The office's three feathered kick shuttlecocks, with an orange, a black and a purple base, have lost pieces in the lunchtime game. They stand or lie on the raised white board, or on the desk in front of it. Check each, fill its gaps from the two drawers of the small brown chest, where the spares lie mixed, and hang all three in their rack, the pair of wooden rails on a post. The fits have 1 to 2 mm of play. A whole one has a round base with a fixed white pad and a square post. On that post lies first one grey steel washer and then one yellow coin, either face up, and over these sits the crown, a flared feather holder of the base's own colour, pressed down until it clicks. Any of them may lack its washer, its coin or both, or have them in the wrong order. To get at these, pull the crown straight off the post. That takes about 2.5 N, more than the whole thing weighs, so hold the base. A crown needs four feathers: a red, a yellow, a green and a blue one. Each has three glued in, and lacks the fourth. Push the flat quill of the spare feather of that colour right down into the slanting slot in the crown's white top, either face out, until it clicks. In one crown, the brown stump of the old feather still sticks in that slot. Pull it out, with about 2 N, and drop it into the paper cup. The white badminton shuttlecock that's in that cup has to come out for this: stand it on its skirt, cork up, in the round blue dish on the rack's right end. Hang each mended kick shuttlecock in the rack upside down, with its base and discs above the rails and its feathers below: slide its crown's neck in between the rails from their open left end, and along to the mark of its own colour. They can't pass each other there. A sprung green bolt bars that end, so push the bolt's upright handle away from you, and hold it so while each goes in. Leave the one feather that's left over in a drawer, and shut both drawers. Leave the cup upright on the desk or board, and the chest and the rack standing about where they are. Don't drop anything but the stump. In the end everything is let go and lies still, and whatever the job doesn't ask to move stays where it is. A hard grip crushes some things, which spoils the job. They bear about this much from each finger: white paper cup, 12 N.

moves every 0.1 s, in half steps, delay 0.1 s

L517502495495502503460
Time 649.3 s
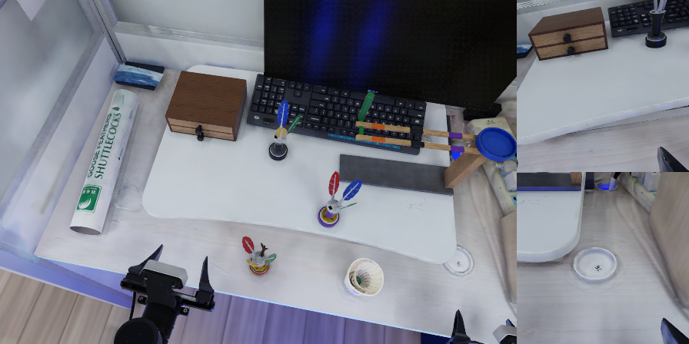C563 R607681265517536592598499482088 L465672292521522595597510476088

L532502487487504507460
L562500475472506514460
L581500468461506518460
L595502463452504524470
L592504461448500527486
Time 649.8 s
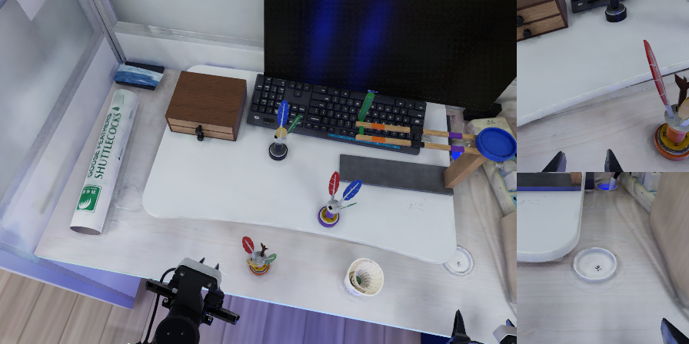C563 R607681265517536592598499482088 L482673286525548584592516463015

L597504462447500529500
L597504464447500531500
L602504468447500531500
L602504471447500531500
L606504479449500529500
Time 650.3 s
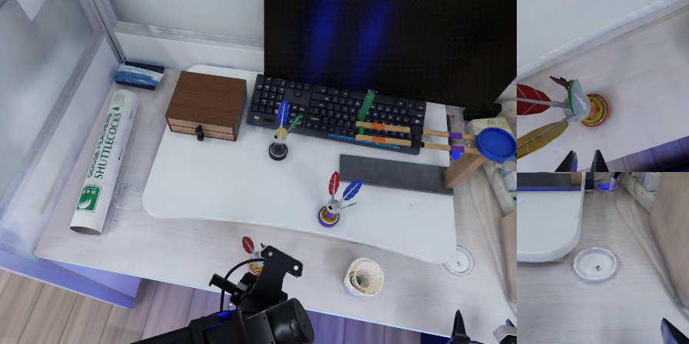C563 R607681265517536592598499482088 L509672279511582556586520454013

L607504487450502526500
L610504501451502520500
L610504511452502514500
L606504520456502505500
L600506523457502498500
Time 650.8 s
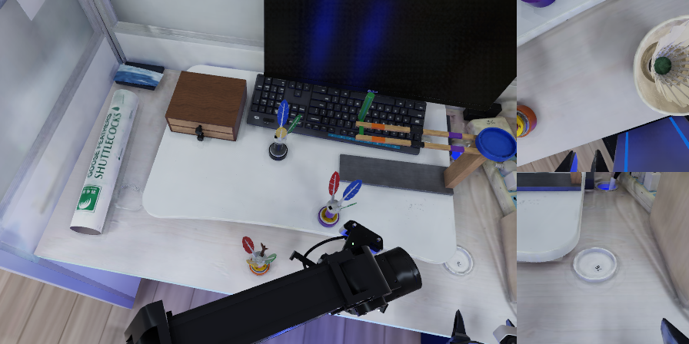C563 R607681265517536592598499482088 L540673282502598522584510447013

L569504519467502496500
L541504510475502499500
L512498500486502501500
L497500495493502504500
L491498496
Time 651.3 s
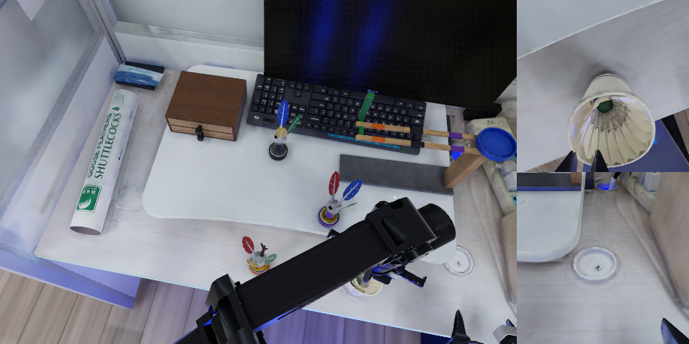C563 R607681265517536592598499482088 L551674286506600506584499446013

L495498497
L493500497
L493498495
L495498497
L498498498
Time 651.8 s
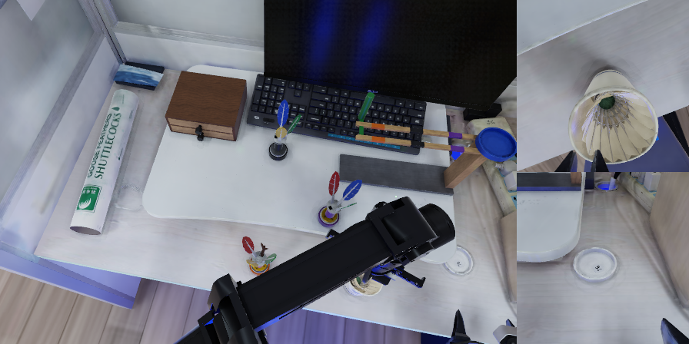C563 R607681265517536592598499482088 L551674286504600505584499446013

hold
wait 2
L500504500
L500510500
L502520498
L504524499
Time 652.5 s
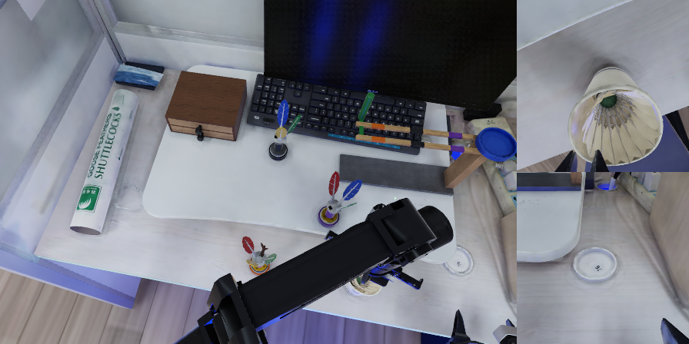C563 R607681265517536592598499482088 L550676285502600504584500446013

L504526501
L506524501
L507516503
L505508503
hold
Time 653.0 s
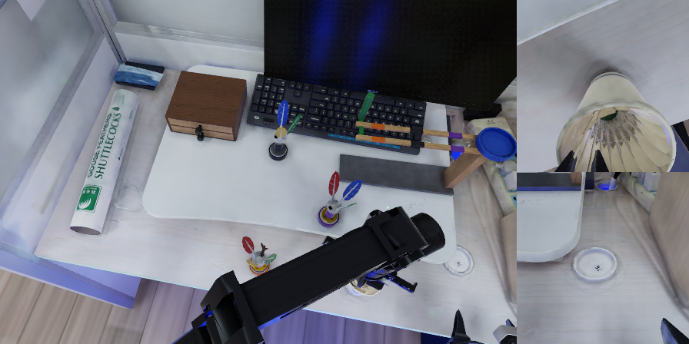C563 R607681265517536592598499482088 L550683285503600504584500446013

L502496502
L502494502
L502496502
hold
hold
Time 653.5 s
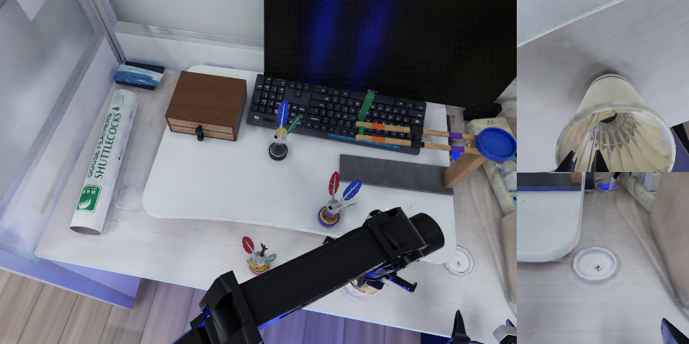C563 R607681265517536592598499482088 L550682285504600505584500446013

hold
hold
hold
R493494505496498513462 L498500500500500498487
R486486511494496524462 L498500500500500498487
R469466527492494551475 L498498502
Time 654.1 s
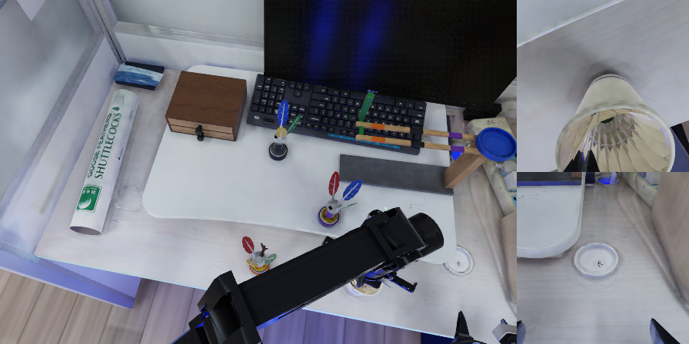C563 R607682266514541590598505483056 L550682285505600505584499446004

R454452538490492573494 L496500503
R443448544487492588500 L496490501
R437448543484490593500 L496478501
R433450542480490596500 L494452499502500498498
R431452540476490596500 L491438498503500495498
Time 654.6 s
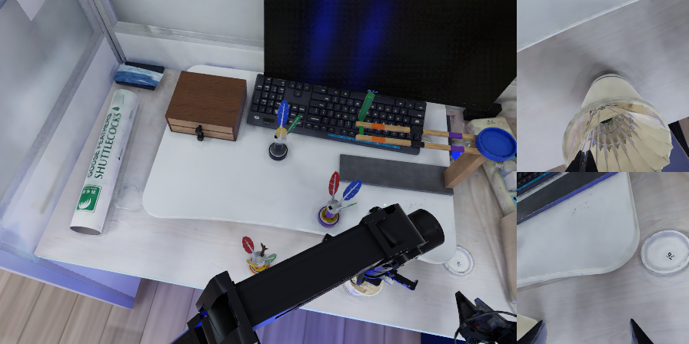C563 R595671275479550584578560484050 L550678286506600505584498446003

R430452538472490593500 L487426494506500489498
R431450540471490591500 L484416493509500482498
R429446543471488589500 L484420501508504468498
R429446541471486589500 L486430511506508458498
R429442543468482586500 L489438529509516441498
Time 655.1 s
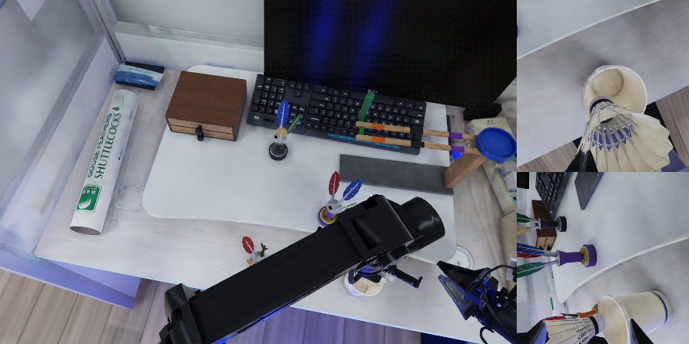C563 R579663285440539569523592468050 L546659285524597510581485444003

R429440543466478584500 L490444541513524430498
R433438542465472578500 L495444546524532426498
R438436539463470573500 L497442547534534426498
R454446527470476553500 L500442541544536432498
R467458519479480537500 L498442541549534437498
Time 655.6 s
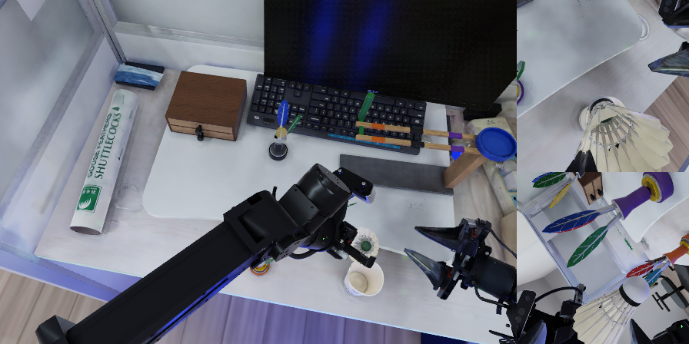C563 R566653294415515551482582445050 L540650294567573514558461428003

R483476507488488521500 L502452530544526453498
R492488502496494509500 L504462520534518467498
R497492496 L508476509519512482498
R497496496 L507486503508506490498
R498496498 L506494499503504495498
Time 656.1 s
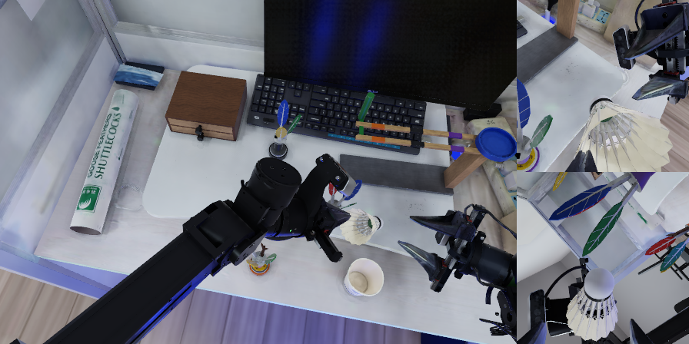C563 R563649296411508545475575438050 L539643300586549518537467413003

R498496498 L506496499
R498496498 L504496499
L504496499
L504498499
hold
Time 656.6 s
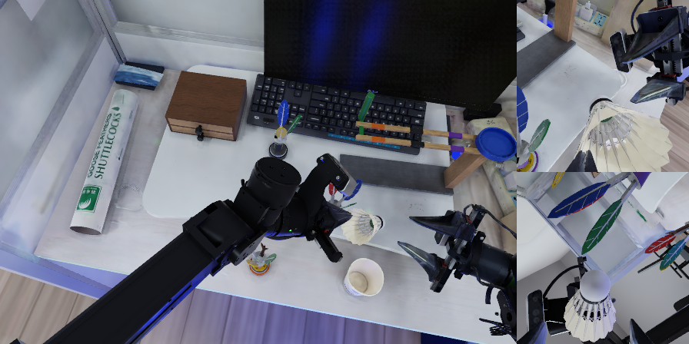C563 R563649296410507544476574438050 L539642300586547517535467412003

hold
hold
R494502501498500502500
R487502505497500505500
R474508511496502511500
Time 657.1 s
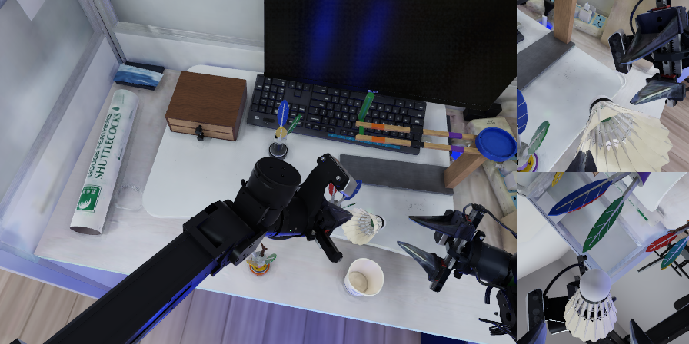C563 R561648296410506543475574438050 L539642300587547517535467412003

R465512519493504514500
R460508522493504514500
R462504522494504509500
R471504520497504505500
R481502518
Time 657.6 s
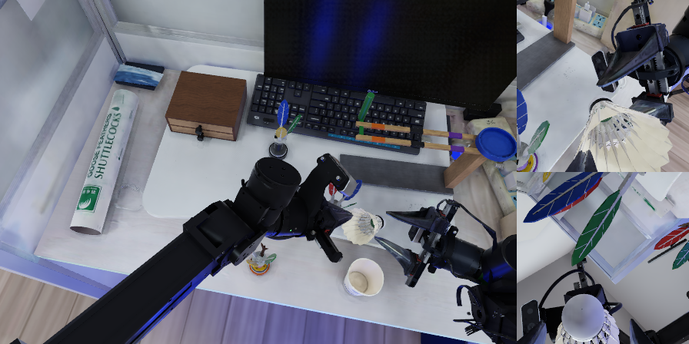C563 R552650299409501542470569435050 L539642300587547517535467412002

R492500512
R496502509
R499504506
R501504506
R503504505
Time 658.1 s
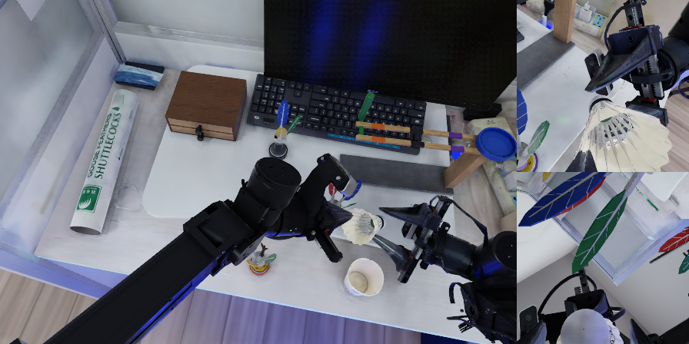C563 R550650301410501543469570435050 L539642300587547517535467412002

R503504505
R503504505
R503502504
hold
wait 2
R500500500500500500462
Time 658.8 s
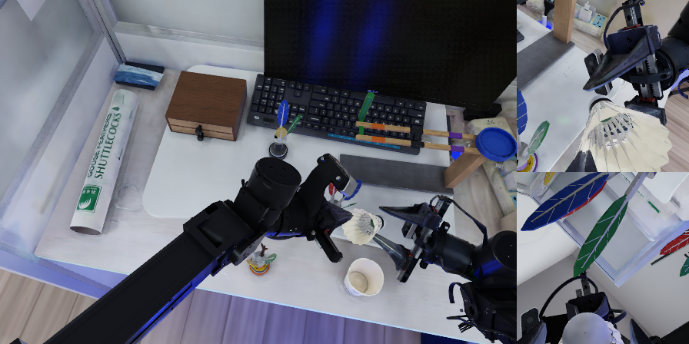C563 R551650301410501544469570435050 L539642300587547517535467412002

R500502500500500500462
R500502500500500500476
R500500500500500500491
R500500500500500500491
R500500500500500500491
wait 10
L500500500500500500514
L500500500500500500512
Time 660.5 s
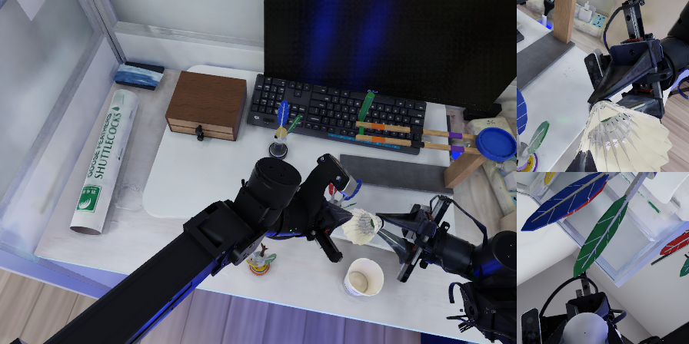C563 R551650301410501544469570435023 L539642300587547517535467412005

L500500500500500500509
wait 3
L492496500
L483492497
L462484495
R502500502 L446478496500498500500
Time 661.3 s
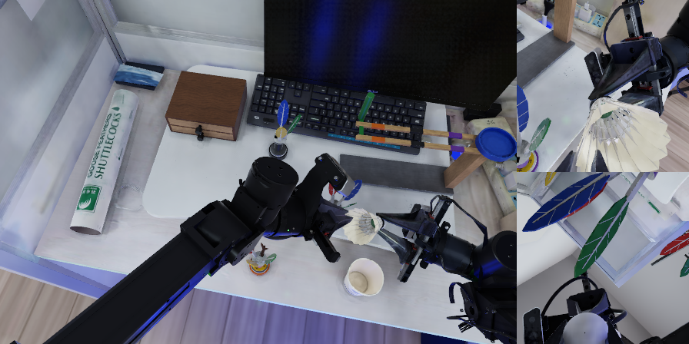C563 R551650301410501544469570435023 L537641299587547517535467412013

R518496511504506491490 L433496513504490501500
R534490520511512484490 L423516534507480505500
R560478533524522465490 L416540560509470506500
R574472542531526453490 L413548576513464506500
R583468547535526440490 L411552587516460507500
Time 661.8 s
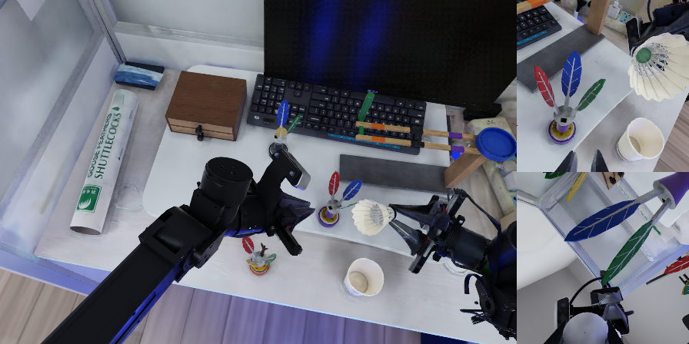C563 R558647306415508553473579445023 L521645306583548529547471416013

R583472547534524434490 L412550589516460507500
R580470543535520428490 L410548589516458507500
R578468542534516426490 L409550587516460507500
R576466542531510422490 L409552587516458509500
R576470542529508421490 L409552587516458509500
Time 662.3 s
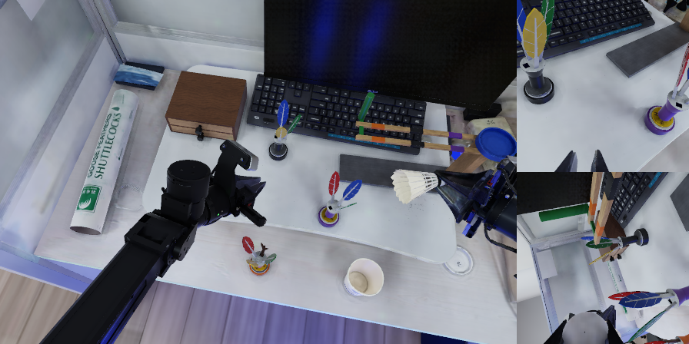C563 R578637318437530572513595472023 L500659325566548557572482433013

R575476540526504417490 L408550590514458509500
R575474540524502416490 L406550590514458509500
R576476542521500412490 L405550588514458509500
R576480542521498410490 L405548586514458509500
R578488542517494409490 L406546582514458507500
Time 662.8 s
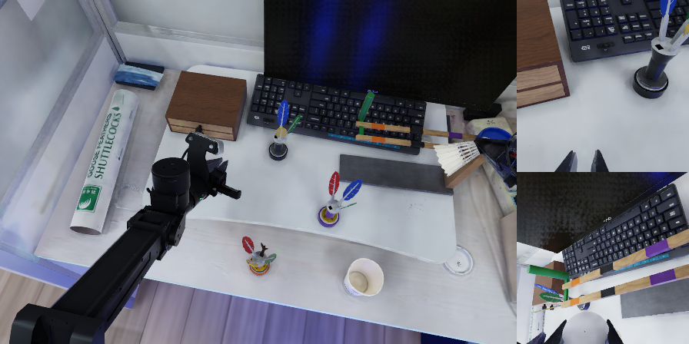C563 R597628331468547582573567490023 L478675346538547580591494460013

R580490543515494409490 L410542579514458507500
R578496542511494412490 L431524563511468506500
R573500540510492415490 L450510545511476504500
R557502529508494435490 L473498526507488503500
R541500520505496454490 L486496513504492501500
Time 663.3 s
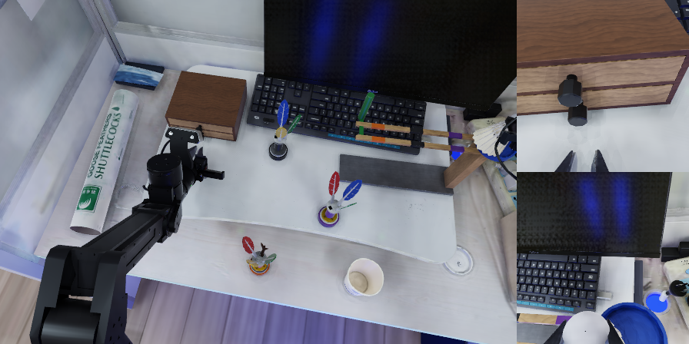C563 R614628340496552585599511499023 L465683358519543588598500479013

R520494510505496475490 L493492505
R509492504504498489490 L493494504
R502492502 L493496504
R502494502 L493496504
R502494502 L495496503
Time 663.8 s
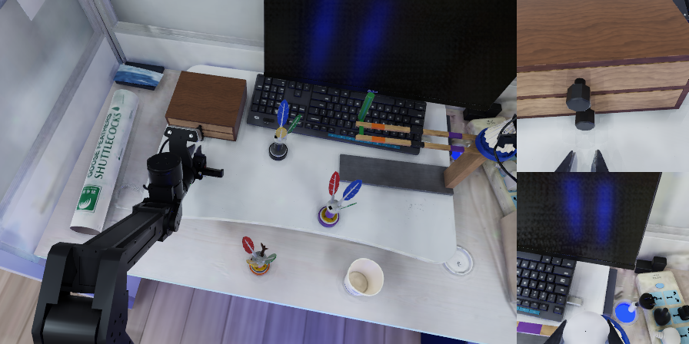C563 R616628342500551586600501500023 L464683358517543589598501480013

R502494500 L496496503
R502494500
R500496500
hold
hold
L501502504500500500520
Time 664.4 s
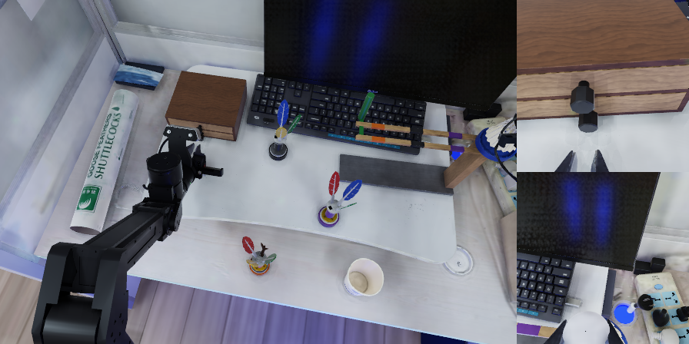C563 R616627342500551586600500500023 L464682359517542589598501481013

R498500498 L500504510500500500520
R498504498 L502510520500500500512
R499510496 L503516528
R499512496498500500490 L504518532
R500512498 L505516534
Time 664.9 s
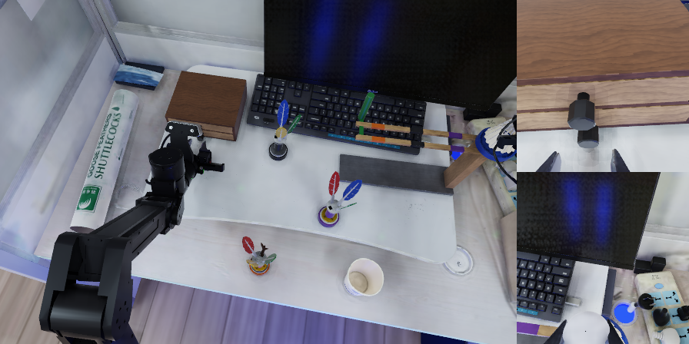C563 R616629342500551586600500500023 L464684364516542589598501481034

R498516498 L503514528
R498522498 L504512520
R500516498 L502508510
R500508500 L501504506
hold
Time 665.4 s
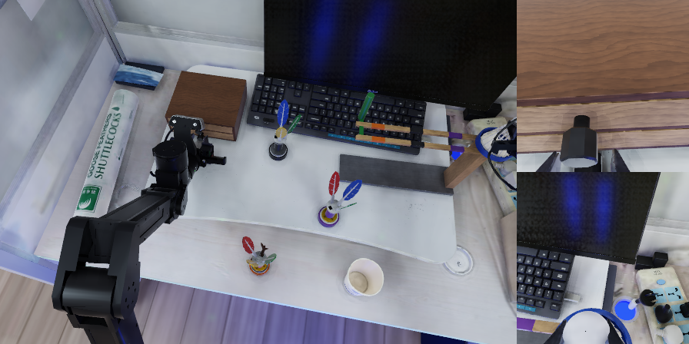C563 R616632342500551586600500500023 L465686368516542589598501482034

R500504498
R500504498
R497504496
R497504496
R499504496
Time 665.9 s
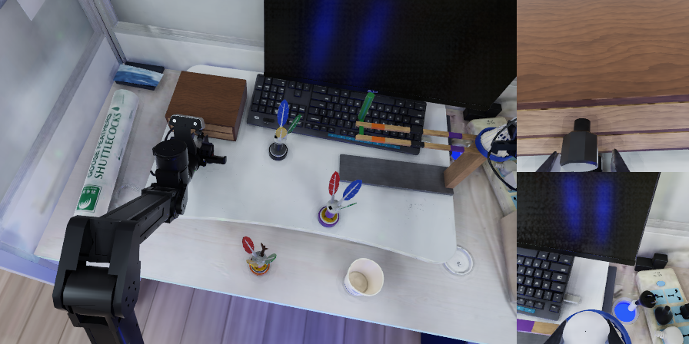C563 R616632342500551586600500500023 L465686369516542589598501482034

hold
hold
hold
R500502500498500500522 L500500500500500498473
R500502500498500500522 L500500500500500498473
R500500500500500500515 L500500500500500500485
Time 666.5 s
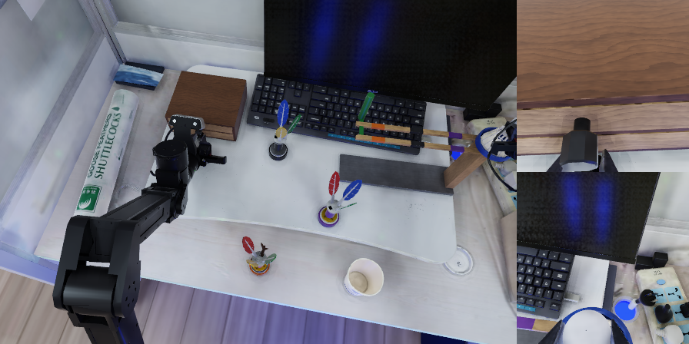C563 R616633341500552586600501500042 L465687368517542589598500481015

L498500500500498500492
R500496502 L498500500500500500492
L498500500500498500492
hold
R499494496
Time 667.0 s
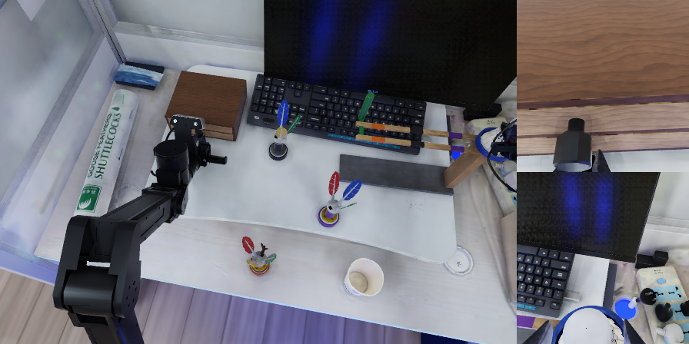C563 R616633341500551586600500500043 L465687368517542589598500481015

R500492490
R499478474 L496500493
R500468457 L495502487
R500472459 L491502465
R500482469 L489504445
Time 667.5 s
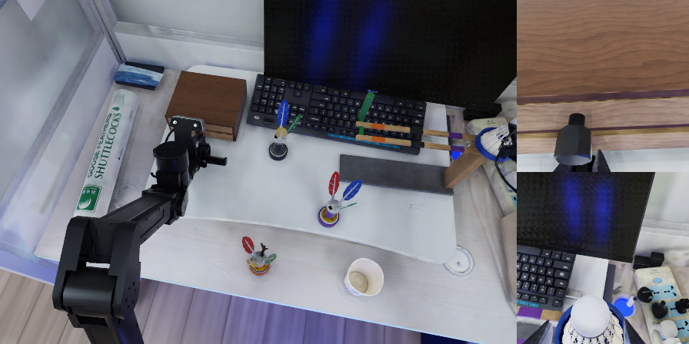C563 R616626336500549587600500500043 L465687366516541589598500482015

R499500484 L488504429
R498506492 L487504423
R499506496 L486504419
R499504496 L486504419
R499504496 L487504423
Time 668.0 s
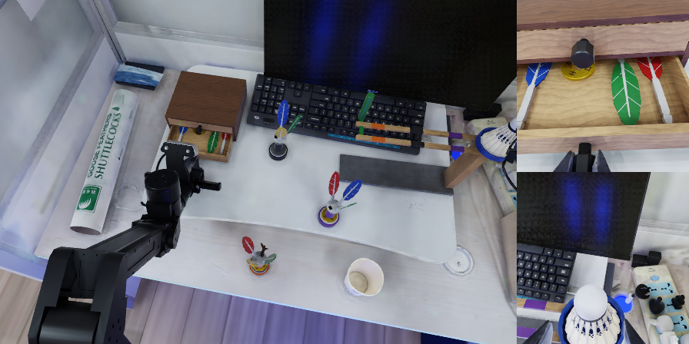C563 R616626334500550587600500500043 L462687348516541590598500482015

R499504496 L488504427
R499502496 L491502445
L494502460
L496502480
L498502490
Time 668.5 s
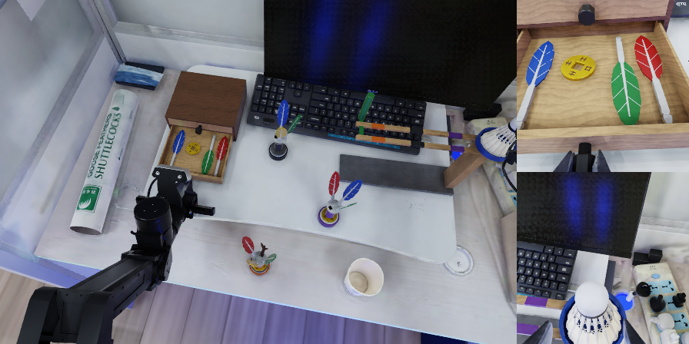C563 R616626334500551586600500500043 L460687337516541590598500482015

L499502496
L499502496
L499502496
L499502496
hold
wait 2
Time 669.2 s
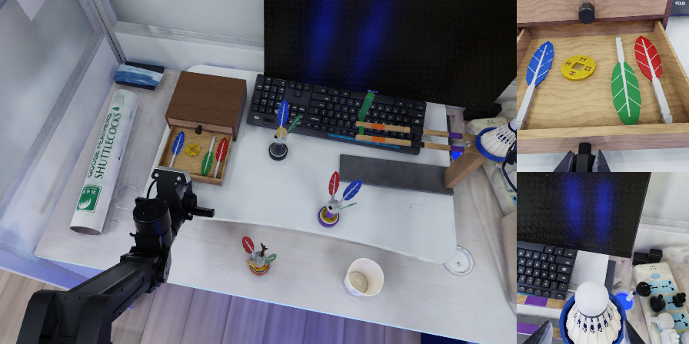C563 R616626334500551586600500500043 L460687337516541590598500482015

hold
L500502498498500500520
L500502500498500500520
L502500500498502500514
L506498501
L506496501
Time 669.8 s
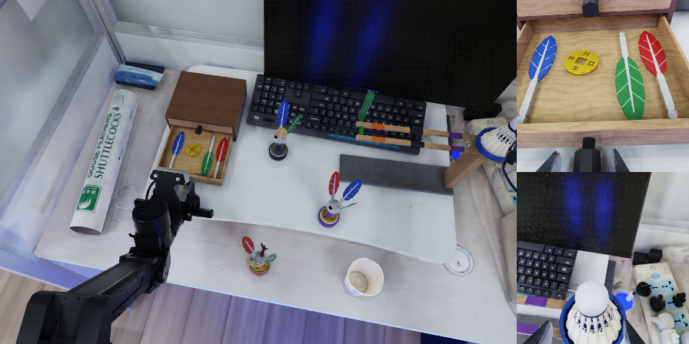C563 R616626334500551586600500500043 L459687336516543589599500483033

L505496503
L502496502
L501494496
L500492492
L501480494
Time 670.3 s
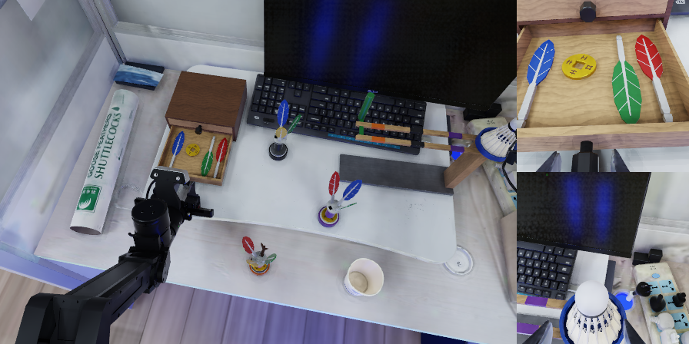C563 R616626334500551586600500500043 L459686336517542589598500482033

L501470496496502501500
L506456531492502500500
L512450563488502500500
L518464588486500503500
L515484597484498503500
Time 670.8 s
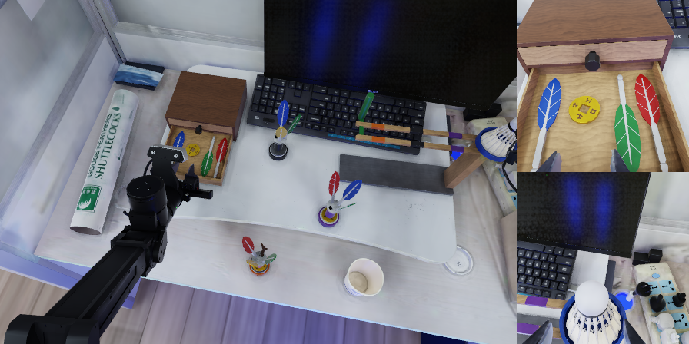C563 R616626334500551586600500500043 L460675345517544588598499481033

L511500575487498505500
L504504550493496504500
L501506524
L500504508
hold
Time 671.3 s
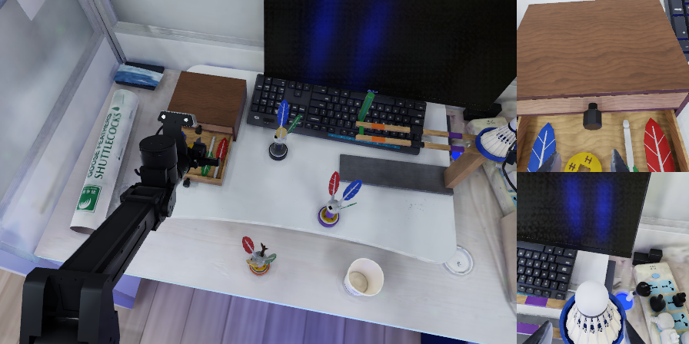C563 R616626334500551586600500500043 L463674358516550585598500482033

hold
hold
hold
L499504506
L502508512
L506514521
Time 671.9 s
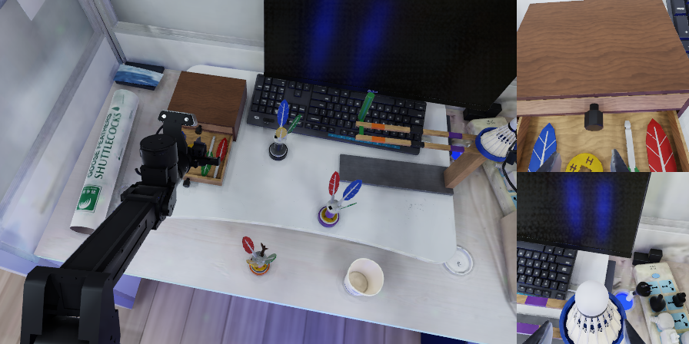C563 R616626334500551586600500500043 L463674359515550585598500482033

L510516531502502500500
L509516535
L509514535
L508510529
L507506523
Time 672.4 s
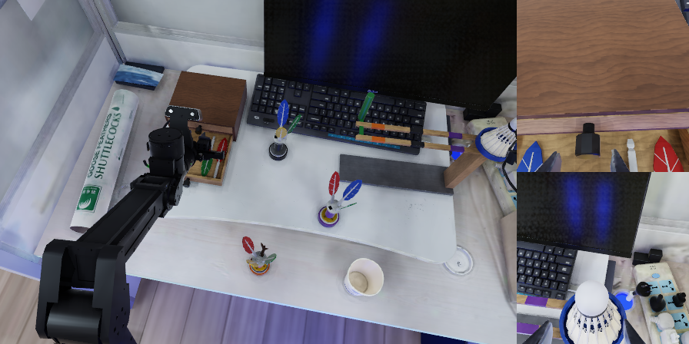C563 R616626334500551586600500500043 L464679366515551585598500482033

L503502514
L502498508
L501498504
L501498504
L503498504
hold
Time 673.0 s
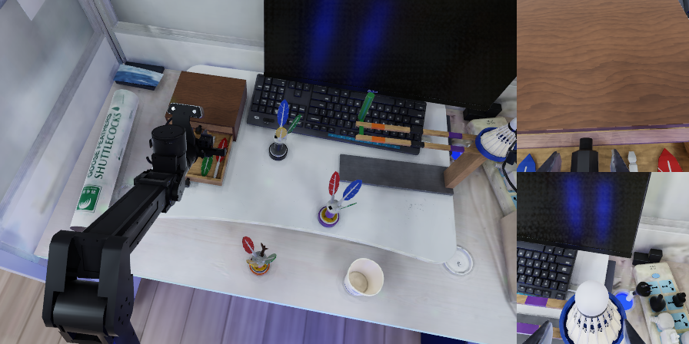C563 R616626334500551586600500500043 L465680368516550585598500482033

hold
hold
hold
hold
L500500500500500500473
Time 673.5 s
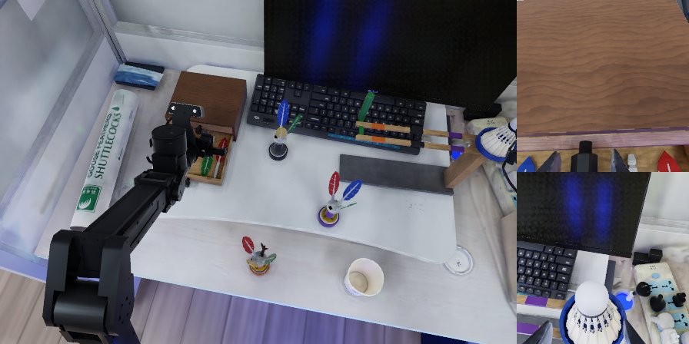C563 R616626334500551586600500500043 L465680368516550585598500482033

L500500500500500500473
L500500500500500500485
L498500500500500500492
L500500500500500500492
L500500500500500500492
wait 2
L499500494
L498500488
L493500465
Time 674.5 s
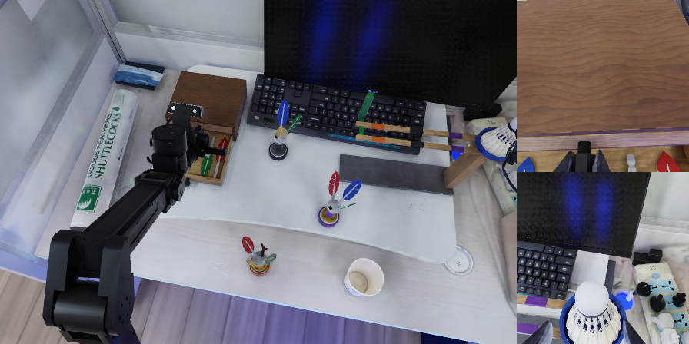C563 R616626334500551586600500500043 L465680368516550585598500481015

L491502443
L488502429
L485502423
L486502421
L486502421
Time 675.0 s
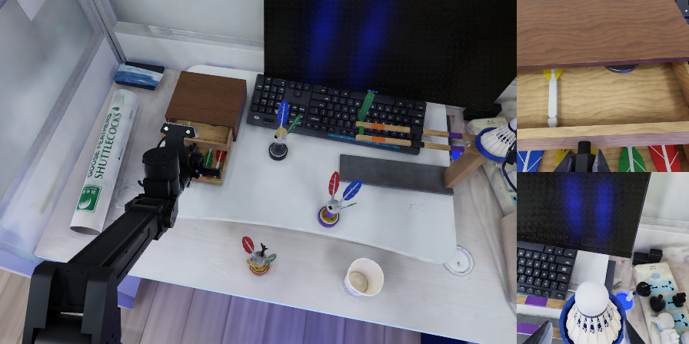C563 R616626334500551586600500500043 L462680352516549586598500482015

L487502423
L487502425
L491502445
L495502462
L498502480
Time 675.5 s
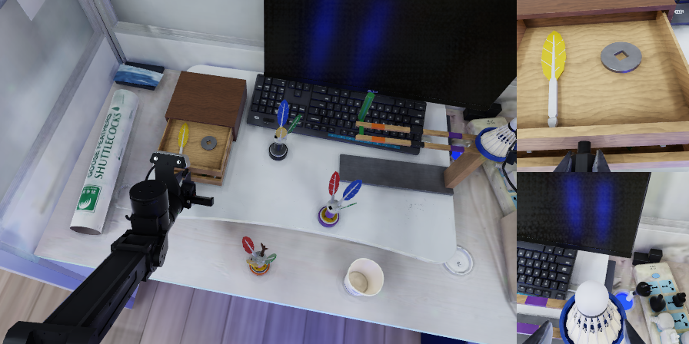C563 R616626334500551586600500500043 L460680338516549586598500482015

L500500490
L501500496
L501502496
L503502495
L503500495
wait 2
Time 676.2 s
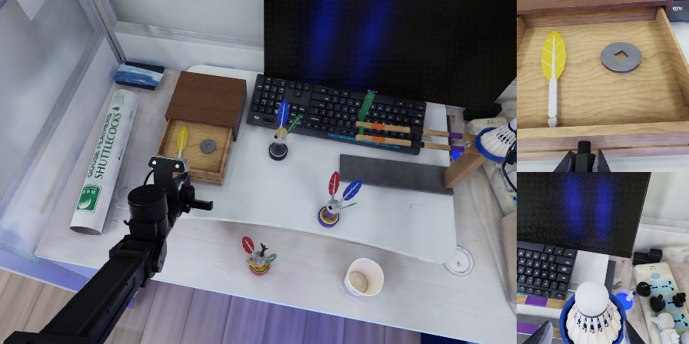C563 R616626334500551586600500500043 L460680337516549586598501482015

hold
hold
R489510496500492500500 L502502500498502498514
R476520493500486500500 L502502500498502498514
R450538485504470499500 L501494494498500500510
R429550481508456500500 L494486491
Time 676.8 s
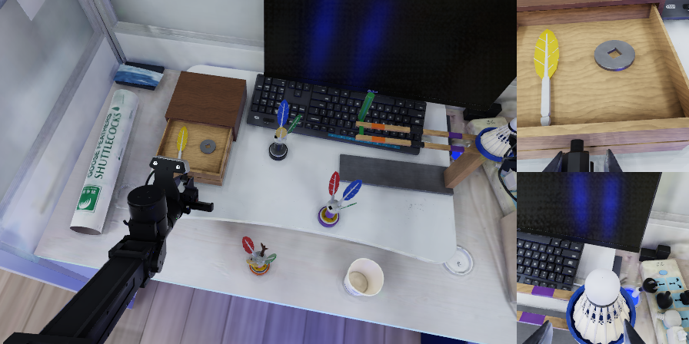C563 R613630332495552585600501506043 L461680336518550585598499480027

R410558479513446502500 L489466496490494502500
R404558480515442503500 L488454502480494502500
R402558481515440505500 L491444528462492503500
R402558479516440507500 L493450548444490505500
R402560479516440509500 L489474559426490507500
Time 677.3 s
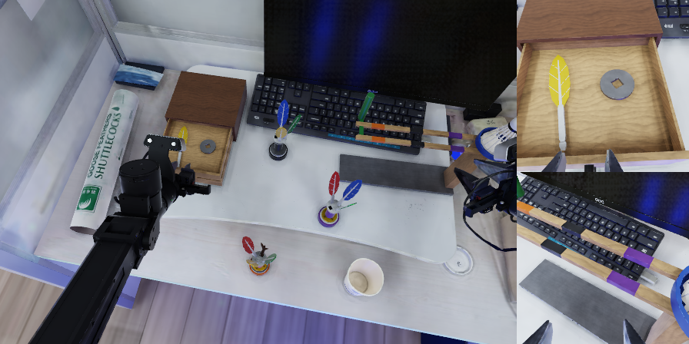C563 R591647325454544577587504549043 L460664343515563576598497483027

R402564481514440509500 L487502556416490507500
R402566479514442511500 L478534533413488511500
R402566477514442511500 L470552512411486516500
R404566476515442513500 L465552489428486516500
R404566476515442515500 L468546474448490514500
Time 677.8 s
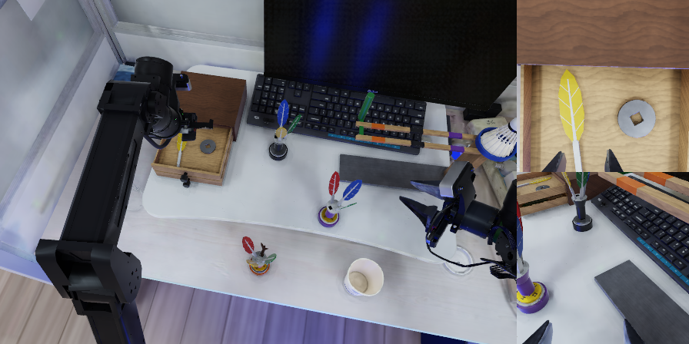C563 R568663320421532552556505583043 L458667356507596529600496492027

R407564476516446517500 L478522474471494510500
R411562475514448518500 L487508484487496507500
R433544481513462514500 L492504489493498505500
R454530485510472510500 L493504493495498505500
R478510492507486507500 L491508494495498503500
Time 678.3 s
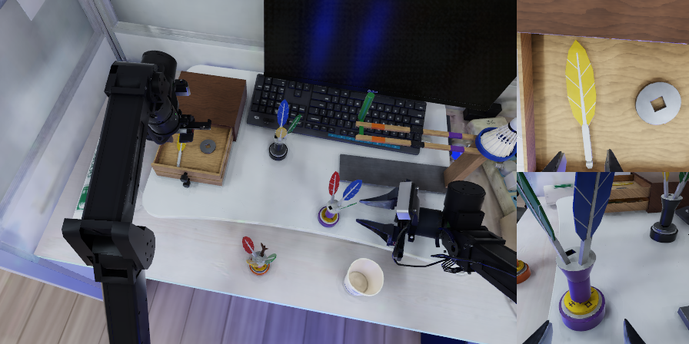C563 R552676316405520526527503596043 L456669353503598519600498494027

R491504496503494504500 L491506494
R495500497 L495504497
R495502497 L496502499
R497504496
R497504496
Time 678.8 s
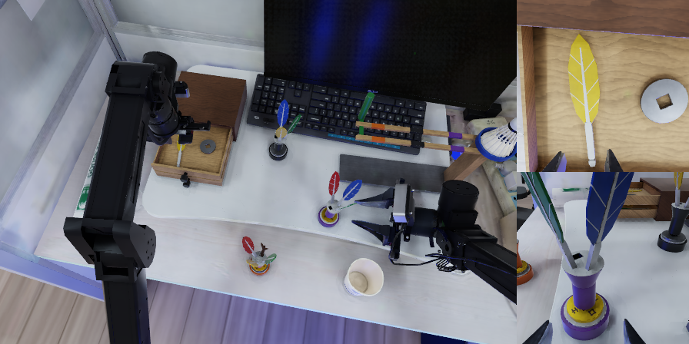C563 R550676316404518523523499597043 L455670352502599516600499495027

R497504496
R498502498
hold
hold
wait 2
R494500501 L500506500500500500490
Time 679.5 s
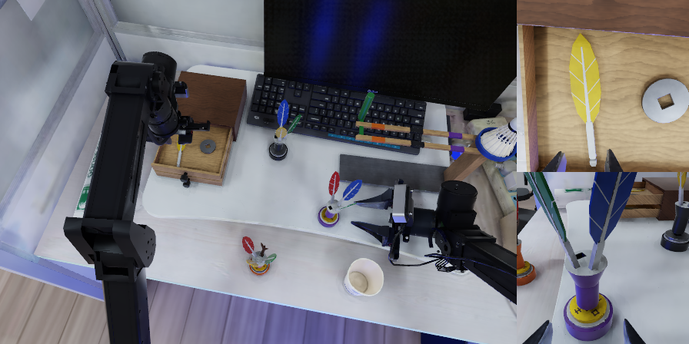C563 R550676315404518522522501597043 L455670353502599516600499495027

R488500500 L500510498500498502490
R474500505500500498500 L500520500502498502494
R465502509 L498522502
R460506512 L499524506504498499500
R460506514500502498500 L501526506
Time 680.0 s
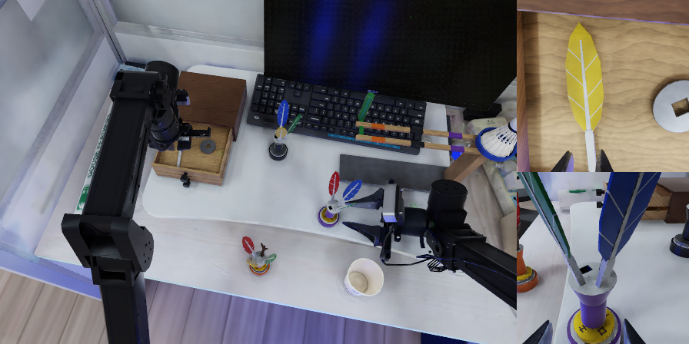C563 R543677315404518520520502598043 L455676352501599515600500496018

R471504516 L501522504
R478502514 L501516504
R490502510 L501502506
R496500509 L501502504
R500500508
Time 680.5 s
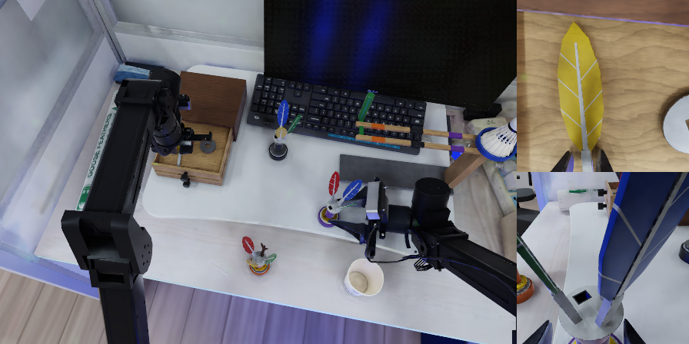C563 R538677317404518519520502598043 L455680352501599516600499497018

R502502508
R501500506
R501500506
R501500504
hold
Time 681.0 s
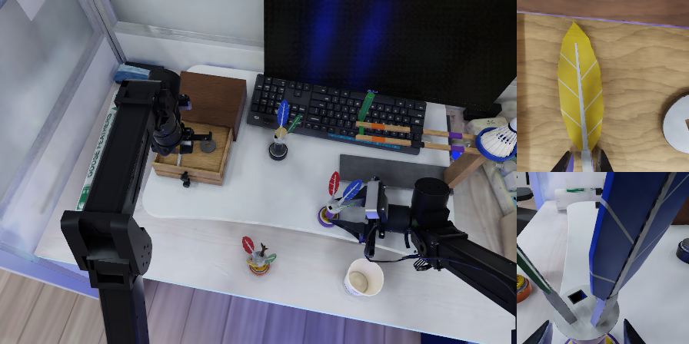C563 R538678317404518520521502598043 L455680352501599516600499497018

hold
hold
R500498500500502500466 L500500500500500500482
R500498500500500500466 L502500500500500500482
R500500500500500500479 L502502498500500500494
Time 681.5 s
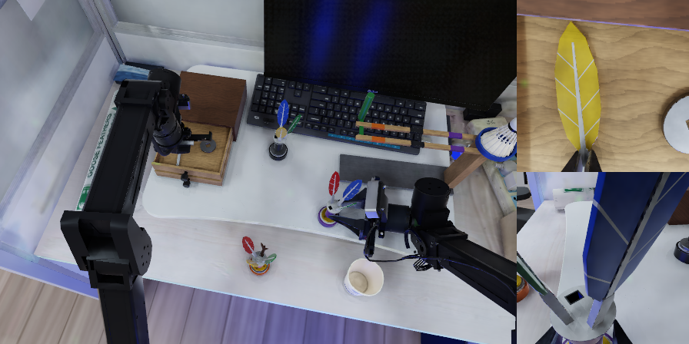C563 R538678318404519521522502598026 L455680352501599516600499497006

R500500500500500500489 L502502498500500500496
R500498500500500500489
R500498500500500500489
hold
L500500498
R500496500 L499494496
R500492500 L499488496
R496474501498500502490 L498470492
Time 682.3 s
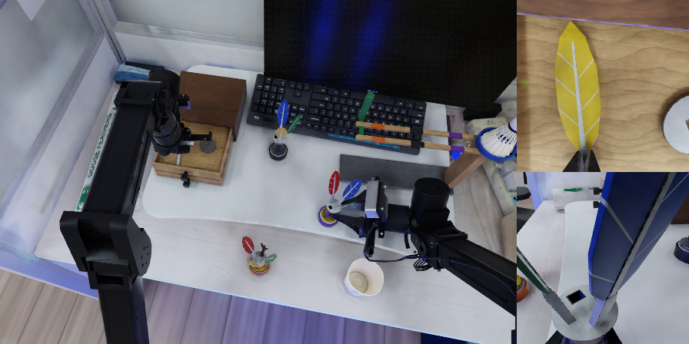C563 R538678318404519521522502598021 L455680352501599516600499497005

R490460502 L499452494
R457450511489500508490 L511442492514502489496
R428450516480502514490 L522440486522502479496
R394458523468502525490 L542440486544506463496
R380468530459502531490 L555438489562510451496
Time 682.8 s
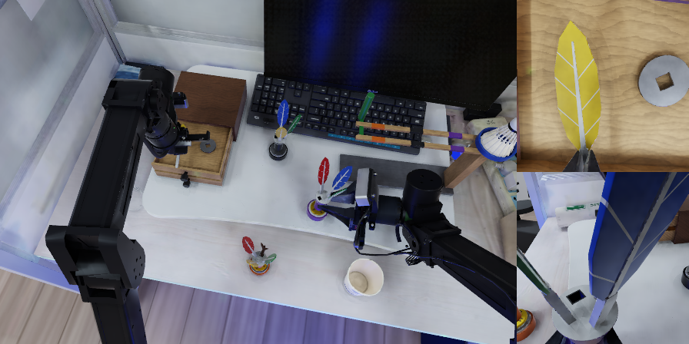C563 R528669320403515520522511597021 L457672347509597521600492496005

R378472532456498535490 L566440491573518445496
R382466534456496537490 L569436497577522444496
R416470527465496529490 L570434494579530446496
R443476520474498522490 L571428490580534449496
R476484511488500513490 L571424486579542456496
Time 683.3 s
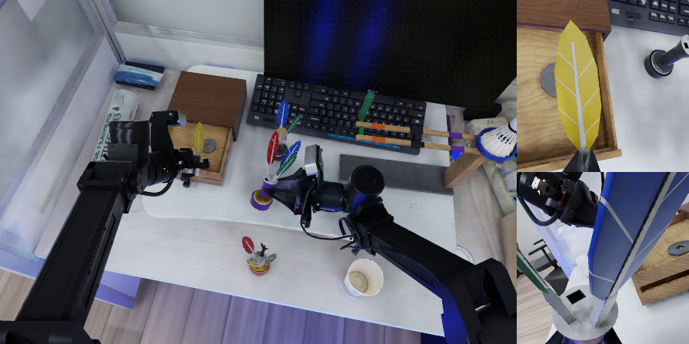C563 R501664325401496513510546588021 L472663339553561559584458467005

R496492511497504507490 L571422480580546460496
R501496506 L568424474579550468496
R501496506 L567426468578552472496
R501496506 L552436475564542483496
R501496506 L537452480547532491496
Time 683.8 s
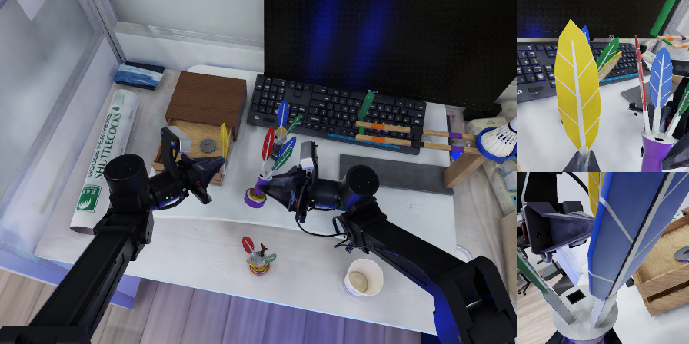C563 R500663326401495514510549587021 L485654334581516556558466426005

R501498504 L518466490527516495496
L509478494516508497496
L504484499508504500496
L502486500508502500496
L502488500506502501496
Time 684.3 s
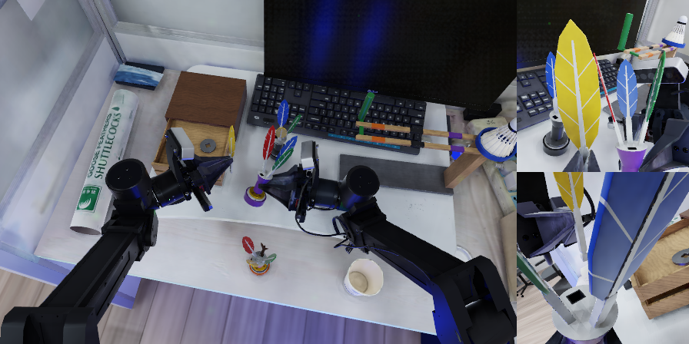C563 R500663327401494515511548587021 L488651332587507549549474417005

L502486500508502500496
L502488500506502501496
L502490500
L500494500
hold
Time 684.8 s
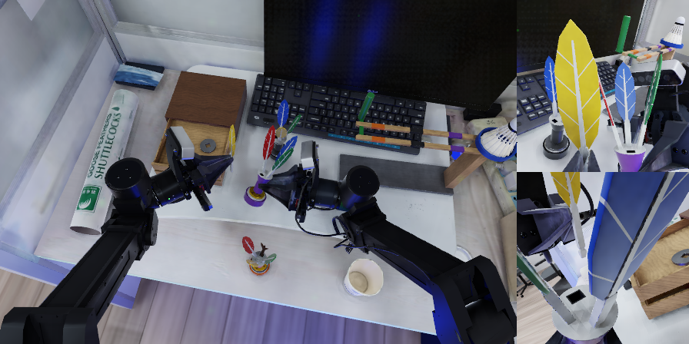C563 R500663327401494515511548587021 L488649332587506549549476416005

hold
hold
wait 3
L512496500
L524494499500502500496
L545490499498504500496
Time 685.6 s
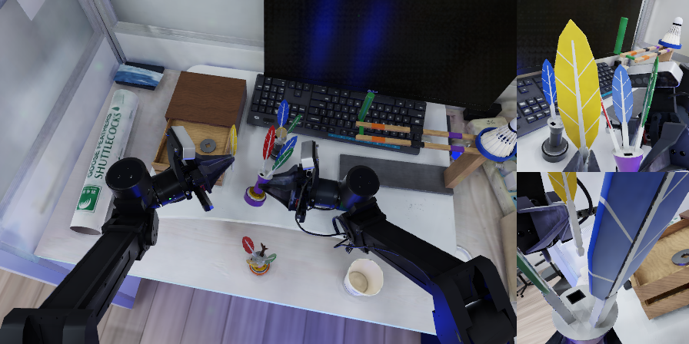C563 R500663327401494515511548587021 L490648331588505547547478415005

L559488499496506503496
L561494498495504503496
L551504500
L529514500
L513518502
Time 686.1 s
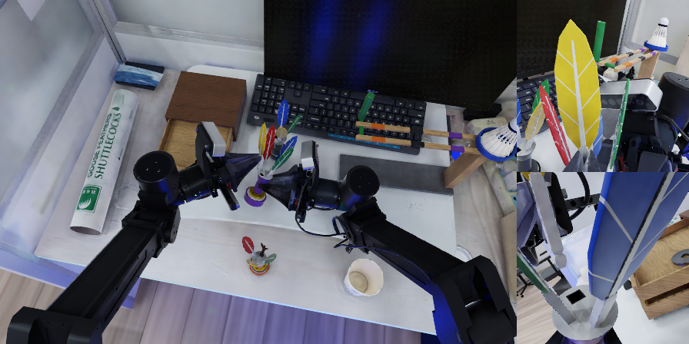C563 R500663327401494515511548587021 L503646330590506543543477413005

L502518502
L500518502
L500512502
L498512502
L498510502
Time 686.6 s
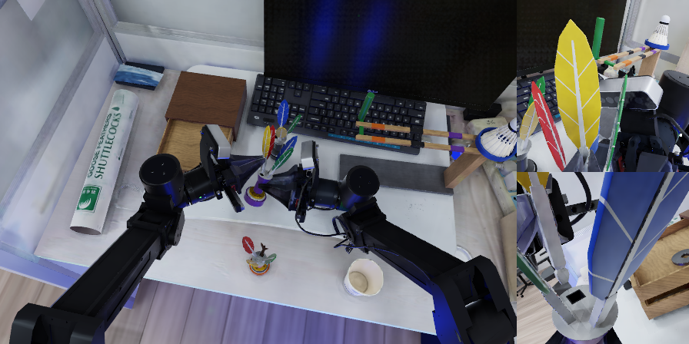C563 R500663327401494515511548587021 L503647330590506544544477413005

L498510502
L498510502
L498510502
L498508502
L500504502
hold
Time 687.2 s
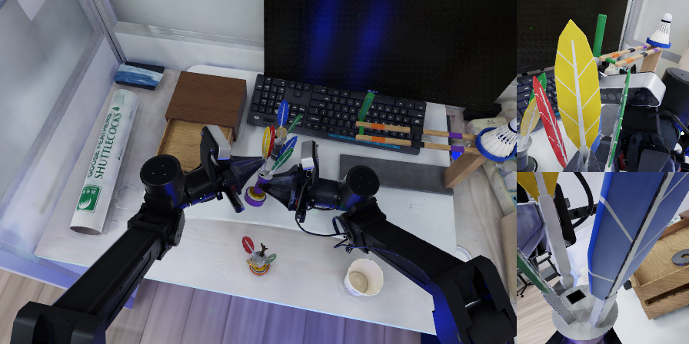C563 R500663327401494515511548587021 L503648330589507545545477414005

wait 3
L500502500
hold
L500506500
L498508500
L498512498
L497512496
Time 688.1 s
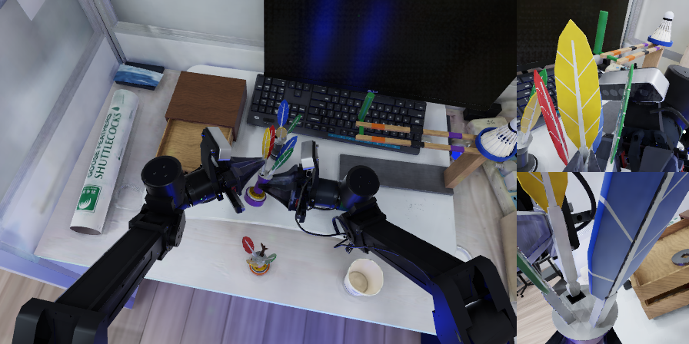C563 R500663327401494515511548587021 L503650330589507545545476414005

L499514494
L499516494
L499516494500502500496
L499518494
L501516494
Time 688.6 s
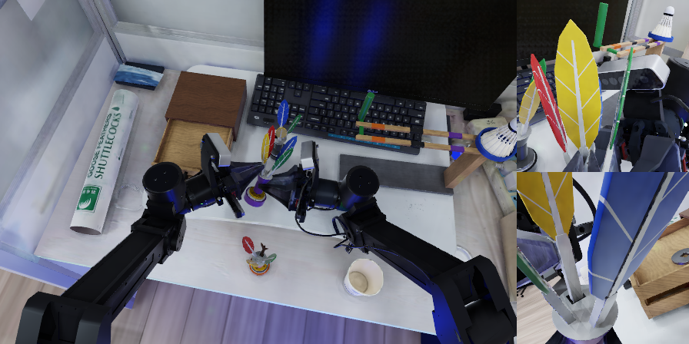C563 R500663327401494515511548587021 L503653329589507545545477414005

L501514494
L499508496
L499504496
L501504496
L501506496
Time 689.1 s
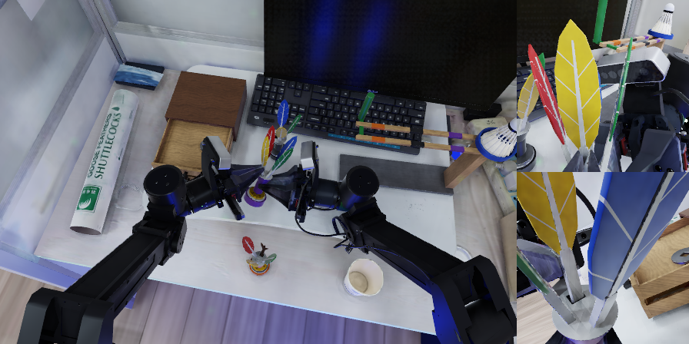C563 R500663327401494515511548587021 L503654329589507545545477414005

L499506496
L499504496
L501504496
L502504498
L502504498
L500504498
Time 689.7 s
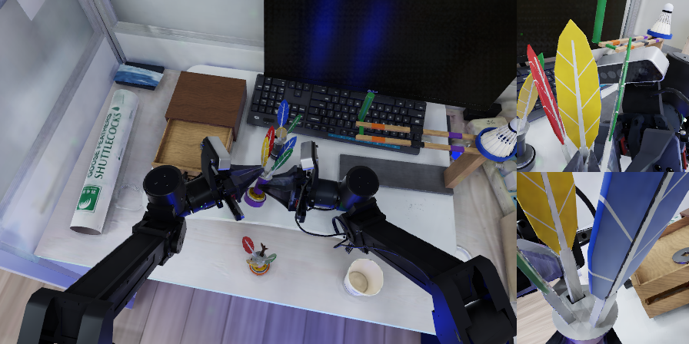C563 R500663326401494515510548587021 L503654329589507544545477414005

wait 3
L502502500500502500514
L502502500500502500513
L500500500500500500509
L499490504
R497500496 L499490504
R497502496 L499492504
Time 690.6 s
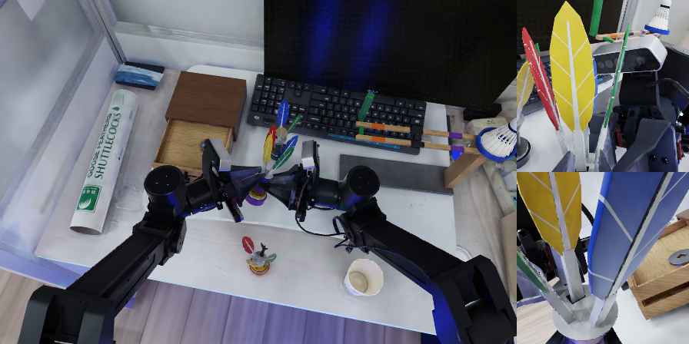C563 R501663327402494516512548587021 L503656328590508543544475414017

R499502496 L492490500
R499502496 L485490497
L471488487
L457490480
L453514479502498510500
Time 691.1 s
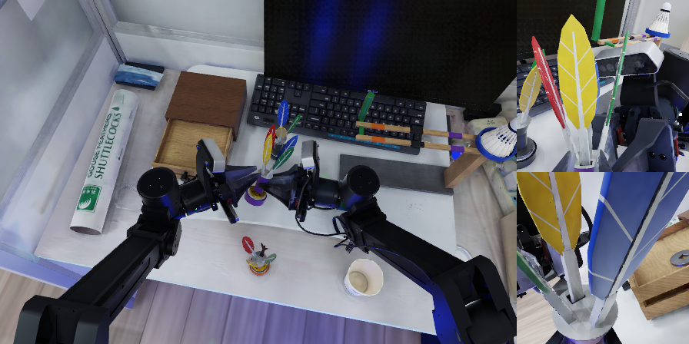C563 R501663327401494516511547587021 L499654327589507544545477414017

L453542481503496516500
L456582486505490526500
L461608489508488531500
L469616496511486535500
L473616497511484535500
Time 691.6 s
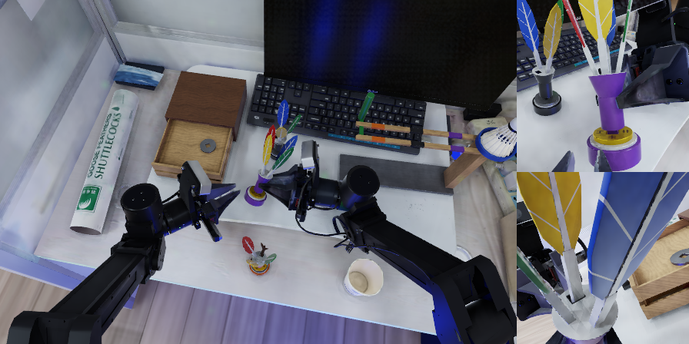C563 R501663327401494516511548587021 L489672323583522551554489417017

R493510504511504492490 L480580502511488526500
R485518507519508484490 L487552505508492519500
R473534516542514467490 L495522505506496509500
R464542523560518453490 L496512503
R468550523560514451490
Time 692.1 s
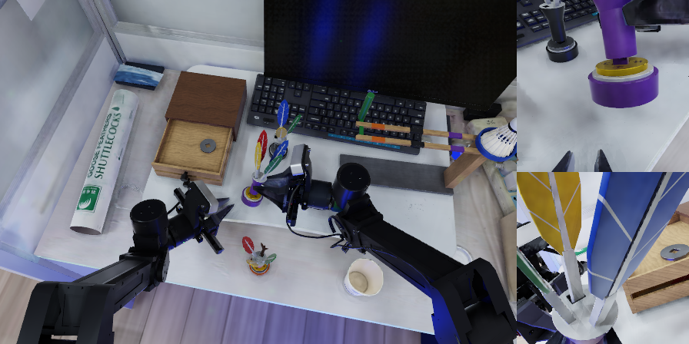C563 R496669329403507522523527593021 L485684323576530558560501420017

R473556518551508457490
R488548513531504473490
R498544509516502487490
R501534506505500495490
R501522504
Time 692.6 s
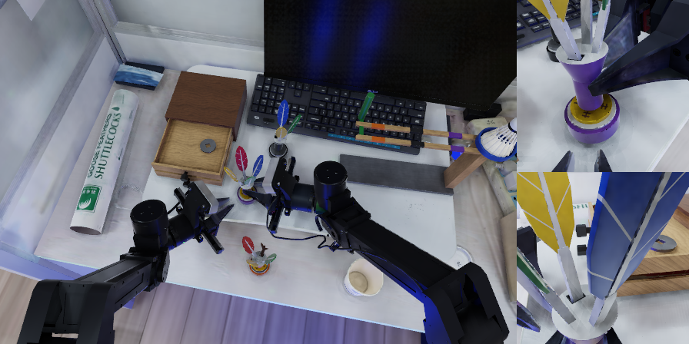C563 R492677330406521528528501596021 L485684323576530558560501420017

R501510504
R501506504
R501506504
R503506504
R503506504
R503506504
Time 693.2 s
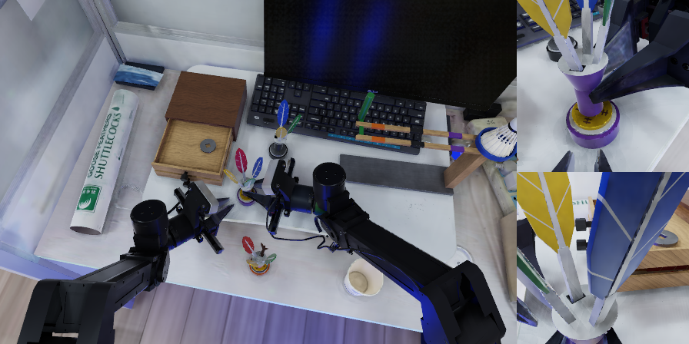C563 R492678330406521528528500596021 L485684323576530558560501420017

R500506502
R500506500
R502504500
R502504500
R502504500
R500504500
R500504500
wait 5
L507500503500500500540
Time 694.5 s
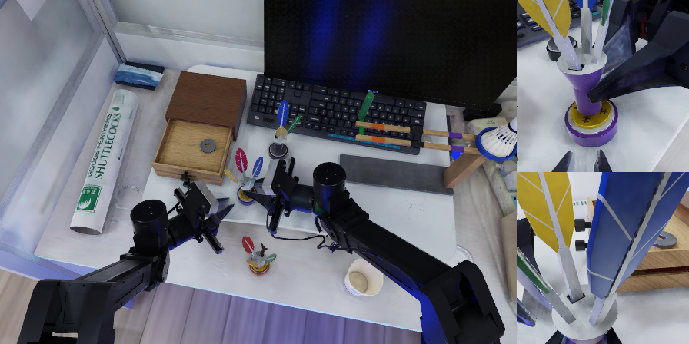C563 R492678331406520528528499596021 L485684323576530558560501420017

L511502506500500500540
L522506516500500500536
L530506527500500500516
L533506530500498498506
L532508528
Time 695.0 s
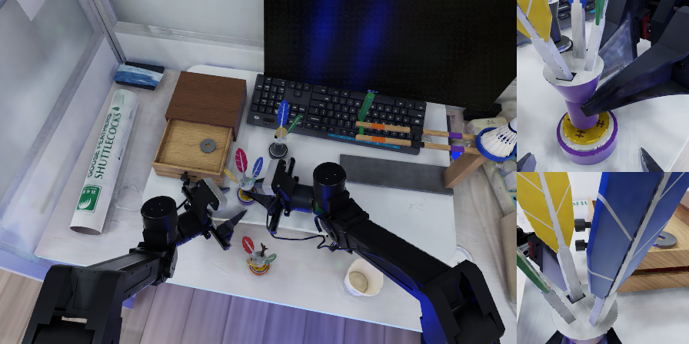C563 R492678331406520528528499596021 L490686327576530557560501420065

L525506524
L520502518
L511498512
L507498507
L503496504
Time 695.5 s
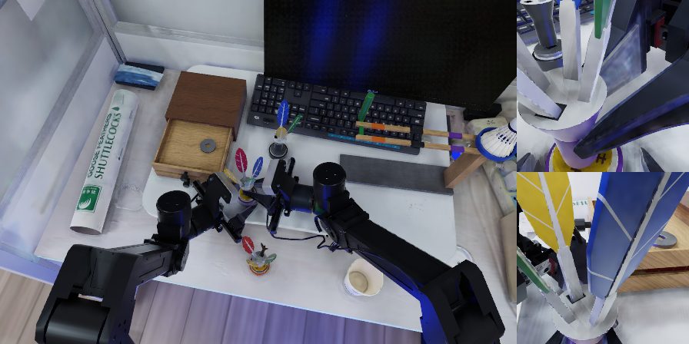C563 R492678331406520528528499596021 L494688330576530558561501420066

L503496504
L501496504
L500496502
hold
hold
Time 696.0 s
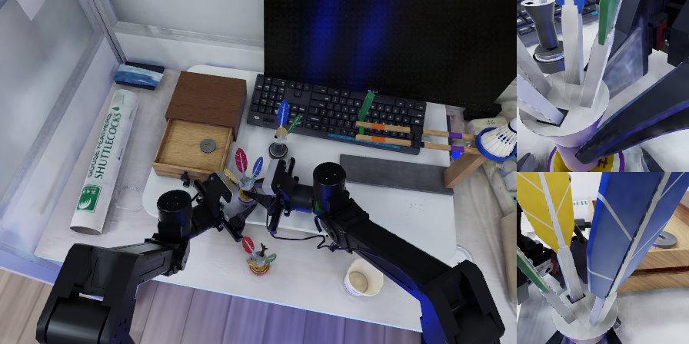C563 R492678331406520528528499596021 L495688330576530558561501421066

L500498500500500500469
L500498500500502500469
L500498500500500500481
L502500500500500500490
L500500500500500500491
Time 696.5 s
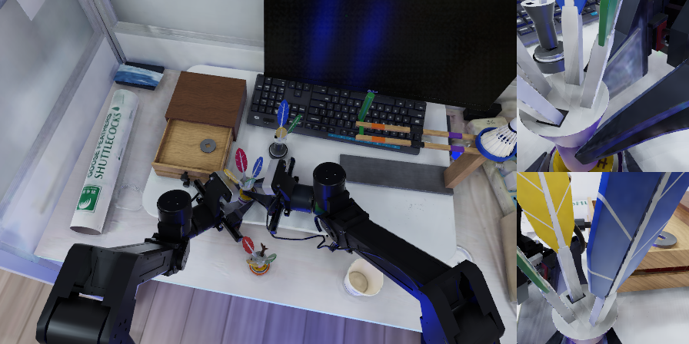C563 R492678331406520528528499596021 L495688330576530558561500421045

L500498500502500500491
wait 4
R502498500
R502494500
R502484500
R502474500
R502458500
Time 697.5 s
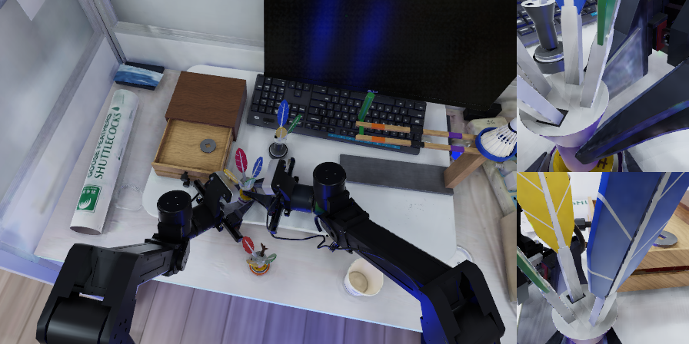C563 R493678331406521527528501596021 L495688330576530558561501420045

R500442500
R498436500507500503490
R498434500509498504490
R496440501509496506490 L498508500
R494442501512496508490 L496508501
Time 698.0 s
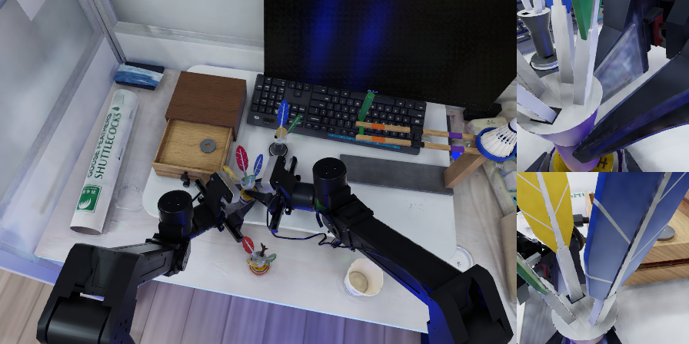C563 R493677330408527528530504595021 L496686330577528557559501420045

R494442501512496510490 L496508501
R494442501514496511490 L496508501
R494440501514496511490 L498508500
R494440501514496511490 L498506500
R494446499512496510490 L498508500
R493452497512496510490 L496510499
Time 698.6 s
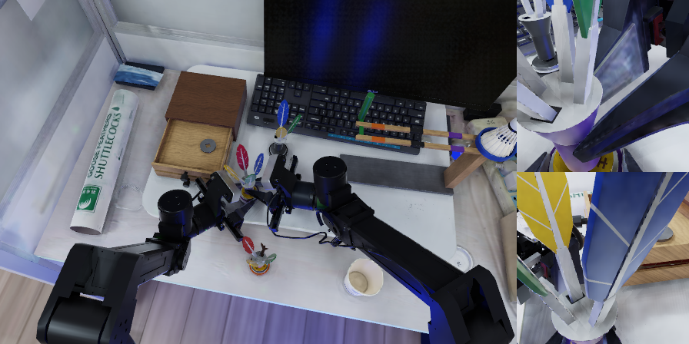C563 R494676331408527528530503595021 L496685330577527558559502419045

R493458497510496508490 L495514497495498503490
R493466497507496507490 L497516495493498504490
R500522500495502495490 L505496497
R504560499486504491490 L504496497
R502548502488504492490 L504496497
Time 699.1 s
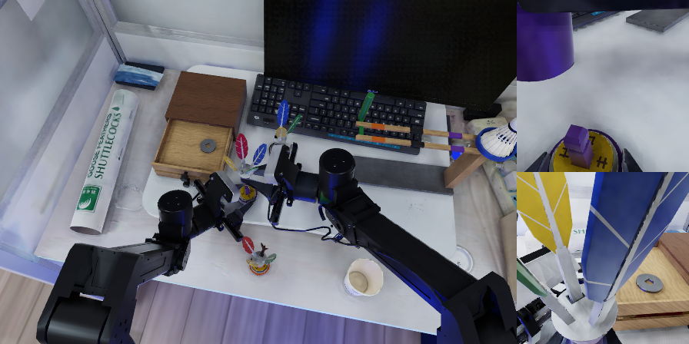C563 R492664331405517527527496596021 L495688330575530558561501421045

R500524502495502495490 L504496499
R500508502 L502496500
hold
hold
hold
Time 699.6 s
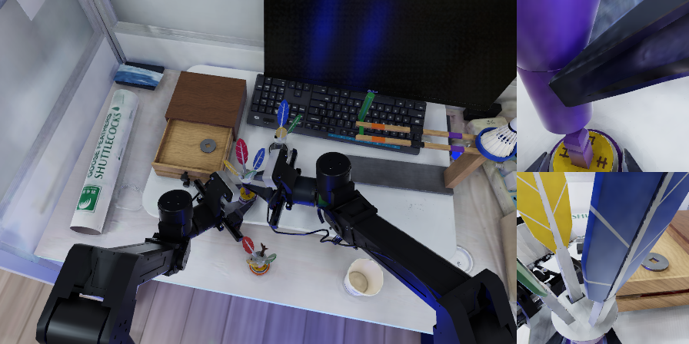C563 R493669331406521528528499596021 L495688330576530558561501421045

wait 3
R521502492 L502498500502502498522
R541502482 L502498500502502498522
R586496462500496500490 L495494497502500500515
R621482452504496501490 L489490496
R638480444507494503490 L479482486
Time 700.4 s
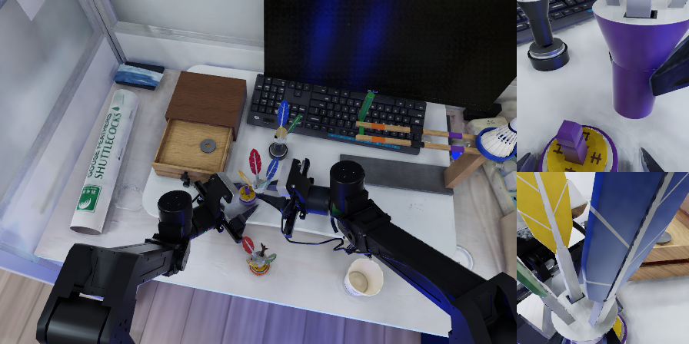C563 R507671324407524527528502596021 L494688329576531557560500420066

R635486441507494503490 L469478480504500501500
R600490450505492503490 L474460483505504515500
R568490462505492503490 L483446487506508529500
R530492476502494502490 L500438498500514549500
R509494486 L511446502493516567500
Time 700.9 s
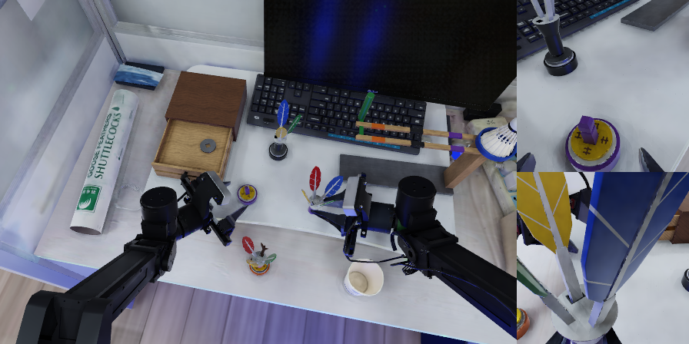C563 R528670316406522526526500596021 L489678326574538556557509419066

R500496492 L516470501479522578500
R500496492 L516492497467526582500
R500496492 L509516494457528582500
R500496492 L502526491453528581500
R501498494 L495528495454528576500
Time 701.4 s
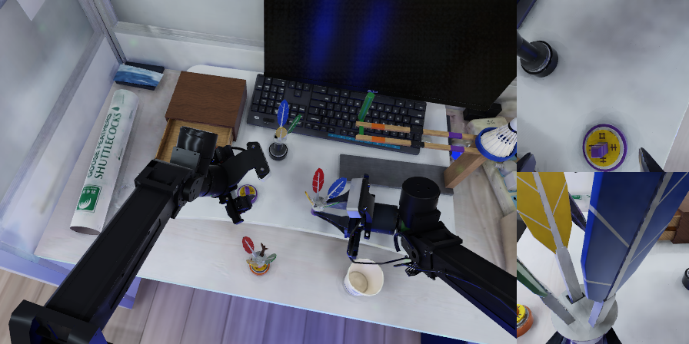C563 R529669315406522525525500597021 L495671329544586527527516405066

R500498498 L489524496458526574500
L484520493469520557500
L484514491478514541500
L487504494488508521500
L491500498496504509500
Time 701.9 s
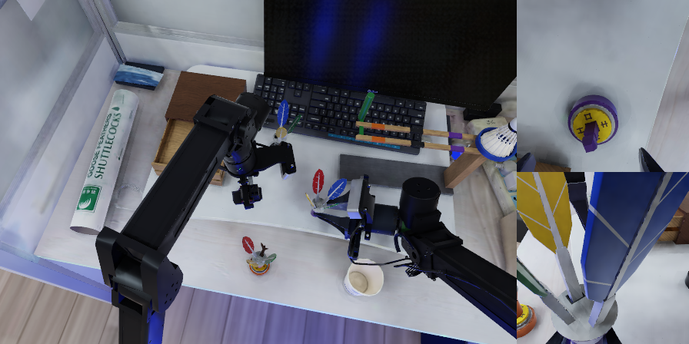C563 R529669315405522524525500597021 L495674330511599502510501400066

L494498499
L496498503
L496498503
L496498503
hold
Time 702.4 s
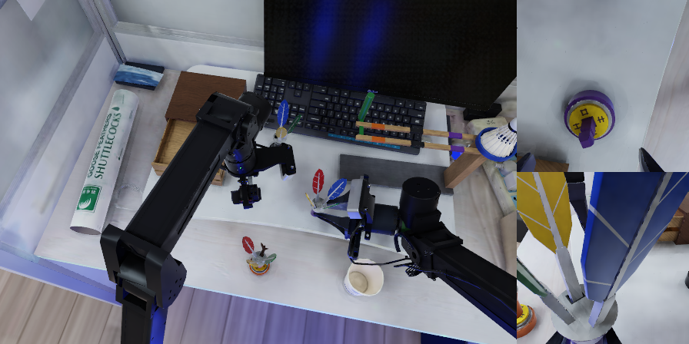C563 R529669315405522524525500597021 L494674329509600501509500400066

hold
hold
hold
L500506500500500500478
L500510500500498500478
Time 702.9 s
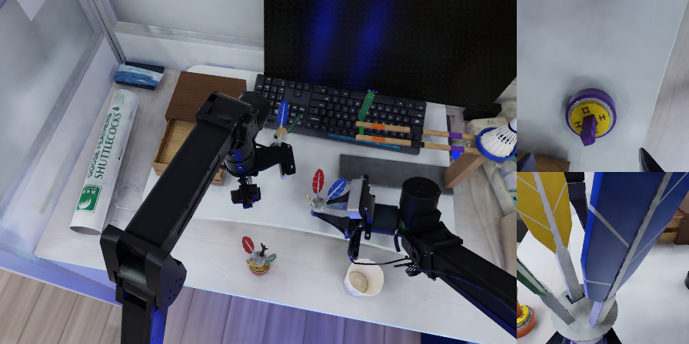C563 R529669315405522524525500597021 L494674330508600501509500400057

L500522502500498500487
L501530504
L501532506
L503530505
L503526505
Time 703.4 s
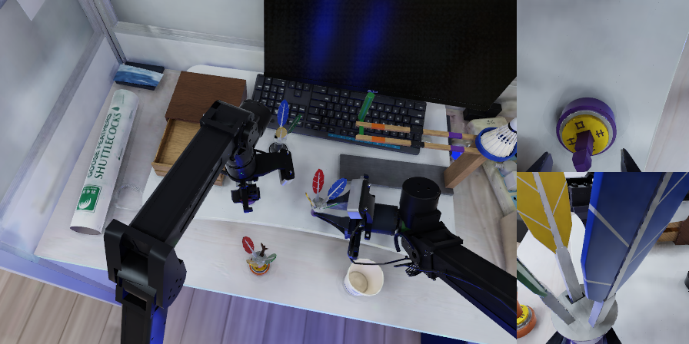C563 R529669315405522524525500597021 L494681330508600500509499400044

L503524504
L501514504
L501508504
hold
hold
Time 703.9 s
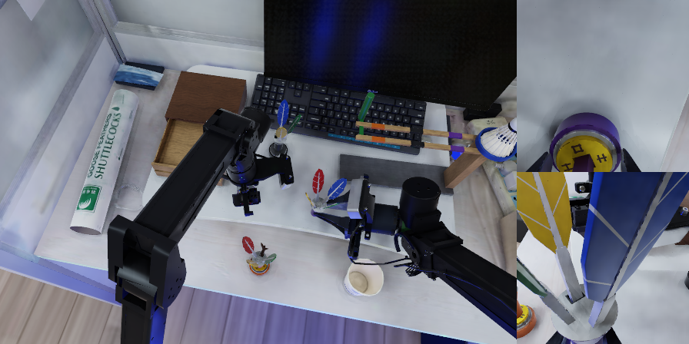C563 R529669315405522524525500597021 L494686330508600500509499400044

hold
hold
hold
hold
hold
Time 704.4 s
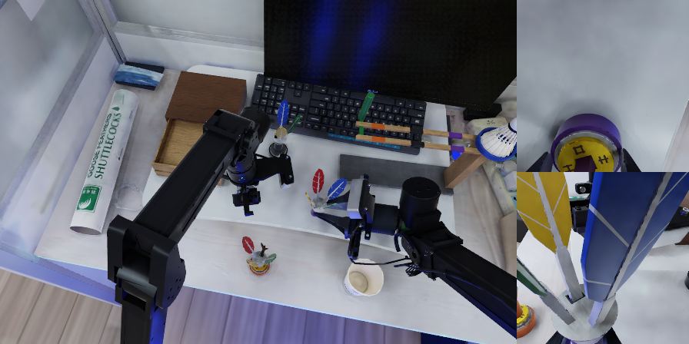C563 R529669315405522524525500597021 L494685330508600501509500400044

hold
hold
L500500500500500500479
L500500500500500500479
L500500500500500500488
L500500500500500500490
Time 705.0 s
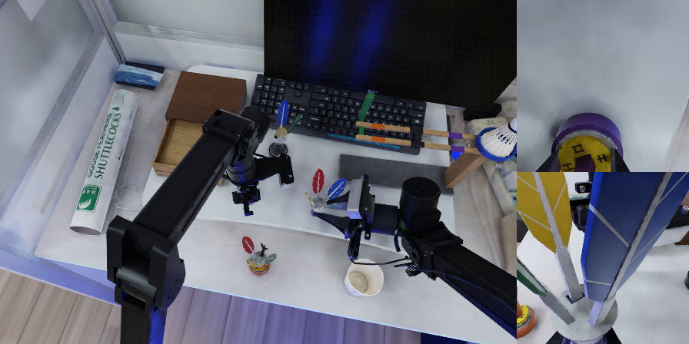C563 R529669315405522524525500597021 L494685330508600501509500400034

L500500500500500500490
L500500500500500500490
hold
L500498500
L500488500
L500480500
L500458498
L499444496
L518452498498498500490
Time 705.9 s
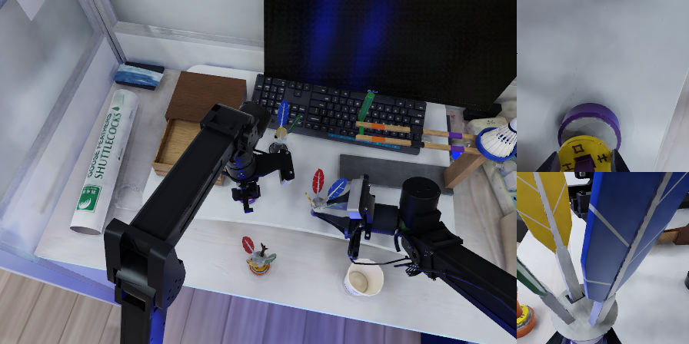C563 R529669315405522524525500597021 L494680331509600502509501400034

L536470499496494501490
L572518492494486501490
L595552483494478501490
L586566483496480501490
L567564487500482500490
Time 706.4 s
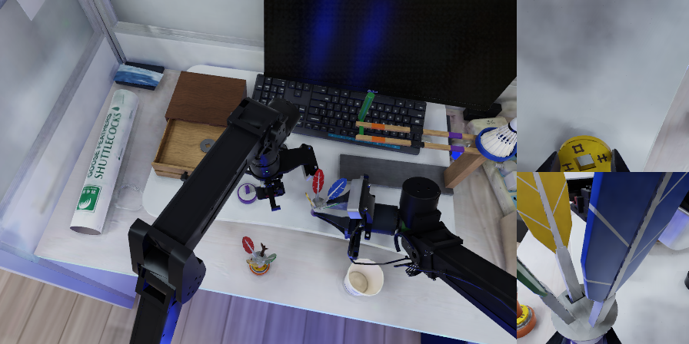C563 R529669315405522524525500597021 L508679329509600501517500401034

L532552496500488502490
L511542504502494502490
L501528506
L501518504
L503506504
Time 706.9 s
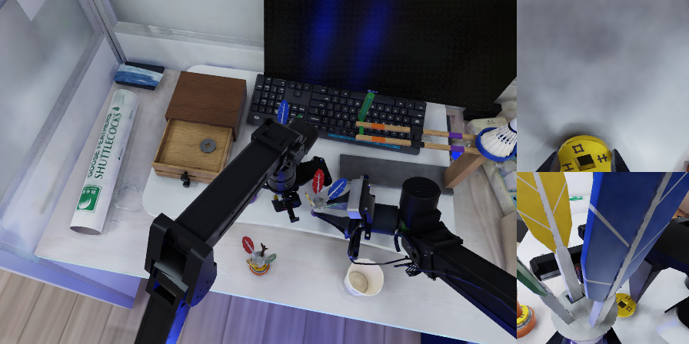C563 R529669315405522524525500597021 L514689327508600502523500403034

L500504502
hold
hold
L500502502500500500515
L500502500500500500515
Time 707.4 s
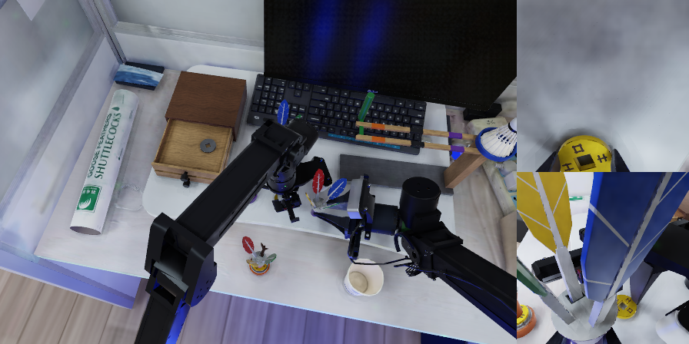C563 R529669315405522524525500597021 L514689328508600502523500403035

L500502500500500500511
hold
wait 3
L500494500
L502484500
L493460505502498500500
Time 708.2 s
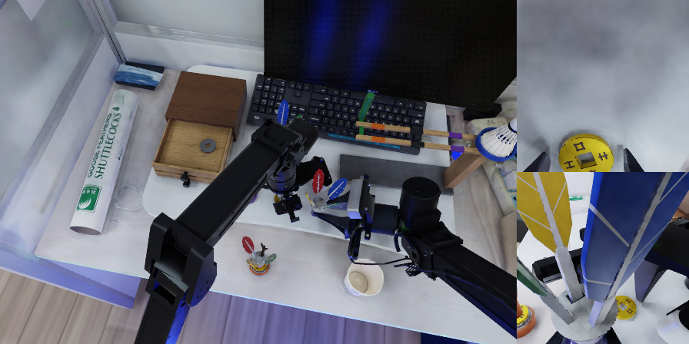C563 R529669315405522524525500597021 L514689328508600502523500403047

L485444509502494500500
L462428526508488498500
L442420538512482498500
L424416550516476497500
L413412556519472494500
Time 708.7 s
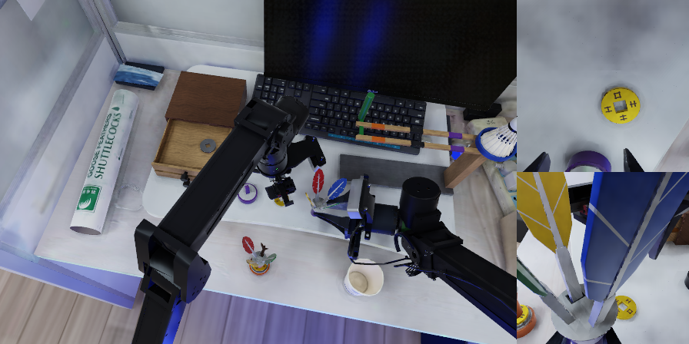C563 R529669315405522524525500597021 L507675334510599509531506405047

L407428555517470495500
L401442554515468495500
L398474553509466492500
L396498549504466487500
L416524551500466478500
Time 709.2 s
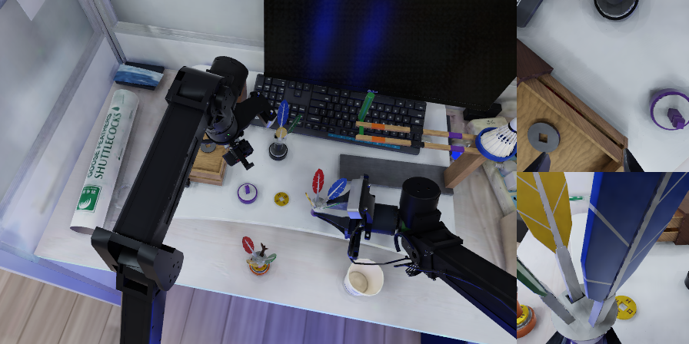C563 R529669315405522524525500597021 L481663349510597523557513419047

L433536552498468470500
L464530544498476472500
L488524533499484474500
L505508515501494484500
L508498509502498491500
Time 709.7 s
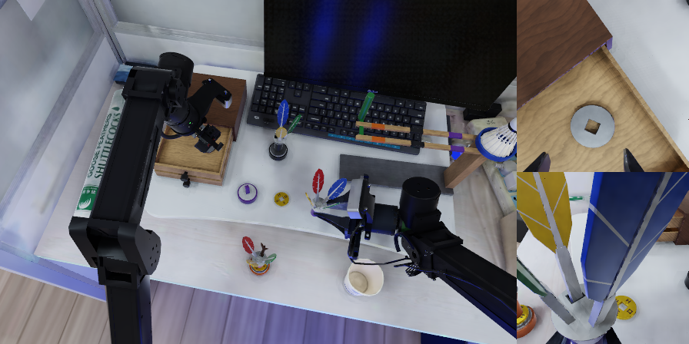C563 R529669315405522524525500597021 L470669357521595524573502431047

L507498503
L507498503
L507498503
L506498501
L504498501
hold
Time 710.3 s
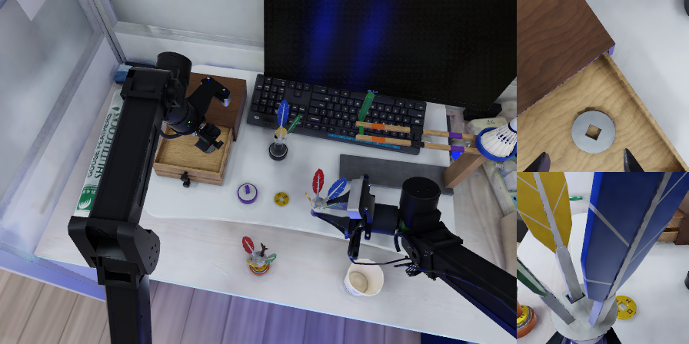C563 R529669315405522524525500597021 L470669357522594525573501432047

hold
hold
L500504502
L500510502
L502524502
L502534502
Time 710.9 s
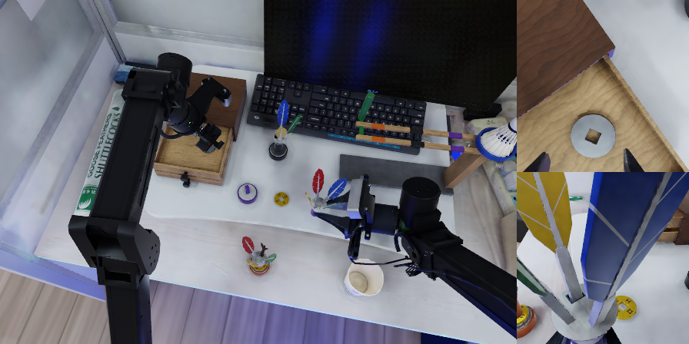C563 R529669315405522524525500597021 L470672357523594524573500432047

L502532502
L503528504
L501520504
L501514504
L500504502
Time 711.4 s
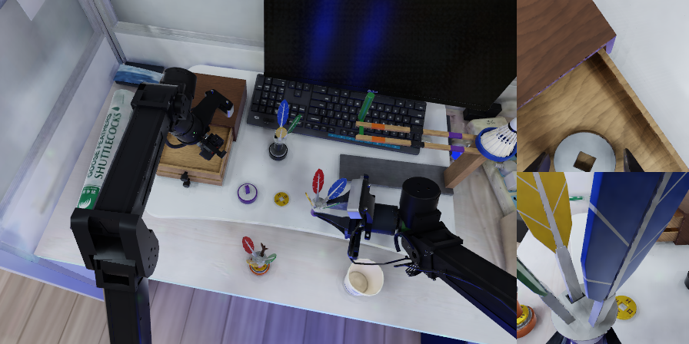C563 R529669315405522524525500597021 L471680358523594524573500432047

L500502500
hold
hold
hold
hold
hold
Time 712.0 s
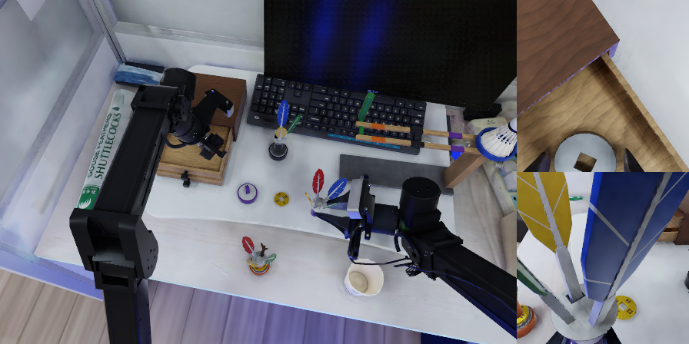C563 R529669315405522524525500597021 L471680358523594525573500432047

hold
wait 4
L500502498498500500480
L500502498498500500480
L496502501500500500488
L496500501500500500490
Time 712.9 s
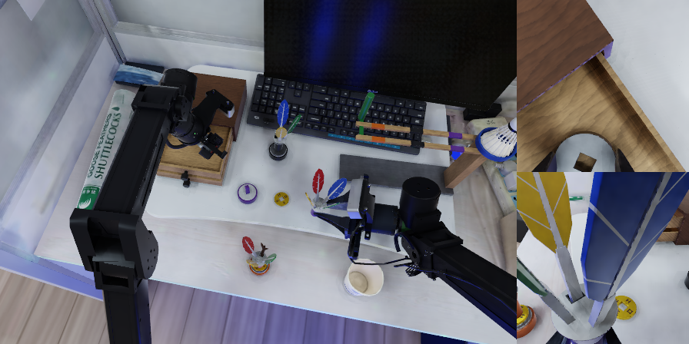C563 R529669315405522524525500597021 L471680358523594525573500432038

L498500500500500500490
L498500500500500500490
hold
L498498500
L500482498
L501468496
L516456478
L526454458
L552466422502498502490
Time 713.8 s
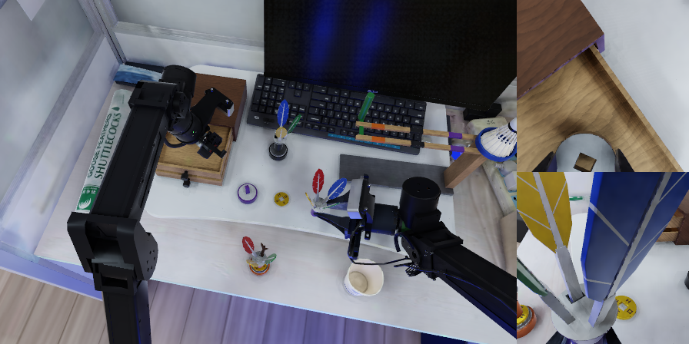C563 R529669315405522524525500597021 L472675353522595522573499432038

L572476402502494500490
L580494399504494499490
L577504403507492496490
L554504432509494496490
L539500460509496494490
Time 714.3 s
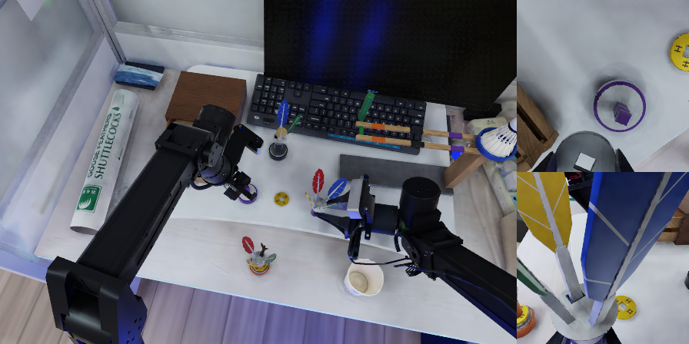C563 R529669315405522524525500597021 L488675329521596521574499432038

L519496492509496496490
L507494505505496497490
L504490509505498497490
L504490507
L504490507
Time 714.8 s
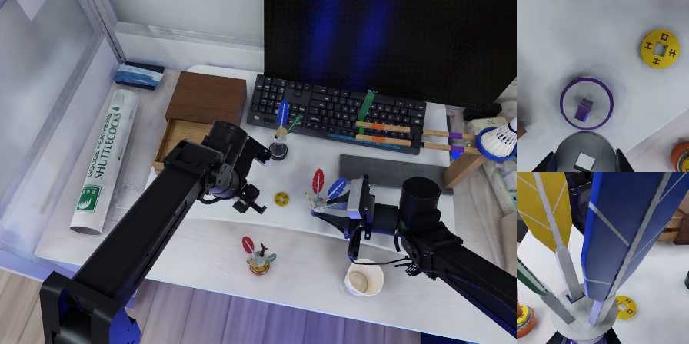C563 R529669315405522524525500597021 L491676325521595523575499434038

L504490507
L503492505
L503494504
L503496504
hold
hold
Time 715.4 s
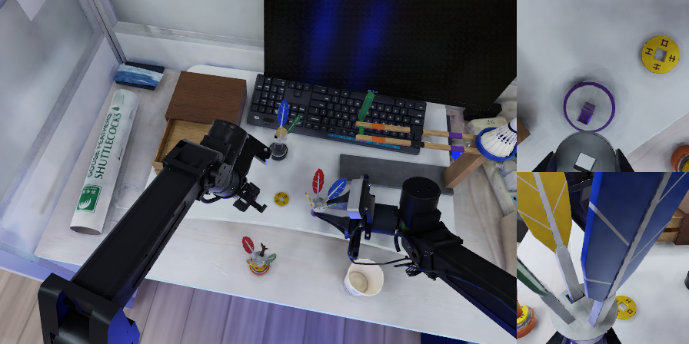C563 R529669315405522524525500597021 L491675326522594525575500434038

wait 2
L505500505
L508500509
L513504516
L518510519498498500490
L515512515
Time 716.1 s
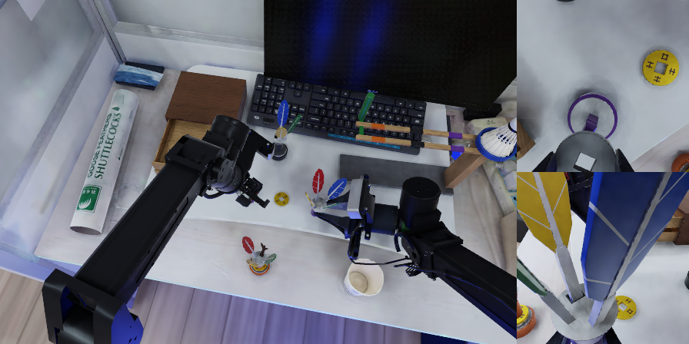C563 R529669315405522524525500597021 L493674329523594526575500434038

L511512512
L504516507
L500520502
L500528500
L498536498
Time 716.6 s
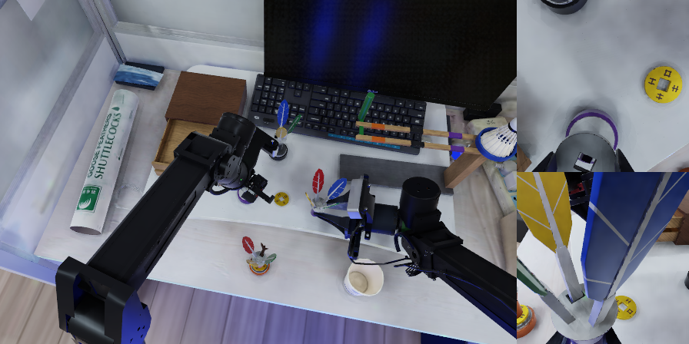C563 R529669315405522524525500597021 L495677331523594526576499435038

L498538500
L498540500
L498532502
L498526500
L498514500
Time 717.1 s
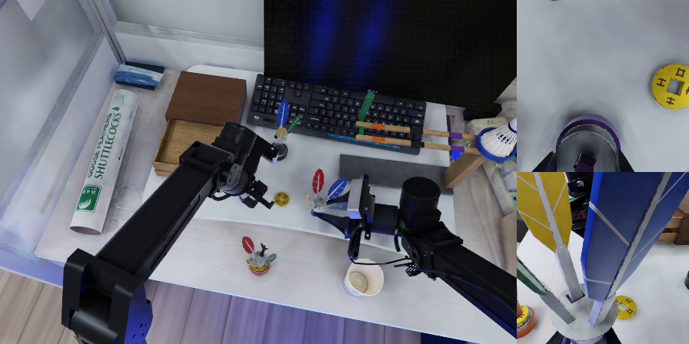C563 R529669315405522524525500597021 L495683331523594526576499435038

L498510500
L498508498
L498508498
L498508498
L498508498
L498508498
L498506498
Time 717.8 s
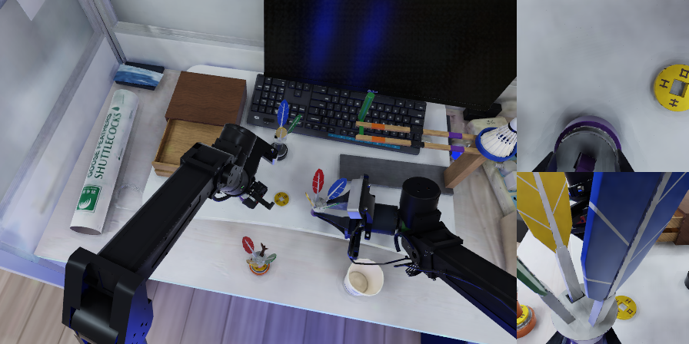C563 R529669315405522524525500597021 L495684331523594526576499435038

hold
hold
hold
L500500500500500500514
L500500500500500500511
L500500500500500500507
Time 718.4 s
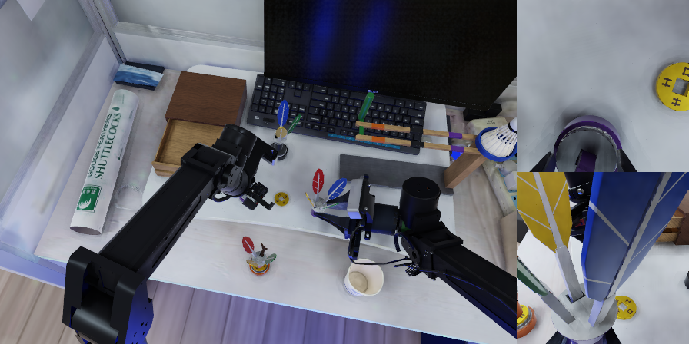C563 R529669315405522524525500597021 L495685331522594526576500435048

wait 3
L500492500
L500482500
L500460500500498498500
L500442498500496498500
L502436498493476493500
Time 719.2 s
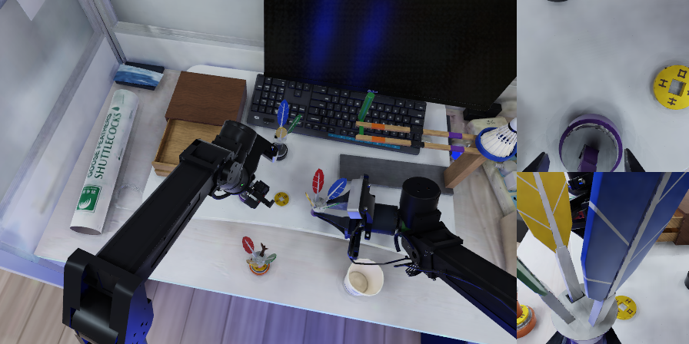C563 R529669315405522524525500597021 L495681331522594526576500435048

L504436497488456490500
L509456494477428486500
L515480491466410484500
L524506485458400486500
L529518482457396490500
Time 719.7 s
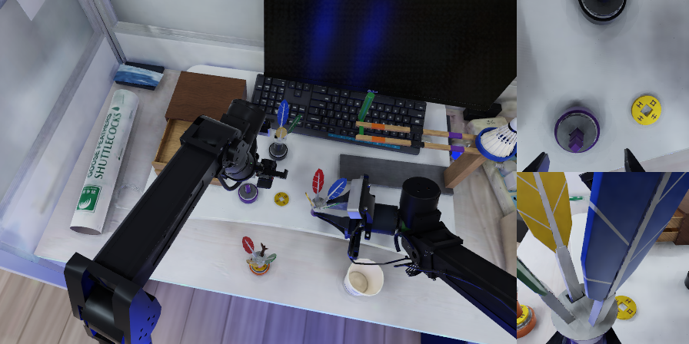C563 R529669315405522524525500597021 L499670332519596521597484484048

L538526478461398498500
L542532477462400503500
L547532478467406509500
L545530481470410514500
L531522484478432514500
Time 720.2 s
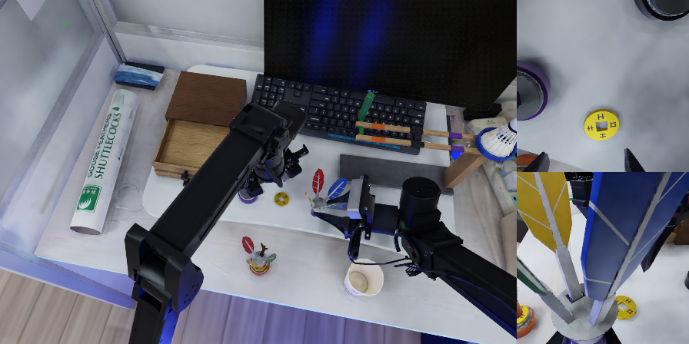C563 R529669315405522524525500597021 L511677329509599507585489551048

L517516484486450511500
L500504490493474507500
L495498495497488505500
L493496495499496504500
L493498495
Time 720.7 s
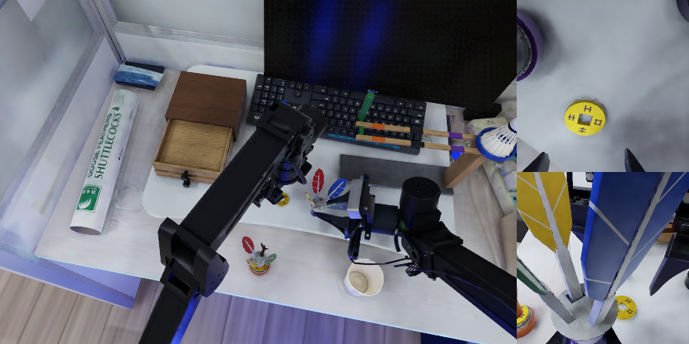C563 R529669315405522524525500597021 L515679328503600501568497573048

L495498495
L495500495
L495500495
L498498498
hold
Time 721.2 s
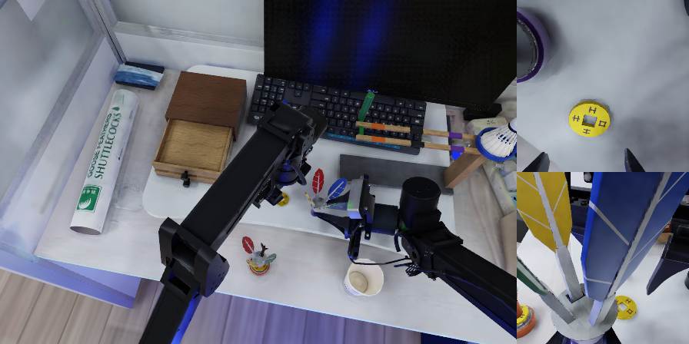C563 R529669315405522524525500597021 L514680327501600500568499573048

hold
hold
hold
L500506500
L500512498
L502524500
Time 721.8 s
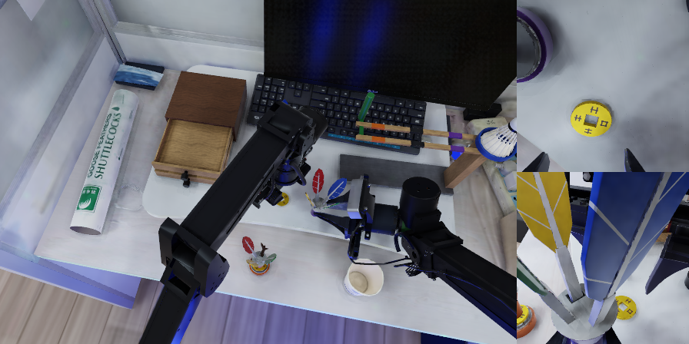C563 R529669315405522524525500597021 L514681327500600499568500573048

L505528503
L505530505
L505530505
L505522505
L505514505
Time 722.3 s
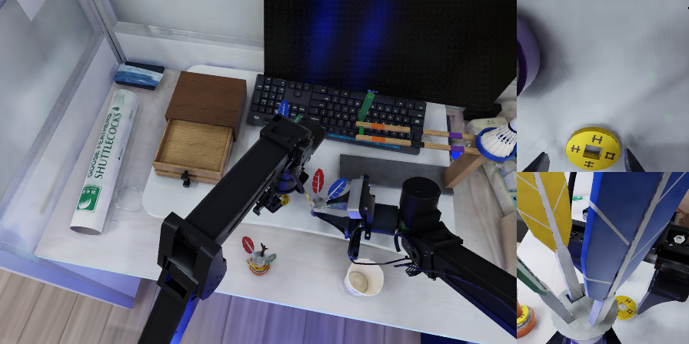C563 R529669315405522524525500597021 L514690326500600499568501573048

L503504505
L503504505
L503502504
L503502504
L503502504
L503502504
L503502504
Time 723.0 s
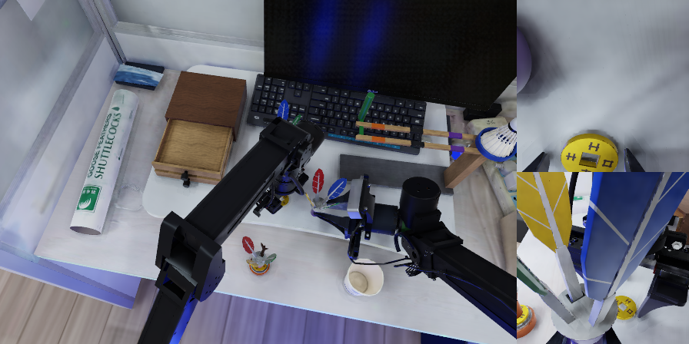C563 R529669315405522524525500597021 L514690327501600500568499573048

L503502504
L503502504
L503502504
L501502504
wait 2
L500502502500500500475
L500502502500500500475
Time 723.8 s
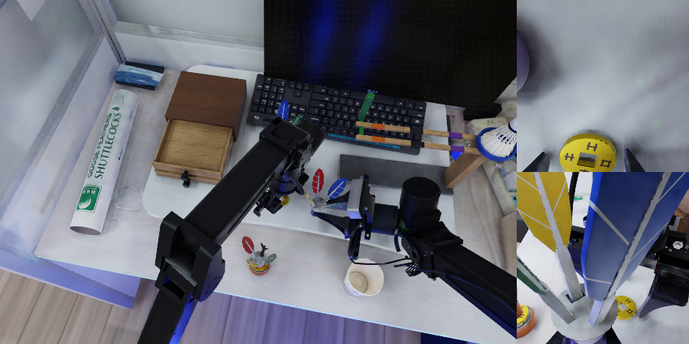C563 R529669315405522524525500597021 L515690327502600501568498573038

L500502500498500500486
L497502496498500500490
L497502496498500500490
L497502496498500500490
L497502496
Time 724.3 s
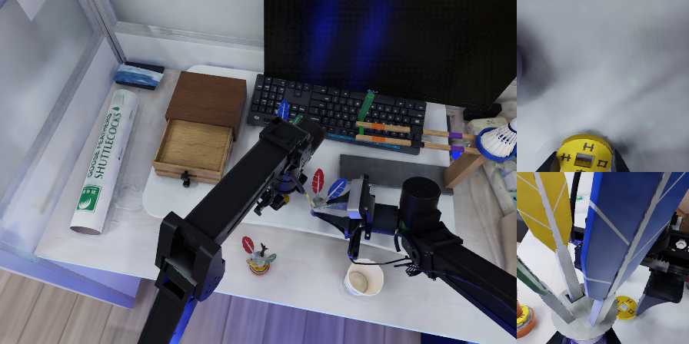C563 R529669315405522524525500597021 L515690328502600502568497573034

L497502496
L497490496
L497480496
L485458495498502502490
L472438491498506502490
L439430490498514500490
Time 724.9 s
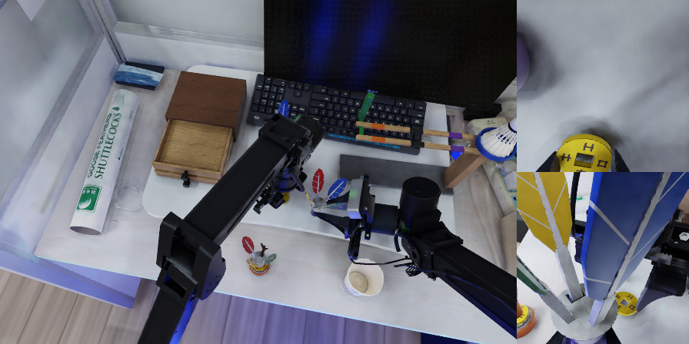C563 R529669315405522524525500597021 L513686328501600501569499573034

L412424487500520500490
L422436487500520500490
L441456489500516500490
L473478489498512500490
L490484490498506498490
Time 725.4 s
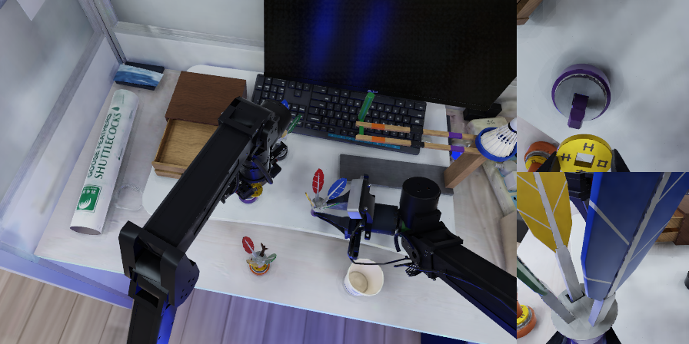C563 R529669315405522524525500597021 L499676327501600500576499565034

L498484492
L498484492
L498484492
L498486492
L499488496
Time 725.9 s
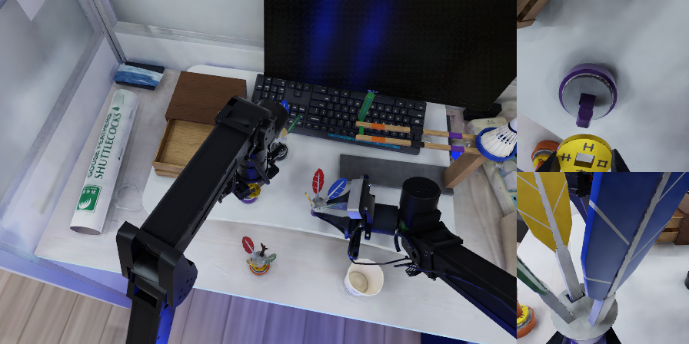C563 R529669315405522524525500597021 L498675326502600499577499564034

L500492498
L500496498
hold
hold
hold
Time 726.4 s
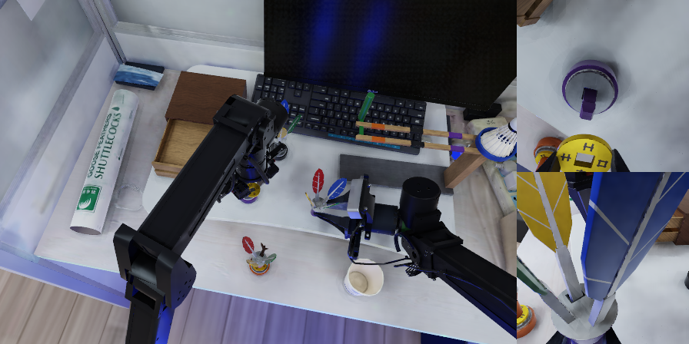C563 R529669315405522524525500597021 L498674326502600500577499564034

hold
L498502502
L495502507
L489504516
L484508524
L486516521
L491518514
L495520507
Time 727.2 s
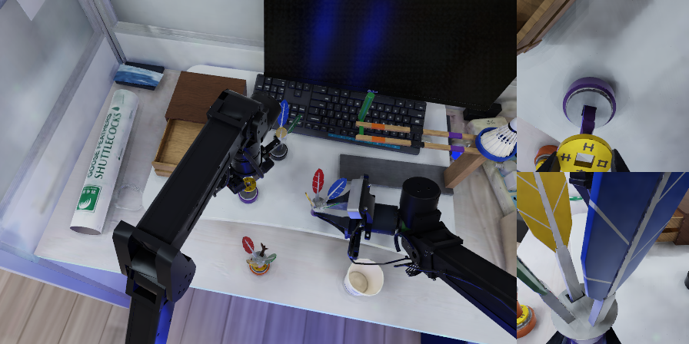C563 R529669315405522524525500597021 L495675330502600500577498564034

L501522504
L501528504
L501530504
L501530506
L501528506
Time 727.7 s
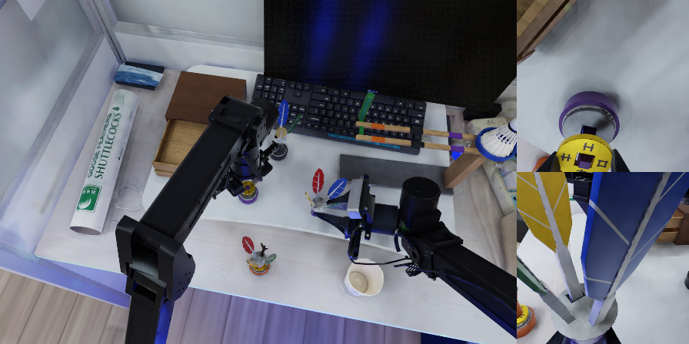C563 R529669315405522524525500597021 L495680330502600499577499564034

L501520506
L501514504
L501506504
L501502504
hold
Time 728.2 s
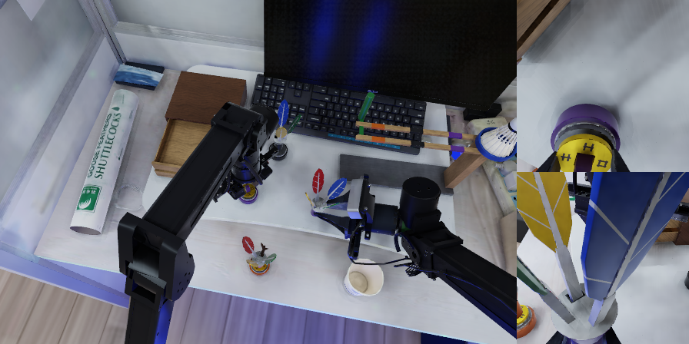C563 R529669315405522524525500597021 L495684330502600499577499564034

hold
L500502502502500500514
L499502504502500500511
L500490502502500500508
L500480500
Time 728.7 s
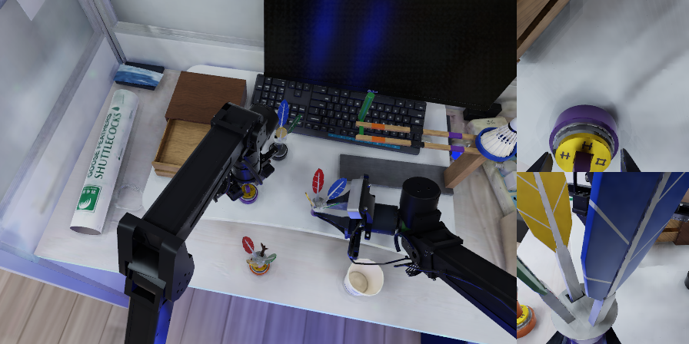C563 R529669315405522524525500597021 L496684331503600500577498564044

L495460497500502498500
L493444493500504498500
L472454483507514484500
L454468474513522471500
R483500507 L438484474529534460500
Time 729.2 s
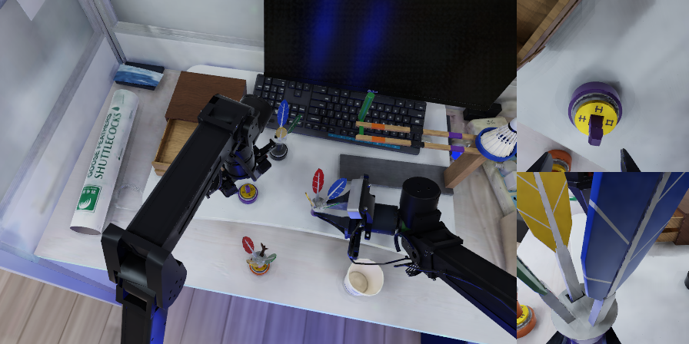C563 R529669315405522524525500597021 L493675328509600502580492560044

R464498515 L432498477542544455500
R423500536 L436502478553548459500
R394504550495500497490 L442500483560548466500
R375506558495500497490 L460498492552538475500
R373506560493502495490 L477496498540530484500
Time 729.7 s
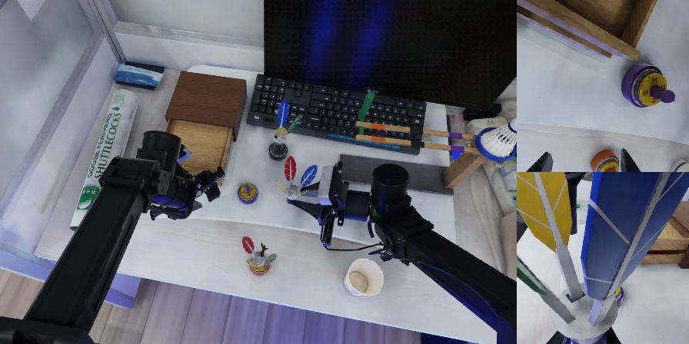C563 R513667322405521523523498597020 L474674319541588525584453527044

R398514551493504497490 L495496503523518491500
R422522540493504497490 L503498504511510496500
R460524524493502497490 L505500505504504497500
R486522513495502497490 L505500503
R499512504 L505500503
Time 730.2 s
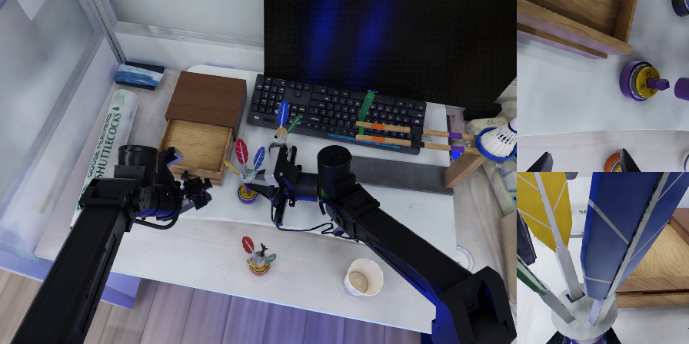C563 R493670331405524522523500597020 L472674319547582532584447512044

R499506504 L505502503
R499506504 L505502503
R501506504
R500508502
R500508502
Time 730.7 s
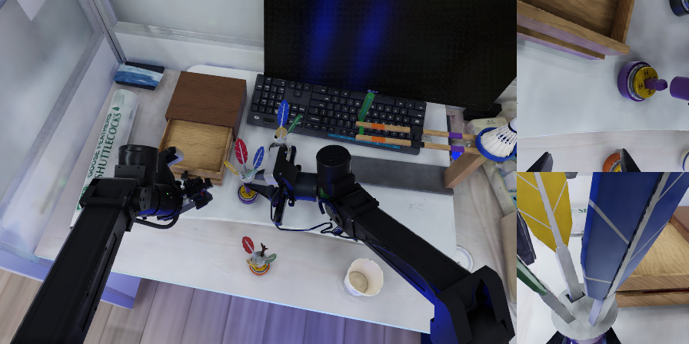C563 R493670331405524522523500597020 L472674319548582532583446512044

R500506502
R500504502
hold
hold
hold
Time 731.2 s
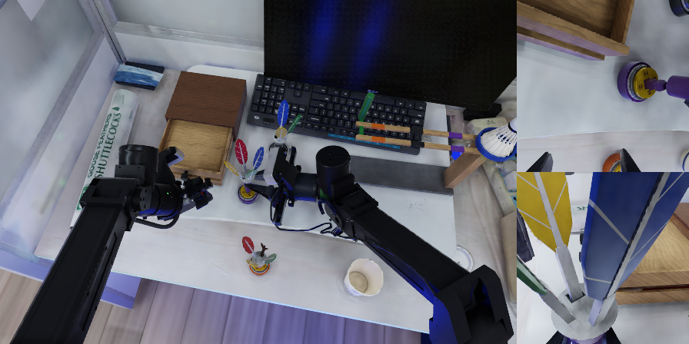C563 R493671332406524522523500597020 L472674319548582532583446512044

hold
R500500500500502500490
R500502500
R500504498498502502490
R498502498498502502490
R498508498
R498512498
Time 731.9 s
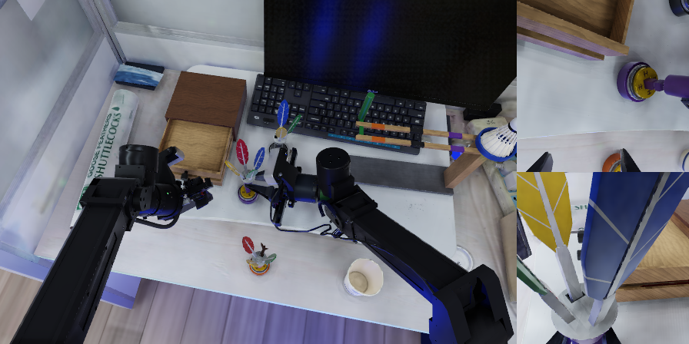C563 R494672332406524524525501597020 L472674319548582532583446512044

R498522498
R498530498
R499536496
R502544498
R500532500
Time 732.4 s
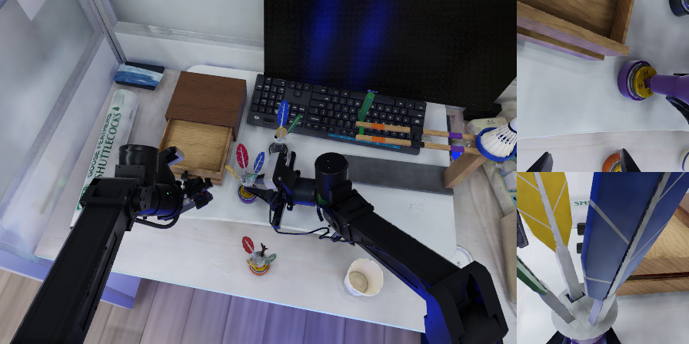C563 R493677332406523524525501597020 L472674319548582532583446512044

R500520500
R500512500
R502510498
R502510498
R502512498
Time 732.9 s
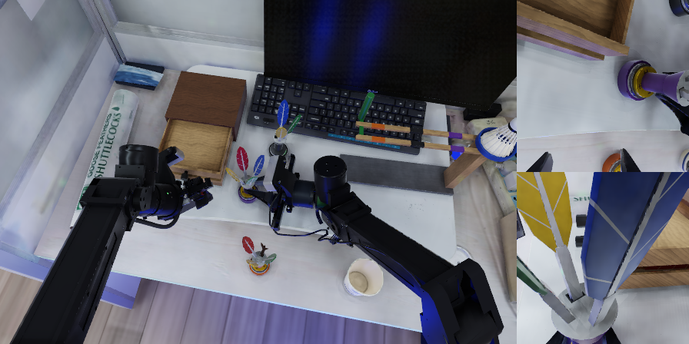C563 R493678332406523524525500597020 L472674319548582532583446512044

R502512498
R502510498
R502510498
R502510500
R502510500
R502510498
R502508500
R502508500
R502508498
R500508500
R500508500
R502506500
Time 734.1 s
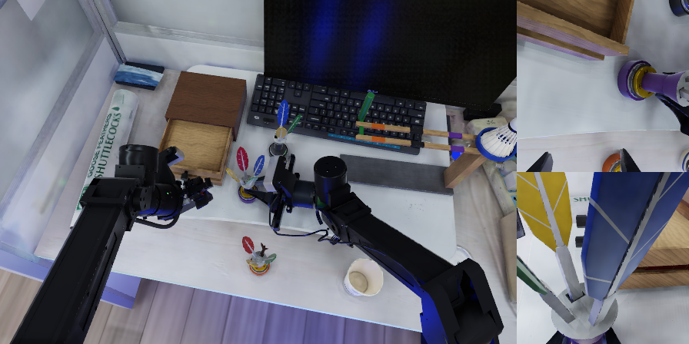C563 R493678332406522524525500597020 L472674319548582532583446512044

R500506498
R500506498
R500506500
R500506500
R500504498
R500504498
R500504500
R500504500
R500504500
hold
R500504500
R500504500
R500506500
R500508500
R500508500
R500508500
R500508500
R500508500
R500508500
R502508500
R502508500
R500508500
R500508500
R500508500
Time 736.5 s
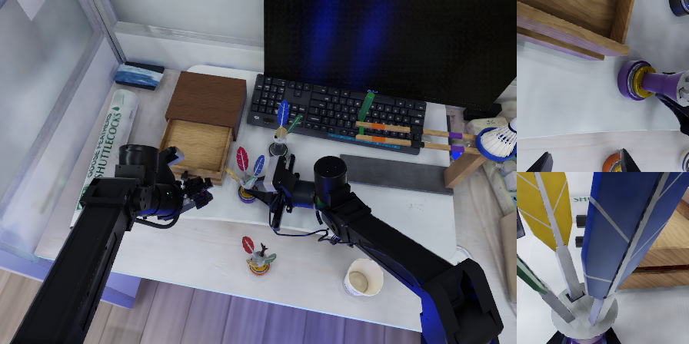C563 R493678332406522524525500597020 L472674319548582532583446512044

R500508500
R500508500
R500508500
R500508500
R500508500
R502498500 L500500500502500500465
R502490500 L500500500500500500465
R502470500498504500490 L500500498500500500478
R504450499496506503490
R516436497487522517490
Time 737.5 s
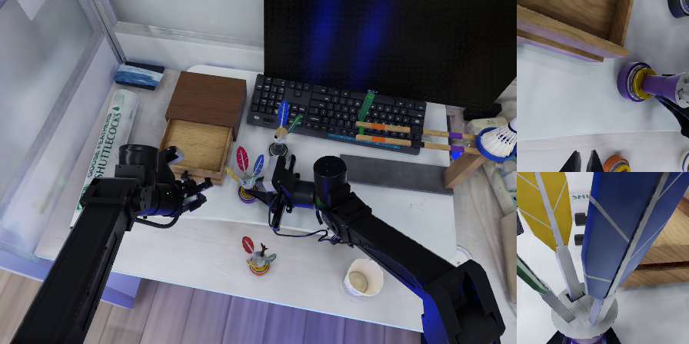C563 R494678331407526526527503596020 L472674320548581532583446512009

R524424499482536532490
R532412506474552552490
R535404511468560565490
R540396517465558580490
R540390518465554589490
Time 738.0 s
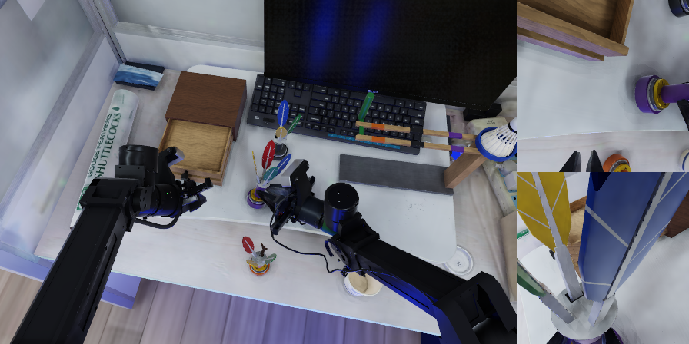C563 R503677330419517556557544569020 L472674319548582532583446512009

R542382518469548598490
R542372516474544603490
R542370516477538609490
R544374516478534613490
R547386513480530616490 L513492506507502503500
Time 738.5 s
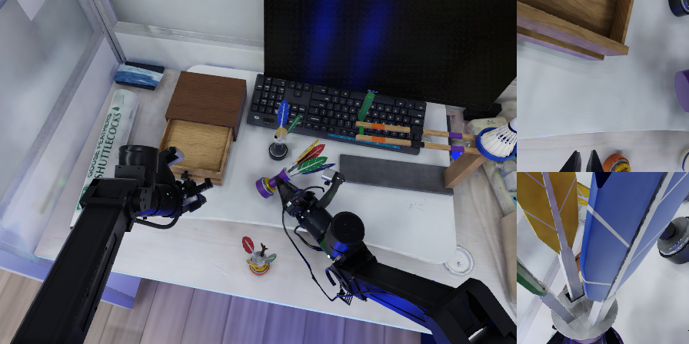C563 R512671334442500582536589526020 L472674319548582532583446512009

R547394511483526618490 L527484511513504506500
R547398511489522620490 L554466526529506511500
R549400513496522621490 L573454537542508514500
R553404512502522624490 L589440546550510515500
R553406512507520625490 L591434549552508514500
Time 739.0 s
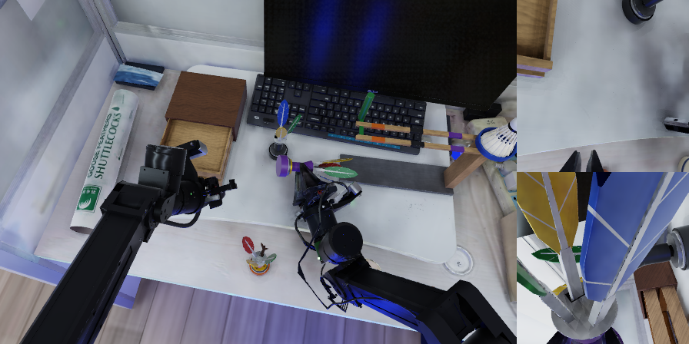C563 R525665338477488597457590501020 L487666323546577545587452493009

R555410509513518626490 L594428551552506514500
R555416509519518625490 L596422552553506512500
R555422508526518621490 L596424552551506510500
R552432506530516618490 L598426550551508510500
R539444502529510592490 L600424550551508510500
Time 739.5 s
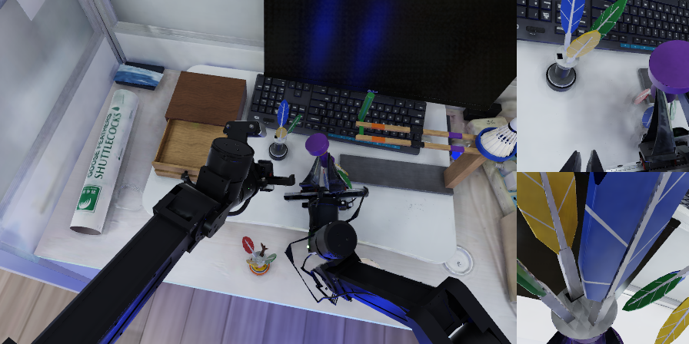C563 R537660342514482597406529519020 L511651332546560566589467468009

R526450499526504568490 L601424547551506510500
R512452498522498540490 L603428549551504510500
R504452497519498525490 L605430548551504510500
R499452496518496517490 L603438547549502509500
R499454496517496513490 L599442546547500509500
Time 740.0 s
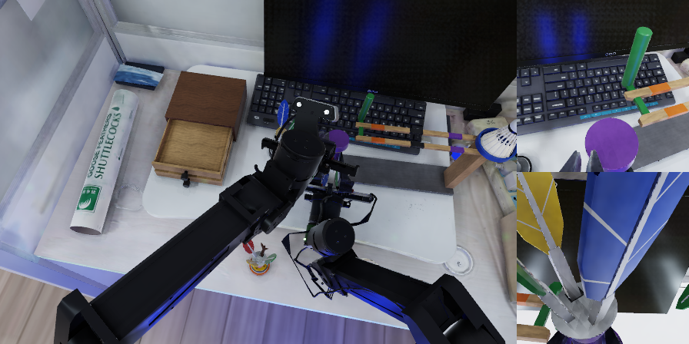C563 R540659343522482596403505524020 L535640340548540578588487454009

R499454496517496513490 L573454537536498507500
R497454496517496513490 L548464525525496503500
R497456496516496511490 L520474516516496501500
R497464496514496507490 L506482509510496498500
R497474496509498504490 L499488506505496497500
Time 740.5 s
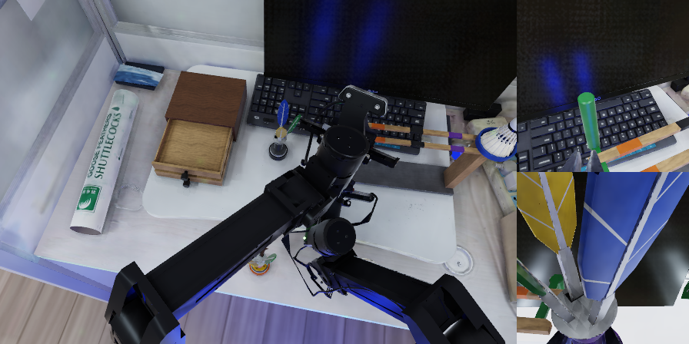C563 R540656343522478595403499523020 L548634346547526584587501451009

R500482498 L499490506
R500488498 L499490506
R502492500 L499490506
R500494500 L499492504
L500494502
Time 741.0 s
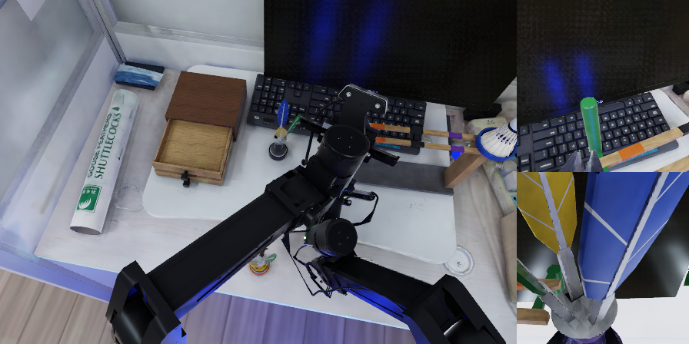C563 R540655342522476595403498522020 L548633347546524585588500452009

hold
hold
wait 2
R503500505 L504500507
R504500509 L509502515
R508502521 L514508530
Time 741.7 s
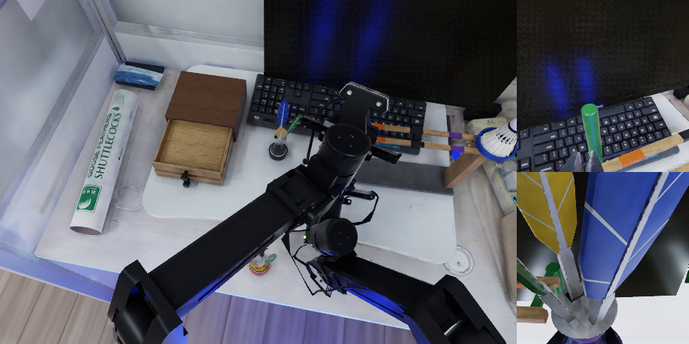C563 R540653343522475594403497522020 L549632348546523586588500453009

R512506530500498498490 L518514541
R515510534 L517516544
R515518534500500498490 L514514542
R515518526 L509506537
R514516518 L507504533
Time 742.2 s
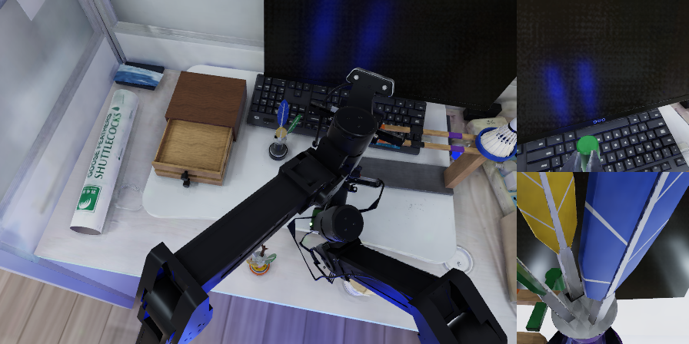C563 R543652349522473594403497522020 L553634358546523586588500453009

R512514510 L503504524
R508514509 L502506518
R503514505 L500506508
R501514504 L499506504
R501514504 L498506502
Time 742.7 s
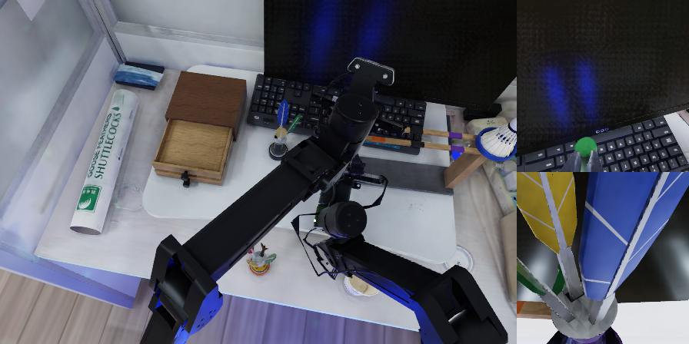C563 R545652350522473594403497522020 L554634362546523586588500453009

R503514504 L498506500
R501514504 L498506500
R501512504 L498506500
R500510502 L498506500
R500504500 L498506500
L498504500
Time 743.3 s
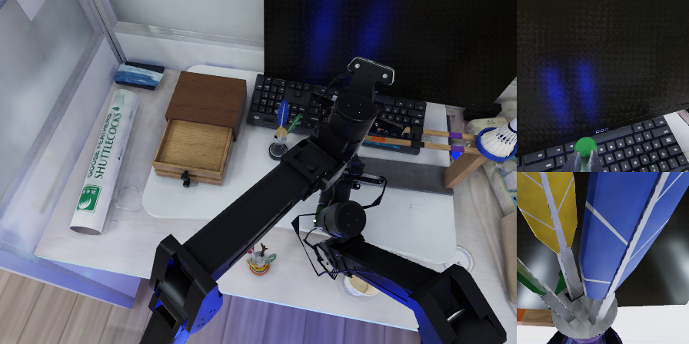C563 R545654351522474594402498522020 L554634362546523586588500452009

L498504500
L498504500
L498504500
L500504500
hold
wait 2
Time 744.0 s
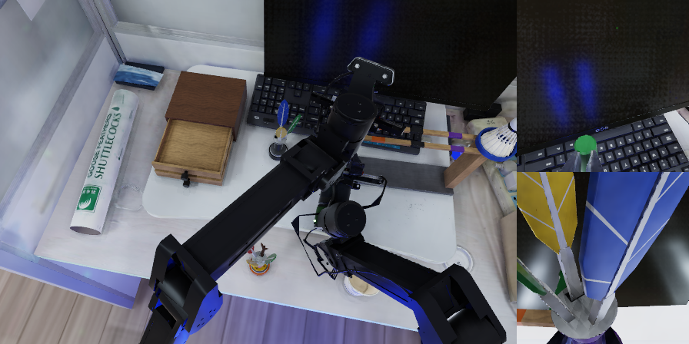C563 R545654351522474594402498522020 L554634362546524585588500452009

R502498500
R502496500
R502492500
R502490500
R502492500
R502492500
R504492499
R506492499
R512492498
R516496497
R520500496
R522500496
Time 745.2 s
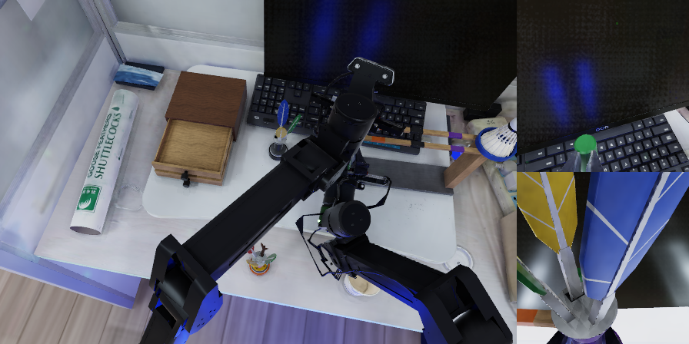C563 R548654350522475594403498523020 L554634362546524585588500452009

R524496495
R526496495
R520498496
R516496497
R508496498
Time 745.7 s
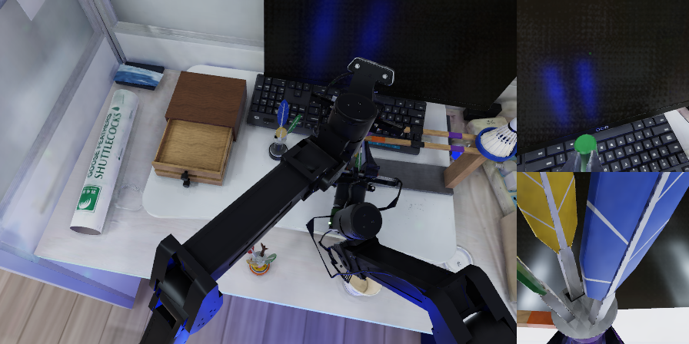C563 R553654350522475594402498522020 L554634362546524585588500452009

R504496499
hold
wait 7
R510500498
R520498496
R542498494 L500500498
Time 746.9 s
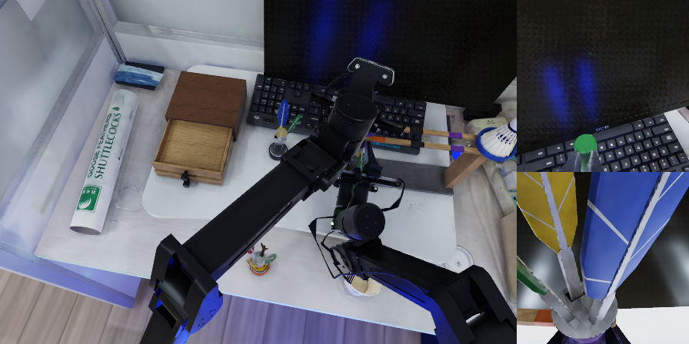C563 R554654349522475594402498522020 L554634362546524585588500452009

R564496491 L499500496500500502500
R581496488 L496500482
R585496487 L496502468
R585498487 L491496453
R583500488500498500490 L488484447
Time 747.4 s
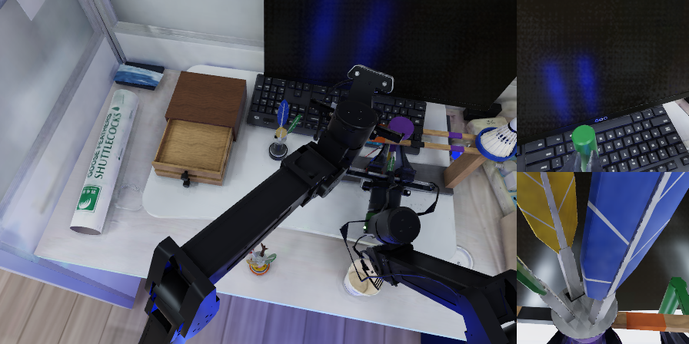C563 R574653346523475594403498523020 L553637357546526585588501452009

R583500488 L487478458
R583500488 L488478470
R575500489 L493480483
R571500488502498500490 L500484490
R551500492 L501486494
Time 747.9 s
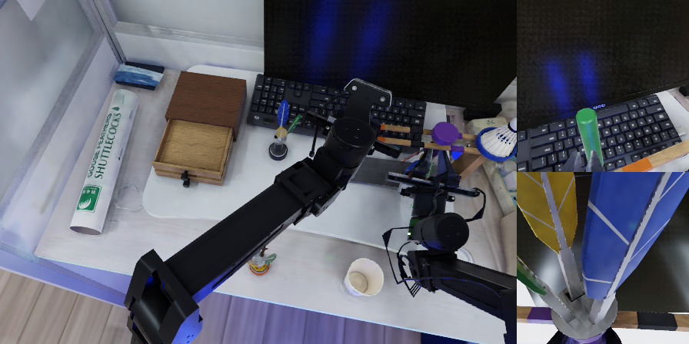C563 R592653344522475594403498523020 L551636351545526585588502453009

R531502494 L501486494
R512504498 L501486494
R504502499 L501486494
L501488494
L501494496
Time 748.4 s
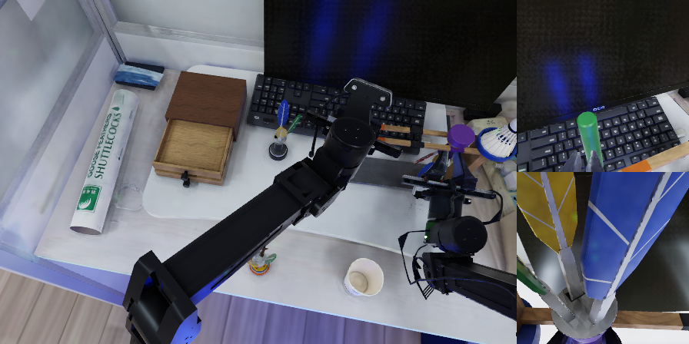C563 R597654343521475594402498521020 L551634351545525586588502453009

hold
hold
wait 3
R502504500
R502504500
hold
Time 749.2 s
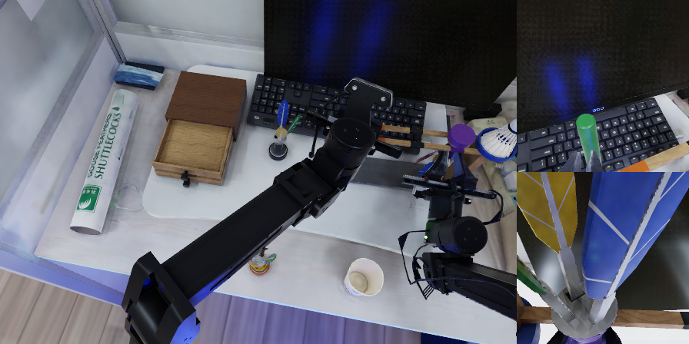C563 R597653342521474594402497521020 L551634351546524586588502453009

R500504500
hold
hold
R502502500500500500527 L485502495496500499517
R502502500500500500527 L467506490493498497517
R499506494498500498519 L429516480489494494511
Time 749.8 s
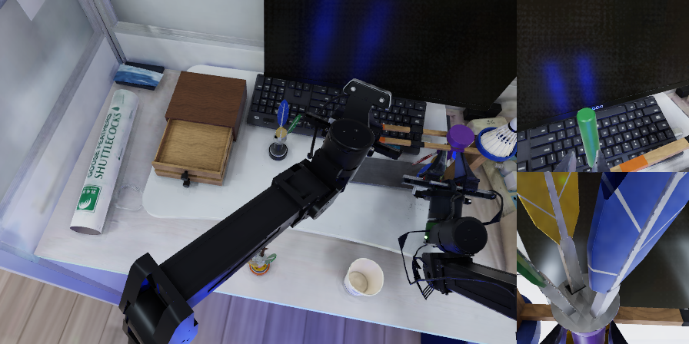C563 R597653342521473594402497521043 L548634349546526585588500452024

R496512491 L398524471484492493500
R494518471 L381528465485490495500
R491518453498500498500 L376530459487488498500
R476508450495502487500 L377538457491488504500
R466498454493502473500 L377542457491490506500
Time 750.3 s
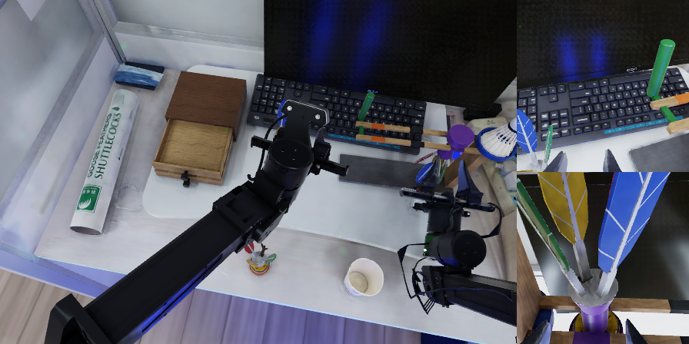C563 R596657336521476595402499521045 L524640341540533585591494459026

R448484474487502445500 L378548459494490509500
R435478491482504422500 L378552461494490511500
R420482500481502406500 L381560467495490515500
R413492501480500400500 L382564468495490515500
R409500502484498397500 L383572476494490513500
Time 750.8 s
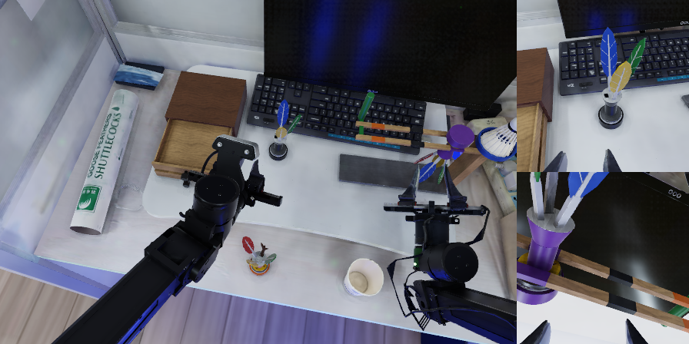C563 R581653331508478597417553519045 L491653329529541587595499469026

R406504500488498396500 L385578484494490513500
R406514500493496395500 L393588497492490510500
R406516500496494397500 L399592504491490506500
R409522502500490398500 L416586519492492500500
R407532504502490398500 L431580530491494498500
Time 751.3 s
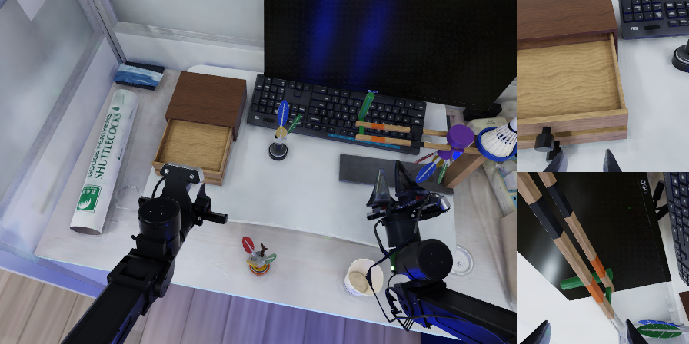C563 R562653331490482598469594514045 L467670328518547586598503478026

R408540508506488397500 L465550548495496497500
R408540510508486398500 L487528556
R413544515513482400500 L506506570
R416546519515480399500 L511500577
R422550526519478400500 L512502583
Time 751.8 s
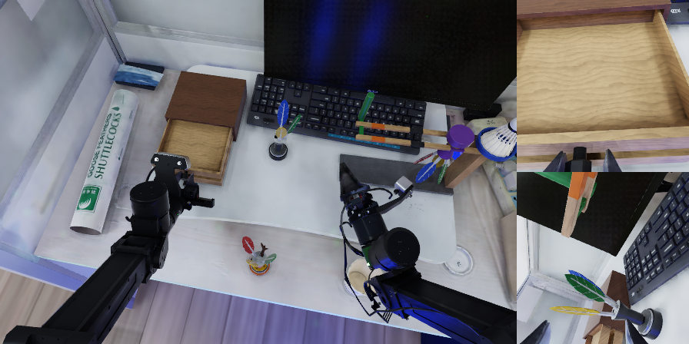C563 R540661334466492594545586524045 L461679342516549585598500481026

R422550530521476402500 L511502586
R428554539524472406500 L513502585
R434556546524468407500 L513504585
R447554553525466411500 L511508575
R457552560524466418500 L509510566
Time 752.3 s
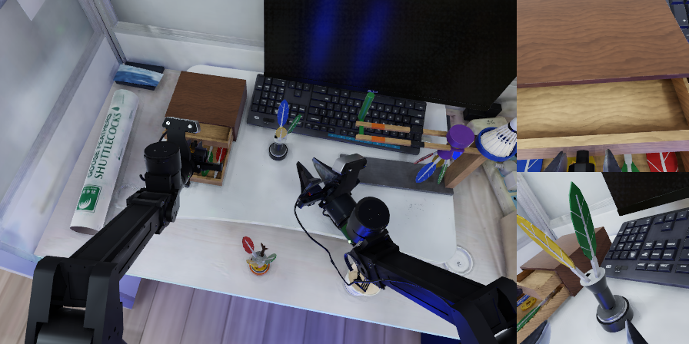C563 R524670345444506583580532551045 L464678362517548586598501481026

R473542548518474437500 L505510546
R482536532511480455500 L502510530
R488522513506488476500 L499510516
R495514503502494489500 L498510513
R498508498 L497512507
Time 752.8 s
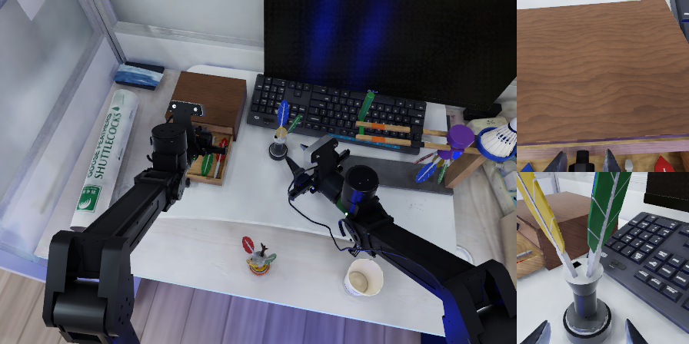C563 R520675352437516576577503563045 L466678369517549586598501481026

R498504498 L496510503
L496510503
R498504498 L496510503
L496510503
L498508502
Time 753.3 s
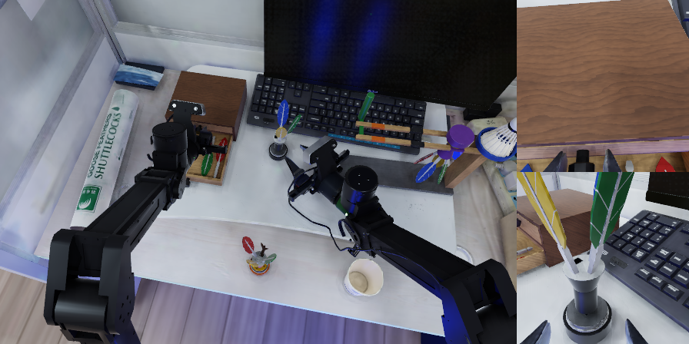C563 R520676352437516576577502564045 L466679369516550585598501481026

L498504502
hold
hold
hold
R495502505 L498500488
R491502508 L496500478
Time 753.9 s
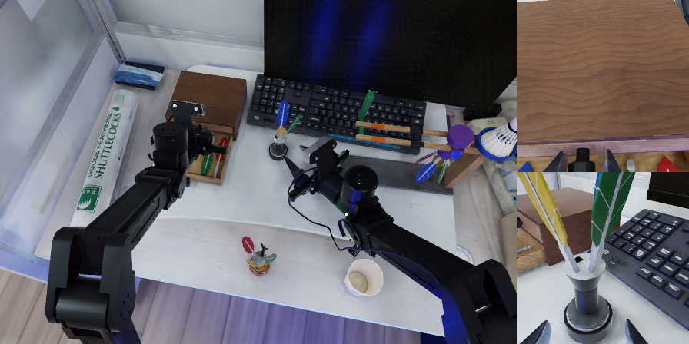C563 R520676353437517576577502564045 L465680369516550585598501481026

R483504516498500498500 L493500453498500498500
R474504524 L489494437496500499500
R471508528 L504492440474500501500
R473510530 L518494447450502504500
R480510524 L529500451422500507500
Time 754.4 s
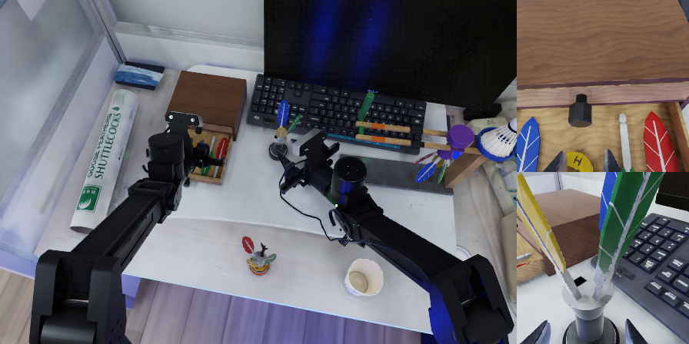C563 R514676357436517575576502565045 L465679360515558580598499482026

R487506519 L539508449404500511500
R494502511 L538518444398500518500
R497502507 L533526432394500523500
L520520435416498521500
L510516439438498516500
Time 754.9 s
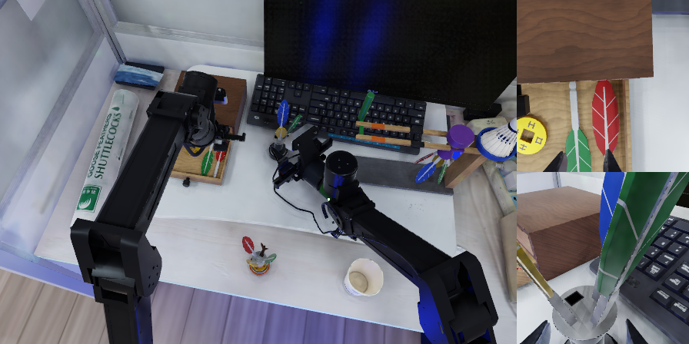C563 R512678361436518575576502564045 L476677354507597523598498482026

L500506457464498511500
L494504471481500506500
L494500479491500504500
L495498487
L495500487
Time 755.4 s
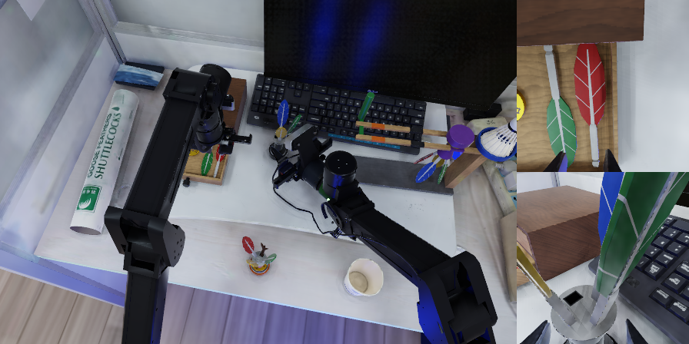C563 R512678361437518575577502564045 L476678351502599510599499483026

L498498488
L498498490
L499496494
L500498498
hold
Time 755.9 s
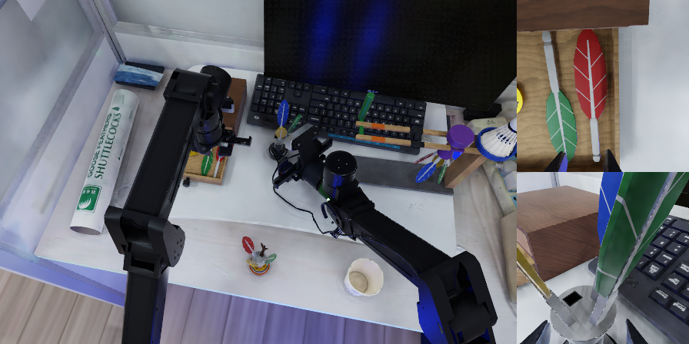C563 R512678361437518575577502564045 L476678349502600508599500483026

hold
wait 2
R500500500500500500464 L500502500502500500491
R500500500500500500464 L502508500502500498491
R500500498500500500477 L502522502502502500495
R500500500500500500489 L505532503
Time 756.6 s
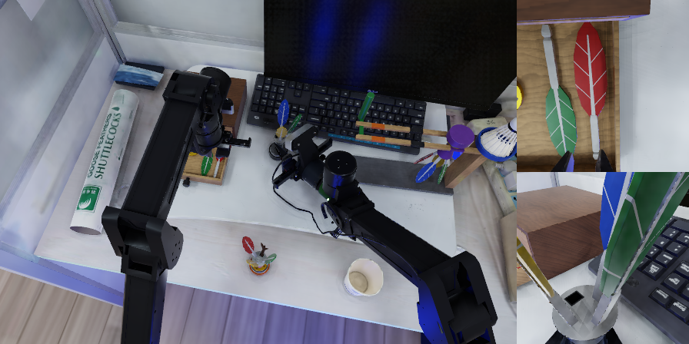C563 R512678361437518575577502564021 L475679348502600508599500483018

R500496500500500500489 L505538505
R500492498500500500489 L504536507
R502478498 L501528506
R502462498 L501522506
R500456498 L501512506
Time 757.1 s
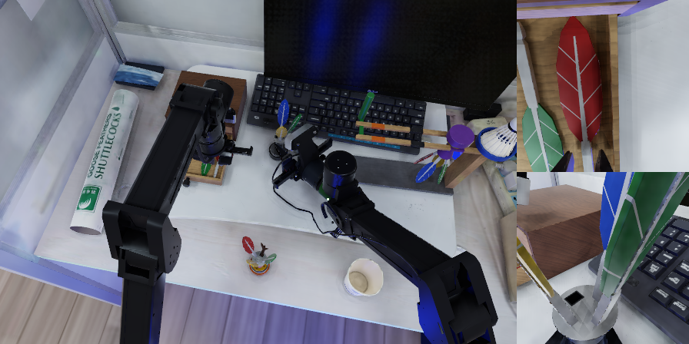C563 R512678360437520575577503564021 L476687348502600507598500483018

R500450500 L501508506
R500458502 L501504504
R500470502 L500504502
R500476500
R500476500
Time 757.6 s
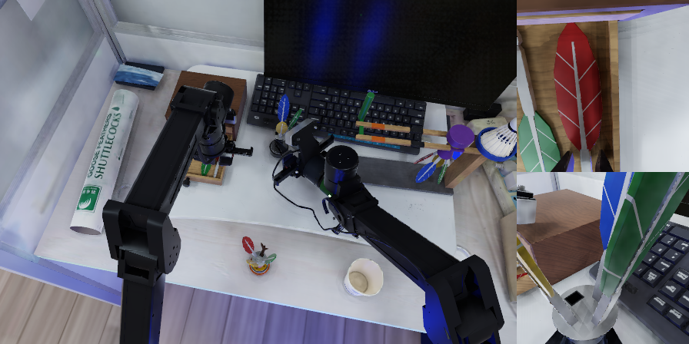C563 R512674361437521575577503564021 L476687349502600508598500483018

R500476502
R500476500
R500480500
R500486500
R500494500
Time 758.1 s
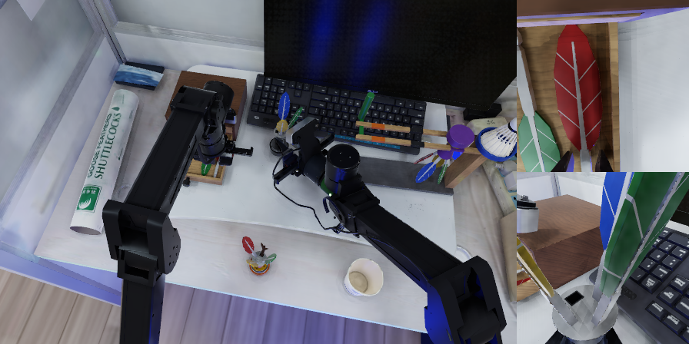C563 R512672361437519575577502564021 L476687349502600509598500483018

hold
hold
hold
hold
hold
R497498486497494505490 L500502500500500500482
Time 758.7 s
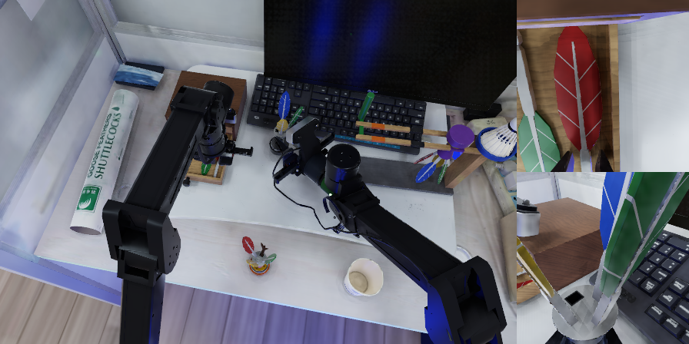C563 R512671361437518576577502564021 L476687349502600509598500483018

R495498473492490510490 L500502500500500500482
R486494442484478524490 L498500498498500500494
R484494420476472533490
R478490400469464539490 L497496496
R479488394465462540490 L499492496
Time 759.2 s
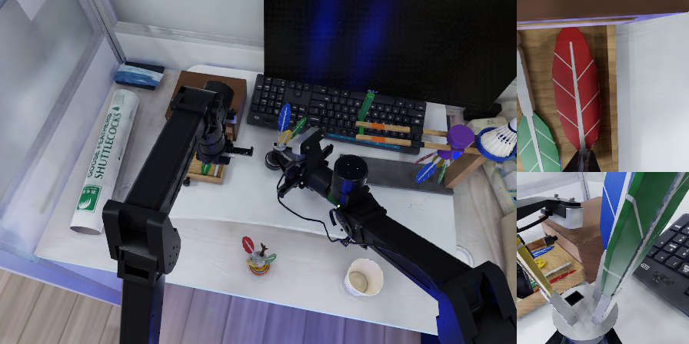C563 R509671346423516562564524573021 L476687349502600508598499482005

R479488396464460536490 L498476490
R478490400464462534490 L497462486
R483494424470470524490 L501446484506500491496
R487498445478478514490 L505432485515500481496
R495500473487490507490 L519436484527502460496
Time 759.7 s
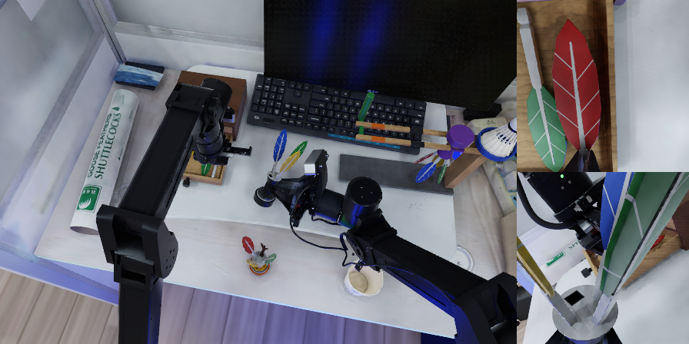C563 R505668328409508540538551577021 L476681346504600509598498482005

R498504488493496504490 L530444486538504444496
R499506496 L537446491550510431496
R499508496 L544440495559516427496
R499510496 L548436495563524428496
R500508498 L547432493566528432496
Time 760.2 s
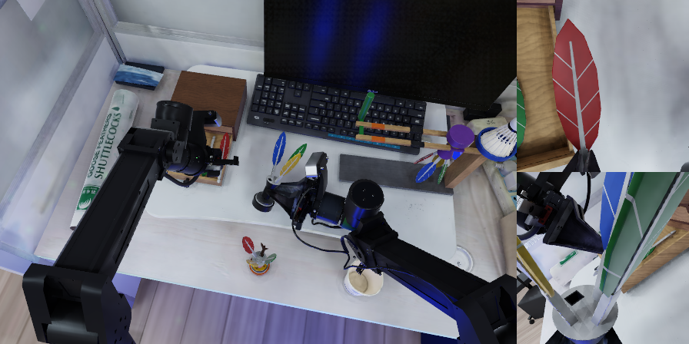C563 R505667326407507537534555576021 L481672339546582535588462472005

R500506498 L545430489569536437496
R500506498 L544428485572542443496
R500506500 L541426482574548453496
R500506500 L540426476573550459496
R500504500 L531438480560540472496
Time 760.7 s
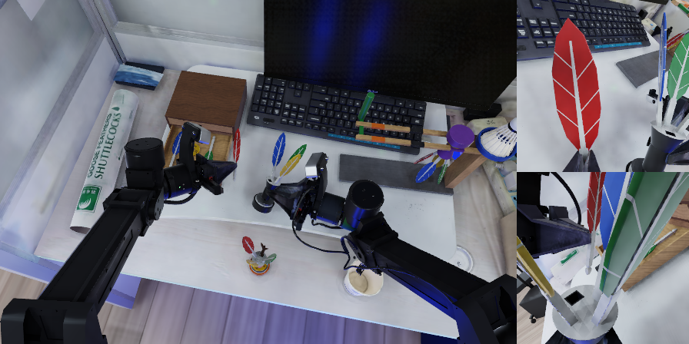C563 R505667325407507537534555576021 L490661335584532544554454430005

R500504500 L521458482543530481496
R500504500 L510474490525516491496
L505484495511510496496
L502490498504504497496
L502492498
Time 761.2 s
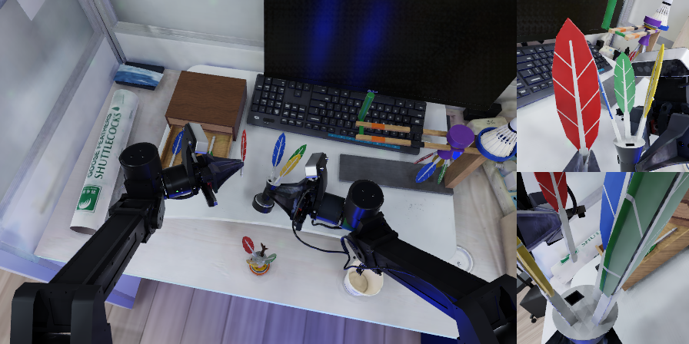C563 R505667325407507536534556576021 L493655332592513536538467414005

L502492500
L502494498
L502494498
hold
hold
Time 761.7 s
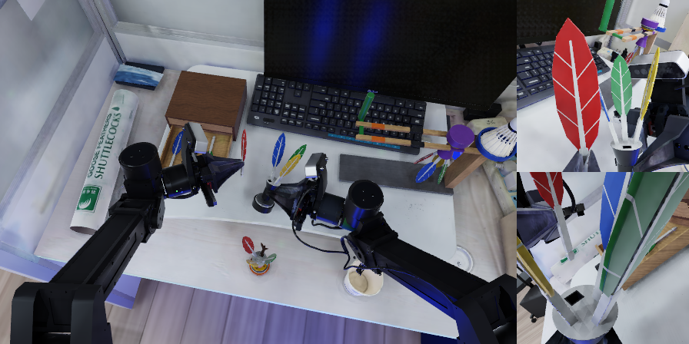C563 R505667325407507536534556576021 L493655332593512535537467413005

hold
L510496500
L520492500502502500496
L540484498500504500496
L558480497
L558488495498502500496
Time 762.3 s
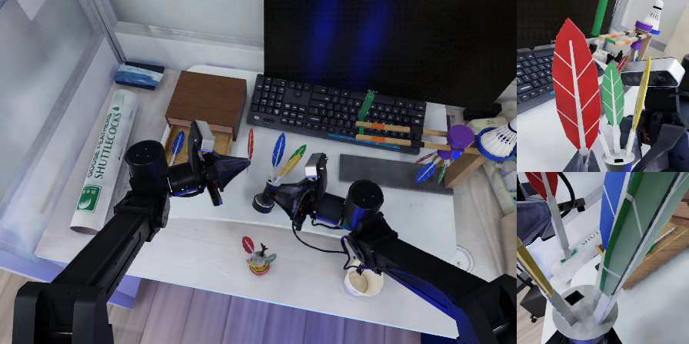C563 R505667325407507536534556576021 L498653332594511533535468412005

L550494496
L530500498
L514508499
L504510499
L500510500
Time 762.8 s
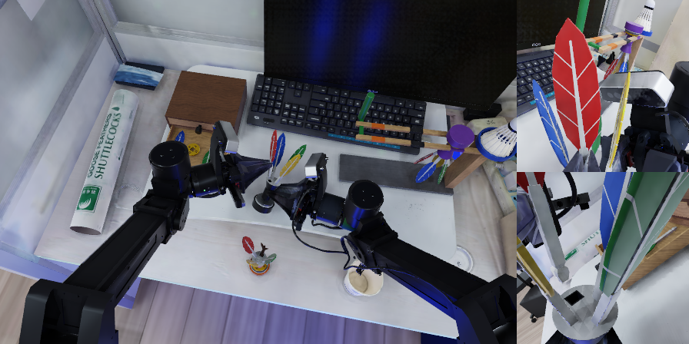C563 R505667325407507536534556576021 L507652330594511531533468411005

L498506500
L498504502
L498504502
L500504502
L500504502
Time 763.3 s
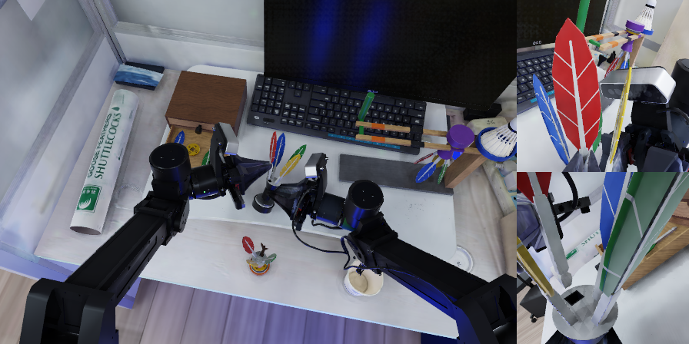C563 R505667325407507536534556576021 L507653330594512532534468412005

hold
hold
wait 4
L502502498
L502502498
L504502497
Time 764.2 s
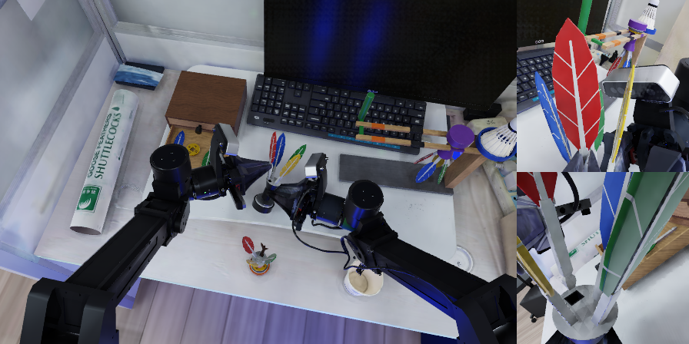C563 R505667325407507536534556576021 L507654330594512532534467412005

hold
hold
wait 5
L500502498
L500504498
L499508496
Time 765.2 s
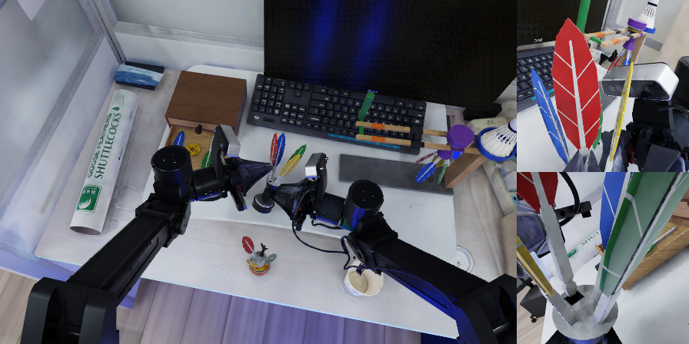C563 R505667325407507536534556576021 L507654329594512532534467412005

L499510496
L499514494
L499518494
L498522492498502498496
L499520494
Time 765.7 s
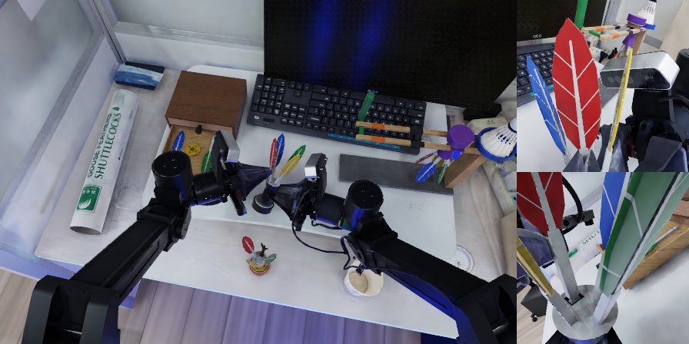C563 R505668325407507536534556576021 L507657328594512533535468412005

L501514494
R500496502 L501514494
R500494502 L501510494
R500496502 L501510494
R500496502 L501508496
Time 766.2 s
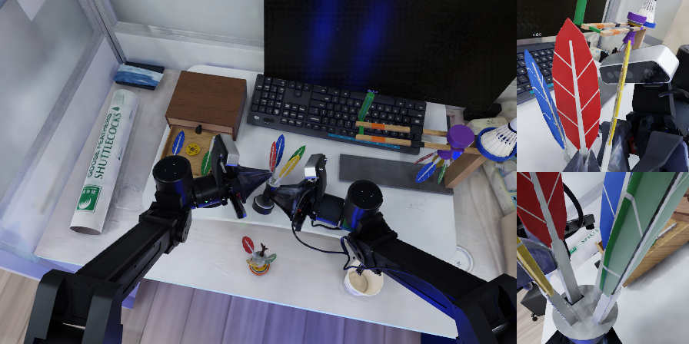C563 R505668325407508536534556575021 L507658328594511533534468412005

R500496502 L501506496
L501506496
L501506496
L499506496
L499504496
L500504498
L502504498
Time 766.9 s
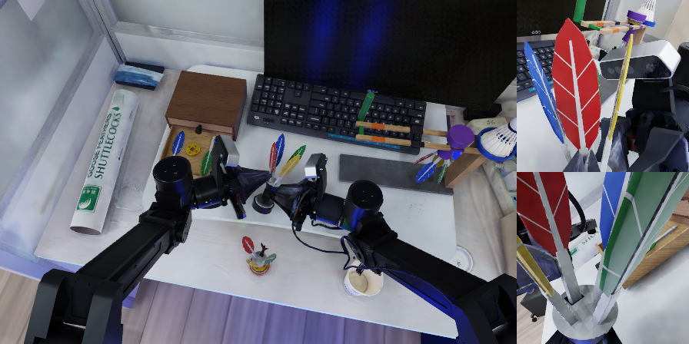C563 R505668325407507536534556576021 L507659328594511532534467412005

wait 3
L502502498500502500514
L500500498500502500513
L500500498500500500509
R499504494 L499494506
R499504494 L499494506
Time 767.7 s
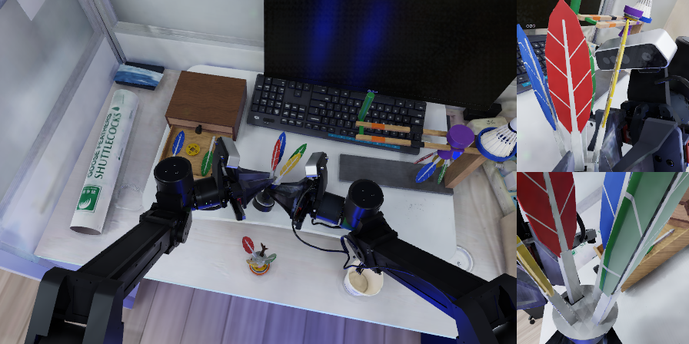C563 R505667326407507537535555576021 L507660326595512530532465412017

R499502494 L499494504
R499502494 L490492502
R497502496 L485490499
L470488492
L454490485
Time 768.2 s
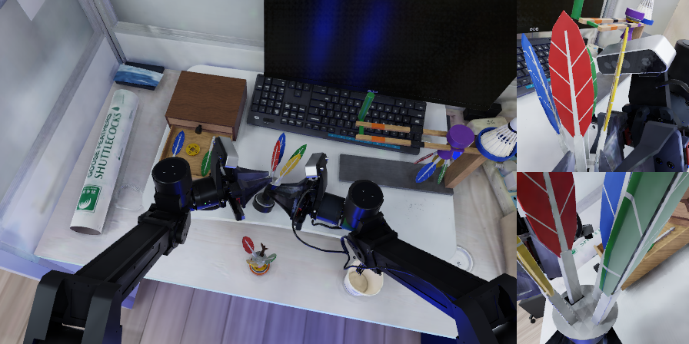C563 R505668326407507537534556576021 L505659326594511532534467412017

L446510484505494507500
L448532484511490514500
R489504504513498491490 L449568490517482523500
R478510511525496483490 L451590498522474530500
R457520521549492468490 L454596503523472536500
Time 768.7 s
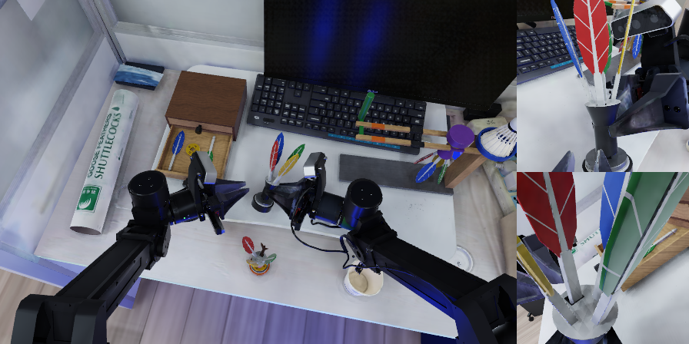C563 R504667326407508536535552578021 L494667323590518541544476413017

R447536529567490456490 L456590505526474538500
R451548528565490457490 L466568505520482529500
R460552524556490462490 L474546505514488522500
R481550516532494475490 L487518507511494512500
R494542509516498487490 L493508504505496505500
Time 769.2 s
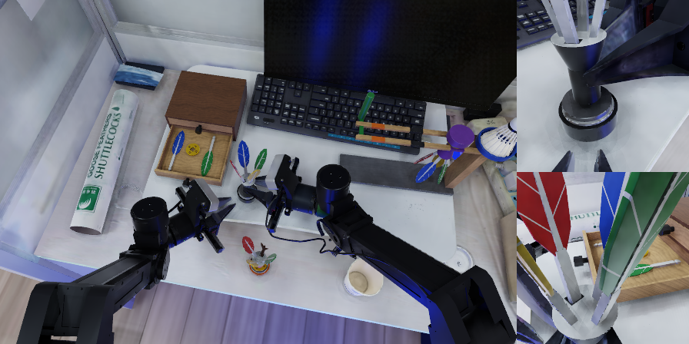C563 R492675331407519532533502594021 L486683323577530557560500420017

R499528504505500495490 L496502503
R501516506
R501506506
R501506504
R501506504
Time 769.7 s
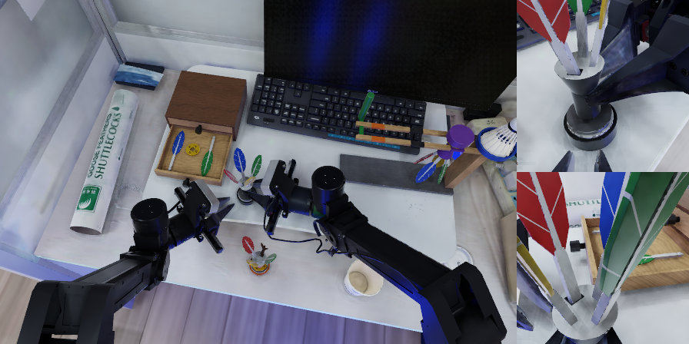C563 R492678331407520532533500594021 L485684323576530558560501420017

R501506504
R501506504
R503504504
R502504502
R502504502
R502504502
R502504502
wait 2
L505502503500500500540
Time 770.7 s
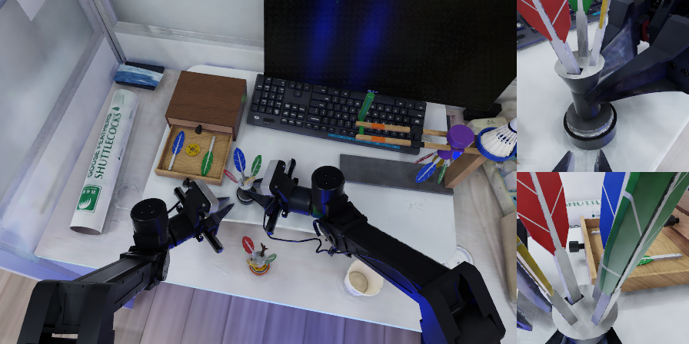C563 R492678331407520532533499594021 L485684323576530558560501420017

L510504508500500500540
L520506516500500498536
L529506525500500498516
L532508528500500498506
L532508528
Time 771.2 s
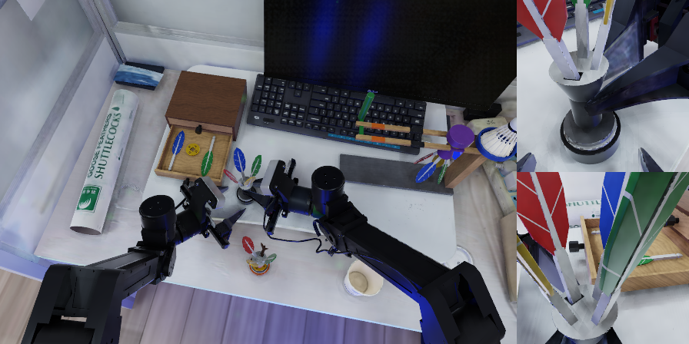C563 R492678331407520532533499594021 L489686327576530558560500420065

L527506521
L522502516
L512498510
L505498507
L503498504
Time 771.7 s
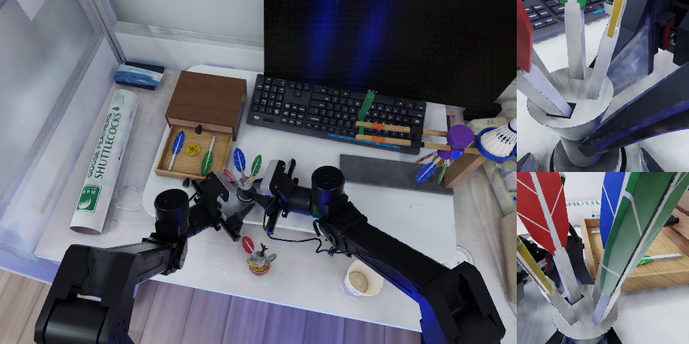C563 R492678331407520532533499594021 L493688330576530558561500420065

L503498504
L502496502
L502496502
L502496502
L502496502
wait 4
L500500500500500500469
L500500500500500500469
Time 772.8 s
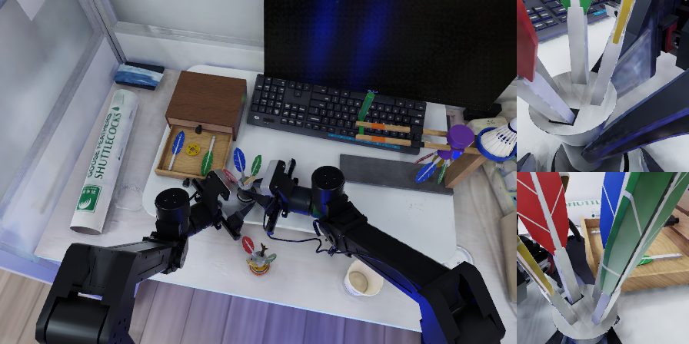C563 R492678331407520532533499594021 L494687331576530558561500420054

L500500500500500500482
L498500500502500500490
L498500500502500500490
L500500500502500500491
hold
hold
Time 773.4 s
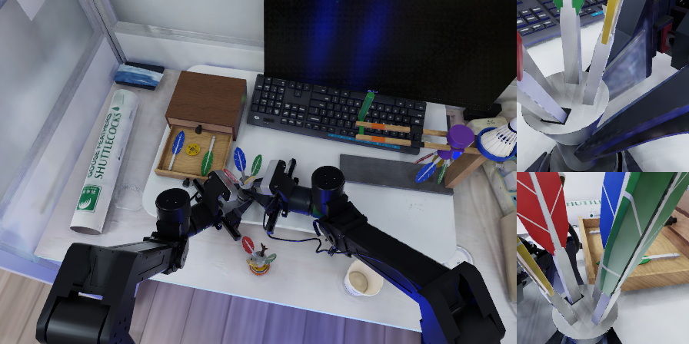C563 R492678332408520533534499594021 L494687331576530557560500420045

hold
hold
R500498498
R500494498
R500484498
R500474498
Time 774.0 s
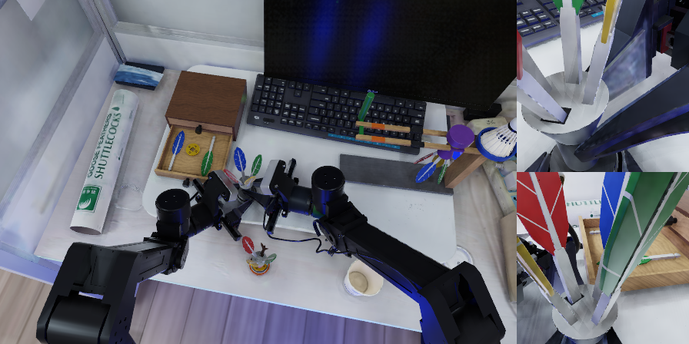C563 R492678331408520533533499594021 L494687331576529558560500420045

R500458498
R500440500
R498436500505500505490
R496434501509498506490 L496502503
R494438501512498508490 L495506503
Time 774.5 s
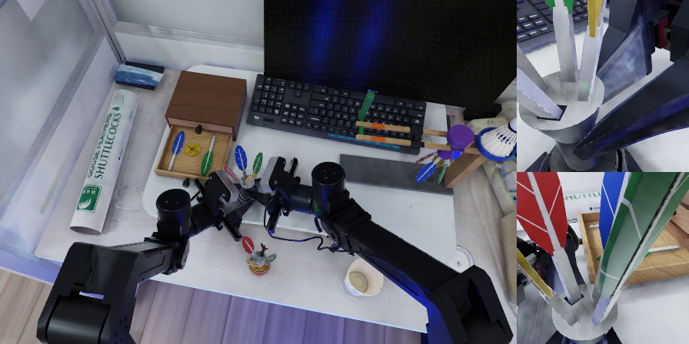C563 R493677331409526533535503594021 L495686330578528557559501419045

R494440499512496508490 L494508501
R492440500512496510490 L494508501
R492440500514496509490 L494506501
R492440502514496511490 L494506501
R492440502514496511490 L495504503
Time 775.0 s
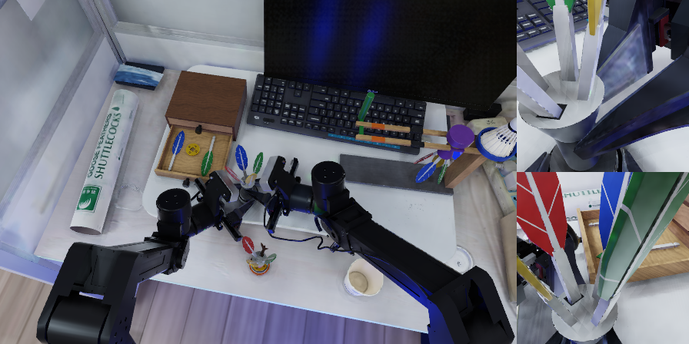C563 R493675331409525533535502594021 L495687330577529557560500420045

R494454501510496508490
R498490500 L505498497
R502512498 L505498497
R502512500 L505498497
R502510500 L505498497
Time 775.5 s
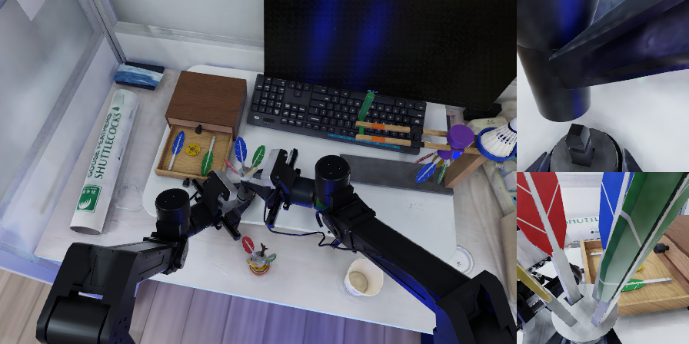C563 R492668331407519533533499594021 L494687331576529558561500421045

R500506500 L504498497
R500506500
R500504500
R500504500
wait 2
R521504492 L502498500500500500521
R542502484 L502498500500500500521
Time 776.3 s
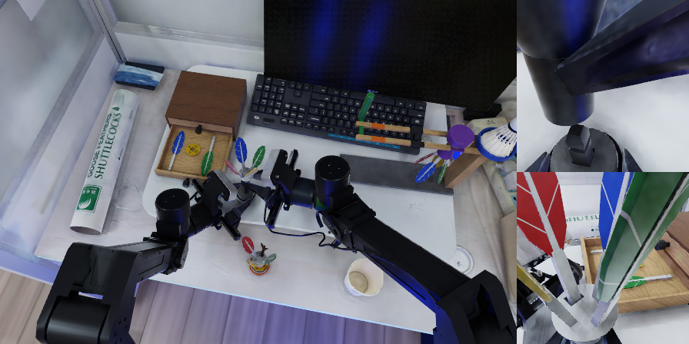C563 R493669331408520532533500594021 L494687331576530558561500421048

R585492467 L495496495500500500515
R620474460509500502490 L488492490
R635472453511500502490 L475486478
R635478451508500500490 L464480471500500502500
R600484458506498501490 L453466479490490510500
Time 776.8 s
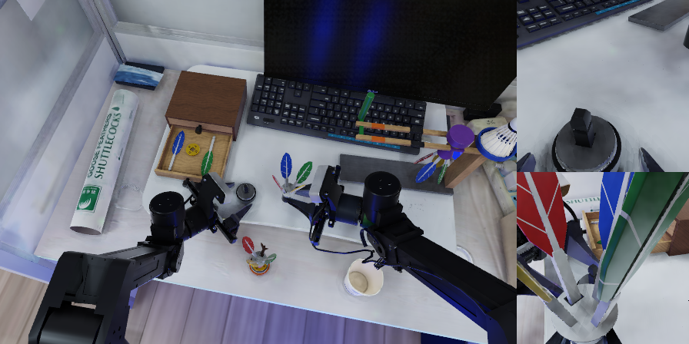C563 R521670321409522534535502594021 L489685328575530559562500422066

R569484468507496503490 L449458492481480518500
R529488482506496501490 L445462521461474528500
R509490492506496501490 L441474542445472533500
R499492496 L441490554434476536500
R499492496 L444506558430482536500
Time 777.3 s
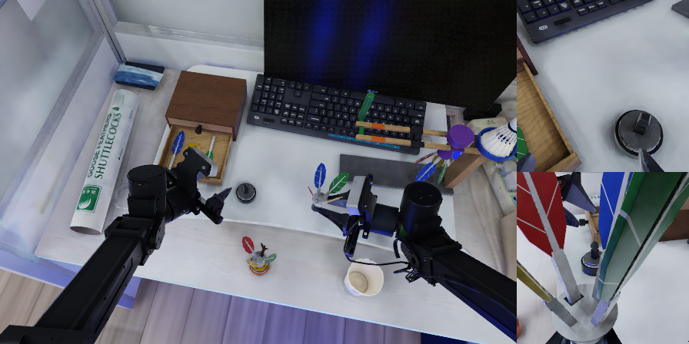C563 R529669317408521534534501594021 L477673336555560559576495435066

R499492496 L445518564432486538500
R500494498 L446518566437488541500
R500494498 L444518566447490543500
R500496500 L443518562456492543500
L455518542468494535500
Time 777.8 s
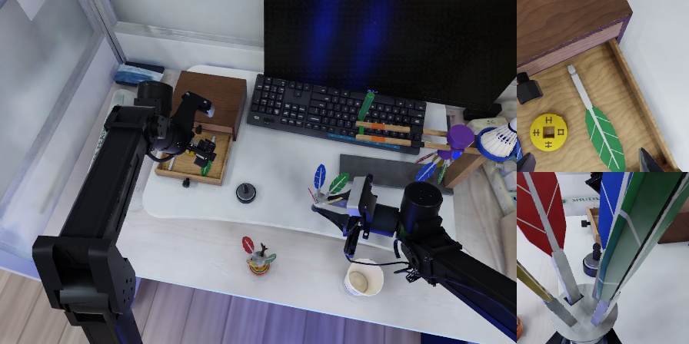C563 R529668317408520533534500594021 L465675355528590533584494446066

L465516521476496525500
L482506504486498513500
L493502497493500505500
L499500494
hold
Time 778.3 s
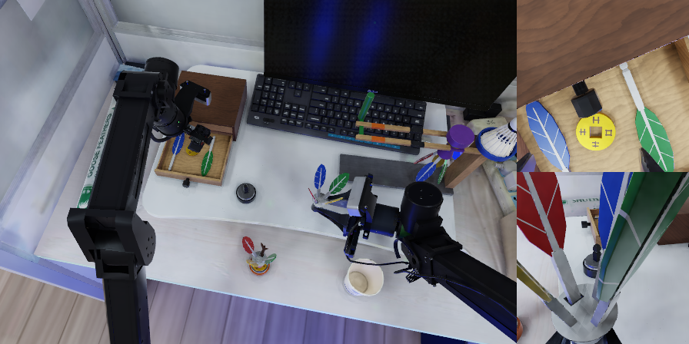C563 R529668317408520533534499594021 L459677360514596522586500449066

hold
hold
hold
hold
hold
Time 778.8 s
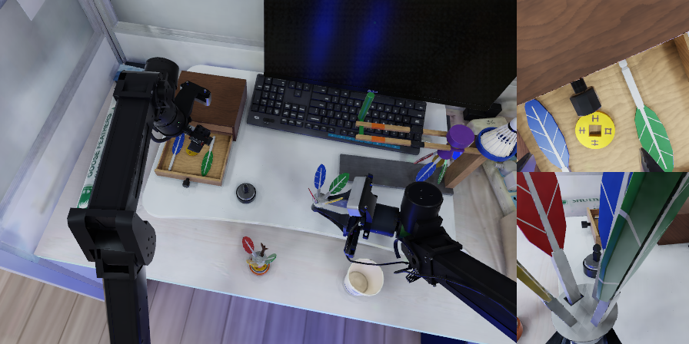C563 R529668317408520533534499594021 L459677359513597522586500449066

hold
L502504500500500500478
L502510500500500500478
L504524499500500500487
L507530503
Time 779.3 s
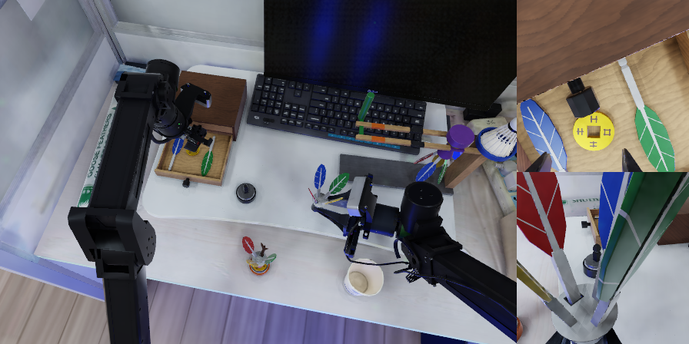C563 R529668317408520533534499594021 L459680359513597520586499449044

L505528505
L503524505
L501516506506500501500
L501510506
L501502506
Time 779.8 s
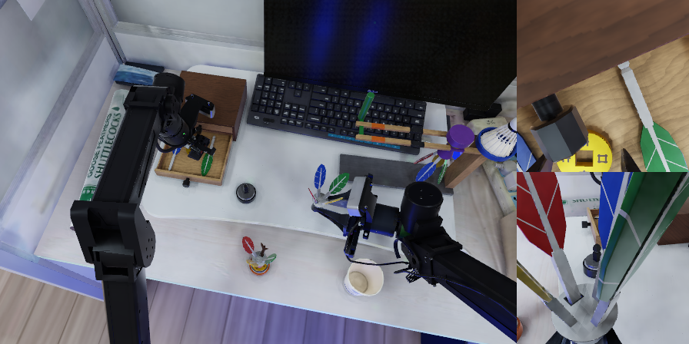C563 R529668317408520533534499594021 L460687359513597520585499448044

L502502502
hold
hold
hold
hold
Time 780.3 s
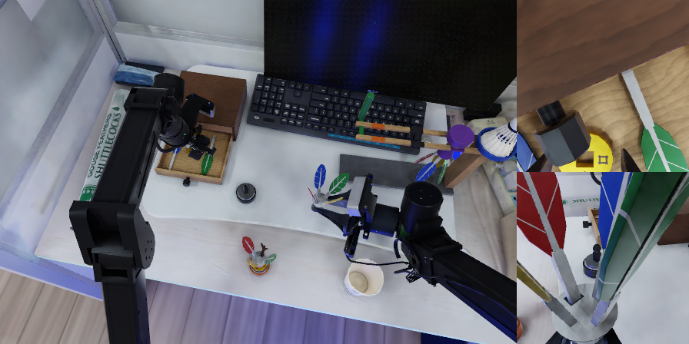C563 R529668317408520533534499594021 L460687359513597522585500448044

L500502500500500500479
L500502500500500500479
L498502500500498500488
L498502498500498500490
L498500498500500500490
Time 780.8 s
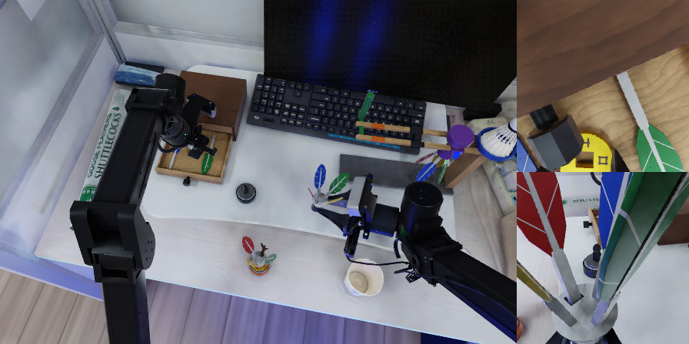C563 R529668317408520533534499594021 L461687359513596523585500448034

L498500498498500500490
hold
hold
L500486498
L500474500
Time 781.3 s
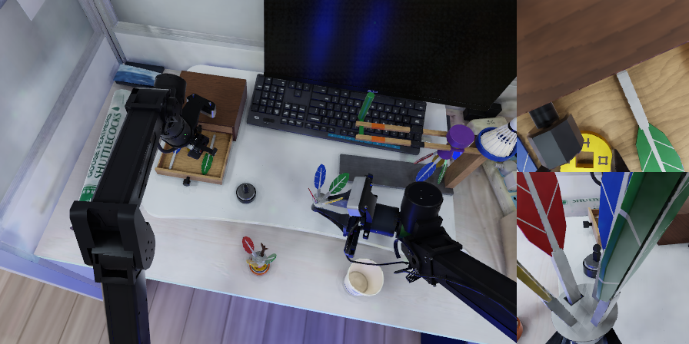C563 R529668317408520533534499594021 L461687359513597522585500448034

L514458487500506500490
L526450476502512498490
L551454447502524498490
L573458428504536497490
L589466415505544497490
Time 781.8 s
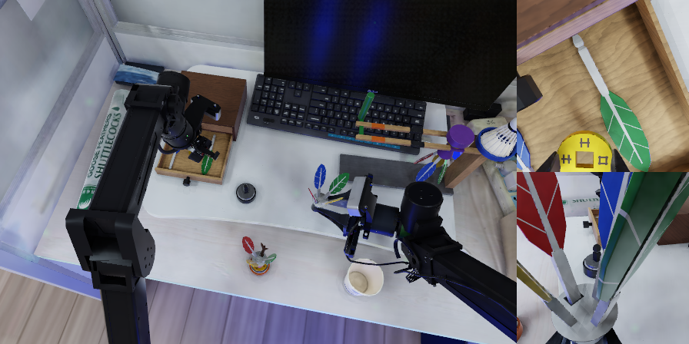C563 R529668317408520533534499594021 L467680349514598517579499438034

L593470414505546497490
L590470417505544495490
L586472422505542495490
L566478442505532495490
L548482462505522495490
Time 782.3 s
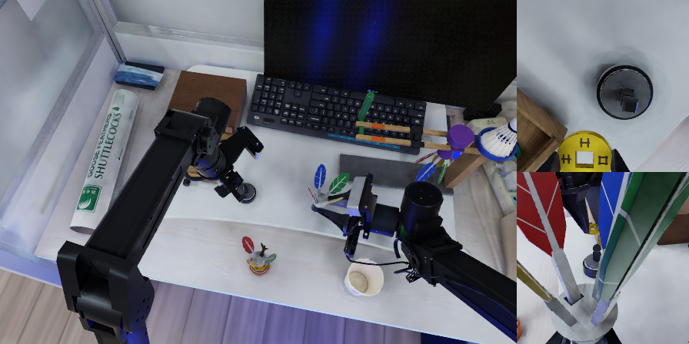C563 R529668317408520533534499594021 L486676329519598512554500416034

L526486485505512495490
L510488498505504495490
L507490503503502495490
L507490505503500495490
L507488505503500495490
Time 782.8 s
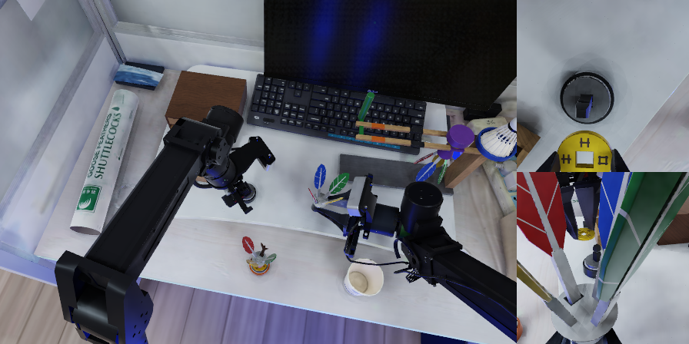C563 R529668317408520533534499594021 L488675327519597511551500414034

L505488505
L505490503
L504494501
L502496502
hold
hold
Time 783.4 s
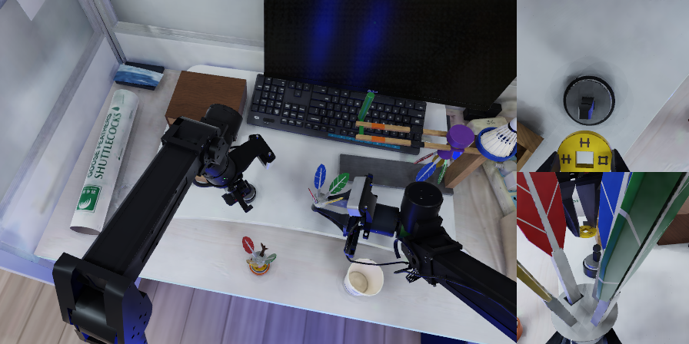C563 R529668317408520533534499594021 L488674327521597513551500414034

hold
L505500503
L509502506
L518506511500498500490
L525514513496494501490
L521516512496494501490
L512514510
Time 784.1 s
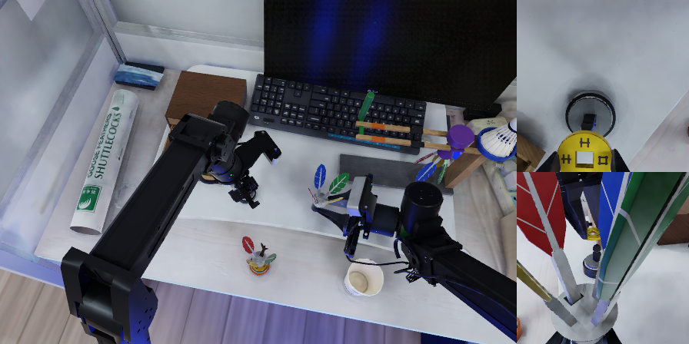C563 R529668317408520533534499594021 L493675330522597513552500415034

L503518505
L500522502
L500530500
L500534500
L498536502
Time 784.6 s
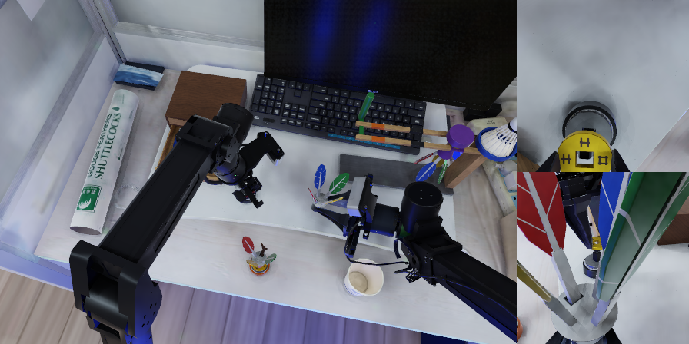C563 R529668317408520533534499594021 L493678330522597513553499415034

L498536502
L498530502
L498524502
L498516500
L498512500
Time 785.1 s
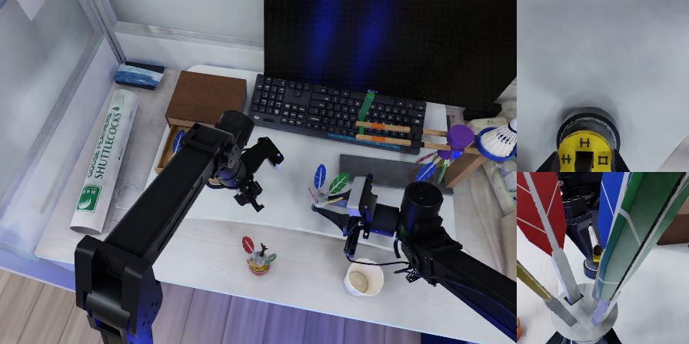C563 R529668317408520533534499594021 L494683330522597513553499415034

L498510500
L498510498
L498510498
L496510501
L498506500
L498504500
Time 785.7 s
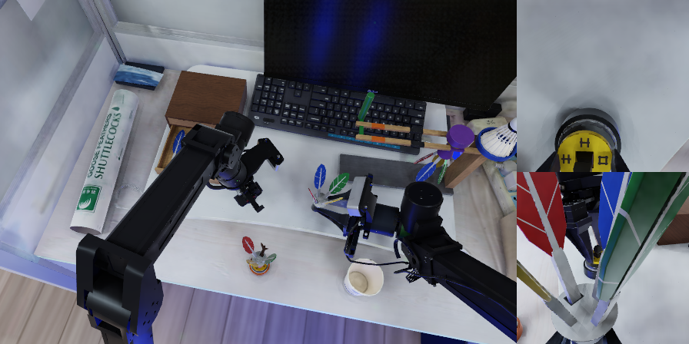C563 R529668317408520533534499594021 L493684330522597513553499415034

hold
hold
L498500500500498500514
L498500500500498500511
L500500500500500500508
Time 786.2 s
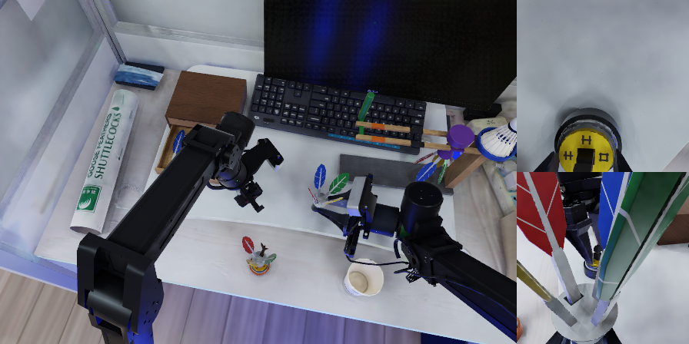C563 R529668317408520533534499594021 L493684331521597513553499415044

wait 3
L500492498
L500482498
L497462496
L497444496504502497500
L487446484515512491500
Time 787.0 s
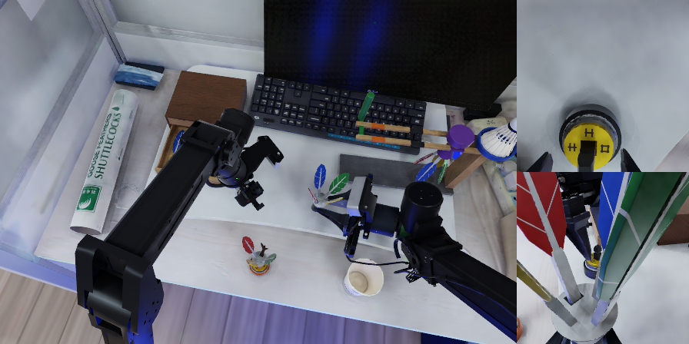C563 R529668317408520533534499594021 L493680331521597513553500415044

L478454474526522485500
L472474461543536479500
L466488460558544476500
R481500506 L466492462567548479500
R462498514 L472488471572548484500
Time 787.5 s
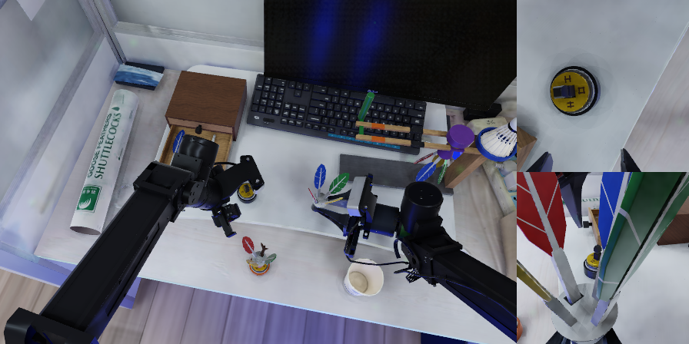C563 R529667317408520533533499594021 L484675320540585534533522408044

R420502530497500496490 L482486481559538490500
R392510544493500495490 L492486489544528493500
R373514550491500494490 L500488498524516495500
R370516552491500494490 L504492499512508498500
R394522543491502494490 L505492503505504497500
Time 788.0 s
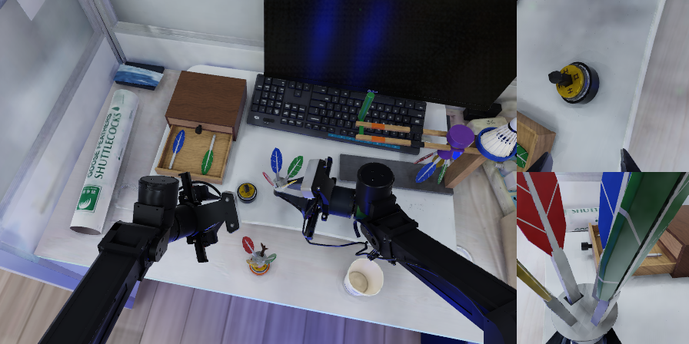C563 R506666326407521530530497595021 L480675316550572548518546413044

R421526534491502494490 L504494501
R459528520493502495490 L506494501
R486526511495504497490 L506496501
R497518505 L504496499
R498510502
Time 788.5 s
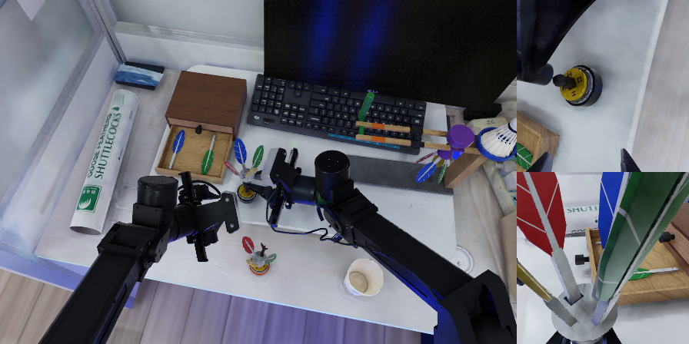C563 R493670332408525529530500595021 L481674317551570549518547414044

R498506500
R498506500
R498508500
R498506500
R498506500
R498506500
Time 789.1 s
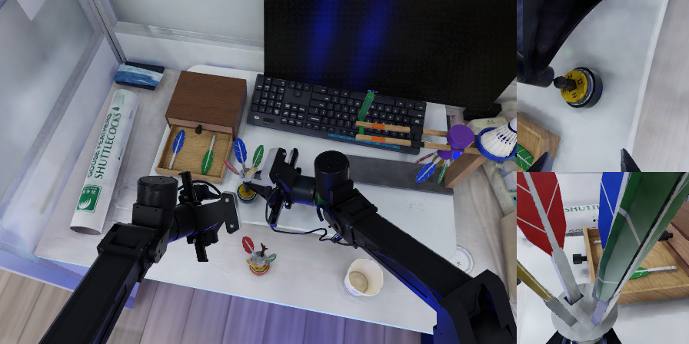C563 R493670332408525530531500595021 L481674316552570549518547414044

R500504500
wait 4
R500500500
R500502500500498500490
R500504500
R500508500498496500490
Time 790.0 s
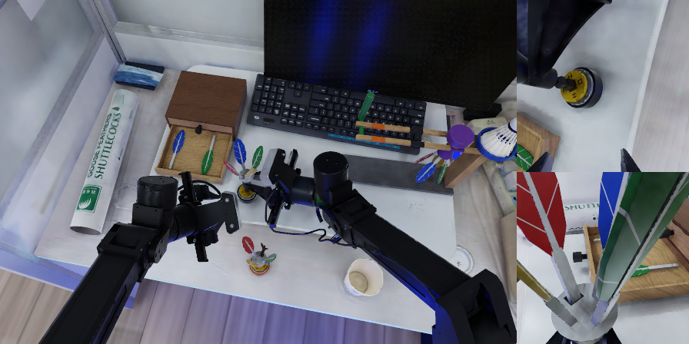C563 R493671332408525530531500595021 L481674316552570549518547414044

R500510500
R500514500
R500520500
R500524500
R500530500
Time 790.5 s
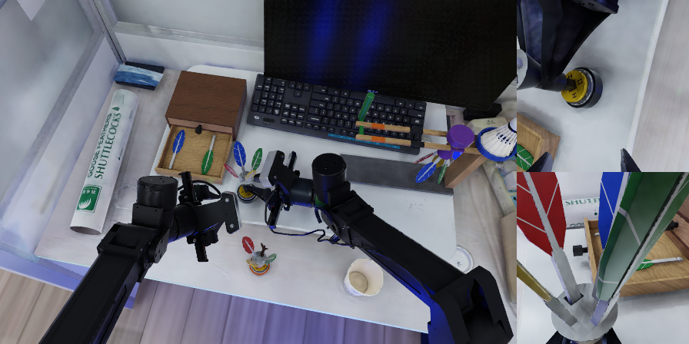C563 R493675332408526529530501595021 L481674316552570549518547414044

R502532500
R502524500
R502522500
R502512500
R502512500
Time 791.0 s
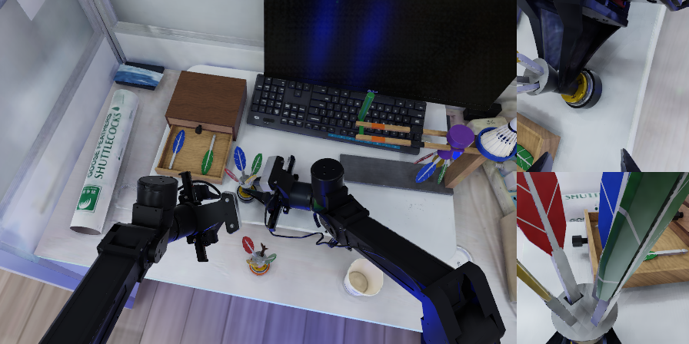C563 R492678332407524529530500595021 L481674316552570549518547414044

R504512499
R504512499
R504512499
R504512499
R502510500
R502510500
R502510500
R502510500
R502508498
R502508498
R502508500
R502508500
R502506498
R500506498
R502506500
R502506500
R502506500
R500506498
R500506500
R502506500
R502504500
R500504500
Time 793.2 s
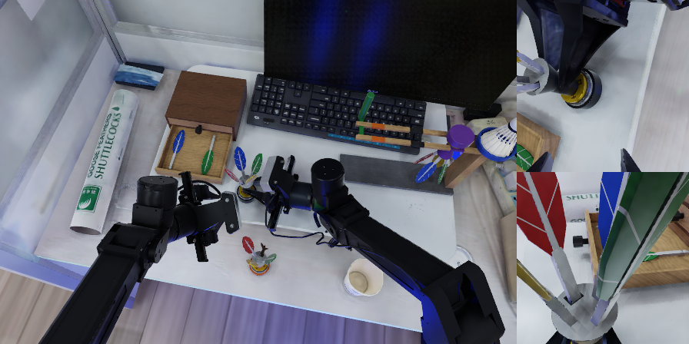C563 R492678332407524528529500596021 L481674316552570549518547414044

R500504500
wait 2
R500504500
R500506500
R500508500
R500508500
R500508500
R500508500
R502508500
R500508500
R500508500
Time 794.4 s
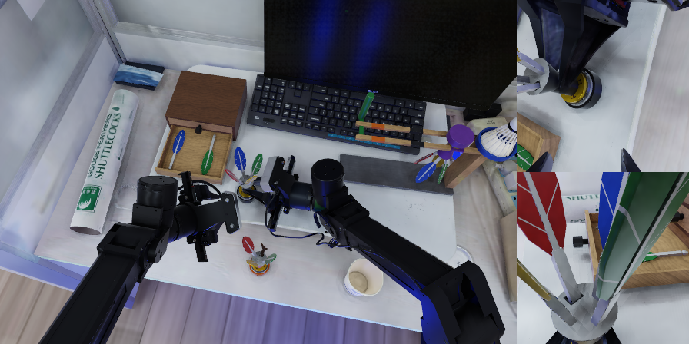C563 R492678332407524528529500596021 L481674316552570549518547414044

R500508500
R500508500
R500508500
R500508500
R500508500
R500508500
R500508500
R500508500
R500508500
R500498500 L500500500500500500465
R502490500 L500500500500500500465
R502470500498502500490 L500500500500500500478
R504450501497502505490
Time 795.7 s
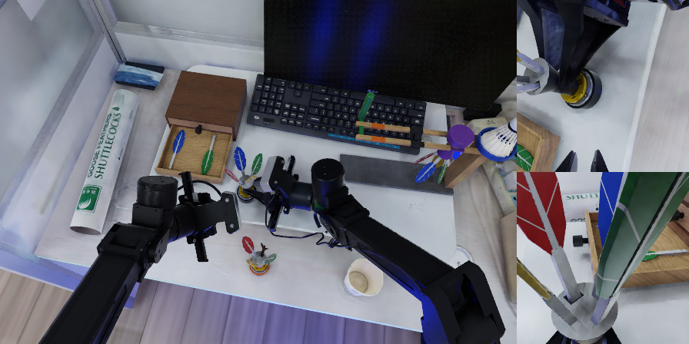C563 R493678332407525528530501596021 L481674316552570549518547414011

R513436504490514520490
R520420506483524538490
R527408513471534561490
R532400518462540575490
R537392521456540584490
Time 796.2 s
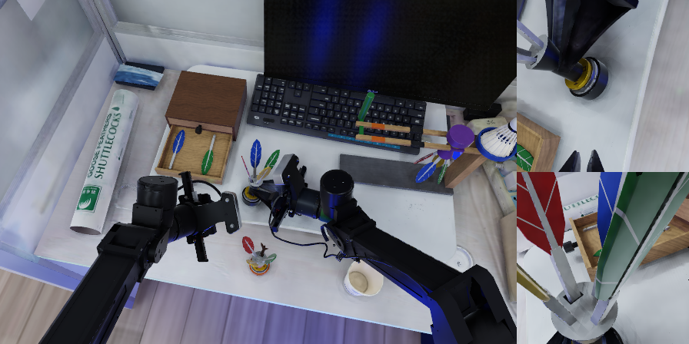C563 R498677332410518540544531584020 L481674316552570549518547414009

R538384519454538589490
R538376517457534592490
R538368515460532596490
R537374511461528600490
R538384507459524602490
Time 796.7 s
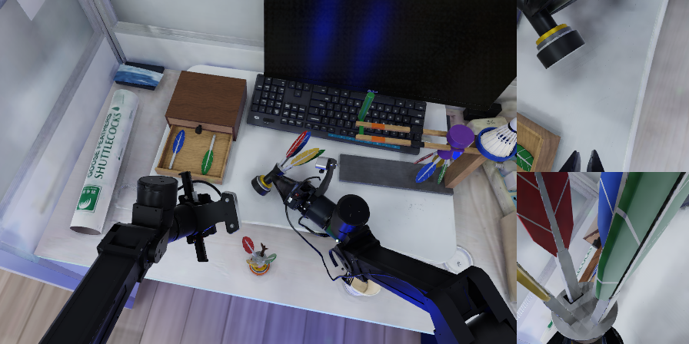C563 R510671337429498571530590533020 L481674316552570549518547414009

R540394506461522604490
R540400504462520605490
R542404504468520608490 L512488510501496496500
R544404506473520609490 L526476517500492492500
R548404505484520613490 L554446536503482483500
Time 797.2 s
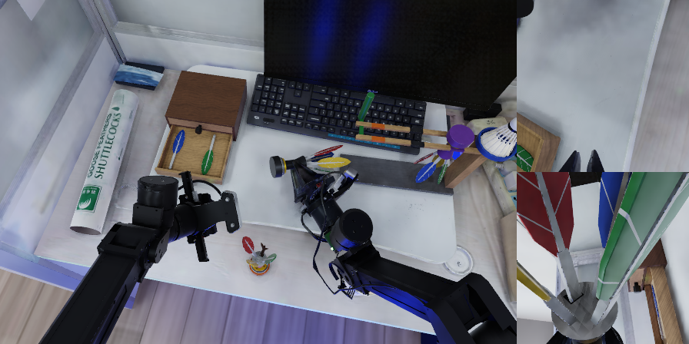C563 R521668340456492589466593491020 L483672317553569550520547414009

R552398506490522616490 L573426551503472475500
R556396505501522618490 L587414558504466467500
R556402503507520619490 L591414559501462465500
R554416504513516616490 L595416559499460464500
R545432501516512611490 L599416556498460462500
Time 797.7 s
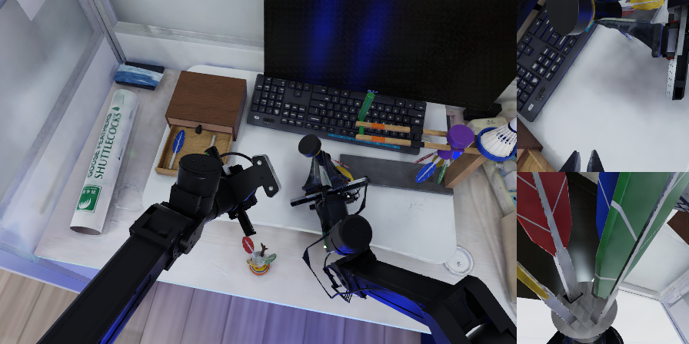C563 R535661343491483598409541499020 L505654328556556562547540422009

R530442498520508588490 L601422555498460462500
R520448496519502566490 L603426555500462459500
R503448493518496539490 L605432555502462457500
R495448493517494523490 L605436555501462455500
R493450493517494515490 L603442555503464453500
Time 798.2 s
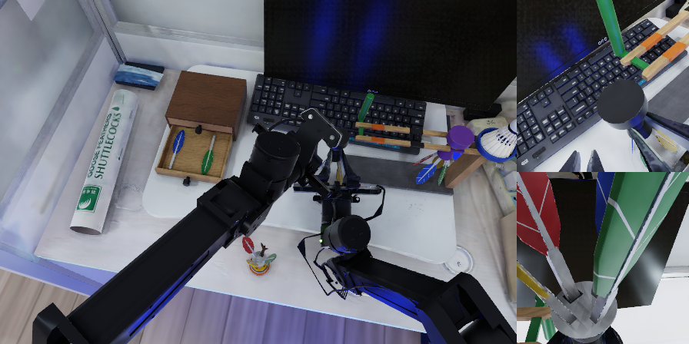C563 R540660344506481598400505507020 L532640339552540575575521437009

R491450494517494513490 L598450554505466452500
R490450492517494513490 L572462543504474460500
R490450492517494513490 L549470531504480471500
R493454493516496511490 L518476519503486483500
R497458495514498507490 L502484510502492491500
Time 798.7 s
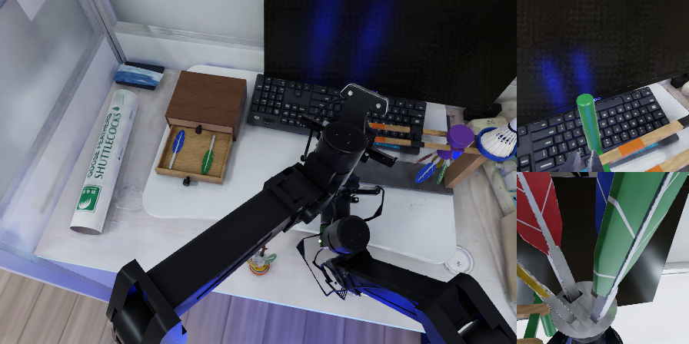C563 R539658344505479598400501506020 L549634348548526584587502450009

R501468496511498504490 L495490505501496496500
R502482498 L497490505
R502486498 L497490505
R504492499 L497490505
R502496500 L496494503
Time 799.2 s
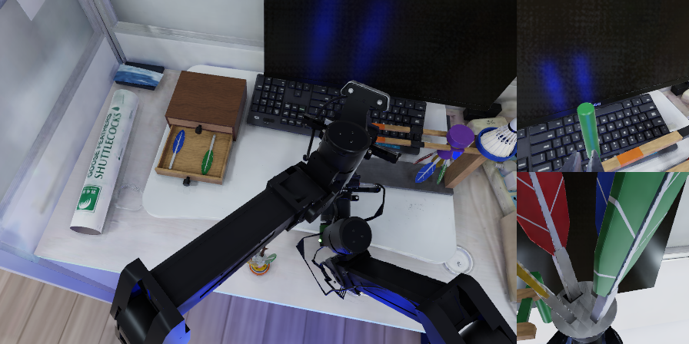C563 R539654343505474597400499505020 L549633348548525584587500451009

L498496502
hold
hold
hold
hold
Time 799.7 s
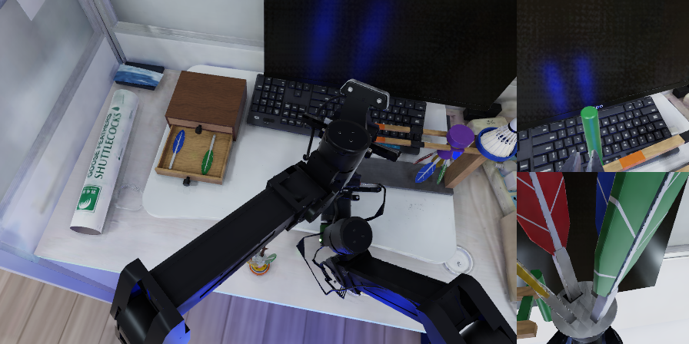C563 R539654343505474596400499505020 L549632348547525585588500452009

R503500505 L503502505
R506500509 L506504511
R509500516498500502490 L513510526
R511504524 L517512535
R512508528 L516514540
R513512526498498502490 L514512538
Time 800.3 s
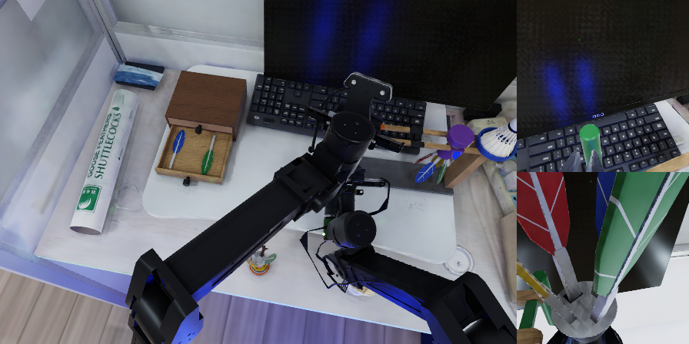C563 R542652347506473596400498505020 L552634355546523586588500453009

R513518522 L511506535
R511516516 L509506533
R506514511 L505506524
R504514507 L503506516
R501512506 L501506506
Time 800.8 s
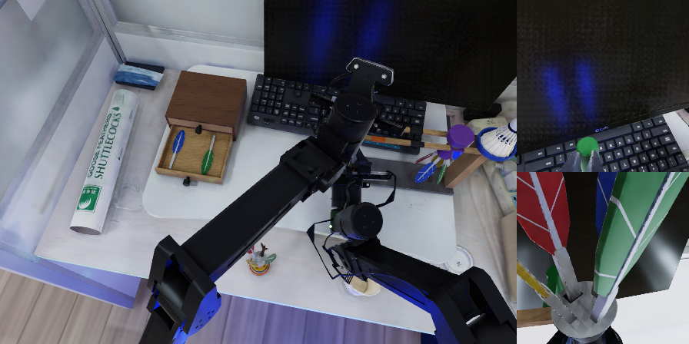C563 R545652350506473596400497505020 L553634362546524585588499452009

R499512504 L500508502
R497514505 L500508500
R497514505 L500506500
R499512504 L500506500
R498512502 L500506500
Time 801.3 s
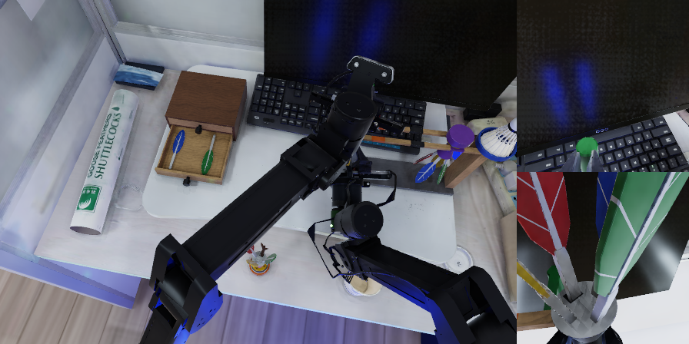C563 R545653350505473596400497505020 L554634362547524585588499452009

R498506500 L500506500
L500506500
L498506500
L498506500
L498504500
L498504500
L498504500
L500504500
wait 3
R502498502
R500496500
R500492500
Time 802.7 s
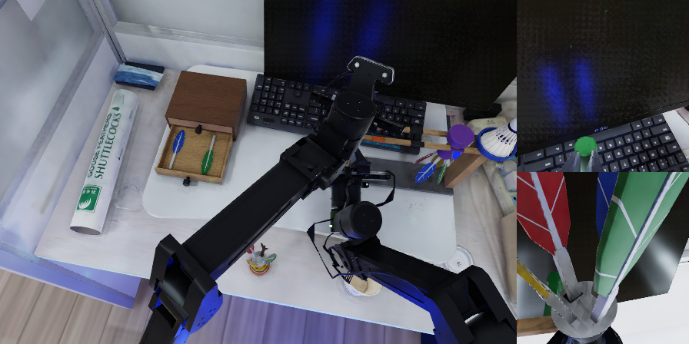C563 R545654350505474596400497505020 L554634362547524585587500451009

R502490500
R502488500
R502488500
R504488499
R508486498
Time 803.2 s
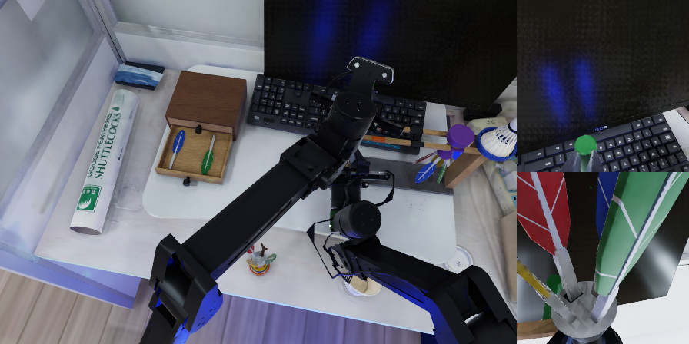C563 R545655351505475597400498504020 L554634362547524585587500452009

R516486497
R522492496
R522498496
R524498495
R527496495
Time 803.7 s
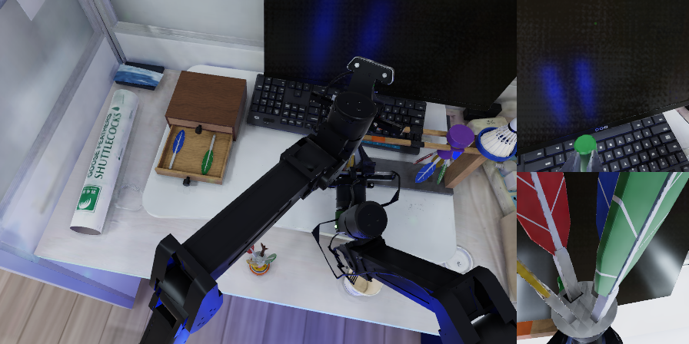C563 R547654350504475597400498504020 L554634362547525585587500452009

R535496493
R535496493503506504490
R538494495501510506490
R534494497501510506490
R533494500501512506490
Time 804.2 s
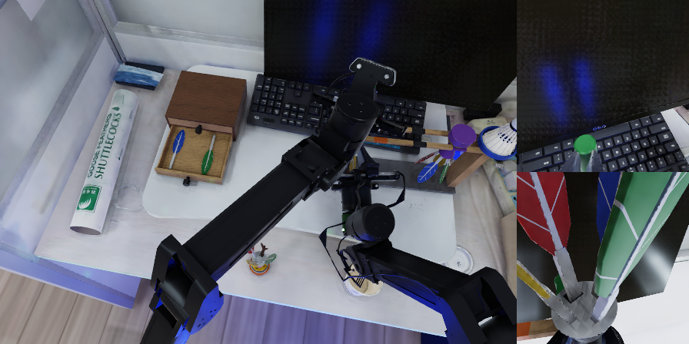C563 R548655349499475597400499499020 L555634361547525585587500451009

R531494500503512504490
R531494500503512504490
R531494500503512504490
R531494500503512504490
R529494500501512504490
R527494501501510504490
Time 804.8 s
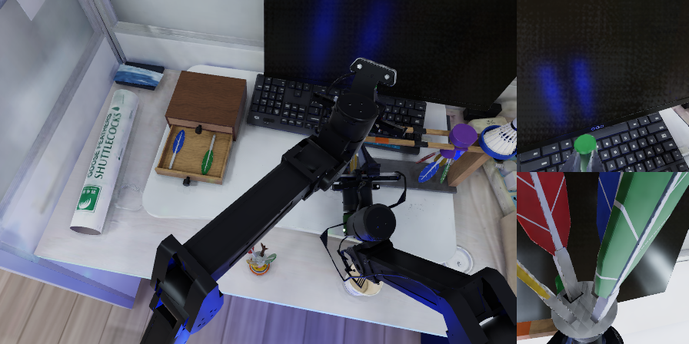C563 R549655349500475597400499499020 L555634361548525584587500450009

R525494501501510504490 L496498501
R523494502501508504490 L496498503
R518496500501508504490 L496498503
R512496500 L496496501
R487498498 L505496495
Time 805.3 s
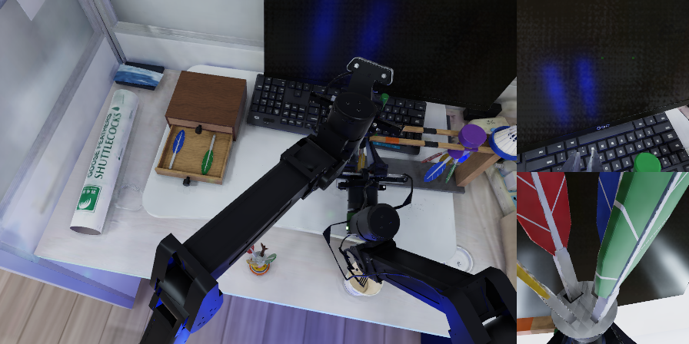C563 R557654349512474596401495511020 L552635363545525586589500454009

R465502499499486496490 L513496491
R465504499499486494490 L509496492
R469504500499486494490 L505496497
R473504499499488496490 L502496498
R484504501499494496490 L502496498
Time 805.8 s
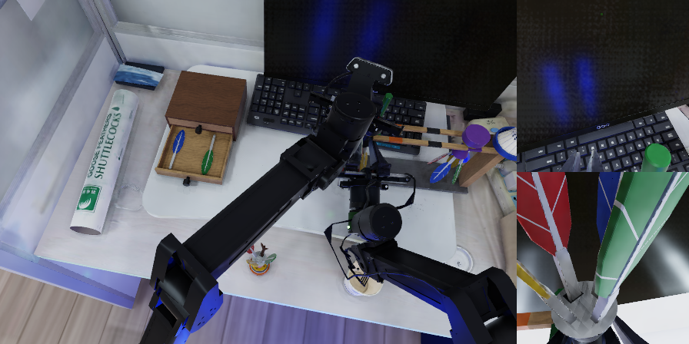C563 R554653349507474596400496506020 L553635362546525585588500452009

R492504502 L500496500
R498504500 L500496500
hold
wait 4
R494502501 L497496495502498500523
R490502502 L493496487502498500523
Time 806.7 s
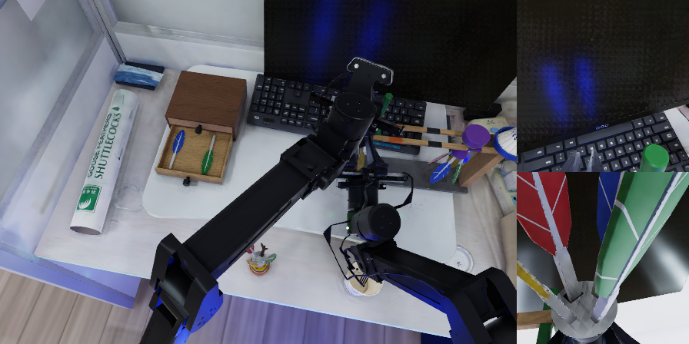C563 R553653349506474596400497505020 L554635362547525585588500452014

R478502500 L505498462502498500513
R469502498 L515498440
R455504480496504501490 L526500436
R446504466494508501490 L528502446500496500500
R452502463496508501490 L511504475
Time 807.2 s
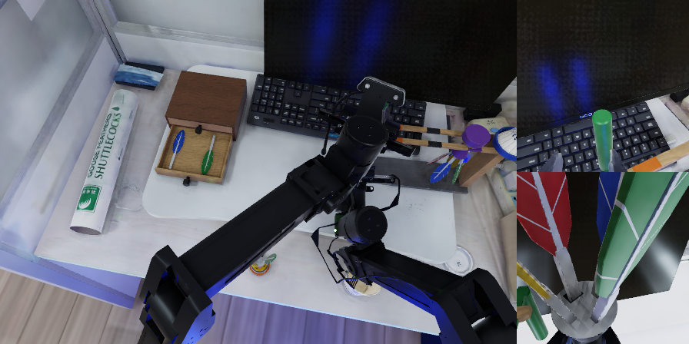C563 R543654346506475597400497505020 L558635350547524585587501451031

R465500466498506502490 L501504494
R490496482500506502490 L493502504
R507494493500506502490 L493502504
R510494498 L494502501
R508494498 L496502501
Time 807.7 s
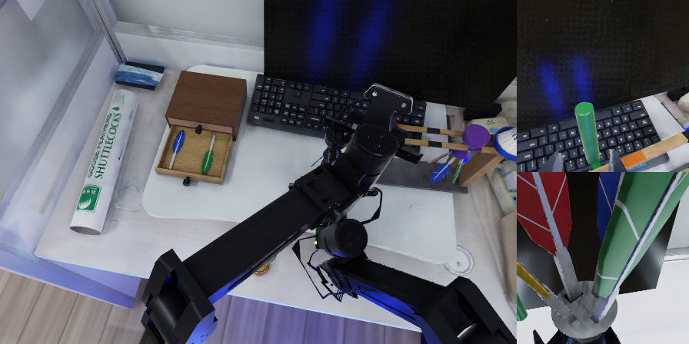C563 R538655342507477597400497507020 L558636349546524586588501453031

R506492499
R506494499
R506494499
R504496499
R502496500
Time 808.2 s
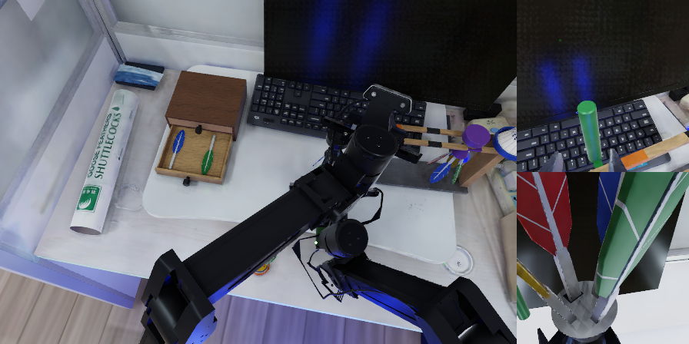C563 R538655342508477597400497508020 L558636349545524586588501453031

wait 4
L501500506
L504502509
L511506522
L518516531
L523526534
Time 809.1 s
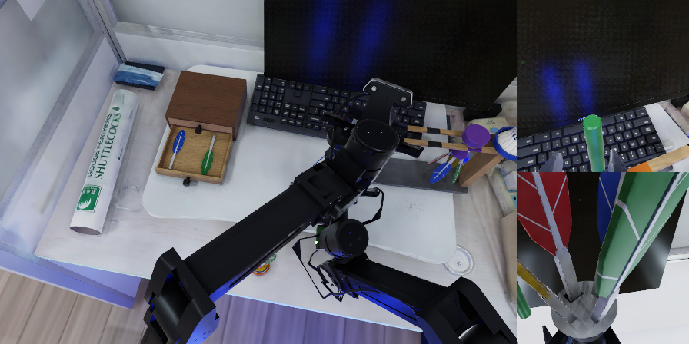C563 R539654342509476597400497508020 L559634352545523587589500454031

L523524532
L519516523
L514514518
L510512508
L507512503
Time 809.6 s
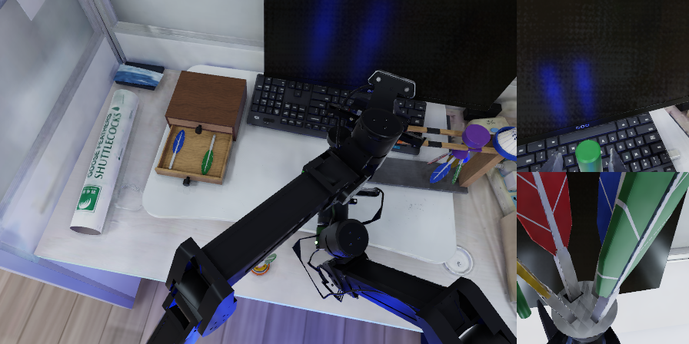C563 R539654342509476597400497508020 L562636358544523586589500454031

L506510501
L506510501
L506510501
L506510501
L504508501
L502504502
hold
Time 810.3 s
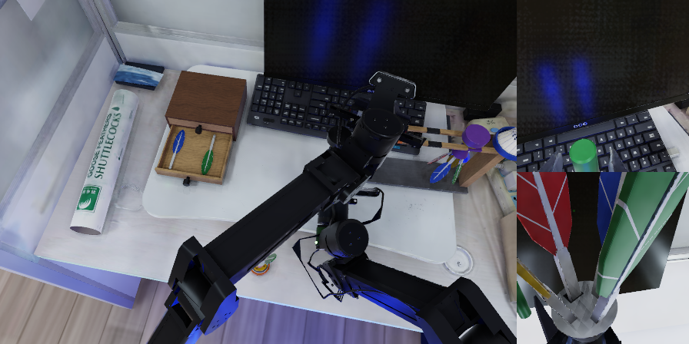C563 R539654342509476597400497508020 L562638358545524586589500454031

hold
L500502500500502500475
L500502500500500500475
L500500500500500500486
L498500500500498500494
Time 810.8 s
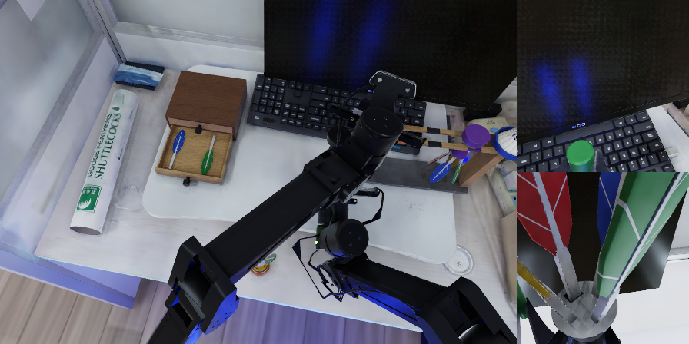C563 R539654342509476597400497508020 L563638358546524585588500453014

L500500500500500500494
L500500500500500500494
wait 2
L498500500
L496502499
L490500500500502500490
L484502499
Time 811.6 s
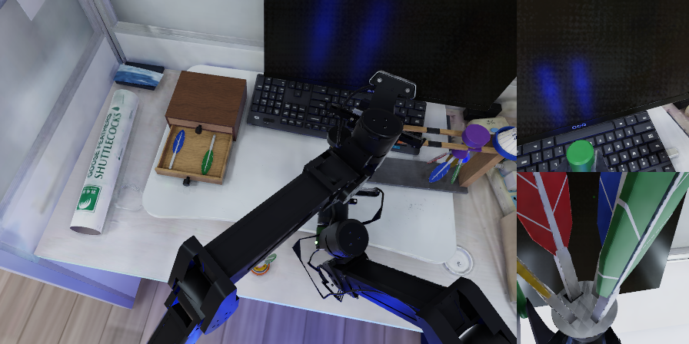C563 R539654342509476597400497508020 L563638358546523586588501453014

L477502498498506502490
L475502497498506502490
L473502499498506500490
L472502502498504500490
L470502504498504500490
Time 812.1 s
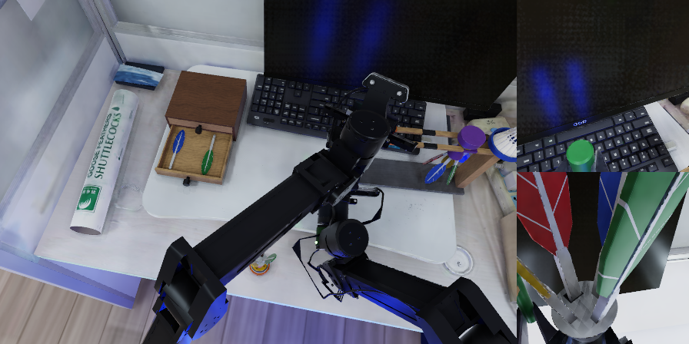C563 R539654342509476597400497508020 L559638356551523583585501448014

L470502504
L474502503498502502490
L478502504
L481502506
L481502508
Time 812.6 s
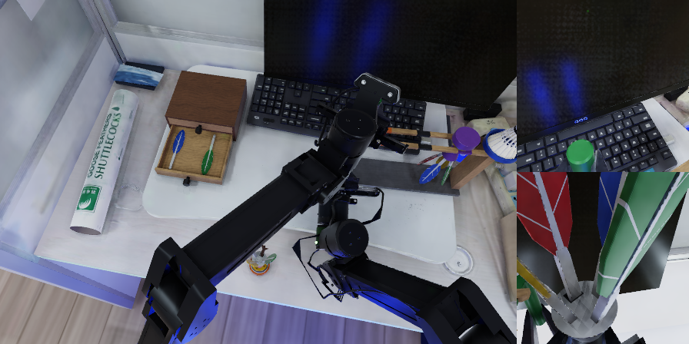C563 R539654342509476597400497508020 L557638356554523581583501444014

L481502508
L481502508
L481504508498494502490
L483502507498494500490
L487502507
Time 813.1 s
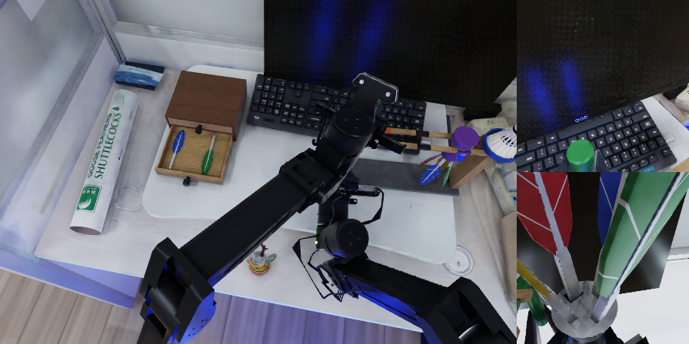C563 R539654342509476597400497508020 L556638356554524581583500444014

L491502506
L493500505
L493500505
L493500505
L493502505
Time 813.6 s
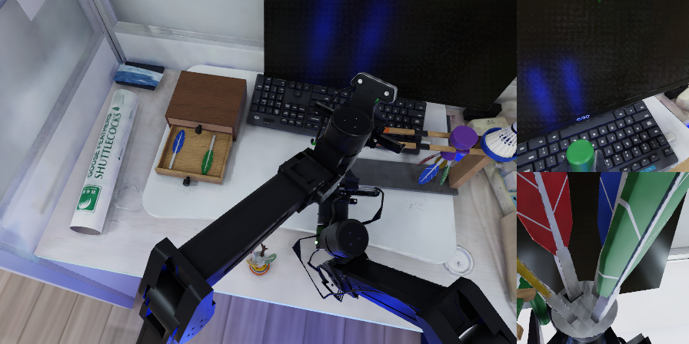C563 R539654342509476597400497508020 L556638356554524581583500444014

L493502505
L493500505
L493500505
L495502503
L495502503
hold
L511500494
L520500488500510500490
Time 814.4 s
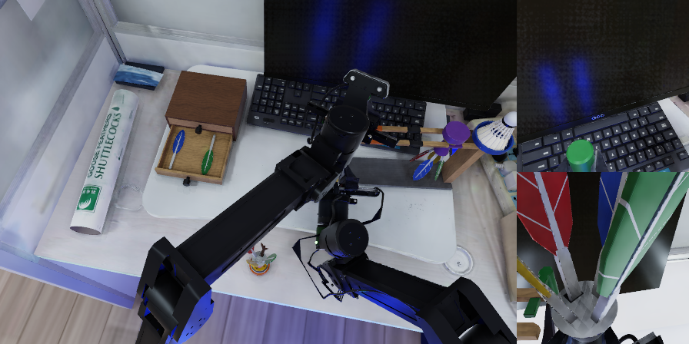C563 R539654342509476597400497508020 L552638358549524584586501450014

L522500486500510500490
L520500486500510500490
L520500488500510500490
L516500491500508500490
L515500491500508500490
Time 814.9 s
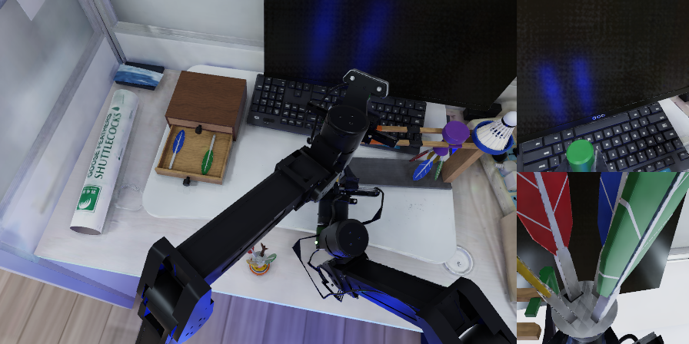C563 R539654342509476597400497508020 L552638358549524584586501450014

L513500493500508500490
L511500494500508500490
L511500494500506500490
L511500494
L509500494
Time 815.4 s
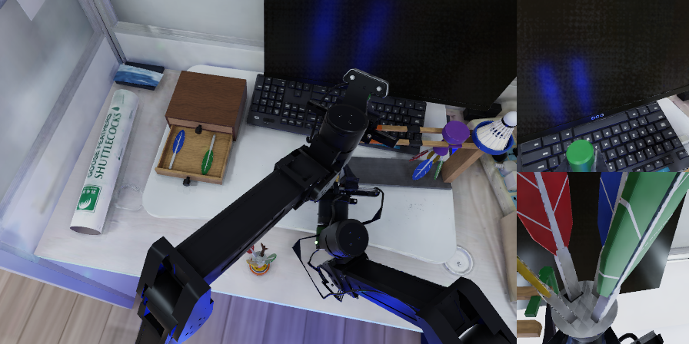C563 R539654342509476597400497508020 L552638358550524583586501449014

R500500498502506500490 L504500497500502500519
R501500494502512500490 L498500502500498500519
R498502490502514500490 L489498504502494498515
R496512491500514498490 L472494514502486498500
R497512495500510498490 L466488505502486498500
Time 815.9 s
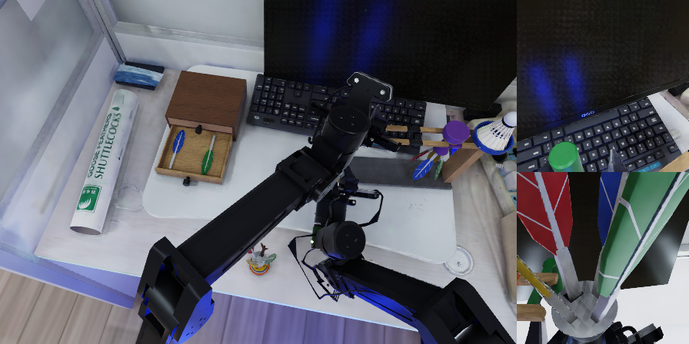C563 R539653341516475595401496516020 L554640357553526581584501445032

R498506498 L462480491504486497500
R498506500 L462470471504482497500
R498508500 L464462454504476497500
R498510500 L471460457503476495500
R496512501 L473462467503474495500
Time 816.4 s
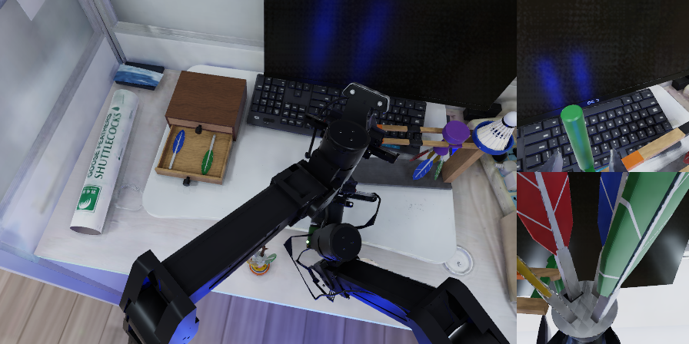C563 R539652340519473595402496518020 L551637349548526584586502450032

R498512500 L471476489503478495500
R498508500 L476488503502484498500
R498504500 L478490511502488498500
L478488511504488497500
L478486511503488495500
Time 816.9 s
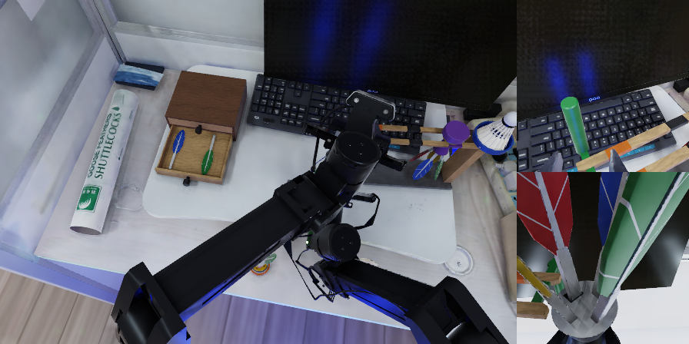C563 R539653340519474595402496518020 L550635344544526586589502454032

L478486513503488495500
L484486509503490495500
L491488504502494498500
L496494501
L498496500
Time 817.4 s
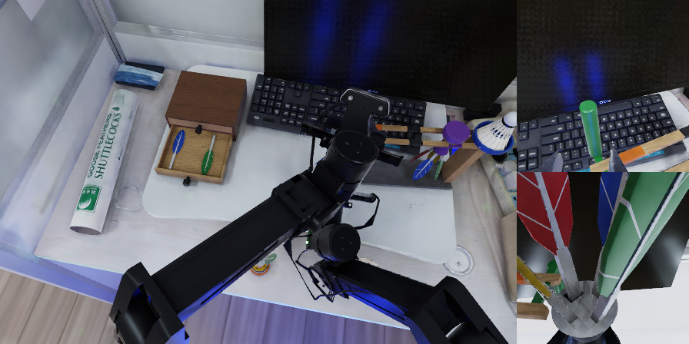C563 R539654340519474595402496518020 L548633346540525588591501459032

hold
hold
hold
hold
hold
R501500504 L502500502500500500478
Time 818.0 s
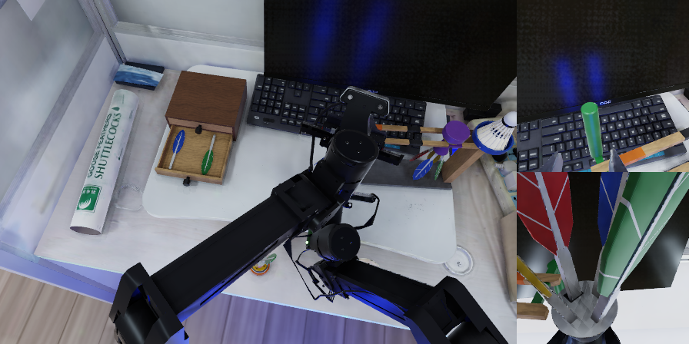C563 R539654341519474595402497518020 L547633346540525588591501459032

R504500509 L503500504500500500478
R508498521 L510506518500500500487
R513496532502500500490 L516514531
R515496534 L518522547
R516498531502500498490 L518524551
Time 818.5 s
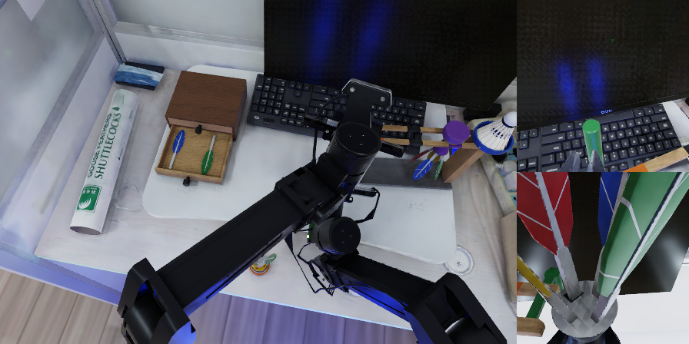C563 R540654344518474595402498519020 L549632350539523589592500460010

R517496523 L514518548
R515496515 L511514543
R512496510 L509512533
R510496508 L505514524
R505494505 L504514511
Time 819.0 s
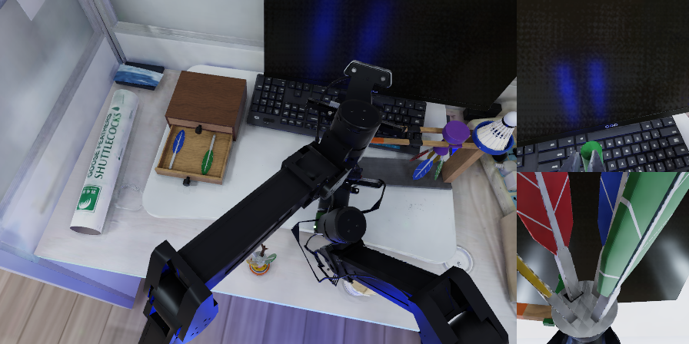C563 R543654349518474595402500519020 L551632360539523589592499460010

R503496504 L504514507
R502496502 L503514504
R502496502 L503514504
R502496502 L503514504
R502496502 L503514504
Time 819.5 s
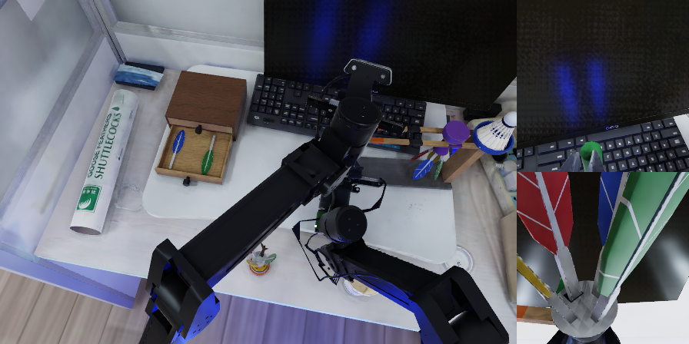C563 R544654349518474595402499518020 L551632360539524589591499460010

R502496500 L503514504
L500510502
L500508502
L500508502
L500508500
L500508500
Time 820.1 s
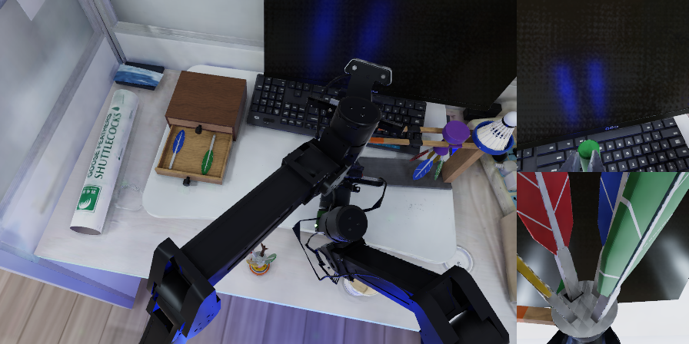C563 R544654349518473595402499519020 L551633361540524589591500459010

L500504500
hold
hold
hold
R502498500
R502496500
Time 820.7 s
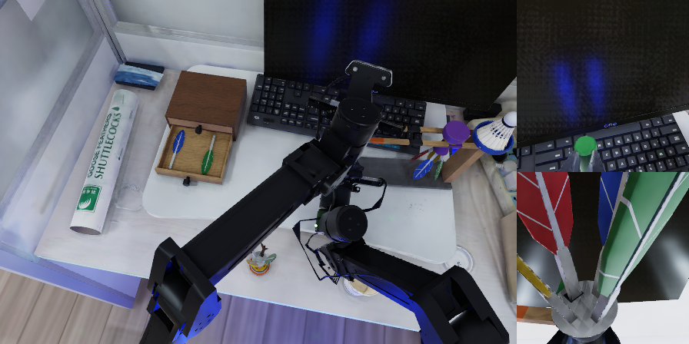C563 R544654349518474595402499519020 L552634361540525588591500459010

R502494500
R506494499
R510494498
R516496499
R520496498
R516494499
R512494500
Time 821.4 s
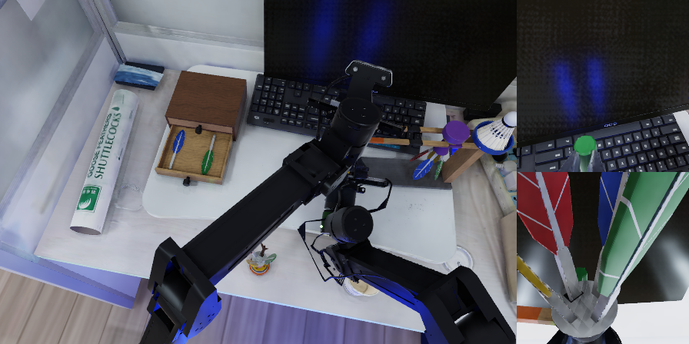C563 R547654349518474595402499519020 L552634361540525588591500459010

R504494499
R502494500
R502494500
R502496500
hold
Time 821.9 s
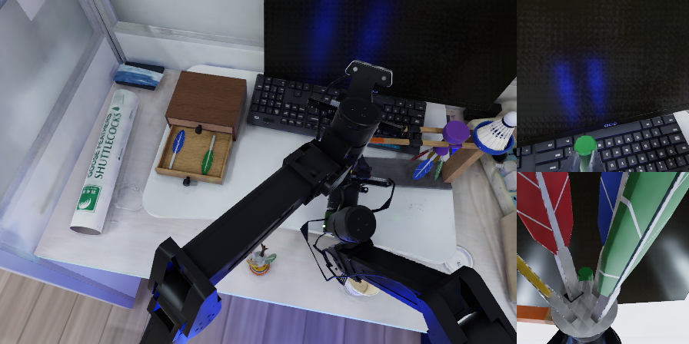C563 R548654349518474595402499518020 L552634361540525588591500459010

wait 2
R504498499
R506498499
R514500499
R522502498
R532502498
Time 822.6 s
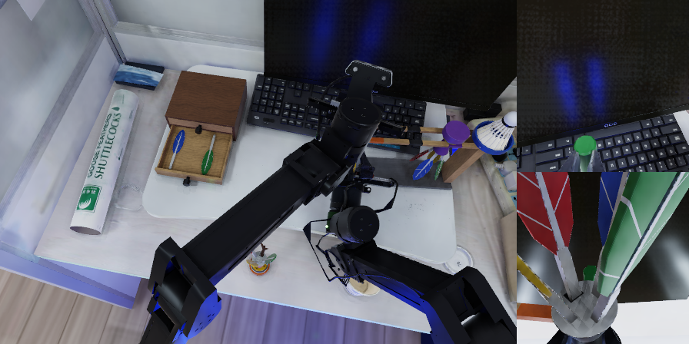C563 R549653348518474595402499518020 L552634361540525588591500459010

R540500498
R556498495 L500500498
R566498495 L499500496
R576498493 L498500482
R580498492 L496500468
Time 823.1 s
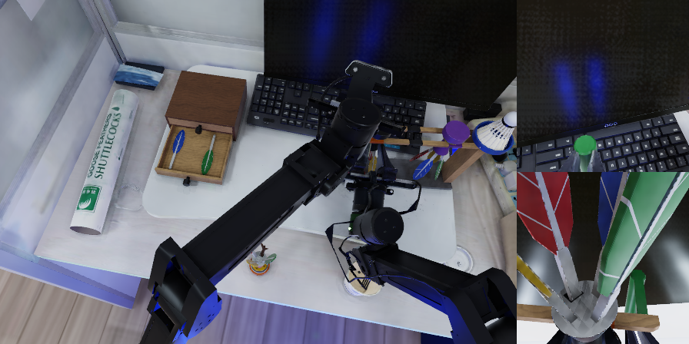C563 R564654347518474595402499518020 L551635360540525588591500459010

R572498494 L493496454
R566498493 L490484449
R544500495 L489478457505500495500
R526502497 L490476469505500495500
R510502498 L500480480503504495500
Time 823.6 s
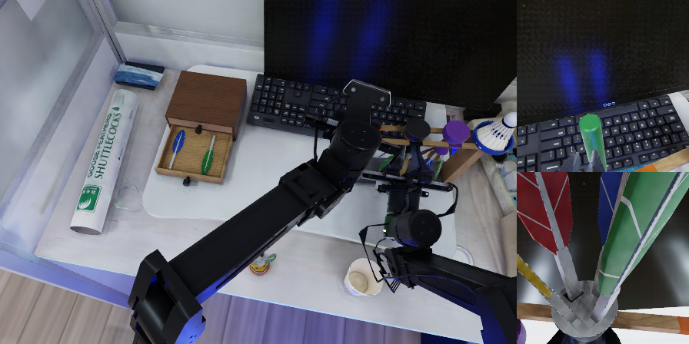C563 R577654346518474595402498519020 L549636352538526589592502460010

R506502499 L506484487503506495500
L507486493501504496500
L507486493501504496500
L507484493501504496500
L509486492501506496500
L507488493501504496500
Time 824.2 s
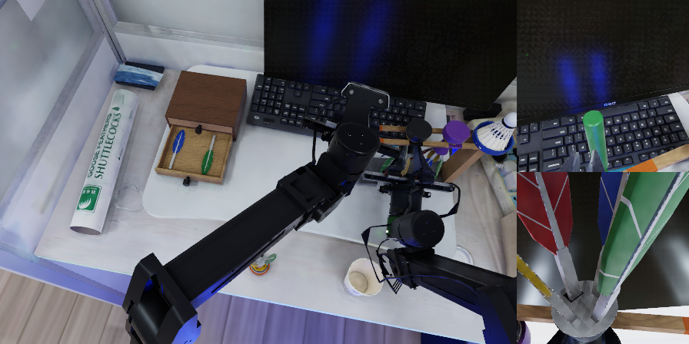C563 R578654346518474595402498518020 L549635350539525589592501460010

L505490495
L504494497
hold
hold
hold
R500500500500502500527 L484498489500504502514
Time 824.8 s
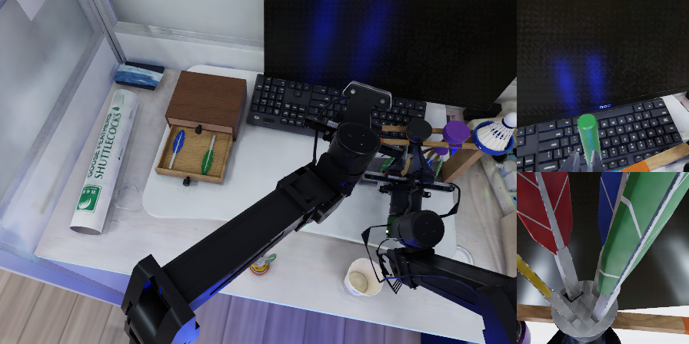C563 R578654346518474595402498518020 L549634350540525588591500459010

R500500500500502500527 L467498476500508502514
R500508498498502498519 L429498453499514504508
R497516495495500497500 L404500436499518504500
R493522475 L389500424499522504500
R488528460493500497500 L386500421499524504500
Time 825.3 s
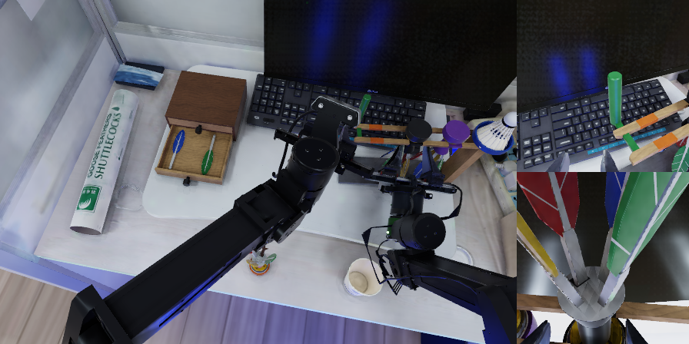C563 R579654344519472594402497519045 L531632337549526583586501449023

R477522445492500489500 L386506417499526504500
R469512439491500484500 L385508415497526505500
R451500438485500464500 L387512414499526504500
R435492441479500445500 L389516412499526504500
R424492444475500427500 L391518414499526504500
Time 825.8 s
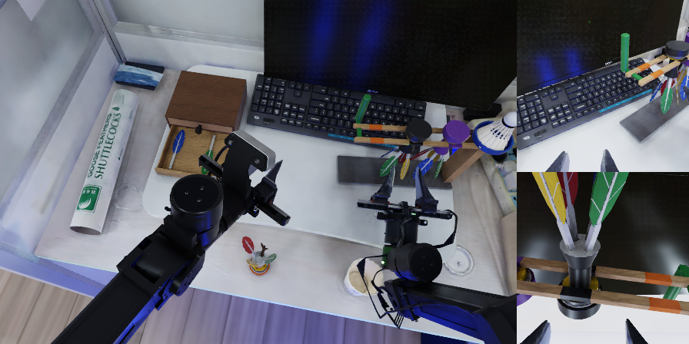C563 R570654329513475596403515517045 L502630317564524573575501434023

R422502446471502418500 L396518417498526502500
R422514448472502412500 L424520436496522503500
R422520448474500409500 L454522452496518501500
R424532448477498405500 L481522475494512501500
R426536447481498404500 L496518491494506501500
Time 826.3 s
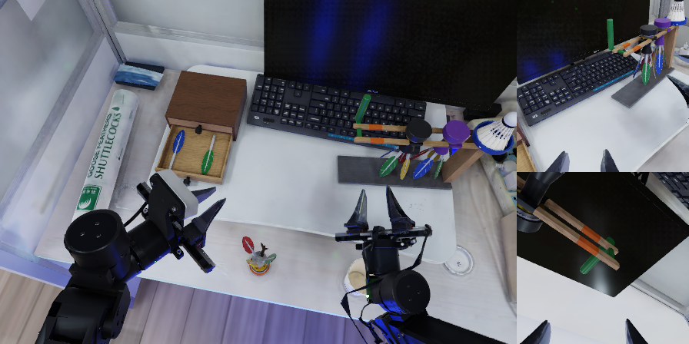C563 R552653316499486599430571509045 L484630303572522565567503426023

R430544447486496401500 L502516500494502501500
R433546448488494400500 L500514502
R435550450492494400500 L500514502
R435552452495492401500 L500514502
R438560453497492401500 L500512502
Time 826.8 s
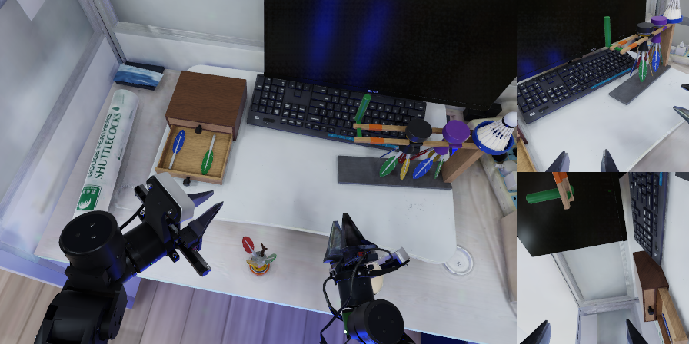C563 R537658304488495599486599504045 L485631303573523565566502425023

R440568453498490398500 L500508500
R442570454502488398500
R443572458504486397500
R443570460507486401500
R444568462509484402500
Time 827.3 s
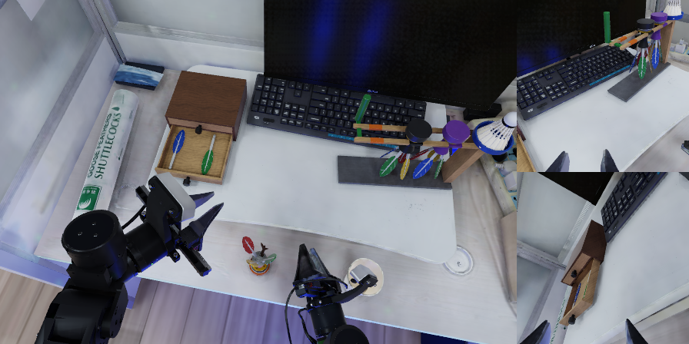C563 R523671294478504597554584509045 L485632303573524564566501425023

R444570464511482402500
R446572466513480402500
R449570469513480404500
R452570473514480407500
R466558480512484426500
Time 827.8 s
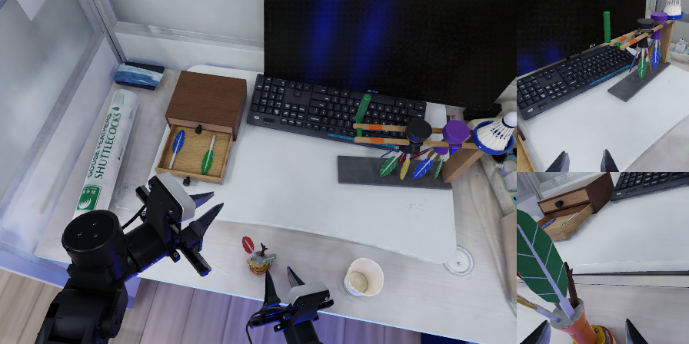C563 R509683287469512594592529527045 L485632303573524564566501425023

R476546484508488445500
R490528492504494469500
R496520493500496482500
R501516496498498490500
R501514496496500493500
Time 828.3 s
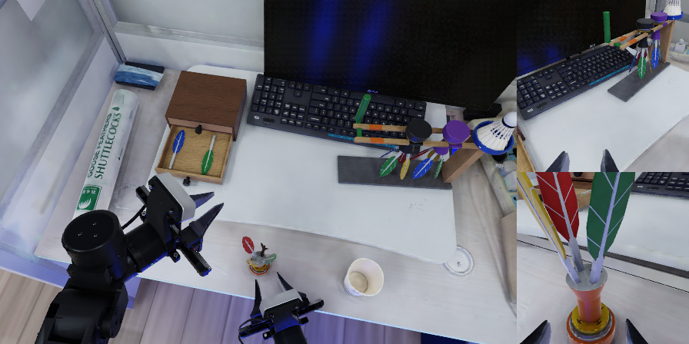C563 R505688285466516593594502534045 L485632303573524564566501425023

R501514496496500493500
R501514496496500493500
R502510498
R502506498
R502504500
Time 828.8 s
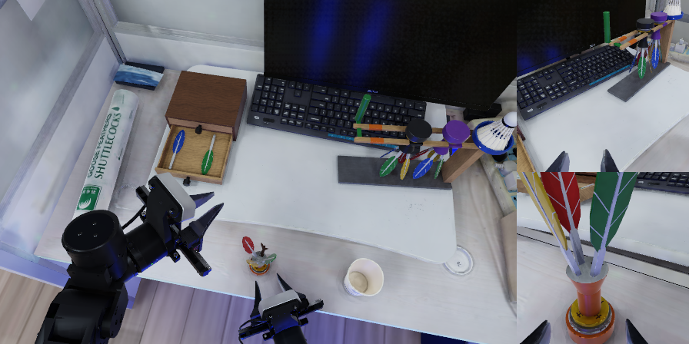C563 R505690284467518593594500534045 L485632303573524564566501425023

hold
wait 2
R499502504
R496504509
R490506522
R486506533498498498500
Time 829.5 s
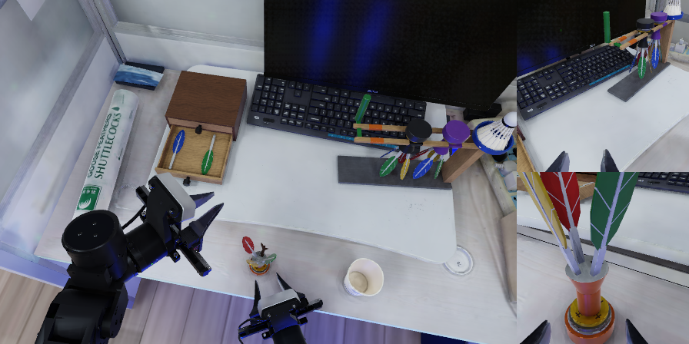C563 R504690286468518593594500533045 L485632303573524564566501425023

R483506540
R483508538
R485510529
R488506523
R493502514
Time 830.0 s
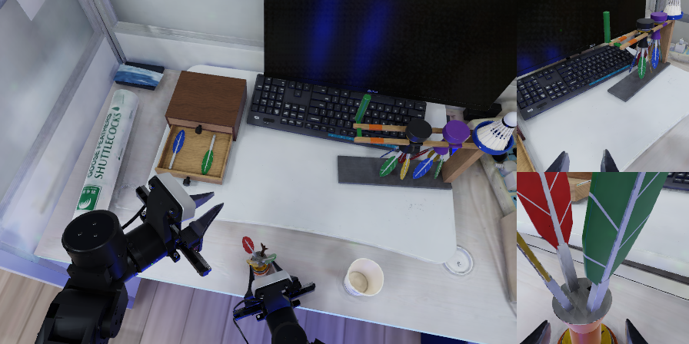C563 R502692294467519592594500533045 L485632303573524564566501425023

R495502507
R496502503
R496500503
hold
hold
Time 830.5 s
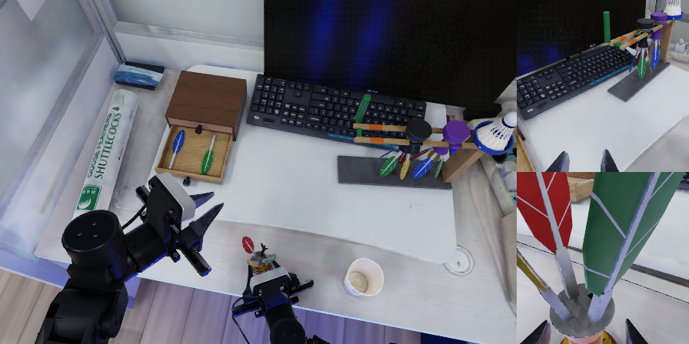C563 R501692295467520592594500534045 L485632303573524564566501425023

hold
hold
hold
hold
R500500500500500500464 L503502504506508511500
R500500500500500500464 L505504505511514522500
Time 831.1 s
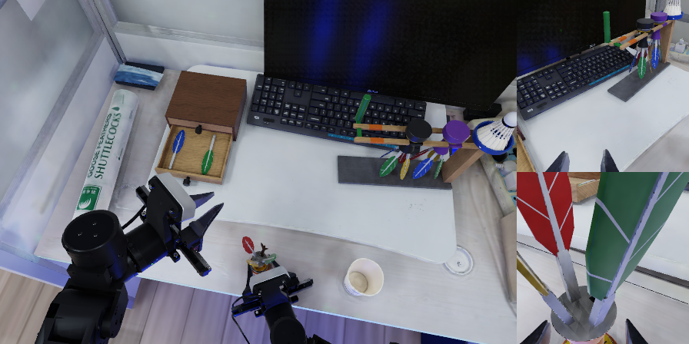C563 R501692295466520592594500534039 L485632303573525564565502424023

R500500500500500500477 L514506507525532546500
R500500500500500500488 L520510510537548564500
R500500500500500500488 L523516512547564570500
R500498500500500500488 L524520509551572569500
R500488500 L525520505555582560500
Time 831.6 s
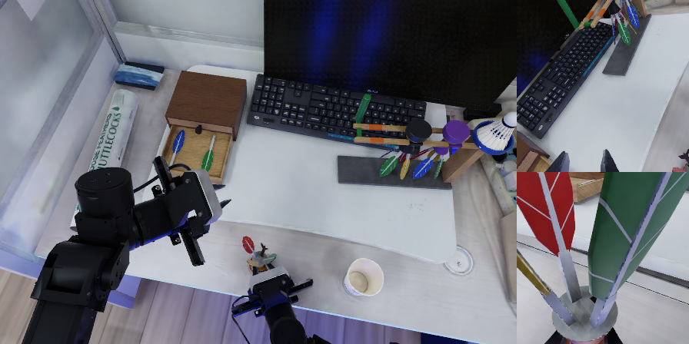C563 R501692295466520592594500534022 L488634308577545544523545414023

R500478500 L525520503558588554500
R501460504502494489490 L527520503557592542500
R502442510505488483490 L527518501557596531500
R502432522511470465490 L526514499556594517500
R503438528516456446490 L526512497555594509500
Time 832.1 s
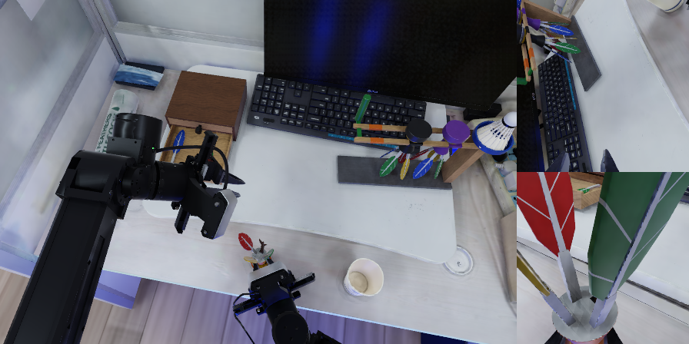C563 R501685296461523589590487542022 L494639312580559512453574452023

R504442532522444435490 L520506496541572502500
R505442534525438432490 L515504491528552498500
R500438533530430435490 L508498488513528495500
R500438531533428440490 L504496489505512495500
R500438529538424446490 L502494491
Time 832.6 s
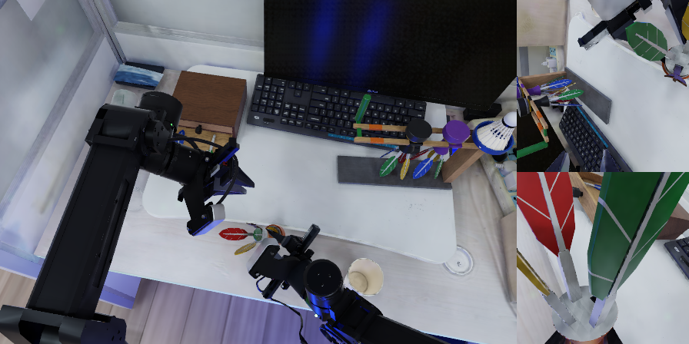C563 R503675305440535572550446568022 L497640313580560495440579489023

R502438528541422451490 L503494493
R501434526548420462490 L503494493
R503434526551420469490 L501494494
R501438524555420479490 L501494496
R505442524556420485490 L501496496
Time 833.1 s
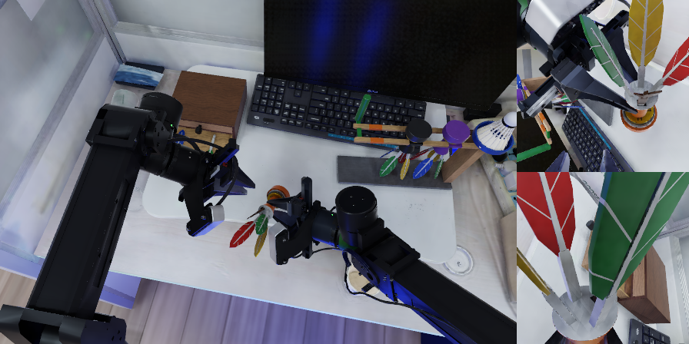C563 R505660315417540539484416552022 L497640313581558494441580489023

R504442522556424497490
R504442520556428505490
R502454508544446508490
R502466498532460508490
R496476491516476507490
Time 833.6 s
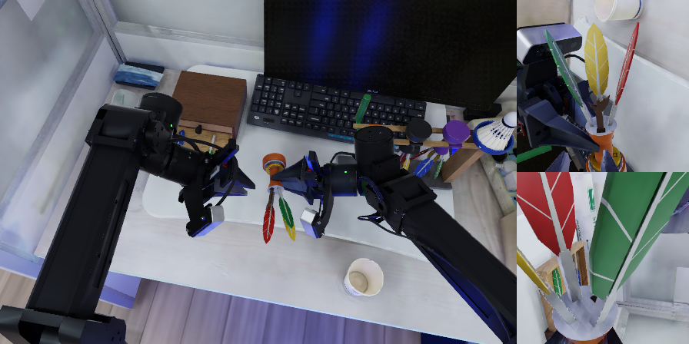C563 R507651321406531511470405508022 L497640312581558494441580489023

R496484491507488507490
R498486490503494505490
R496486493503494504490
R496484493503494504490
R498484492501496504490
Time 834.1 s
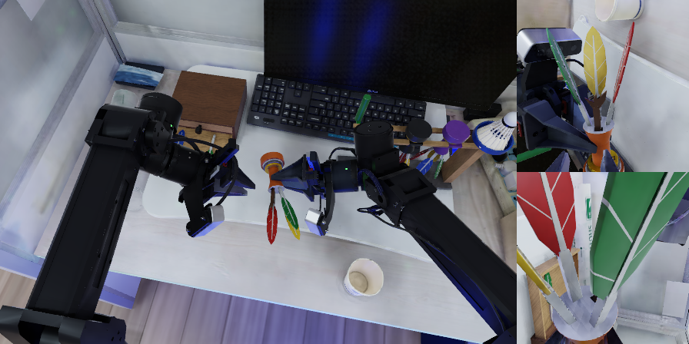C563 R506650321405530507471404504022 L497640312581558494441580489023

R499490494
R499492496
R500490498
R500492498
R500494498
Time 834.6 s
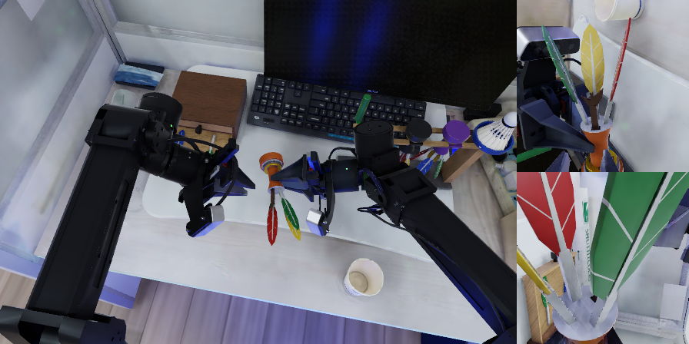C563 R506650320404529506472404504022 L497640312581558494441580489023

R500494500
hold
hold
hold
L506504501498500500500
L515510501
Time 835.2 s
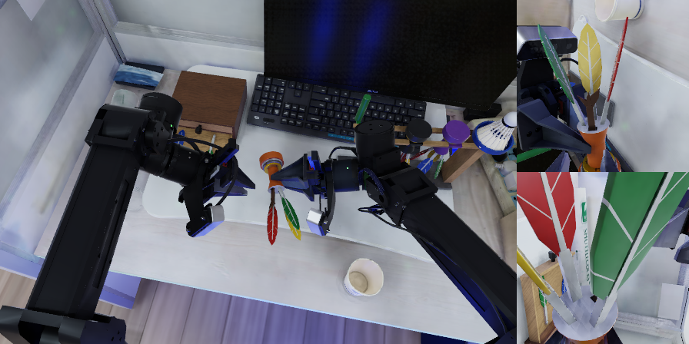C563 R506649320404528506472404504022 L497640312581558494441580489023

L529520500498502500500
L537528503496502501500
L537528503
L533528504
L523524504
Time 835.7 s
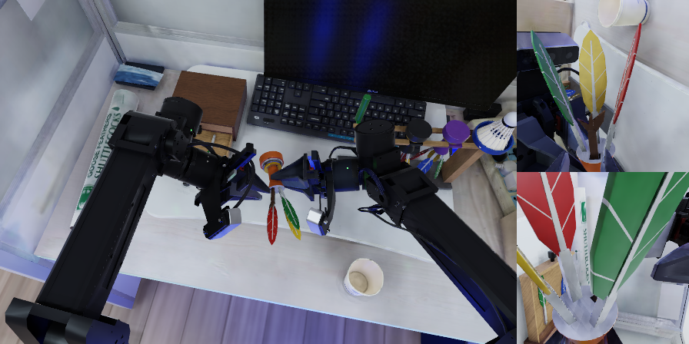C563 R506649320404528506472404504022 L505644312582557491442581487023

L513516504
L505510505
L501508504
L498508502
L498508502
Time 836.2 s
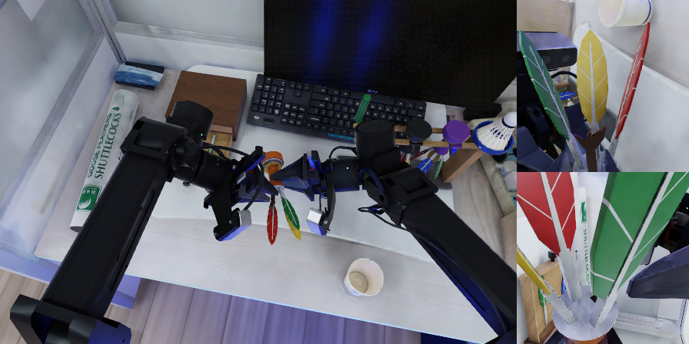C563 R506649320404528506472404504022 L507646312582557491442581487023

L498508502
L498506502
L498504502
hold
hold
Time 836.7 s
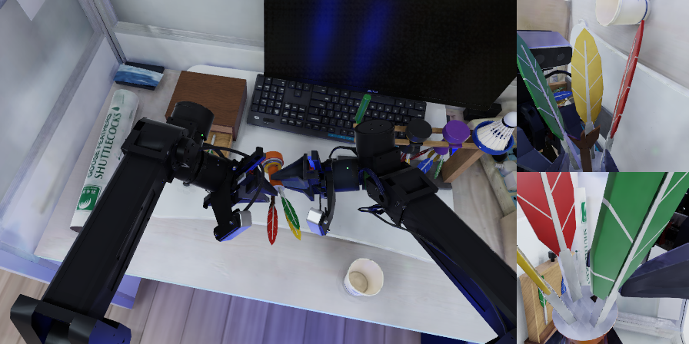C563 R506649320404528506472404504022 L507646312581558492441580487023

hold
L500500500500500500477
L500500500500500500477
L500500500500500500489
hold
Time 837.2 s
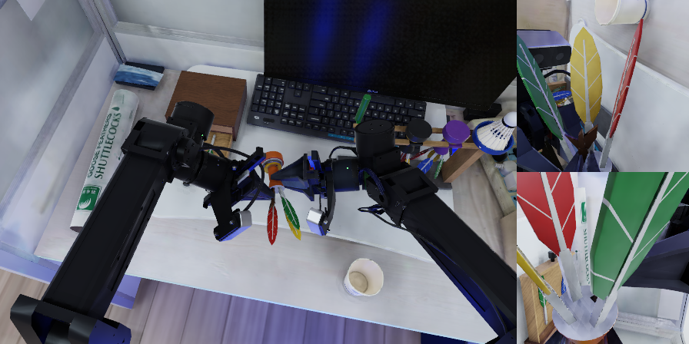C563 R506649320404528506472404504022 L507646312581558492441580487005

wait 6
L499500496
L498498490
L499496486
L498496480
R503502504 L499494474
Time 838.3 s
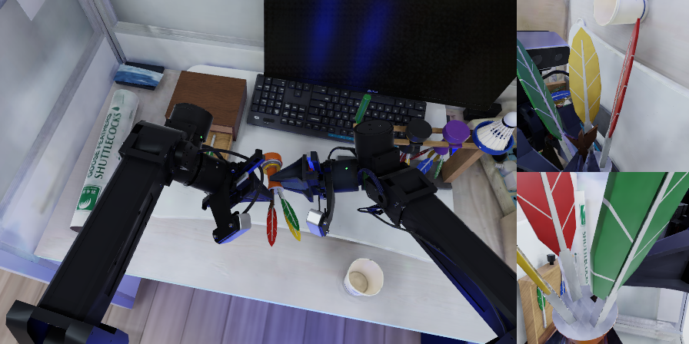C563 R506648319404528505472404504022 L507646311581559493441580488005

R503502505 L500492467
R504502509 L501490463495502497496
R503502504 L501490465
L501492475
R497498495 L503492483
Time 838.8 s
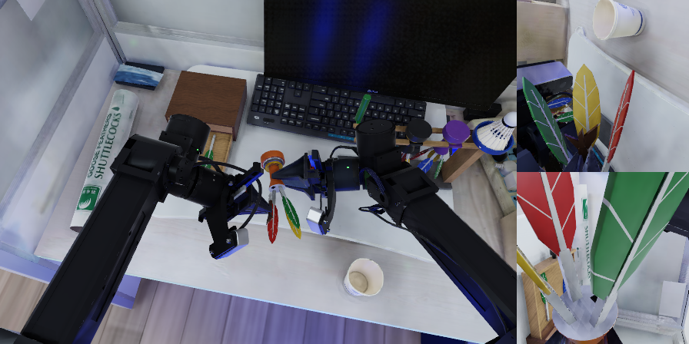C563 R507649321405529508471404504022 L506645304580559493440579488005

R497498495 L502494491
R497498495 L503496495
R497498495 L504498497
R499498496 L504498497
L504496497
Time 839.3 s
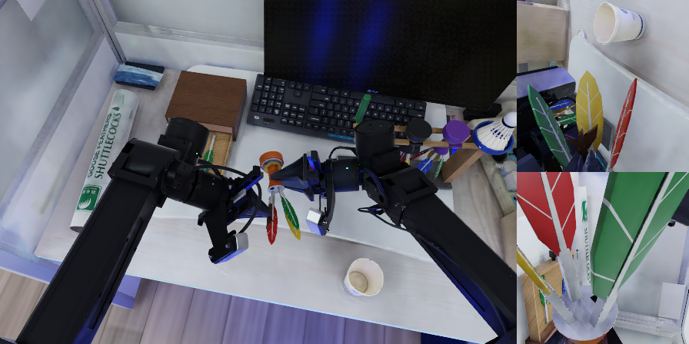C563 R506649320404529507472404504022 L506645303580559493440579488005

L502496498
hold
hold
hold
hold
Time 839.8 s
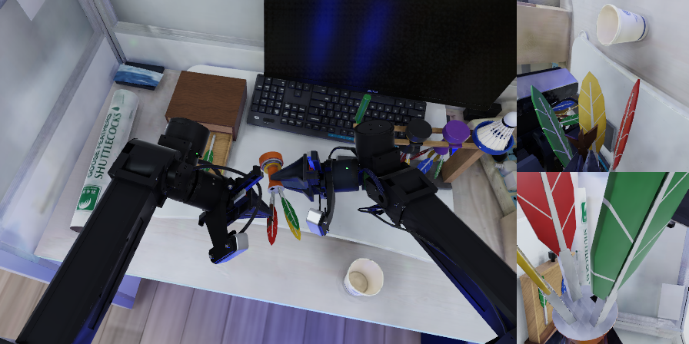C563 R506649320404528506472404504022 L506644303581558492441580488005

hold
L492496502
L485490505
L476476493495496503496
L472468481487492505496
L483464444471478510496
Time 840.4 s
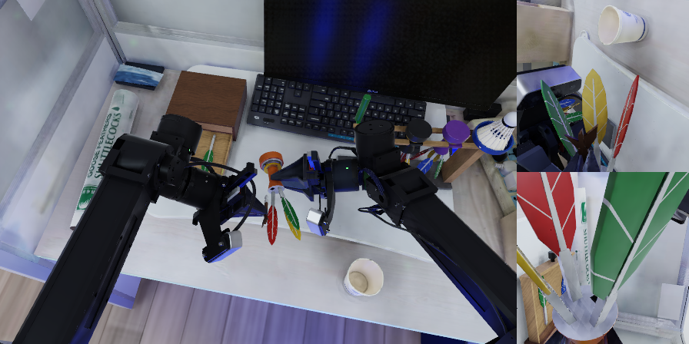C563 R506649320404528506472404504022 L503640302581559492441579484005

L498464417462466516496
L517482403457450519496
L528504407453440522496
L542526426459432518496
L552540443464426515496
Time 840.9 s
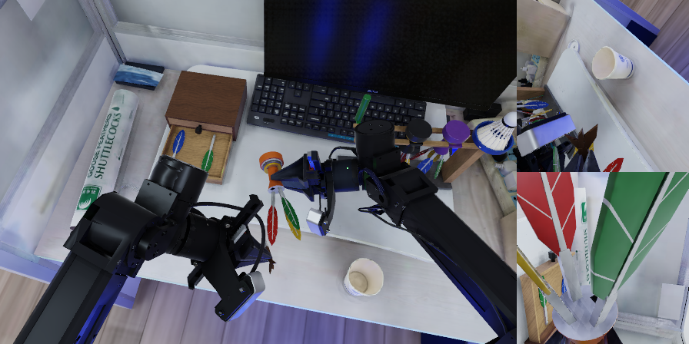C563 R506649320404528506472404504022 L506636280576565497443564448005

L564558465471422506496
L574564481475420497496
L584568500478424484496
L589564509481426475496
L594560524481434467496
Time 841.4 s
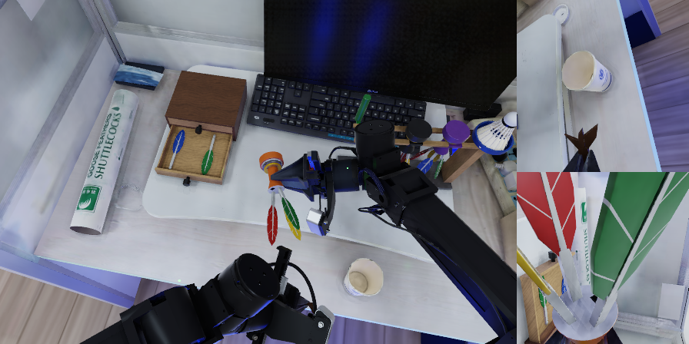C563 R506649320404528506472404504022 L523655267569569520481544412005

L598558533480440459496
L602548549474452452496
L603538555471462447496
L600520564467476445496
L593510567465484446496
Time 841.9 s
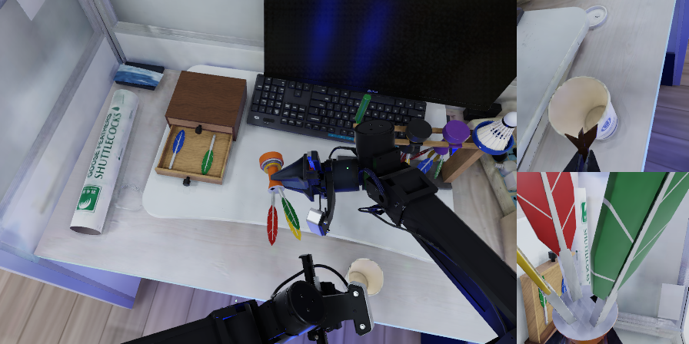C563 R506649320404528506472404504022 L543671273577557529518524405005

L572494553471494457496
L551482543481498467496
L529478523492498479496
L513484514500496490496
L508486509503496493496
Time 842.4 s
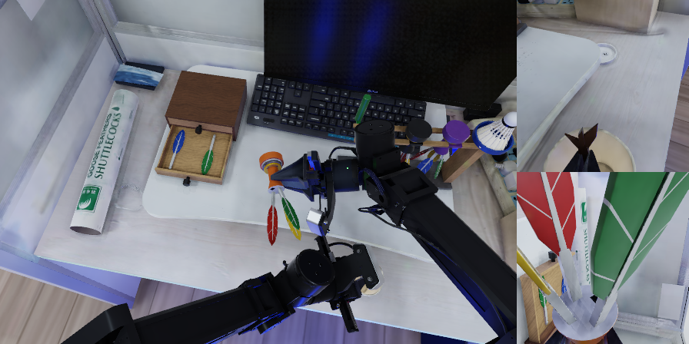C563 R506649320404528506472404504022 L554674282587543522525500403005

L506488509503498495496
L506488509503498495496
L506490509503496495496
L504492507
L501496506
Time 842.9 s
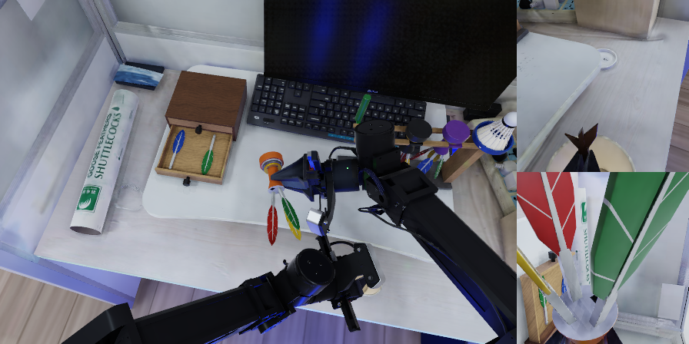C563 R506649320404528506472404504022 L555672283588541523525500403005

hold
hold
hold
hold
hold
L500500500500500502520
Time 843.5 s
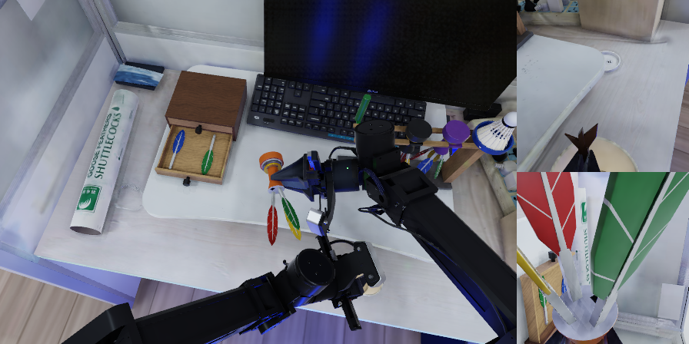C563 R506649320404528506472404504022 L555672283588541524526501403005

L500500500500500502520
L500502500500500500515
hold
hold
hold
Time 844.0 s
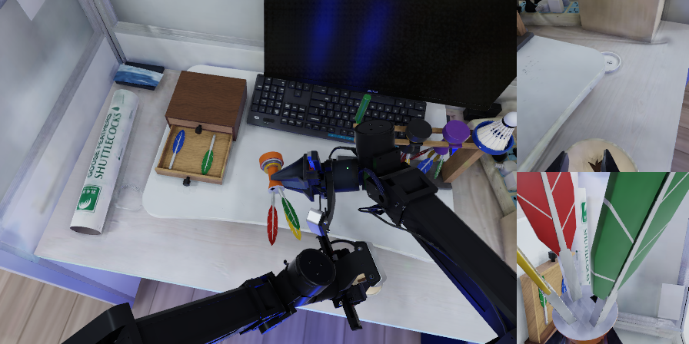C563 R506649320404528506472404504022 L555672283588540524526501403024

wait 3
L500494500
L498490500
L476492494498496500500
L455494491496492499500
L416506490494482499500
L388518492490474502500
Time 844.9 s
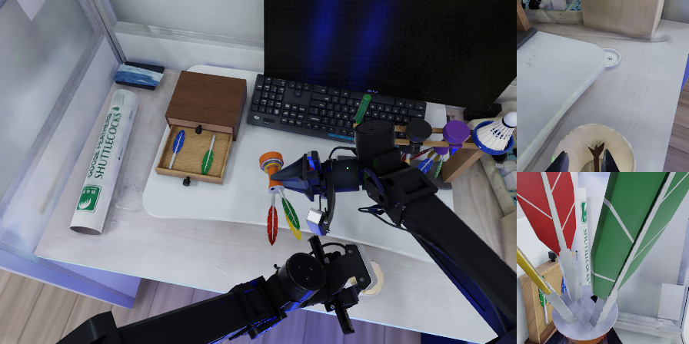C563 R506649320404528506472404504022 L547672281587541527530499405024

L376514502489466504500
L374510511487464509500
L372504523487460515500
L376502531484460522500
L380498542481460526500
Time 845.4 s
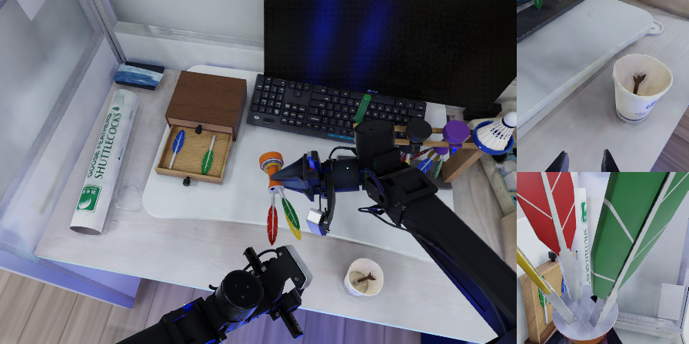C563 R506649320404528506472404504022 L518672284574549547556494417024

L383496548480460531500
L391488558480462533500
L396486563476464535500
L401488569474466536500
L404490572474468536500
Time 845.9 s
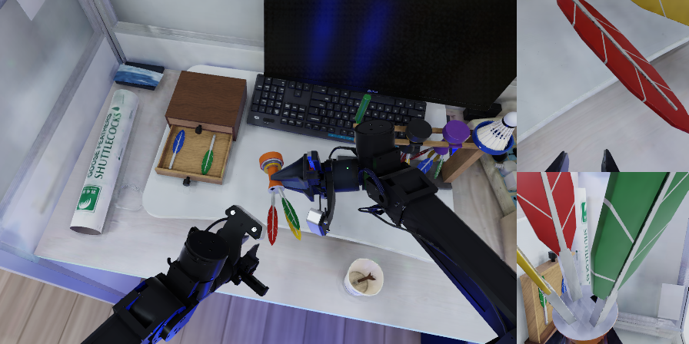C563 R506649320404528506472404504022 L493667300543571556580499440024

L409494577472470534500
L412494581470472533500
L414500582467474531500
L416504582467474529500
L417514584466476525500
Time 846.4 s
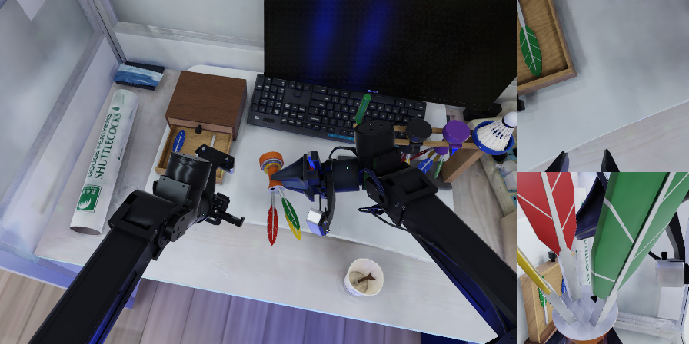C563 R506649320404528506472404504022 L474665322512589545591508460024

L419518583466476523500
L421528583465476519500
L423534583464478515500
L425542576467478511500
L428546569469480508500
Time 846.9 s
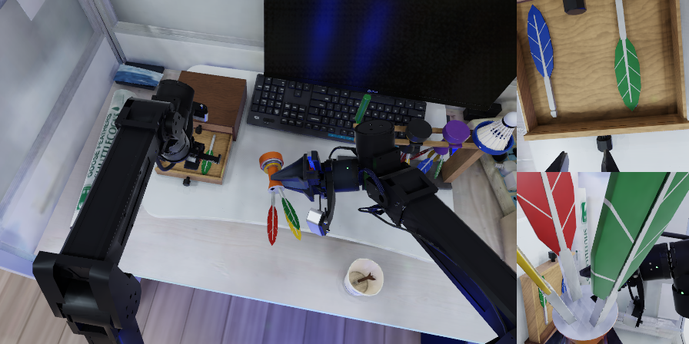C563 R506649320404528506472404504022 L457672347494597523596512476024

L447538543474486505500
L463528520480490504500
L482508500488494502500
L494498491492498502500
L498496488
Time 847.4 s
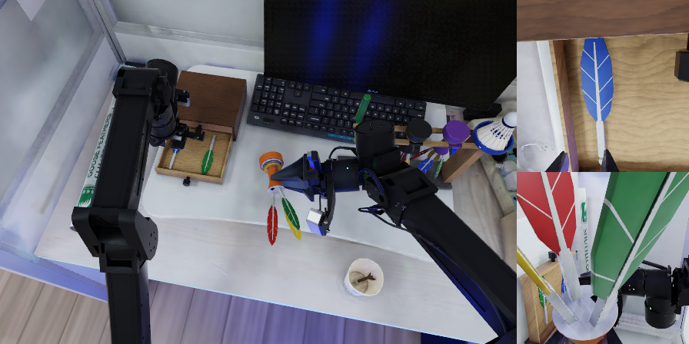C563 R506649320404528506472404504022 L449678355491599512598511482024

L498498488
L498500488
L498500490
L498500492
L499498494
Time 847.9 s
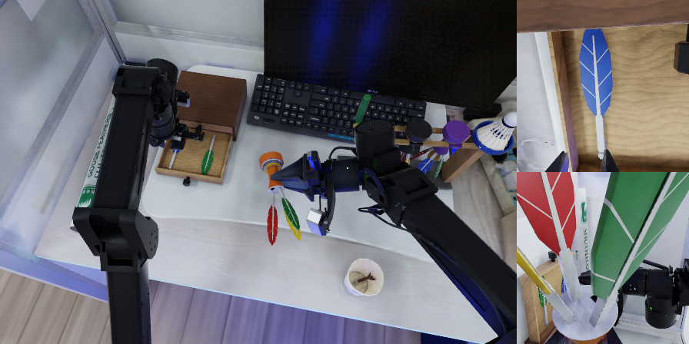C563 R506649320404528506472404504022 L448678354491599510598511482024

hold
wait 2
L500504500500500502493
L502508502500500502493
L503518505
L506524509
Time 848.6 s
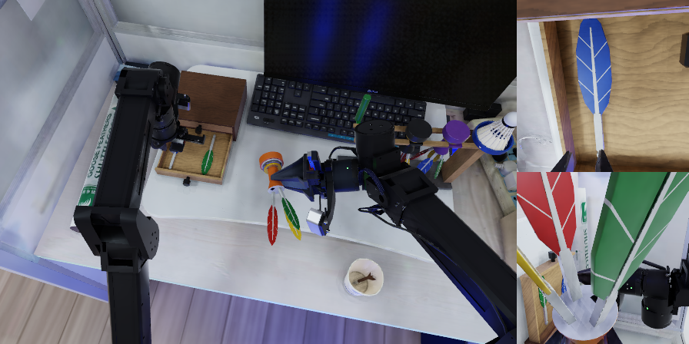C563 R506649320404528506472404504022 L449680353489599509598512482018

L504530509
L504528511
L502520510506500499500
L502514508506500499500
L502504508
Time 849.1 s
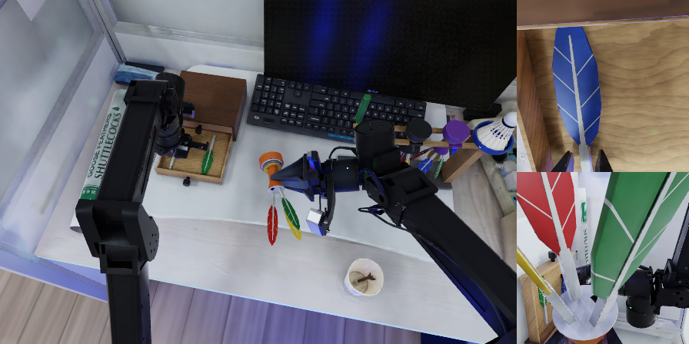C563 R506649320404528506472404504022 L449687354489599509598512482017

L501504506
L501504504
L501504504
L500504502
L498504502
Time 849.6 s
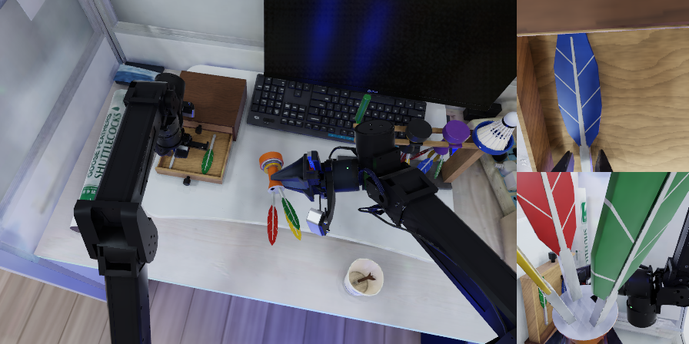C563 R506649320404528506472404504022 L449687354490599511598512482017

L500504502
hold
hold
hold
R495500503515502501490 L500502500500500500483
R489498504529504500490 L500502500500500500483
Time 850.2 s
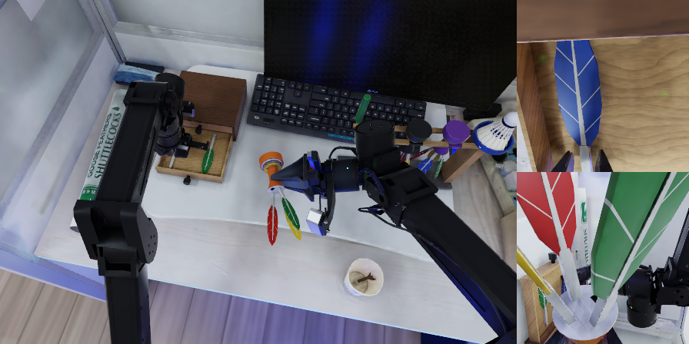C563 R506649320404528507472404503022 L450687355491599511598511482006

R476494513563510500490 L496502501500500502494
R467490517589516499490 L498500498
R462486524606524499490 L497494496
R461482528611530502490 L497488495
R463478530612538508490 L497470486
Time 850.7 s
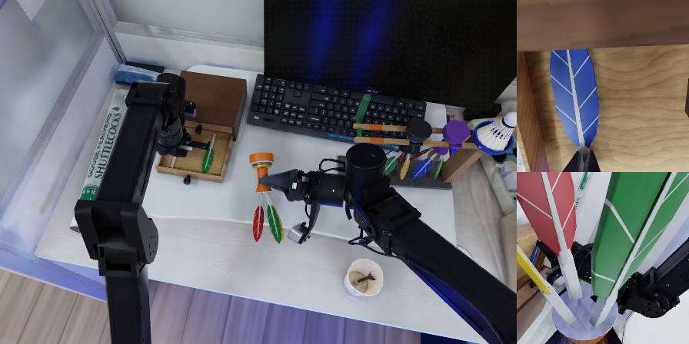C563 R500651321406520528469416456022 L450687355490599512598512482005

R465472529610542511490 L496454478
R467476529603546514490 L501436473500486490496
R471482526595550518490 L509424474502472481496
R482482520571542517490 L522432465497446464496
R493478514550534515490 L533444459491426453496
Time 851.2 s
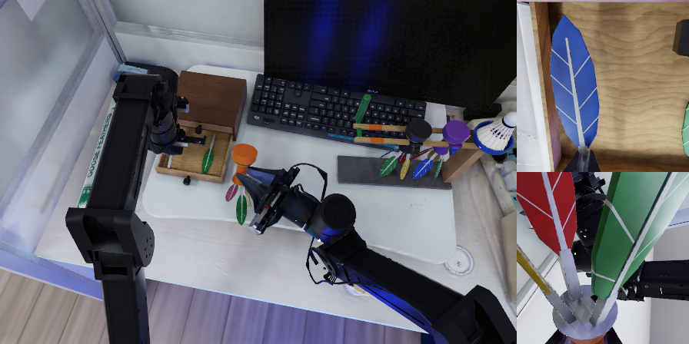C563 R489650326419479555453466418022 L451677349498600508600502498005

R504474511529520511490 L540448455485414444496
R508482509516514507490 L542448457482408442496
R505494507505508503490 L543446459477408443496
R506496509503508504490 L543448461471410445496
R505498507503506504490 L543448461462412444496
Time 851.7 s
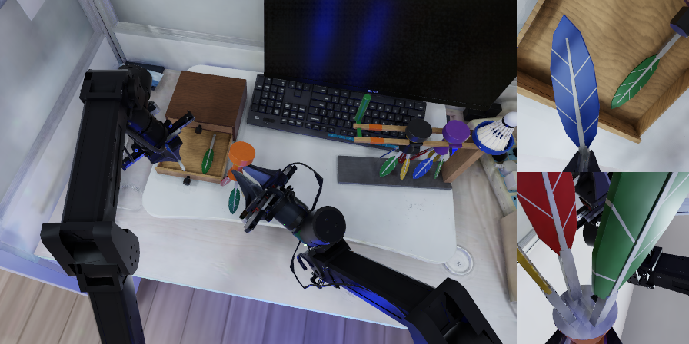C563 R489647326424469557449475418022 L458669341531595504577472558005

R505498507503506504490 L545446458458414443496
R503500505 L545446460454416444496
R503498504 L544444463452420444496
L542446467448426445496
L540446467446430443496
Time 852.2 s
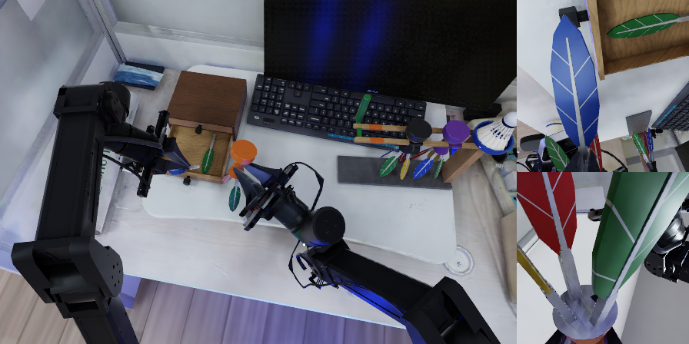C563 R490647327425468558447475419022 L466660333564577505513483598005

L532454475458448455496
L524460485471464467496
L515472495486482482496
L510480498494492489496
L508484498499496494496
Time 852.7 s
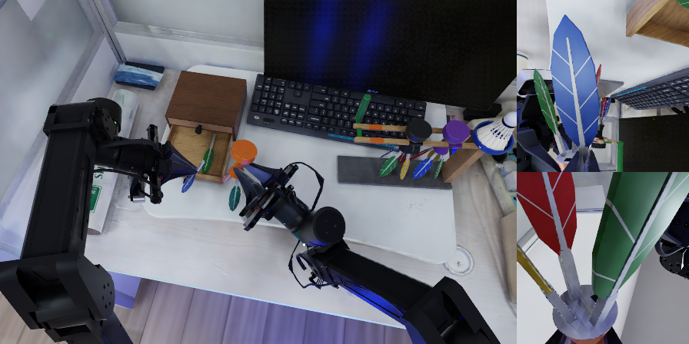C563 R490647327426468558447475419022 L471655329578562510480510597005

L505484497501498494496
L505484497
L505484497
L505488497
L504492497
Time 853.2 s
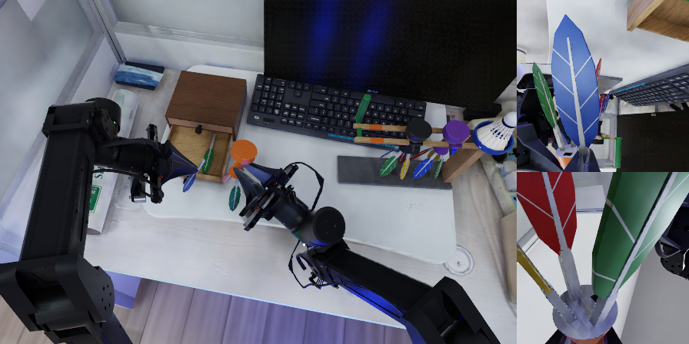C563 R490647327426468558447475419022 L471653329579560511479510597005

L502496500
hold
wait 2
L509506496
L516512491502496500496
L531524484504492501496
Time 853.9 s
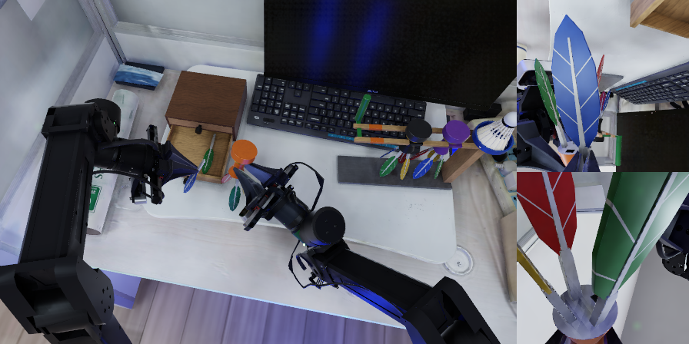C563 R490647327426468558447475419022 L472653328580559511479511597005

L545532481504490501496
L547530489504492501496
L538526497505492503496
L525514503503494504496
L513502506503496504496
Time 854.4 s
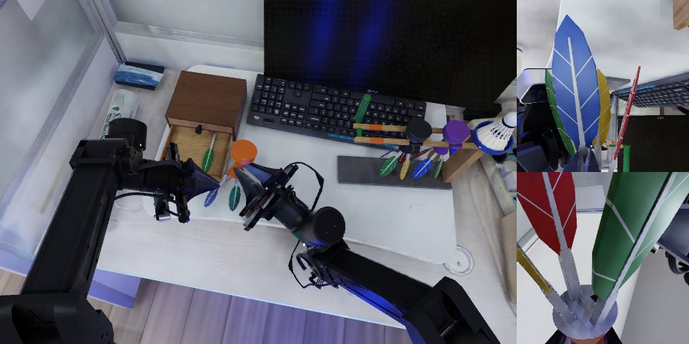C563 R490647327426468558447475419022 L483659323580558516474509596005

L505498507
L501500506
L499502506
L497502507
L497502505
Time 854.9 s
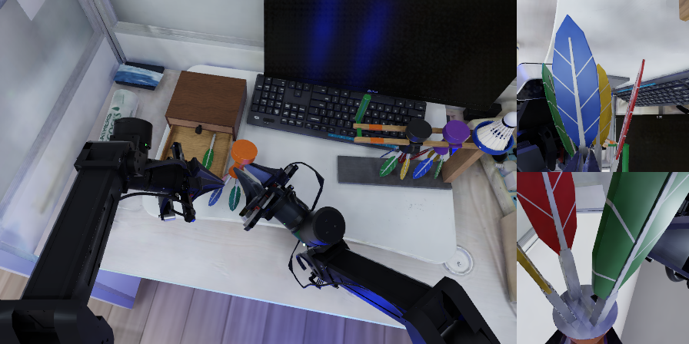C563 R490647327426467558447475419022 L484658323579558516474509596005

L497504505
L497504505
L499502504
hold
hold
hold
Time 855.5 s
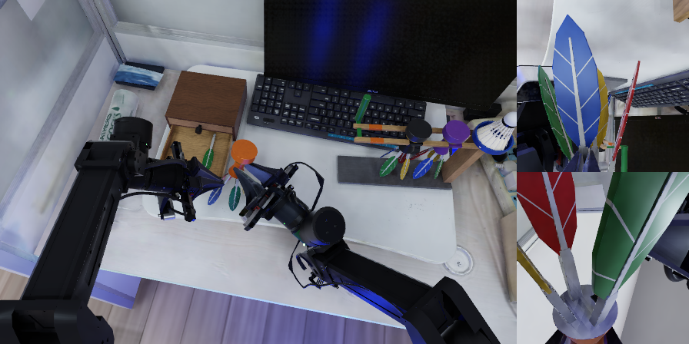C563 R490647327426467558447475419021 L484658324579559517473508596005

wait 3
L502500502
L503498504
L505494503
L507490503
L511486504
R498504498 L513482504
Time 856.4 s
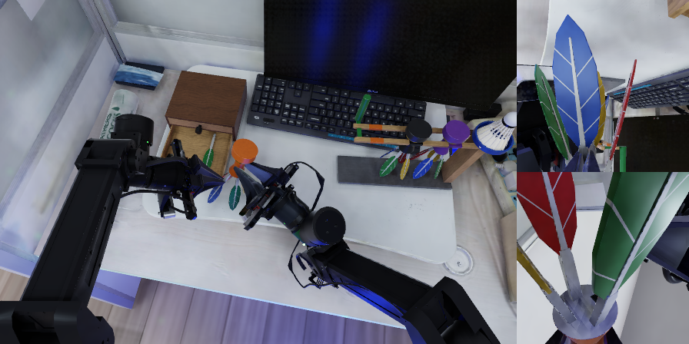C563 R490646328426467559447475419021 L484657325578561518473507596005

R498504498 L513480504500500498496
L513482502
L509486502498498500496
L507490503
L504494501
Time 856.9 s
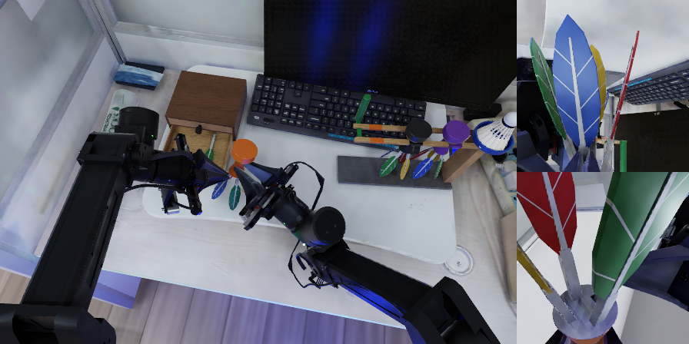C563 R490646328426467559447475419021 L487654325577561518472508596005

L504494501
L504494501
L504494501
L504494501
L504494501
L504496501
L502496502
L504496501
L504496501
L502496502
L502496502
L502496502
L502496500
L502496500
L502496500
hold
L502498500502502500514
L502498500502502500513
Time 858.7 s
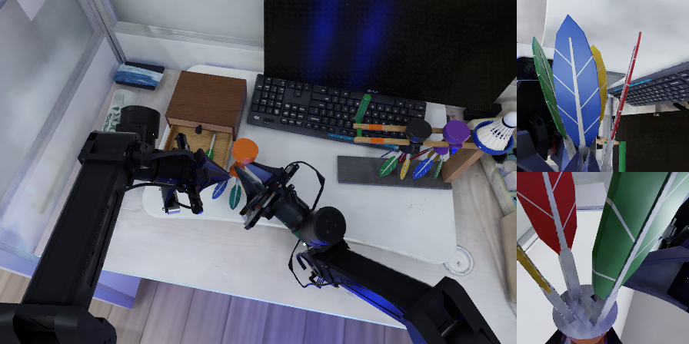C563 R490646328426467559447475419021 L487653325577561518472508596007

L500500500500500500509
R500496502 L497506496
R500496502 L497506496
L497506496
L489502494
L480498494
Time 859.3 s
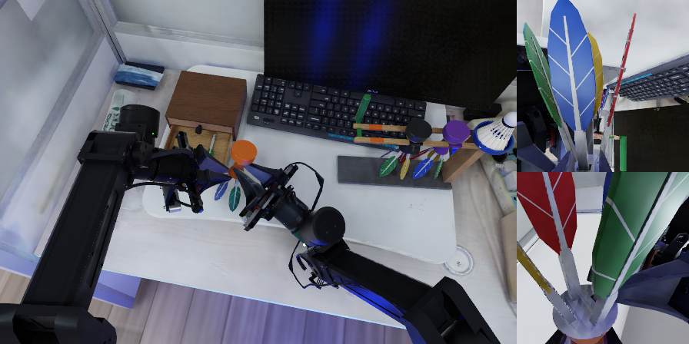C563 R490647327425468558447475419021 L487653326578560518473507596017

R502496502 L467486486501500504500
R507498505 L458474482505504505500
R507496507 L470472473520514516500
R510496508 L489476465534522526500
R510496508 L517478464553534540500
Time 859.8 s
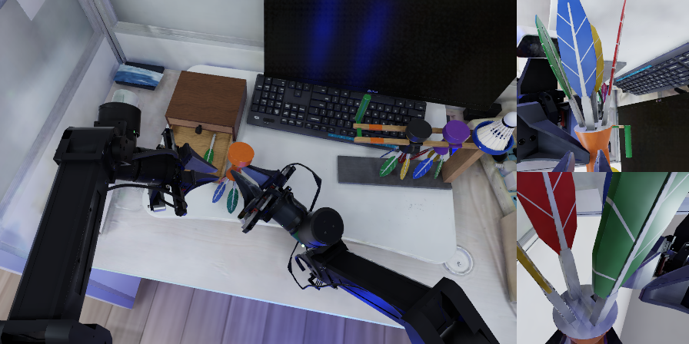C563 R488647326424469557449475418021 L483645321577561519480495598017

R507496507 L533480469567540548500
R505496503 L543484481572542555500
R502496500 L544486495574540557500
R506494499491496514490 L547488511574538557500
R509496496478494525490 L547486521576536556500
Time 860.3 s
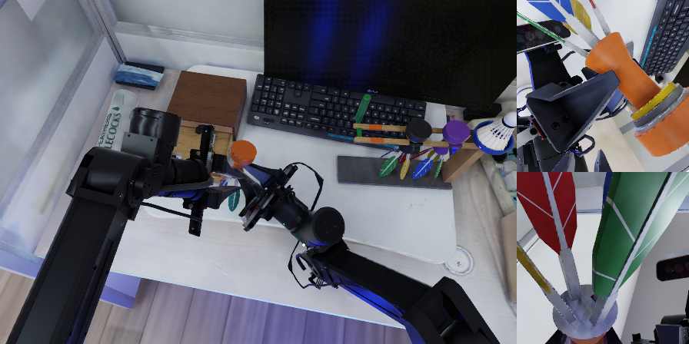C563 R490647327426467558448474419021 L495638314564571530519448583017

R519498492457484549490 L551484533576532556500
R522500489438478569490 L553480540576530556500
R524498489429470583490 L555480550576528556500
R522502489424466591490 L556484558574526557500
R520506490423464593490 L560484564572522555500
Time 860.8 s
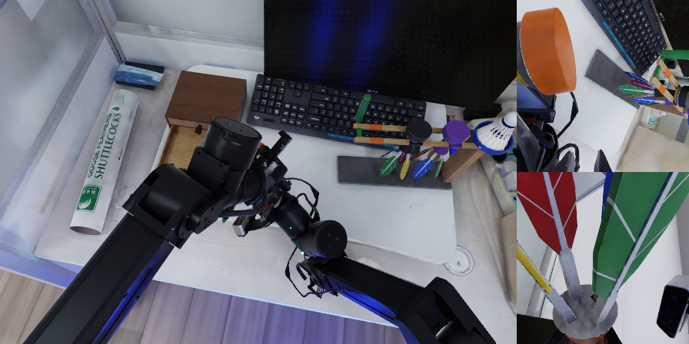C563 R495645326436458565487423437021 L514634319549568554566430527017

R519510492423464595490 L562482567572520553500
R515512493425462596490 L563484571572518553500
R513516495425462596490 L564484575572518553500
R512518498428462598490 L564484577571516551500
R512520498430464600490 L566484577571514549500
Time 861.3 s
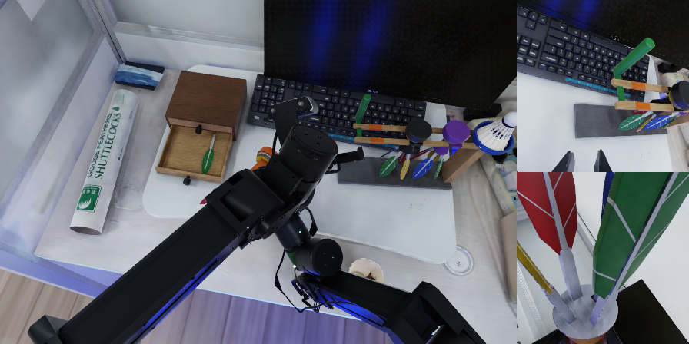C563 R499646325450456575552416486021 L531633330542553574587454483017

R512518500435466603490 L563488573570512545500
R510522500435466603490 L561490569568510544500
R511522502439468606490 L542490555553504532500
R509526504439468606490 L524492540537500523500
R511522506444472609490 L503488526523496512500
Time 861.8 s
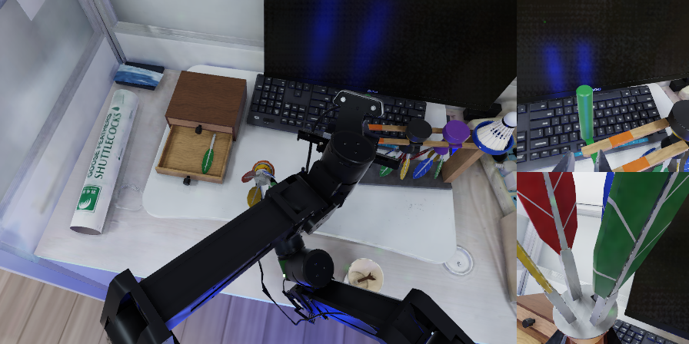C563 R503651326468463587594493532021 L548634344544528586590496456017

R512522508447474611490 L491488518511492506500
R516516509453476613490 L486494513505490503500
R518514511458478614490 L486500511503490504500
R523510514462480616490 L486504511503490504500
R525508513466482617490 L486504511503490504500
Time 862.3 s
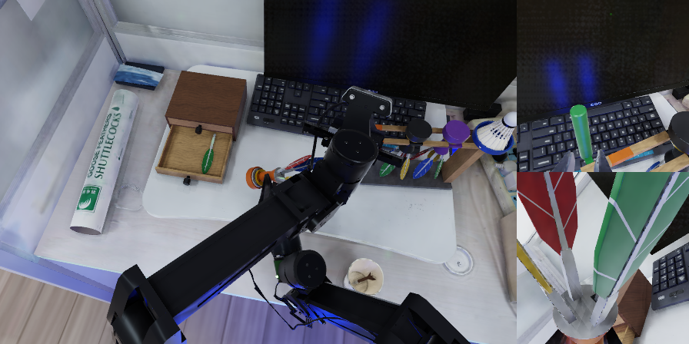C563 R508657329483474595557576531021 L549632345543524587590499456017

R529504515472484618490 L489502508502492502500
R536504517477486619490 L493500505
R543500520481486618490 L496500503
R547498521485488617490
R551496520490488616490
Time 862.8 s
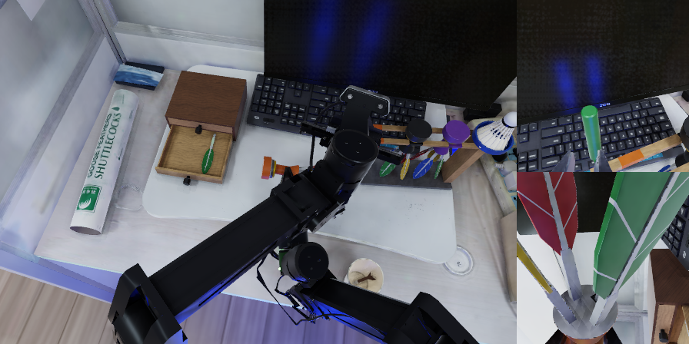C563 R517659333497480598471594518021 L547632346540524588591500459017

R553496520494486615490
R557492521500486612490
R562486522504486611490
R564484522507484605490
R561480520510482602490
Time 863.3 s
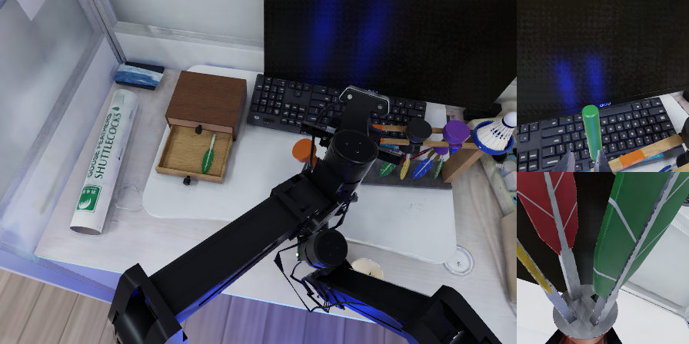C563 R532658338507482598409540514021 L547632346540524589591500459017

R544480516511484577490
R526484509509486555490
R507488503505488527490
R498492500502492512490
R496492499501494504490
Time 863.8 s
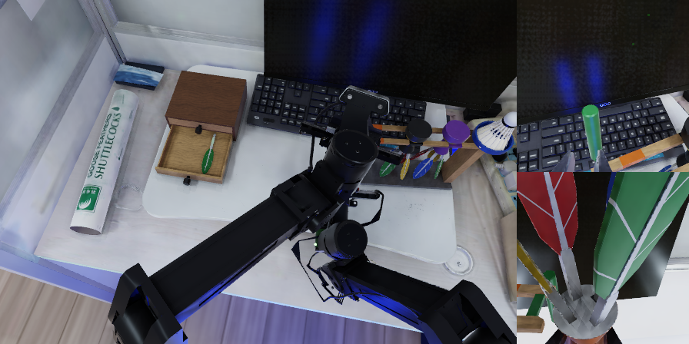C563 R539655341510480597401502511021 L547632346540524589591500459017

R495494497
R493494497
R494496499
R496498499
hold
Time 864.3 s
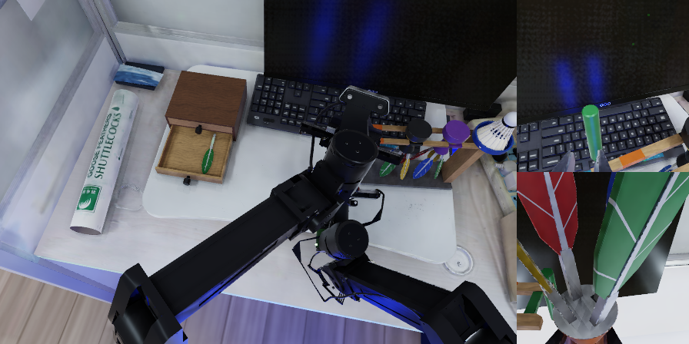C563 R538654341509479597400500509021 L547632346540524589591500459017

hold
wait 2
R501500504 L504502507500500500493
R502500510 L507504513500500500493
R508500521 L512508528
R512500530 L518506539
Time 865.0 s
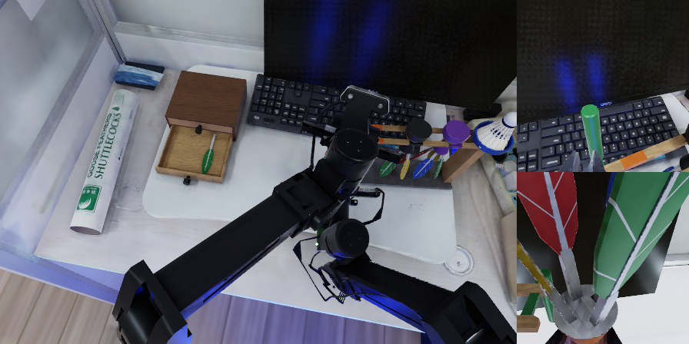C563 R539653342508479597400500508021 L548634349539524589592500460010

R514506532500500498490 L517506544
R514512532 L514504540
R513510524 L509500537
R514508518 L505496534
R511508512 L503498524
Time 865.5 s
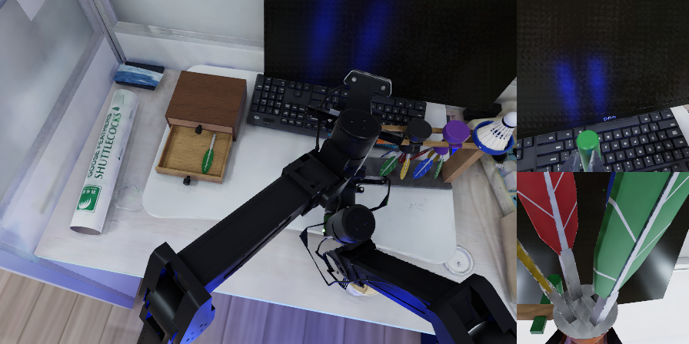C563 R543653348508479597400501508021 L551635359539524589592500460010

R508508509 L503498516
R501508506 L502498508
R499508504 L501498504
R498508502
R500508502
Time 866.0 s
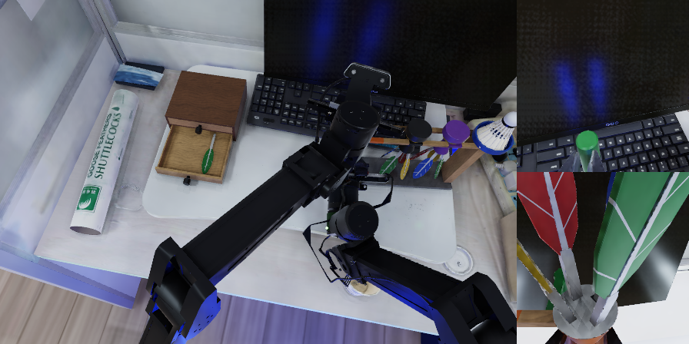C563 R544653349508479597400501508021 L551635361539524589591500460010

R500508502
R500506502
hold
hold
hold
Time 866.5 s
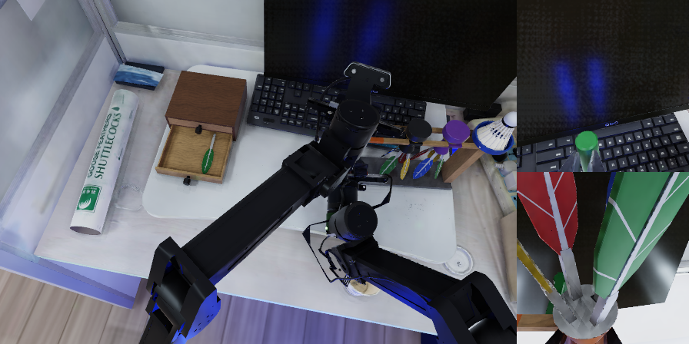C563 R543654349508479598400501508021 L551635361540524588591500459010

R500498500
R502498502
R502496502
R502496500
R504496499
R508498500
R516496499
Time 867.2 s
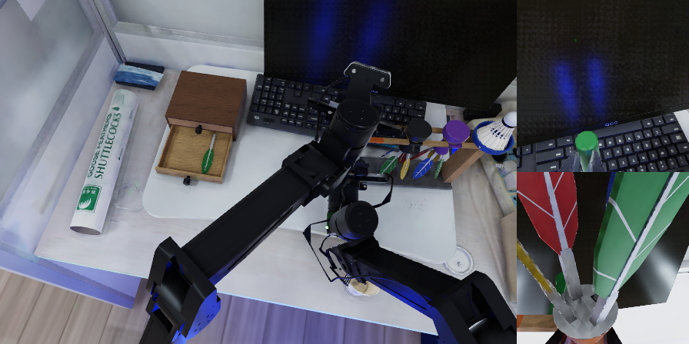C563 R544654349508479597400501509021 L551635361540524588591500459010

R520496496
R516492497
R512490498
R509490496
R509490496
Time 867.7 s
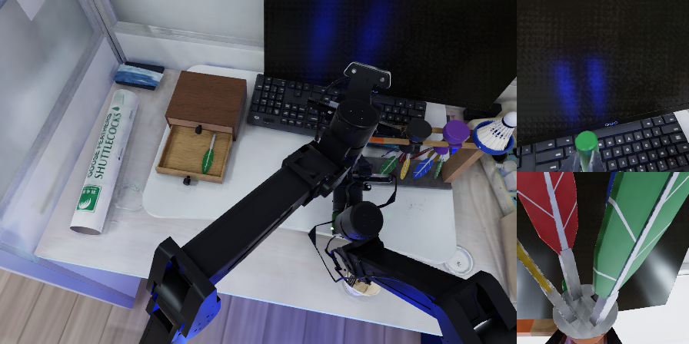C563 R546655349506480598400502507021 L551635361540524588591500459010

R509488496
R509490496
R509490496
R510490498
R508490498
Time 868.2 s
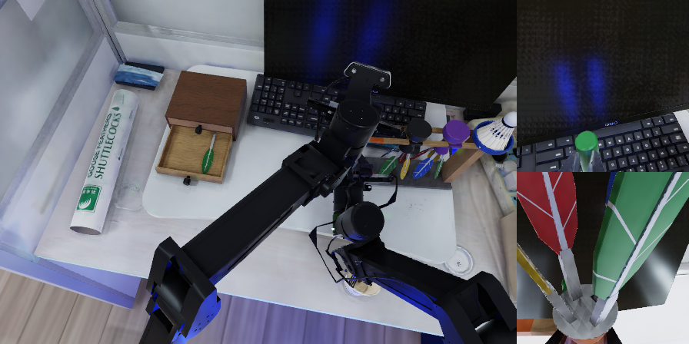C563 R546655349505480598400502506021 L551635361540524588591500459010

R508492498
R508492498
R508492498
R508494500
hold
R486510503497494495490
R480510502497494495490
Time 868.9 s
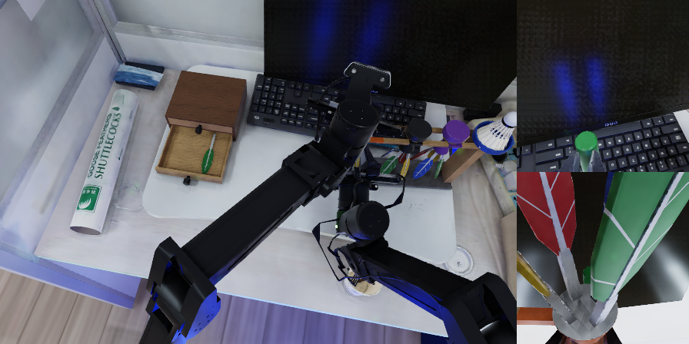C563 R550652349511478597401499511021 L551635361540524588591500459010

R482510502497494495490
R488510502497496496490
R494508501
R498508500
R498504500
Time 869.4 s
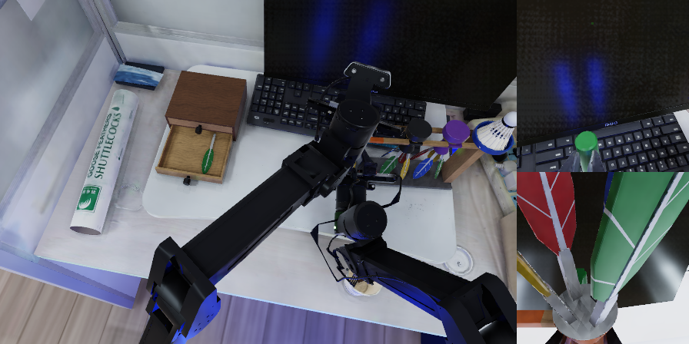C563 R548653349508479597400501509021 L551635361540524588591500459010

hold
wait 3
R506500499
R510500500
R522502500
R532498498
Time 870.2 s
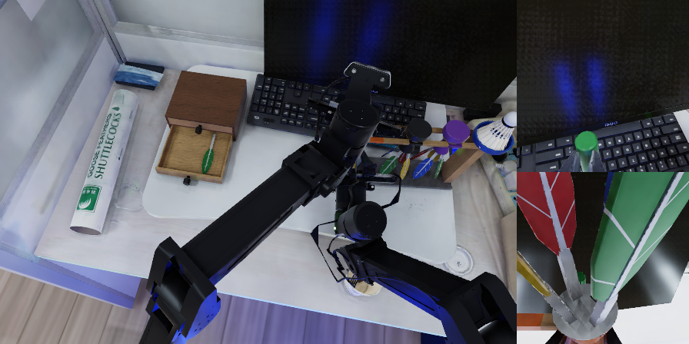C563 R548655349507480598400502508021 L551635361540524588591500459010

R544494495
R554494495
R550496494 L500500498
R540498494 L501500494
R526498497 L498500482
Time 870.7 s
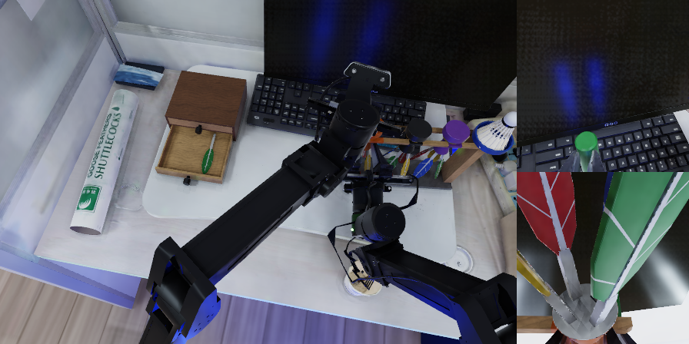C563 R556655348507480598400503508021 L551635361540524588591500459010

R514498497 L498500468
R510498498 L495498452
R510498498 L491494447
R508498498 L489492455
R508498498 L490490469
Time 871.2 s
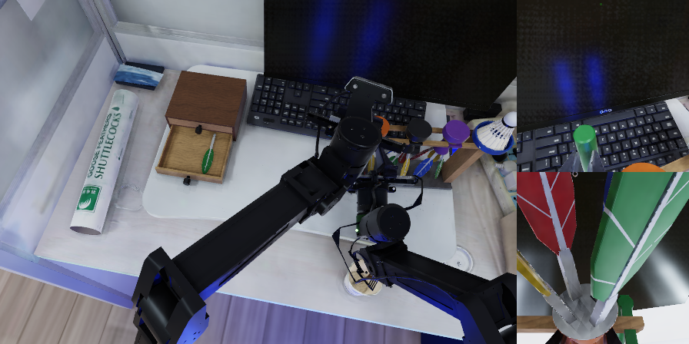C563 R558655348507479598400502508021 L550635352539524589591501459010

R508498498 L496492480
R506498499 L502496487
L504500491
L504500491
L504500491
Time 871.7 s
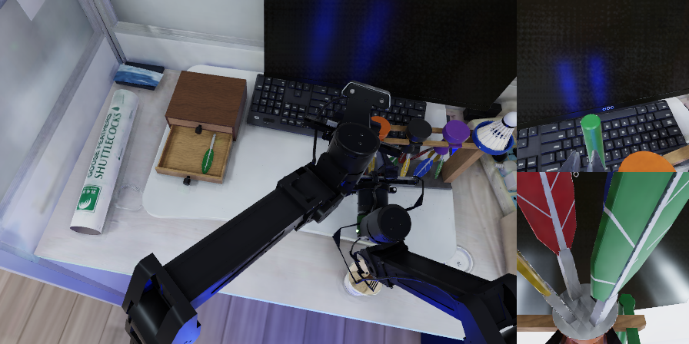C563 R558655348508479598400501508021 L549634350539524589592501460010

L503498493
L501498496
hold
hold
hold
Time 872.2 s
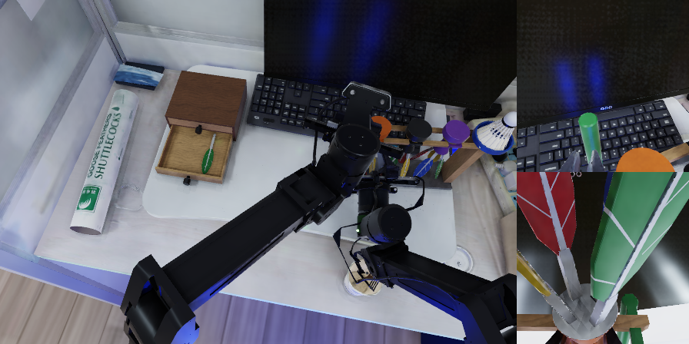C563 R559655348508479597400501509021 L549634350539524589591500459010

hold
hold
hold
R498500500500500498529 L485508497498500502516
R500500500500500498529 L470516494498500502516
R499502496500498498521 L433530489500496502510
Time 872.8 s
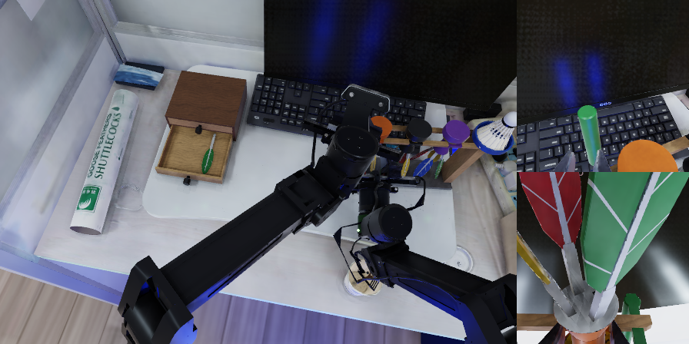C563 R559654348509479597400501509037 L548635348540525588591501459020

R498508492 L403540483502492502500
R495514474 L385540474502490502500
R494516458 L381538467502490502500
R486510440 L382538460502490502500
R482504430 L382540458500490502500
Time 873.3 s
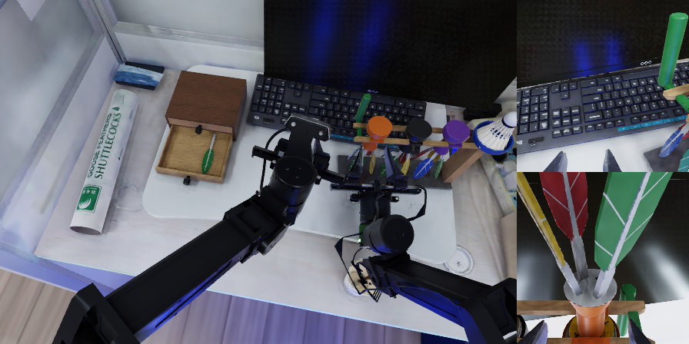C563 R558656340507480598400501508049 L520647340532528590594503465026

R468484423 L382546460498490502500
R458468421 L382550462498490502500
R461466438500502500500 L384558470496492503500
R473478458 L387562474495492503500
R490498482495504497500 L391568483494492501500
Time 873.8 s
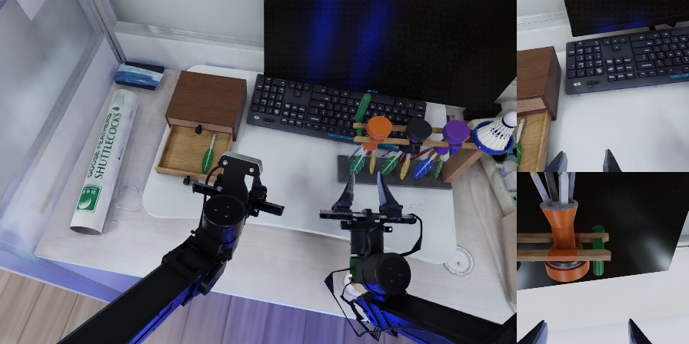C563 R550649325508477597400499508049 L491661330525533591596504473026

R495506495495502495500 L392574489494492501500
R498512500495500495500 L394582501492494500500
R498512500495500495500 L400584508492494500500
R498512500 L414580521494496499500
R496510501 L428574529494498499500
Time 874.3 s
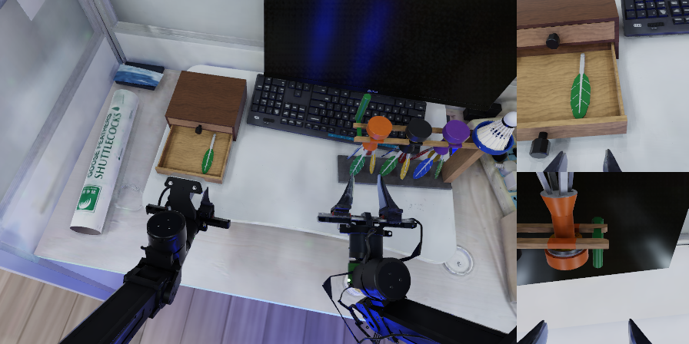C563 R550648324508478597400500508049 L466681329518541590598501480026

R498508500 L458544543
R498506500 L482524554
R498504500 L504502571
L511498575
L512498581
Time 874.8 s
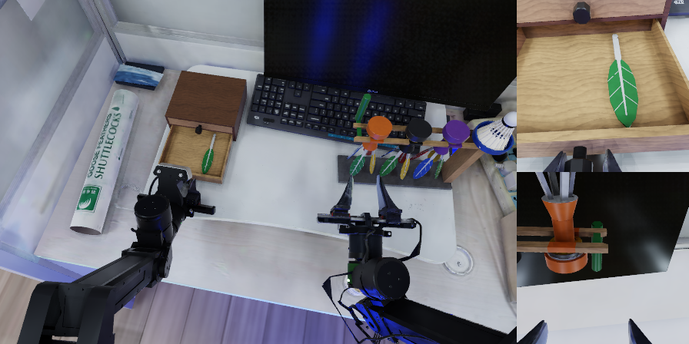C563 R550649324508479598400501508049 L461687341518542589598500480026

L512502583
L512504583
L512504583
L509506576
L509506566
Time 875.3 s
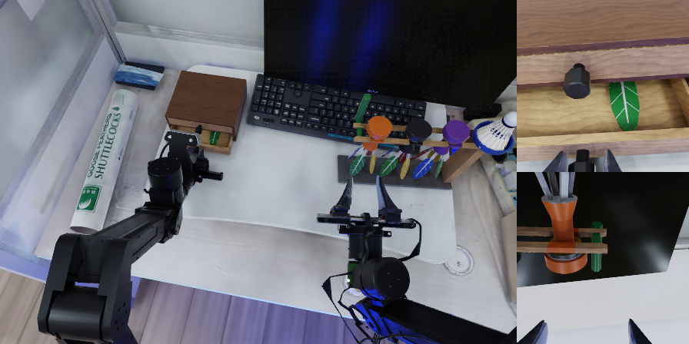C563 R550649324508479598400502508049 L464686362518541589598501480026

L505508546
L502508530
L500508518
L498508513
L497508507
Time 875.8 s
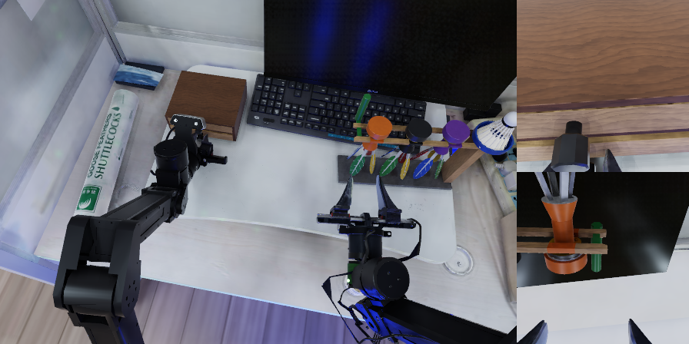C563 R550649324508479598400502508049 L466686369518541589598501480026

L497508505
L496508503
L496508503
L496506503
hold
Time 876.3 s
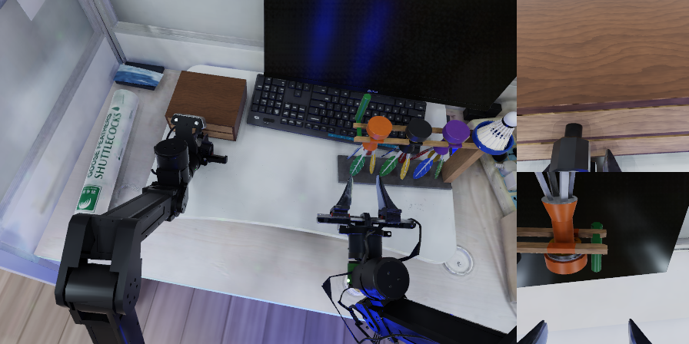C563 R550649324508479598400502508049 L465687369518542589598501480026

hold
hold
L498500490500498500524
L496500482500498500524
L491500457500498500514
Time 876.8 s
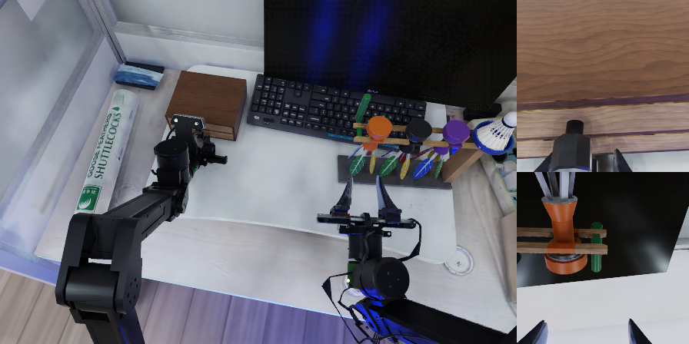C563 R550649324508480598400502508049 L465689368517543589598501481048

L489490443
L486476427
L486468417
L488466431
L492472449
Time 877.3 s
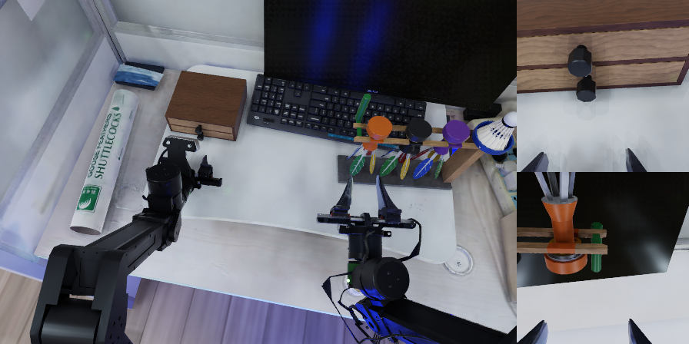C563 R550649324508480598400502508049 L462685353516543589598501482049

L498484472
L502496487
L503502493
L503502495
L503502495
L503500495
hold
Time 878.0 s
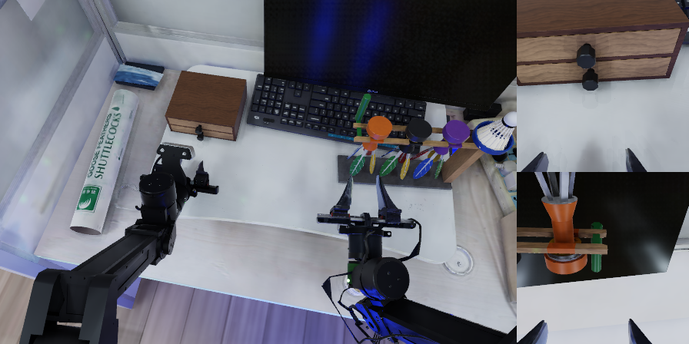C563 R550649324508480598400502508049 L462683348517542589598501482049

hold
hold
hold
hold
hold
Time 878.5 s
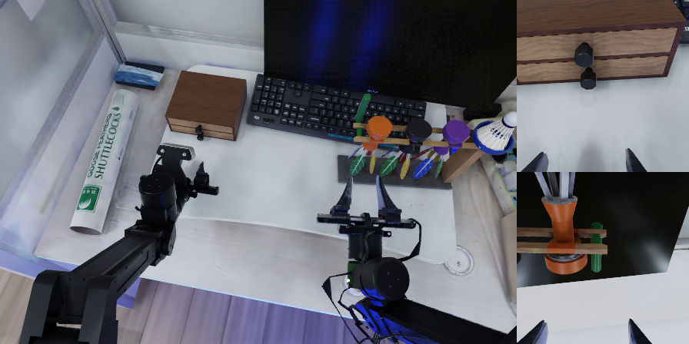C563 R550649324508480598400502508049 L462683348517542589598500481049

hold
hold
hold
hold
hold
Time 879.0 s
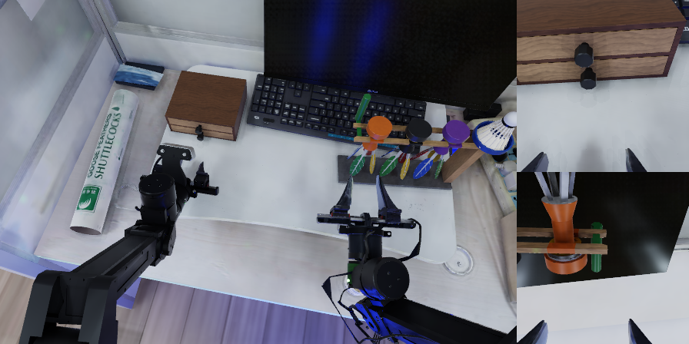C563 R550649324508479598400502508049 L462683348517542589598501481049

hold
hold
hold
hold
hold
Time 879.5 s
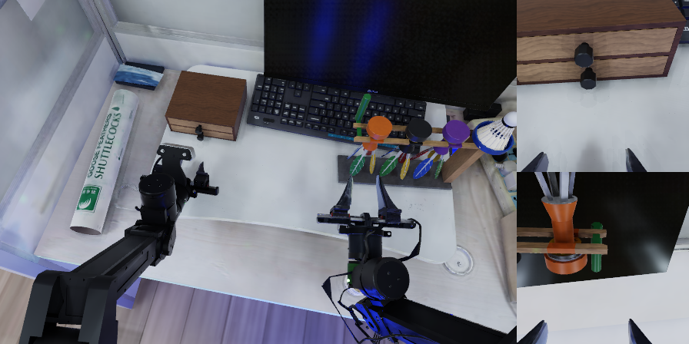C563 R550649324508479598400502508049 L462683348517542589598501481049

done
